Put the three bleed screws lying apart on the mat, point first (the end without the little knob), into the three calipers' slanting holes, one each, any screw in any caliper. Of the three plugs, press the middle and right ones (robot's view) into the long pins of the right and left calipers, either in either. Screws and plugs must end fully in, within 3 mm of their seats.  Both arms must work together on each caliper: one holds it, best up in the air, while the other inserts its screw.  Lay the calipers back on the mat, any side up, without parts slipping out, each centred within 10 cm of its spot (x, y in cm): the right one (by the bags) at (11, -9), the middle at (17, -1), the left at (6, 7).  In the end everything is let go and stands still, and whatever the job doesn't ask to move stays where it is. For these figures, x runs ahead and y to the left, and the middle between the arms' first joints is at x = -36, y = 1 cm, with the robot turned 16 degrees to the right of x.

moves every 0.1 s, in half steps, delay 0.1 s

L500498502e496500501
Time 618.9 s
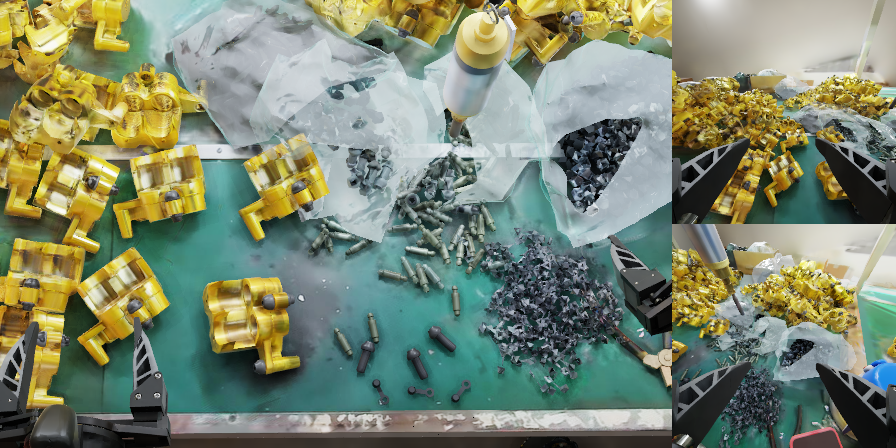C571 R569724325467558574591498542083e577714207 L446725303497527596600500503082e455700163

L501492506503500496500e487502502
L500482512506498491500e475502506
L501474516509498485500e462502510
L501470520509498483500e453502512
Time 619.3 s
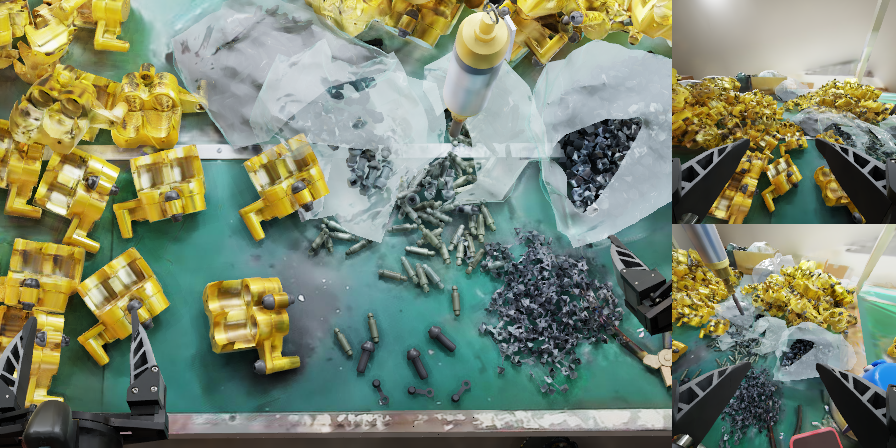C571 R569724325467558574591498542083e577714207 L446723304498525597600495504082e451700164

L500472522507496481500e444502517
L501474520506496477500e437498522
L501480518502496474500e433494523
L499488518498494475500e432492529
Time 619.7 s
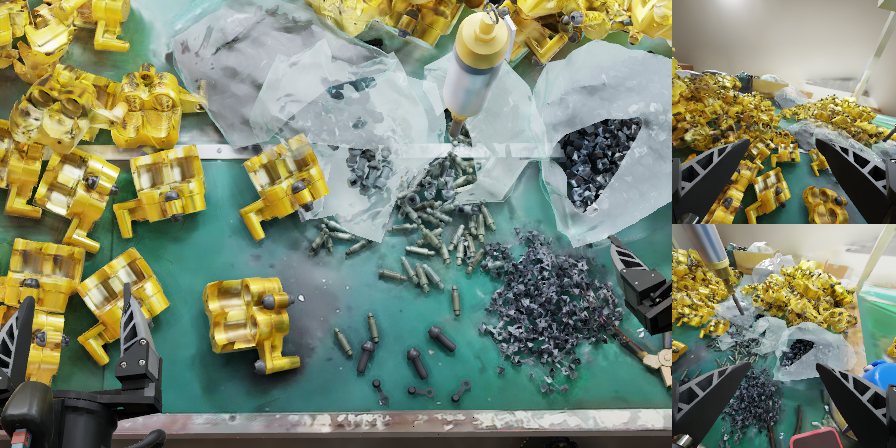C571 R569724325467558574591498542083e577714207 L445718308498521598598481506082e441700167

L501498516494494475500e432490531
L502508511488496476500e433484533
L499516504486496477500e436480532
L500522500483494481500e440478532
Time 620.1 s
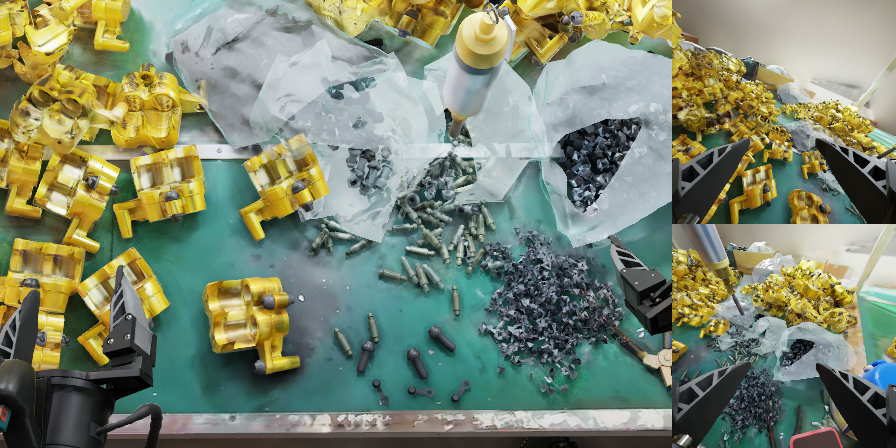C571 R569724325467558574591498542083e577714207 L445719311498529596591461513082e425697174

L501530496478494484500e446478533
L501528494480496486500e452478530
L500526490482496489500e459476525
L498524487483496491500e468480521
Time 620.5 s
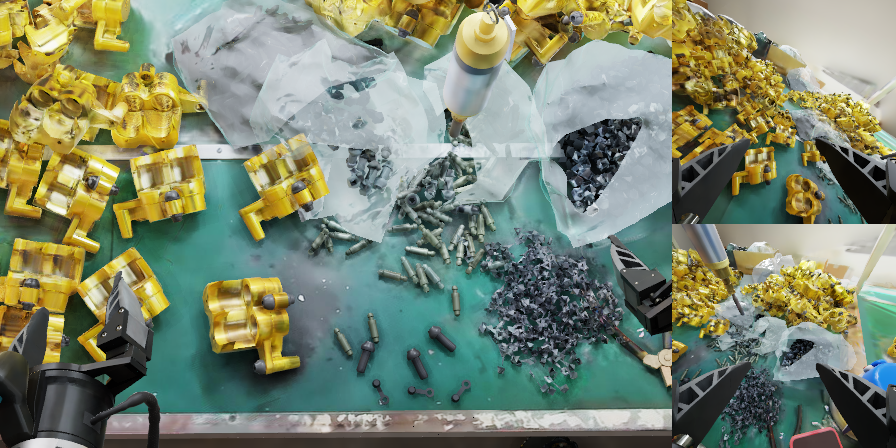C571 R569724325467558574591498542083e577714207 L444726309499543590585453524082e415692180

L499516492487498494500e477486516
L499508496492498497500e486492510
Le495498505
hold
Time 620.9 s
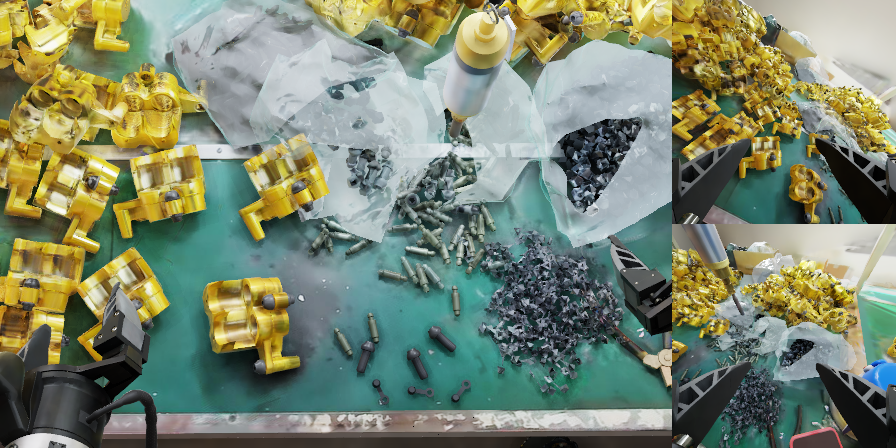C571 R569724325467558574591498542083e577714207 L444729308499551586583452530082e410689183

hold
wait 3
R492504499499494492460 L502502500499498496468
R486508500501488484460 L502504500495494491468
R478510498502484478460 L500506500494492489481
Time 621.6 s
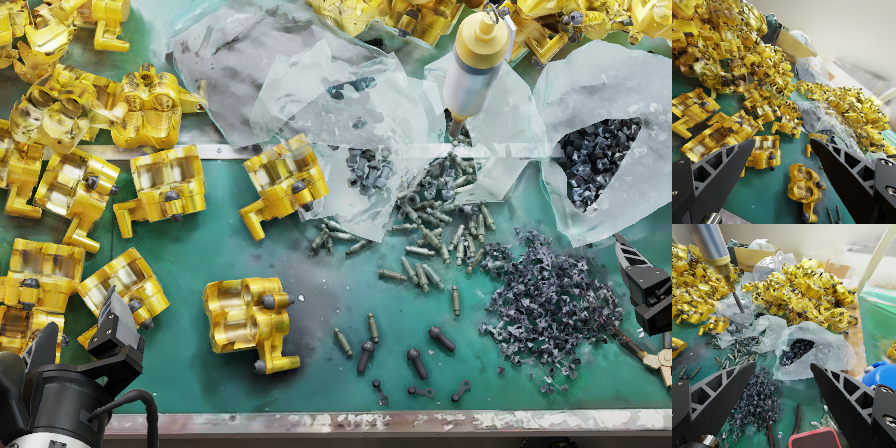C571 R568725325467560573589494544060e578714207 L444730308499552586581450531061e411690183

R474512496500482476469 L502506502494494487500
R474510496499484480481 L500506502496494489500
R474510498501484480493e519496505 L496506501496492489500
R472512497502480478500e521496510 L498508502494490487500
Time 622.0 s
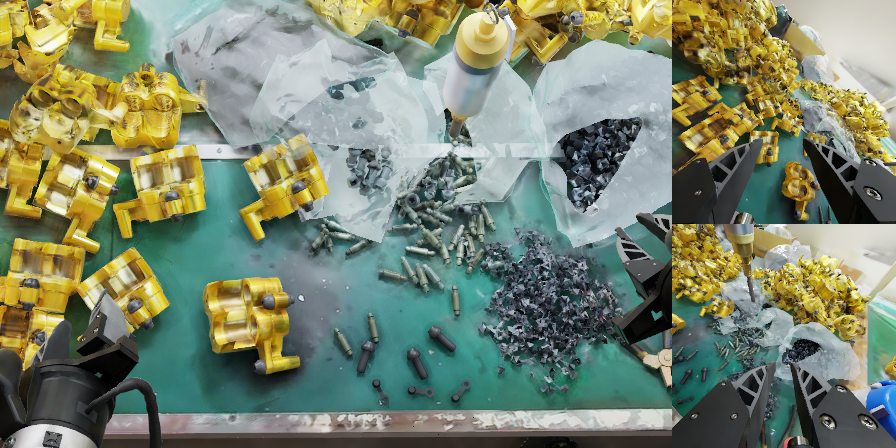C571 R564727325470565570582480554020e585712207 L445731308499555583575445537051e412692183

R472508497501482482500 L497506504493492491500
R474508498499484482500 L500508502493494491500
R472510497499480480500 L500510502494492489500
R474508498501482482500 L498508502494492489500
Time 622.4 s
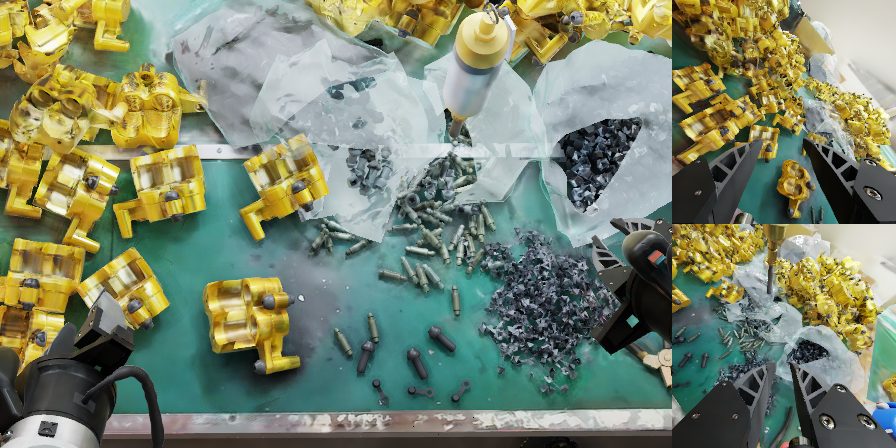C571 R560729324471569567573470562020e589711209 L445732308499558581569441543051e414695184

R476508498501482482500e517498519 L498506502494492489500
R472510499499480480500e518498525 L498508502494490489500
R473508502501482484500 L498508502496492489500
R476510500501482484500 L498508502496492489500
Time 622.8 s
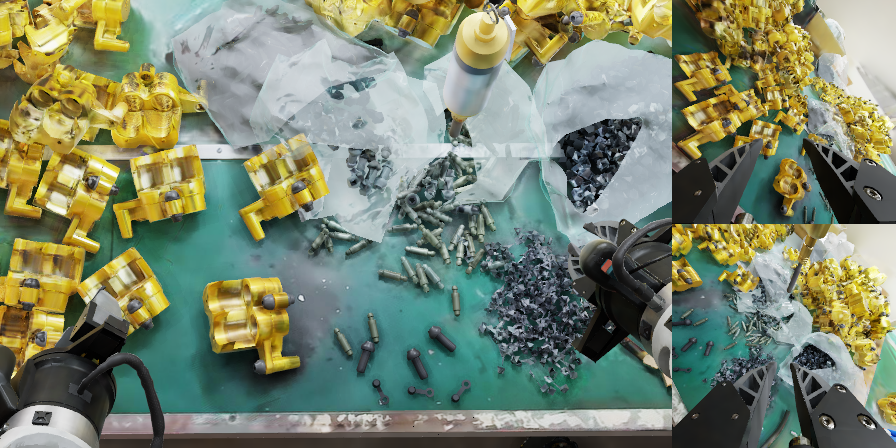C571 R554732324472573563557460572020e595709214 L445733308500563578560438550051e417698186

R476514498499480480500 L496508501494490489500
R476512498499480482500 L498506502493490491500
R476510498499480484500e509500530 L497506504495490491500
R476512500499478482500e504502533 L500508502494490489500
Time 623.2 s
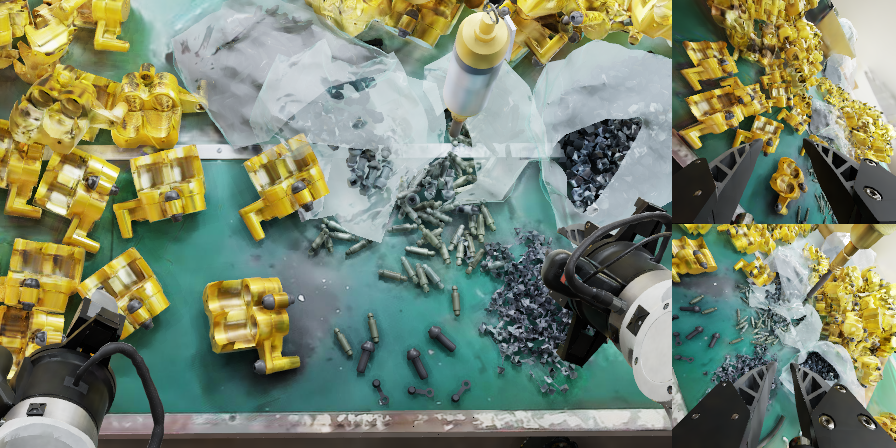C571 R550734323474577559540454579020e600707220 L444735308500566575552436556051e419701187

R476510500498482486500 L500508502494490489500
R476510500499482484500 L497506504496490489500
R476512500499478482500 L498508502494490489500
R478512498499480484500e506498534 L498508502493490491500
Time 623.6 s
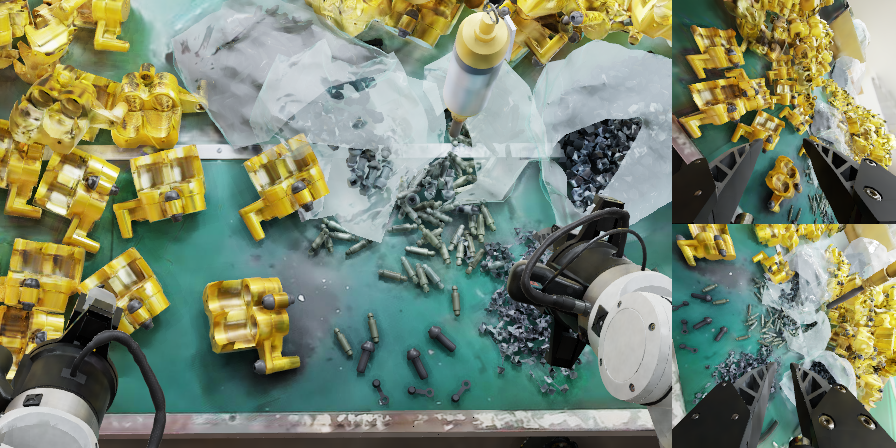C571 R545736323476580554523450584020e602707227 L445736309500569572543434562051e421704189

R478512498499480484500e502498535 L498506502495490491500
R472512499499478484500 L500510500494490489500
R478510500498480486500 L498508502493490491500
R478510500498480486500 L497506504493490491500
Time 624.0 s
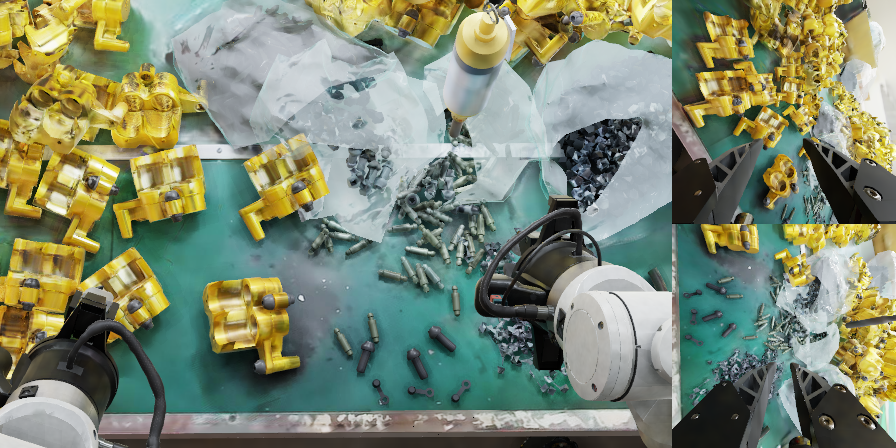C571 R540739322478584550504450586020e604705235 L445737309500572569533435568051e423706191

R478512500499476484500 L500508502494488489500
R480512501498478486500 L500508502495490491500
R480512501498480486500e510482548 L500508502495490491500
R476512500497476483500e511478557 L500510500494488489500
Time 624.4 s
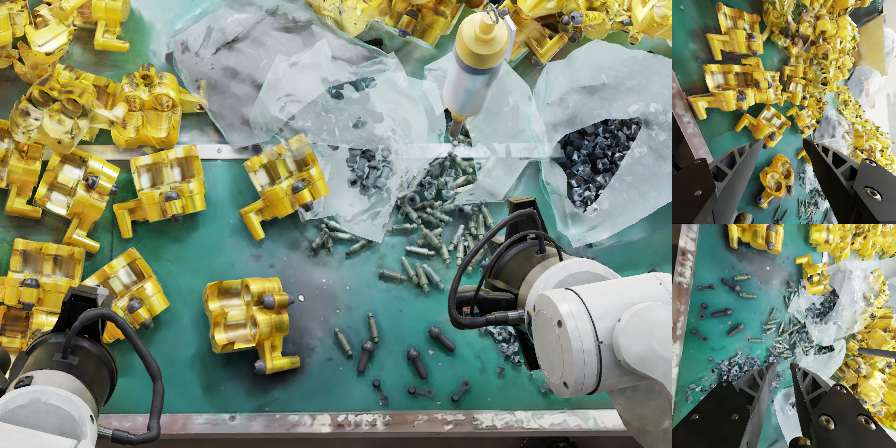C571 R535742322479587545485452586020e604704242 L445739309500575566524435573051e425708193

R480510501498478486500 L500508500493490491500
R479510503498480487500 L498506502493490493500
R478514500496478485500 L498508502493488491500
R477510502498478487500e500480547 L500508502493490491500
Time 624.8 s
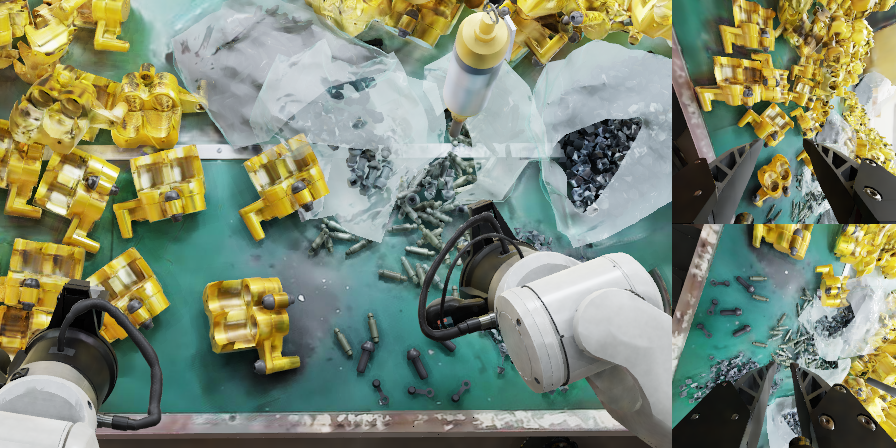C571 R531744322482590540467456583020e605701251 L445740309500578563514438577051e427710196

R478510500498478489500e502476547 L500508502493490491500e494500513
R481512503498476486500 L500508502493488491500e492498513
R480512501498478487500 L498510500495490493500
R478512500496478489500 L500508502495490491500
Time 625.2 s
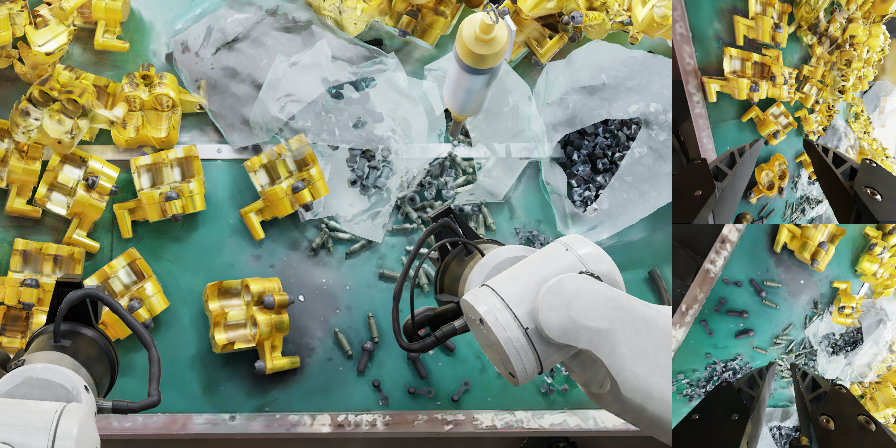C571 R527747321484592535449461577020e603699260 L445741309501581559504441580051e427711199

R478512500496476487500e488480545 L500508500493486491500
R478510500498478489500e492476545 L498506502493488493500e487496514
R483510503498478487500 L500508502493490493500e481492515
R479514503496476487500 L496510501493488493500
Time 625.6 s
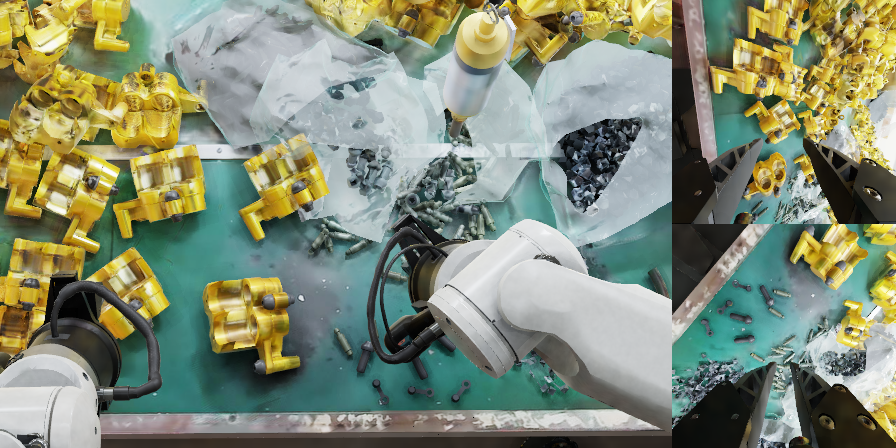C571 R522749321485594531436467569020e601697266 L445742309501583556494444583051e427711201

R478512500495478491500 L500510500495490493500
R480512501495478491500e487478538 L500508500495488493500
R478514500496474489500e486472544 L500508500493486491500e481492515
R485510506498476489500 L500508502493490493500e471486515
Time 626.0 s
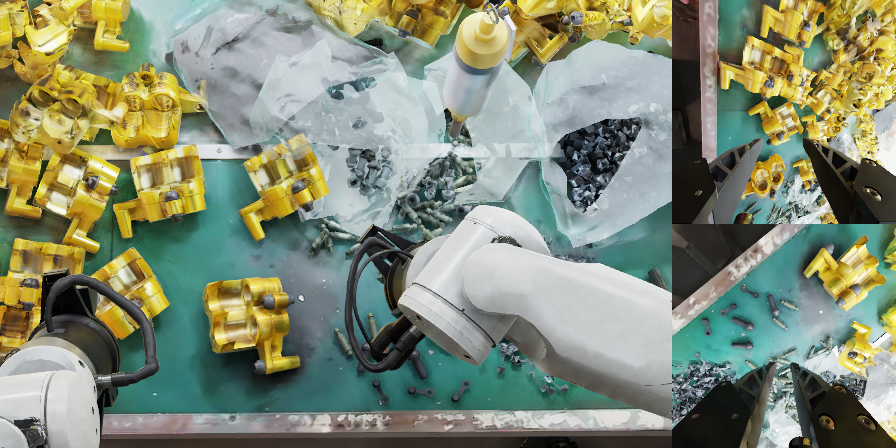C571 R517752320488596524421476557020e596695273 L445744309501585552483449584051e427712203

R481510503497478491500 L493508503495490495500
R482512501495478491500 L498508500493488493500
R482512499495480493500e482476533 L500508500493490493500e482490513
R490508500497488495500e493470531 L500504502496494497500e472482511
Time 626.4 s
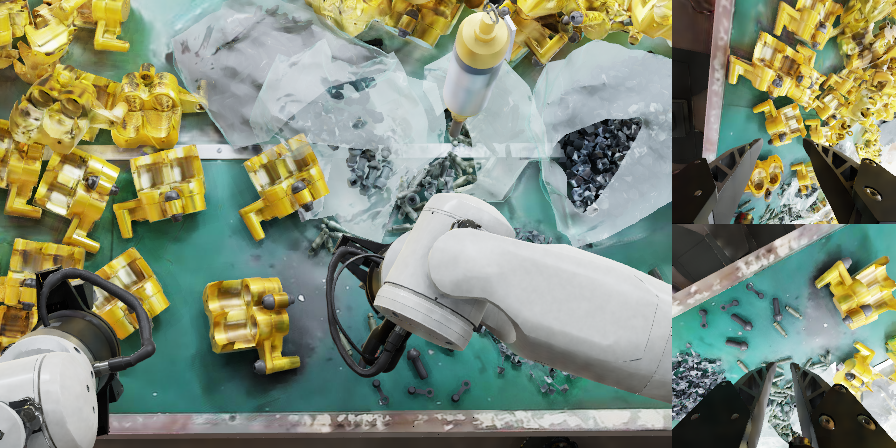C571 R513755320490598519411482543020e592693278 L445745309502588548474454585051e424710206

R495506505499486494500 L496506501496492499500
R491508505497480493500 L500506502495490495500
R486508502497480493500 L498506502495490495500e484488511
R492506501497486493500e487474526 L498506502497492495500e476484508
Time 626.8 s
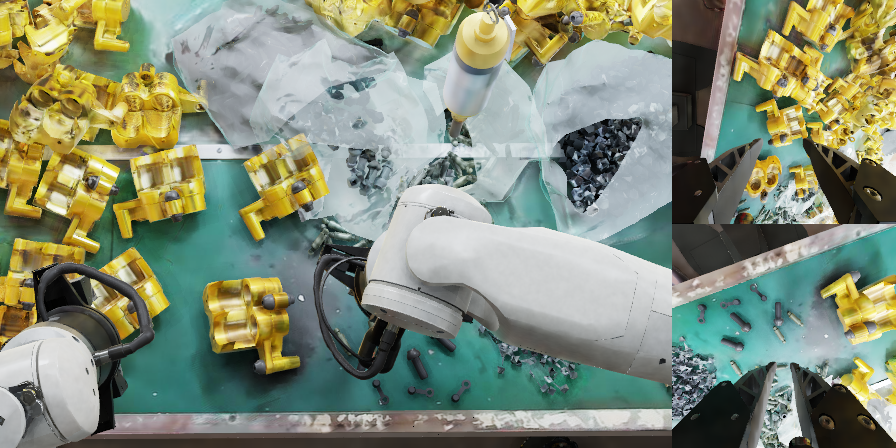C571 R511756320492598516406487532020e590689283 L445746309502589545468458585051e421709208

R492508499497484495500e491468529 L496506501496492497500
R497506508497482493500 L498506500497490495500
R495506503497482493500 L498506502497490495500
R491504503497484495500 L500506500495492495500e488492510
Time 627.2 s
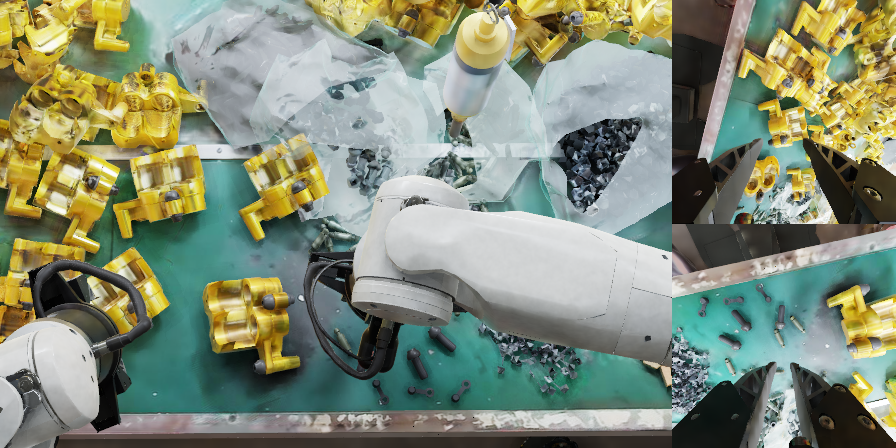C571 R510758319494599513403491522020e588686287 L445747309502590544462460583051e418707210

R496504501498490498500e493476519 L500504502496496497500e482486509
R498504502496490497500e492470521 L493504503498494500500
R501504504497484493500 L498508500496490497500
R495506505497480495500 L498508500495490495500
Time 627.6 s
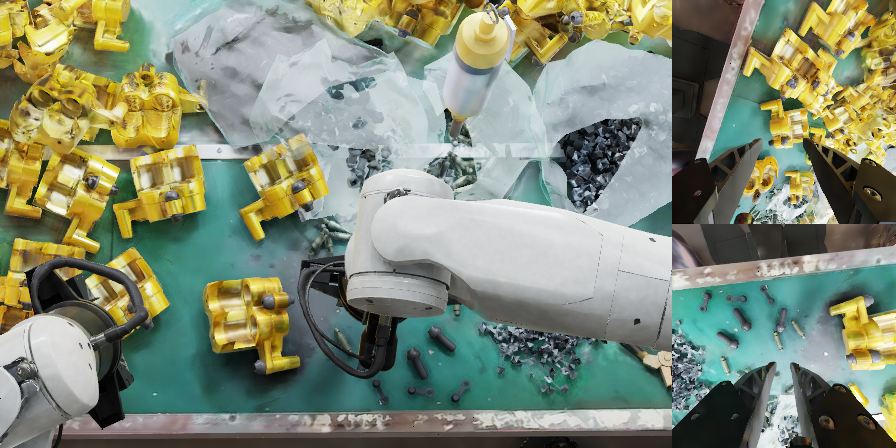C571 R509759319495599509401494511020e585682290 L445748309502591541456464582051e416706212

R494506501496482497500 L500506500495492495500
R496506501495482495500e485476518 L500504502495488495500e492494513
R494506501493476495500e480470523 L500506502495486495500e491492515
R497504508495476495500 L496506501494488497500
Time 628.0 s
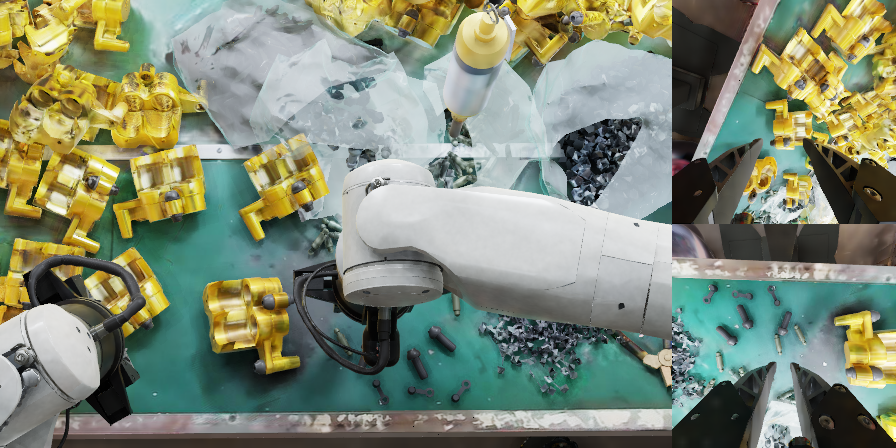C571 R507760319497600504400497496020e583680292 L445749309503593538448469580051e416705213

R499506504495478495500 L498506500494490497500
R498508502494478497500 L498504502494488497500
R498504502496488497500 L498504502496492497500
Re494484509
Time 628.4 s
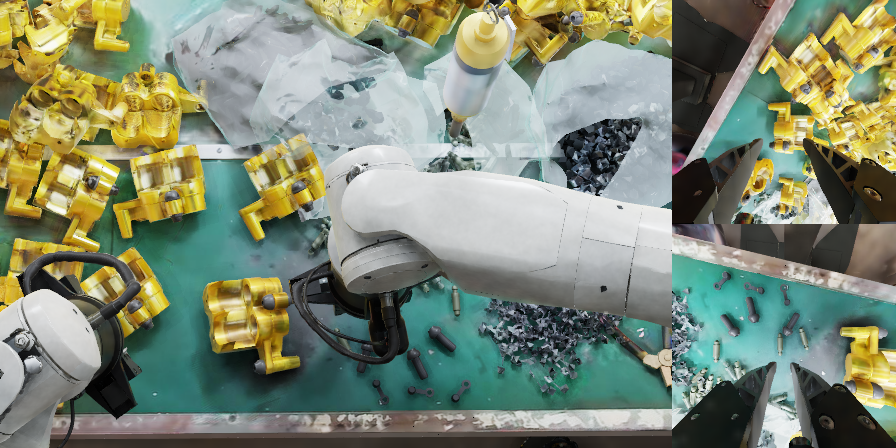C571 R507761319499600500402499480020e580677295 L445750309502594534442473577051e416705216

Re497484508
R501500504
hold
hold
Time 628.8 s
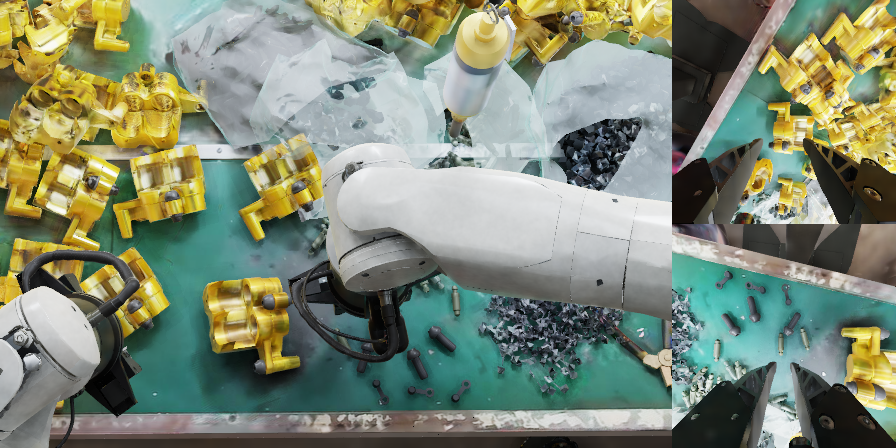C571 R507762319500600499402500480020e579676295 L445750309502594534441474576051e416705216

R500500500 L500504500
R501500496 L502508502
R503502494 L502510502
R503502494 L504510501
R505502493e503484505 L504510501
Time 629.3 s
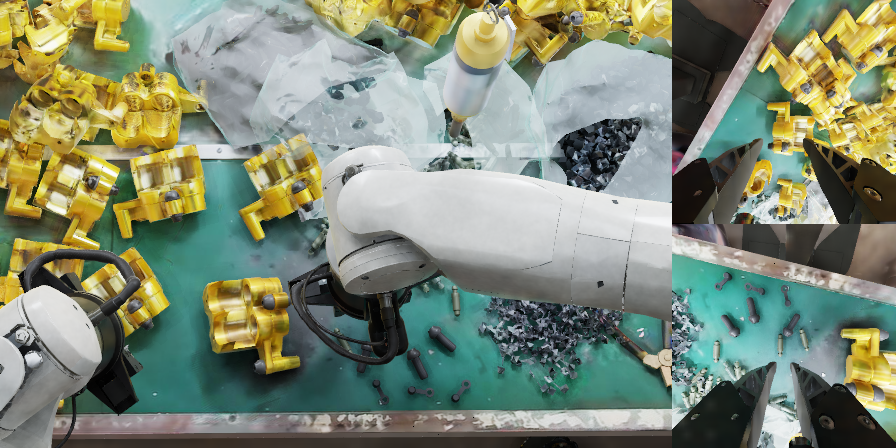C571 R507762319500600500402500480020e579675296 L445751310502594534441474576051e416706216

R504504490e503482505 L502510502
R507500497 L500508502e495496503
R503502496 L502508502e493496503
R503504496 L497508504
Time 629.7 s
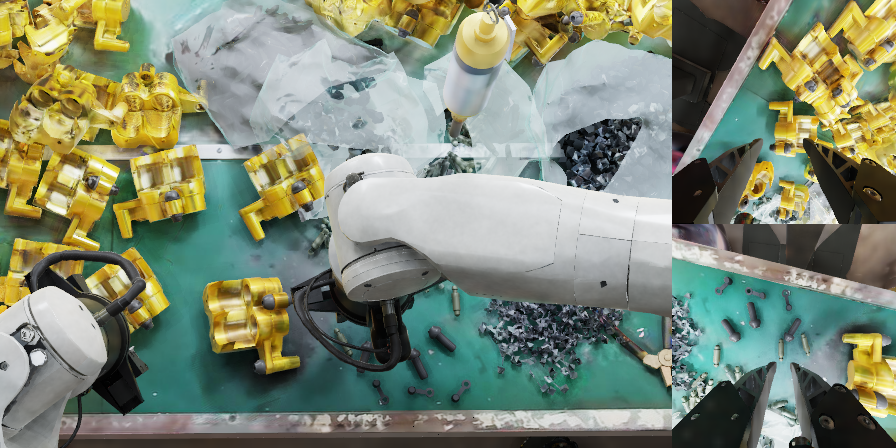C571 R508762317500600500402500480020e579674296 L446753310503594534441474576051e417706216

R503504496 L497508504
R503506494 L502508502
R503506492 L502510502
R503506492e504490503 L502510502
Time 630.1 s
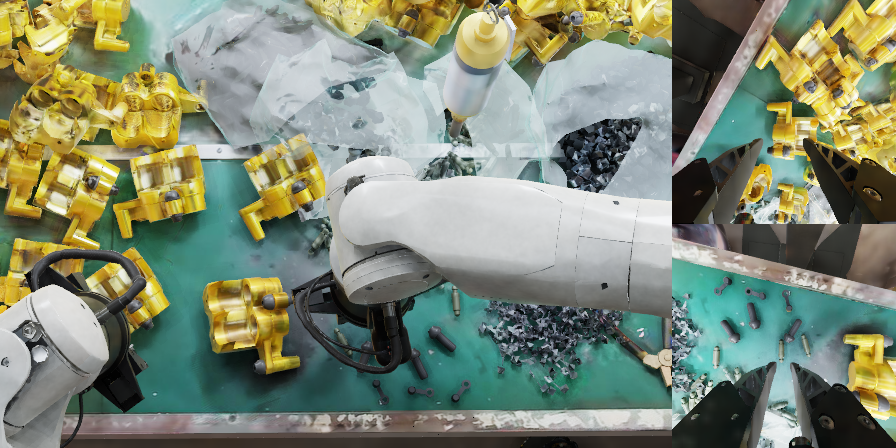C571 R508763317500600500402500480020e579673296 L445754311502594534441474576051e417706216

R503506492e501488504 L502510500
R502504498502498500500 L502510500
R500504498 L502510500
R502506498 L502510502
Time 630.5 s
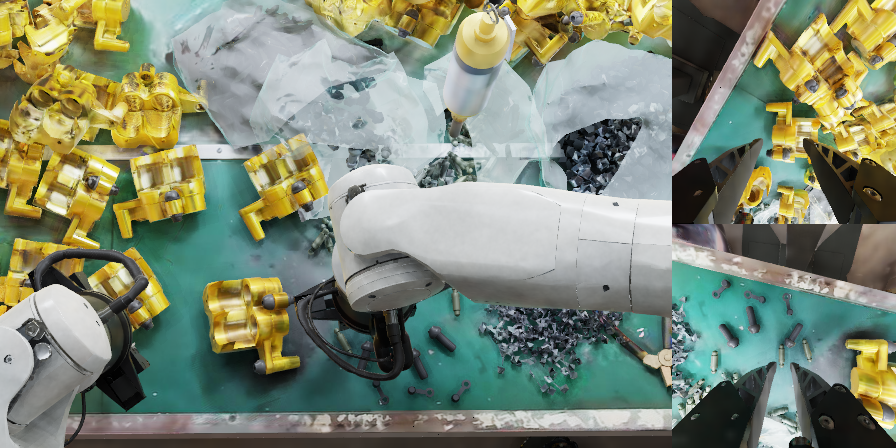C571 R508764316500600500402500479020e580672296 L445756311502594534441473576051e418707217

R503508496 L502510502
R503508496 L502510502
R503508496 L502510502
R502508498 L502508502
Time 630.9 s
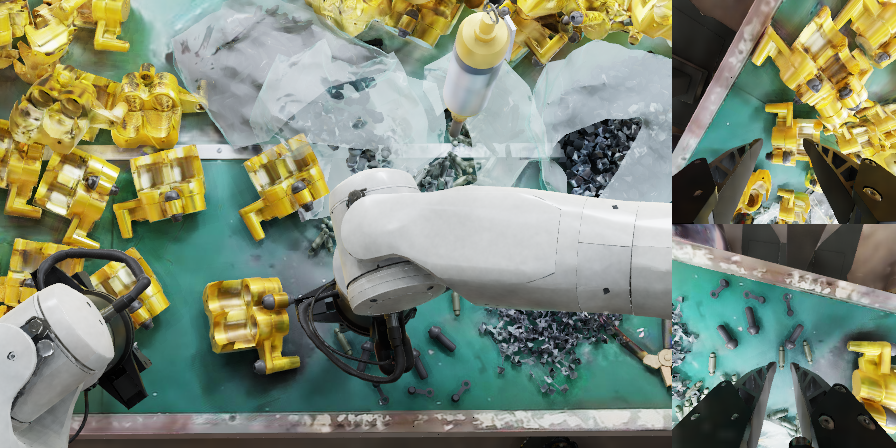C571 R508765316499600500402499479020e580673296 L446757312502594534441474576051e419707217

R502508498 L500510500
R502508498 L500510502
R500508498 L502510502
R500506498 L502510502
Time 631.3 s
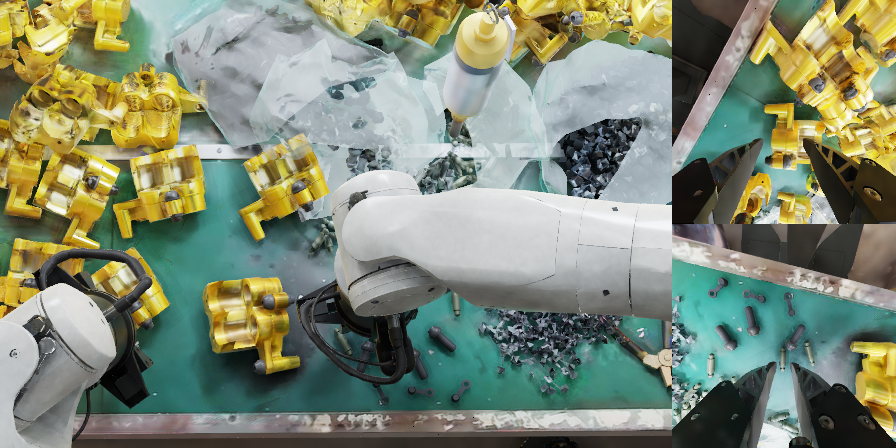C571 R508766316499600500402499479020e580673296 L446759312502594534441474576051e420708217

R500506498 L502508502
R500508498 L500508502e516510499
R501506496 L500508502e516510499
R501504496 L500508500
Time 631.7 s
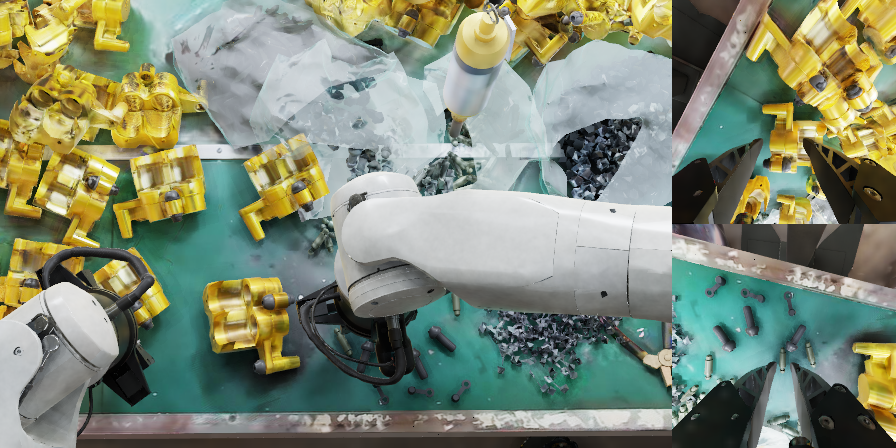C571 R508767316499600500402499479020e579674296 L446761313502594534441473576051e422709217

R500504498 L500508502
R500504498 L500510502
R500504498 L500508502
R500506498 L500508502
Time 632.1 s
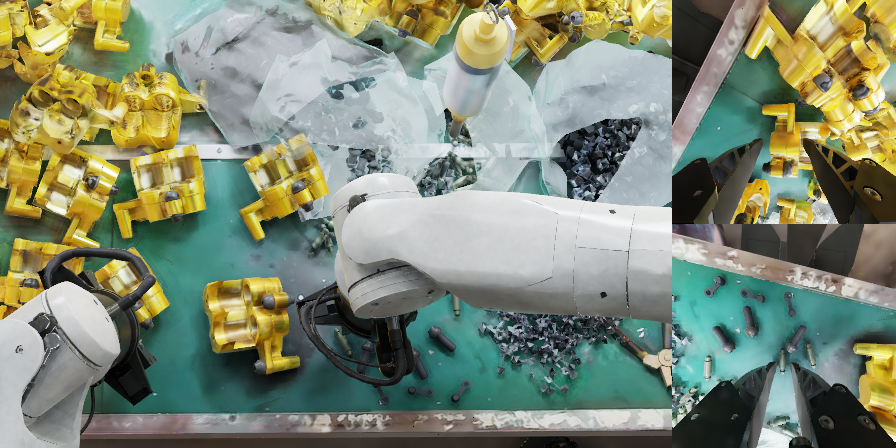C571 R508767316499600500402499479020e579674296 L446762314502594534441474576051e423710217

R500508498 L500506502
R500508498
R500508498
R500508498 Le513508498
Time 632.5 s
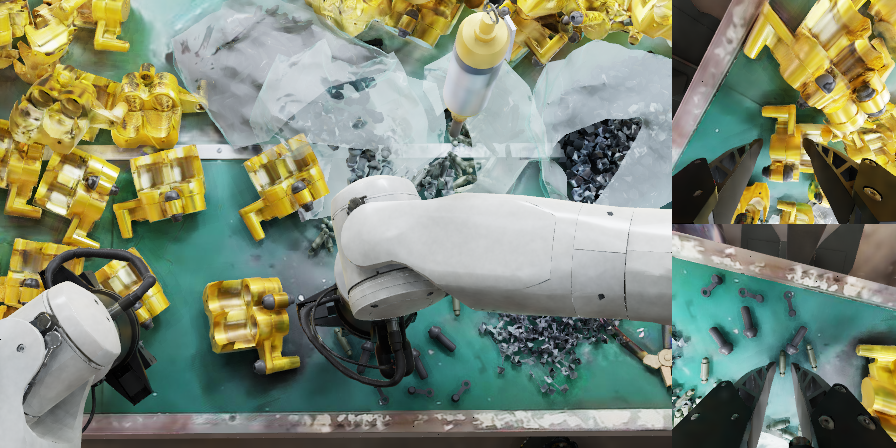C571 R508768316499600500402499479020e579674296 L446763314502594534441474576051e424711217

R500500500
L500500500
R500498500
hold
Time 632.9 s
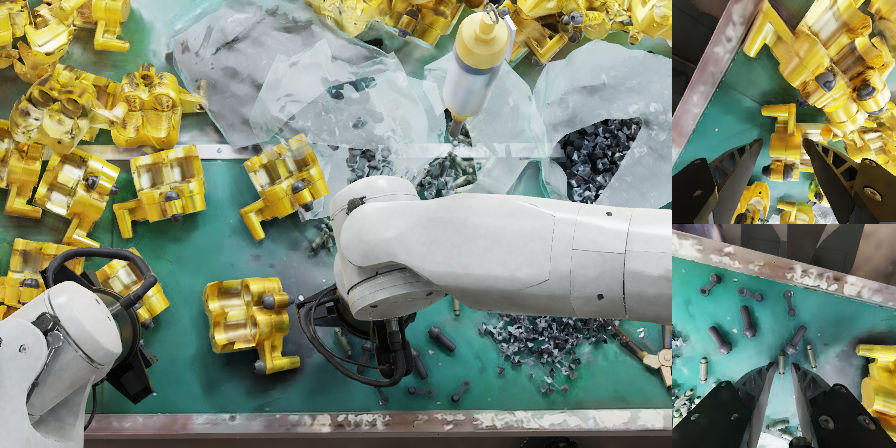C571 R508768316499600500402499479020e579674296 L446763314502594534441474576051e425712217

hold
hold
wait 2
R500500500500500500480 L500500500500500500460
R500500500500500500480 L500500500500500500460
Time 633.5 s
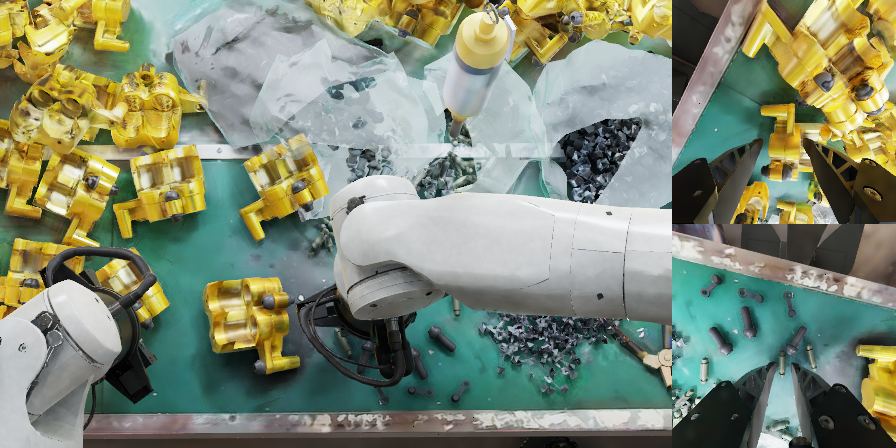C571 R508768316499600500402500479014e579674296 L446763314502594534441474576044e425711217

R500500500500500500493 L500500500500500500463
R500500500500500500494 L500500500500500500468
R500500500500500500494 L500500500500500500467
R500500500500500500494 L500500500500500500467
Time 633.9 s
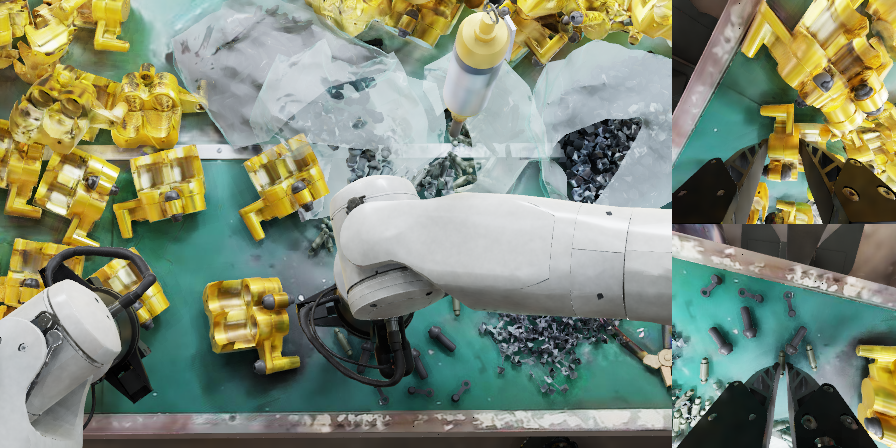C571 R508768316499600500402500479007e579674296 L446763314502594534441474576033e425711217

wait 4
R500496500 L500490500
R500492500 L500480500
R498488500499504504494 L500470502
R498488498499508508494 L499466504
R498486500498510510494 L499466504
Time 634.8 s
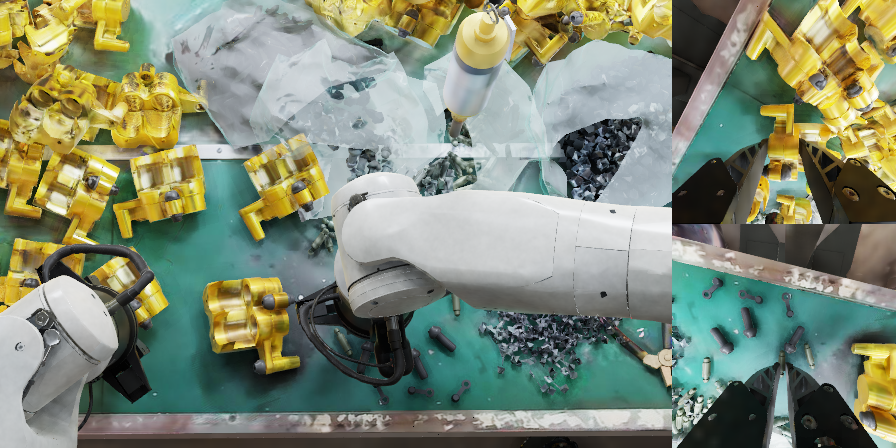C571 R508767315499600500402499480007e579674296 L446761314502594533441475576033e424711218

R498488498496508510494 L497468504
R495486495493514515494 L504466503503504496490
R493480491490522523494 L510460502501506492490
R493478491487526526494 L518458501502508486490
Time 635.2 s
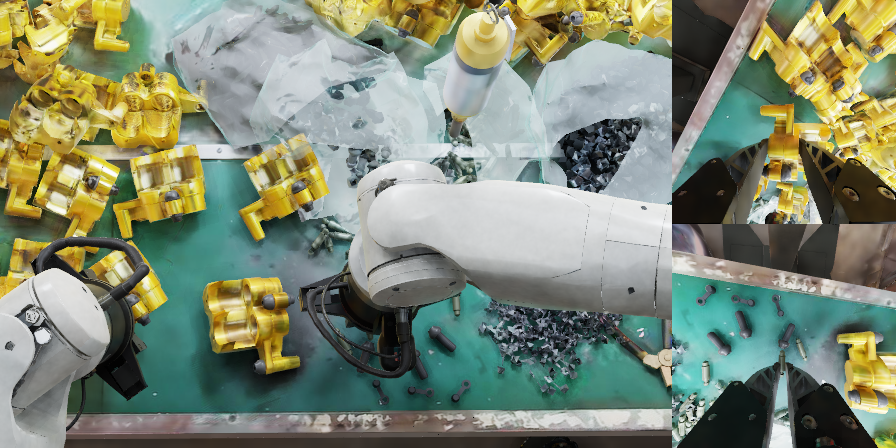C571 R507764315490599497401490488007e584673295 L446755313504594533441475577033e421709219

R492480488487526526494 L522460502503510484490
R491484490488524522494 L523470498502508486490e482486501
R494486489487520518494 L523474498502506486490e478484500
R495488491489516514494 L516478501502506490490
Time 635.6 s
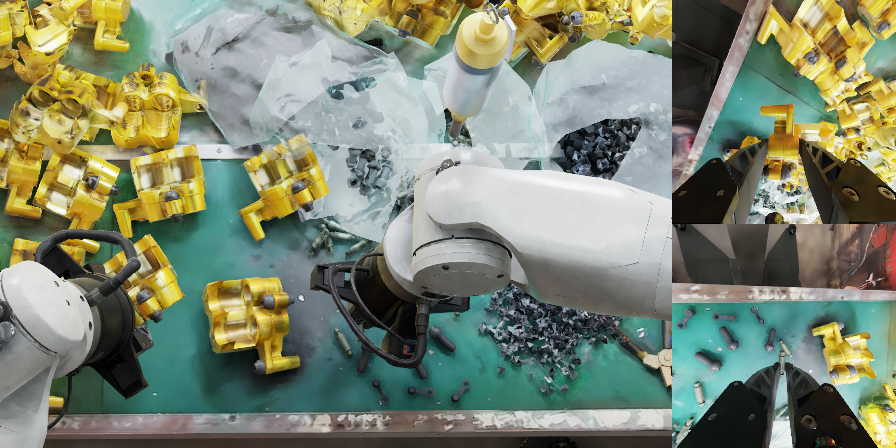C571 R505759314470595492405471510007e593673290 L452748313518593533444482581033e419707219

R495488491489516514494 L518478501502506490490
R491488490487516516494 L520478499502508488490
R493488493487516516494 L523478498502508488490e482484501
R495490493487516516494e520514479 L525480496502506488490e476480500
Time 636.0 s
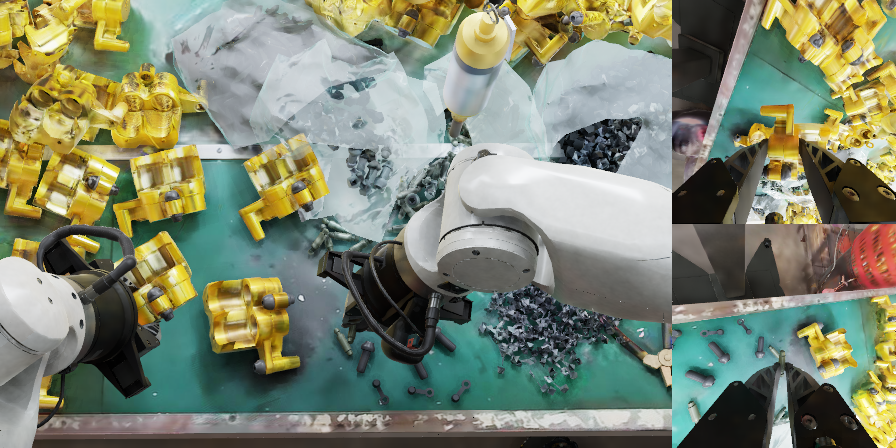C571 R503756312458590488411461523007e597674287 L456744312527591532447487584033e418706220

R495490491485516516494e520514479 L518480499502506488490
R492490488485516516494 L523482498502506488490
R493488493485516514494 L520484499502506488490
R495488491484516513494 L527484495500508488490e490492500
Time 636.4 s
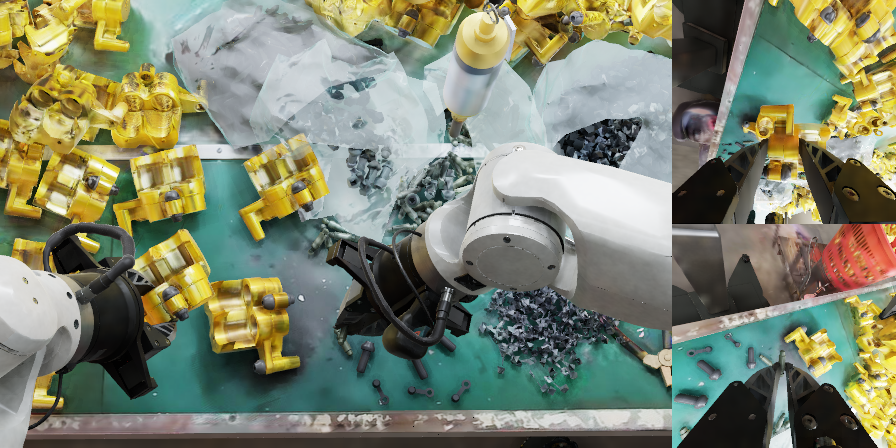C571 R501754311446583484419455537007e601676284 L460740312536588531450490586033e415704220

R495490493485514514494 L523484496500506488490e488490500
R497492493485514514494 L518484499502506490490
R495490493483514515494 L523484498502506488490
R495492493484514513494 L523484496502506486490
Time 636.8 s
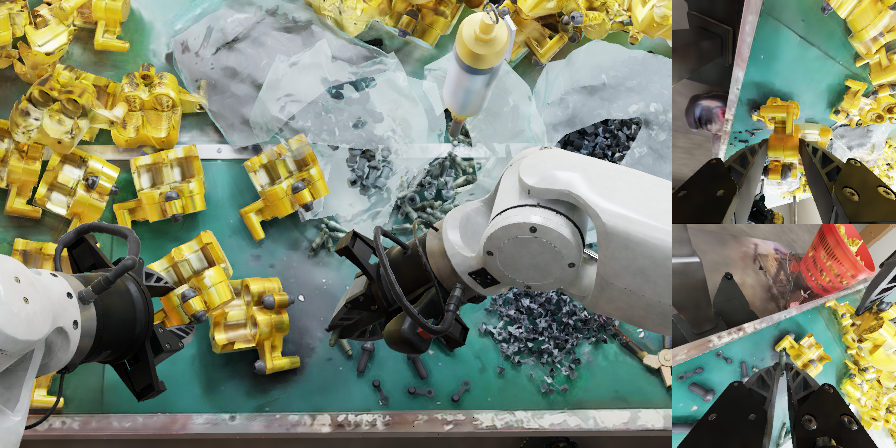C571 R499751309437576482427452549007e603677282 L465738311544585529453494588033e414704220

R497492493482514513494 L523486494500506488490
R495490493482512513494 L525486494500506488490
R497492495484512511494 L525482496502506486490
R495492493482512513494 L523484498502506486490
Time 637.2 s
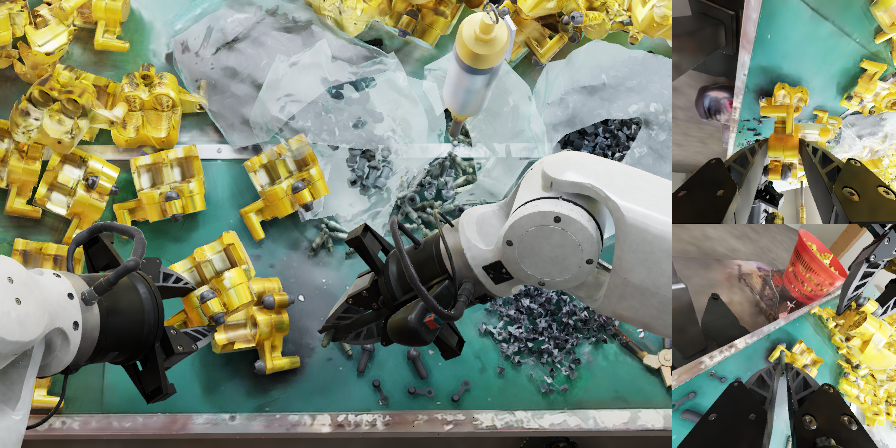C571 R498748308428566479438452562007e605678280 L470735310553580527457498590033e416705220

R495492493479512515494 L525486494500508488490
R495492495482512513494 L525486494500506488490
R495492495482510511494 L525482498502506486490
R495490493480510513494e500518486 L525482496502506486490
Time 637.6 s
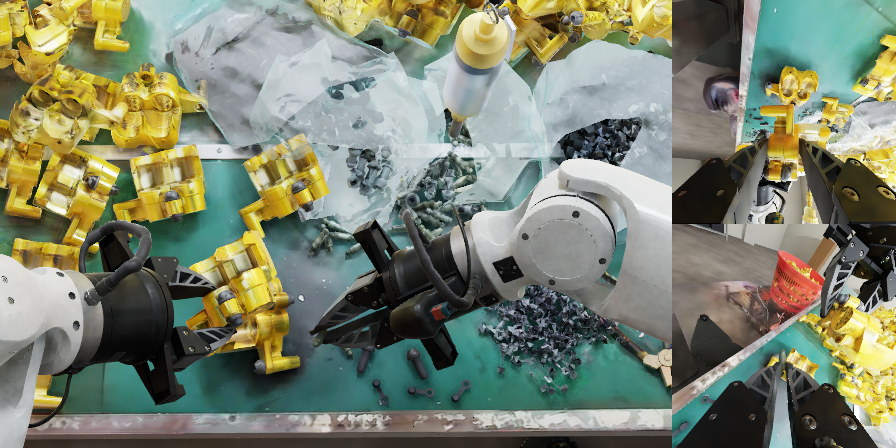C571 R495745306419554476449456574007e605680278 L475732309562574525462501592033e419707220

R495492493480510513494e500520486 L523486494500506488490
R493492491480508513494 L525486494500506488490e524516502
R491490490478508512494 L525484496502506486490e526518502
R493492493480508513494 L523484494502506486490
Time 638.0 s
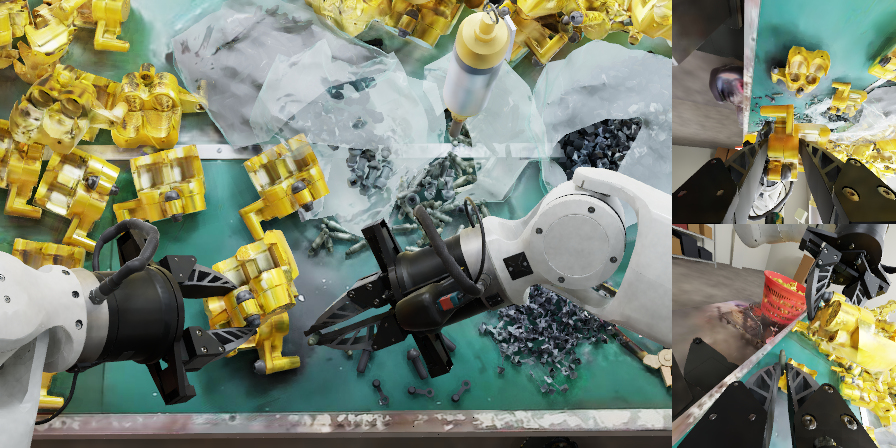C571 R494742305413542475458463583007e605682276 L480729308570568523466503594033e422709221

R493494493482506511494 L521486494500506488490
R495494493482504509494 L521486495500506488490
R493492493482504509494 L519486497502504490490
R495494495485504507494 L516486499502504490490
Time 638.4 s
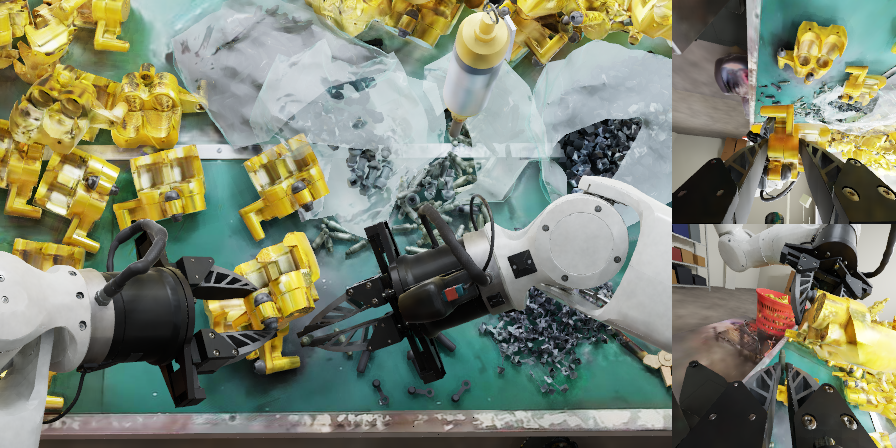C571 R492740304409531473464472589007e604684275 L485726307576562520470506595033e425711221

R495496495486502508494 L517486497502504490490e520510503
R496496497486502508494 L513488498501504492490e520510503
R497496495489502506494 L513488498501504494490
R497496495489502504494 L511490498501502494490
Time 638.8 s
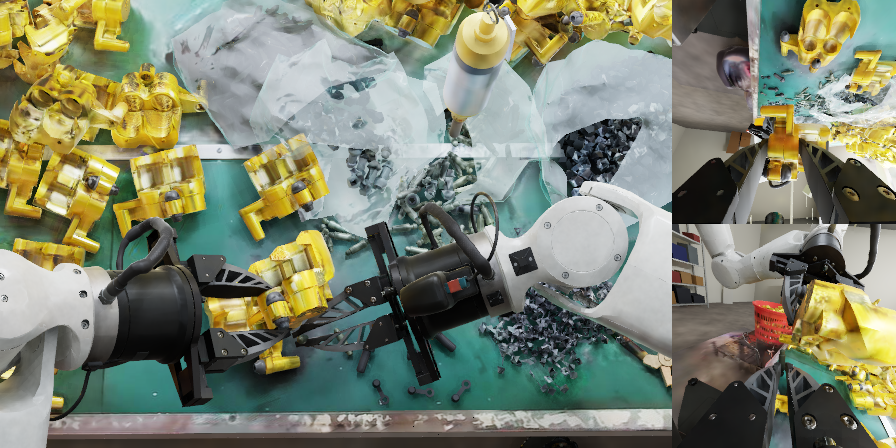C571 R491738303407522472467479592007e603686275 L488724306580557519473506596033e428713222

R497496495489502504494 L511488498501502494490
R498498498491502505494 L511490498501502494490
R498500498493502503494 L509492497501502494490
R495494495482502509494 L513484498501504492490
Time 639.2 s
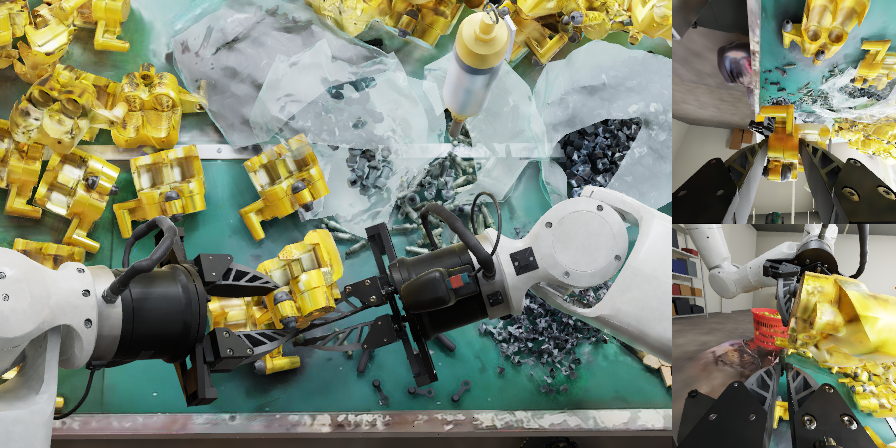C571 R491737303406517472469484594007e602688274 L489723306582554518475507597033e429713222

R493488495471502517494 L517478495500506488490
R492492497473502516494e480532488 L517476495502504490490
R494494499478502512494e482530489 L511482496
R495494503486504508494 L507490495
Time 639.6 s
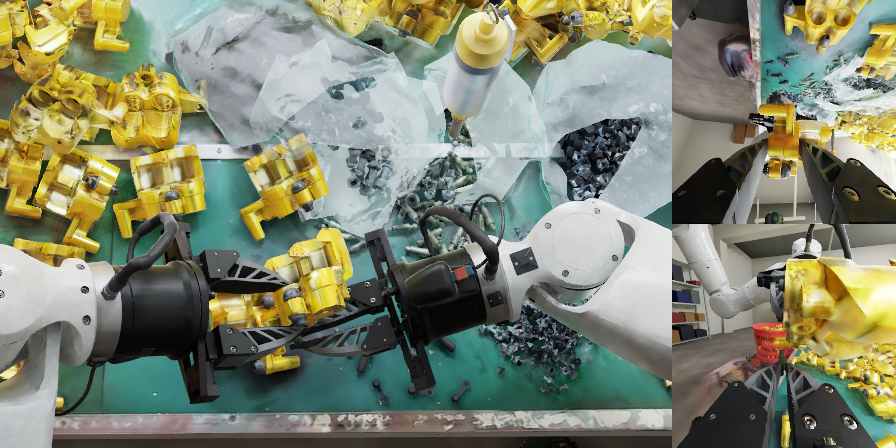C571 R490735301405503470470497595007e600691274 L491720306585550517477507597033e430714223

R501500506 L505496497e510504504
L505496497e510504504
L502496498
hold
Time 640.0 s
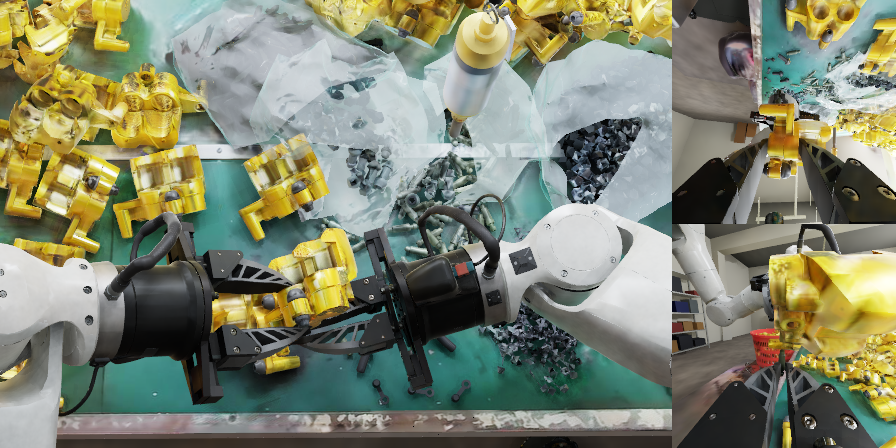C571 R489735302404500472472500596007e599693273 L492719306585550516477507597033e431714223

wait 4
R496500501499500508494
R493498503498500514494
R491498503497500516494
R493494505499500516494
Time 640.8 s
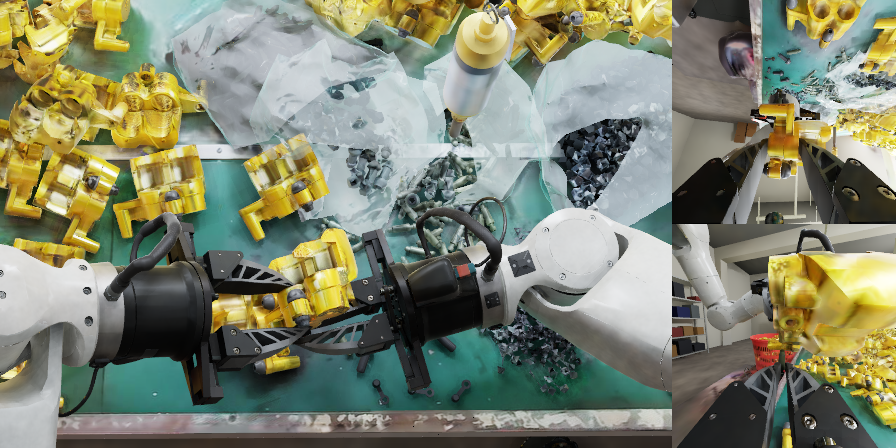C571 R489734302404493472472500596007e597695273 L492719306585550516477507597033e431714223

R495496503499500508494
R500496502
R502490502
R502484502
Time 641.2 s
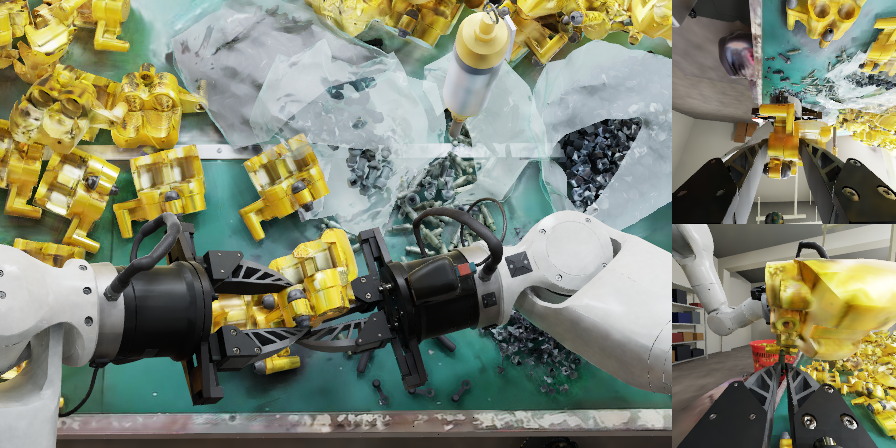C571 R488733302405488472472499596007e595697273 L492719306585550516477507597033e431714223

R500480502
R502480502
R502480502
R499478504
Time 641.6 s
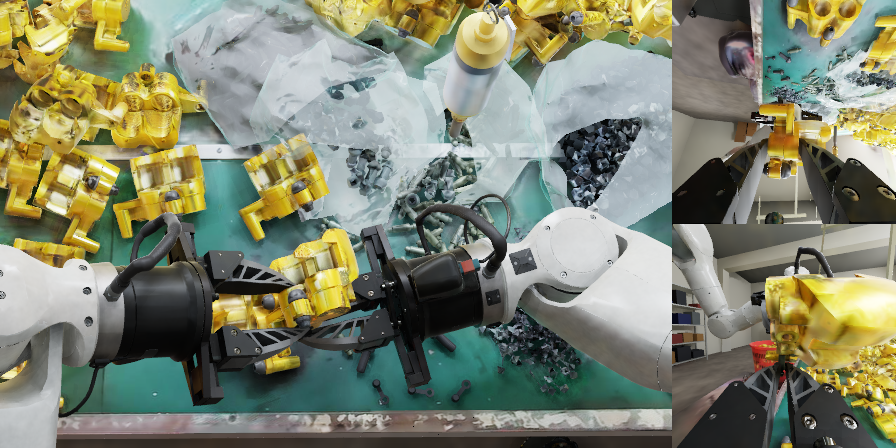C571 R489730302405489472472500596007e597695272 L492718306586549516477507597033e431714223

R499480504
R499478504
R497476506 L498504502
R497474506 L495506503
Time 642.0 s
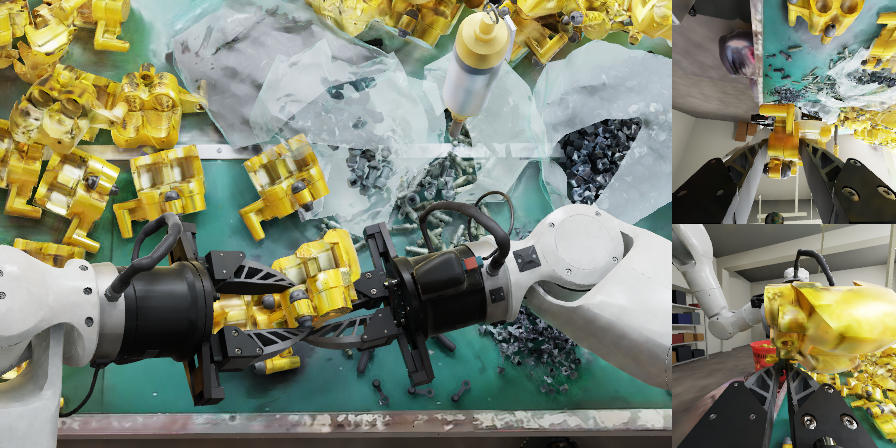C571 R489729302405490472472501596007e598694272 L493718305586549516478507597033e432714223

R497472506503500505494 L495508503
R497470506503500507494 L495510503
R495468507503500507494 L493512503
R495466507503500507494 L493512503
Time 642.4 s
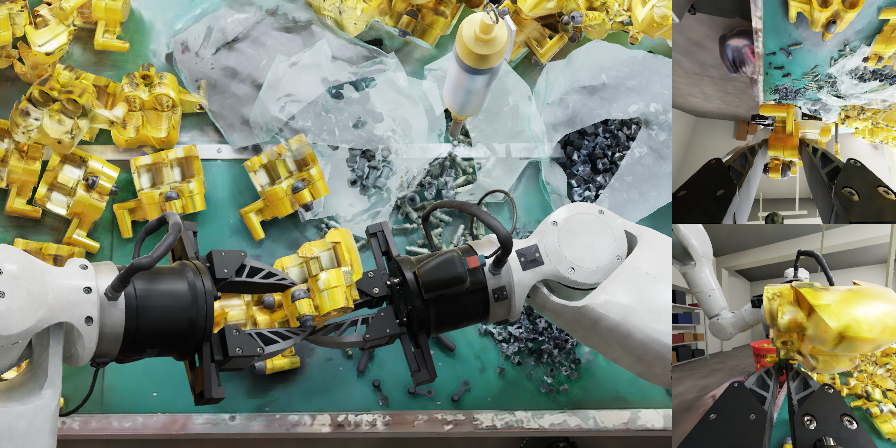C571 R490728302404490472472501596007e599693272 L493717305586548516478507597033e432714223

R495464507503500507494 L493514503
R500500500500500500494 L493514505
R500500500 L491516505497498506490
R500496500 L491516505
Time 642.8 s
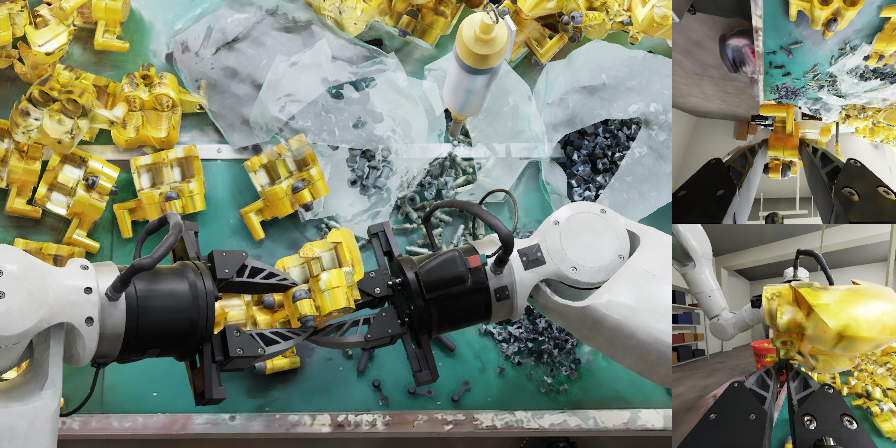C571 R490728302404491472472502596007e600693272 L493717305586548516479507597033e432714223

R500492502 L491512505
R498492502 L491510505
R498492502 L491510505
R495502503502500502519 L491510505
R491514507502500502519 L491510505
R491514505500500500514 L493506503
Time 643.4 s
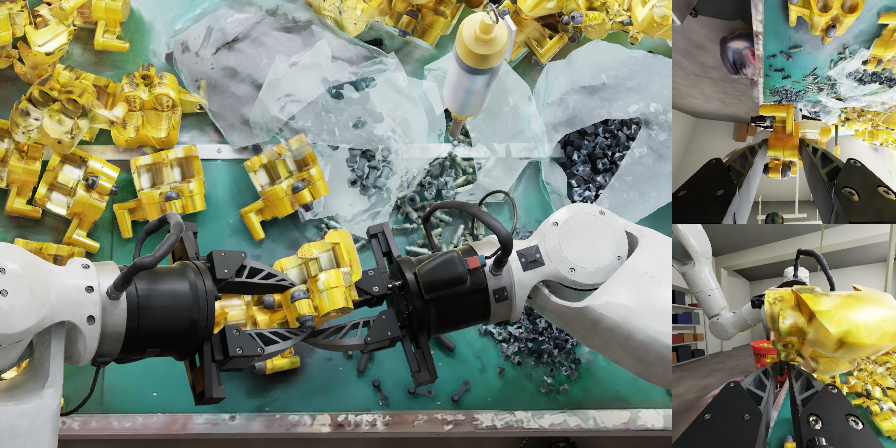C571 R490729302404490472472501596017e599693272 L492718305585550516478508597033e431714223

R499510504
R506508503 L498498500
R510510502509500497500 L494498497
R514510502515500493500 L490500496
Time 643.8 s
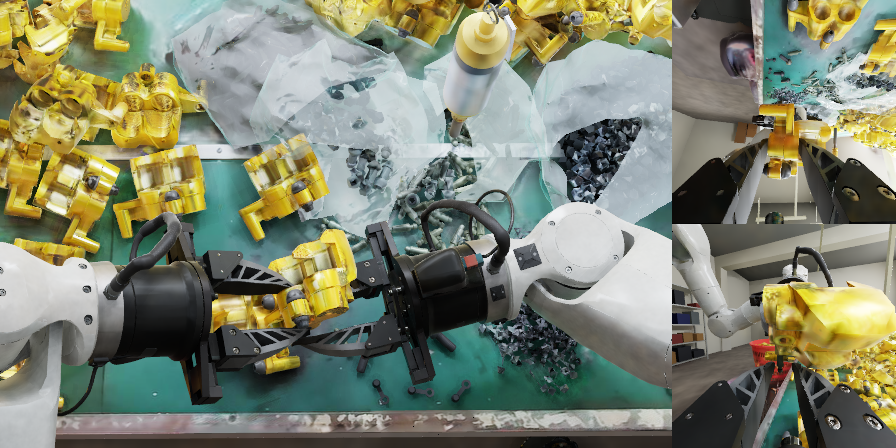C571 R490730303404491472472502596025e598694272 L492719306585550516478508597033e431714223

R515510505522500488500 L490500496512498500490
R513506506529500487500 L490500496522496502490
R513506504529498487500 L491498494530496503490
R516506503529496487500 L492498497536496504490
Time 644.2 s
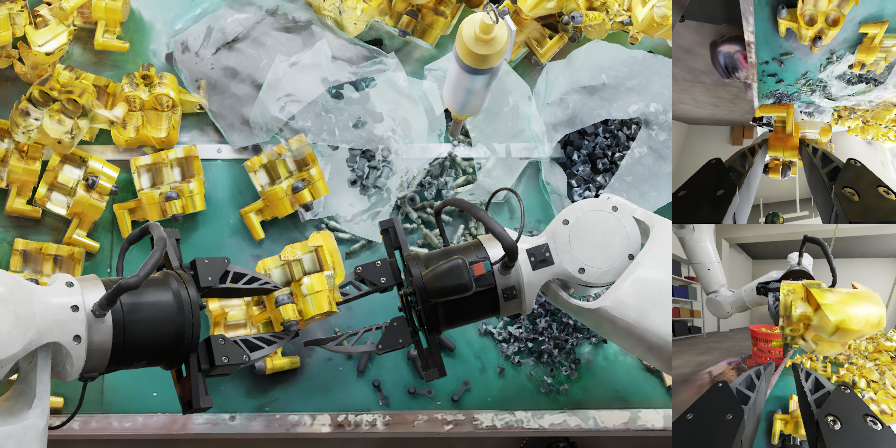C571 R493733304404505472472487595025e602691272 L489719305584549523475497597033e431714218

R514508502529496487500 L492500497537496506490
R513506504529496487500 L492498497537496508490
R513508504529494487500 L492498497537496508490e529508450
R513508504529494487500e513490494 L492498497537496510490e533506449
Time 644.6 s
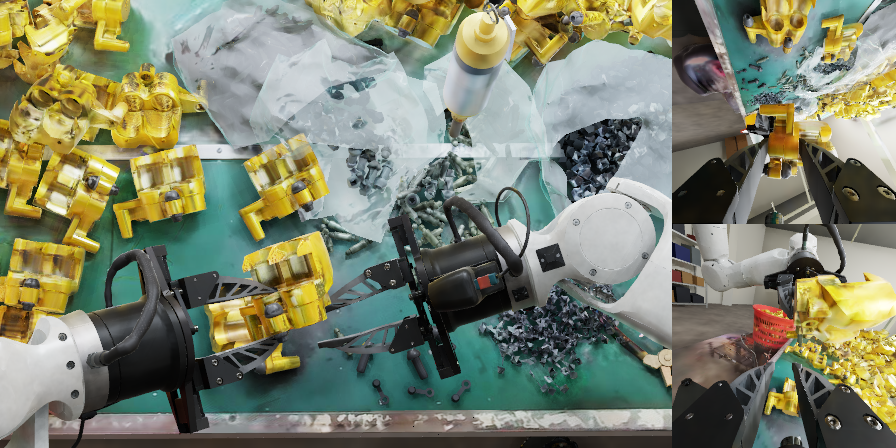C571 R496736305406520472467471590025e606686272 L487719305581545538474469591033e434715208

R513508504529494485500e514492492 L492498497536496512490
R513508504527492486500 L490496496536496512490
R511508504527492486500 L492498497536496514490
R511508506527492486500 L492498499536496516490
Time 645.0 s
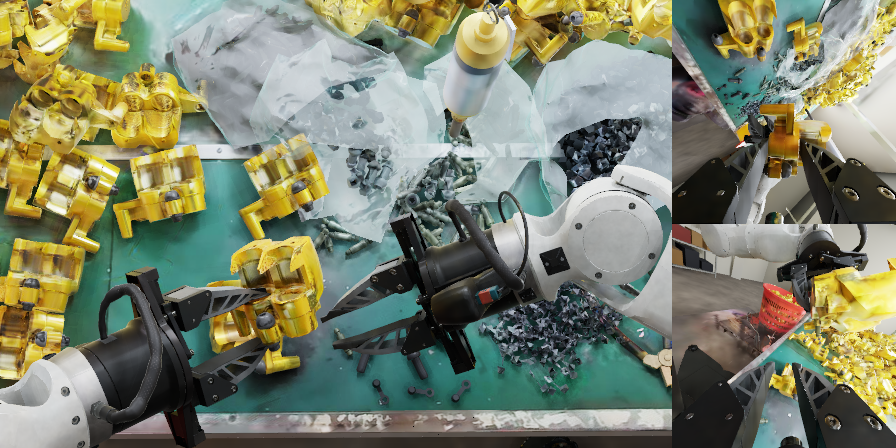C571 R499739305411536474459457580025e608684271 L484719305575540552476443579033e438716198

R513506504527490486500 L492496497534498516490
R513508506527488484500 L490498496533498518490
R513508506527488484500 L492498499533498520490
R511508504525486486500 L492498499531498520490
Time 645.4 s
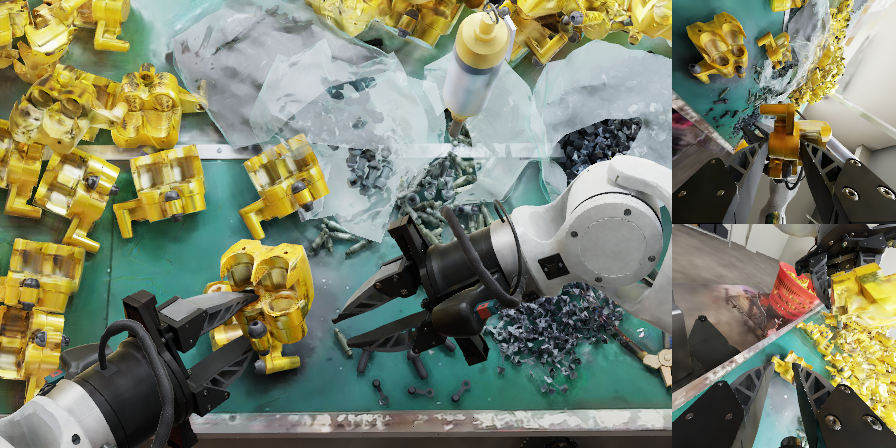C571 R502741306418551476448448568025e610681272 L482720305569536563484422561033e441714189

R511510504525486486500 L492496499531498520490
R511510504525486484500 L492496497531500522490
R514510502523484484500 L492496497530500523490
R514510502523484484500 L492496499530500523490
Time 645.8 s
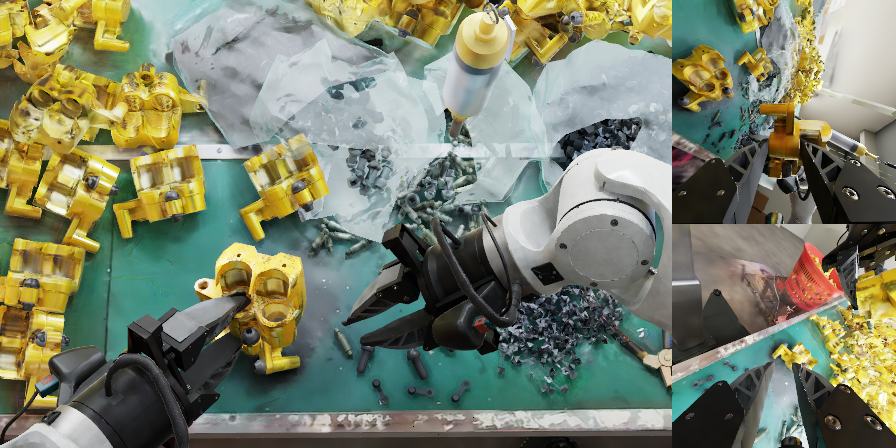C571 R505744307427564478436444552025e610680272 L480720305562531572498409542033e445712183

R511512504523484484500 L492496499529500523490
R511512504521482483500 L492498499528500525490
R510510504521480483500 L492498499528502525490
R508510501521480483500e489508506 L492496497526502527490e482482477
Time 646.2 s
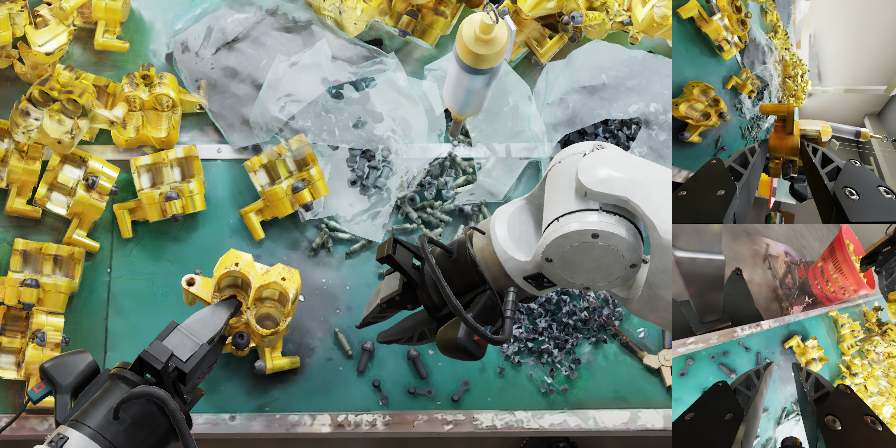C571 R508747308438576482423446534025e610679274 L477720305557527578517404521033e450711178

R508512501519480485500e489510506 L492498499526502527490e466478476
R506512501517480485500 L496498497526504529490
R508512501517480483500 L494500497524502528490
R506510501517478483500 L492500497524502528490
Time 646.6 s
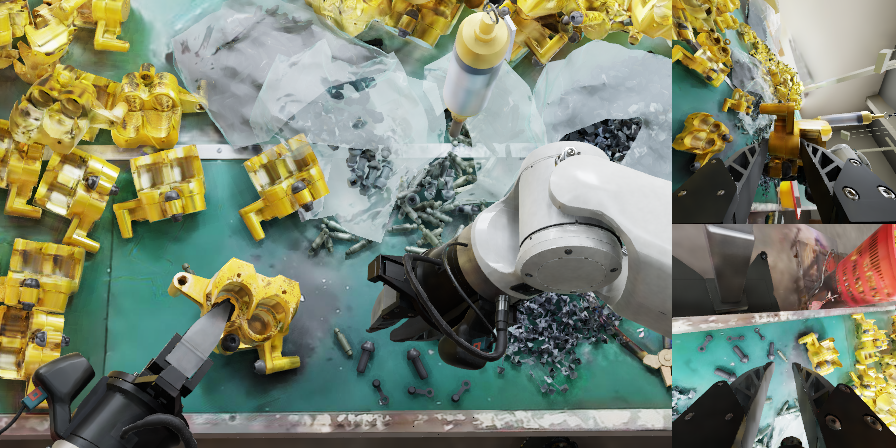C571 R511750309451586485413453516025e607680276 L475720305552524582538407503033e445707174

R508512501517478483500 L494498499522504528490
R506512503515478484500 L494500499520506528490
R502508500508486489500 L496500497513504518490e474486496
R502506502508488489500 L496502497511502516490
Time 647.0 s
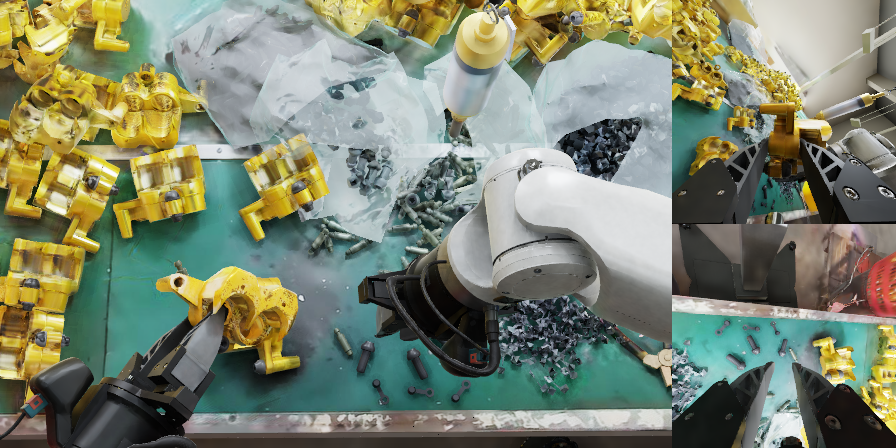C571 R513752309463592488407463498025e605680278 L473720305550522584556418488033e441704172

R507510505510486488500 L496500499515504521490
R504508503510484490500 L496500499513504518490
R504508501508486489500 L496500499511502518490
R502508500506486489500 L498500498511504518490
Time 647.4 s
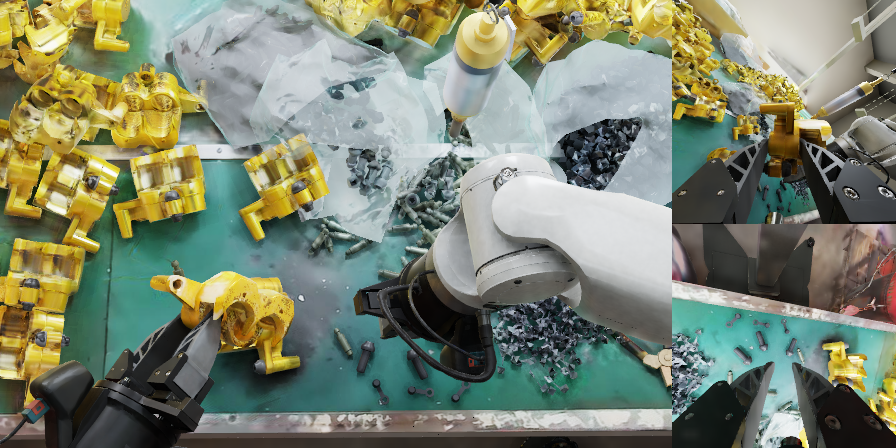C571 R514754310472596491405471487025e602680280 L472720305548521585566428480033e437702172

R500508500506486489500 L500498498511504516490
R501508504506488491500 L498498500510502514490
R503508505506488491500 L496500499510504514490
R505508505508488489500 L496500499511504516490
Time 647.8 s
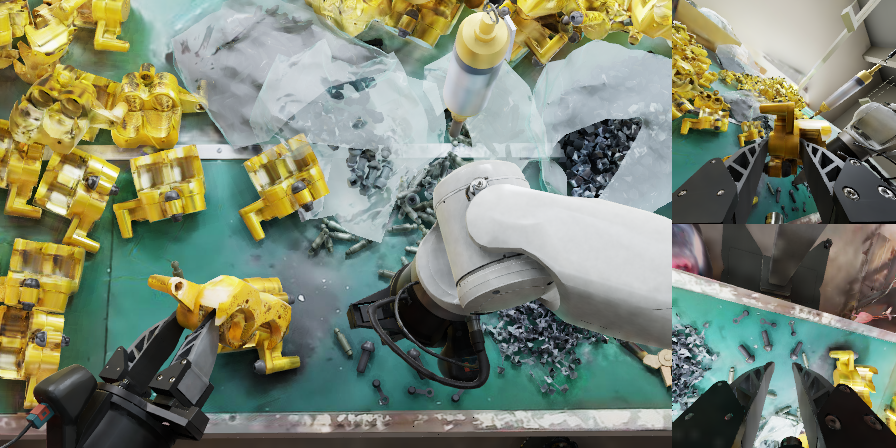C571 R515756310479598493405478478025e599681282 L471720305548520585574438473033e434700171

R502508502506488489500 L496502499511504518490
R500506500506488491500 L498500498509504516490
R501506504506486489500 L496500497511504518490
R504508503507484485500 L496500497512506522490
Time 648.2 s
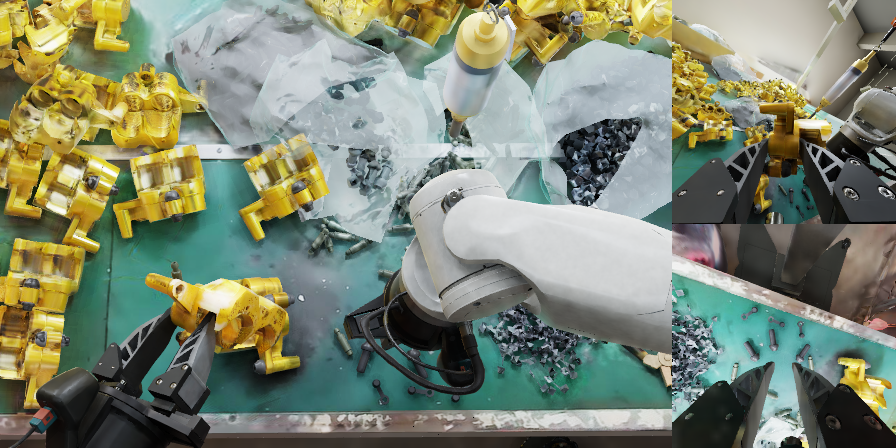C571 R516758310487599496406487469025e596681284 L470721305547520586580450467033e431699172

R499508504506484487500 L498500500511506520490
R500506502504484487500e475478526 L500500500511504520490
R501504504504486487500e475472530 L500500500513504520490
R501500508506492491500 L500498498508504512490
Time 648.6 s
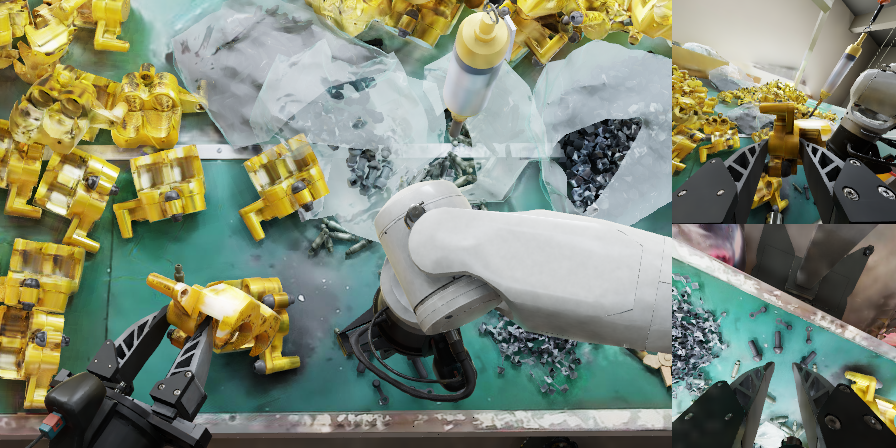C571 R516759309497600498409496458025e592680288 L469721305547520586586467461033e428697172

R501500506
hold
hold
hold
hold
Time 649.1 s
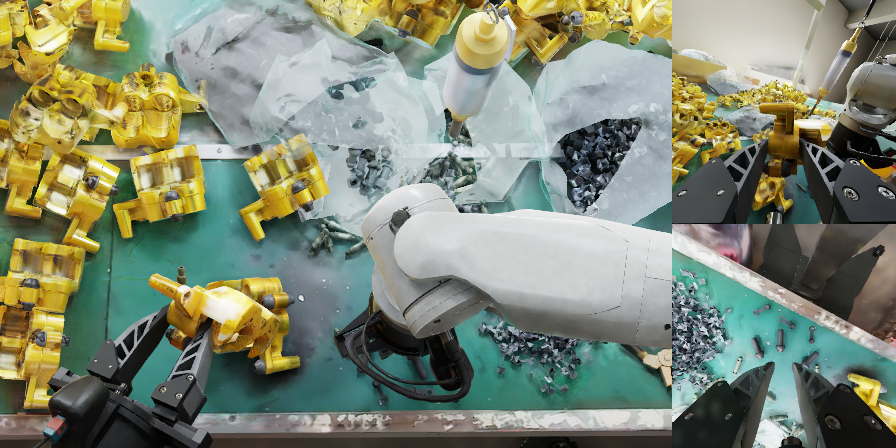C571 R516759310500600499410500456025e590678290 L469721305548520586586470459033e427697172

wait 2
R503502496
R505504495
R506504491
R506504487e505482505
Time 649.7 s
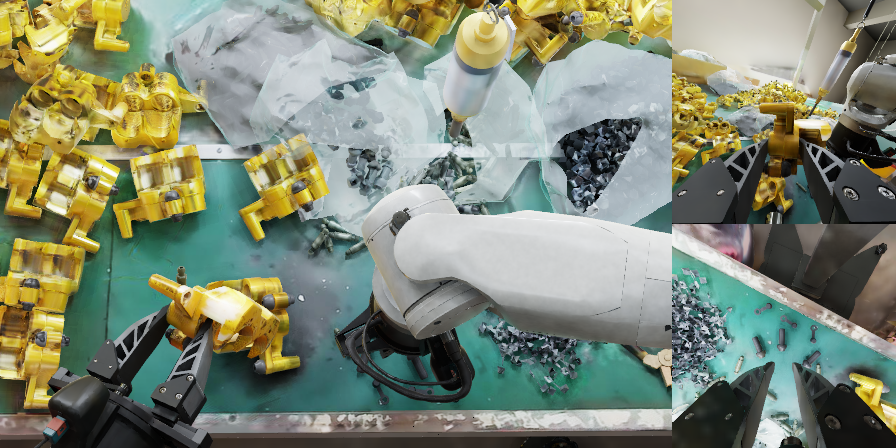C571 R516760310500600500410500456025e591678290 L469721305548520586586470459033e427697172

R506504487e505478507
R507500497
R505504497
R503506494
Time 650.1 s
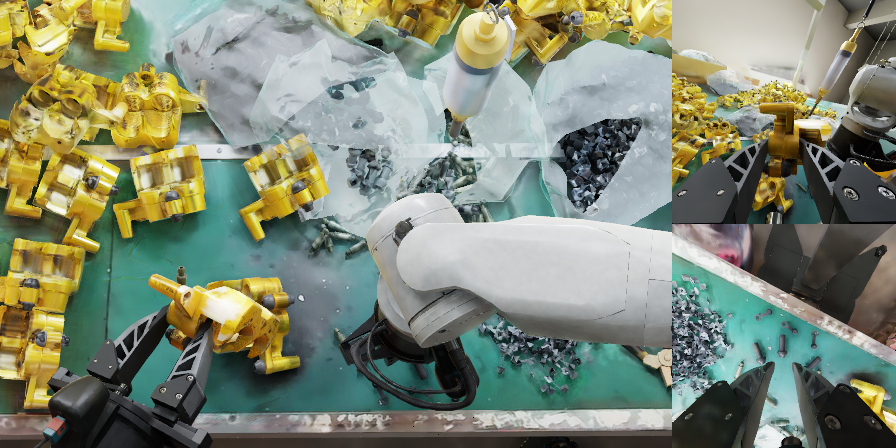C571 R517760309500600500410500456025e591675290 L469721305548520586586470459033e427697172

R506508491
R504508489e504490503
R504508489e504488503
R505502497
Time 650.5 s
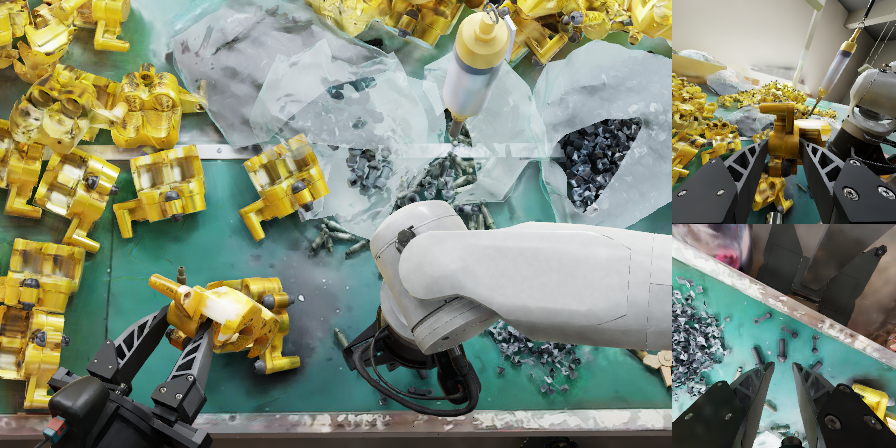C571 R518762308500600500410500456025e592675290 L469721305548520586586470459033e427697172

R503504496
R503506496500502502500
R503510494
R503512492
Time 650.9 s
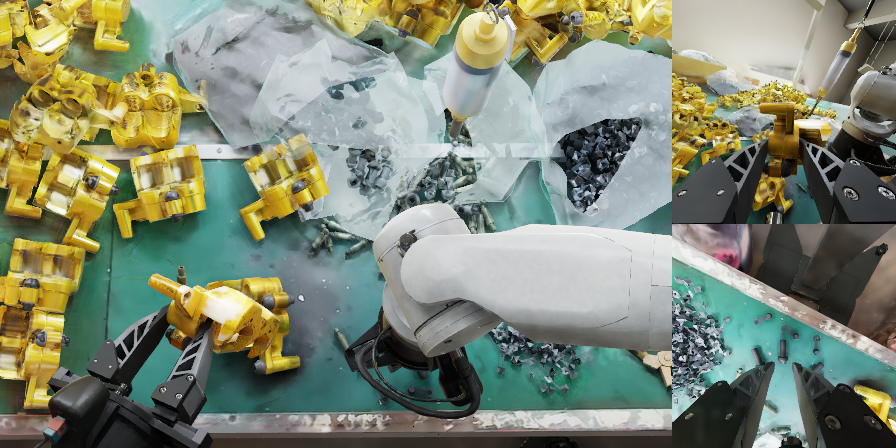C571 R518763308500600500410500457025e592674290 L469721305548520586586470459033e427697172

R503512492
R503508496e497494504
R503508496e497494506
R500506500
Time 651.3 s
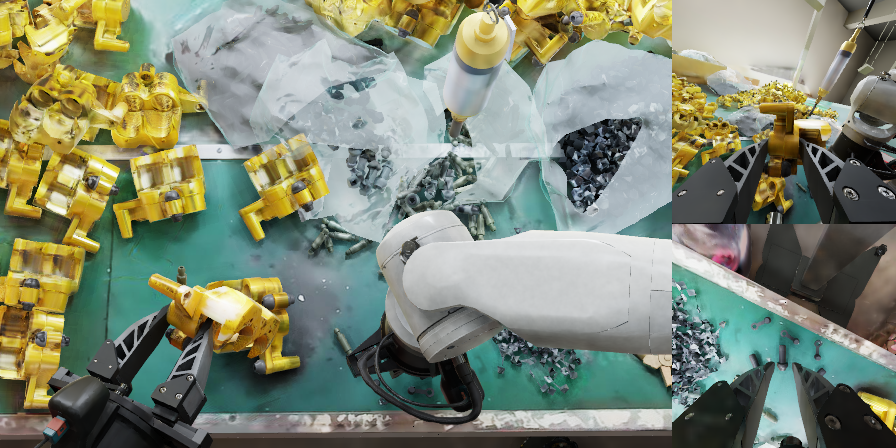C571 R519764307499600500410499457025e592675290 L469721305548520586586470459033e427697172

R500508498
R500510498
R501512496
R501512496
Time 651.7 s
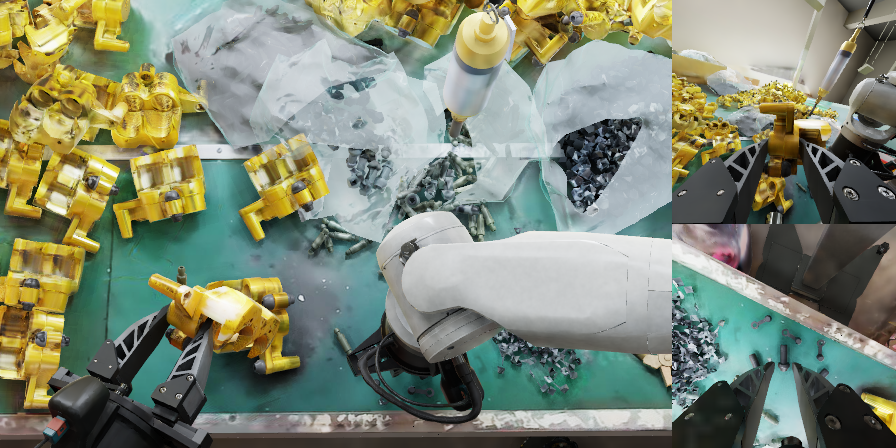C571 R519765307499600500410500457025e592674291 L469721305548520586586470459033e427697172

R501512496
R501510494
R499508494
R499508496
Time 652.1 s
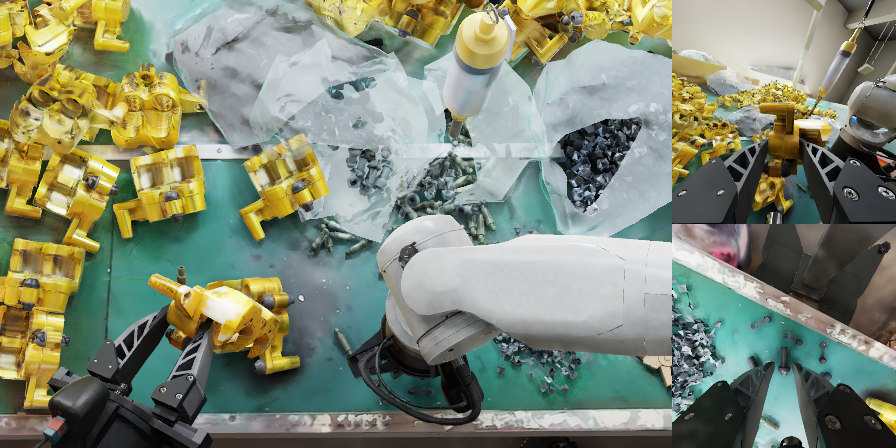C571 R519767307499600500410500457025e591675290 L469721305548520586586470459033e427697172

R499506496
R501504496
R501502496
R501502496
R501502496
R501502496
R501502496
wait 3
R500498498
R498496498
hold
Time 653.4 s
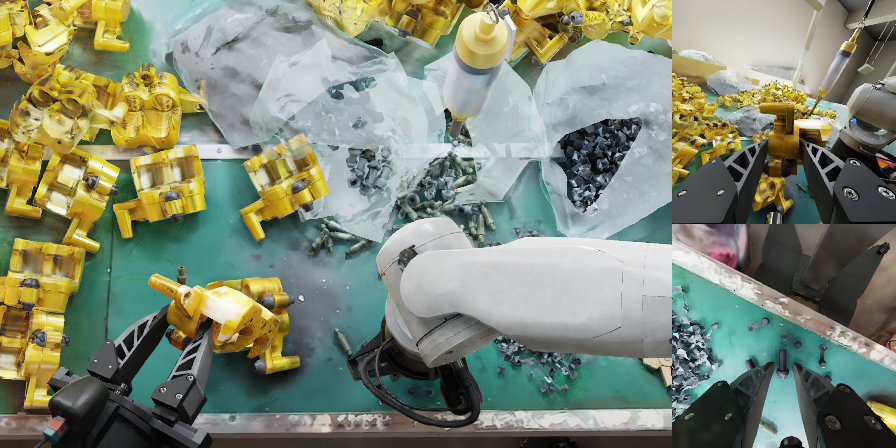C571 R519768306499600500410499457025e591676290 L469721305548520586586470459033e427697172

R500498500
R500500498
hold
hold
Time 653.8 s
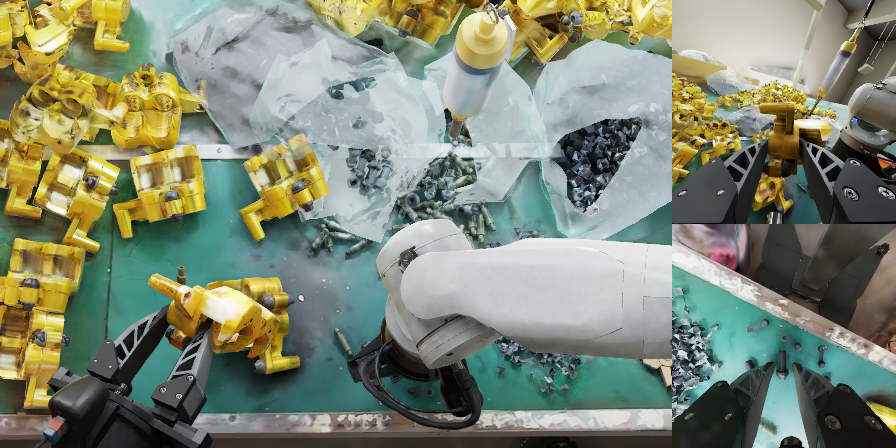C571 R519768306499600500410499457025e591676290 L469721305548520586586470459033e427697172

hold
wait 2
R500500500500500500476
R500500500500500500476
R500500500500500500488
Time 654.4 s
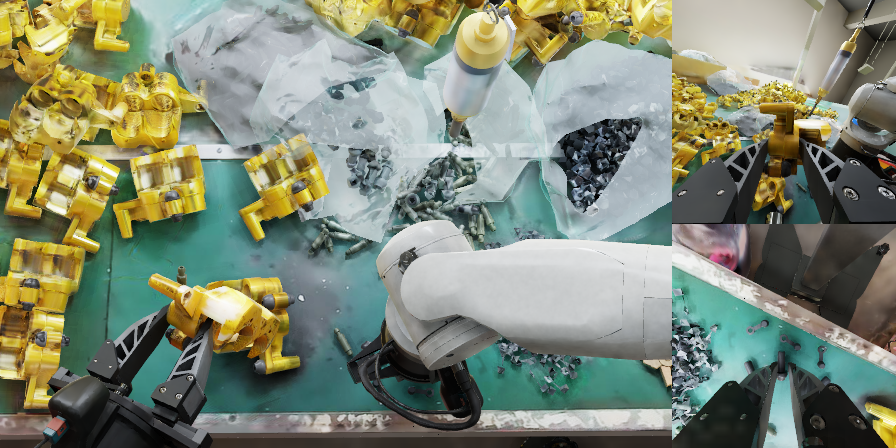C571 R519768306499600500410499457013e591676290 L469721305548520586586470459033e427696172

R500500500500500500488
R500500500500500500488
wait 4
R500496500 L502500500507504507490
R500492500 L502498500514506513490
R494482499497506506490 L504500501517510517490
R489472502496512511490 L504500501521512522490
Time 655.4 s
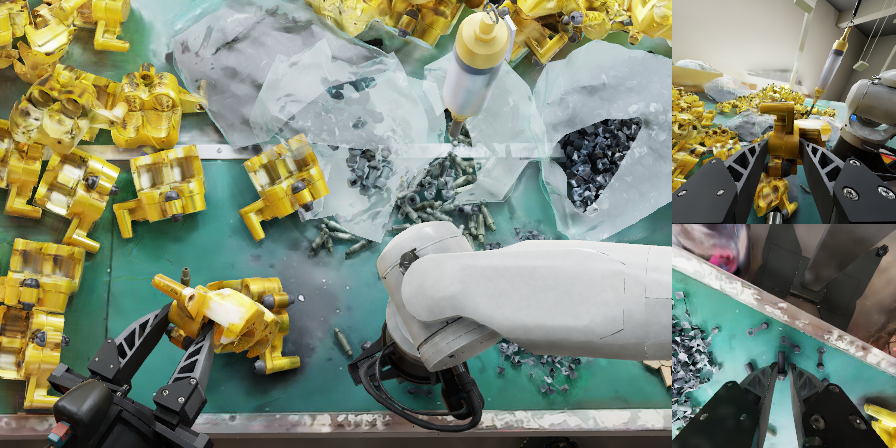C571 R519767305499600499409498458013e592675290 L470720304550517585586479454033e426696172

R491476507498510510490 L502500500514506515490
R487476504497512516490 L502500500514506515490
R482474501492518521490 L504498501521508520490
R489480502493514515490 L502500500516506515490
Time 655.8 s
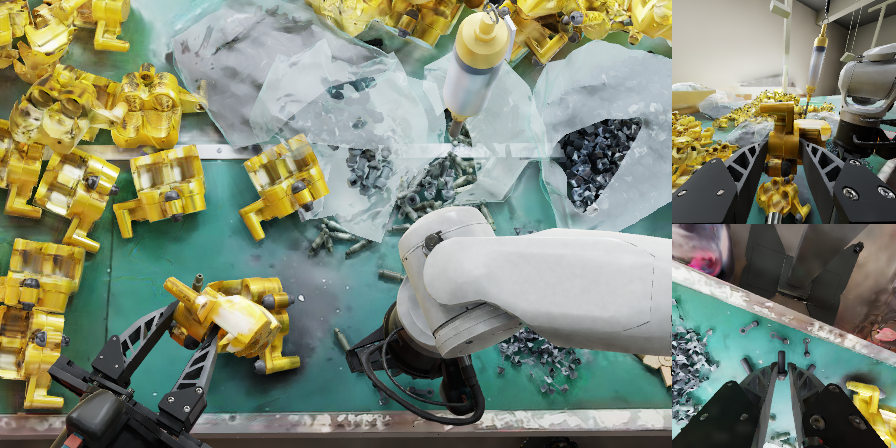C571 R517763305490599497407490465013e595674289 L471720304553513584585495448033e424695173

R488482500493514515490 L504500501516506515490
R482478497490520521490 L504498501521508520490
R488482500493516515490 L502500502516506515490
R488482500491514515490 L502500502516506515490
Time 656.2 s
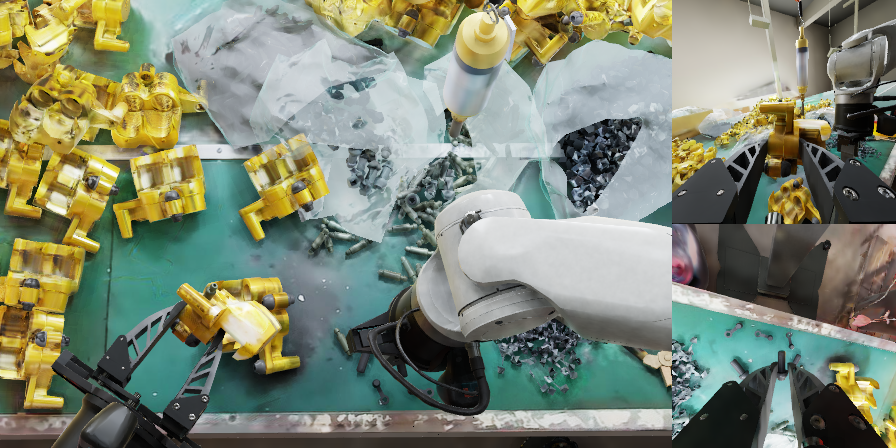C571 R514759305477597492406475478013e600673286 L472719304556508582581514443033e422695175

R480478499488518520490 L504498501523508518490
R487484502491514515490 L502500502518504513490
R486484500489514514490 L500500502516502513490
R480478499487518518490 L502494502523504518490e494502509
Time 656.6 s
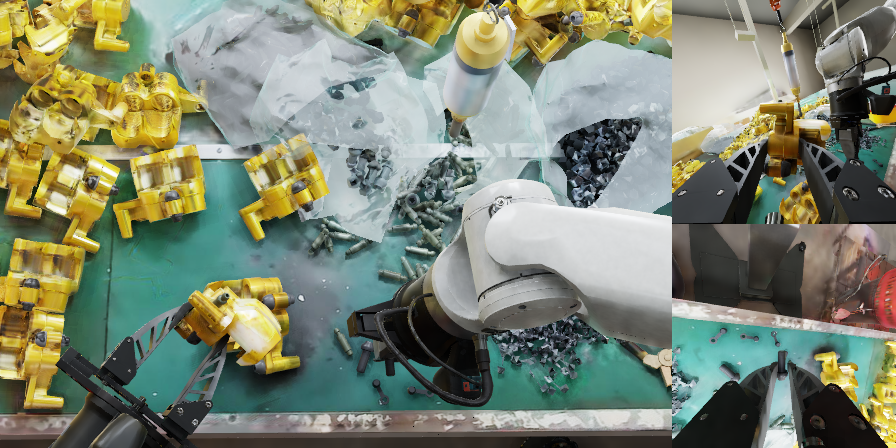C571 R511755304463592488408462491013e604673283 L473719304560504580575533443033e422696176

R489484504492514513490 L499496504518504513490e492502509
R487486502489512514490e511510486 L500498502518504513490
R482480499484516520490e513512482 L502498502523504518490
R489486502487514514490 L501498504516500513490
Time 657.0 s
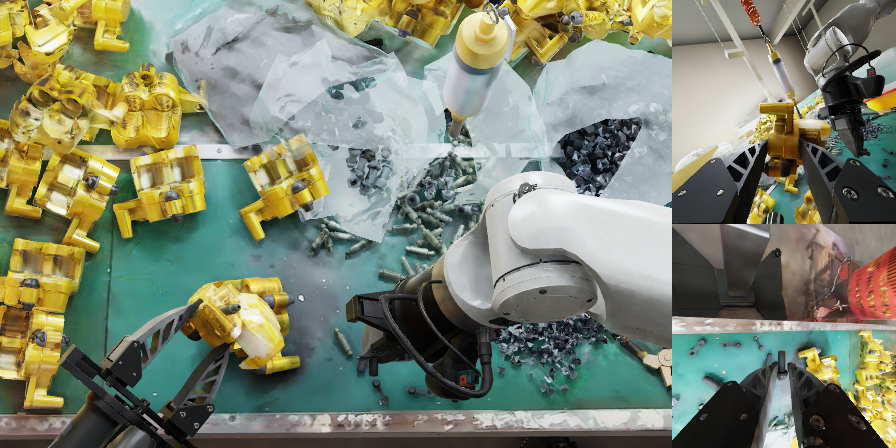C571 R507751303451586485413451505013e606673280 L474718303563499578567551446033e421697178

R487486502488514512490 L499496504518500511490
R482480501483516517490 L504494503526504517490
R487486502487512514490 L499498504518502511490
R489486502488512512490 L499496504518500511490
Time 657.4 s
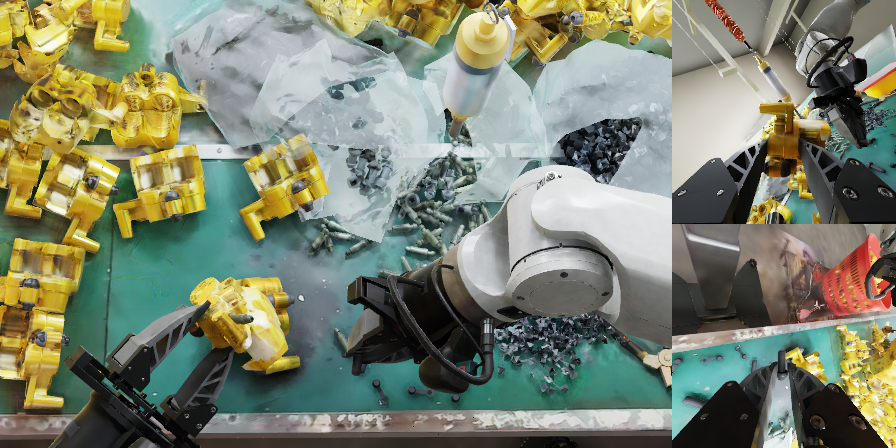C571 R504748303440578482420443519013e608674278 L475717303566495575559566453033e423699179

R482480499481516517490 L502496502526500517490
R489486504485512514490 L499494506521500510490
R489488502486510512490 L497494506519500509490
R482480501481514517490 L501494504526500515490e509512510
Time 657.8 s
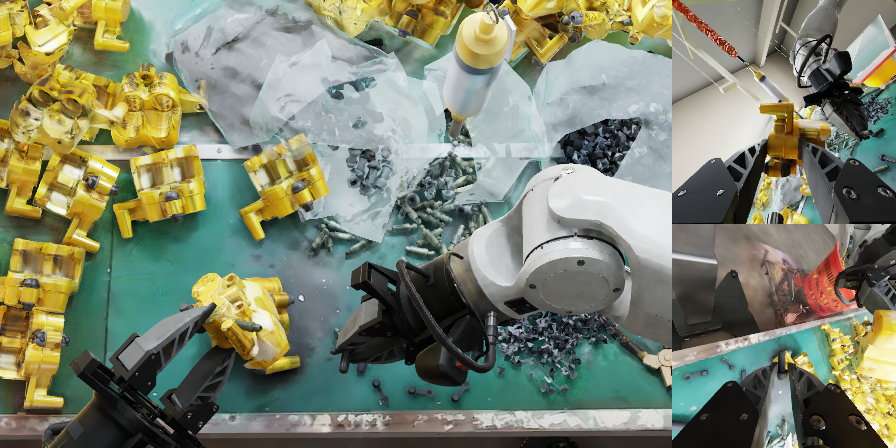C571 R501745302431569479428438532013e609675277 L476717303568490573551578463033e426702180

R486486502485510514490 L499496504520498512490e500506510
R490488500484510511490 L499496504518500511490
R482480499479512517490 L502494502526500515490
R486486502486508512490 L497492506521498510490
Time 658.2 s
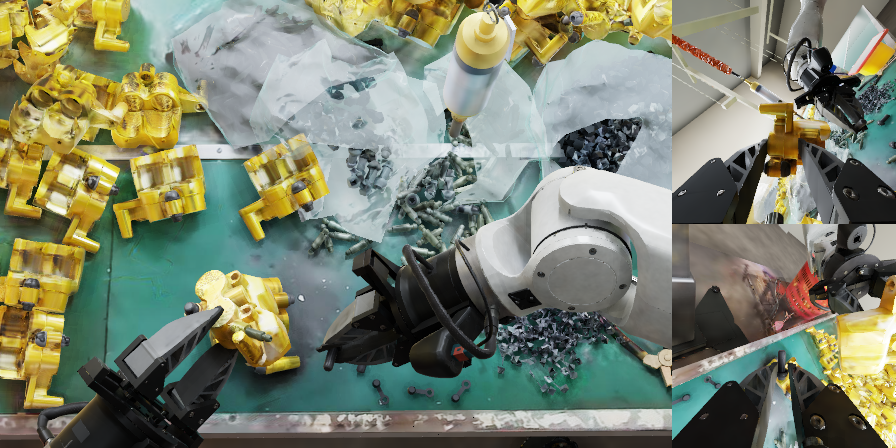C571 R497741302422558476438436547013e609676276 L477716303570486570541588476033e427704181

R486488500484508511490 L499494504521498510490e494504513
R480478499477510516490 L499492504528498513490e487502518
R486486500484508513490 L501498504519498509490
R486486500486506512490e495518493 L499496504519498509490
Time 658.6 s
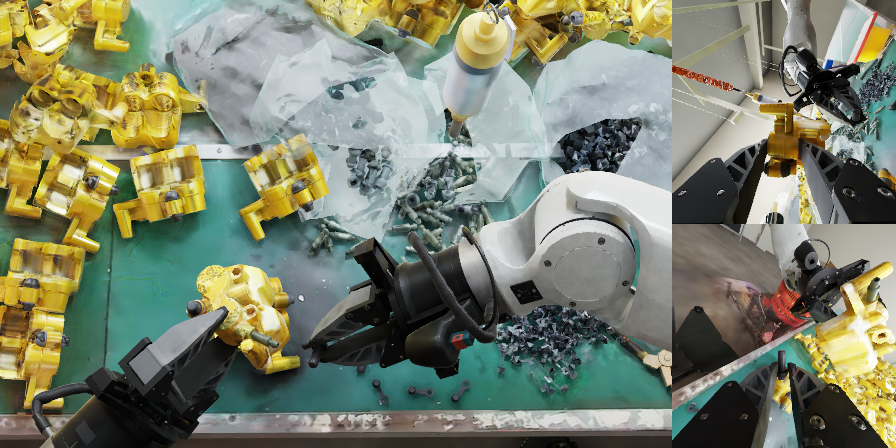C571 R494737301415547475448438559013e609678275 L478715303572481567532594492033e427705184

R482484497479506515490 L502492502525498510490e485500518
R484484499482506513490 L499492504521498508490e472494520
R488488500484506511490 L502498502519498509490
R486484500484504511490 L500496502521498510490
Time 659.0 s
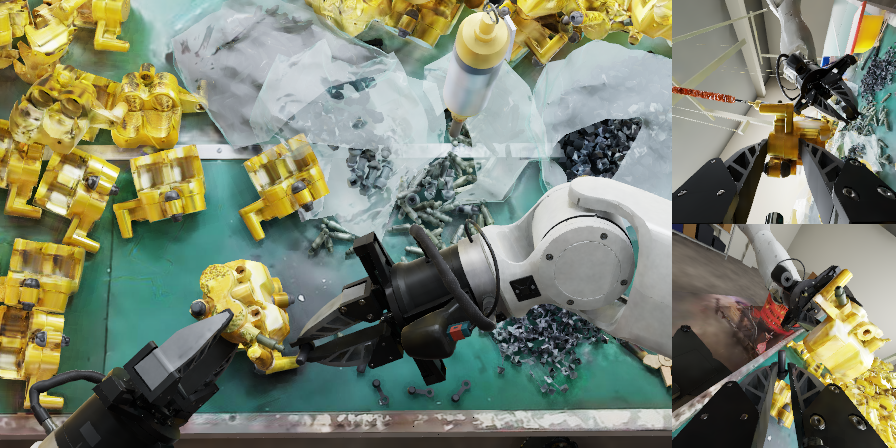C571 R491734301411536473456442569013e608681275 L478715303573477564525597506033e425705186

R486488500484504511490 L499494504519496507490
R488490500488504510490 L499494506515496505490e485498516
R490492498488504508490 L499496504513498504490e483496515
R490488498488502508490 L500498502515498507490
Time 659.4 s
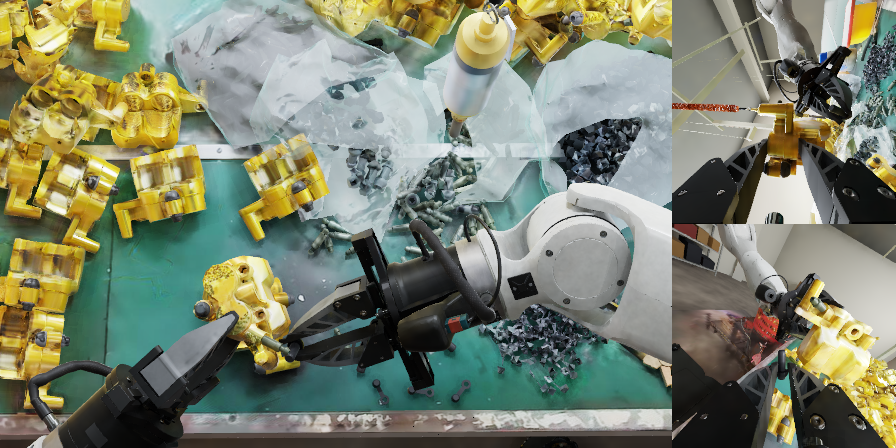C571 R489732300407526473463447576013e606683275 L479714303574474562519596519033e424706189

R492490499489500506490 L500496502513496504490
R494492499491502507490 L499494504512498502490
R494494499491502507490 L499494504512498502490
R492494499491502507490 L497494504512496502490
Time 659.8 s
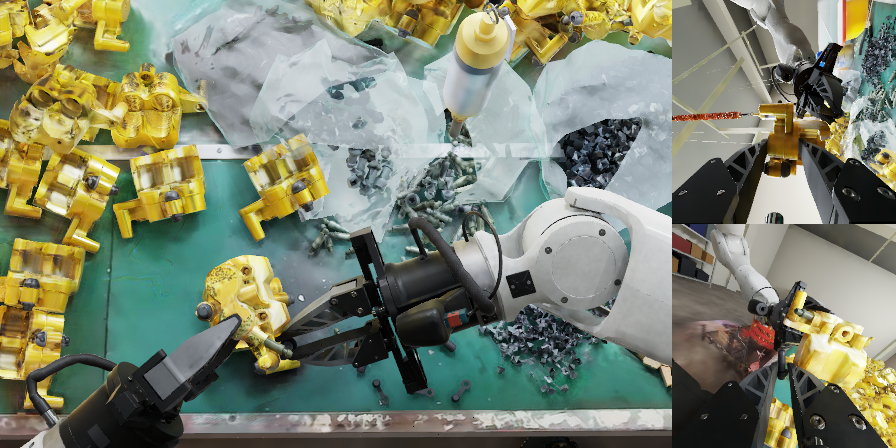C571 R488730300406519472466451580013e605684275 L479714303575472560514595527033e424706190

R494496499495500503490 L498496502508498501490
R494494499493500505490 L500496502508498501490
R494492499491500507490 L500496502510498502490
R494494497489500506490 L500494502510498502490
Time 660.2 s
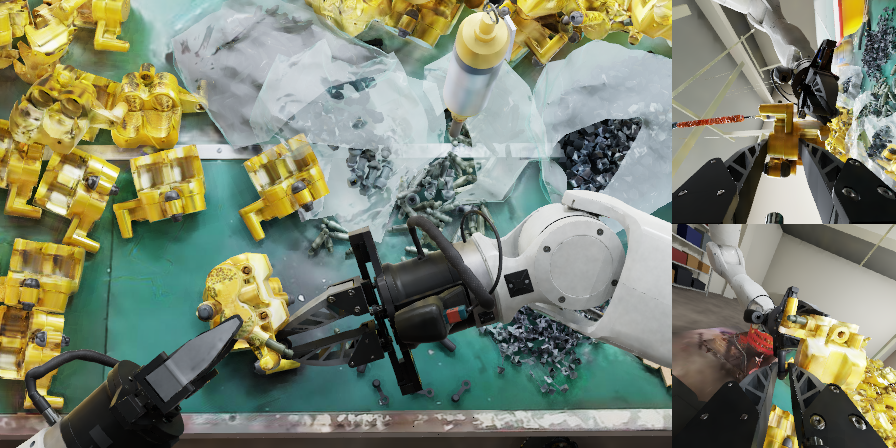C571 R486728299405514472468454583013e605685275 L480714302575470559512594533033e424707191

R494494497488502508490 L499494504510498502490
R494494497488502508490 L499494504510498502490
R494496497491500505490 L500496502508496501490
R496494499488500508490e491520492 L500496502
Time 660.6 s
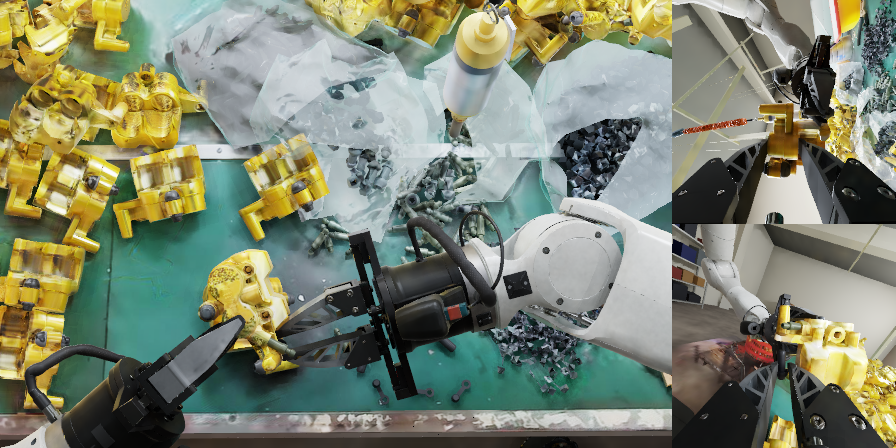C571 R486727299404507472471459587013e604686275 L480714303576469558509592538033e424707192

R496492499482500511490e488524490 L500496500
R498498502488502508490 L500494500
R498500502 L500494500
L500496502
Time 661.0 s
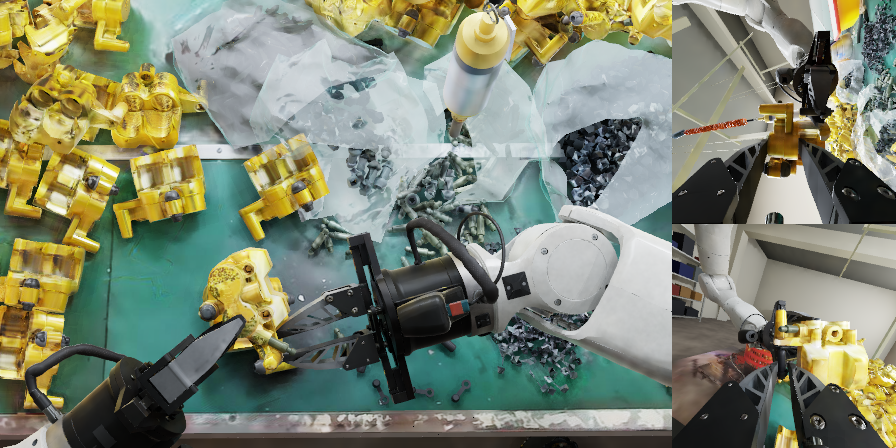C571 R485726298404500471473466590013e602689273 L480713303575468558509592539033e424707192

R498498502
R498496502
R498496502
hold
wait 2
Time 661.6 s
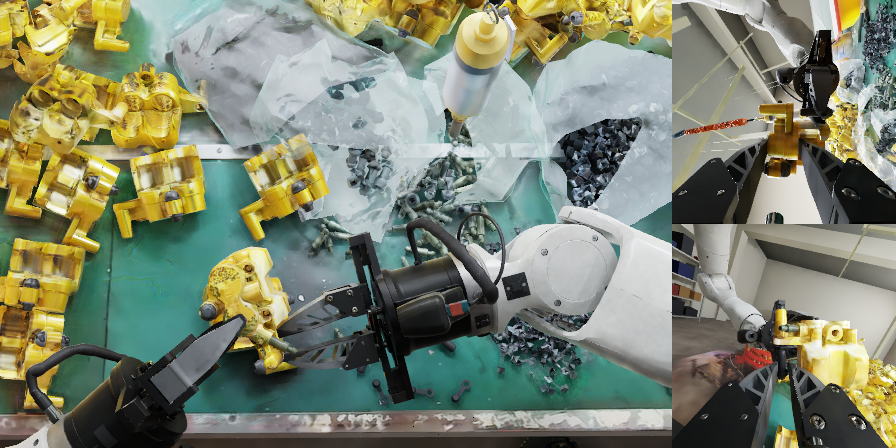C571 R485726298404499472474465590013e602689273 L480713303575468558509592539033e424707192

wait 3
R502498498
R505494497
R507496497
R504500501
hold
hold
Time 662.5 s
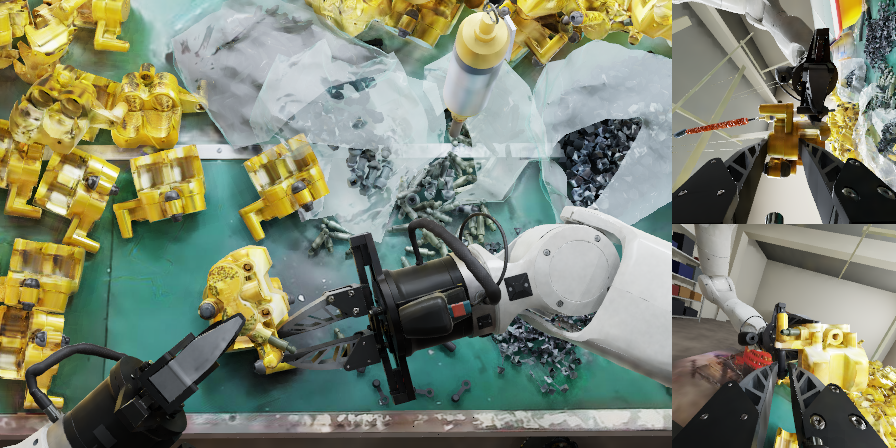C571 R485725298404499471474465590013e603689273 L480713303575468558509591540033e424707192

hold
R502500498
hold
R503496496
R503494496
R502496498
R500494498
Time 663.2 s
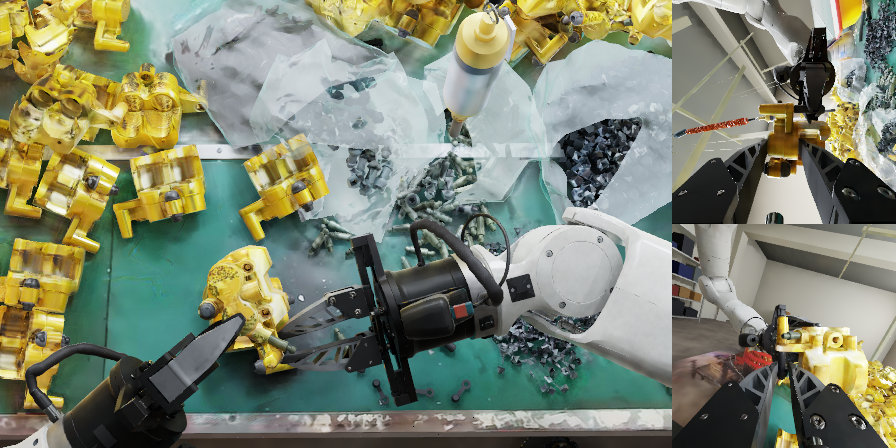C571 R486724297404499472474465590013e603689273 L480713303575468558509591540033e424707192

R500492498
R500492498
R500494498
hold
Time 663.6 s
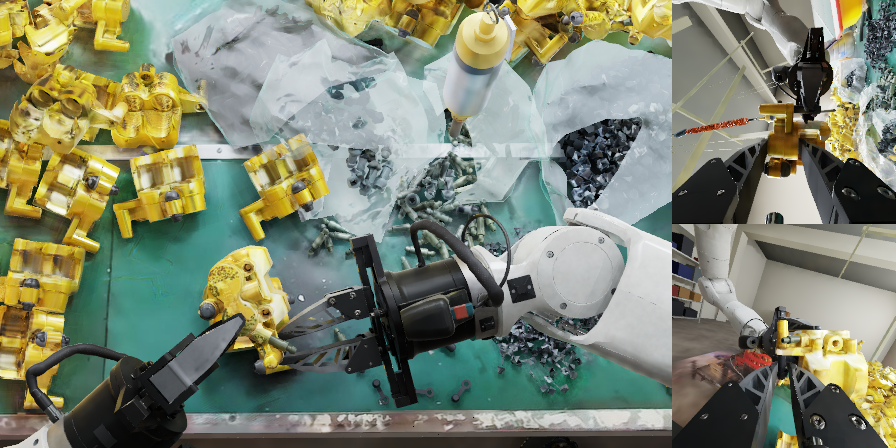C571 R486723297404499472474466590013e604688272 L480713303575467558509591540033e424707192

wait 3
R500496500
R500494498
R501488496
R499482494
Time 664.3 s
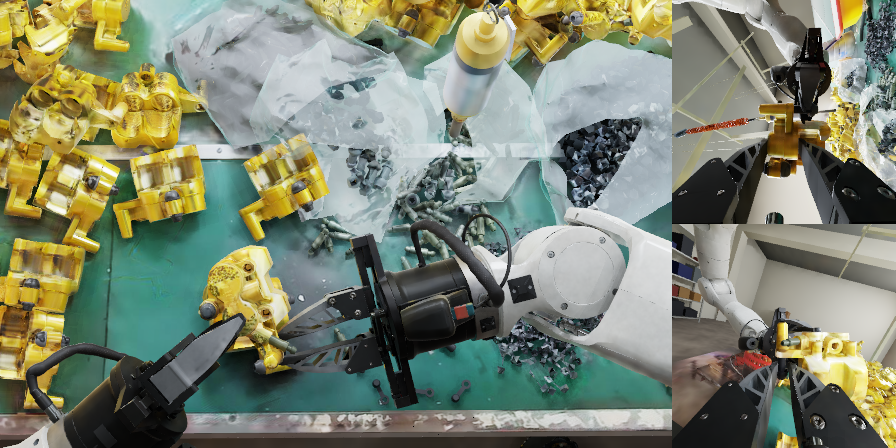C571 R486722297404499472474466590013e604688272 L480713303575467558509591540033e424707192

R499480494
R499482494
R501484494
R501484494
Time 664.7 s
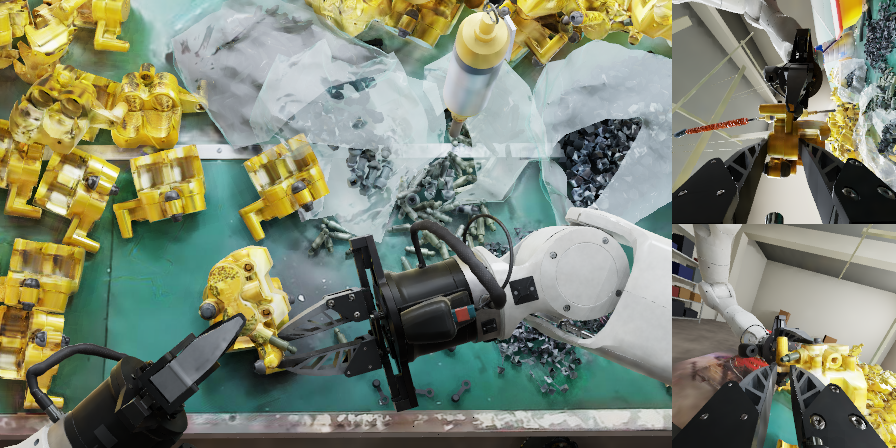C571 R485719295404499472474465590013e606686272 L480713303575467558509591540033e424707192

R499480494
R499478492 L498504500
R497474491 L498508502
R496472489 L496510501
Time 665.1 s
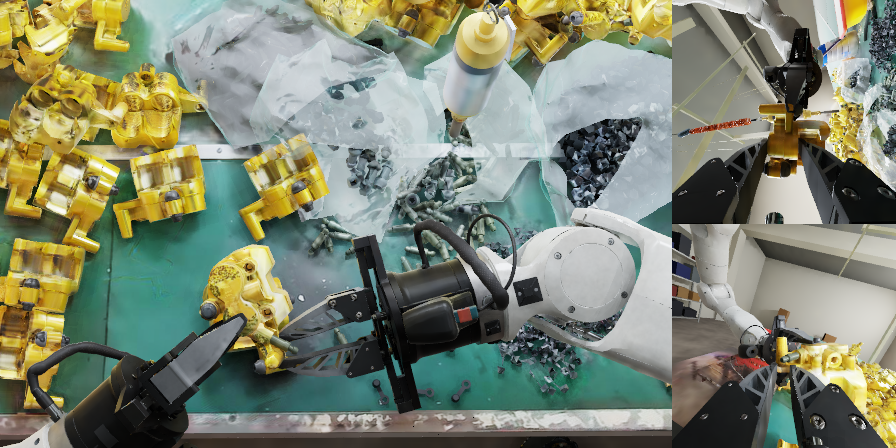C571 R486717295404501473474466590013e608685271 L480711302575466557511591541033e424707192

R496472489 L495514503
R496472489 L497516504
R494474489501496504490 L497518504495498505490
R494474489501496506490 L495520503495498505490
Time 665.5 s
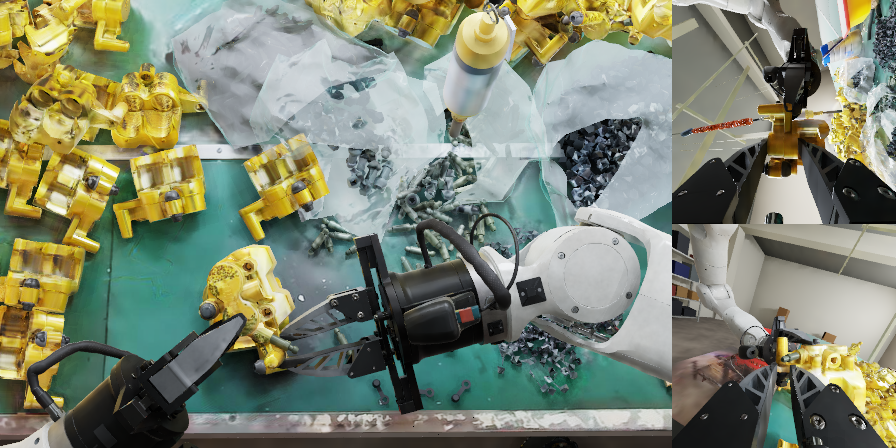C571 R486716295404502473474467591013e609684271 L480710302574465557511590541033e424707193

R494476487501496506490 L495520503495500505490
R494478487501496506490 L498522502495500505490
R494480489501496506490 L495522503495498505490
R494480489501496506490 L495524503495498505490
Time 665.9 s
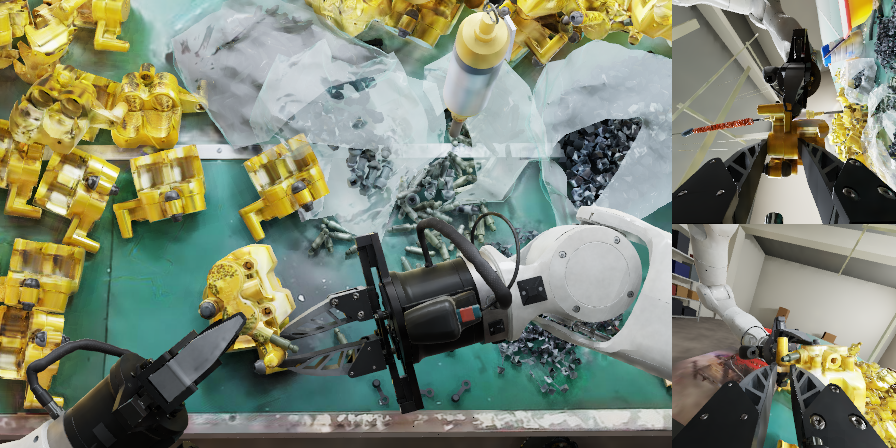C571 R486715295404502473474467591013e609684271 L481710302575464556512590541033e424707193

R494480489501496506490 L495524503495498505490
R494480489501496506490 L495524503495498505490
R494480489501496506490 L495524503495498505490
R494480489501496506490 L495524503495498505490
R495492493501496506514 L495524503495498505490
R498502498501496506510 L495524503495498505490
R500512502499498506507 L497522504495498505490
R503518509 L500520502495498505490
R501514506 L500514500
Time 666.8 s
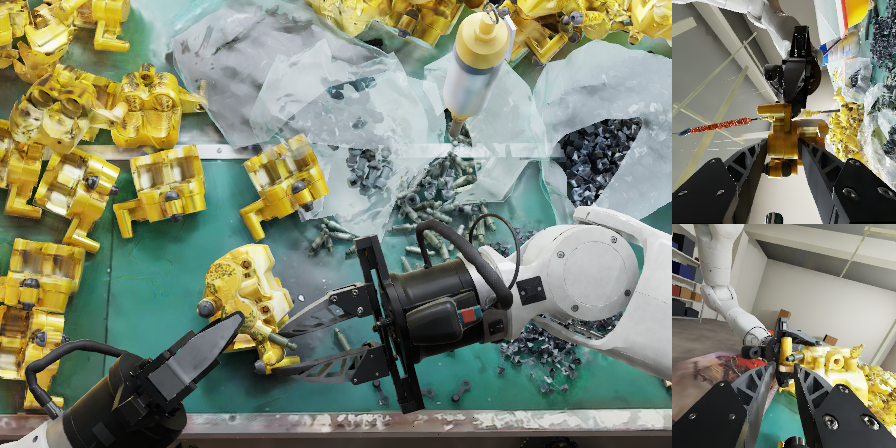C571 R487717295404500471473465590023e608685271 L480711303575466557510591540033e424707193

R504508499 L494508499
R509506493 L490504500
R518508487507500495500 L481508505501498508490
R523510484514500490500 L476506508501494516490
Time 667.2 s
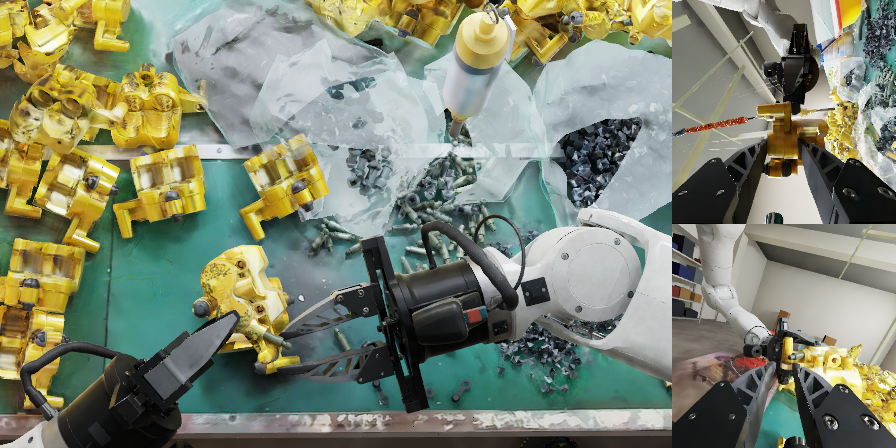C571 R488718294404500472473464590023e608685271 L478713304575469559508592539033e424707193

R514506488509500493500 L485502506502494514490
R514508490512498492500 L487504502503494519490
R520514487520498487500 L483510505501492529490
R515506494516500491500 L487504504501494520490
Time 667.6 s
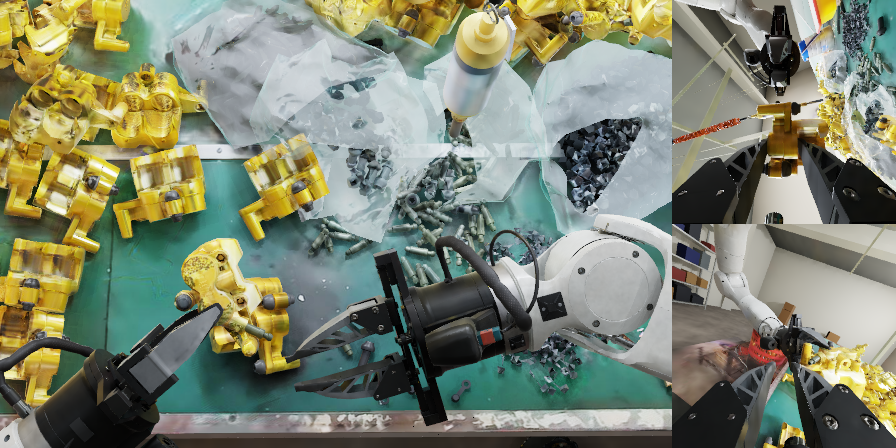C571 R491720292405508471470459586023e611682269 L475714305575476562496591540033e421705192

R513506494516498491500 L490502500503496521490
R517514493522498488500 L485510504503494531490
R513508496514498492500 L487504504503496521490
R513508494514496490500 L492506501503496521490
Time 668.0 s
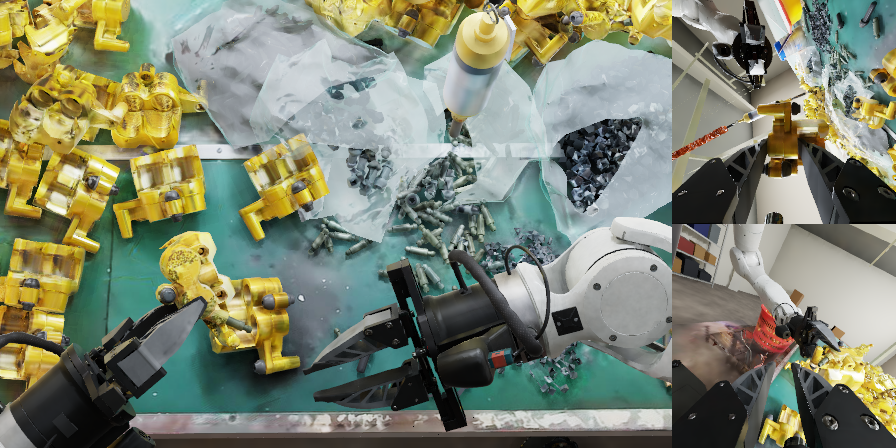C571 R495723290406521472465449578023e615678267 L470716307574491566474588541033e417701189

R517516495523496486500 L485514504501494531490
R513510498515498493500e508496487 L489506502503498521490e478478498
R510512500514496492500e506502491 L489506502503500521490e478478500
R515522496520494487500 L485516504501498531490
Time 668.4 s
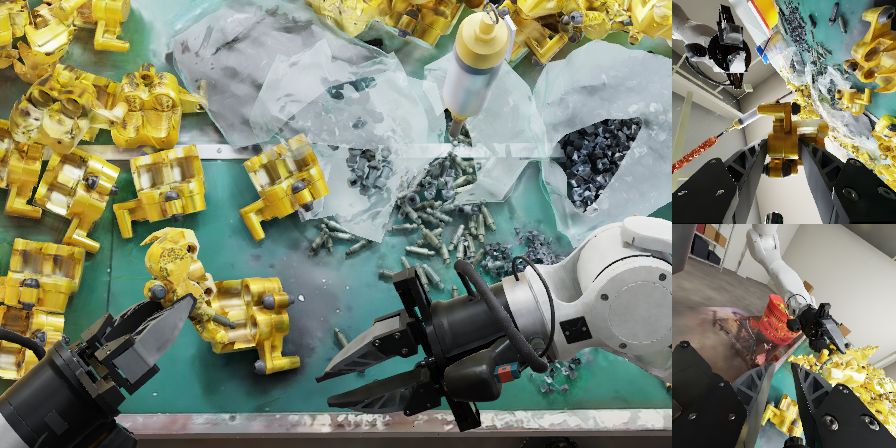C571 R498725290409531473459442571023e617676265 L467719309573503569458581540033e414697189

R511514498514496490500 L489508502503498521490
R510516500514496490500 L494508501501500520490
R511524504521494485500 L487518504501498531490
R508514503514496490500 L492510501502500523490
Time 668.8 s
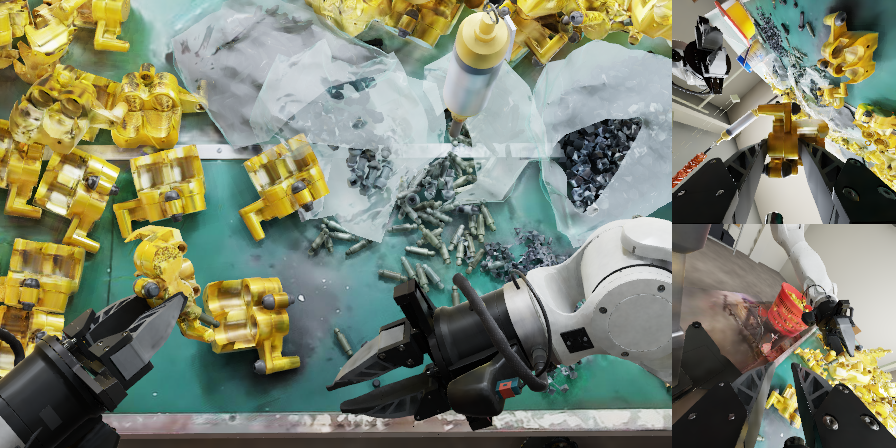C571 R501730289413543474451438561023e618675265 L463722310569516570443572540033e411694189

R505512505514494490500 L494512499500502522490
R511524508521490485500 L487518504501502533490
R503514505514494492500 L493512503500502522490
R501514504514494492500 L496512501501502520490
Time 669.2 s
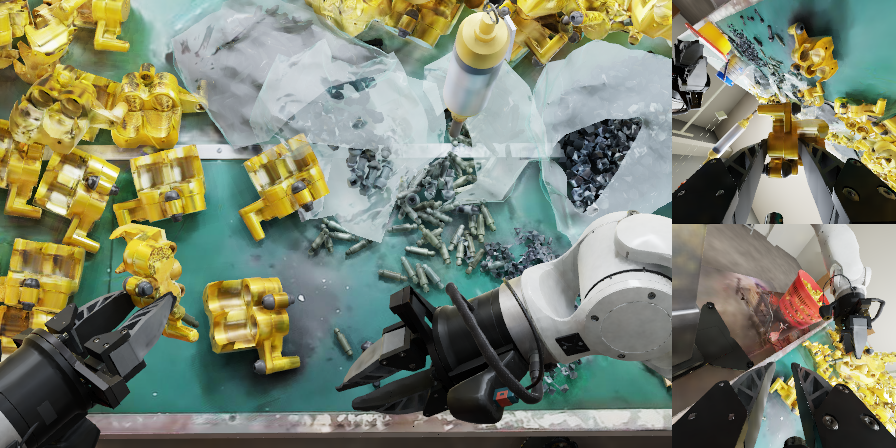C571 R503733291419553476443435550023e618675265 L460725311565529571430559540033e407690189

R505524509518490487500 L489520502501502531490e476472512
R501516504512492490500 L494512501500502522490e480476511
R499516508514492490500 L498512502500504522490
R500524510519488485500 L493522503499506530490
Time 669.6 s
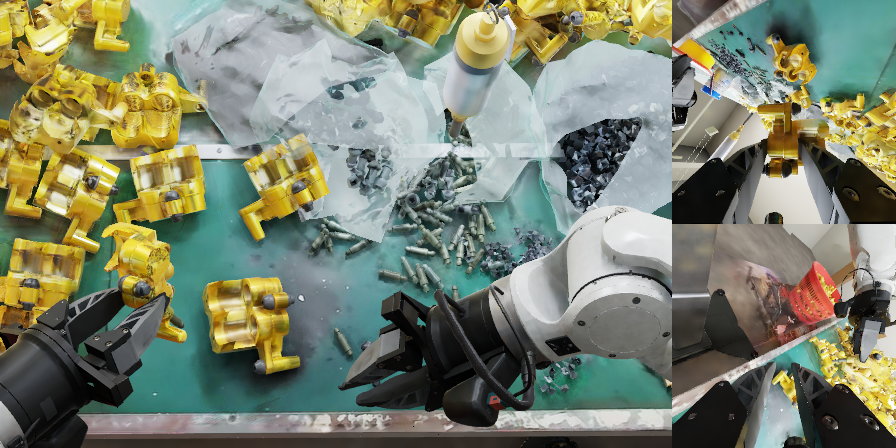C571 R503737292424560477436435542023e617675266 L458727312560538570422548541033e404687191

R499514506512492492500 L495512503498506522490
R499514508512492492500 L496512501498506522490
R500522512517488485500 L492522501499506532490
R496514510512492490500 L496514501498506522490
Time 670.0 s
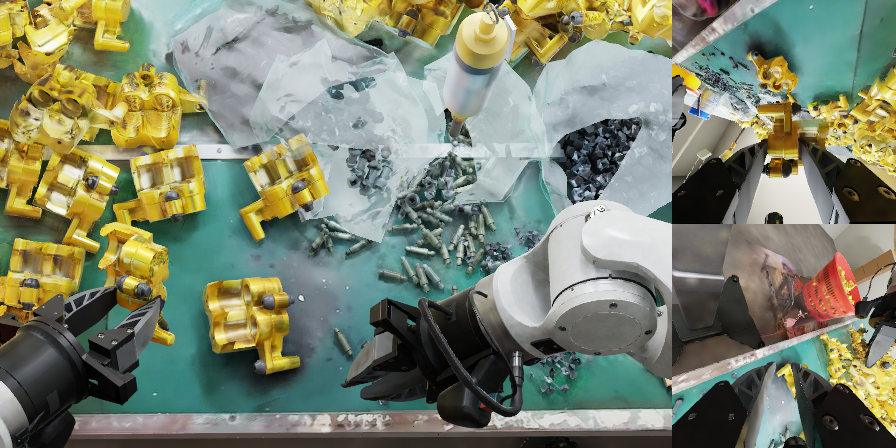C571 R504741294432571480427438527023e614676269 L456732312553551568415531543033e402684194

R498514512512490490500 L500514502499508520490
R500524514517486485500 L493524503497508530490
R496514511510490490500e482518509 L494516501498506522490
R496516511510490490500e482518511 L498512502498508522490
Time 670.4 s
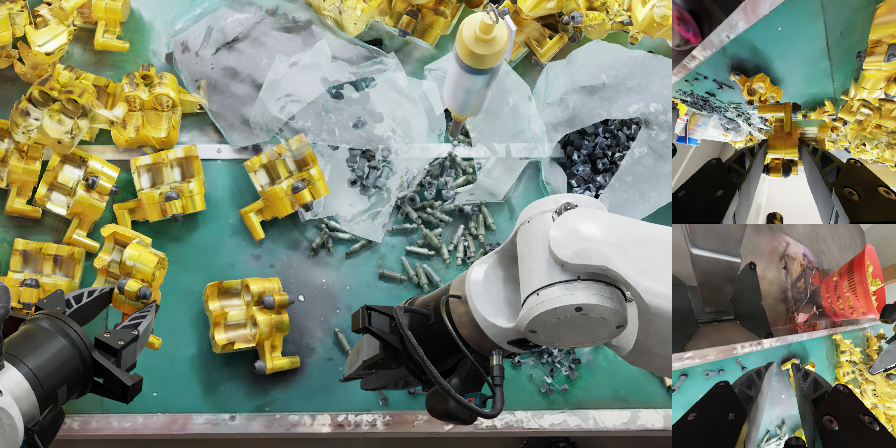C571 R504745296441578482419443515023e611678272 L454736313546561564413517546033e400683198

R497522516515488486500 L494524501495510530490
R496516510510490490500 L498512502497506520490
R496514511510490490500 L496514501496508522490
R497522518513486484500 L494524501495512530490
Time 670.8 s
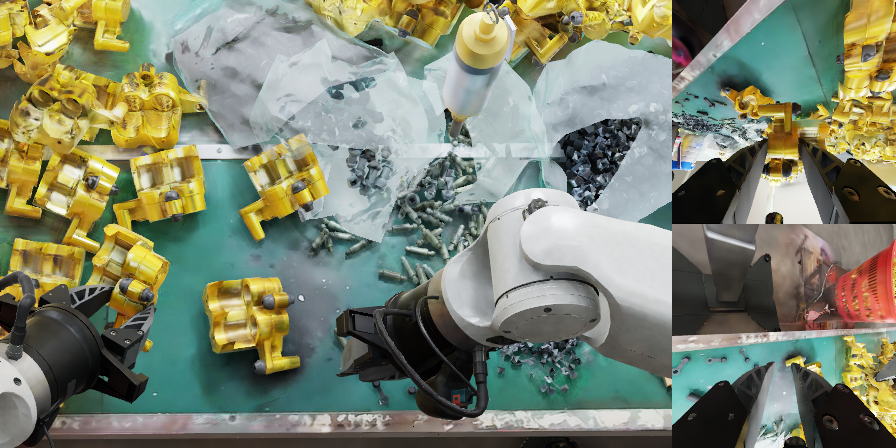C571 R504748299449585485414449504023e607681275 L453740313538570560414504551033e399683202

R494514511508488489500 L497514504497508520490
R496514513510488490500 L498516502495508519490e493494529
R497520520513484484500 L494526499493514529490e493494539
R494512511508490489500 L491516503496510522490
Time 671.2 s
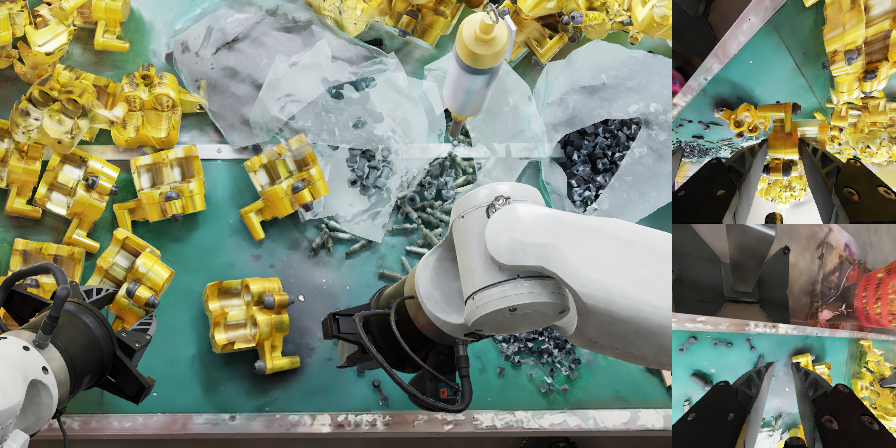C571 R503751302459590488410458491023e602682279 L452744313530579554418491557033e398683208

R493512515508490487500 L497518504495508519490
R497518518511484484500 L494526501491512527490
R492512513508488489500 L498516502493510517490e496494534
R496512513506490489500 L495514503493508515490e496490534
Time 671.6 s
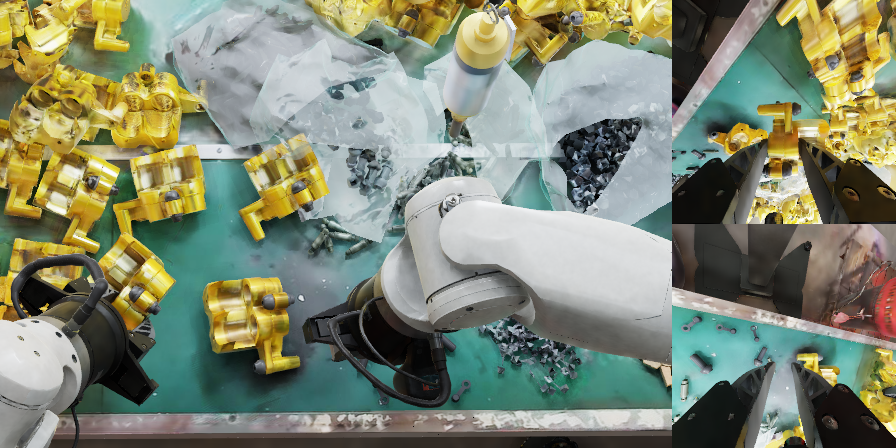C571 R502754305468594490408466481023e596683283 L451748313521585549425482563033e398684214

R495514515507486485500 L492520501492510523490
R493514517508486487500 L496520501492512521490
R495512515508488487500 L498516502493510515490
R498510514506488487500 L494516501496506513490
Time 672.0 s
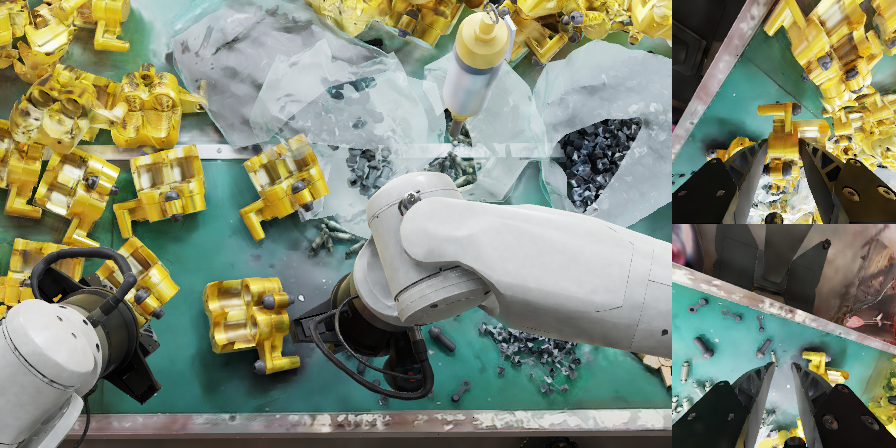C571 R501756308478597493407477470023e590684287 L451752314513590542433476571033e398683222

R494508513506488489500 L498516502496506511490
R496508511504492490500 L496512501496504510490
R496508510504492490500 L493508503499502506490
R496508510504490489500e472480522 L492510501
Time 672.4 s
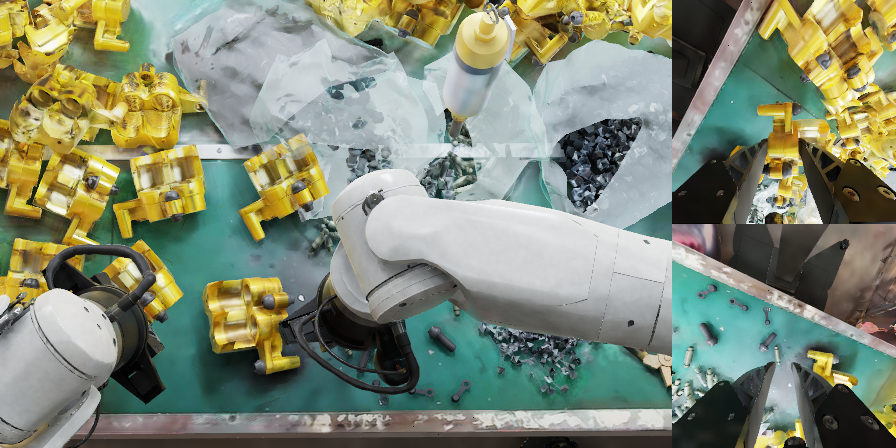C571 R501758310486599496409486462023e584683290 L451754314509592539438474574033e398681227

R496506510504490489500e472474524 L494512501
R498504512504490489500 L494512501
R499504506503494492500 L498510500
R497504506503494494500 L498510498
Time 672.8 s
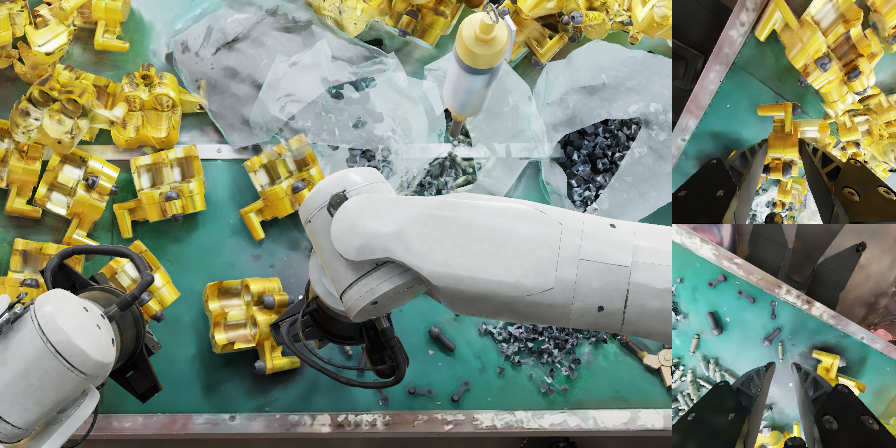C571 R500759312494600498411493456023e579680293 L450756314508592539438474574033e398680227

R499506508503494492500e479476517 L498512500e497490508
R496506510503494492500e474470520 L498514498e496488510
R500504510503494492500 L491506503
R499504508 L494508501
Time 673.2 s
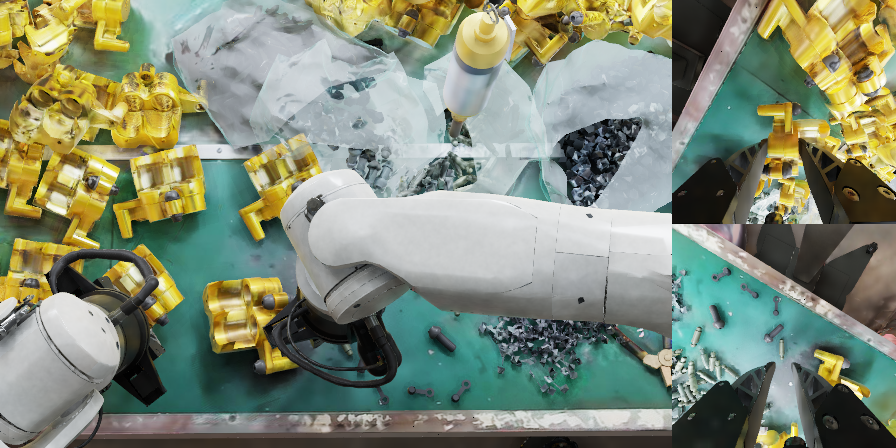C571 R499759313498600500412498452023e576677296 L451758314508592539438474574033e398679228

R497504508 L494510501
R497504508e488484508 L496510499
R497504508e488480510 L498512498
R498504510 L498512498e499490508
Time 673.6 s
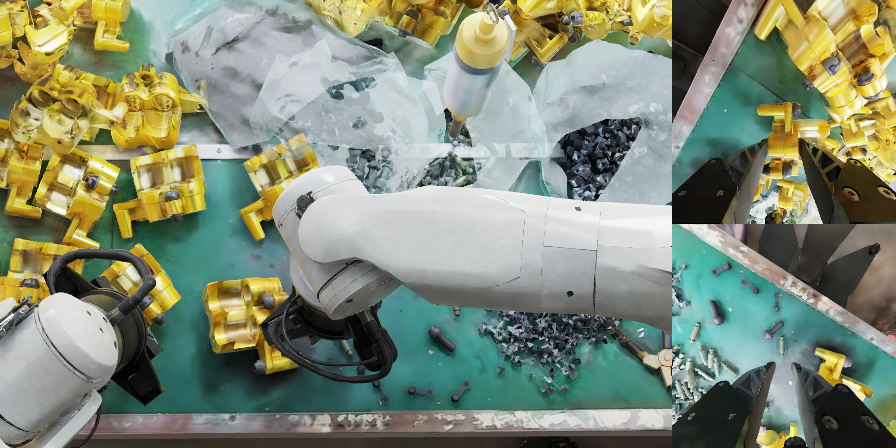C571 R499760314499600499413499451023e574675297 L450759314508592539438474574033e398679229

R499504506 L498508498e497490508
L493500503
L493500503
L494500501
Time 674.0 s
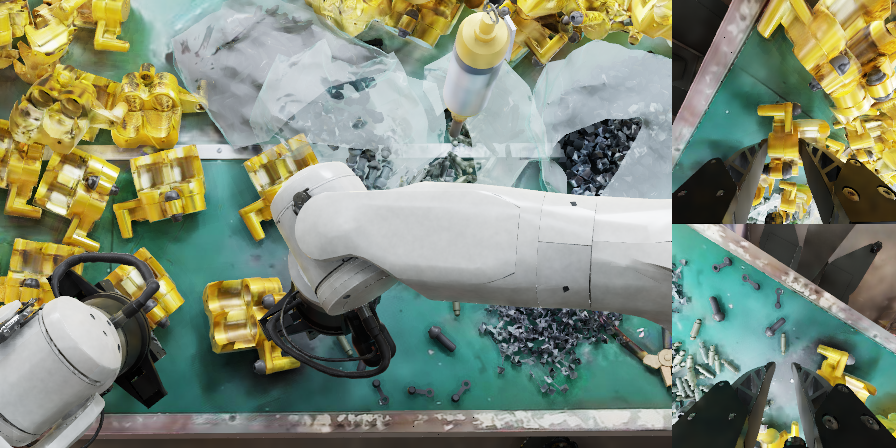C571 R499760315499600500413499451023e573674298 L450760314508592539438474574033e398678230

L496500501
L496500501
L496500501
L496500501
L496500501
L496500501
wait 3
L498502500500500500518
L498500500500500500518
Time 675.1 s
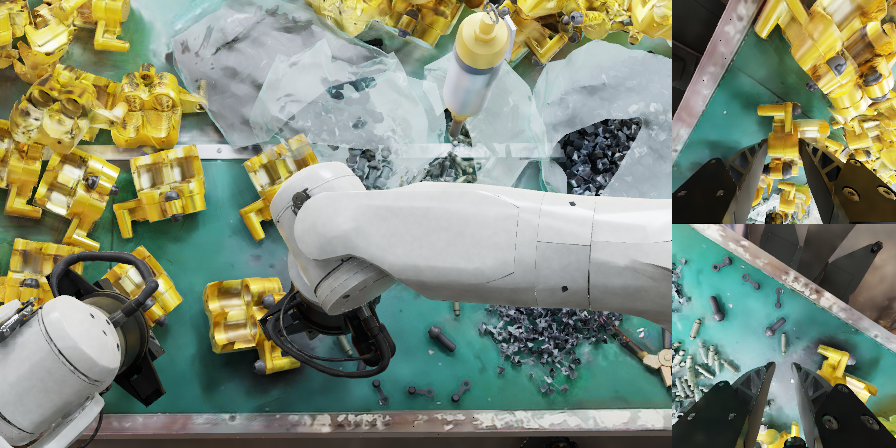C571 R499760315499600500413499451023e573674298 L450760314508592539438474574034e398678230

L498500498500500500515
hold
L503502496
L503502496
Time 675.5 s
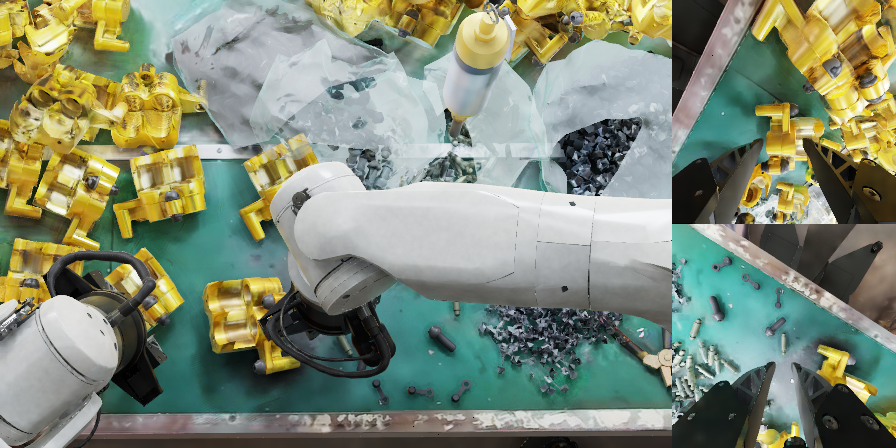C571 R499760315499600500413499451023e573674298 L449760314507592540438473574050e397678229

L503502496
L502488490
L500474486
L499458480
L500446474
L501450492498504498500
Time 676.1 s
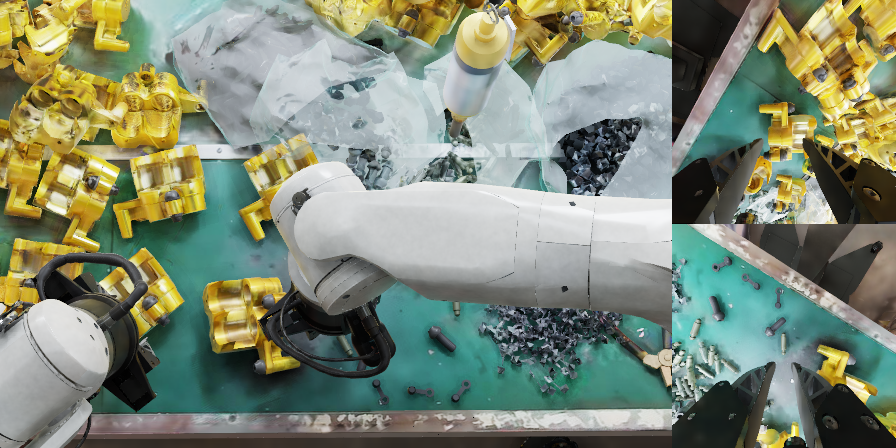C571 R499760315499600500413499451023e573674298 L448753312507592540438473573050e396675227

L502458514498508498500
L494476537500512498500e497472528
L492490547500514498500e502474537
L491498553500514498500
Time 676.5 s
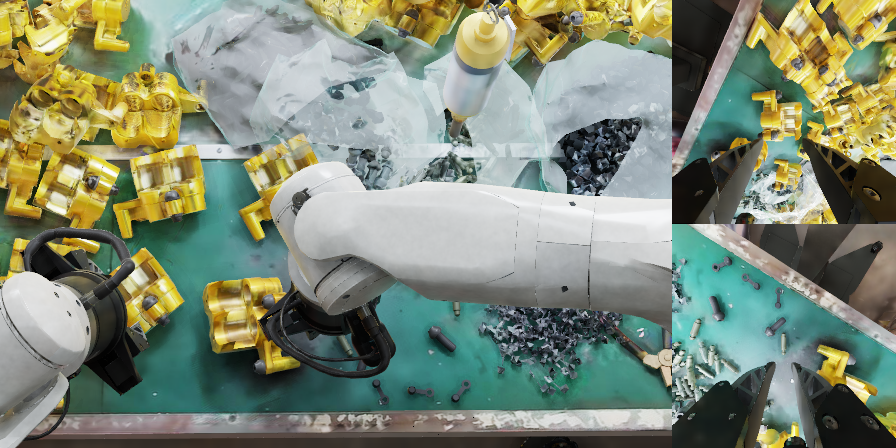C571 R499760315499600500413499451023e573674298 L448746315511591539442474577050e394670228

L495502554498514498500
L494506548498512498500
L496506546501512496500
L496510538501514496500
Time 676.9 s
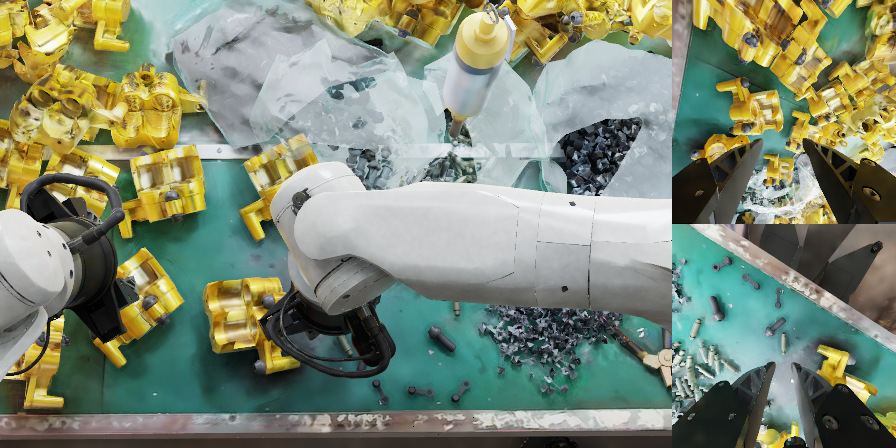C571 R499760315499600500413499451023e573674298 L447745327517591538451474583050e396668237

L496510534500514498500
L497510530498514498500
L502510527499514496500
L498510522501512496500
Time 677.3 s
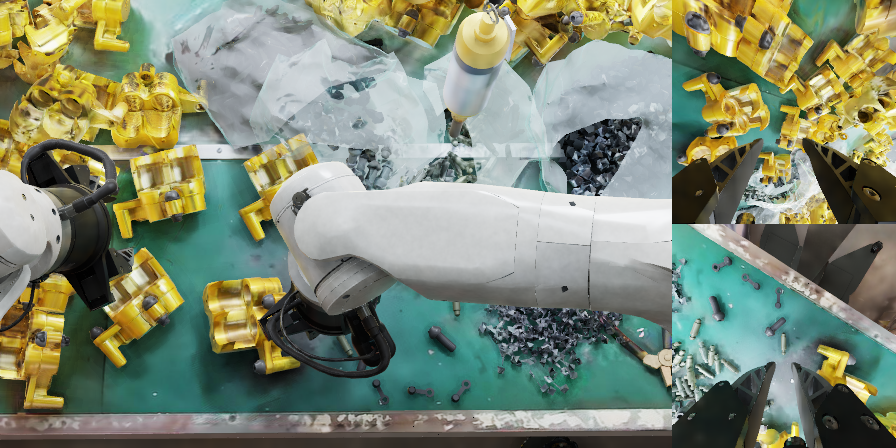C571 R499760315499600500413499451023e573674298 L447747335524590537459475588050e398668243

L499510516500512498500
L501508508500508500500
L503508507500508498500
L503510509501512496500e506490515
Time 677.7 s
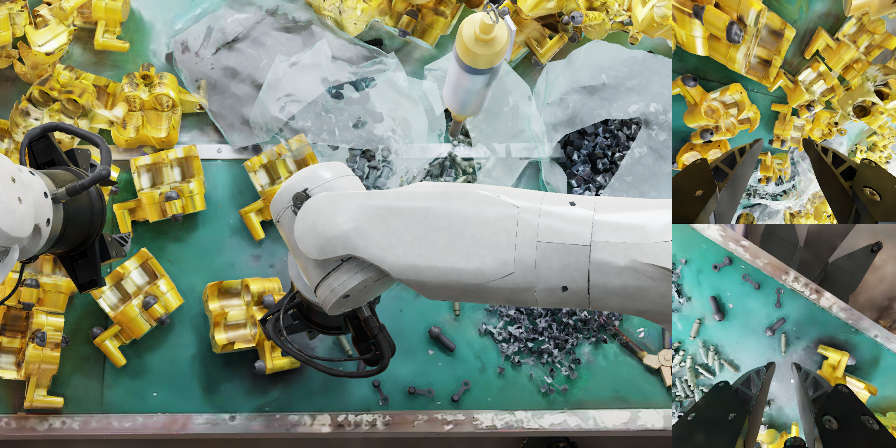C571 R499760315499600500413499451023e573674298 L447747338528589536466474590050e400668246

L501508506500508498500e504488515
L499506506500508498500
L505508505501514496500
L503510507500512498500
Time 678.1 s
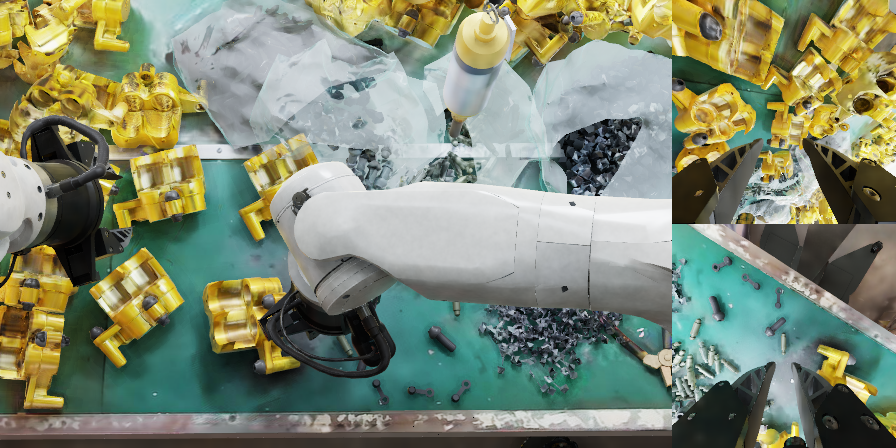C571 R499760315499600500413499451023e573674298 L447748340532588535472473592050e401667248

L503510505500508498500
L504508501
L501508496
L503508494
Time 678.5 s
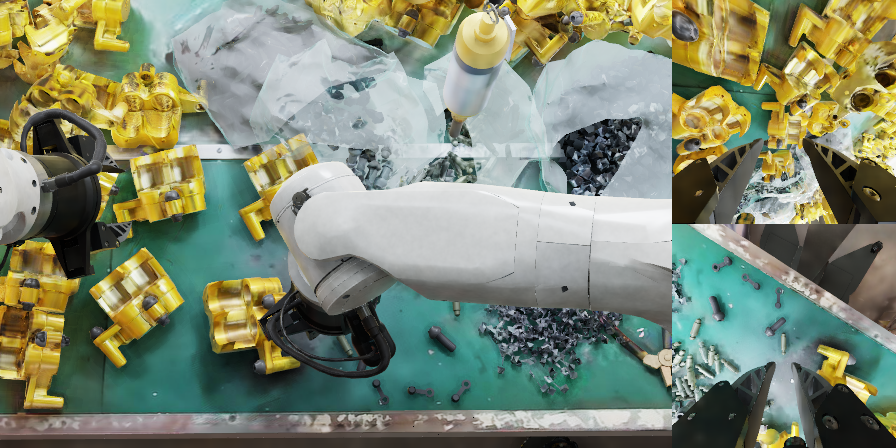C571 R499760315499600500413499451023e573674298 L447749342535587535476472593050e402667249

L503508494
L503508492
L505506493
L505506493
L503506492
L503508492
L503508492
L503506492
L503506492
L503508492
L503508494
L503508494
L503506492
L503506492
L503506492
L503508494
L503508494
L503506492
L503506492
L503506492
L501508494
L501508494
R500500498 L503510492
R503500496 L508512491
R503502494 L510516491
R505502495 L512516492
R505504493 L510516490
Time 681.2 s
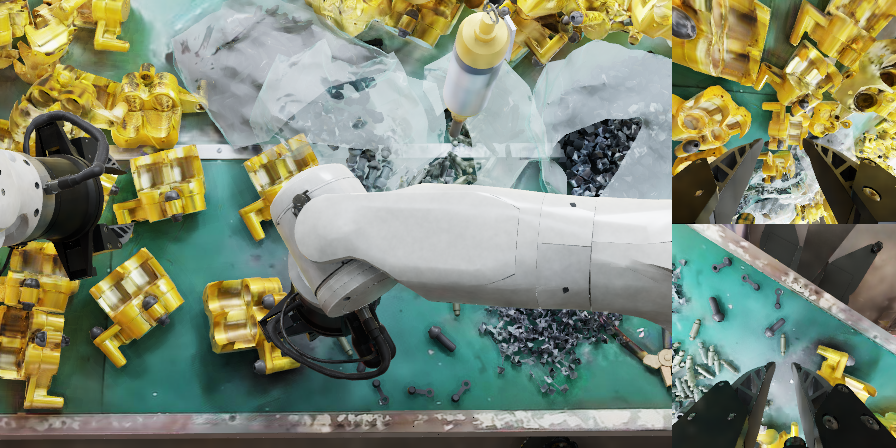C571 R499760315499600500413499451023e573674298 L448750342535587535476472593050e402668249

R505504493e501490504 L508516491
R505504493e499488504 L510516491e503494507
R504500499 L510512491e503492509
R503502496 L507508497
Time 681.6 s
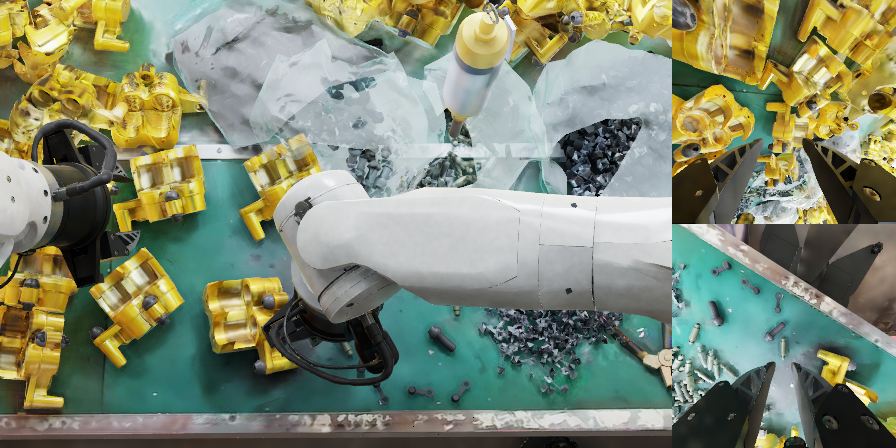C571 R499761314500600500413500451023e573673298 L448752341535587534476473593050e402668250

R503504494 L509510497498502500500
R503504494 L509512497
R503506492 L507514495
R503506492 L507516495
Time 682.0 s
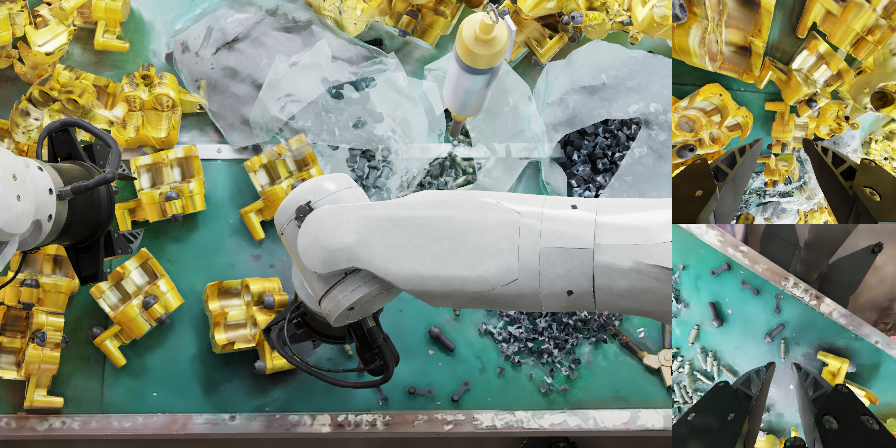C571 R499761313499600500413500451023e573673298 L449753341535587534477473593050e403667251

R505506493 L507516495
R505506495 L507516495
R503506494 L507514495496502499500
R503506494 L507514495
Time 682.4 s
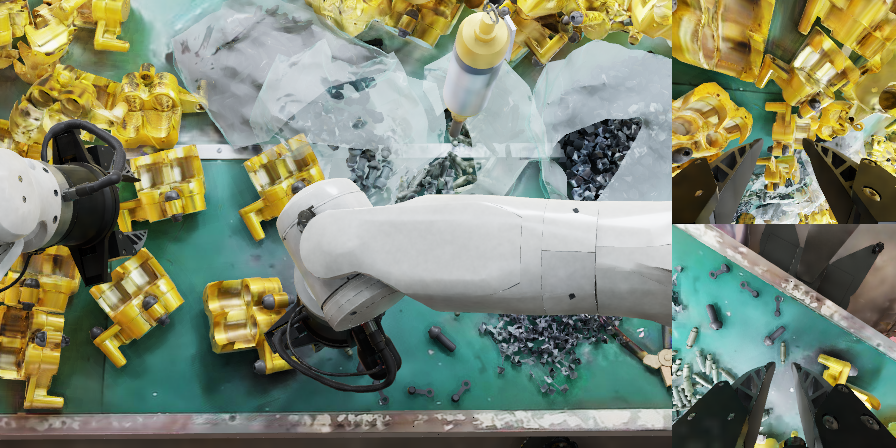C571 R500762313499600500413500451023e574673298 L450755341535587534477473594050e404668252

R503506494498498500500 L505514497
R503508494 L507516497
R503508496 L507516495
R503508496 L507516497
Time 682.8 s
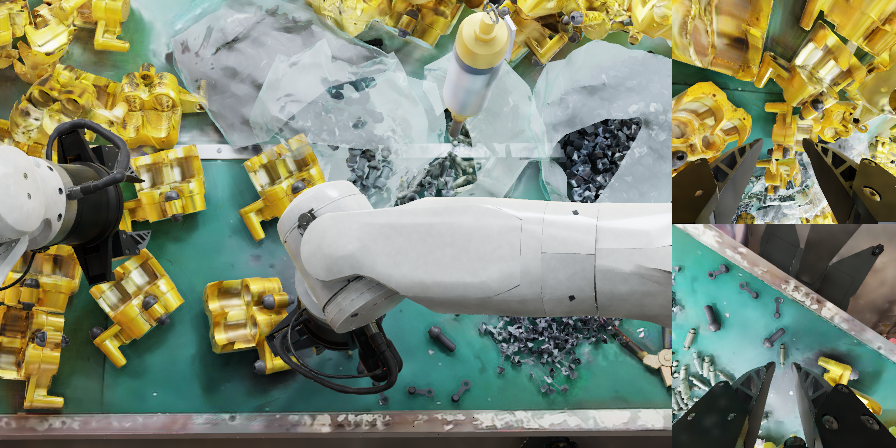C571 R500763312499600500413499450023e574673298 L451756342535588533477474594050e405669253

R503508496 L507516497
R501508496 L507516495
R501506496 L505514495
R501506496 L505514497
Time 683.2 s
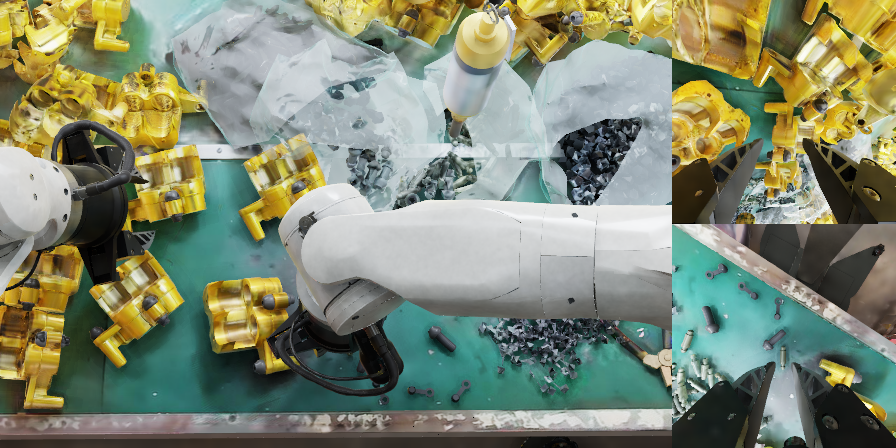C571 R500764312500600499413499450023e574674297 L451758342535588533477474594050e405670254

R501508496 L507514497
R503510496 L507516497
R502508498 L507516497e507498509
R500508498 L507516497e507498509
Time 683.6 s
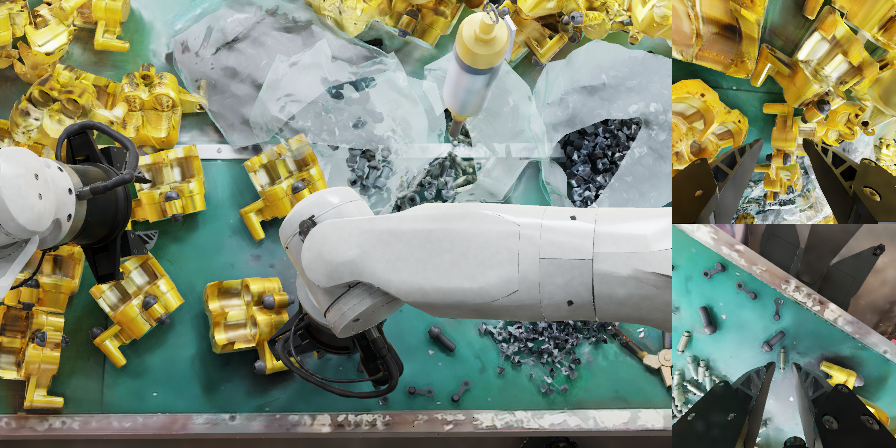C571 R500765312500600499413499450023e574674297 L452760343535588533477474594050e406670255

R500508498 L506512499
R501508496 L506510499
R503508496 L507514497
R501508496 L507516497
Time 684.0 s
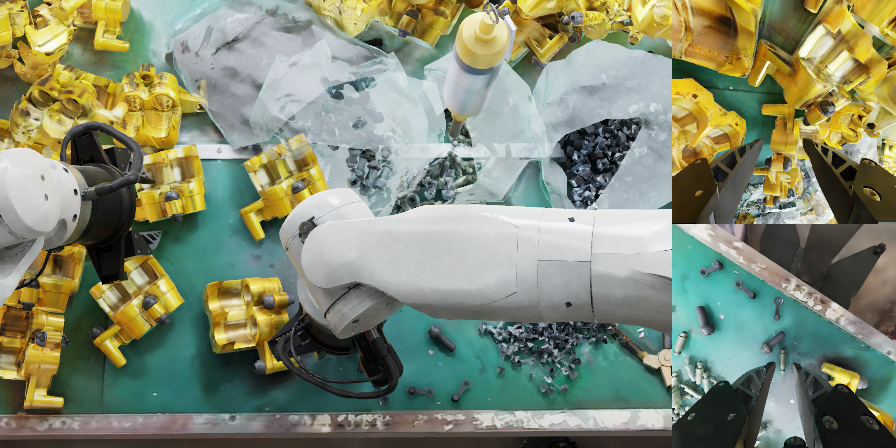C571 R500766312500600500413499450023e573675297 L453761344535588533478474594050e407670256

R500508498 L507516497
R500508498 L507514497
R501506496 L507512495
R501506496 L507512495
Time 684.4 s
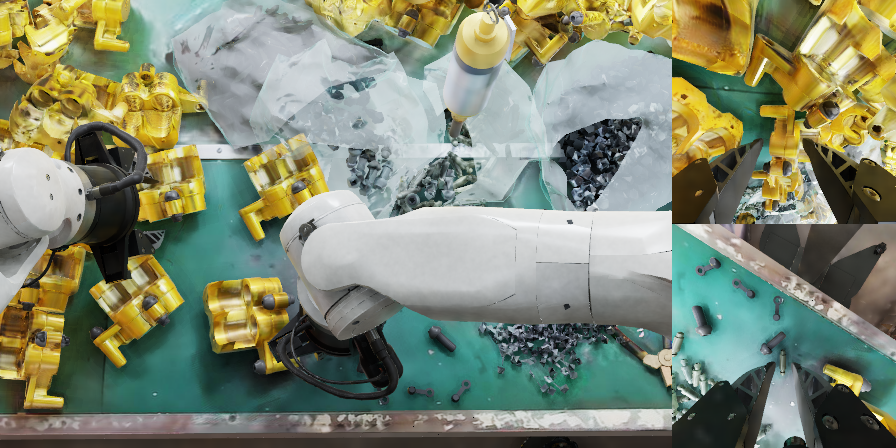C571 R500767312500600500413499450023e573675297 L453762344535588533478474594050e408671257

R500506498 L507512495
R500506498 L505512495
R500504498 L503510494
R501502496 L503508494
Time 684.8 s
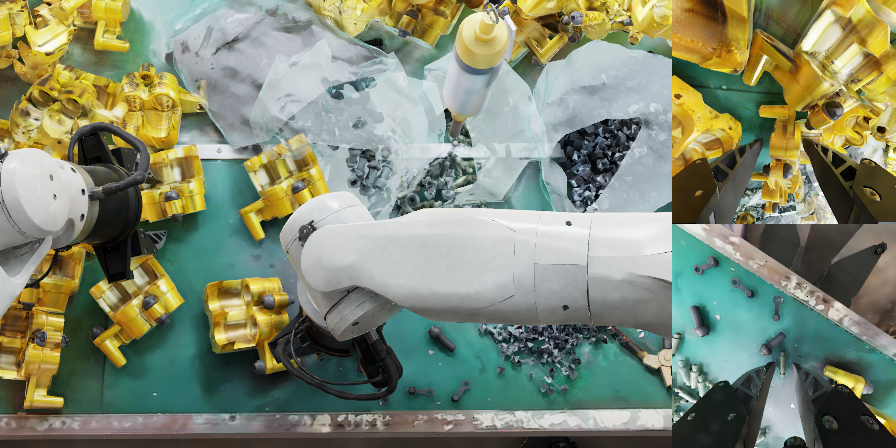C571 R500768312500600500413499450023e573676297 L453763344535588533478474594050e409671257

R503502496 L505506493
R501502496 L505506493
L505504495
L503504494
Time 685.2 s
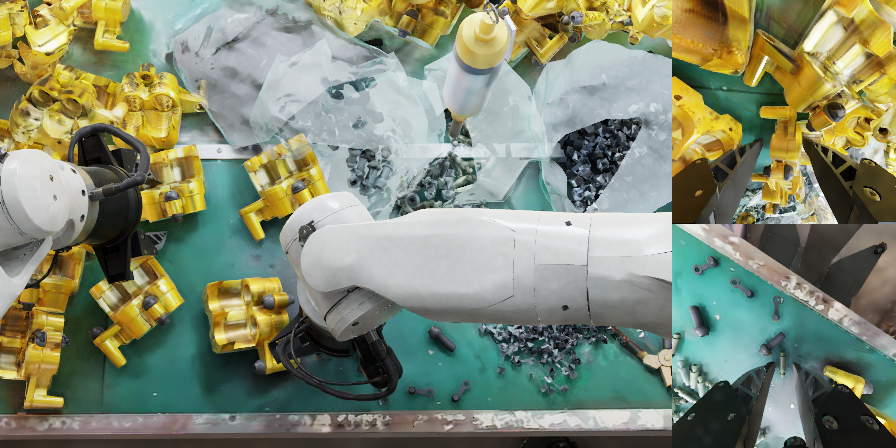C571 R500768311500600499413499450023e573676297 L454764344535588533478474594050e409672257

L503504494
L503504494
L503504494
L503504494
L503504496
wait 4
R502500500500500500478 L500500500500500500460
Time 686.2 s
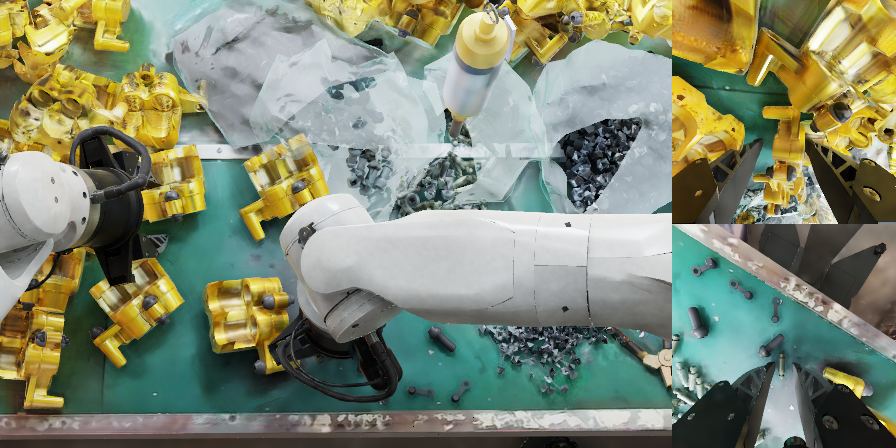C571 R500768311500600499413499450023e573676297 L454764344535588532478475594050e409672257

R502500500500500500478 L500500500500500500460
R502500502500500500490 L500502498498500502464
R500500502500500500494 L501502496498500502467
R500500502500500500494 L501502496498500500467
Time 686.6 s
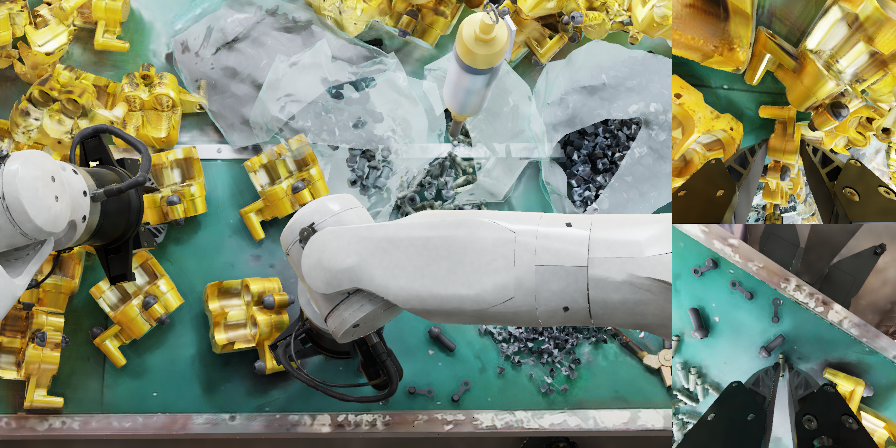C571 R500768311500600499413499450008e573676297 L454764344535588532477474594033e409672257

R500500502500500500494 L500502498500500500467
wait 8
R500496500 L503494496
R500494500 L507486495
R498484500499508506494 L509476495
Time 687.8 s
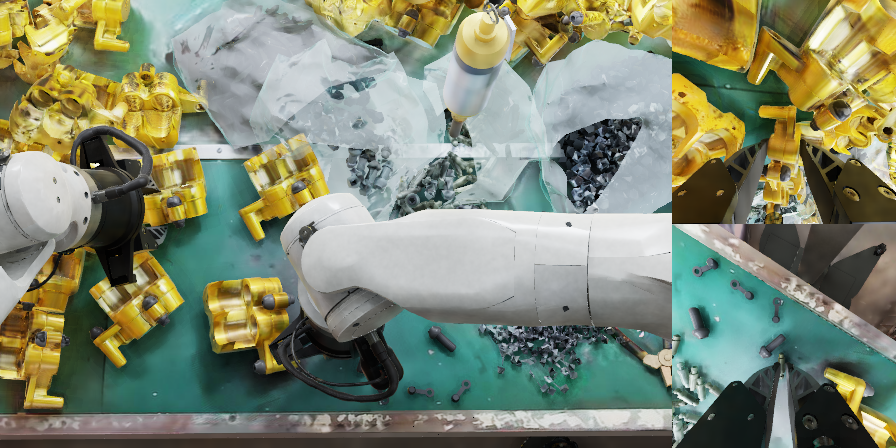C571 R500768311500600499413499450008e574676297 L454764343535588532477475594033e408671257

R496474501498518512494 L510466502
R494472501495526517494 L507452507
R490472498492530521494 L507444507
R492476497488530520494 L505442505503500492490
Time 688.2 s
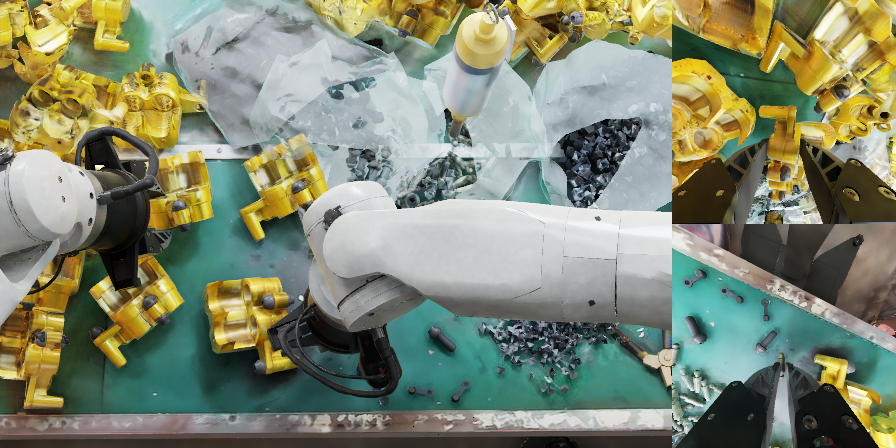C571 R499763311490599497408489463008e578675296 L456759341535589531478476594033e407669255

R491476494488530520494 L508446501502502486490
R490476496486530520494 L509452493503502480490
R491478492484530520494 L512452490504500474490
R490478496484532520494 L513460484502500474490
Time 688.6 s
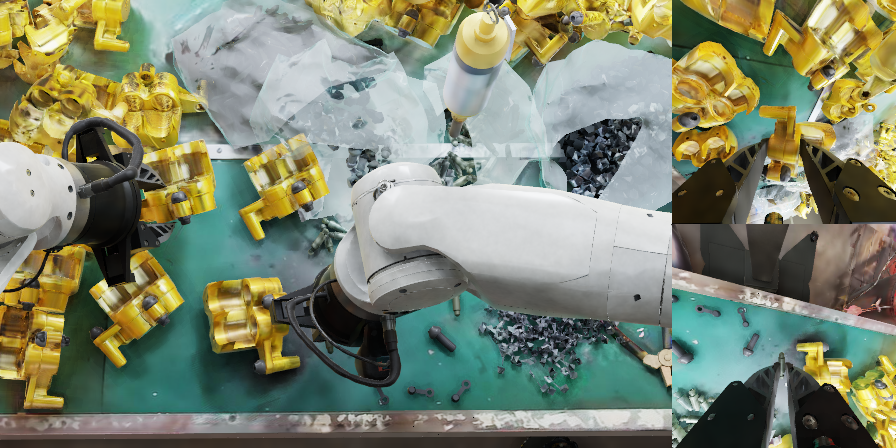C571 R497759310476597492405475483008e585675293 L458751340543585531477477594033e404667252

R489478494484530520494 L516464480502502474490
R489478496483528517494 L516462478502502474490
R489478494481528517494e524518478 L514464478502502476490
R489480496483524515494e522518479 L516468480502502478490
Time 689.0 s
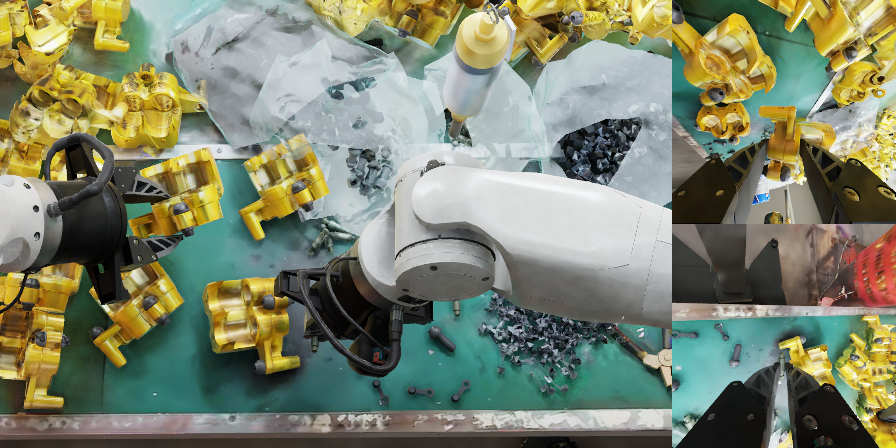C571 R494754309458590487409460511008e591677290 L461744334560574531473482595033e400667246

R491484494484522513494 L513472484501502480490
R492486497486518512494 L510476488501502482490
R494486497484518511494 L510476488503500484490
R492486497484518511494 L511474486503500482490
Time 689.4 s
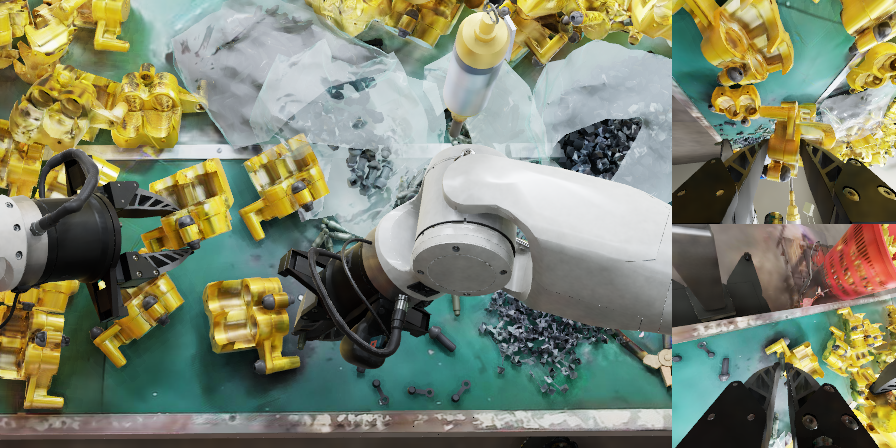C571 R491750308447584484417453530008e595679286 L464740329570565530472486595033e398668242

R494488499484518509494 L511474486501502482490
R494488497484518509494 L511476486501502482490
R494488499482518511494 L508474487501502482490
R494488497482516511494 L509476485501502484490
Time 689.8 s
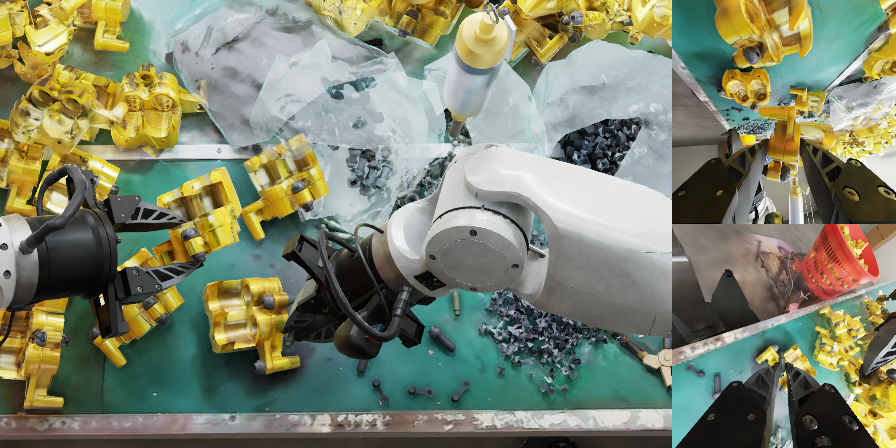C571 R489747308438577481426452546008e597680285 L467737325578556529472490595033e397669239

R494490499482516509494 L508476487503502484490
R494488499482516509494 L511476484501502482490
R494488499482516509494 L511476486501502482490
R494490499480516509494 L511476486501502484490
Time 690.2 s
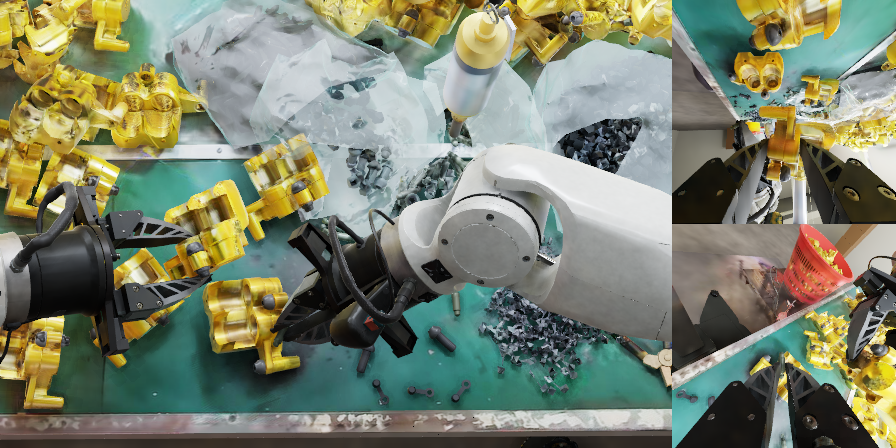C571 R487744307430569479436453560008e598682283 L469733321584546527473493596033e396669236

R492490499480514509494 L509474485501502482490
R494490499480514509494 L509474485501502482490
R494488499480514509494e502518486 L508478487501502484490
R494488499478514508494 L509476485501502484490
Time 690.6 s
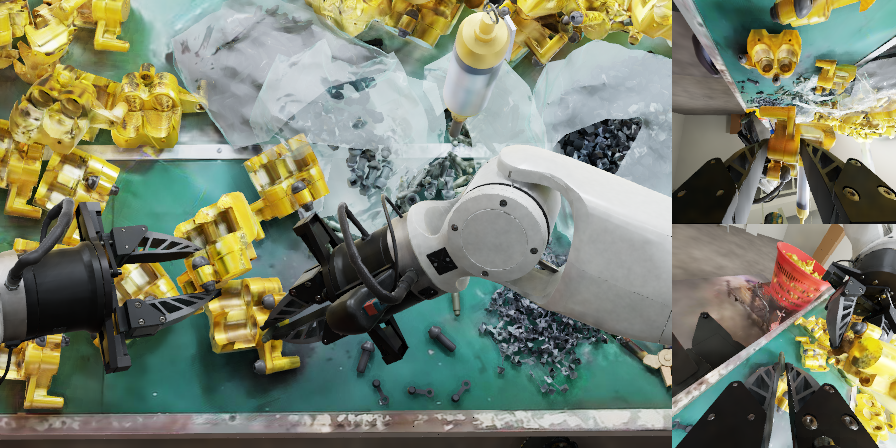C571 R485742306424561477444458572008e598683281 L472730317589537525474497597033e396670235

R492488497478512508494 L509476485501502484490
R490490496480510509494 L508476487501502484490
R492492497482510509494 L508478489503504484490
R492492497483508507494 L506480491502502486490
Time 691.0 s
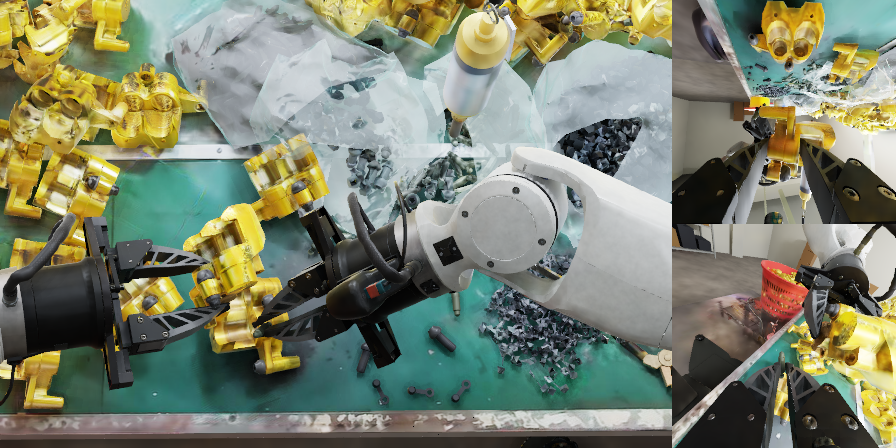C571 R483739306418551475455467583008e599686279 L474727312594525523476501597033e396672233

R494492497485506506494 L505482495500502488490
R494492497487506506494 L505480493502502490490
R494494497487506504494 L505482497502502490490
R494494497487506504494 L505482497502502490490
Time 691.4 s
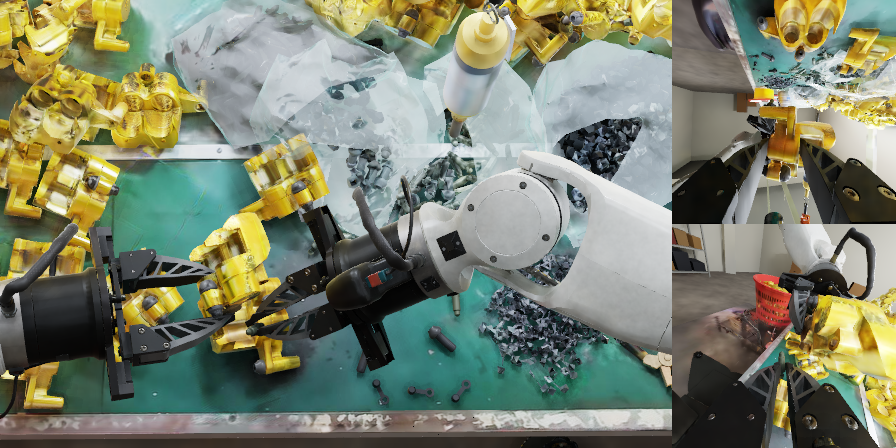C571 R481737306414545475461475588008e598688278 L476724310596518521478504598033e396673233

R496494497489504504494 L502484498501500492490
R496496497491504505494 L502484498501500492490
R496496497491502503494 L503482496501502492490
R496496497493502503494 L502486500503502494490
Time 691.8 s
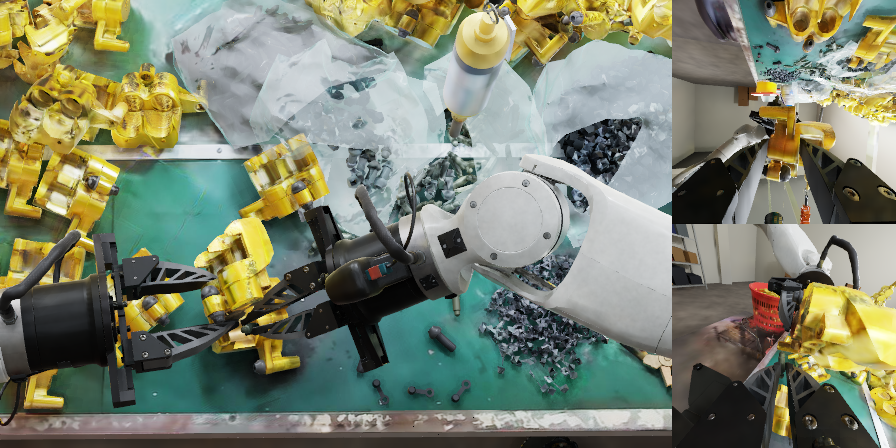C571 R480736305412540474464480591008e598689277 L476723308597513520480506598033e396673232

R498496500491502503494 L502486502503500494490
R498496500489504504494 L502484502
R496496499489504504494 L502484498501500494490
R494494499489504504494 L502484498501502494490
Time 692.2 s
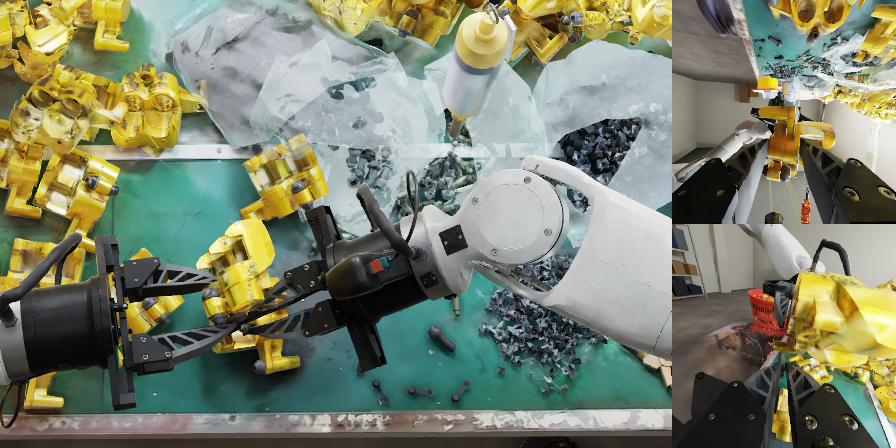C571 R480735305411536473466486593008e598690277 L477721307598510519480506598033e396674232

R494492499491502505494 L501486496501502494490
R496494497491502505494 L502486500
R498496498489502502494 L502486502503500494490
R498496498485504504494 L499484504
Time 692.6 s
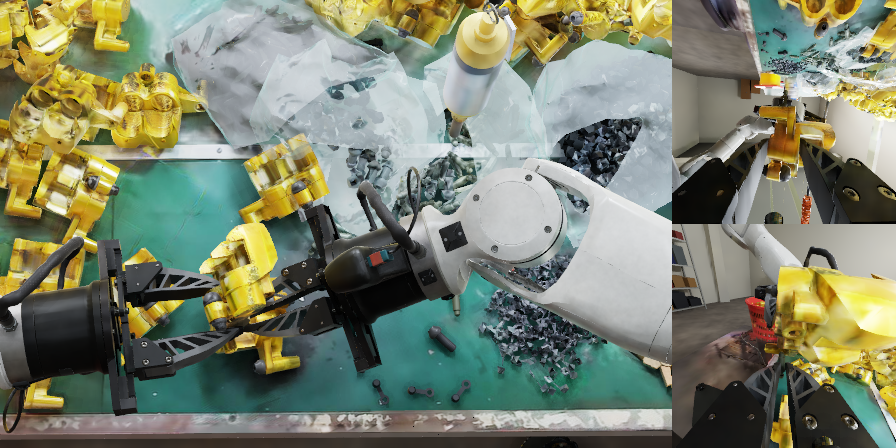C571 R479734305409532473469491595008e597691277 L478720306598506518481507598033e396674232

R496496497483504507494 L499484504
R498498498487504506494 L499486504
R498498500495502503494 L499488504
L497490506
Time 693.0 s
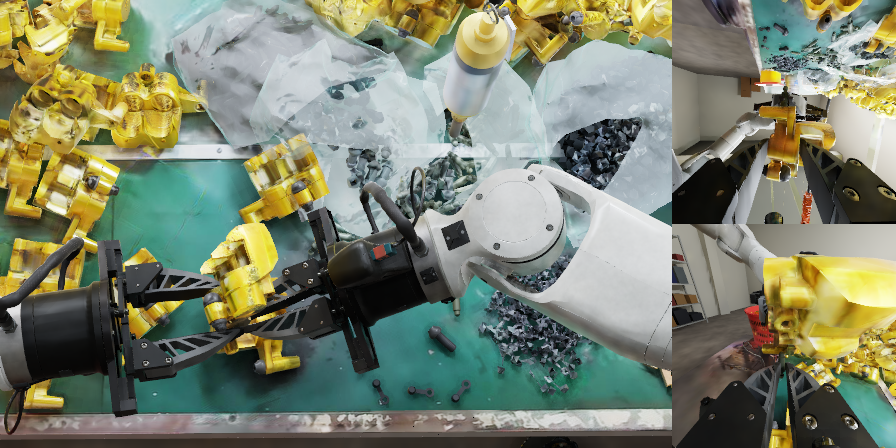C571 R478734305407526473472499596008e596692276 L478719306598505518482507598033e396674232

L497490506
L497492506
L497492506
L499490506
L499490506
L499492506
L497492508
L497492508
L497492508
L497492506
L497492506
L497494506
L497494504
L499494504
L499494504
L499494504
L499494504
L499494504
L499494504
L499496504
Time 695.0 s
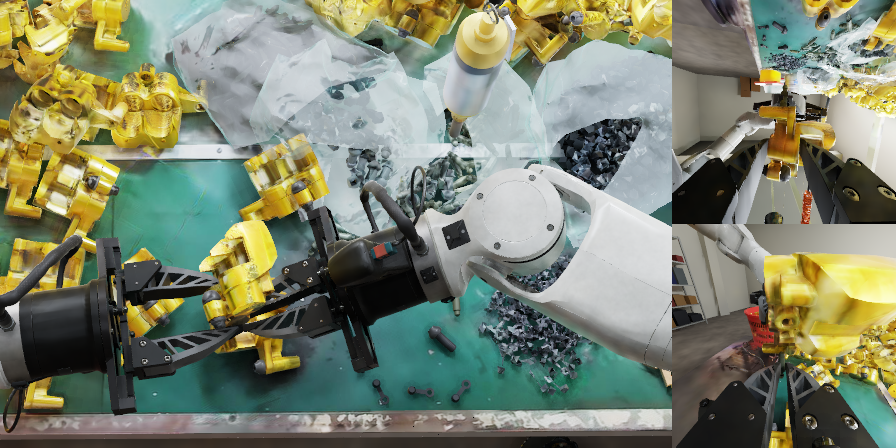C571 R478733305407525473472499596008e596692276 L478718306598505518481506598033e396673232

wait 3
R502498500
R504496501
R504492501
R506490503
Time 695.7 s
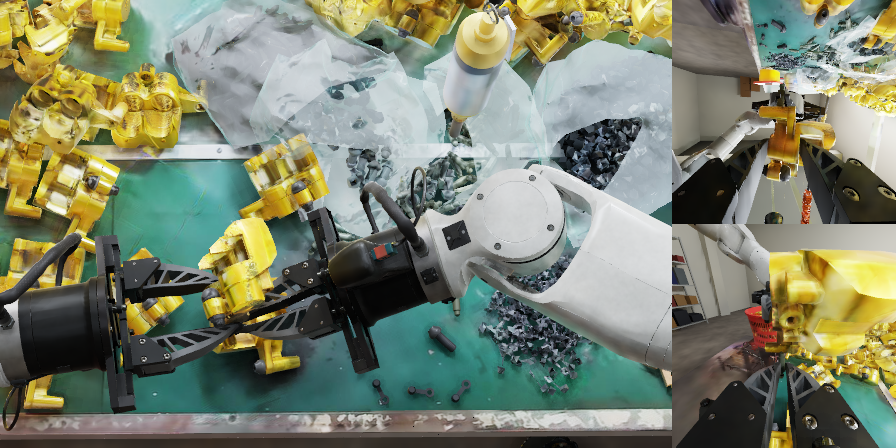C571 R478733304407525472471499596008e596692276 L478717306598505518481506598033e396673232

R503490505
R501490504
R497484504
R495478503
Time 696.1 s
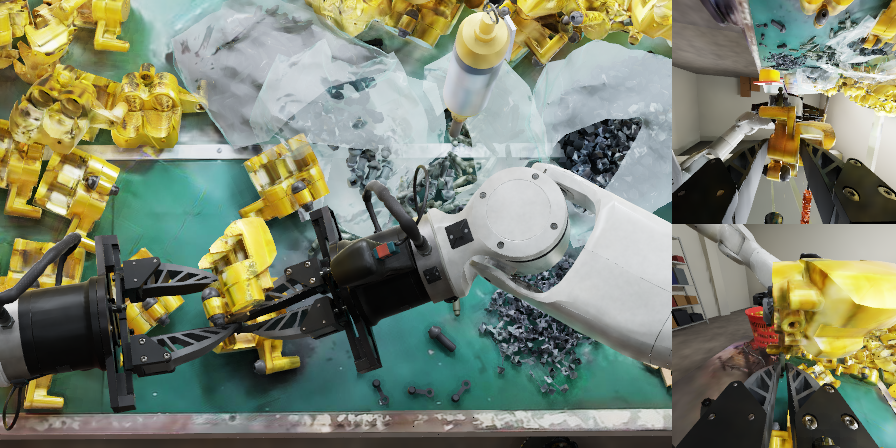C571 R479732304407526473472500596008e597692276 L478717306598505518481506598033e396673232

R494476501
R492474497
R494478499
R492476499
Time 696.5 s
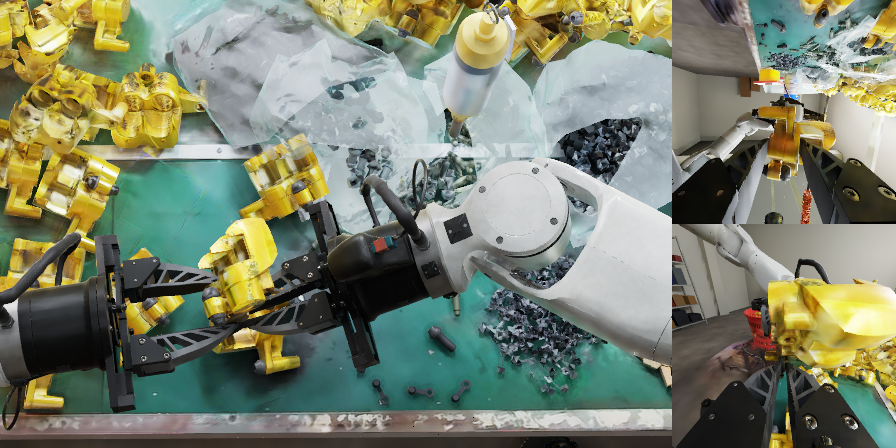C571 R478729305407527473472500596008e598691276 L478717306598505518481506598033e396673232

R490474496
R490472496 L500504498
R489468494 L501504496
R489468494 L501506496
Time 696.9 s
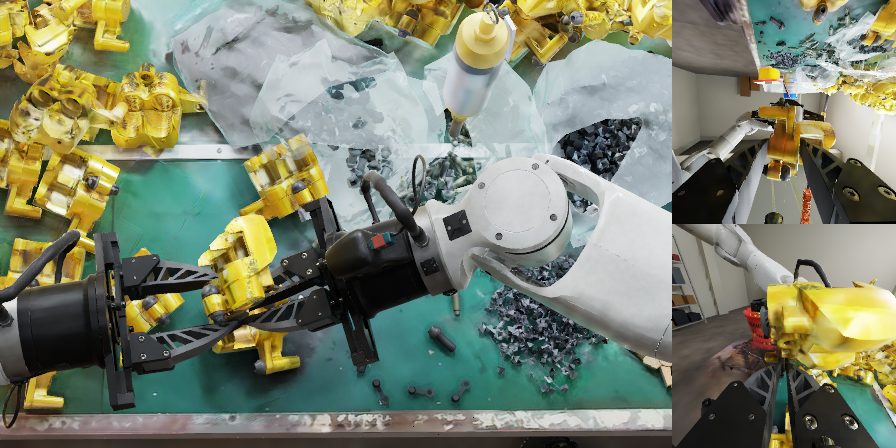C571 R478728305408528474473500596007e598690276 L478716307598504519481506598033e396673232

R490472496 L500506498
R489470496 L498506498
R487468496501498506494 L499508496
R487466494501498506494 L499510496
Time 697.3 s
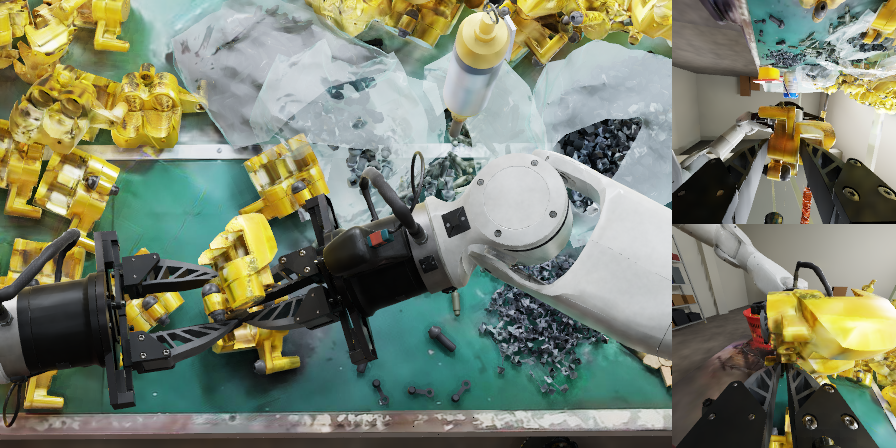C571 R478727305408528474473501596007e598690276 L478716307598504519481505598033e396673232

R487464494501496506494 L501510496
R485464493501496508494 L501512496
R485466491501496508494 L499512494
R500500500500500500494 L499514494
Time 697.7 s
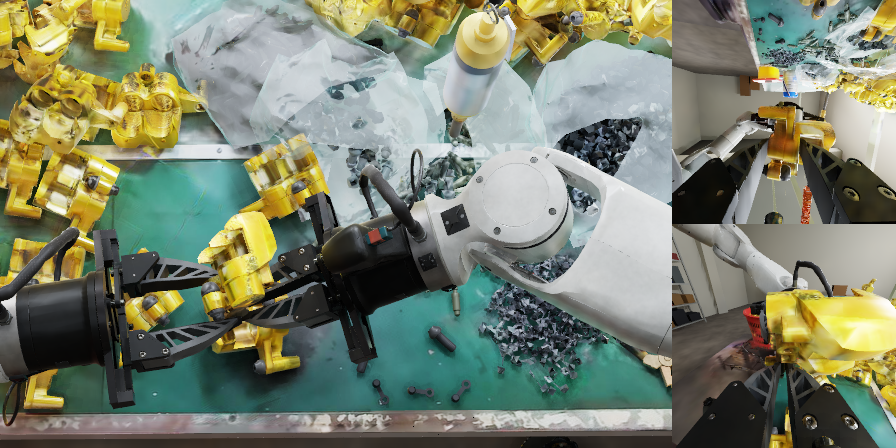C571 R478726305408529474473501596007e598689277 L478715307598503519481505598033e396673232

L499514494
R498496500 L499514496
R498494502 L499512496
R498494502 L499510496
R503502505500500502514 L499510496
R506508511500500502512 L499510496
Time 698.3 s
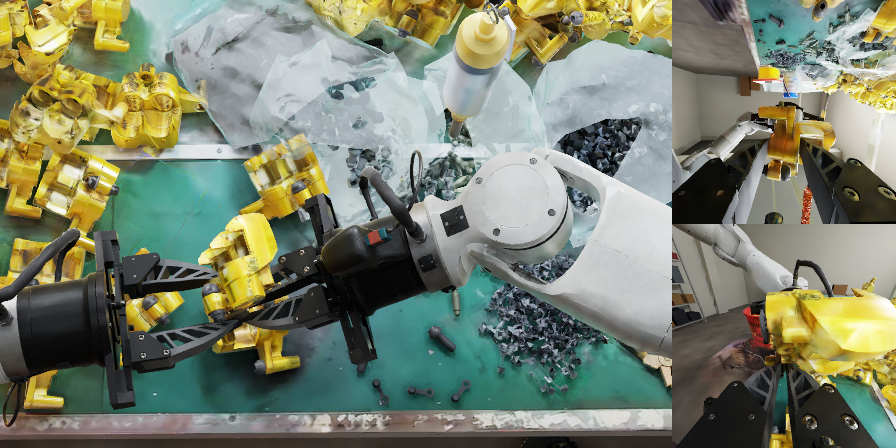C571 R478726305408530474473501596007e598689277 L478716307598504518481505598033e396673232

R515510505500500500509 L495514503
R523508494 L492516513
R522506490 L492512511
R522506492502500498500 L492510513499500504490
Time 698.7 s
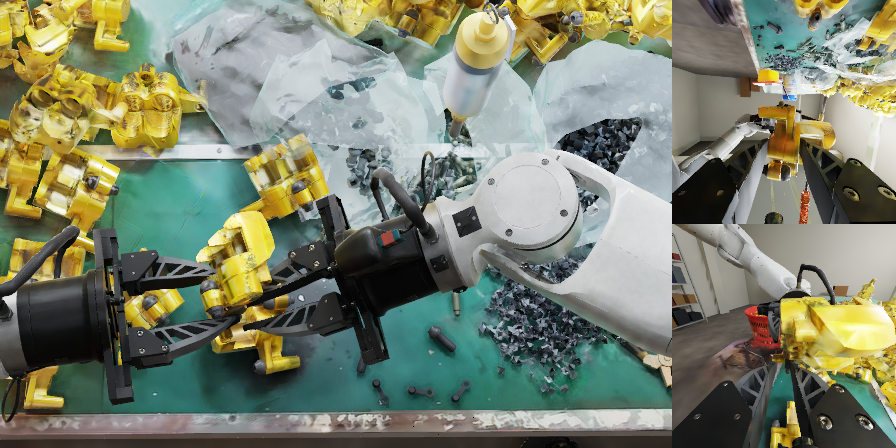C571 R480727305408529473472501596019e600689276 L477718308598505518481506598033e397674233

R526506492507500497500 L491512517501500508490
R532508493509500493500 L491510519501498508490
R530508491509498493500 L489512518501498508490
R528508493507498495500 L491512517501498508490
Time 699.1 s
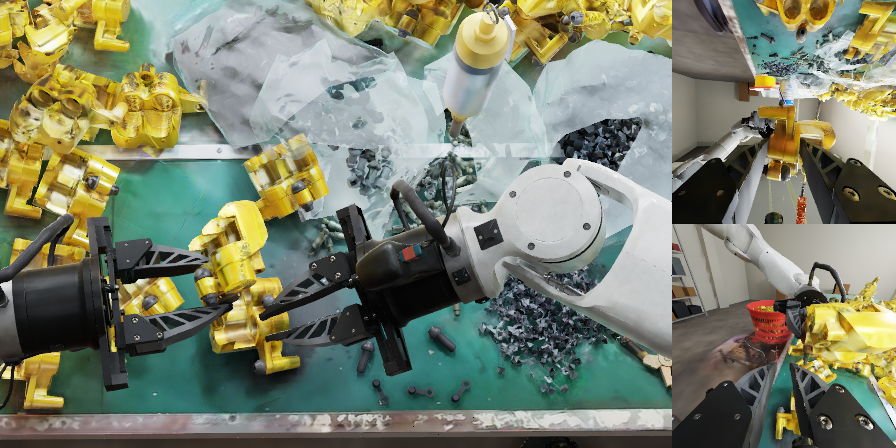C571 R486728303409533474471497596019e604687273 L475721312598510519480505598033e397674235

R528510493509498495500 L491512517502498511490
R530512493512496492500 L491512517502498513490
R529512495514496492500 L491512519502496513490
R529510497514496492500 L491512519502496513490
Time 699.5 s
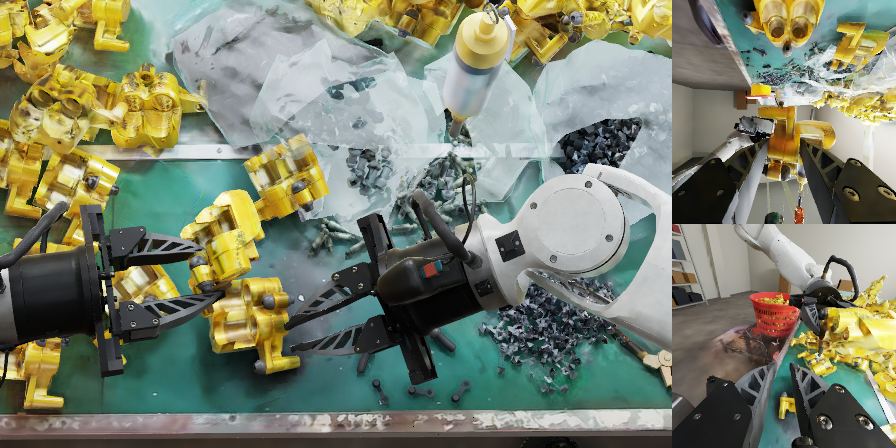C571 R491730301411538474469491595019e608684272 L473723315596517521478502597033e398674236

R527508498512496492500 L491512517500498512490
R527508498512496492500 L491512517500498512490
R528510501514496492500 L491512519502498513490
R530512501514496492500 L491512519502498513490
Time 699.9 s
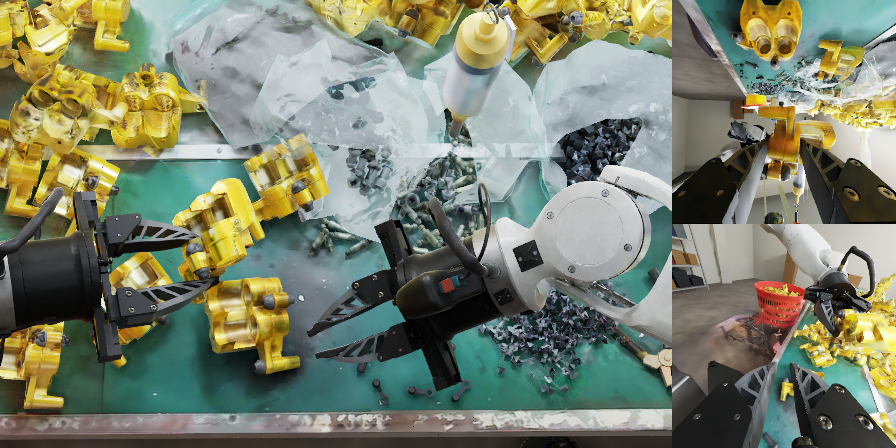C571 R497732300414545475465484592019e611681270 L471726319594526523476500597033e398673237

R530512503513494494500e512494488 L491512519502496513490
R528512503511494494500e510496488 L491514517500498512490
R528512505512496492500 L491512515500498512490
R528514505512496492500 L491512517502498513490
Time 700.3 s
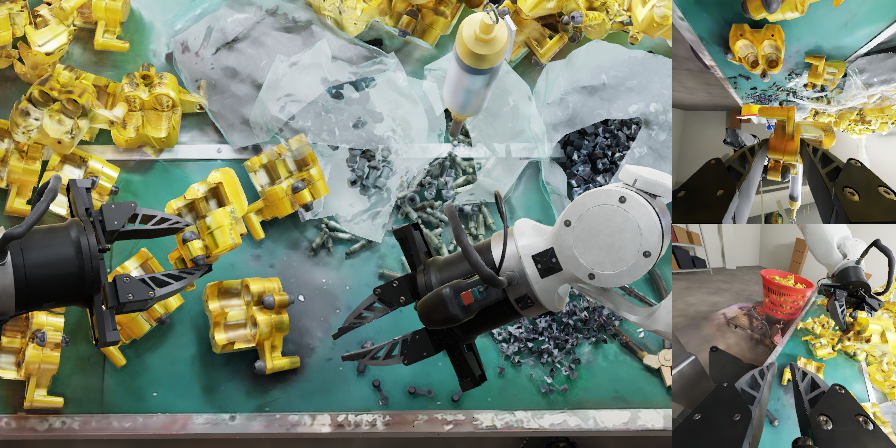C571 R501734301417551476460479589019e613680269 L469729322591533525474497597033e398672239

R528512505512494492500 L491514517502498513490
R530512505514494492500 L493514517502498513490
R528512505513494494500 L491512517502498513490
R525514506512494492500 L491514515500498512490
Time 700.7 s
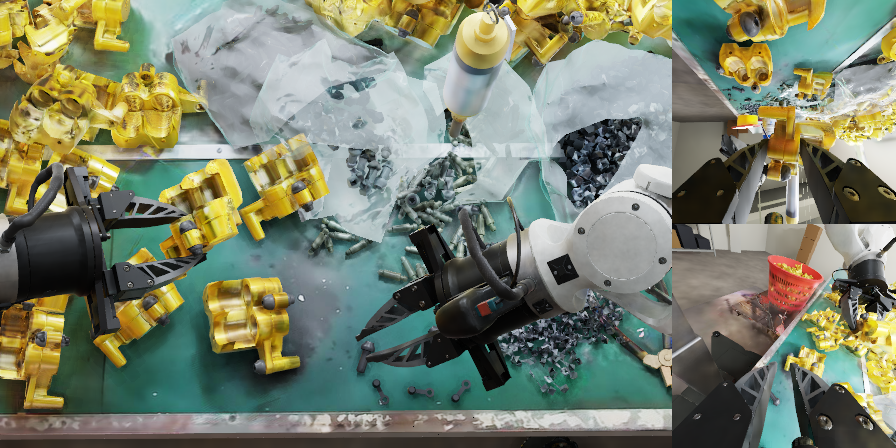C571 R508737301422558477455472585019e615677267 L467732326587542527473494596033e398671240

R525516508510494491500 L491514517500498514490
R527514511512494492500 L491516517502498514490
R531516511512494492500 L491514519502498513490
R527514511512494492500 L491514515500498512490
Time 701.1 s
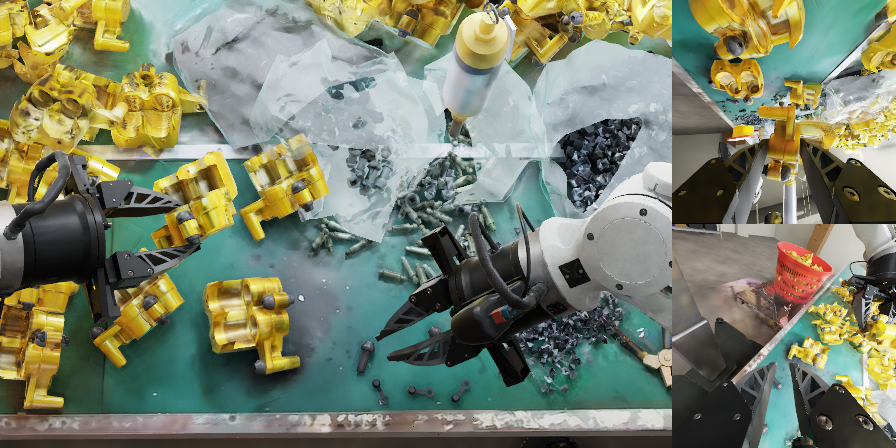C571 R512740302426564478449468580019e616676267 L466736329582550529472491596033e399670242

R524516512512494492500 L491514517502498513490
R526516513510494491500 L491514517502498513490
R528518515510494491500 L491516515500498514490
R528518517512494492500 L491516517500498514490
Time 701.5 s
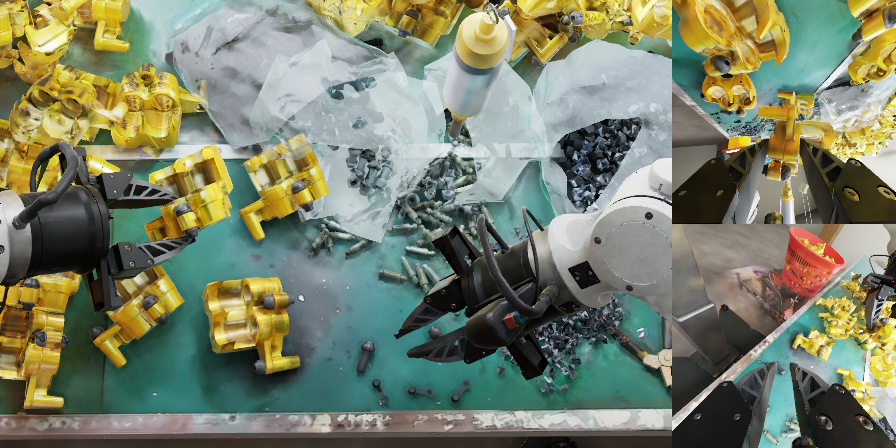C571 R517743304431570479443465574019e617675267 L464739333576557530471488595033e400670244

R526516515510494491500 L493514515502500513490
R524516516510492490500 L491516515502500513490
R523518518512492490500 L489520516500498514490
R519518518512490490500 L489520518499498516490
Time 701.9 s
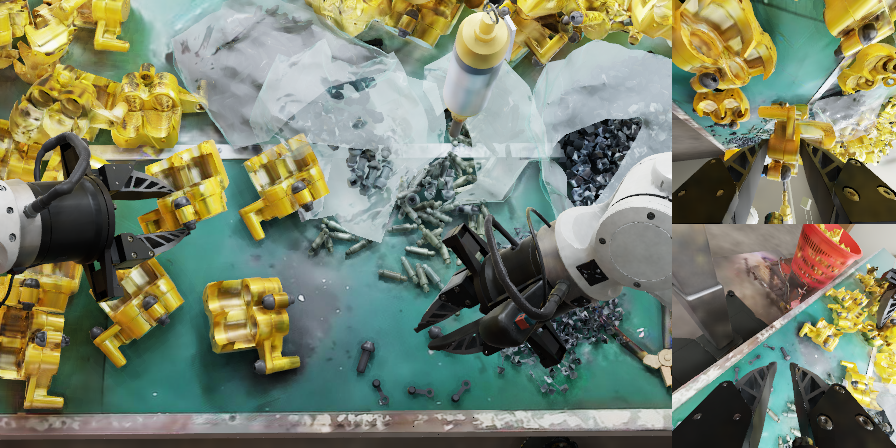C571 R522747307437575481436464568019e617674267 L462743336570564531472485595033e401669246

R521518518512490490500 L489520518501498516490
R514510515509494495500 L494512513502498511490
R514512515509494493500e496510501 L494514509500498512490
R517518519512490488500e491514505 L492520513499498518490
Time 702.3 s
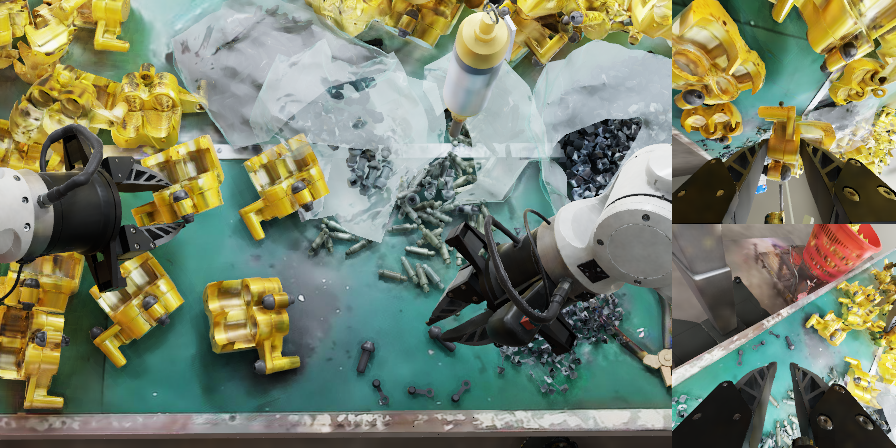C571 R524749309442580483430462561019e616674268 L461746338564570532472482594033e402669249

R515518521512488488500 L495520515501500518490
R510512514508492491500 L496514510502500513490
R509510516510490491500 L492516509500500514490
R509514520512486488500 L492518509499500520490
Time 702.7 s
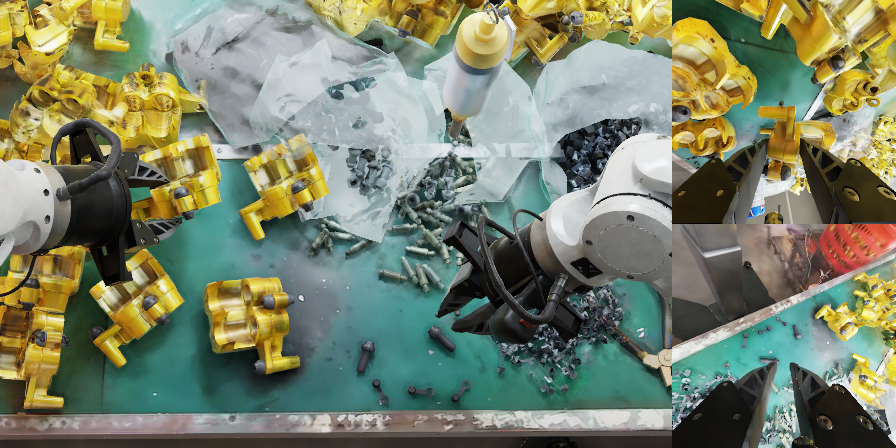C571 R527753312451586485422464551019e614677269 L459751341554578533474479594033e404669252

R509514520513486486500 L496516511501498520490
R506508513508492491500 L497510508502498513490
R504508513508490491500 L500510502500500510490
R506510515510486488500 L497512504500500512490
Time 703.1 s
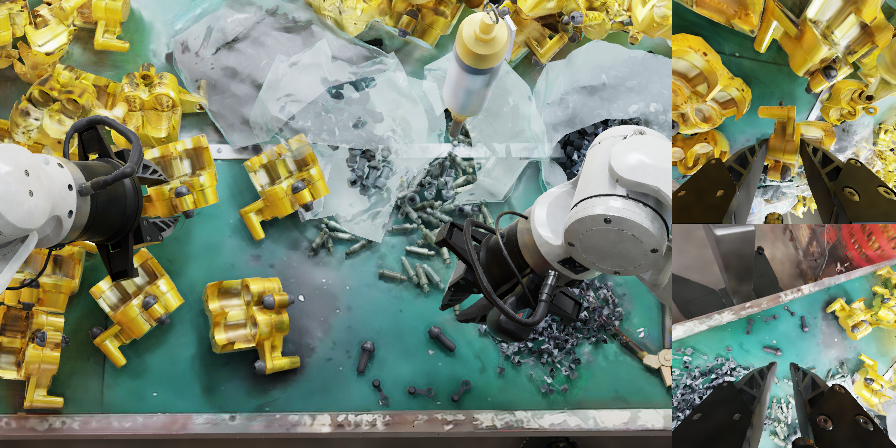C571 R529755315459590488415467541019e612678272 L458754342544584533475476594033e405668254

R504508515508486489500 L501512506500502510490
R504506513508490491500 L499510506499500508490
R504506515508490489500 L493510505
R500506510508488489500 L493508503
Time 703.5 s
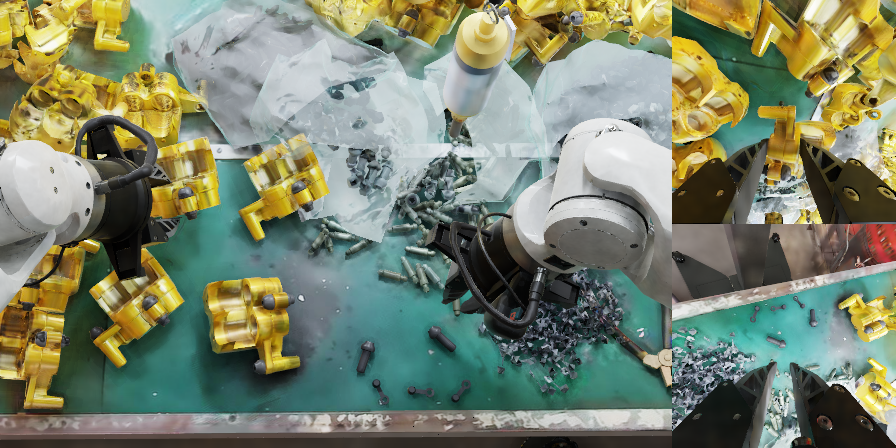C571 R529757317467594490409472531019e609679274 L458756343539586532477475594033e407669256

R500506512508488489500 L495510503
R502506511506488489500 L498512502
R501504508503494494500 L498510500
R501504508505492493500 L498510500
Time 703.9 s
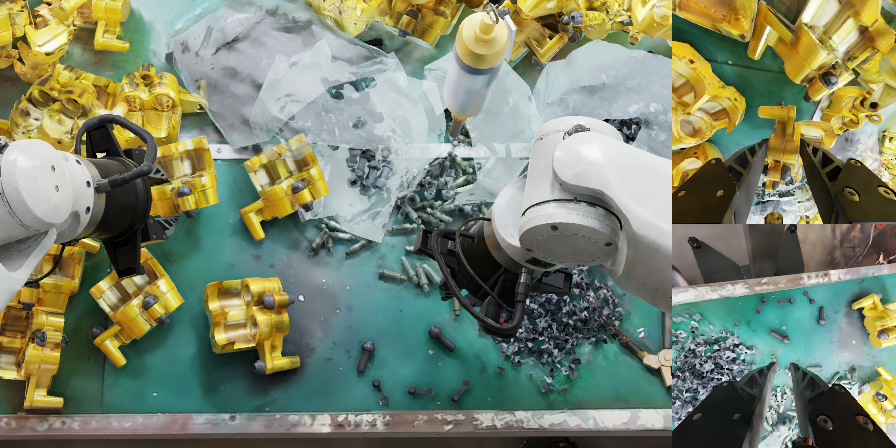C571 R529758319475596492405477522019e606679277 L457758344538587532476475594033e408669257

R502506511508488489500 L498510500
R498504510506486487500 L498512500
R502504511506488489500 L498510500
R500502510506486489500 L498510500
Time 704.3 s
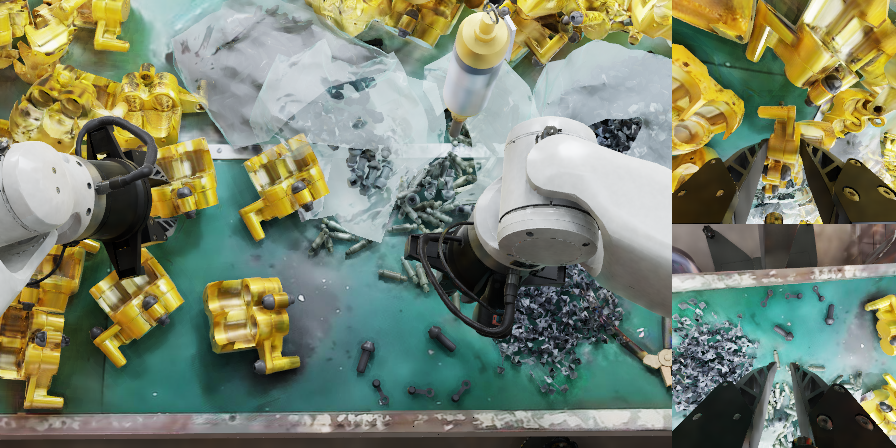C571 R529758320482598494402483514019e604680279 L457759344538587533476475594033e408670257

R502504511507482485500 L498512500
R498504510507482485500 L498512500
R498504510507486485500e477486527 L498512500
R498504510505486485500e477480529 L498512500
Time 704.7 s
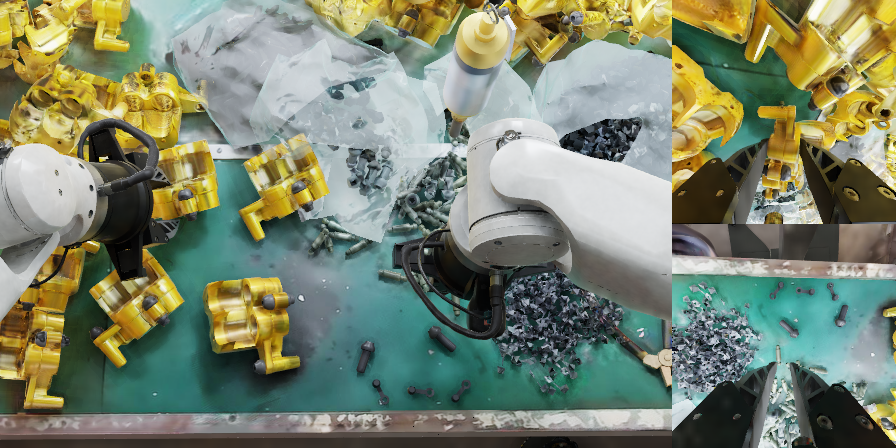C571 R529759322494600497400494500019e599680283 L457761344538587532476475594033e409671258

R502502511504490490500 L498508498
R503500507 L498504498
R503500505
R503500505
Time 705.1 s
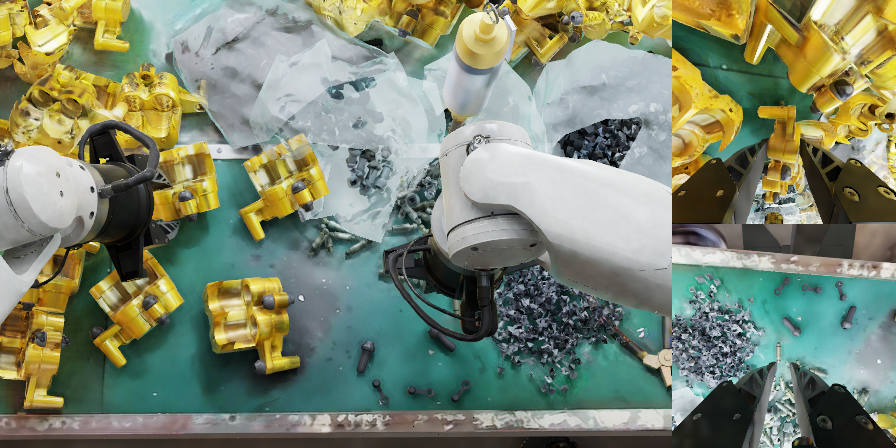C571 R529760323499600499400499494019e596678286 L457762344538587532476475594033e409671258

R504500503
R504500503
R504500503
R504500503
R504500503
R504500503
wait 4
L498502500500500500518
L498502500500500500518
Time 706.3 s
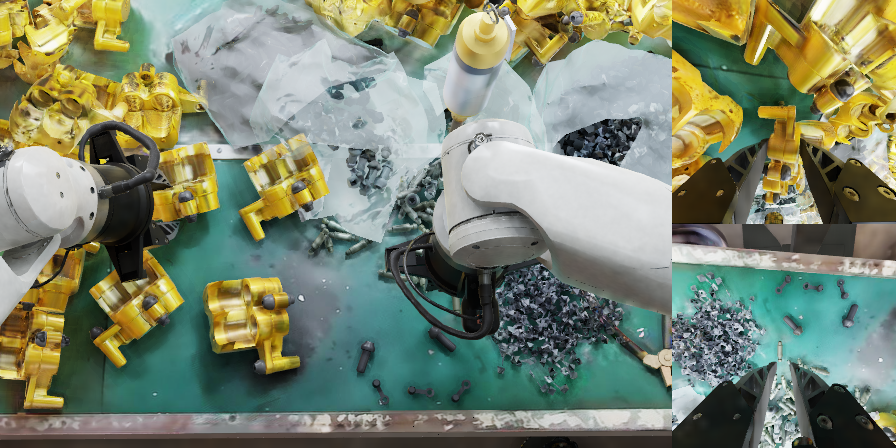C571 R529760323499600499400499494019e597678286 L457762344538587532477475594034e409671258

L498502500500500500515
hold
hold
hold
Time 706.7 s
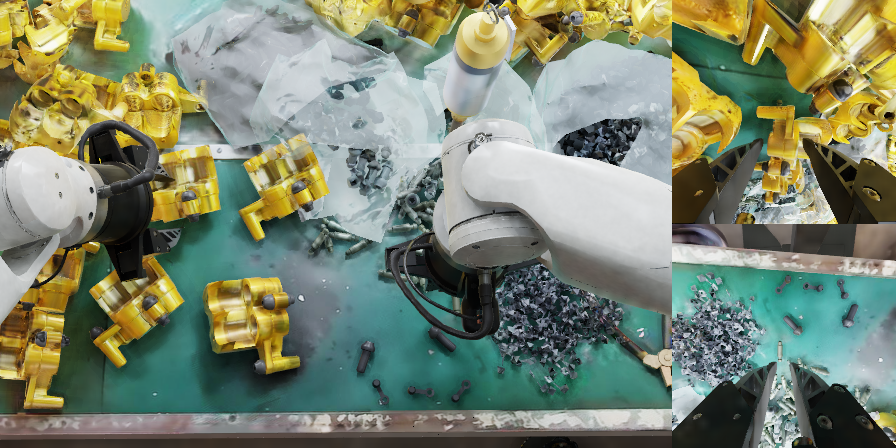C571 R529760323499600499400499494019e597678286 L457762344538586533477475594050e409671257

hold
L493488493
L488474490
L484454487
L483442483
L499446484
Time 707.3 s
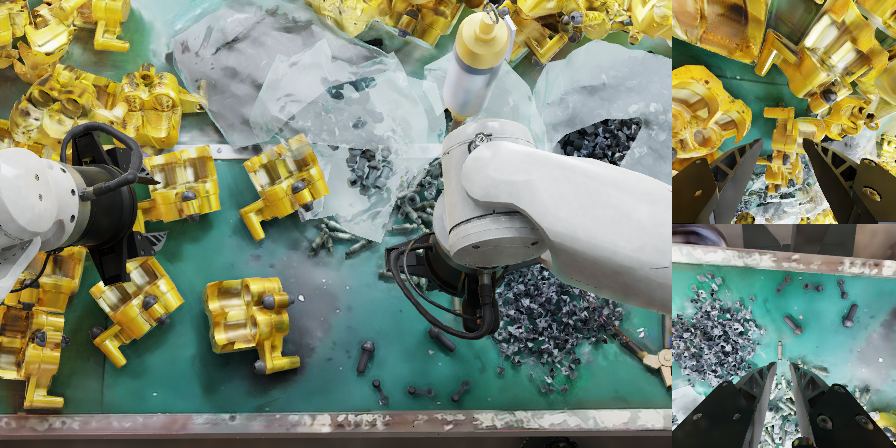C571 R529760323499600499400499494019e597678286 L453756342538587532476475594050e405668254

L523454486500498500500
L545468487500496500500
L550478494502494500500
L556488495500494500500
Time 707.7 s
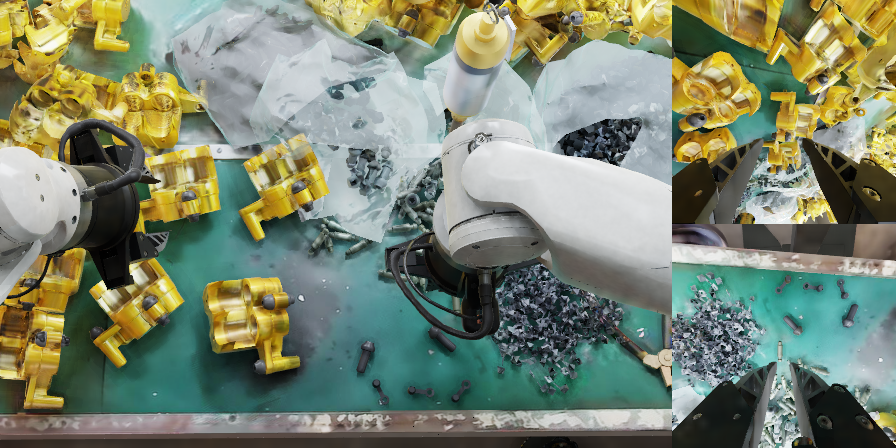C571 R529760323499600499400499494019e597678286 L457749339536587534473475593050e403665252

L560492496498494500500
L560496496498496500500
L555498497500496500500
L549500496500494500500
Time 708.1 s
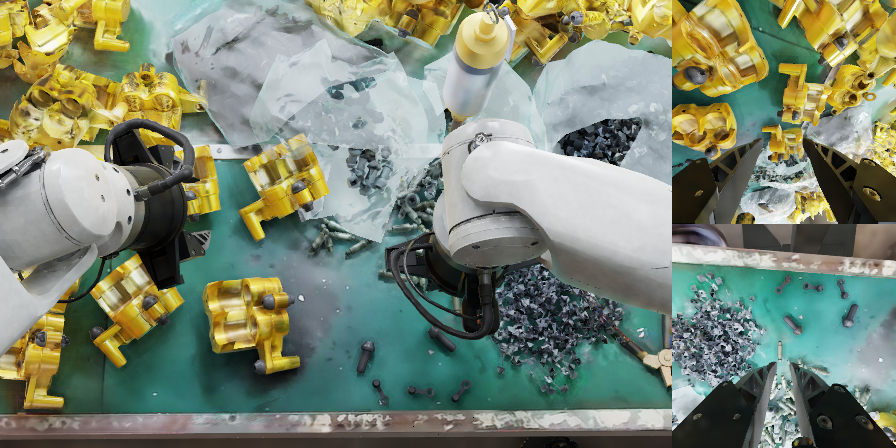C571 R529760323499600499400499494019e597678286 L466748339534587535469475592050e404666254

L545500496500494500500
L541502499500494500500
L537502498498494500500
L531504497498494500500
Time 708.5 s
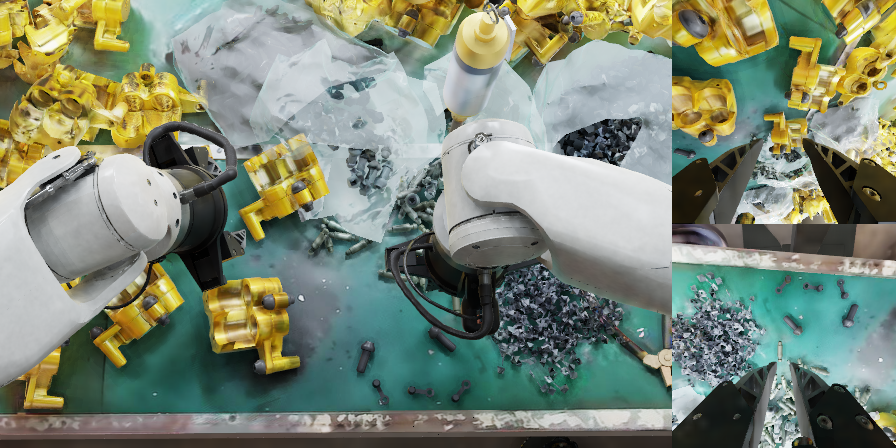C571 R529760323499600499400499494019e597678286 L475748339531587538464474590050e407669257

L527502498500494500500
L519502497
L518502499500496500500
L518502501500494500500
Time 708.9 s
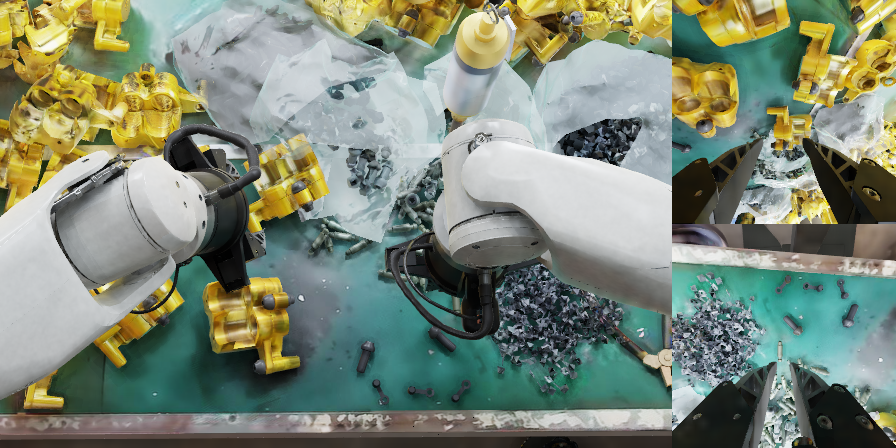C571 R529760323499600499400499494019e597678286 L478749339529588539460474588050e409671258

L517502497
L514502498498496500500
L514504498498494500500e508496512
L516506501500496500500e508494512
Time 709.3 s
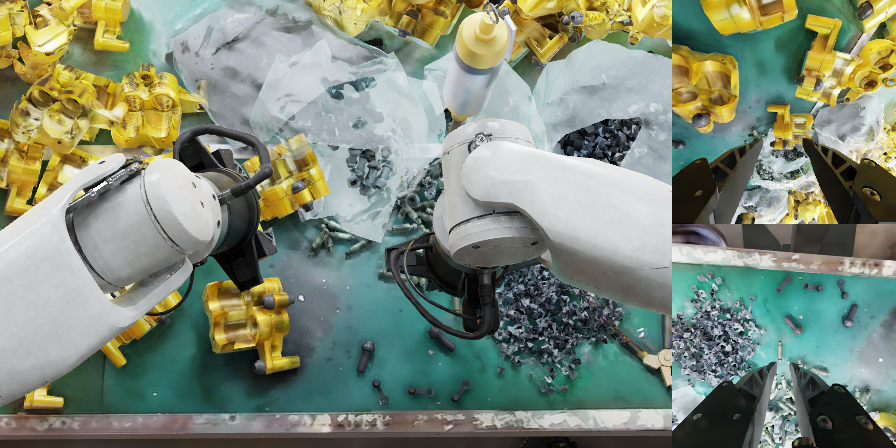C571 R529760323499600499400499494019e597678286 L481750339527588539457474586050e410672259

L510504504502496502500
L508502501
L505500497
L504498499
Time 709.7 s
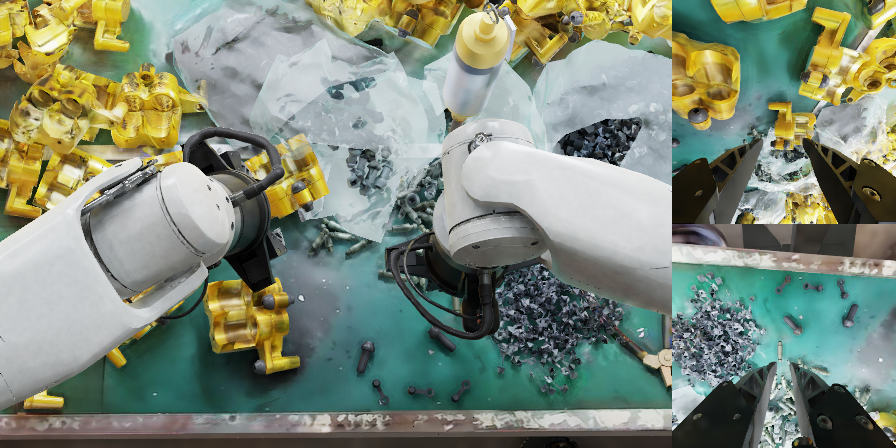C571 R529760323499600499400499494019e597678286 L482750340525588541455474585050e412672260

L504498499
L504500499
L504500499
L504498499
L504498499
L504500499
L504500499
L504498499
L504498499
L504500499
L504500499
L504498499
L504498499
L504500499
L504500499
L504498499
L504498499
L504500499
L504500499
L504498499
L504498499
L504500499
R500502498 L506502501
R500504498 L506504501
R503506496 L508508501
R503506494e501486506 L508508503
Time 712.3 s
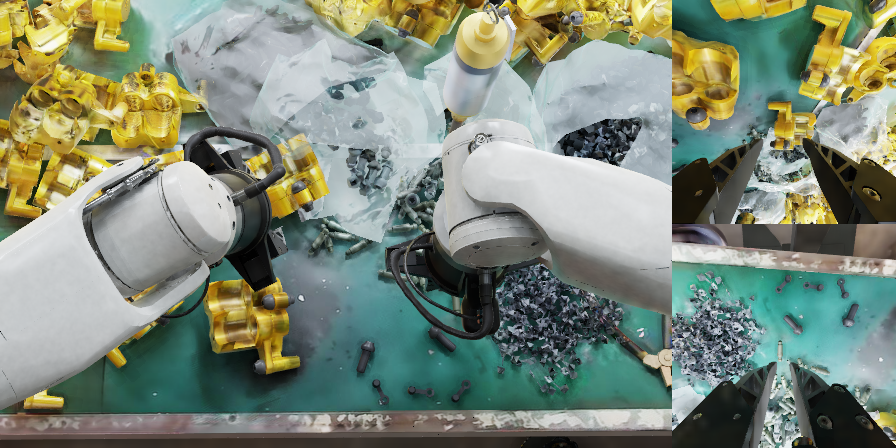C571 R529760323499600499400499494019e597678286 L482751340525588541454474585050e412672261

R503506492e501482508 L508508503
R503502496 L506508503e506490511
R501502496 L506508501e506488511
R498504498 L505504507
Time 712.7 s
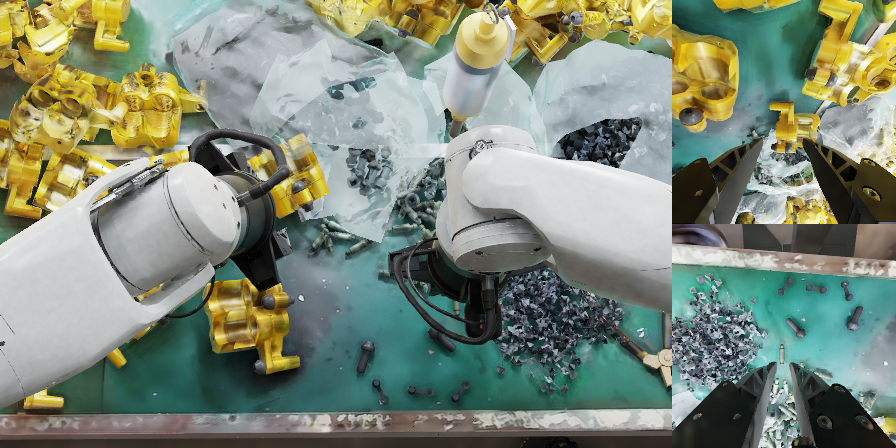C571 R530761322499600499400499494019e597676287 L483753341526588540454474585050e413672262

R498506498 L507506505
R501508496500502498500e497488508 L506506503
R501508496e497486508 L506508501
R500504500 L506510503
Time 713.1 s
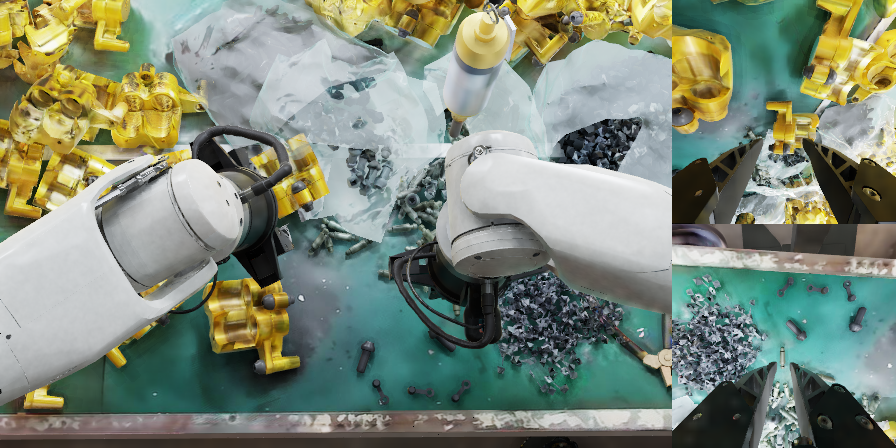C571 R530762322500600499400500495019e597675287 L483754342525588541454474585050e414672263

R498504500 L508510503
R496504497 L506508501e507492509
R496506497 L506508501e507490509
R496508497 L503504507
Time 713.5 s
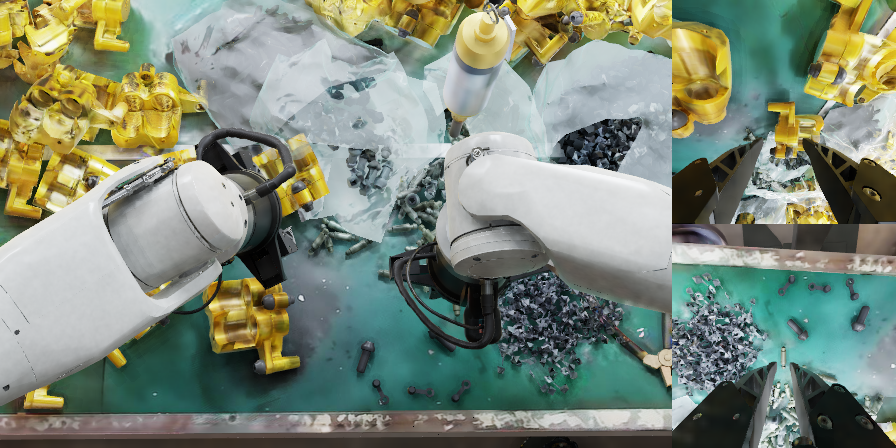C571 R530763322500600500400500495019e597674287 L484756342526588540454474585050e415672264

R499508496 L505504505
R499508496 L508506503
R499508496e497492506 L508508503
R498510498e497490506 L506510501
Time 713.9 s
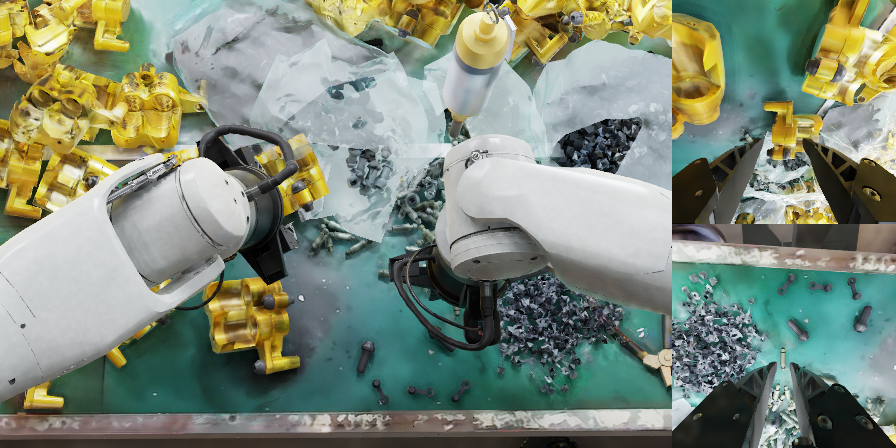C571 R530764322500600500400500495019e597675287 L484757344525588541454474585050e416671265

R498506502 L506508503
R498504500 L506510501
R498504500 L506510501
R498506500 L506510501
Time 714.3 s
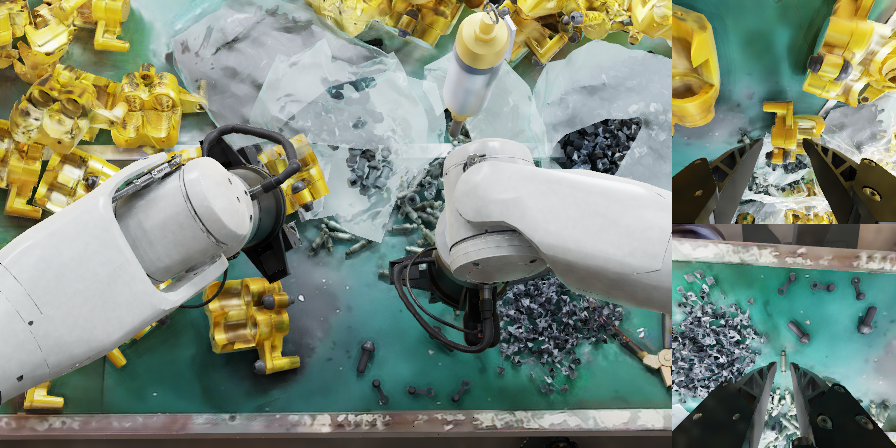C571 R530765322500600499400500495019e596674288 L485758344525588541454474585050e417672266

R498508498 L506508503e509494510
R497508495 L506508501e509494510
R497508495 L505504507
R496506497 L505502505
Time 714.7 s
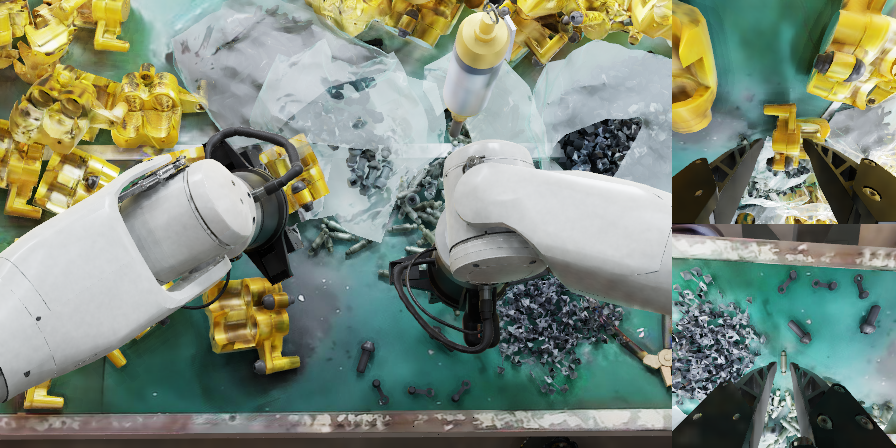C571 R530766322500600500400500495019e596674288 L485761345525588540455474585050e419672267

R498508498 L506504503
R498508498 L506508501
R499508496 L506510501
R497508495 L506510501
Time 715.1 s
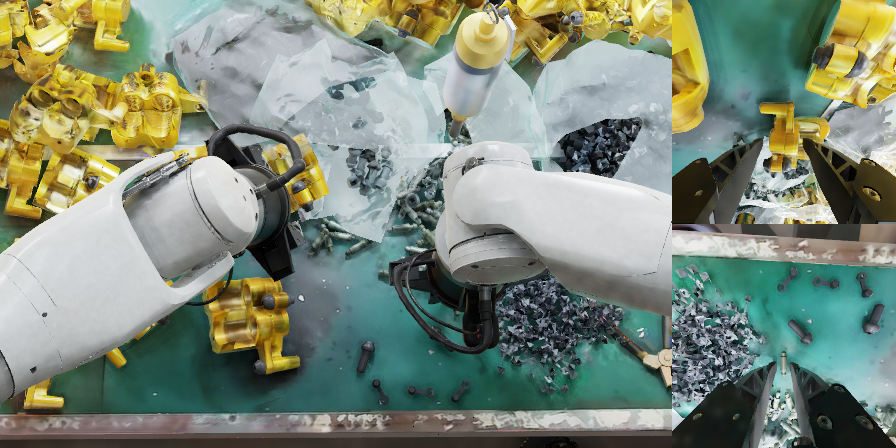C571 R530767322500600500400500495019e596674288 L486762346525588541454474585050e420672267

R497508495 L506506501
R496506497 L506506499
R498504498 L504504499
R498502498 L505504497
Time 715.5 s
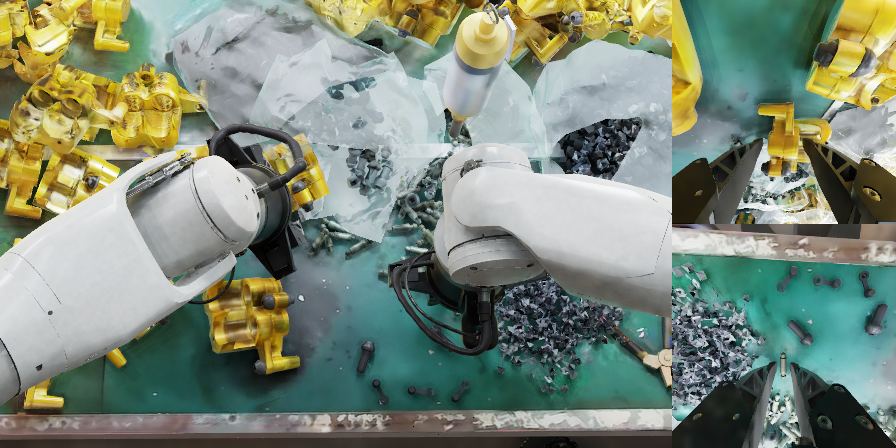C571 R530768322500600499400500495019e595675288 L486763346525588541454473585050e420673268

R499502496 L505502497
R499502496 L505502497
R499502496 L505500497
R499502496 L505500497
R499502496 L505500497
L505500497
L505500497
L504502499
hold
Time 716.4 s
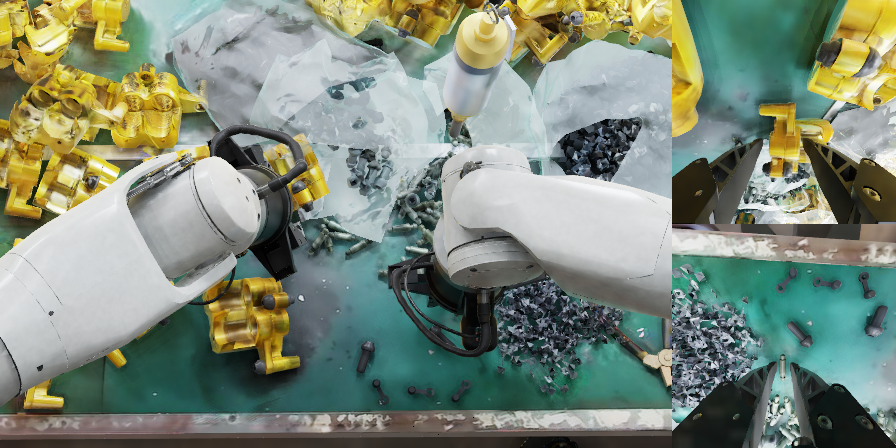C571 R530768321500600499400500495019e595675288 L486763346525588541455474585050e421673268

hold
hold
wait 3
R500500500502500500482 L500500500500500498460
R500500500502500500482 L500500500500500500460
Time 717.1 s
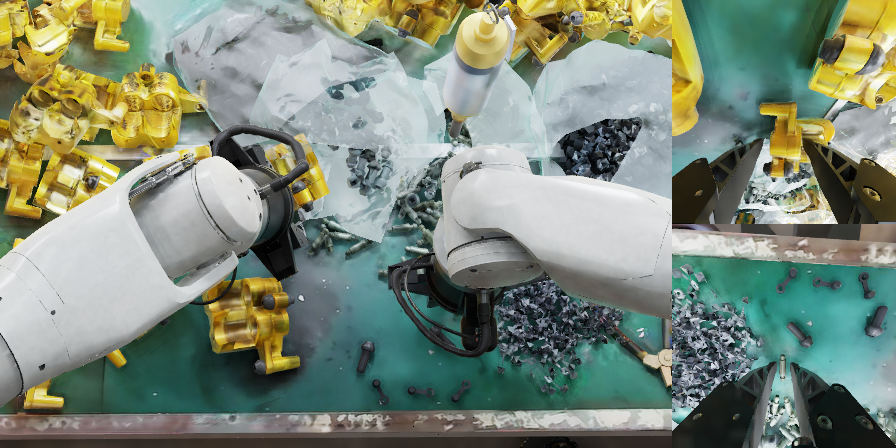C571 R530768321500600500400500495013e595675288 L487763346526588541455474585043e421673268

R500500500500500500493 L498500500498498500464
R502500502500502500494 L498500498498498500467
R502500502500502500494 L498500498500500500467
L498500498500500500467
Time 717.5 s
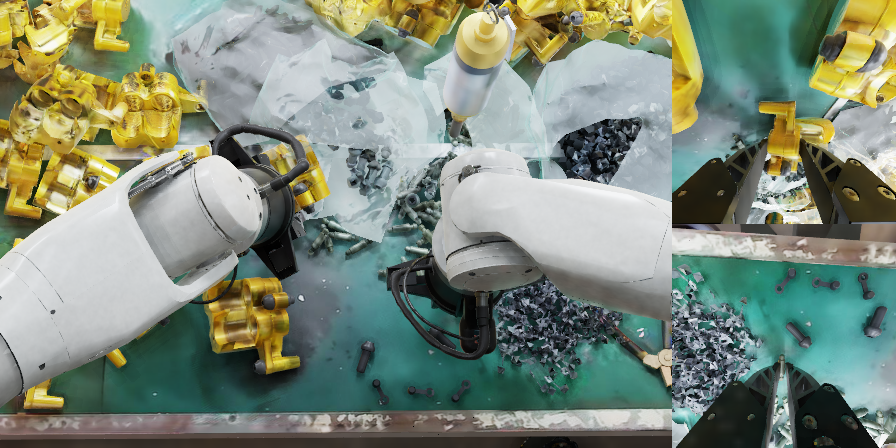C571 R530768321500600500400500495007e595675288 L487763346526588541454474585033e421673268

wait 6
R500494500 L498490500
R498488498 L498480500
R487474494499506508494 L501460504
R477462492496512513494 L503442509
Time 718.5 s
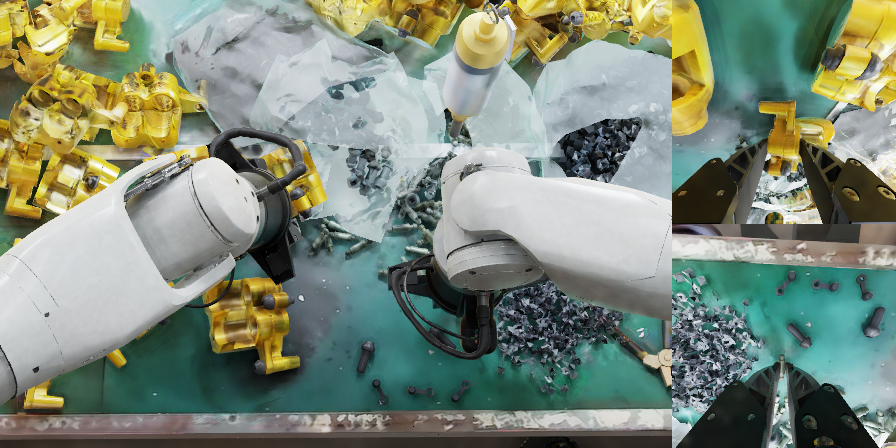C571 R530767321499600499400499497007e596675288 L486761345526588539454475585033e419672267

R473460489495520519494 L504436503503502492490
R469462489492524523494 L503442492505506485490
R470468483490526525494 L503448482506508479490
R469470482488526524494 L502450476504508474490
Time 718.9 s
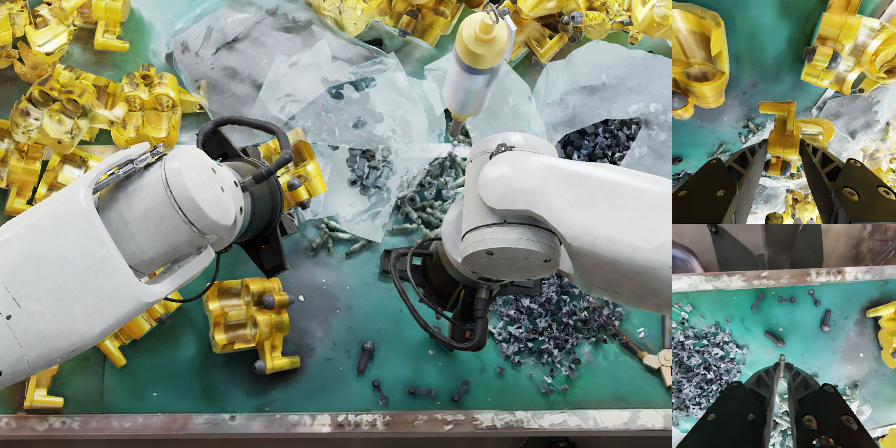C571 R524759318484599495402485513007e600673286 L486751343533586540455478586033e414668264

R467472480486524524494 L503452470505510472490
R467472482486524524494 L503454470505510472490
R474478483489520518494 L503464472504508476490
R480482486489516514494 L502472478503506482490
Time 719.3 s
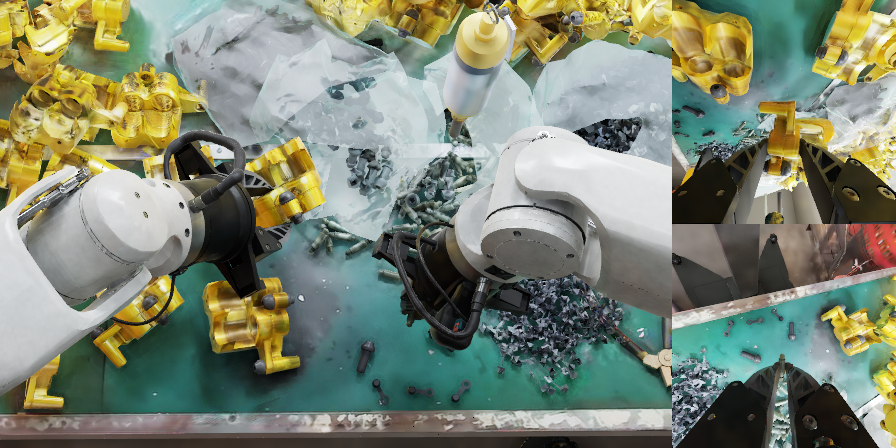C571 R517754314467594490410471533007e604673283 L486743336551577539456484589033e406666255

R480484486489514514494 L503476480503506484490
R485488491492510511494 L505478485502504486490
R484488489492510509494 L503480484502504486490
R480486488490512510494 L503476482503506484490
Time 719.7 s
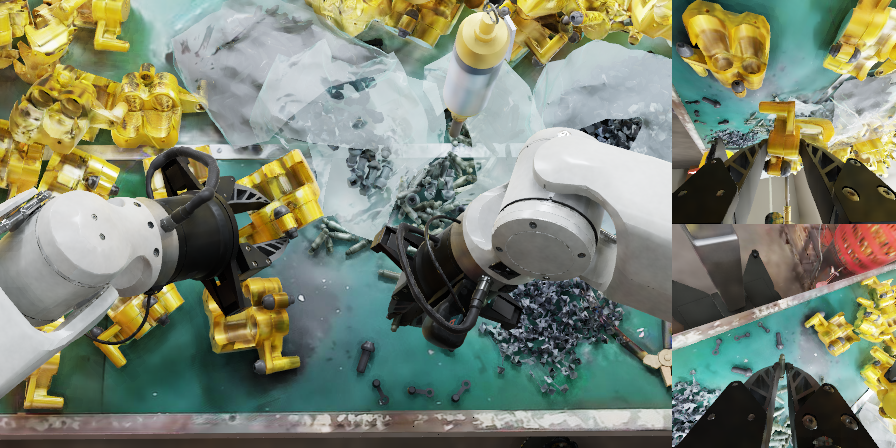C571 R514751312457589487417467544007e606673281 L486740332560571538458488590033e402666250

R480484486490512512494 L501476480503506484490
R485488491492510511494 L501478484504504487490
R486488489490510510494 L501480484502504486490
R482486489488512512494 L503478482503506484490
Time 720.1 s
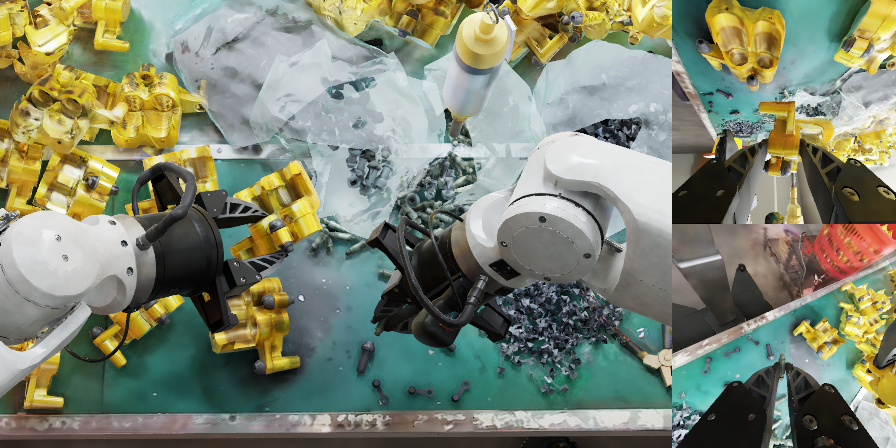C571 R510748310449585484423464553007e607674279 L485736327568564536460491591033e399666245

R482486489488512512494e504514487 L501476480503506484490
R486488489490510509494e504514489 L501480484502504486490
R484488489490510510494 L501478484502504486490
R480486488488510512494 L501476480503506484490
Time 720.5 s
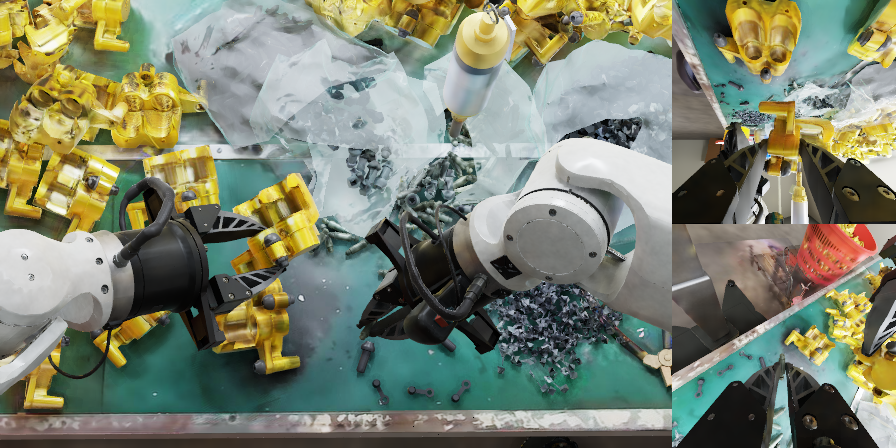C571 R506745308441579482431463562007e608676278 L485733323575556534462494593033e397666241

R482486489486510510494 L501476480503506484490
R485490491490510509494 L501482484502504488490
R483490491490510510494 L501480484502504486490
R482488487486510512494 L501476482503506484490
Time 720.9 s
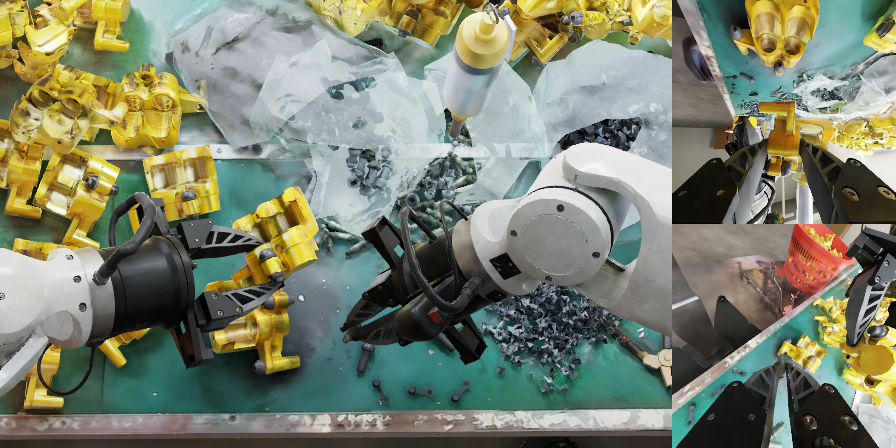C571 R503743307435573481438463570007e608677277 L485731319581549532465497594033e396666238

R482486489486510512494 L499478482503506484490
R487490494488508508494 L496482487502504488490
R487490494488508508494 L496482485502504488490
R481486491486510510494 L499478482503504484490
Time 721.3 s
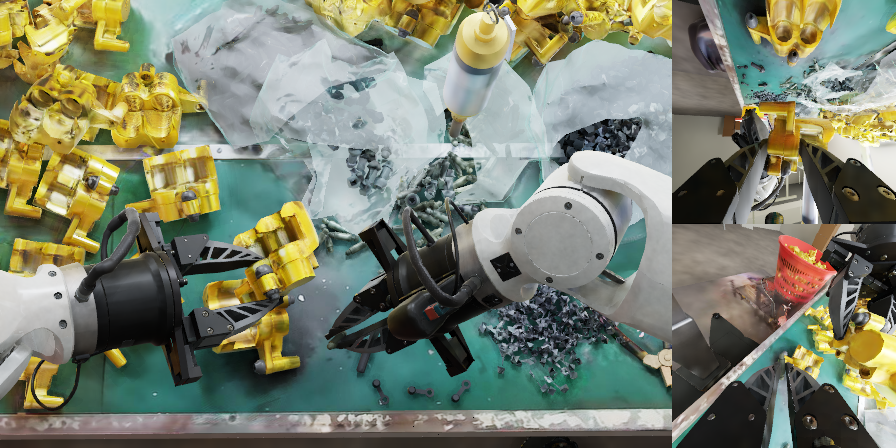C571 R499740304427565478447467578007e609678275 L485727314587540528469500595033e395666235

R480486488484510509494 L497478481503504484490
R483488491486506508494 L496482485502504488490
R483488491488506510494 L496480487502504486490
R481488491486508512494 L499478484503506484490
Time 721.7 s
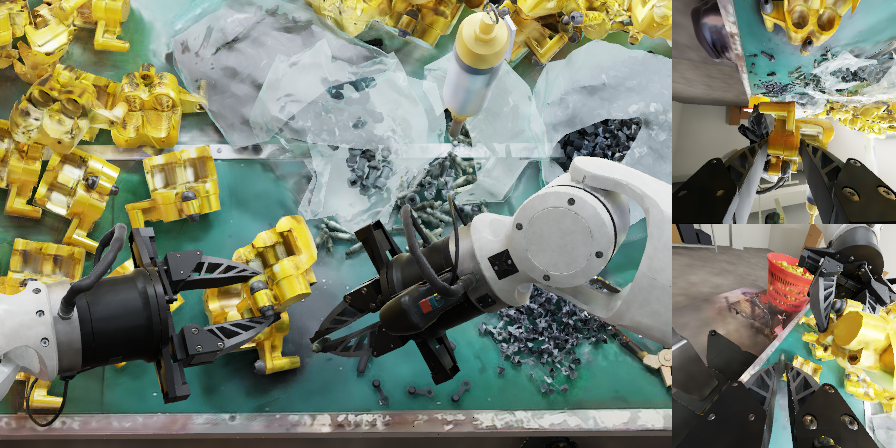C571 R496737302422558476454472584007e608679275 L485723309592530525473503596033e394666233

R482488489484508509494 L497482483502506486490
R481488491486506508494 L496482485502504488490
R483490493488504508494 L496482487502502488490
R485490493488504508494 L498482489504504489490
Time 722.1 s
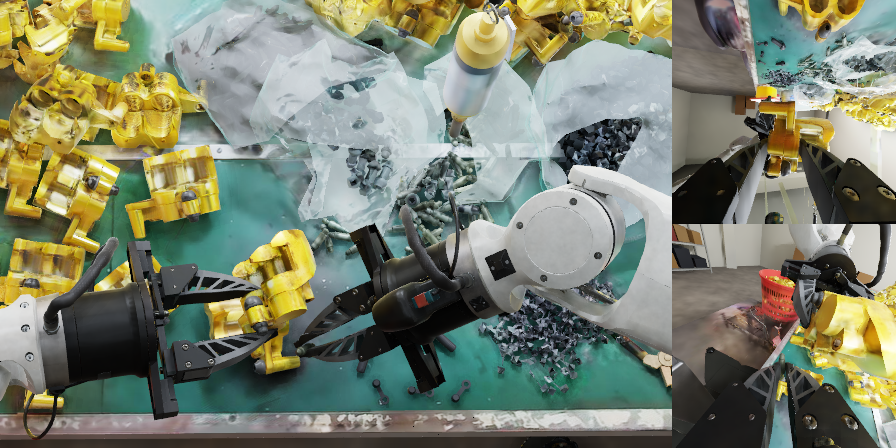C571 R492735300417550475460478589007e608681274 L485720305595521522477505597033e394667231

R487490494490504509494 L498484489504504490490
R487492494491504507494 L499484494501502492490
R489492494491504505494 L499484492501502492490
R490492496493504505494e497514491 L499484492503504492490
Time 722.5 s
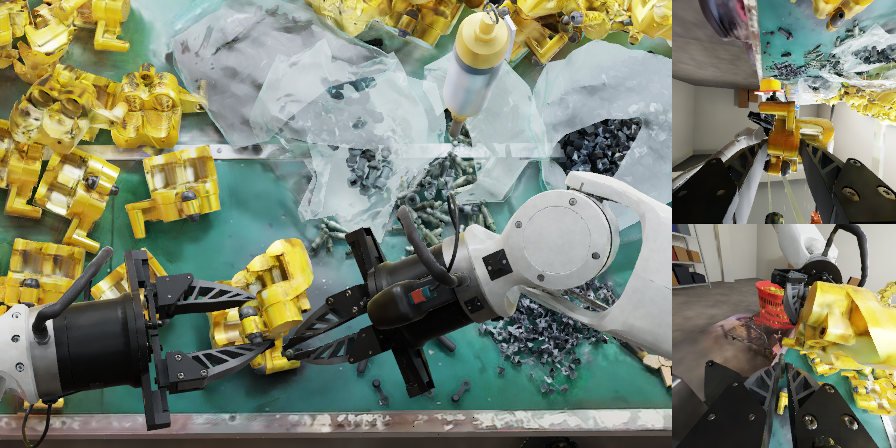C571 R490733299414544474463483591007e608682274 L484718303597516520479505598033e394667230

R492494497495502505494e497514491 L499488494501502492490
R484488489484504511494 L497480491502502488490
R476480488473508516494 L499470482503506484490
R481486491473508514494 L498474489502504490490
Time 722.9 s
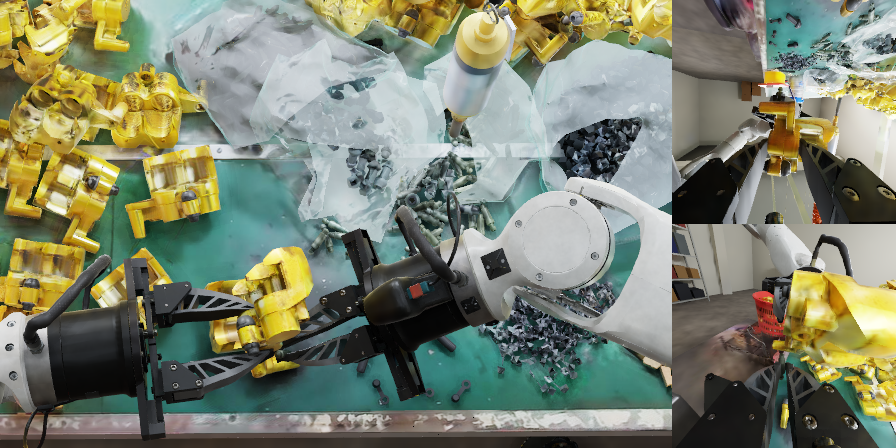C571 R488731298411538473467488594007e607685272 L484716300598509518482506598033e394668230

R489490496478506512494 L498482498
R496496499489502506494 L500486500
L502490502
L499492504
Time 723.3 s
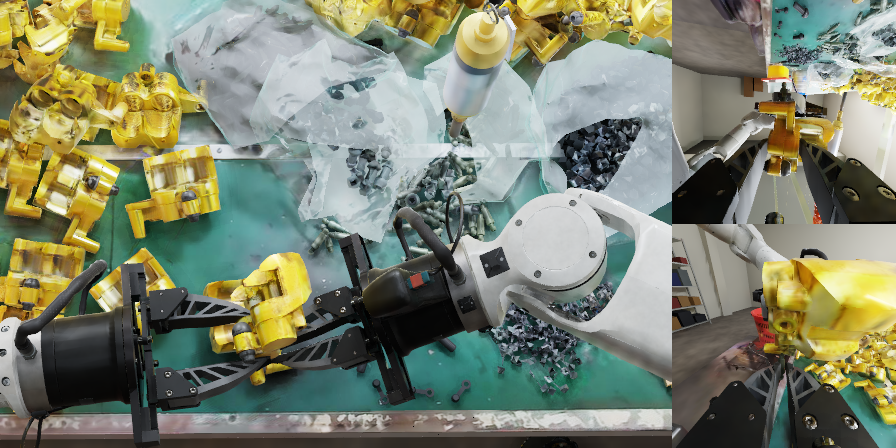C571 R485729297408526472471501596007e605688271 L484713298599505516484507598033e394667229

L499492504
L499492504
L499492504
L501492504
L502496502
hold
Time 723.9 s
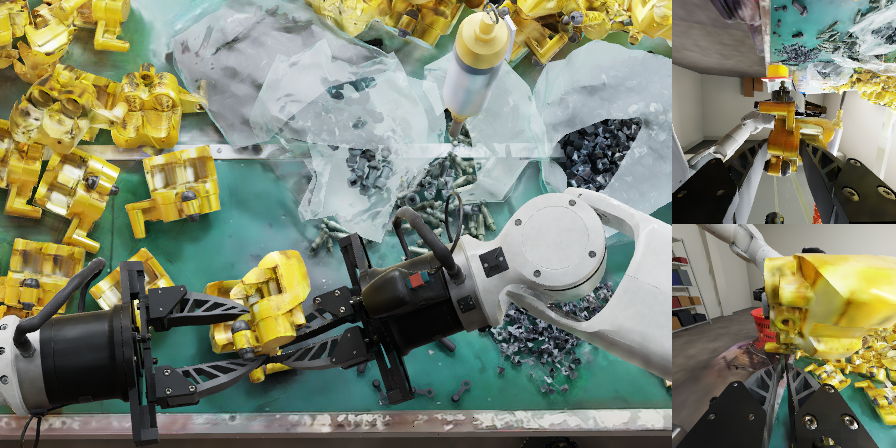C571 R485729297408526472471500596007e605688271 L484712299599505516483507598033e394667229

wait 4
R500498500
R500496498
R500494498
R500492498
R500492500
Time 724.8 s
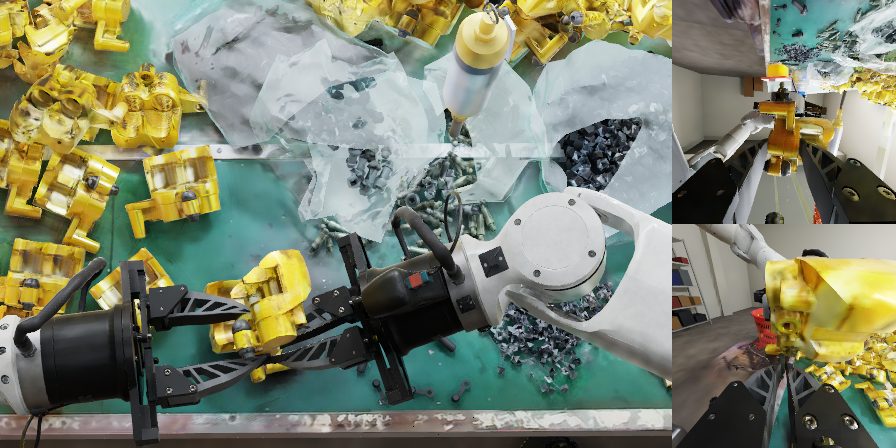C571 R485728297408526472471500596007e605687271 L484712299599505516484507598033e394667229

R500492500
R498488500
R496482497
R492478497
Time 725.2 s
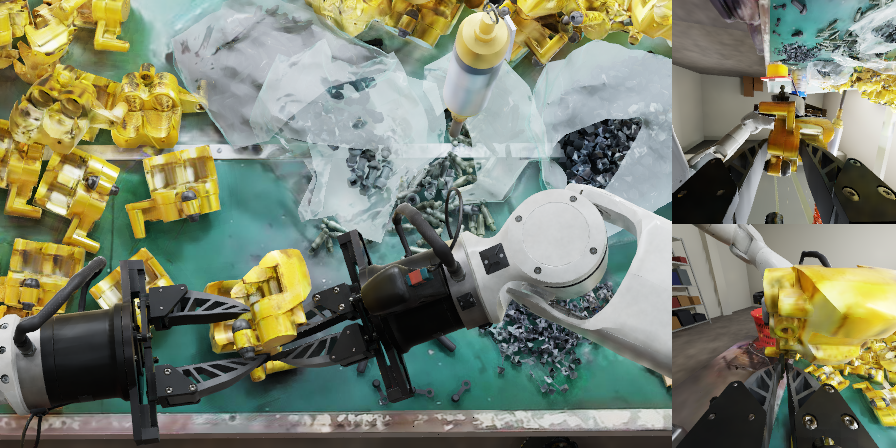C571 R485727297408527472471500596007e606687272 L484712299599505516484506598033e394667229

R490474496
R490476496
R492476497
R491474494
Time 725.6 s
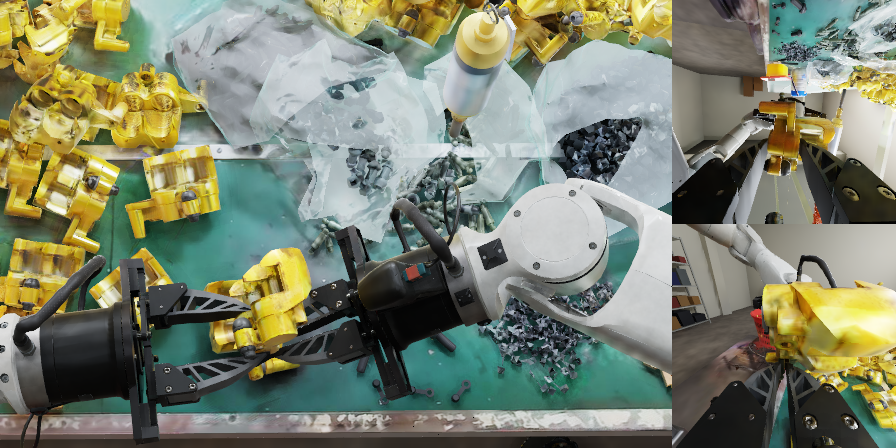C571 R485724297408528472471501596007e606686272 L484711299599505516483506598033e394667229

R489474494 L500504498
R489474494 L500504498
R491476494 L500504498
R491472494 L500506498
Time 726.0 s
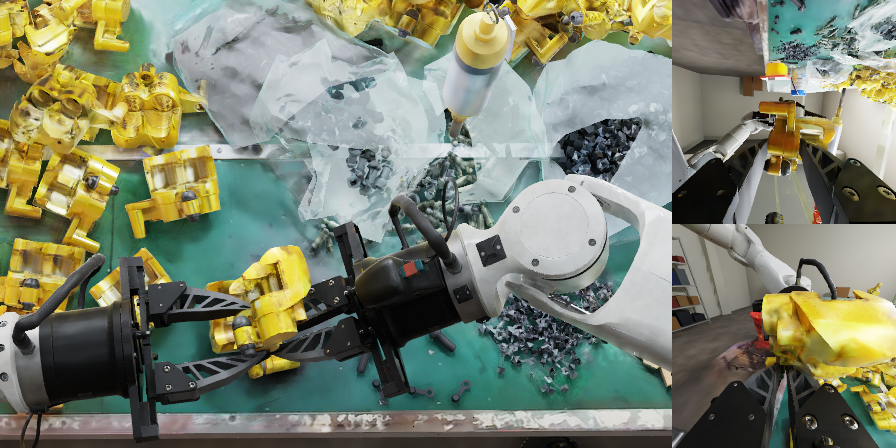C571 R484723297408528473472501596008e606686272 L484711299599504516483506598033e394667229

R489470492499498506494 L501508496
R487470492501498506494 L501508496
R487468492501498506494 L499510496
R486466489501498506494 L499510494
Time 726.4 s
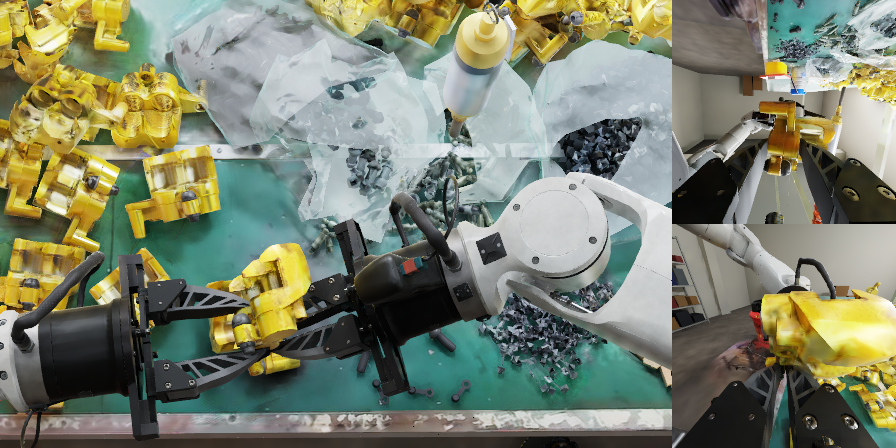C571 R484722298408529473473502596007e607685272 L484710299599504517483505598033e394667229

R486464489501498508494 L499512494
R500500500500500500494 L501512494
R500500500 L501514494
R498496500 L499514494
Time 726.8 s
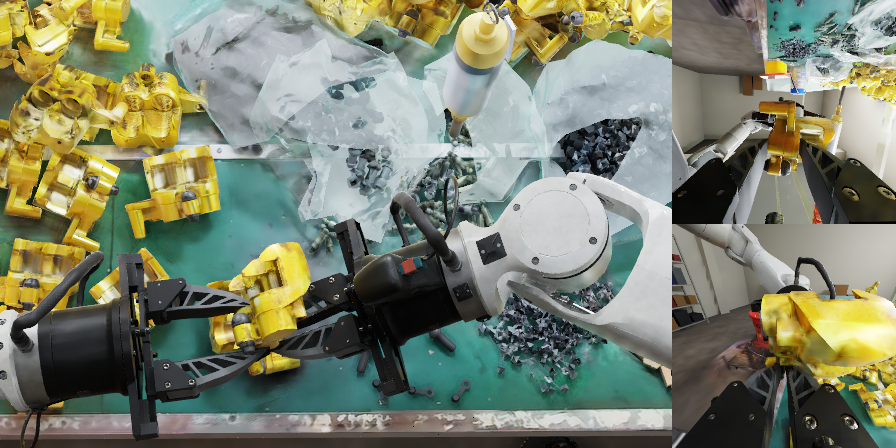C571 R484721298408530474473502596007e607685272 L484710300599503517483505598033e393667229

R498494500 L499510496
R498494500 L499510496
R500502500500500502519 L499510496
R502508502500500502519 L499510496
R510510504500500500514 L497510495
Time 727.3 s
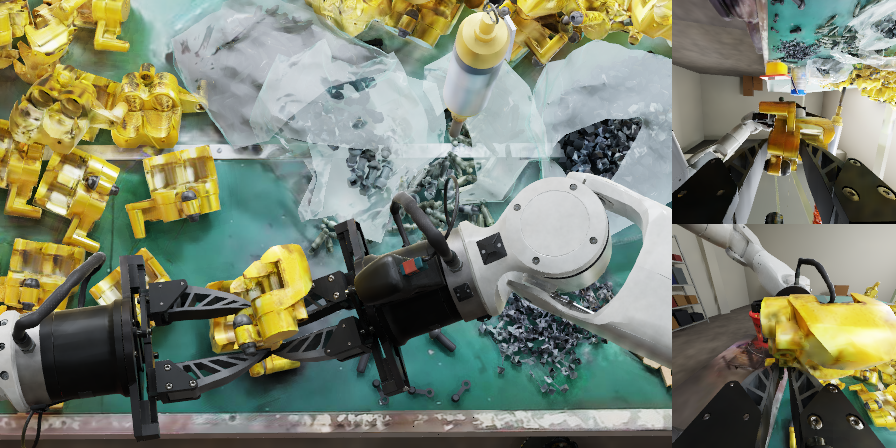C571 R484722298408529474473501596017e607685272 L484711299599504516483506598033e394667229

R514510502
R523512506507498497500 L496500497
R527514507515496494500 L494500497
R521510506513498494500 L494500497
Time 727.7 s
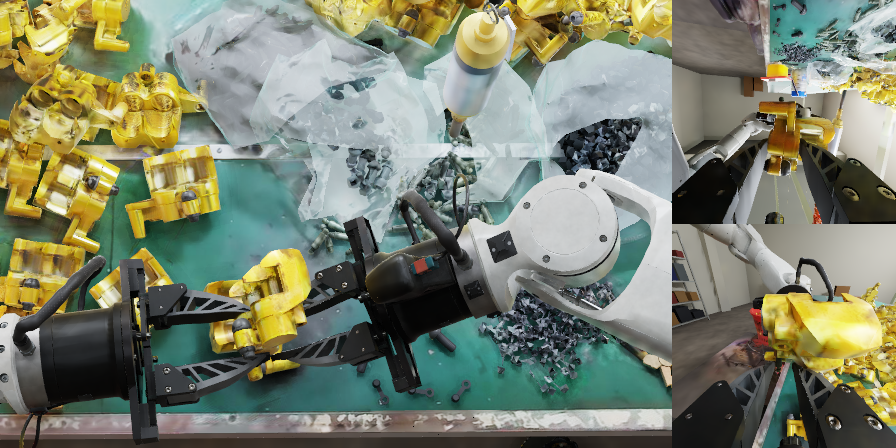C571 R487724299409531474471498596025e608684272 L484712299599505516484506598033e394667229

R518506503519494495500 L494500499496496497490
R521510506528490493500 L492500499493494495490
R517508505519492493500 L496500497494496497490
R517508505519492493500 L496500497491494494490
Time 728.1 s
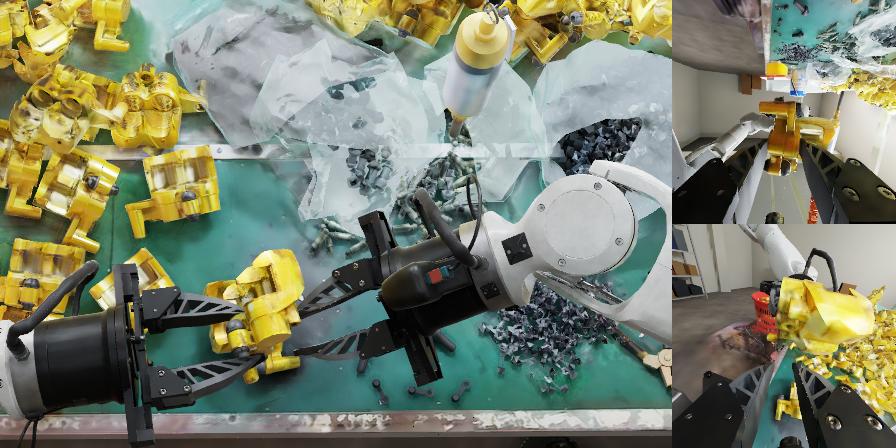C571 R491726301412539475467484593025e610681272 L483712298598504518482509598033e393667228

R521514506528488491500 L494500499486492489490
R518510503519490493500 L496504497489494492490
R516510503519490493500 L496502499489494492490
R521516506526486490500 L494500501486492489490
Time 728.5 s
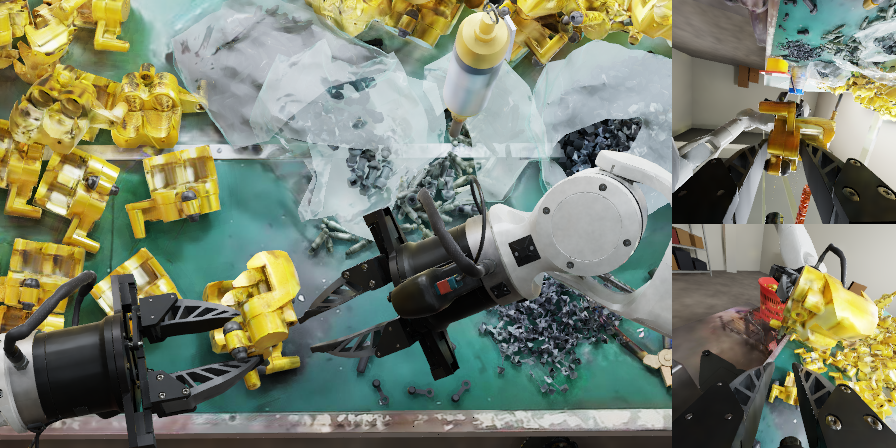C571 R495728302416548476459472587025e611679272 L482712298598500522478518596033e393667227

R516510503519490495500 L494502499489494494490
R515510505519490495500 L494502497489494494490
R519518505524484490500 L494500499486492489490
R513510504517488493500e500502498 L496504497489494492490
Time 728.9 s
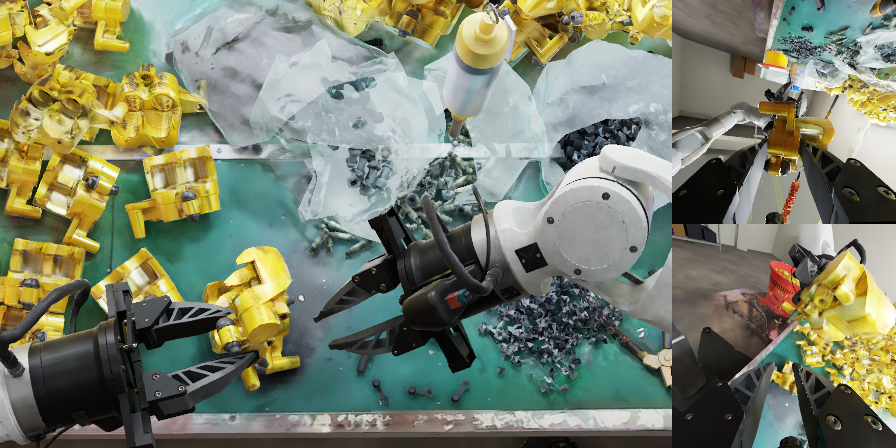C571 R499731304421556477450460577025e611678272 L481712299596496528475528593033e393668225

R513510504517488493500e500504498 L498502498489496492490
R516516503524484492500 L496500501486494487490
R510512502517488495500 L496502497490496490490
R512512502515486493500 L496504497489496492490
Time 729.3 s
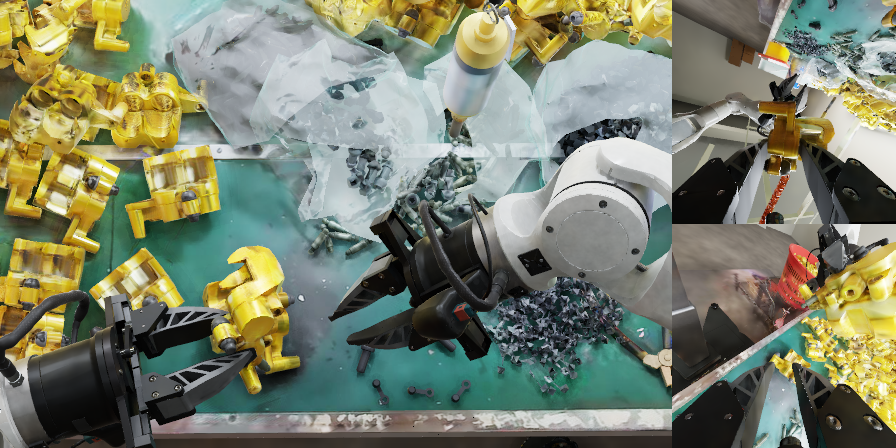C571 R502734305426564479441453565025e611678272 L481712299595492532473537589033e393669225

R519518505522482490500 L496502501488494488490
R511512504517486493500 L498504498491496490490
R512512502515486493500 L498504498489496492490
R517518505522480490500 L496502501486494487490
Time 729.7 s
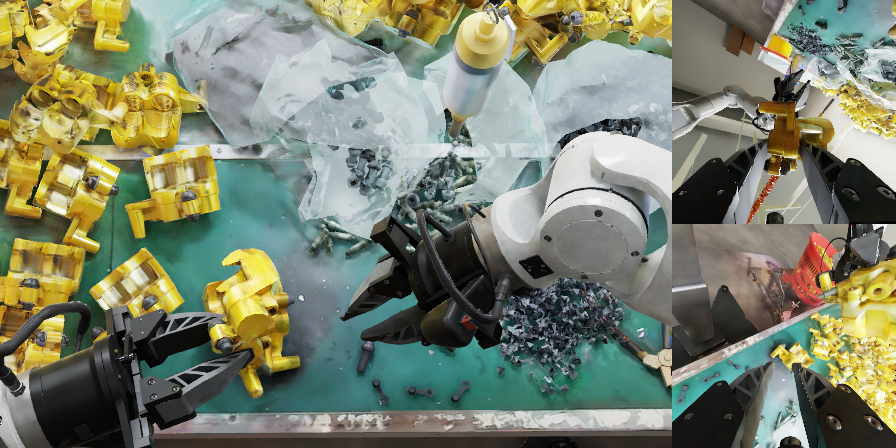C571 R505737307433571481431449551025e611677273 L480713299593488536473546585033e393670224

R512512502515484493500 L498502498490496490490
R510512502513484494500 L498504498491496490490
R513520504520478491500 L498502502488496488490
R511516504514486492500 L498502500491498490490
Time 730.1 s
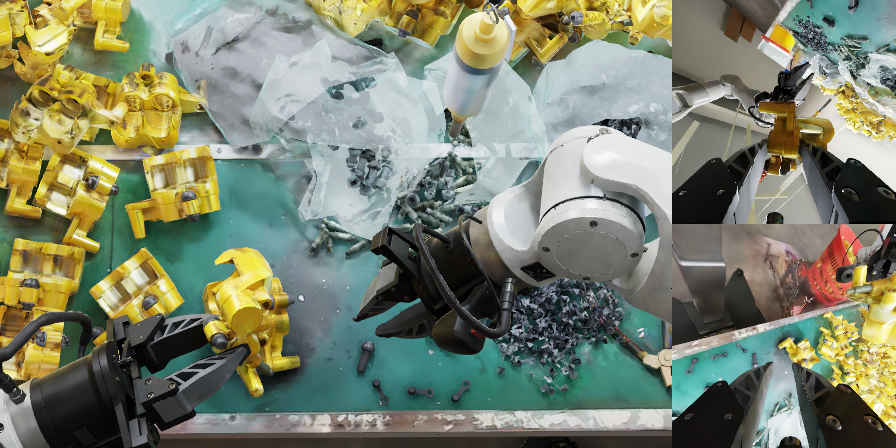C571 R508740308440578482422447533025e610677274 L479714299590484541474555579033e394671224

R511514504514484492500 L498502500491496490490
R517520507518478489500 L496502501488494488490
R511514504512484492500 L498502498490498490490
R510514504512484492500 L500502498490498488490
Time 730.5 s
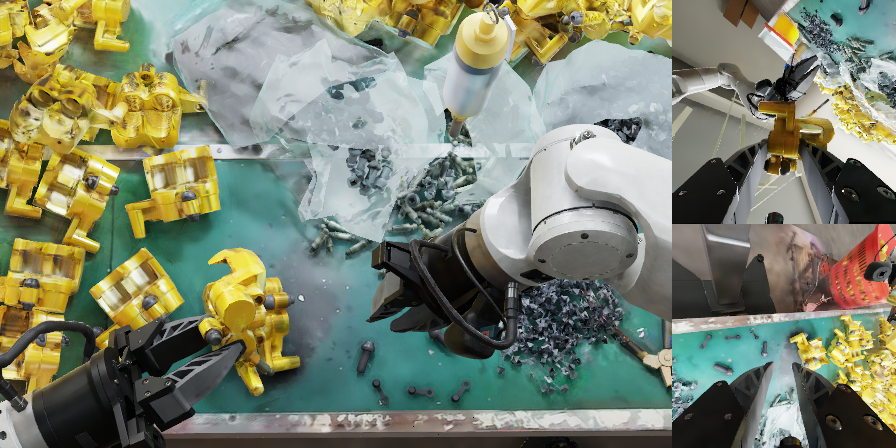C571 R511743310447583484415450517025e609677276 L479714300587481545476563574033e394672224

R515520507518478489500 L500502500488496486490
R512516502512484492500 L500504498491498490490
R510516502510482490500 L498502500492498488490
R513520506515476486500 L496502501488496486490
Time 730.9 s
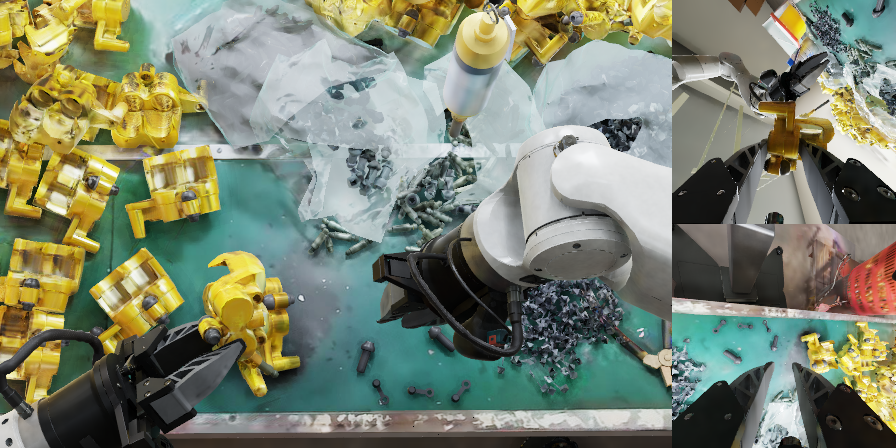C571 R514746311455588486411455500025e608677277 L478715300584477549479570569033e395674224

R510516504512482492500e492512501 L498504500491498490490
R510516504509484493500e494512499 L500502498493498491490
R510520502510480491500 L498500500492498488490
R510520502510480490500 L498502500490498486490
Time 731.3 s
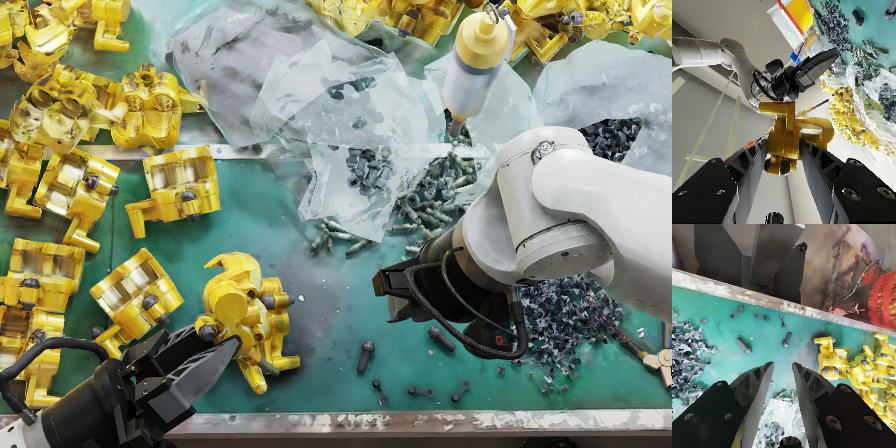C571 R516750313463592489409462483025e606679278 L478715300581474552484576563033e395676224

R510516502510482490500 L498502502492498488490
R508514501508482491500 L500502500492498488490
R508514501506482491500 L498500502494498489490
R508512501505486493500 L500500500495500491490
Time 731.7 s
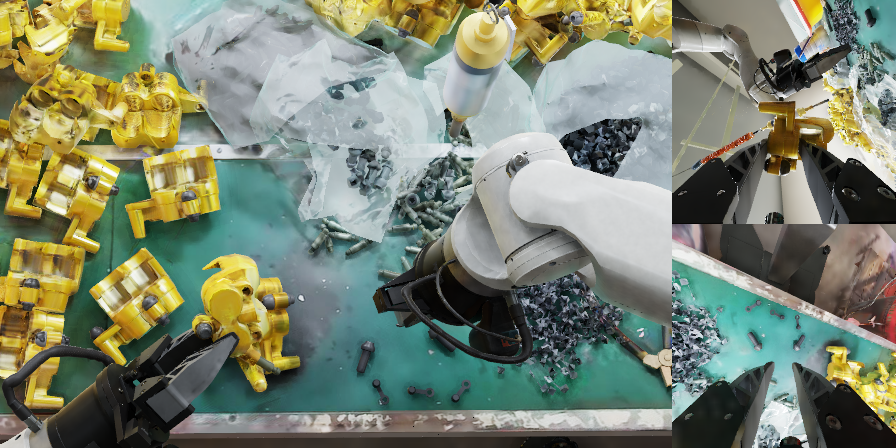C571 R518753313472595491410470468025e604679280 L478716301578470556489581558033e396677224

R506510501505486493500 L498500502495498491490
R504510501506486491500e491486515 L498500500493498491490
R504510501505486493500e491484517 L500500500493500491490
R506510501505486493500 L500498500495500491490
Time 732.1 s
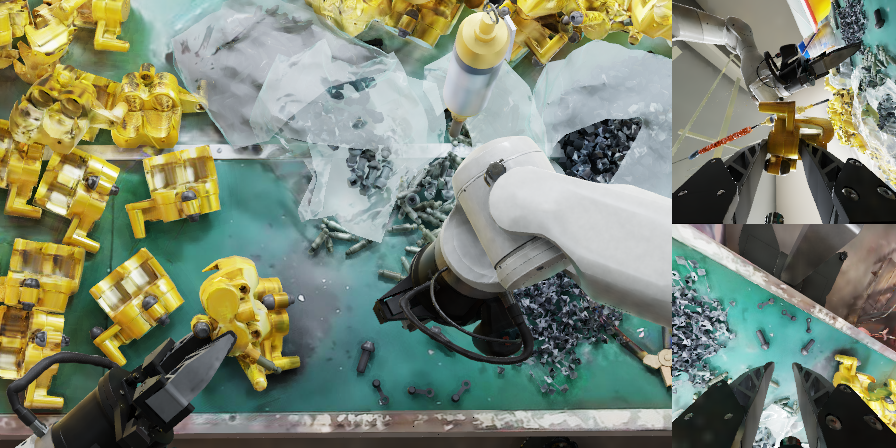C571 R519755314478597492413477457025e602679282 L477716301575468558493584554033e397679224

R504508501503490494500 L500498500497500493490
R502506498503488494500 L498500500495498493490
R504508501506484491500e489484516 L498500502496498489490
R504510501506482489500e486480522 L500498500494500487490
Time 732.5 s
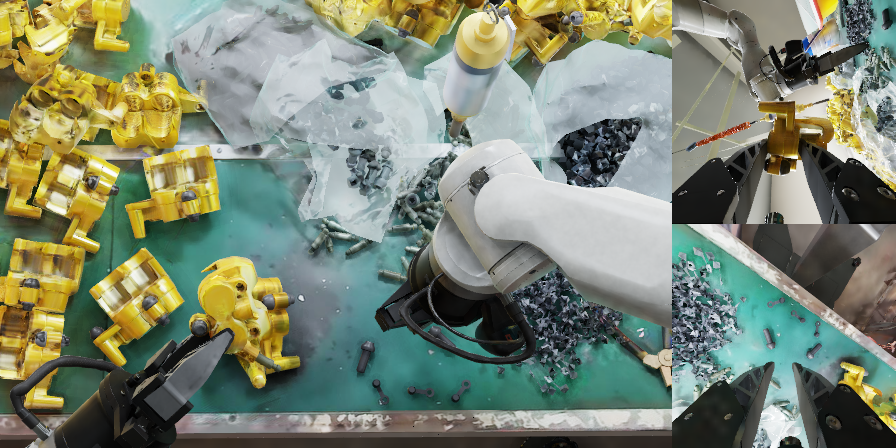C571 R520756314483598494416483448025e600678283 L477717301573466560497586551033e397680224

R504508501506484491500 L500500500495500491490e506512491
R504508501504482490500 L498500500494498489490e506514491
R502510498504478489500 L498502500492498486490
R502510500506480489500e480476525 L500500500494500487490
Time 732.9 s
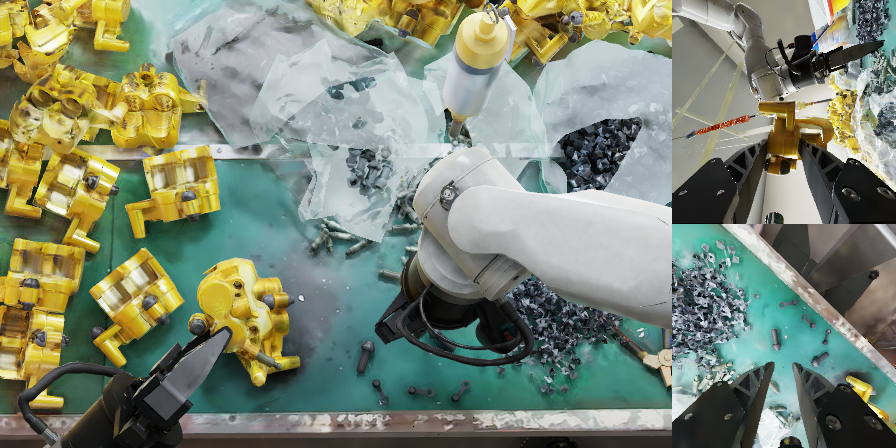C571 R520758315491600496423491437025e597675287 L477717302569463563504588547033e398683223

R502510498504480489500e479468527 L500500502494500487490
R508508503504478487500 L498498502494498487490
R504504501501488492500 L498498500497500491490
hold
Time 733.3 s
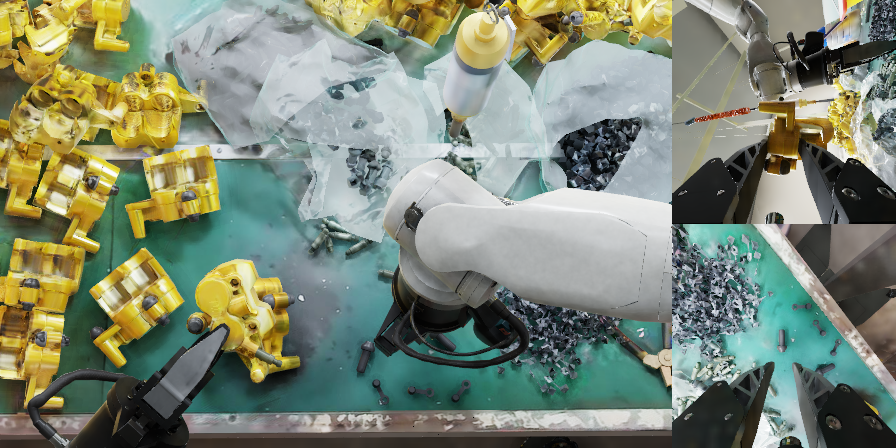C571 R521759315500600499433499426025e593671291 L477717302565461565511590543033e399684224

hold
hold
hold
hold
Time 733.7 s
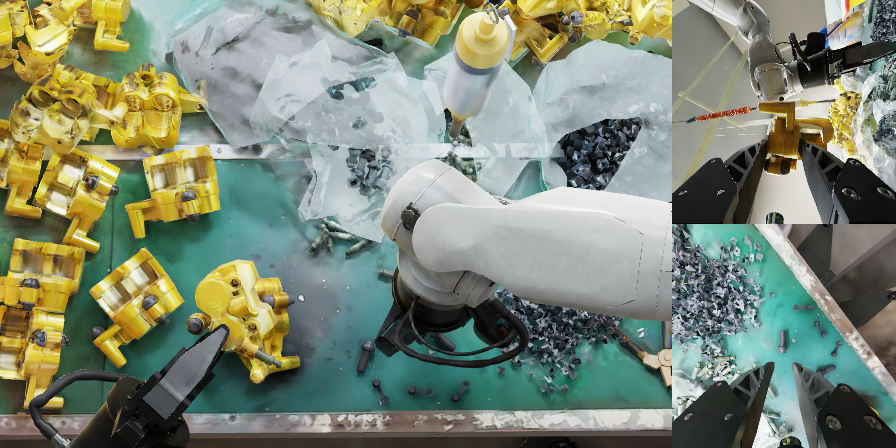C571 R521759315500600499433499426025e593671291 L476717302565460565512589543033e400685224

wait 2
R503502496
R505504495
R507504493
R508506489e503472509
R506506489e500464510
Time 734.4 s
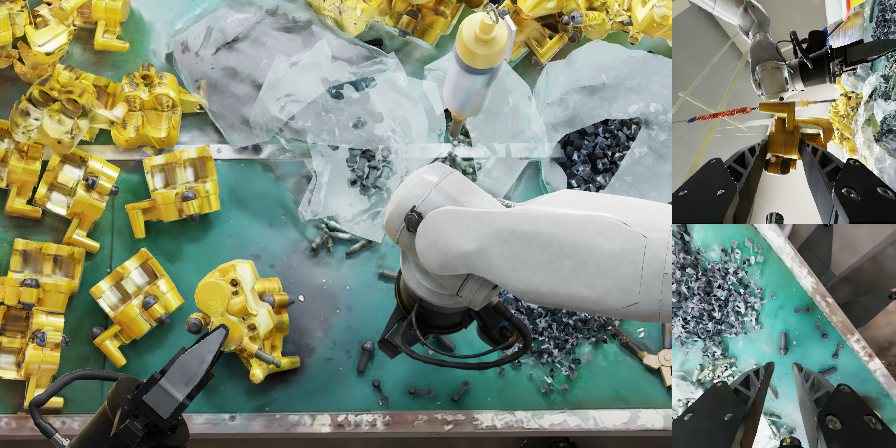C571 R522760314500600498433499426025e593670291 L476717302565460564513589543033e400685224

R509502497502498498500
R503504496
R503508494
R505510493500500502500e499474508
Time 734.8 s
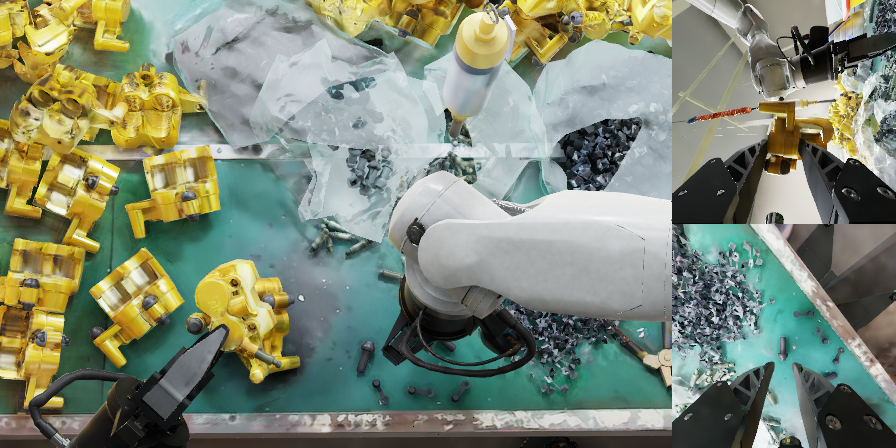C571 R523761313500600499433500426025e593667293 L476717302565460564513589543033e400685224

R508510491e496468511
R506504499
R501506496
R499508496
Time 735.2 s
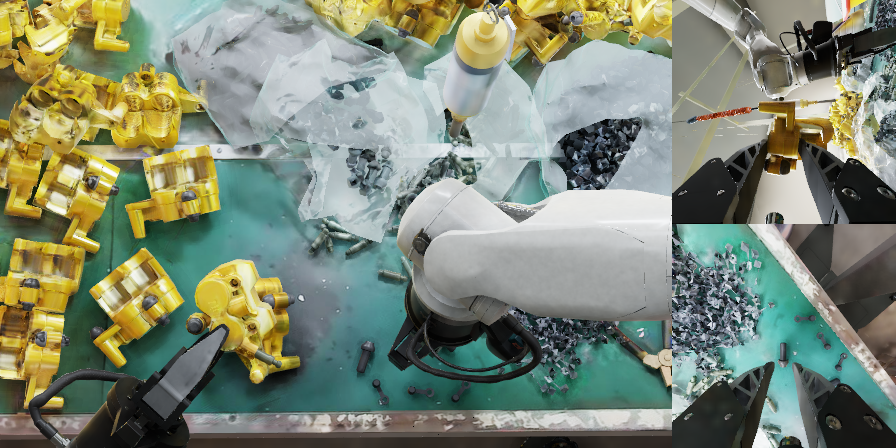C571 R524763313500600499433499426025e593663294 L476717302565460564513589543033e400685224

R501510494e490482509
R503512494500502500500e488476512
R506508503
R502508500
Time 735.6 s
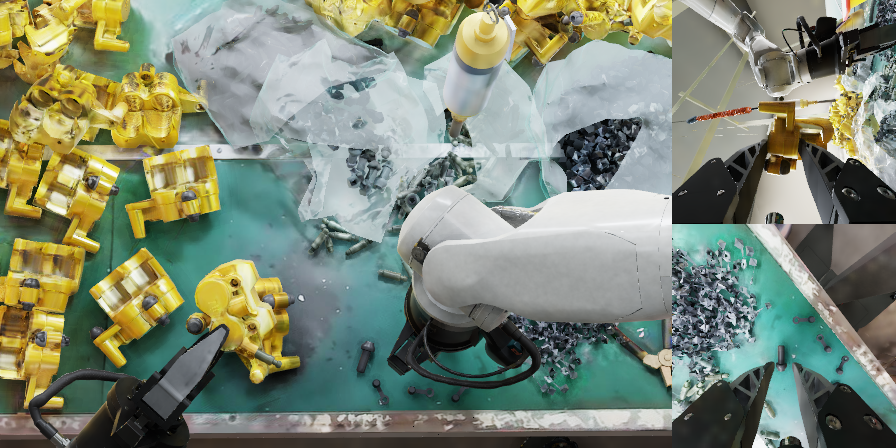C571 R524764312499600499432499426025e591661295 L476717302565460564513589543033e400685224

R500508500
R501512496e488488508
R501512496e486484510
R502506500
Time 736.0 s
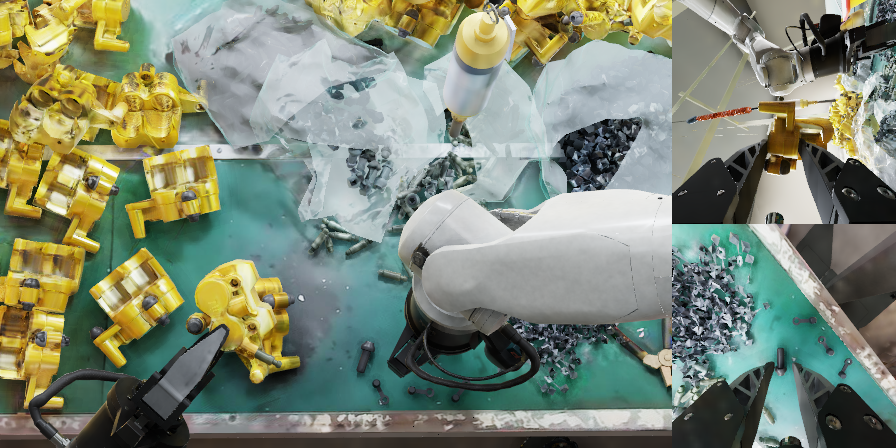C571 R524767312499600499432499426025e590660296 L476717302565460564513589543033e400685224

R500508502
R500508500
R501508496
R501508496e489486506
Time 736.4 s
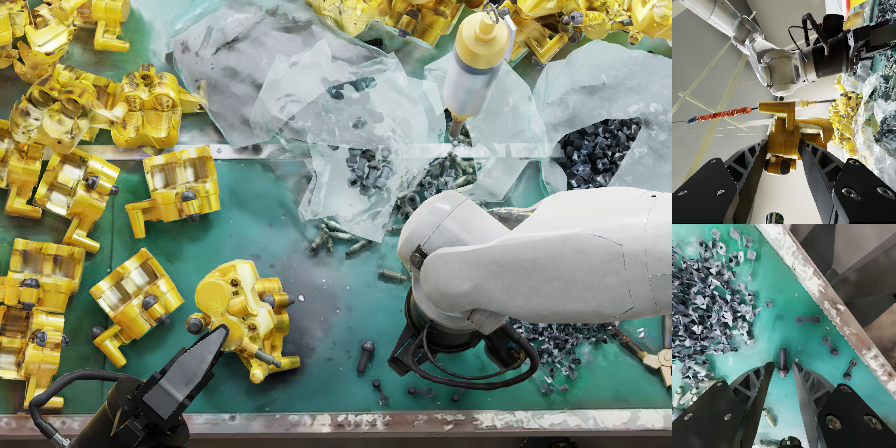C571 R524768312500600500432500426025e588659297 L476717302565460564513589543033e400685224

R501506496e489486506
hold
hold
hold
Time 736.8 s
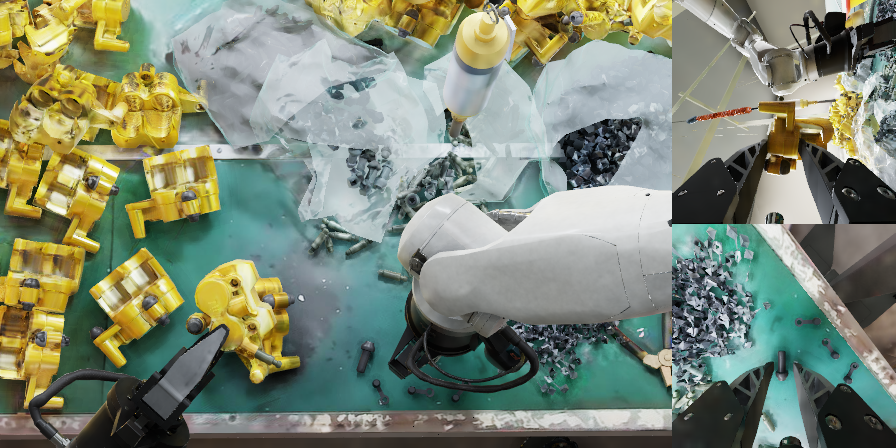C571 R524768312500600500432499426025e587657297 L476717302565460564513589543033e400685224

hold
R500500500500500500475
R500500500500500500475
R498500500500500500488
R498500500500500500488
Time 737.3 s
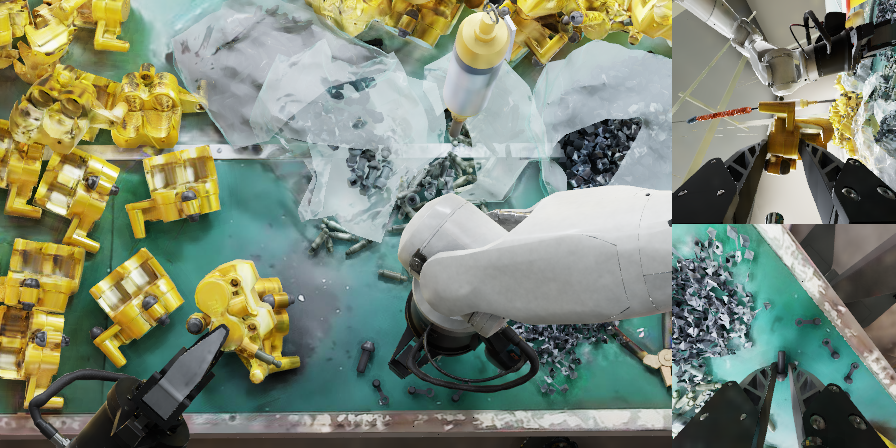C571 R524768312500600500432500426013e587657297 L476717302565460564513589543033e400685224

R500500500500498500488
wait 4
R500496500
R498490500
R494482499499508506490 L502498500
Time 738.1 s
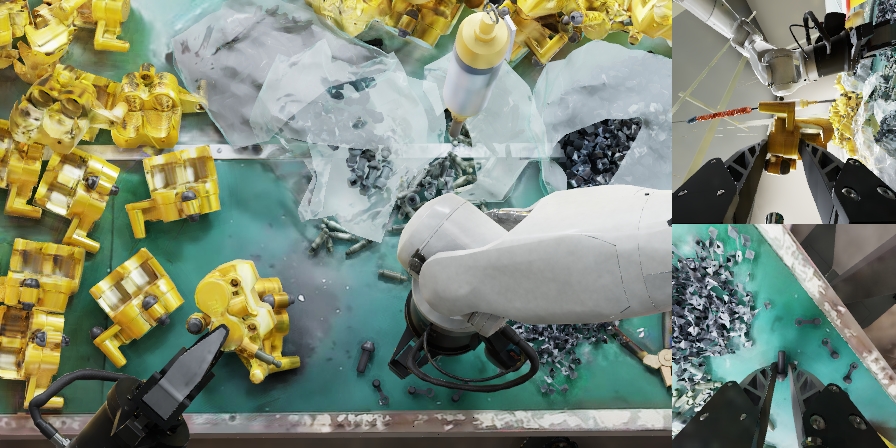C571 R524768312500600500433500426013e587657297 L476717302565460564513589543033e400685224

R489474496498514512490
R490478498498512510490e513482496
R484480497496514513490e515484494 L502498500
R483478495493522519490 L502496500
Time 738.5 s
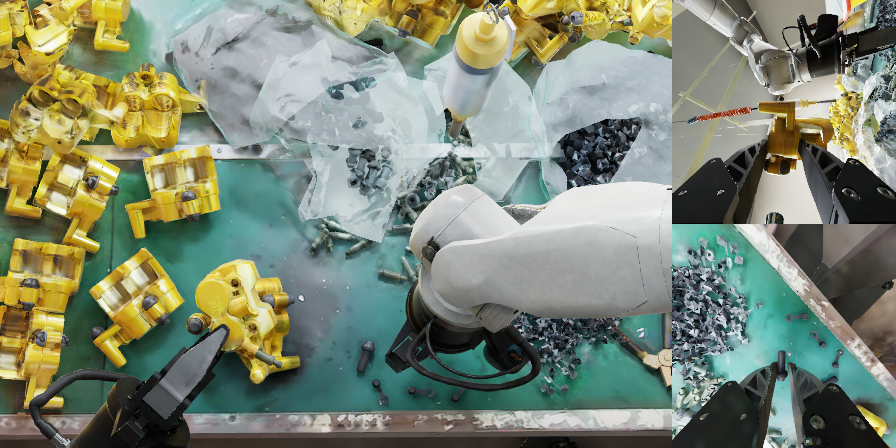C571 R522764311493600498427493432013e590655296 L477717302565460564513589543033e400685224

R489482496493518515490
R484480497491516515490 L500498502
R478478496491522519490 L500498502
R484482499493518515490
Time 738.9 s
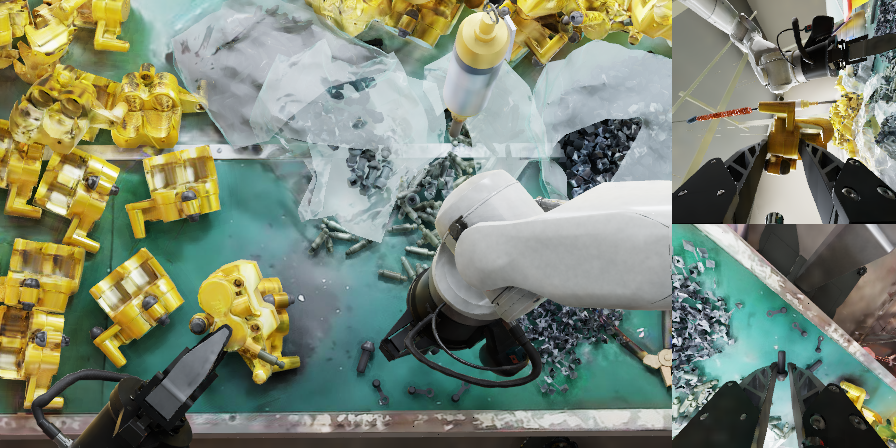C571 R520761310483598494421482442013e594654294 L477717302565460564513589543033e400685224

R485484493491518515490 L500496502
R479480490487522518490 L500496502
R485486491489516514490 L500496502e500502490
R483486493489516514490 L500496502e500502490
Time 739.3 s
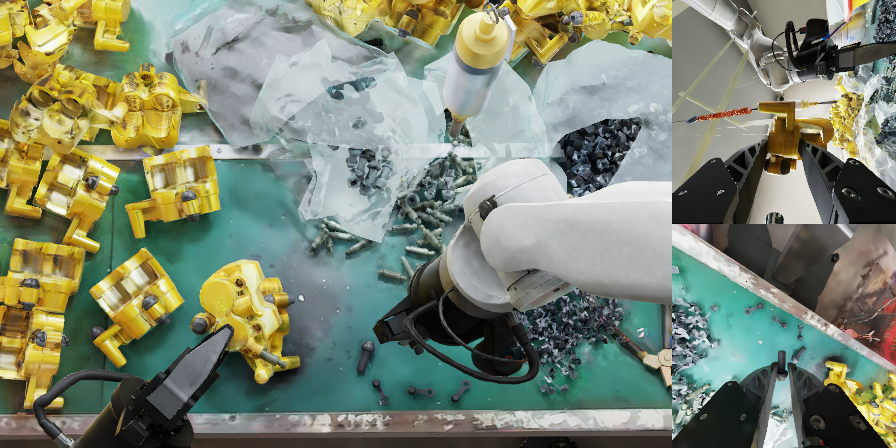C571 R516757310470595491416469456013e599654291 L478716302565460564513589543033e400685224

R479482490485522518490 L500498500
R485486495489518514490
R485486495487516514490
R477482490483520517490 L500498502
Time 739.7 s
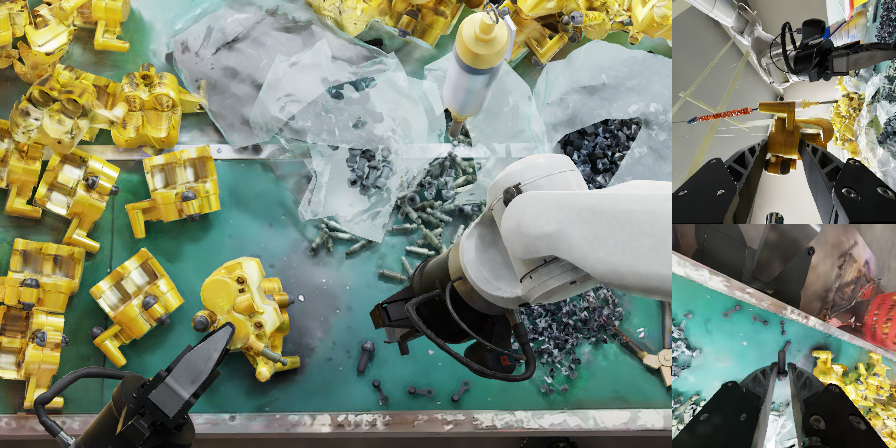C571 R513753309457589487415455472013e602655289 L478716302565459564513589543033e400685223

R484486497488516512490
R487488496488516512490
R481482495483520515490e515518486 L500496502
R487488496486516512490
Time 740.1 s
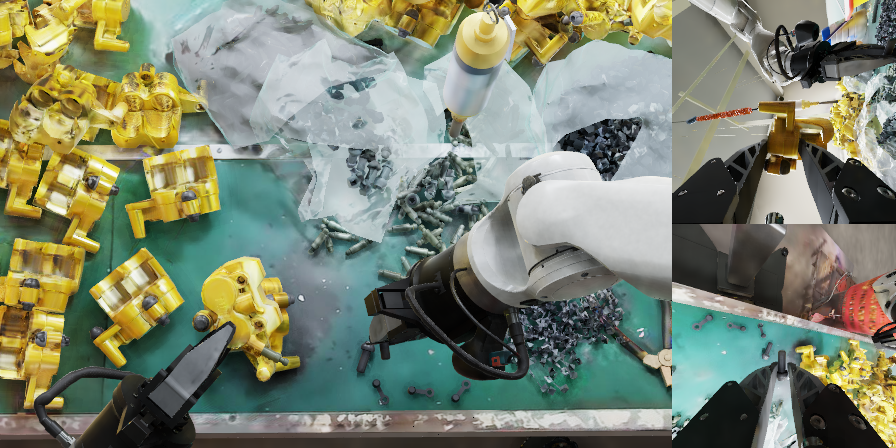C571 R509750307446583484418444488013e604656287 L478715302565460564513589543033e400685223

R485488495484514511490 L502496502
R481484495479518515490
R486488498486514512490
R487488496484514511490 L500496502
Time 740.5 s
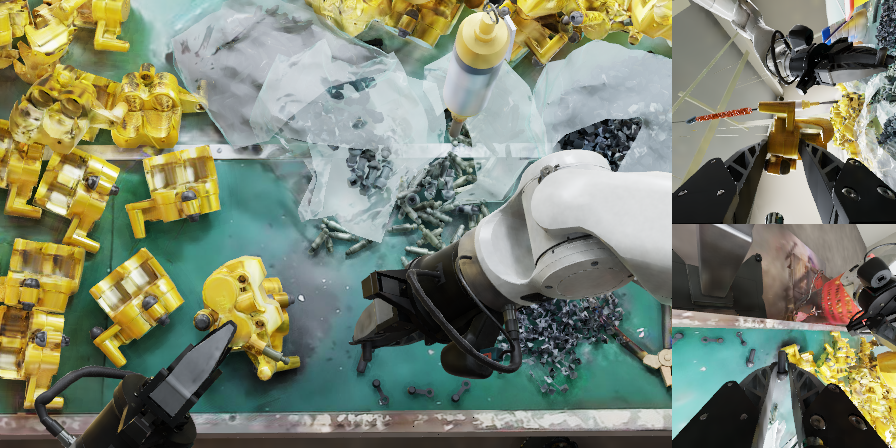C571 R505747306438576481423437503013e606658286 L478715302565460564513590543033e399685223

R481484495479518515490 L502496502
R486488498484514511490
R487490496482512511490 L500496500
R481484495477514514490 L502496500
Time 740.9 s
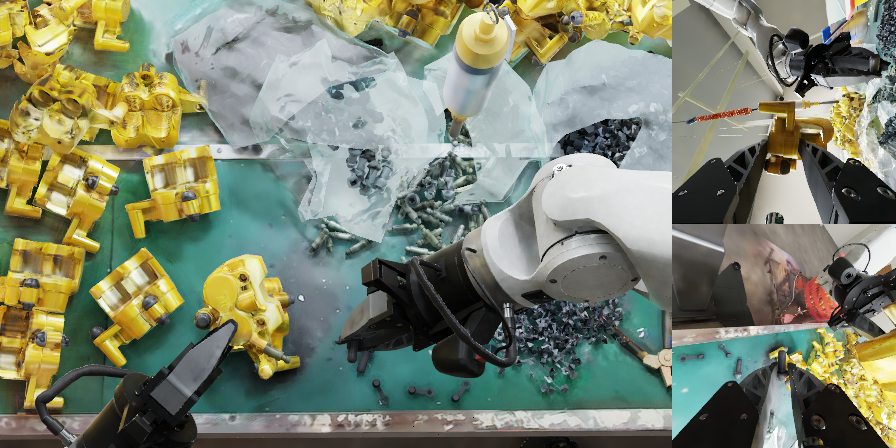C571 R502744305428566479430431520013e607660285 L478715302565460564513589543033e399685223

R487490496482512511490
R485488493482510511490 L500498502
R479482492477512514490 L502496502
R483488495482510511490 L502496502500500498490e503506492
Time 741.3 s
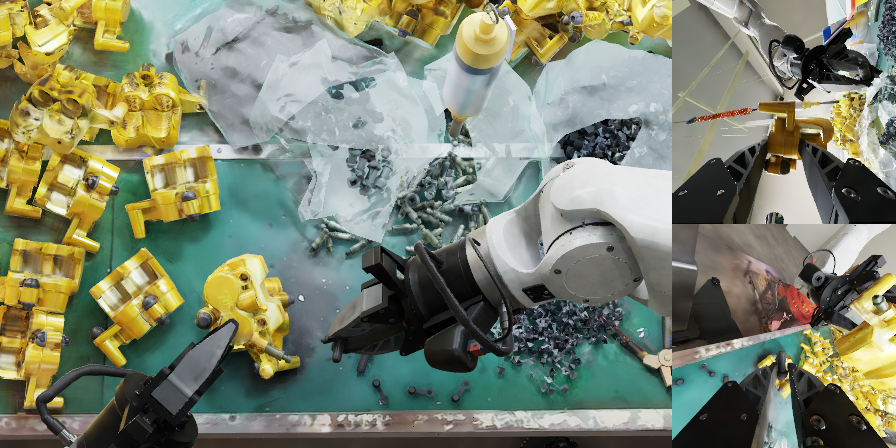C571 R498740304420556476440429537013e607662284 L479714302565460564513589543033e399685222

R485490493480510511490 Le503506492
R481484493473510514490 L502502498
R485488493480508511490
R485490495482508509490e499520496 L502500498
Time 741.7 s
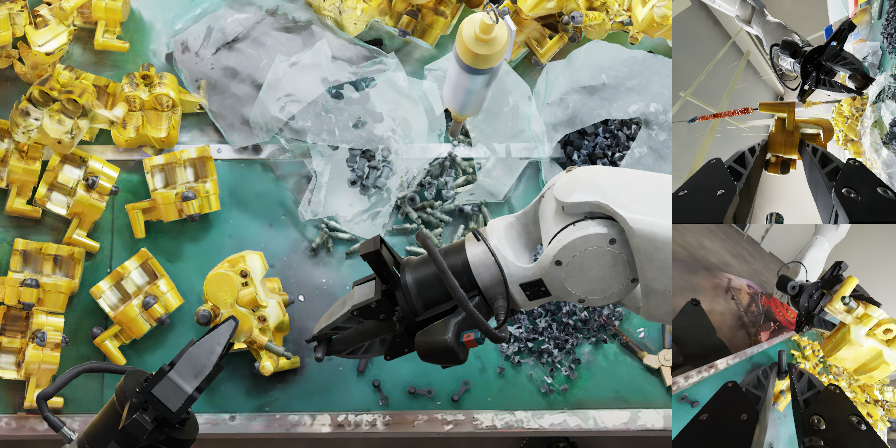C571 R495737303414544474449432552013e606664284 L479714303565459564513589543033e400685222

R481486493478508512490e497524495
R483488493480506511490 L502500498
R485490491480506509490 L502500500
R487488494480504509490
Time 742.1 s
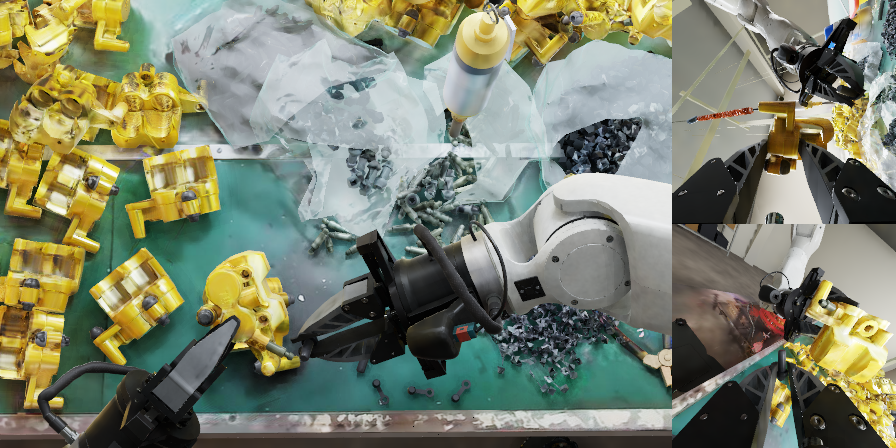C571 R491734301410534473457437565013e605667284 L479713303565459564514589543033e400685222

R489490492482504509490 L502498500
R489492494485504507490
R491494492485502506490
R491494494487502506490
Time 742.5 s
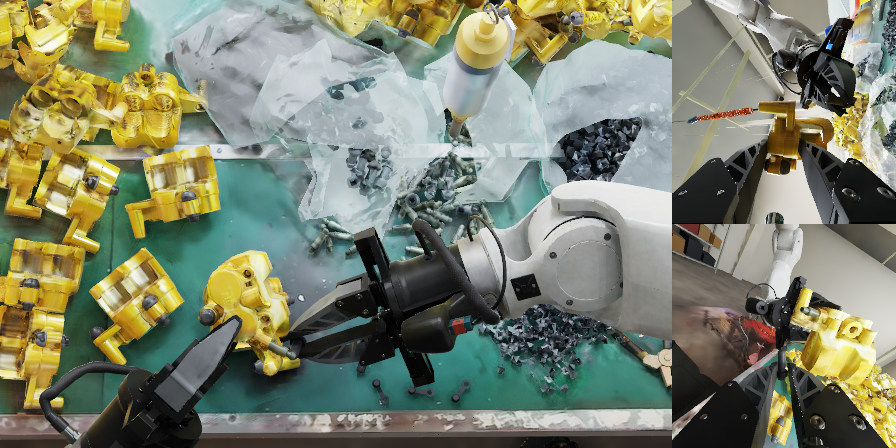C571 R489731301407525473463443573013e604669285 L479713303565459564514589543033e400685222

R493496495487502506490
R493496493487502504490 L500498500
R493496495489502504490e499518494
R493496495491500505490e499520492
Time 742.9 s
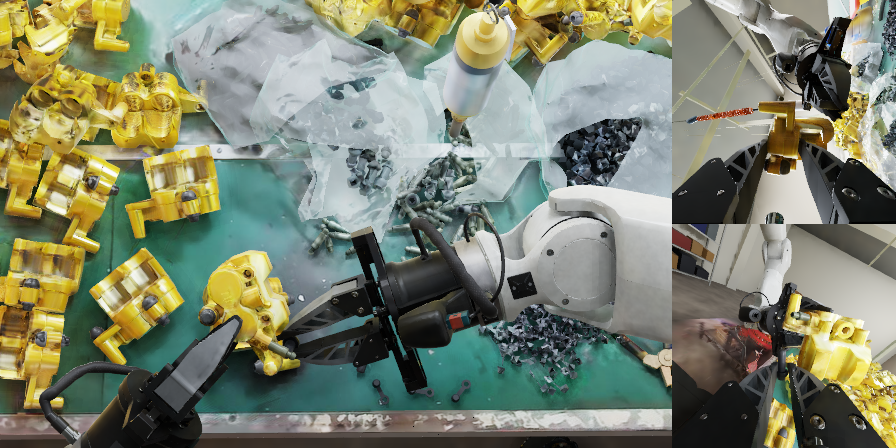C571 R487730300406519472466448579013e603670285 L479713303565459564514589543033e400685222

R494496497493502503490 L502500500
R494494497491502505490
R493492495487500506490 L502498500
R495496495487500506490
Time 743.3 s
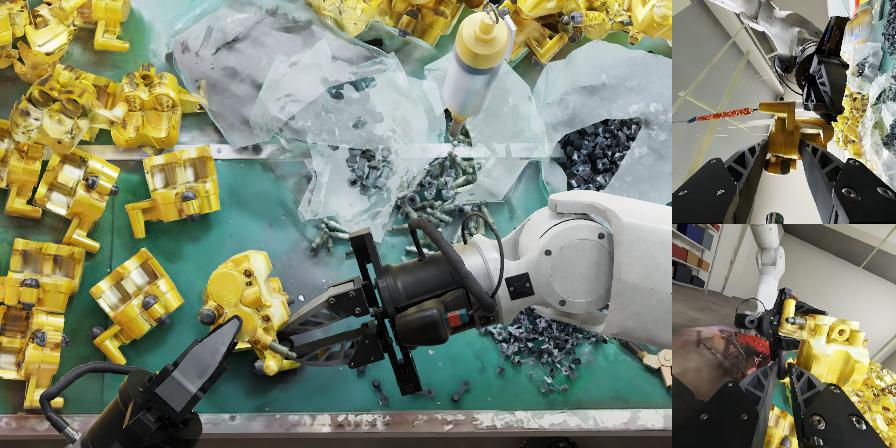C571 R486728299405514472469452582013e602672284 L480713303565459564513589543033e400685222

R495496495487500506490
R495496493487500506490
R495498493489502504490e500520490
R497498493485502506490e498526487
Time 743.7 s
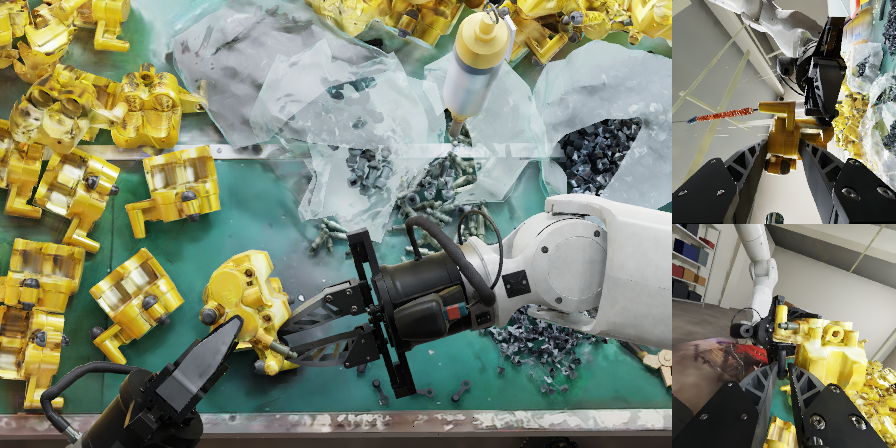C571 R485727299404507471471458586013e601674285 L480713303565459564514589543033e400685222

R496492497480502511490
R496498499487500506490
R498504498
hold
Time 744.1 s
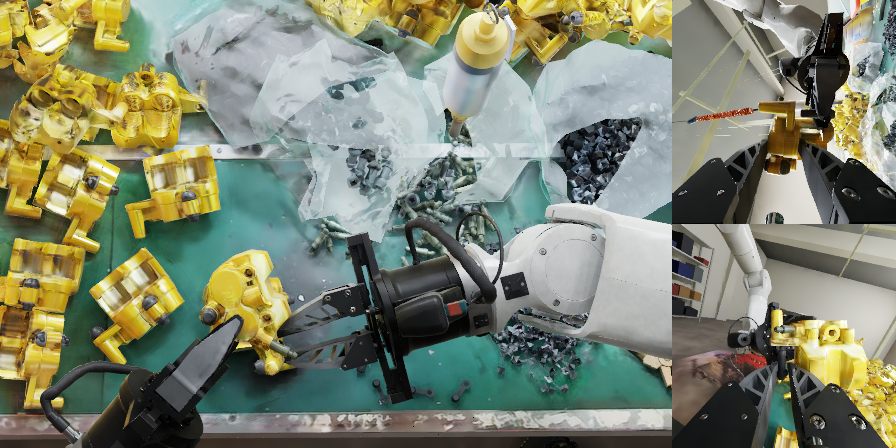C571 R485726298404500472473466590013e600677283 L480713303565459564514589543033e400685222

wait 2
R501500496
R503500492
R504498490
R503498492
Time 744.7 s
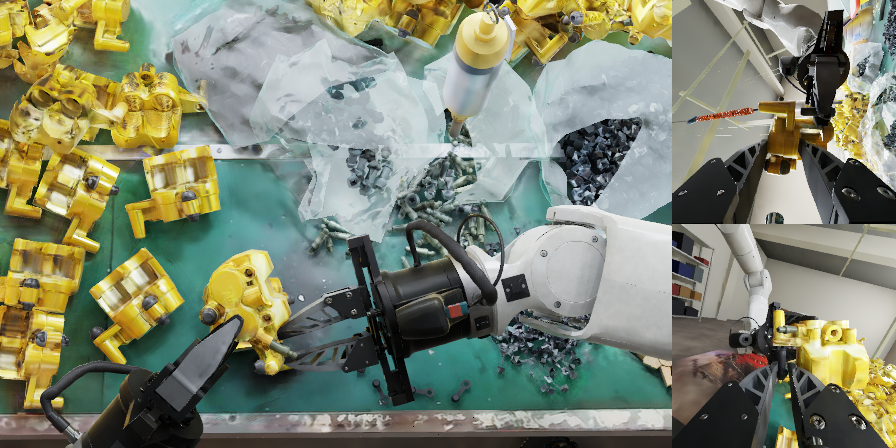C571 R485726297404500472473466590013e601677283 L480713303565459564514589543033e400685222

R501498494e506510489
Re506512489
hold
hold
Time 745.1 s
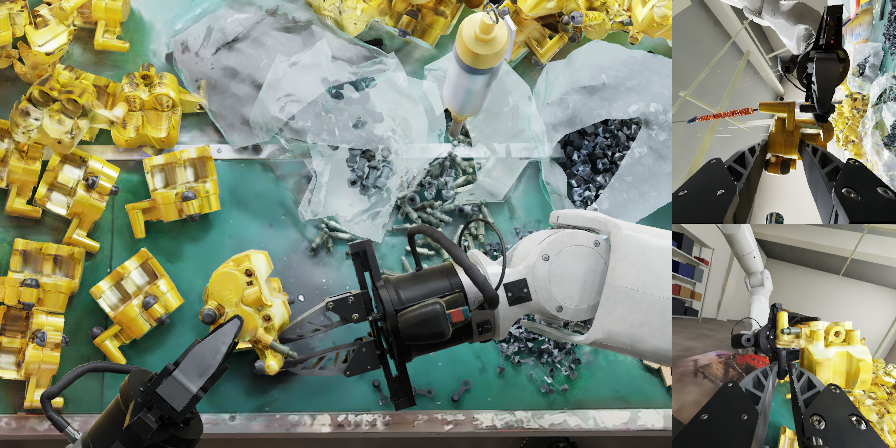C571 R485726297404500472473466590013e602679282 L480713303565459564514589543033e400685222

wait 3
R500498500
R500494498
R500490498
R498490498
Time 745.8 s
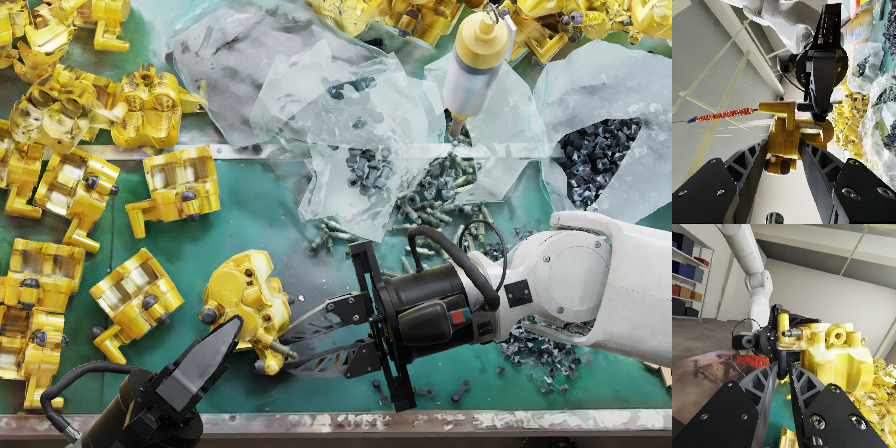C571 R485726296404500471473467590013e602679281 L480713303565459564514589543033e399685222

R498490500e506510489
R498486498e506510487
R496486497
R500500500500500500490
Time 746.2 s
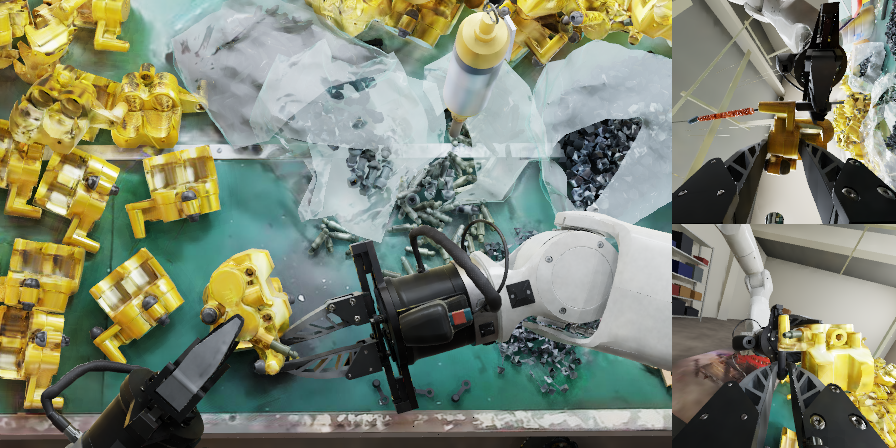C571 R486725296404502472473467590013e604679280 L480712303565459564514589543033e400685222

hold
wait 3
R498500502
R497502504
R497500504
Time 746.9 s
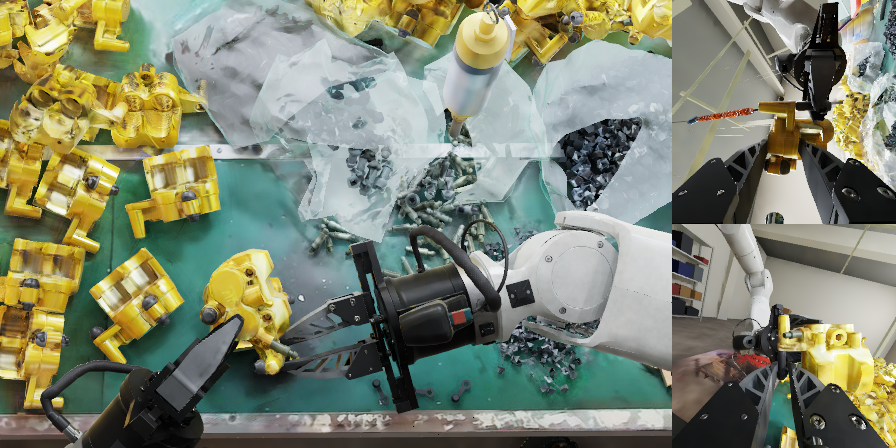C571 R486725296404502472473467590013e603680280 L480713303565459564514589543033e400685222

R497500504
R497496504
R498494502
R496492499e506508491
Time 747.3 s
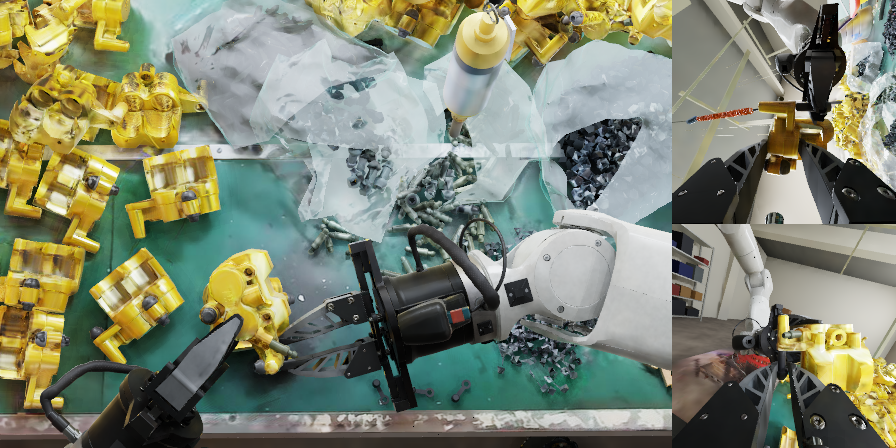C571 R485725296404502471473467590013e603680280 L480713303565459564513589543033e400685222

R496488499e506508489
R500494500
R500494498
R500492498
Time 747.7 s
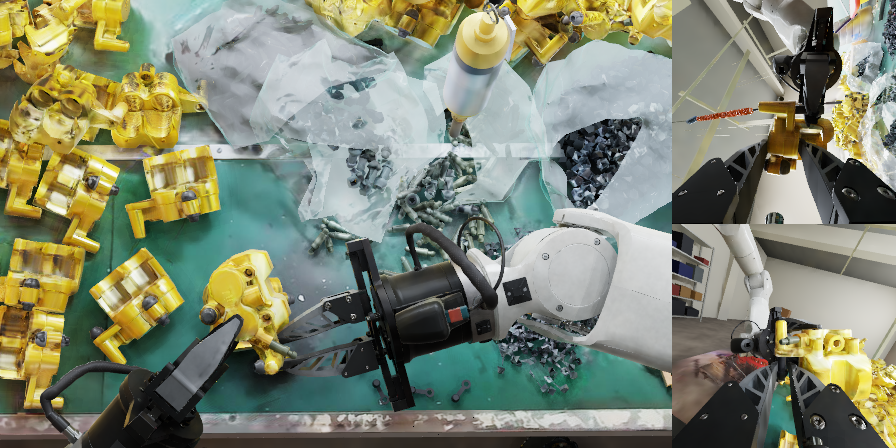C571 R485724296404501471473467590013e604681279 L480713303565459564513589543033e400685222

R500494498
R500494500
R500492498
R500492498
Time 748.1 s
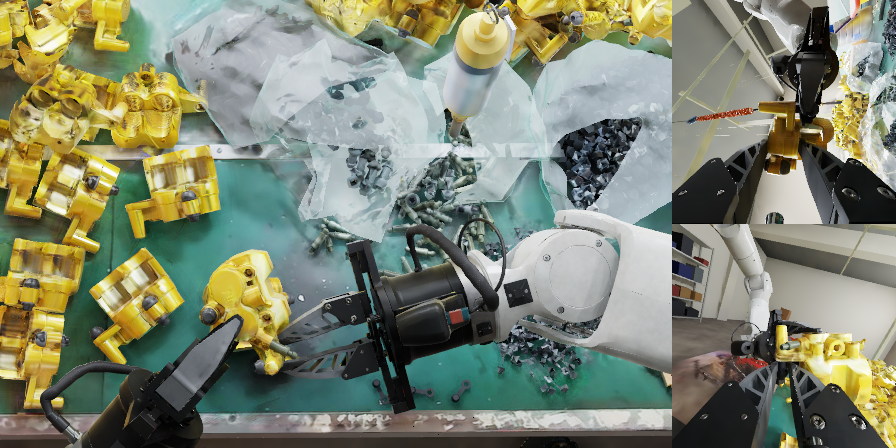C571 R485723295404501472473467590013e604680278 L480713303565459564513589543033e400685222

R500494500
Re503506494
Re501506494
hold
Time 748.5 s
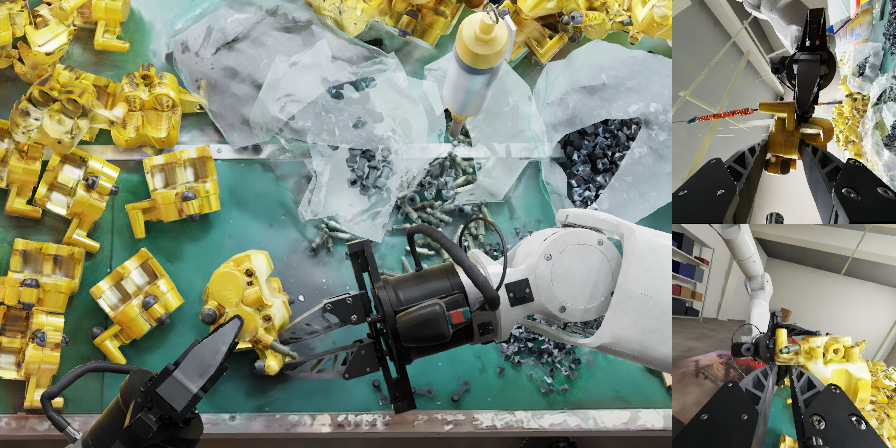C571 R485722295404501471472467590013e605680278 L480713303565459564514589543033e400685222

hold
hold
R500498500
R500494498
R499488496
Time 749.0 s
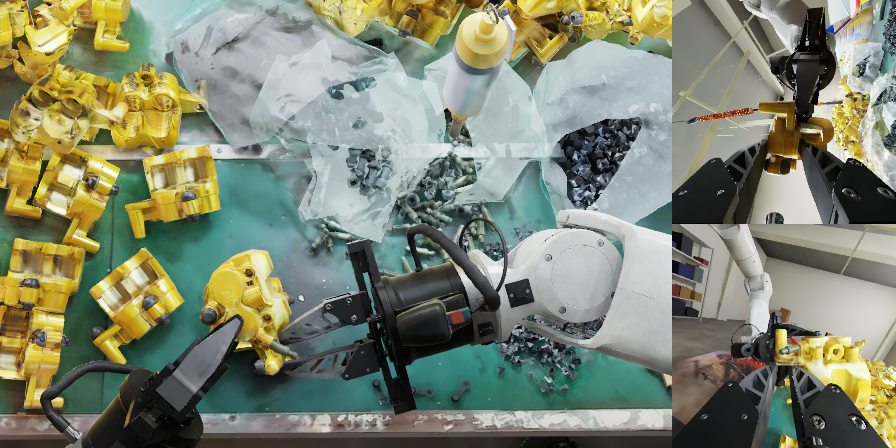C571 R485721295404501472473467590013e605681277 L480713303565459564514589543033e400685222

R499482494
R497478491
R497474491 L497502504
R496468489 L497504504
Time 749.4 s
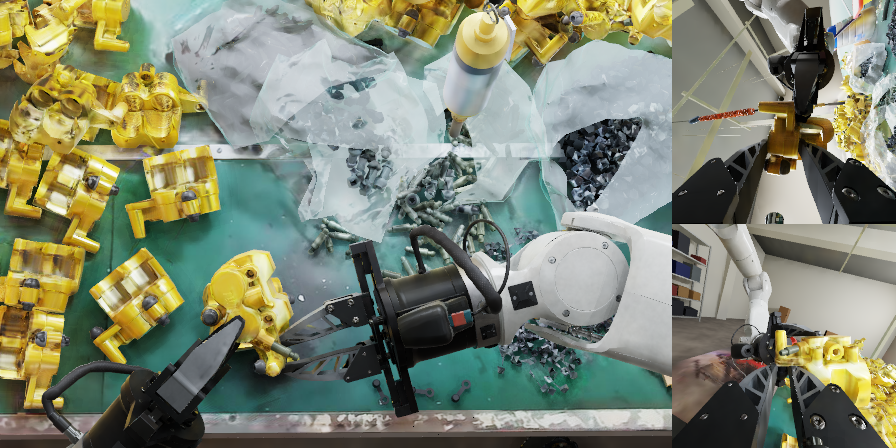C571 R486720295404503473473468591013e607679277 L480712302565458564515589544033e400685222

R494466489 L497508504
R492464486501498506490 L495510505
R492460486501496506490 L495512505
R491458484501496506490 L495514505
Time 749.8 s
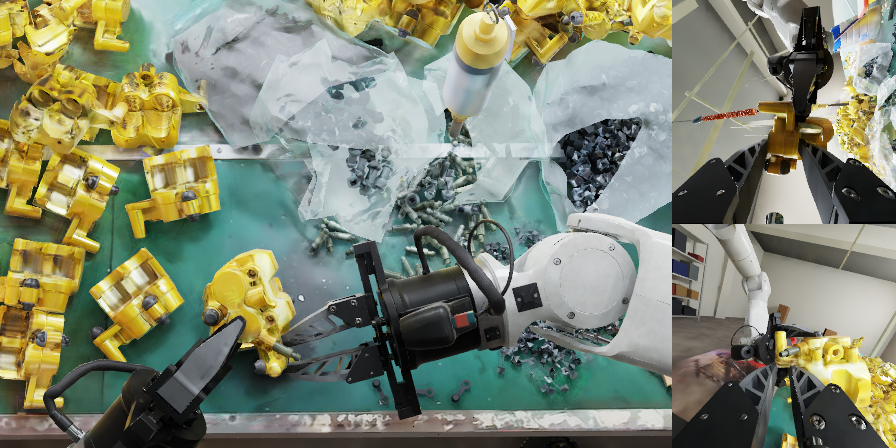C571 R486719294404505474474469591013e608678276 L481710302565457563516588544033e400685222

R489458484503496509490e503502494 L493518507497496504490
R490468486503496507490 L495516505
R490470486501496508490 L495518505495496503490
R490472486501496508490 L495520505495498505490
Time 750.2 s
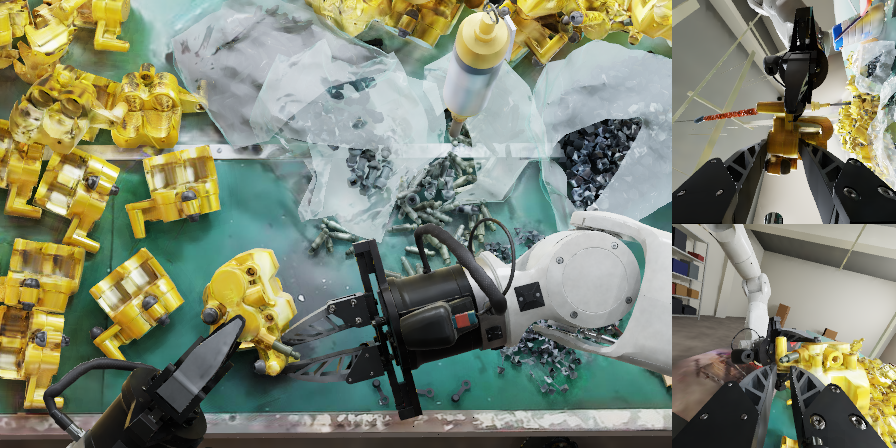C571 R486716294404505474474468591013e609678275 L480710302564456563516588545033e400685222

R490472486501496508490 L495520505495498505490
R490472486501496508490 L495520505495498505490
R490472486501496508490 L495520505495498505490
R490472486501496508490 L495520505495496505490
R490472486501494508490 L495520505495496505490
R490474486501494508490 L495522505493498505490
R490474488501496508490 L495522505493498505490
R490474488503496509490 L493522507495496505490
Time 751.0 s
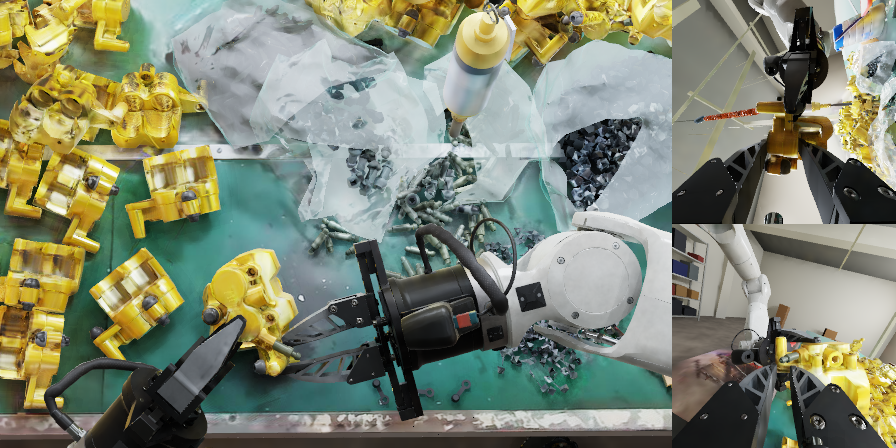C571 R486716293404505474474469591013e610678275 L481710302564456562517588545033e400685222

R490474488503496509490 L493522507495496505490
R490474488501496508490 L493522505495496505490
R490474486501496508490 L493522505495498505490
R491484492501494508514 L495522505495498505490
R492496497501494508510 L495522505495496505490
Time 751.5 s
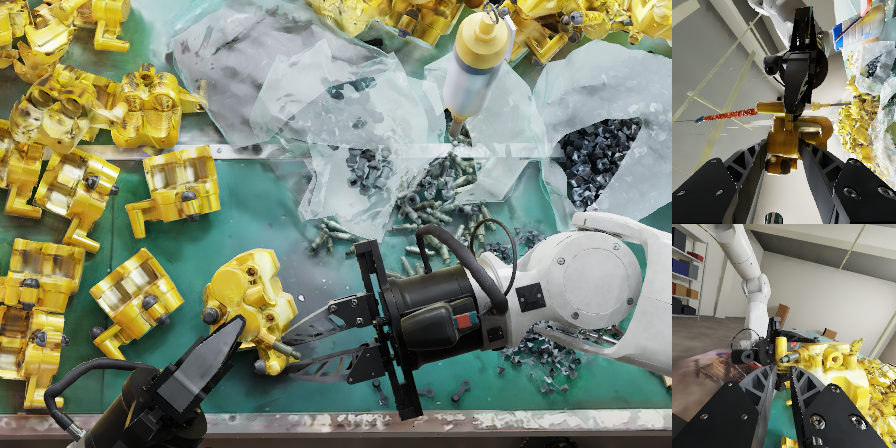C571 R486716293404505474474468591015e609678275 L481710302564456562516588545033e400685222

R495506503501498506506 L495520505495496505490
R499510508 L498516502
R499508506 L498514500
R504504501 L499510506
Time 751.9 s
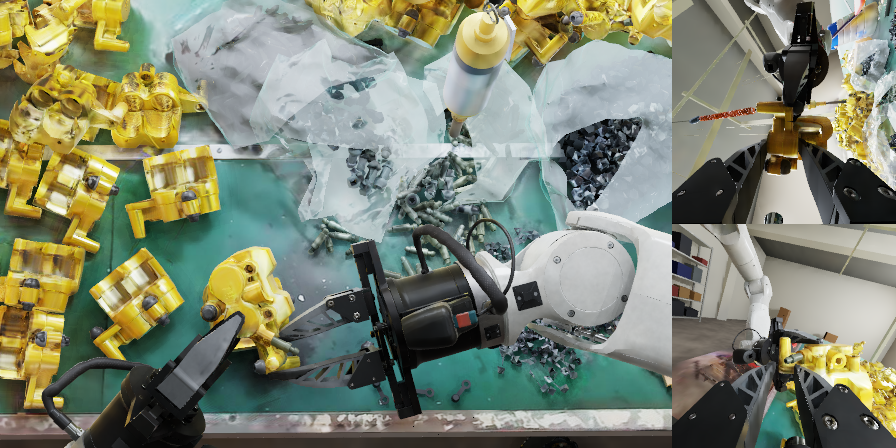C571 R486718294404502472473467590022e608679275 L480711303564458564514589544033e400685222

R511502494 L502506513
R520502489 L502506523499498508490
R523502484 L501508533499494516490
R518500479 L497506532501492516490
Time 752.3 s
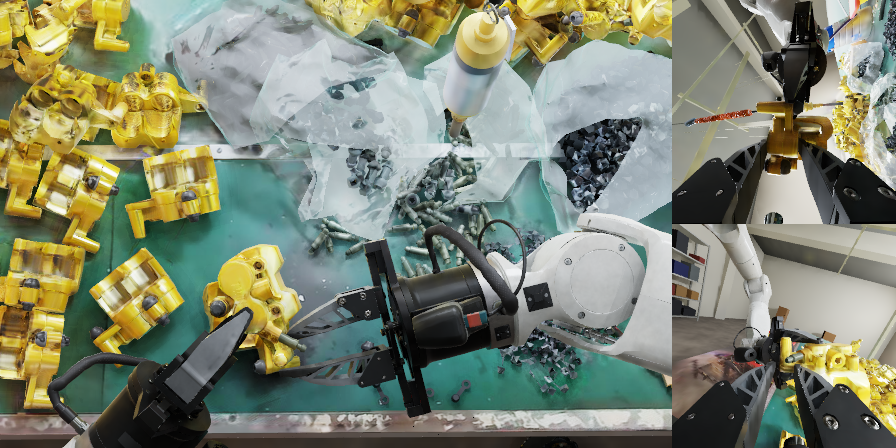C571 R489719295403502474475467591023e609679274 L482712305566460564512589543033e400685223

R519500471500494502500 L488510536502488523490
R522500465500492502500 L484514546501484531490
R519500461500490502500e511504482 L478514547500482526490
R518498454499488504500e512506480 L469516553501480529490
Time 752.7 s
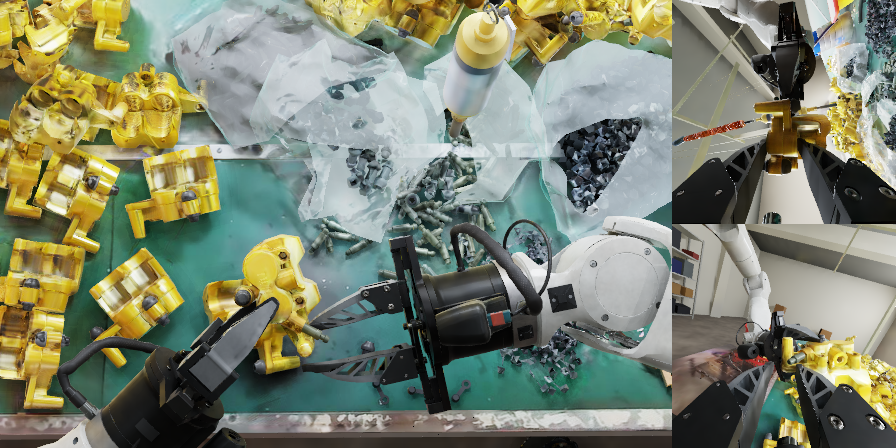C571 R493720297403503478478467592027e612677272 L487713307571468563500589545034e399684224

R521500447500486502500 L466520559502478537490
R518498442500486502495 L459520562501478533490
R519496436499484504504 L452522569501476533490
R500500500500500500500 L500500500500500500464
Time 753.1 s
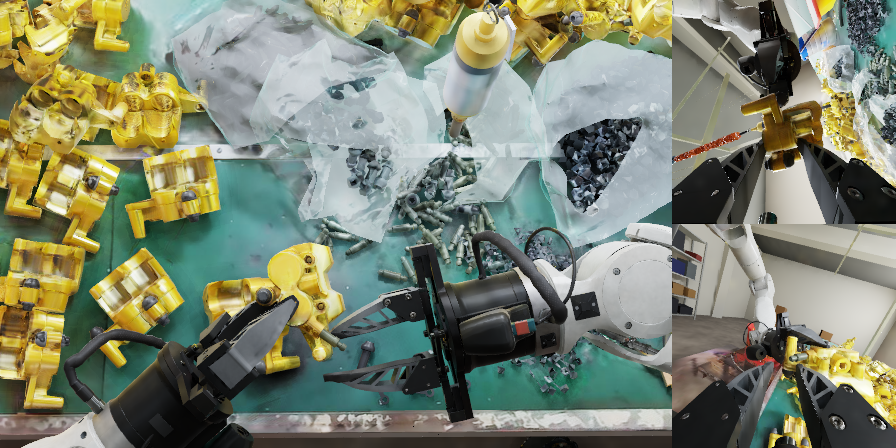C571 R498720294403503477477467592028e614677269 L490714308574477563487587547037e398682224

R500500500500500500500 L500500500500500500463
R497502506 L500510514500498510464
R494500501 L499504508499498504464
R494496499 L497504504500498502464
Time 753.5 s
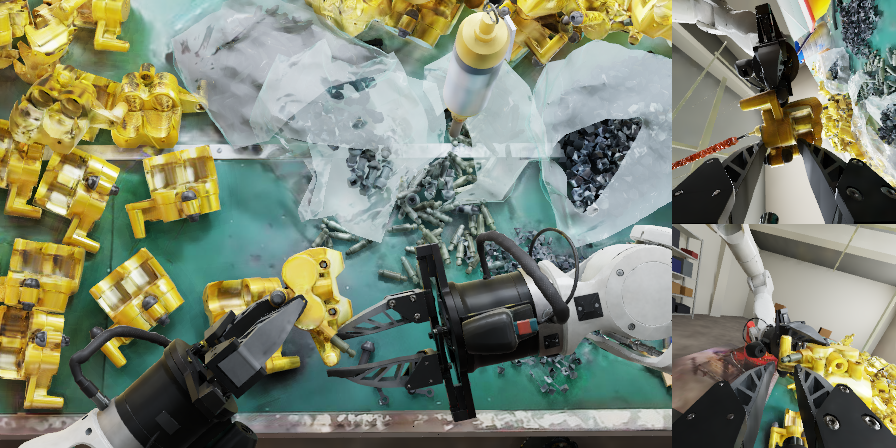C571 R498721295402504478478468592024e615677269 L491714308575478563486587547036e398681224

R496496497
R494496497
R496498497
R496502497
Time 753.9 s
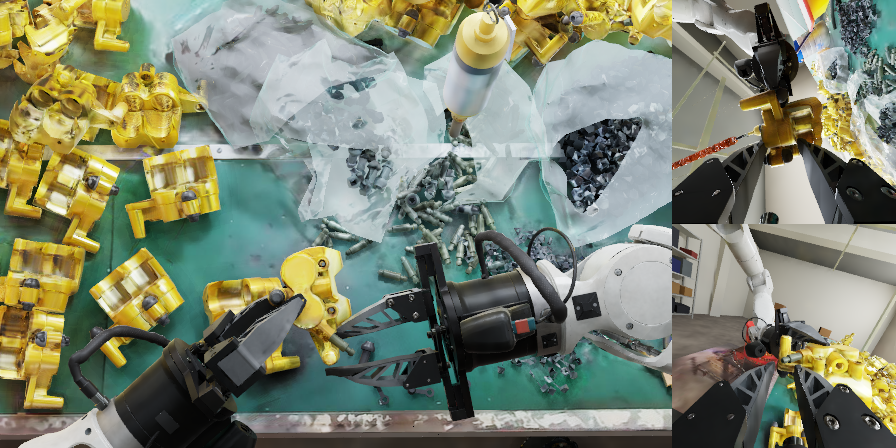C571 R497721295402504478478468592023e614677269 L491714308575478563486587547036e398681224

R498504498
R500506498
R502508500
R506508501
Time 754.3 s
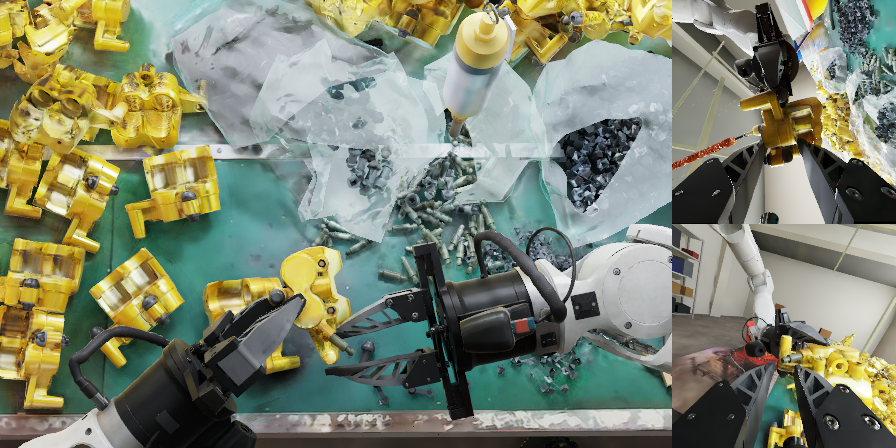C571 R497722296403503478478467592023e614678269 L491715308575479563485587547036e398681224

R508508501
R508510501
R508510501
R506508501
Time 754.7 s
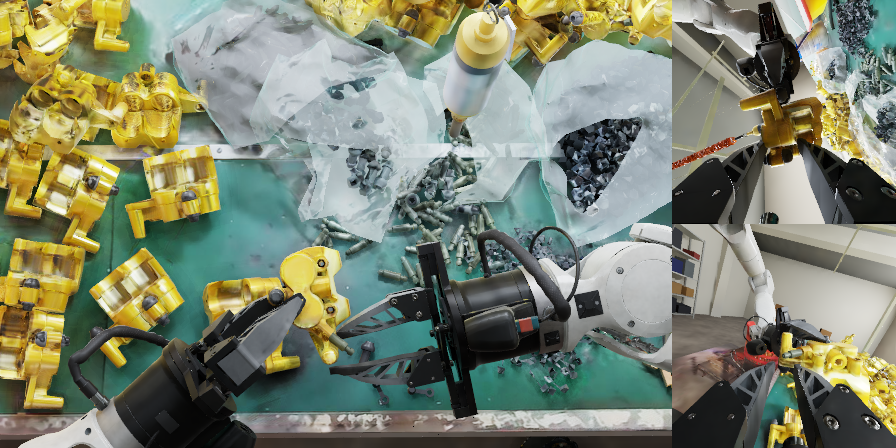C571 R498722296403503478478467592023e614678269 L491715308575479563485587547036e398681224

R508508501e502510490
R510508502e502510488
R510508504
R510506504
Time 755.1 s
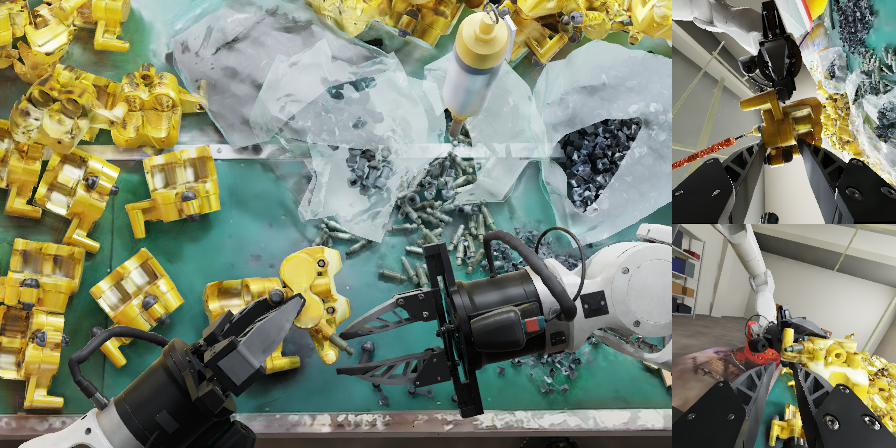C571 R500723296403503477478467592023e614679268 L491715308575479563485587547036e398681224

R510506504
R511506504
R508506503
R508506503
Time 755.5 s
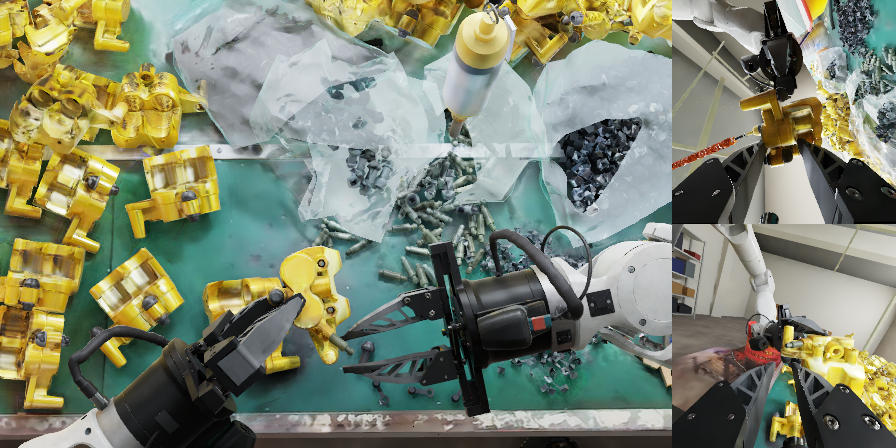C571 R501724297403503477478467592023e614679267 L491715308575479563485587547036e398681224

R510504502
R512504502
R511506504e502508488
R512506502e502510488
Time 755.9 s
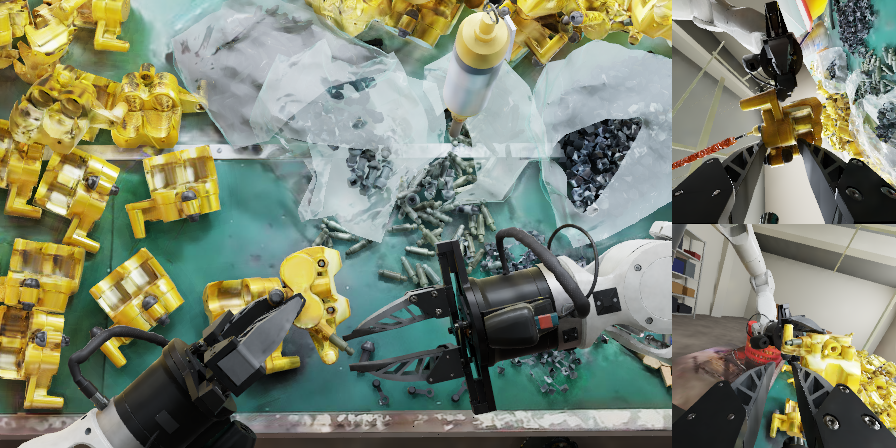C571 R503724297403503477478467592023e615679267 L491715308575479563485587547036e398681224

R510506504
R510506504
R510504504
R510504504
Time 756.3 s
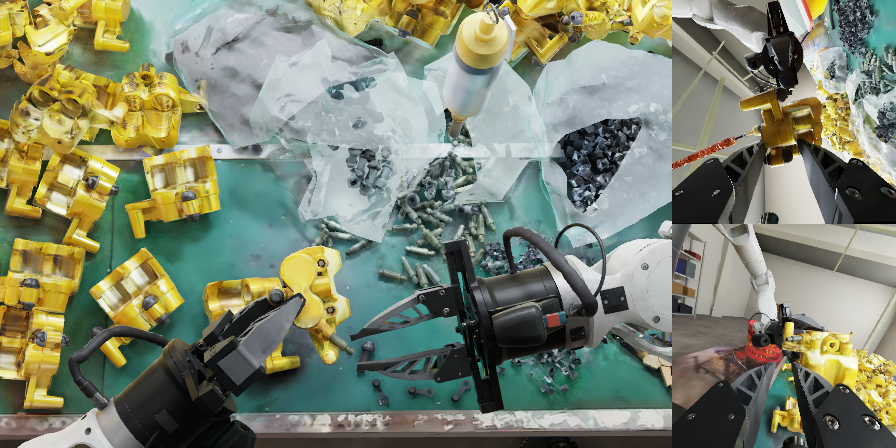C571 R504725297403503477478467592023e615680266 L491715308575479563485587547036e398681224

R510504502
R512504502
R511506504
R511506504e502508490
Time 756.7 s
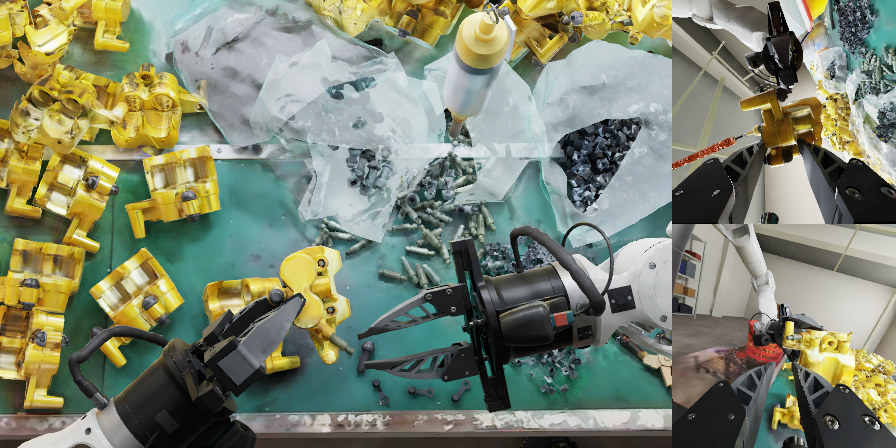C571 R506725298403503477478467592023e615680265 L491714308575479563485587547036e398681224

R512504502e502510488
R508504503
R508504503
R510504504
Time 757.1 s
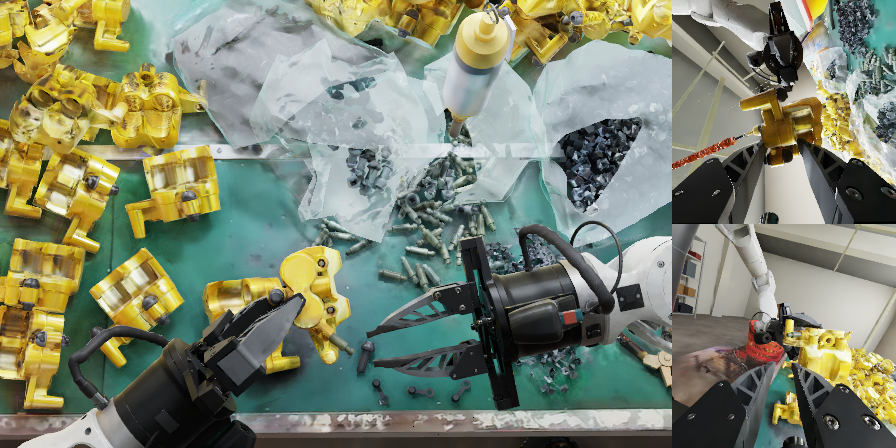C571 R508725298403503477478467592023e616680264 L491714308575479563485587547036e398681224

R512504502
R510504502
R506504501
R504504501
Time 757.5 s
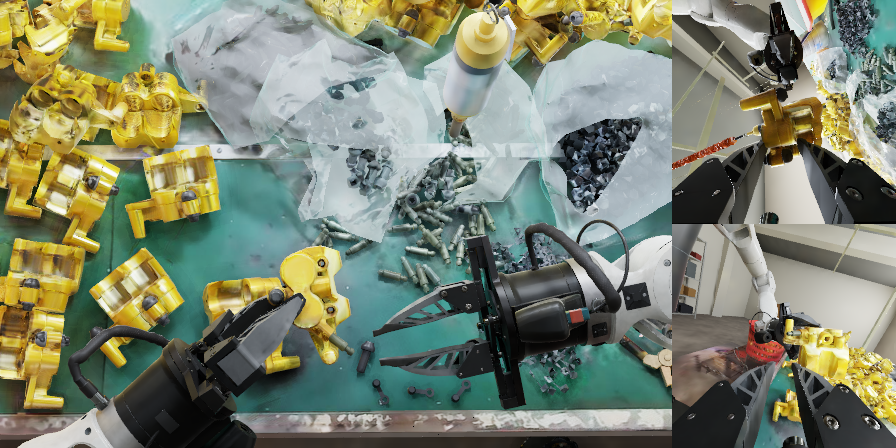C571 R509726298403503477478467592023e616680264 L491714308575479563485587547036e398681224

R504504501
R502502500
hold
L498500502503498509490
L495500505505494519490
L487504514507490528490
L485506518509490532490
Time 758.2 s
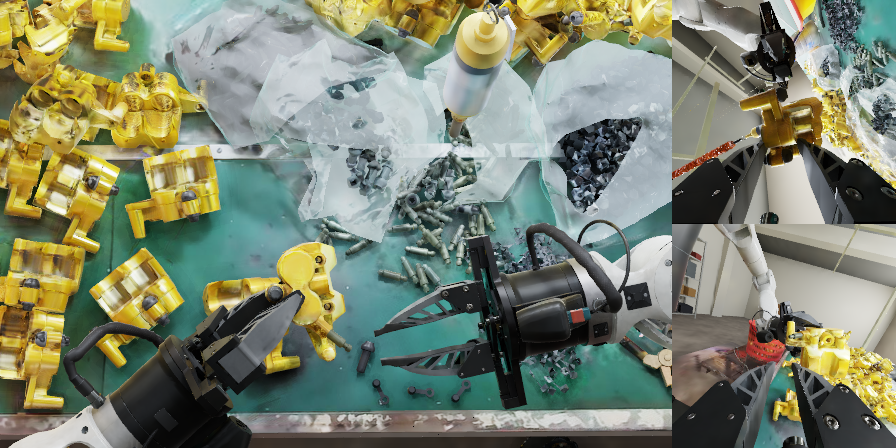C571 R509726298403503477478467592023e616680263 L490714309575483564478585548036e397680224

L483510526508492534490
L487512528508494536490
L489516531508494536490
L491518531508494536490
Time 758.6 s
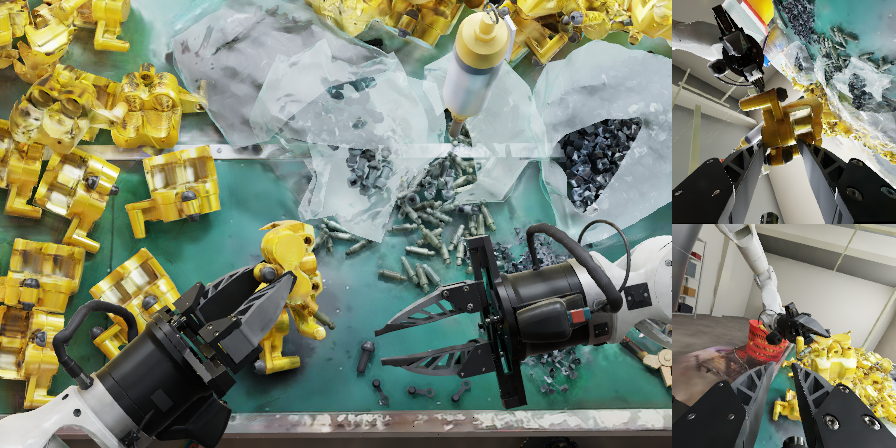C571 R509726298403503478478467592023e616680263 L487717315573499568452571552036e395675223

L495520530508496536490
L495520530508496536490
L497522530506498536490
L501522529506500536490
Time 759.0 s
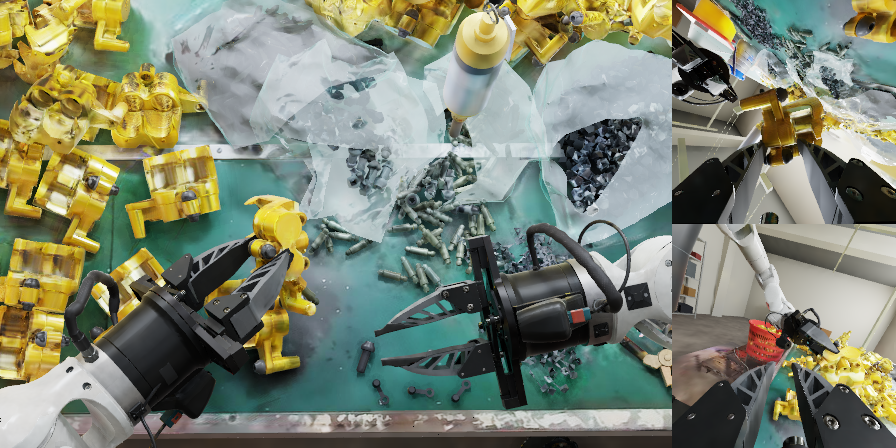C571 R509726298403503478478467592023e616680263 L485720320570512571436554554036e394673225

L501522529508500538490
L503524527508502538490
L503524527506504536490
L501526529506504536490
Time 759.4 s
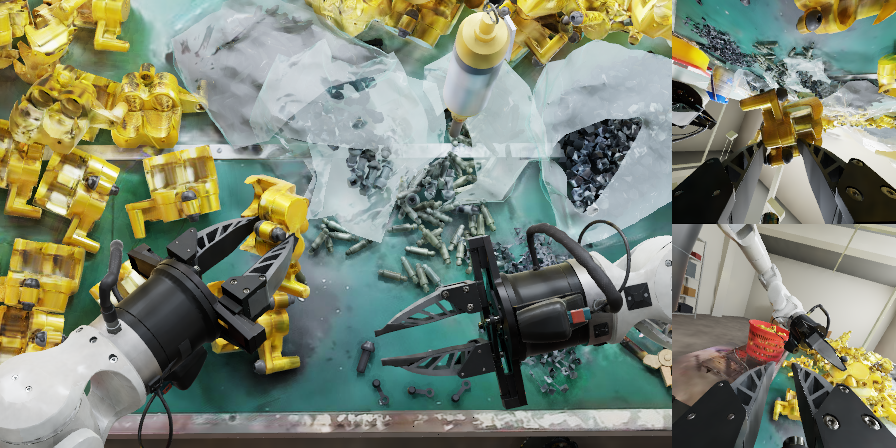C571 R509726298403503477478467592023e616680263 L486726326565529571424529558036e395672230

L497528528506504538490
L500528526504506537490
L499528528504506537490
L499528528506506538490e515510531
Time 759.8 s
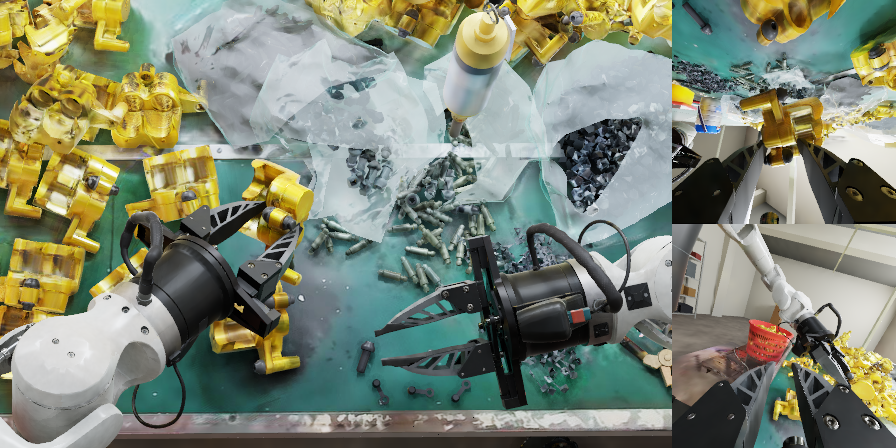C571 R509726298403503478478467592023e616680263 L486731331558543569422505563036e397673236

L500530526504508535490e515510531
L500530524502510535490
L500530524502510537490
L500530524502512535490
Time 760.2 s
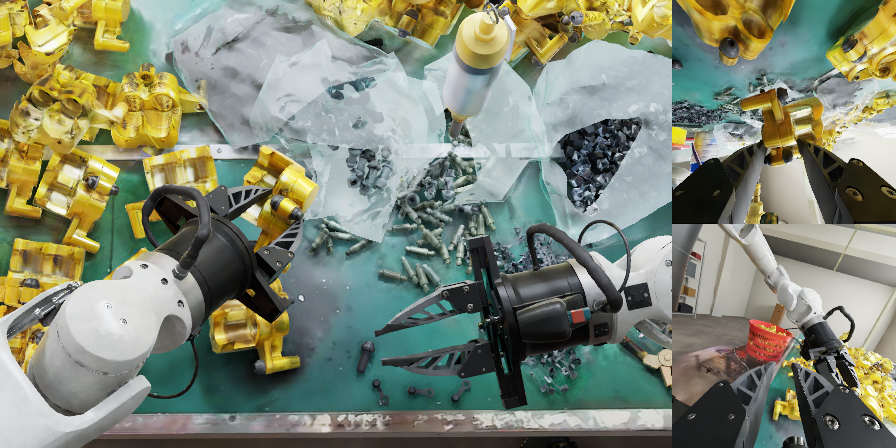C571 R509726298403503478478467592023e616680263 L487737335551555566428486567036e400674242

L500532524502512535490
L496534524502512537490
L499532520500514535490
L497534520498516534490
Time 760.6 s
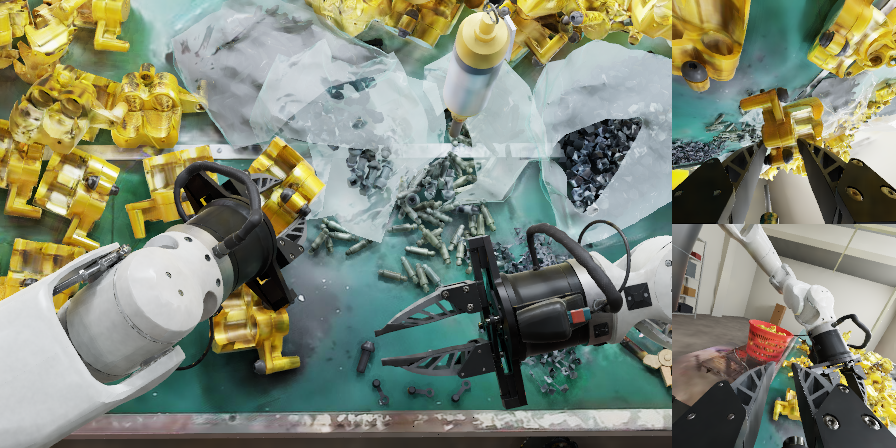C571 R509726298403503478478467592023e616680263 L488744340541567561443466575036e405672252

L497534520498516534490
L497534518498516534490
L495532515499514528490
L493528515498512524490
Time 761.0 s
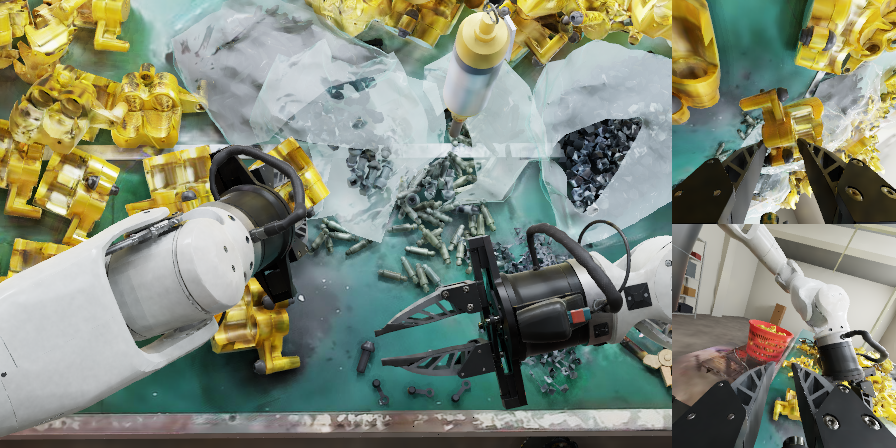C571 R509726298403503478478467592023e616680263 L489750342532577555463457582036e411670261

L492526511500504514490
L494520511
L493516505
L495514503
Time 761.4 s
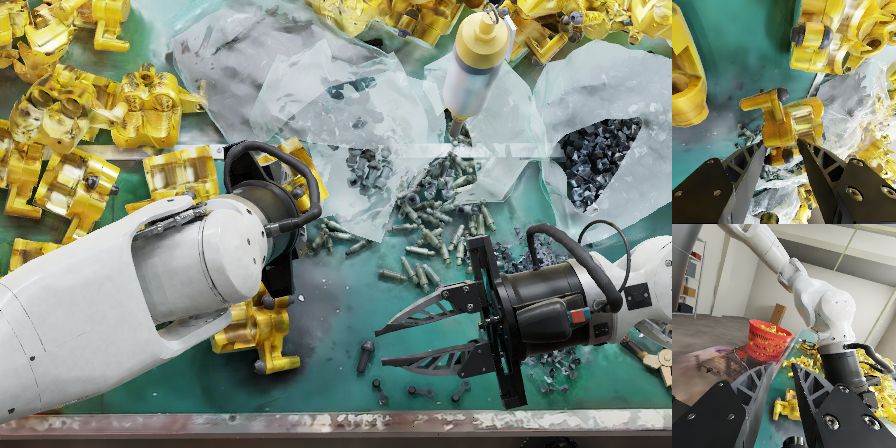C571 R509726298403503478478467592023e616680263 L489755344528580554469454584036e415670265

L497516506
L497516504
L495514503
L495514505
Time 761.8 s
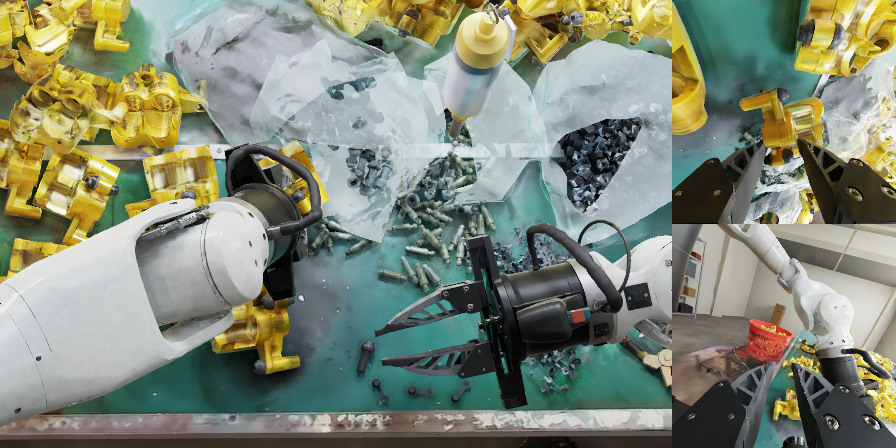C571 R509726298403503478478467592023e616680263 L489757344528580554469455584036e416671265

L495514503
L498514502
L495510503
L496506501
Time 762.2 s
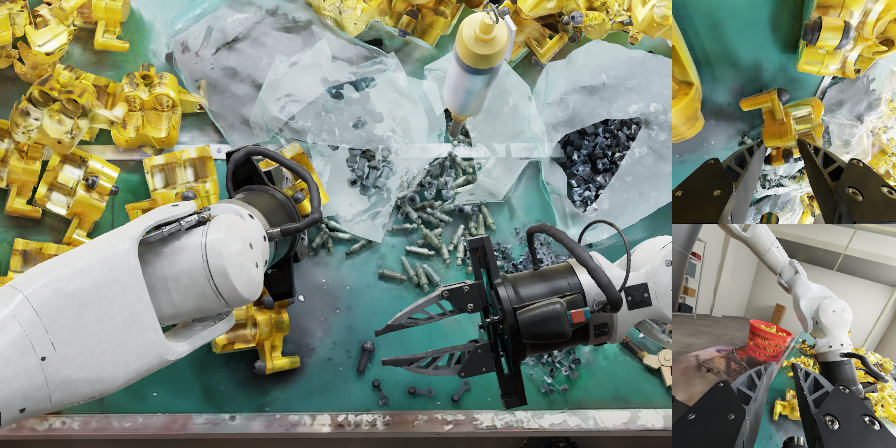C571 R509726298403503478478467592023e616680263 L489759344528580554469454584036e416671265

L496504501
L496504501
L496504501
L496504501
L496504501
L496504501
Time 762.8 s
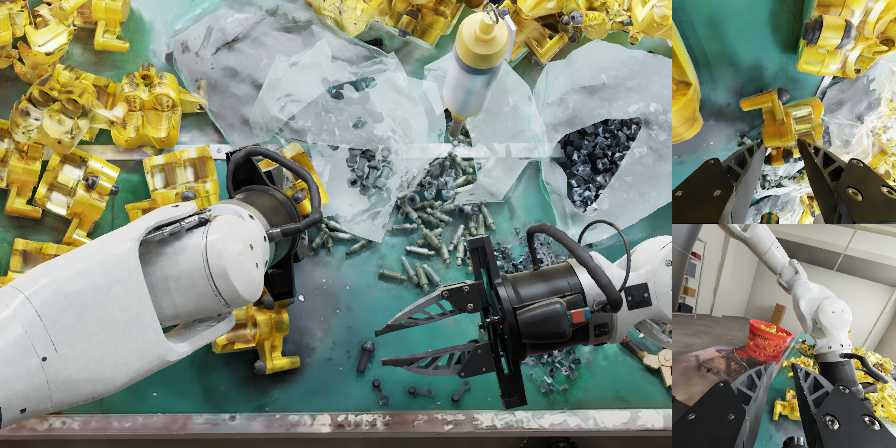C571 R509726298403503478478467592023e616680263 L489759344528580554469454583036e416672265

L496504501
L496504501
L496504501
L496502499
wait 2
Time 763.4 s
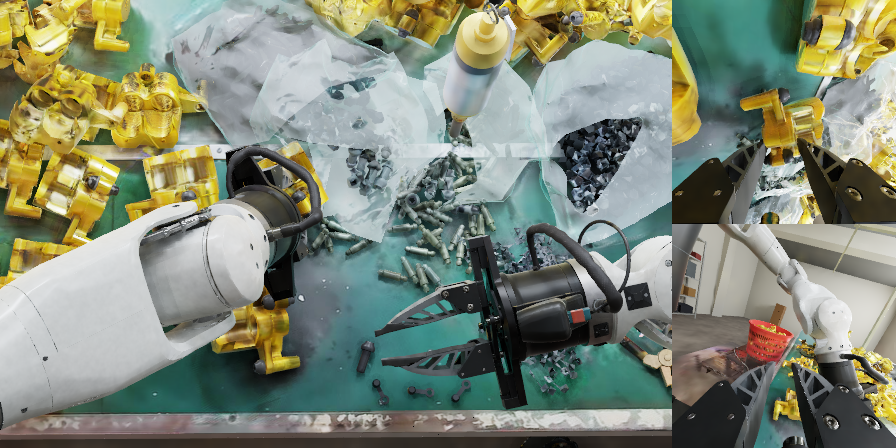C571 R509726298403503478478467592023e616680263 L489759345527579554469454583035e417672265

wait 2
L498502500500500500516
L498502500500500500516
L498500500498500500513
hold
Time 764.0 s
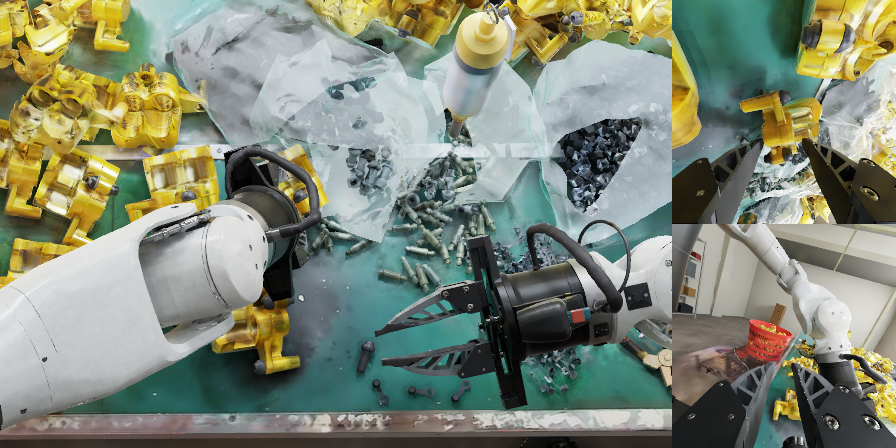C571 R509726298403503478478467592023e616680263 L488759344527580554469454583049e417672265

hold
hold
hold
L497486491
L494476485
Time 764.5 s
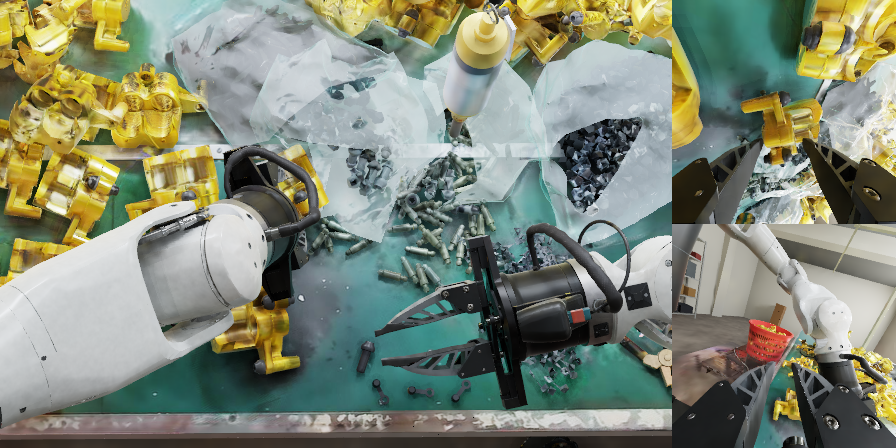C571 R509726298403503478478467592023e616680263 L488759344527580554469454583050e416671265

L492460474
L489448468
L486438463
L487434459
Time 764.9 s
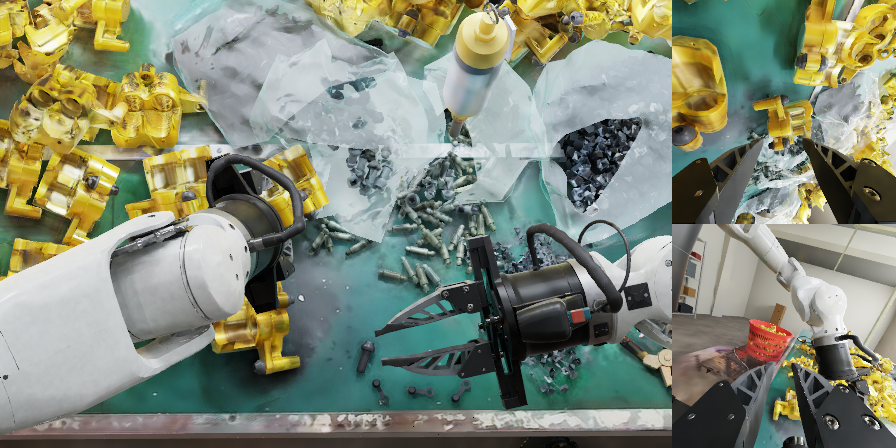C571 R509726298403503478478467592023e616680263 L484751339526580554469454583050e410667260

L491438460
L492446464
L495460473
L497470479
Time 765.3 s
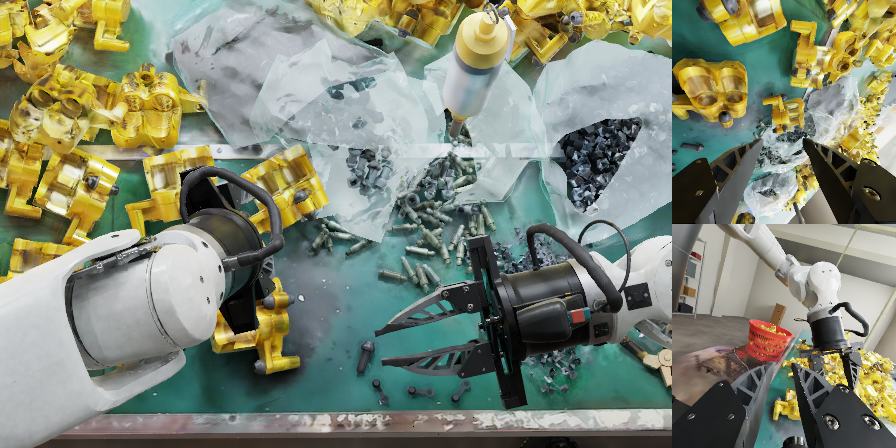C571 R509726298403503478478467592023e616680263 L481740332527580554469454583050e403662254

L500484488
L503492496
L502496498
L502498498
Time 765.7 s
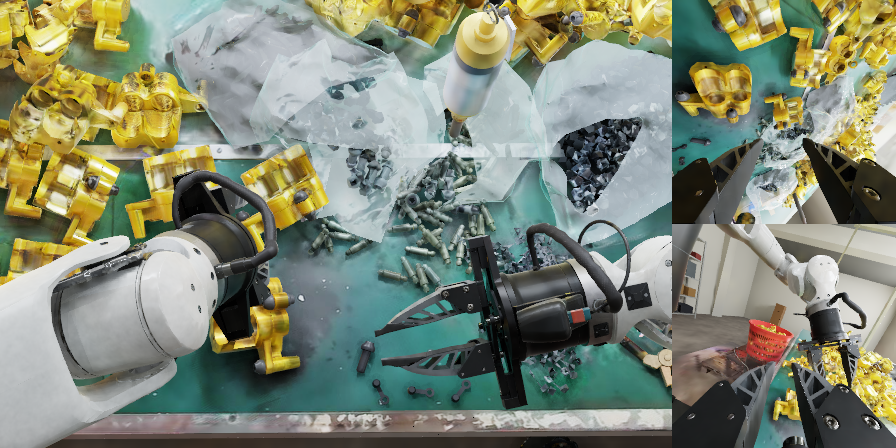C571 R509726298403503478478467592023e616680263 L481737330527580554469454583050e402660252

hold
hold
hold
hold
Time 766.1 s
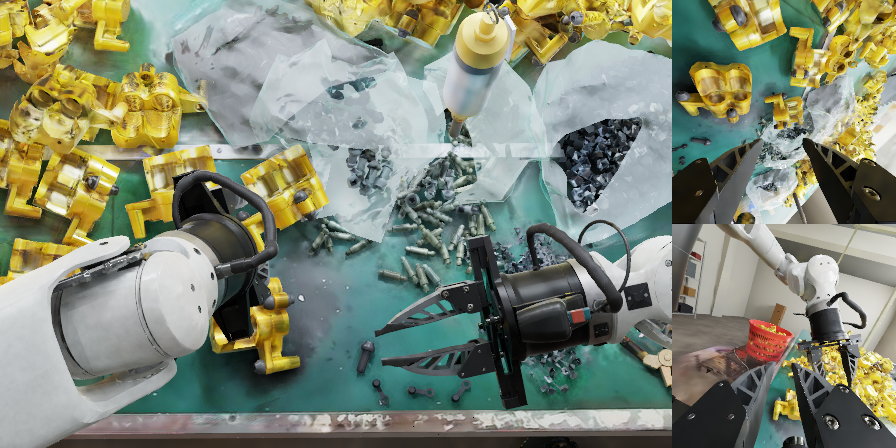C571 R509726298403503478478467592023e616680263 L481737330527580554469454583050e402660252

hold
hold
hold
hold
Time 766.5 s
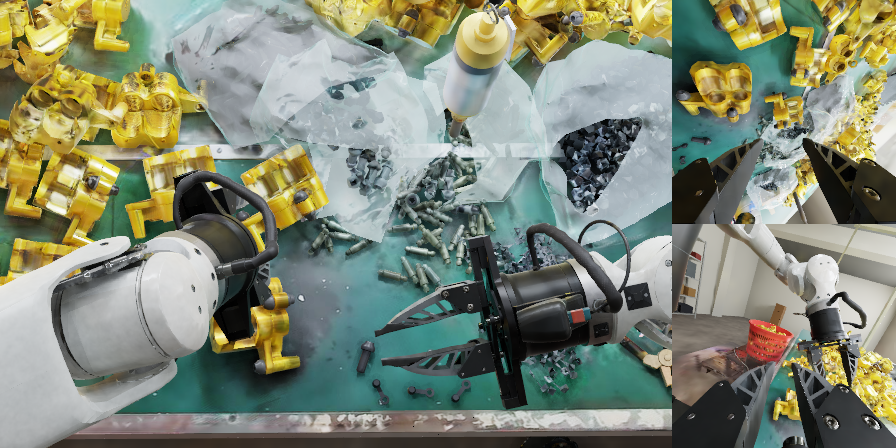C571 R509726298403503478478467592023e616680263 L481737329527580554469454583050e402660252

hold
hold
hold
hold
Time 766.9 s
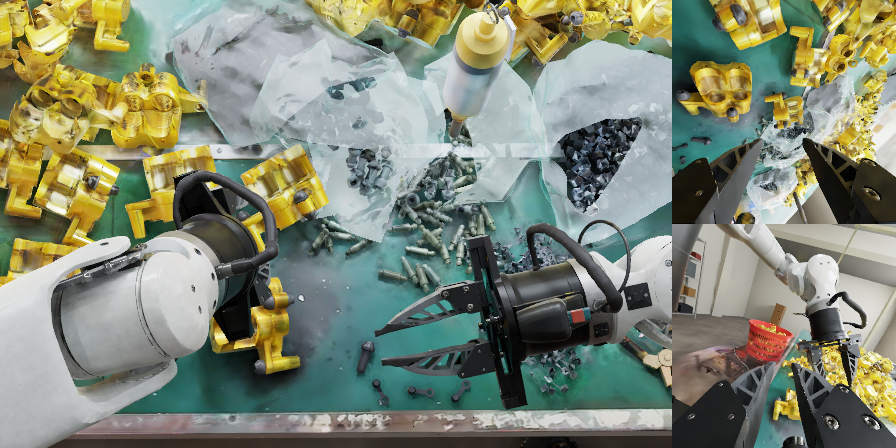C571 R509726298403503478478467592023e616680263 L481737329527580554469454583050e402660252

done
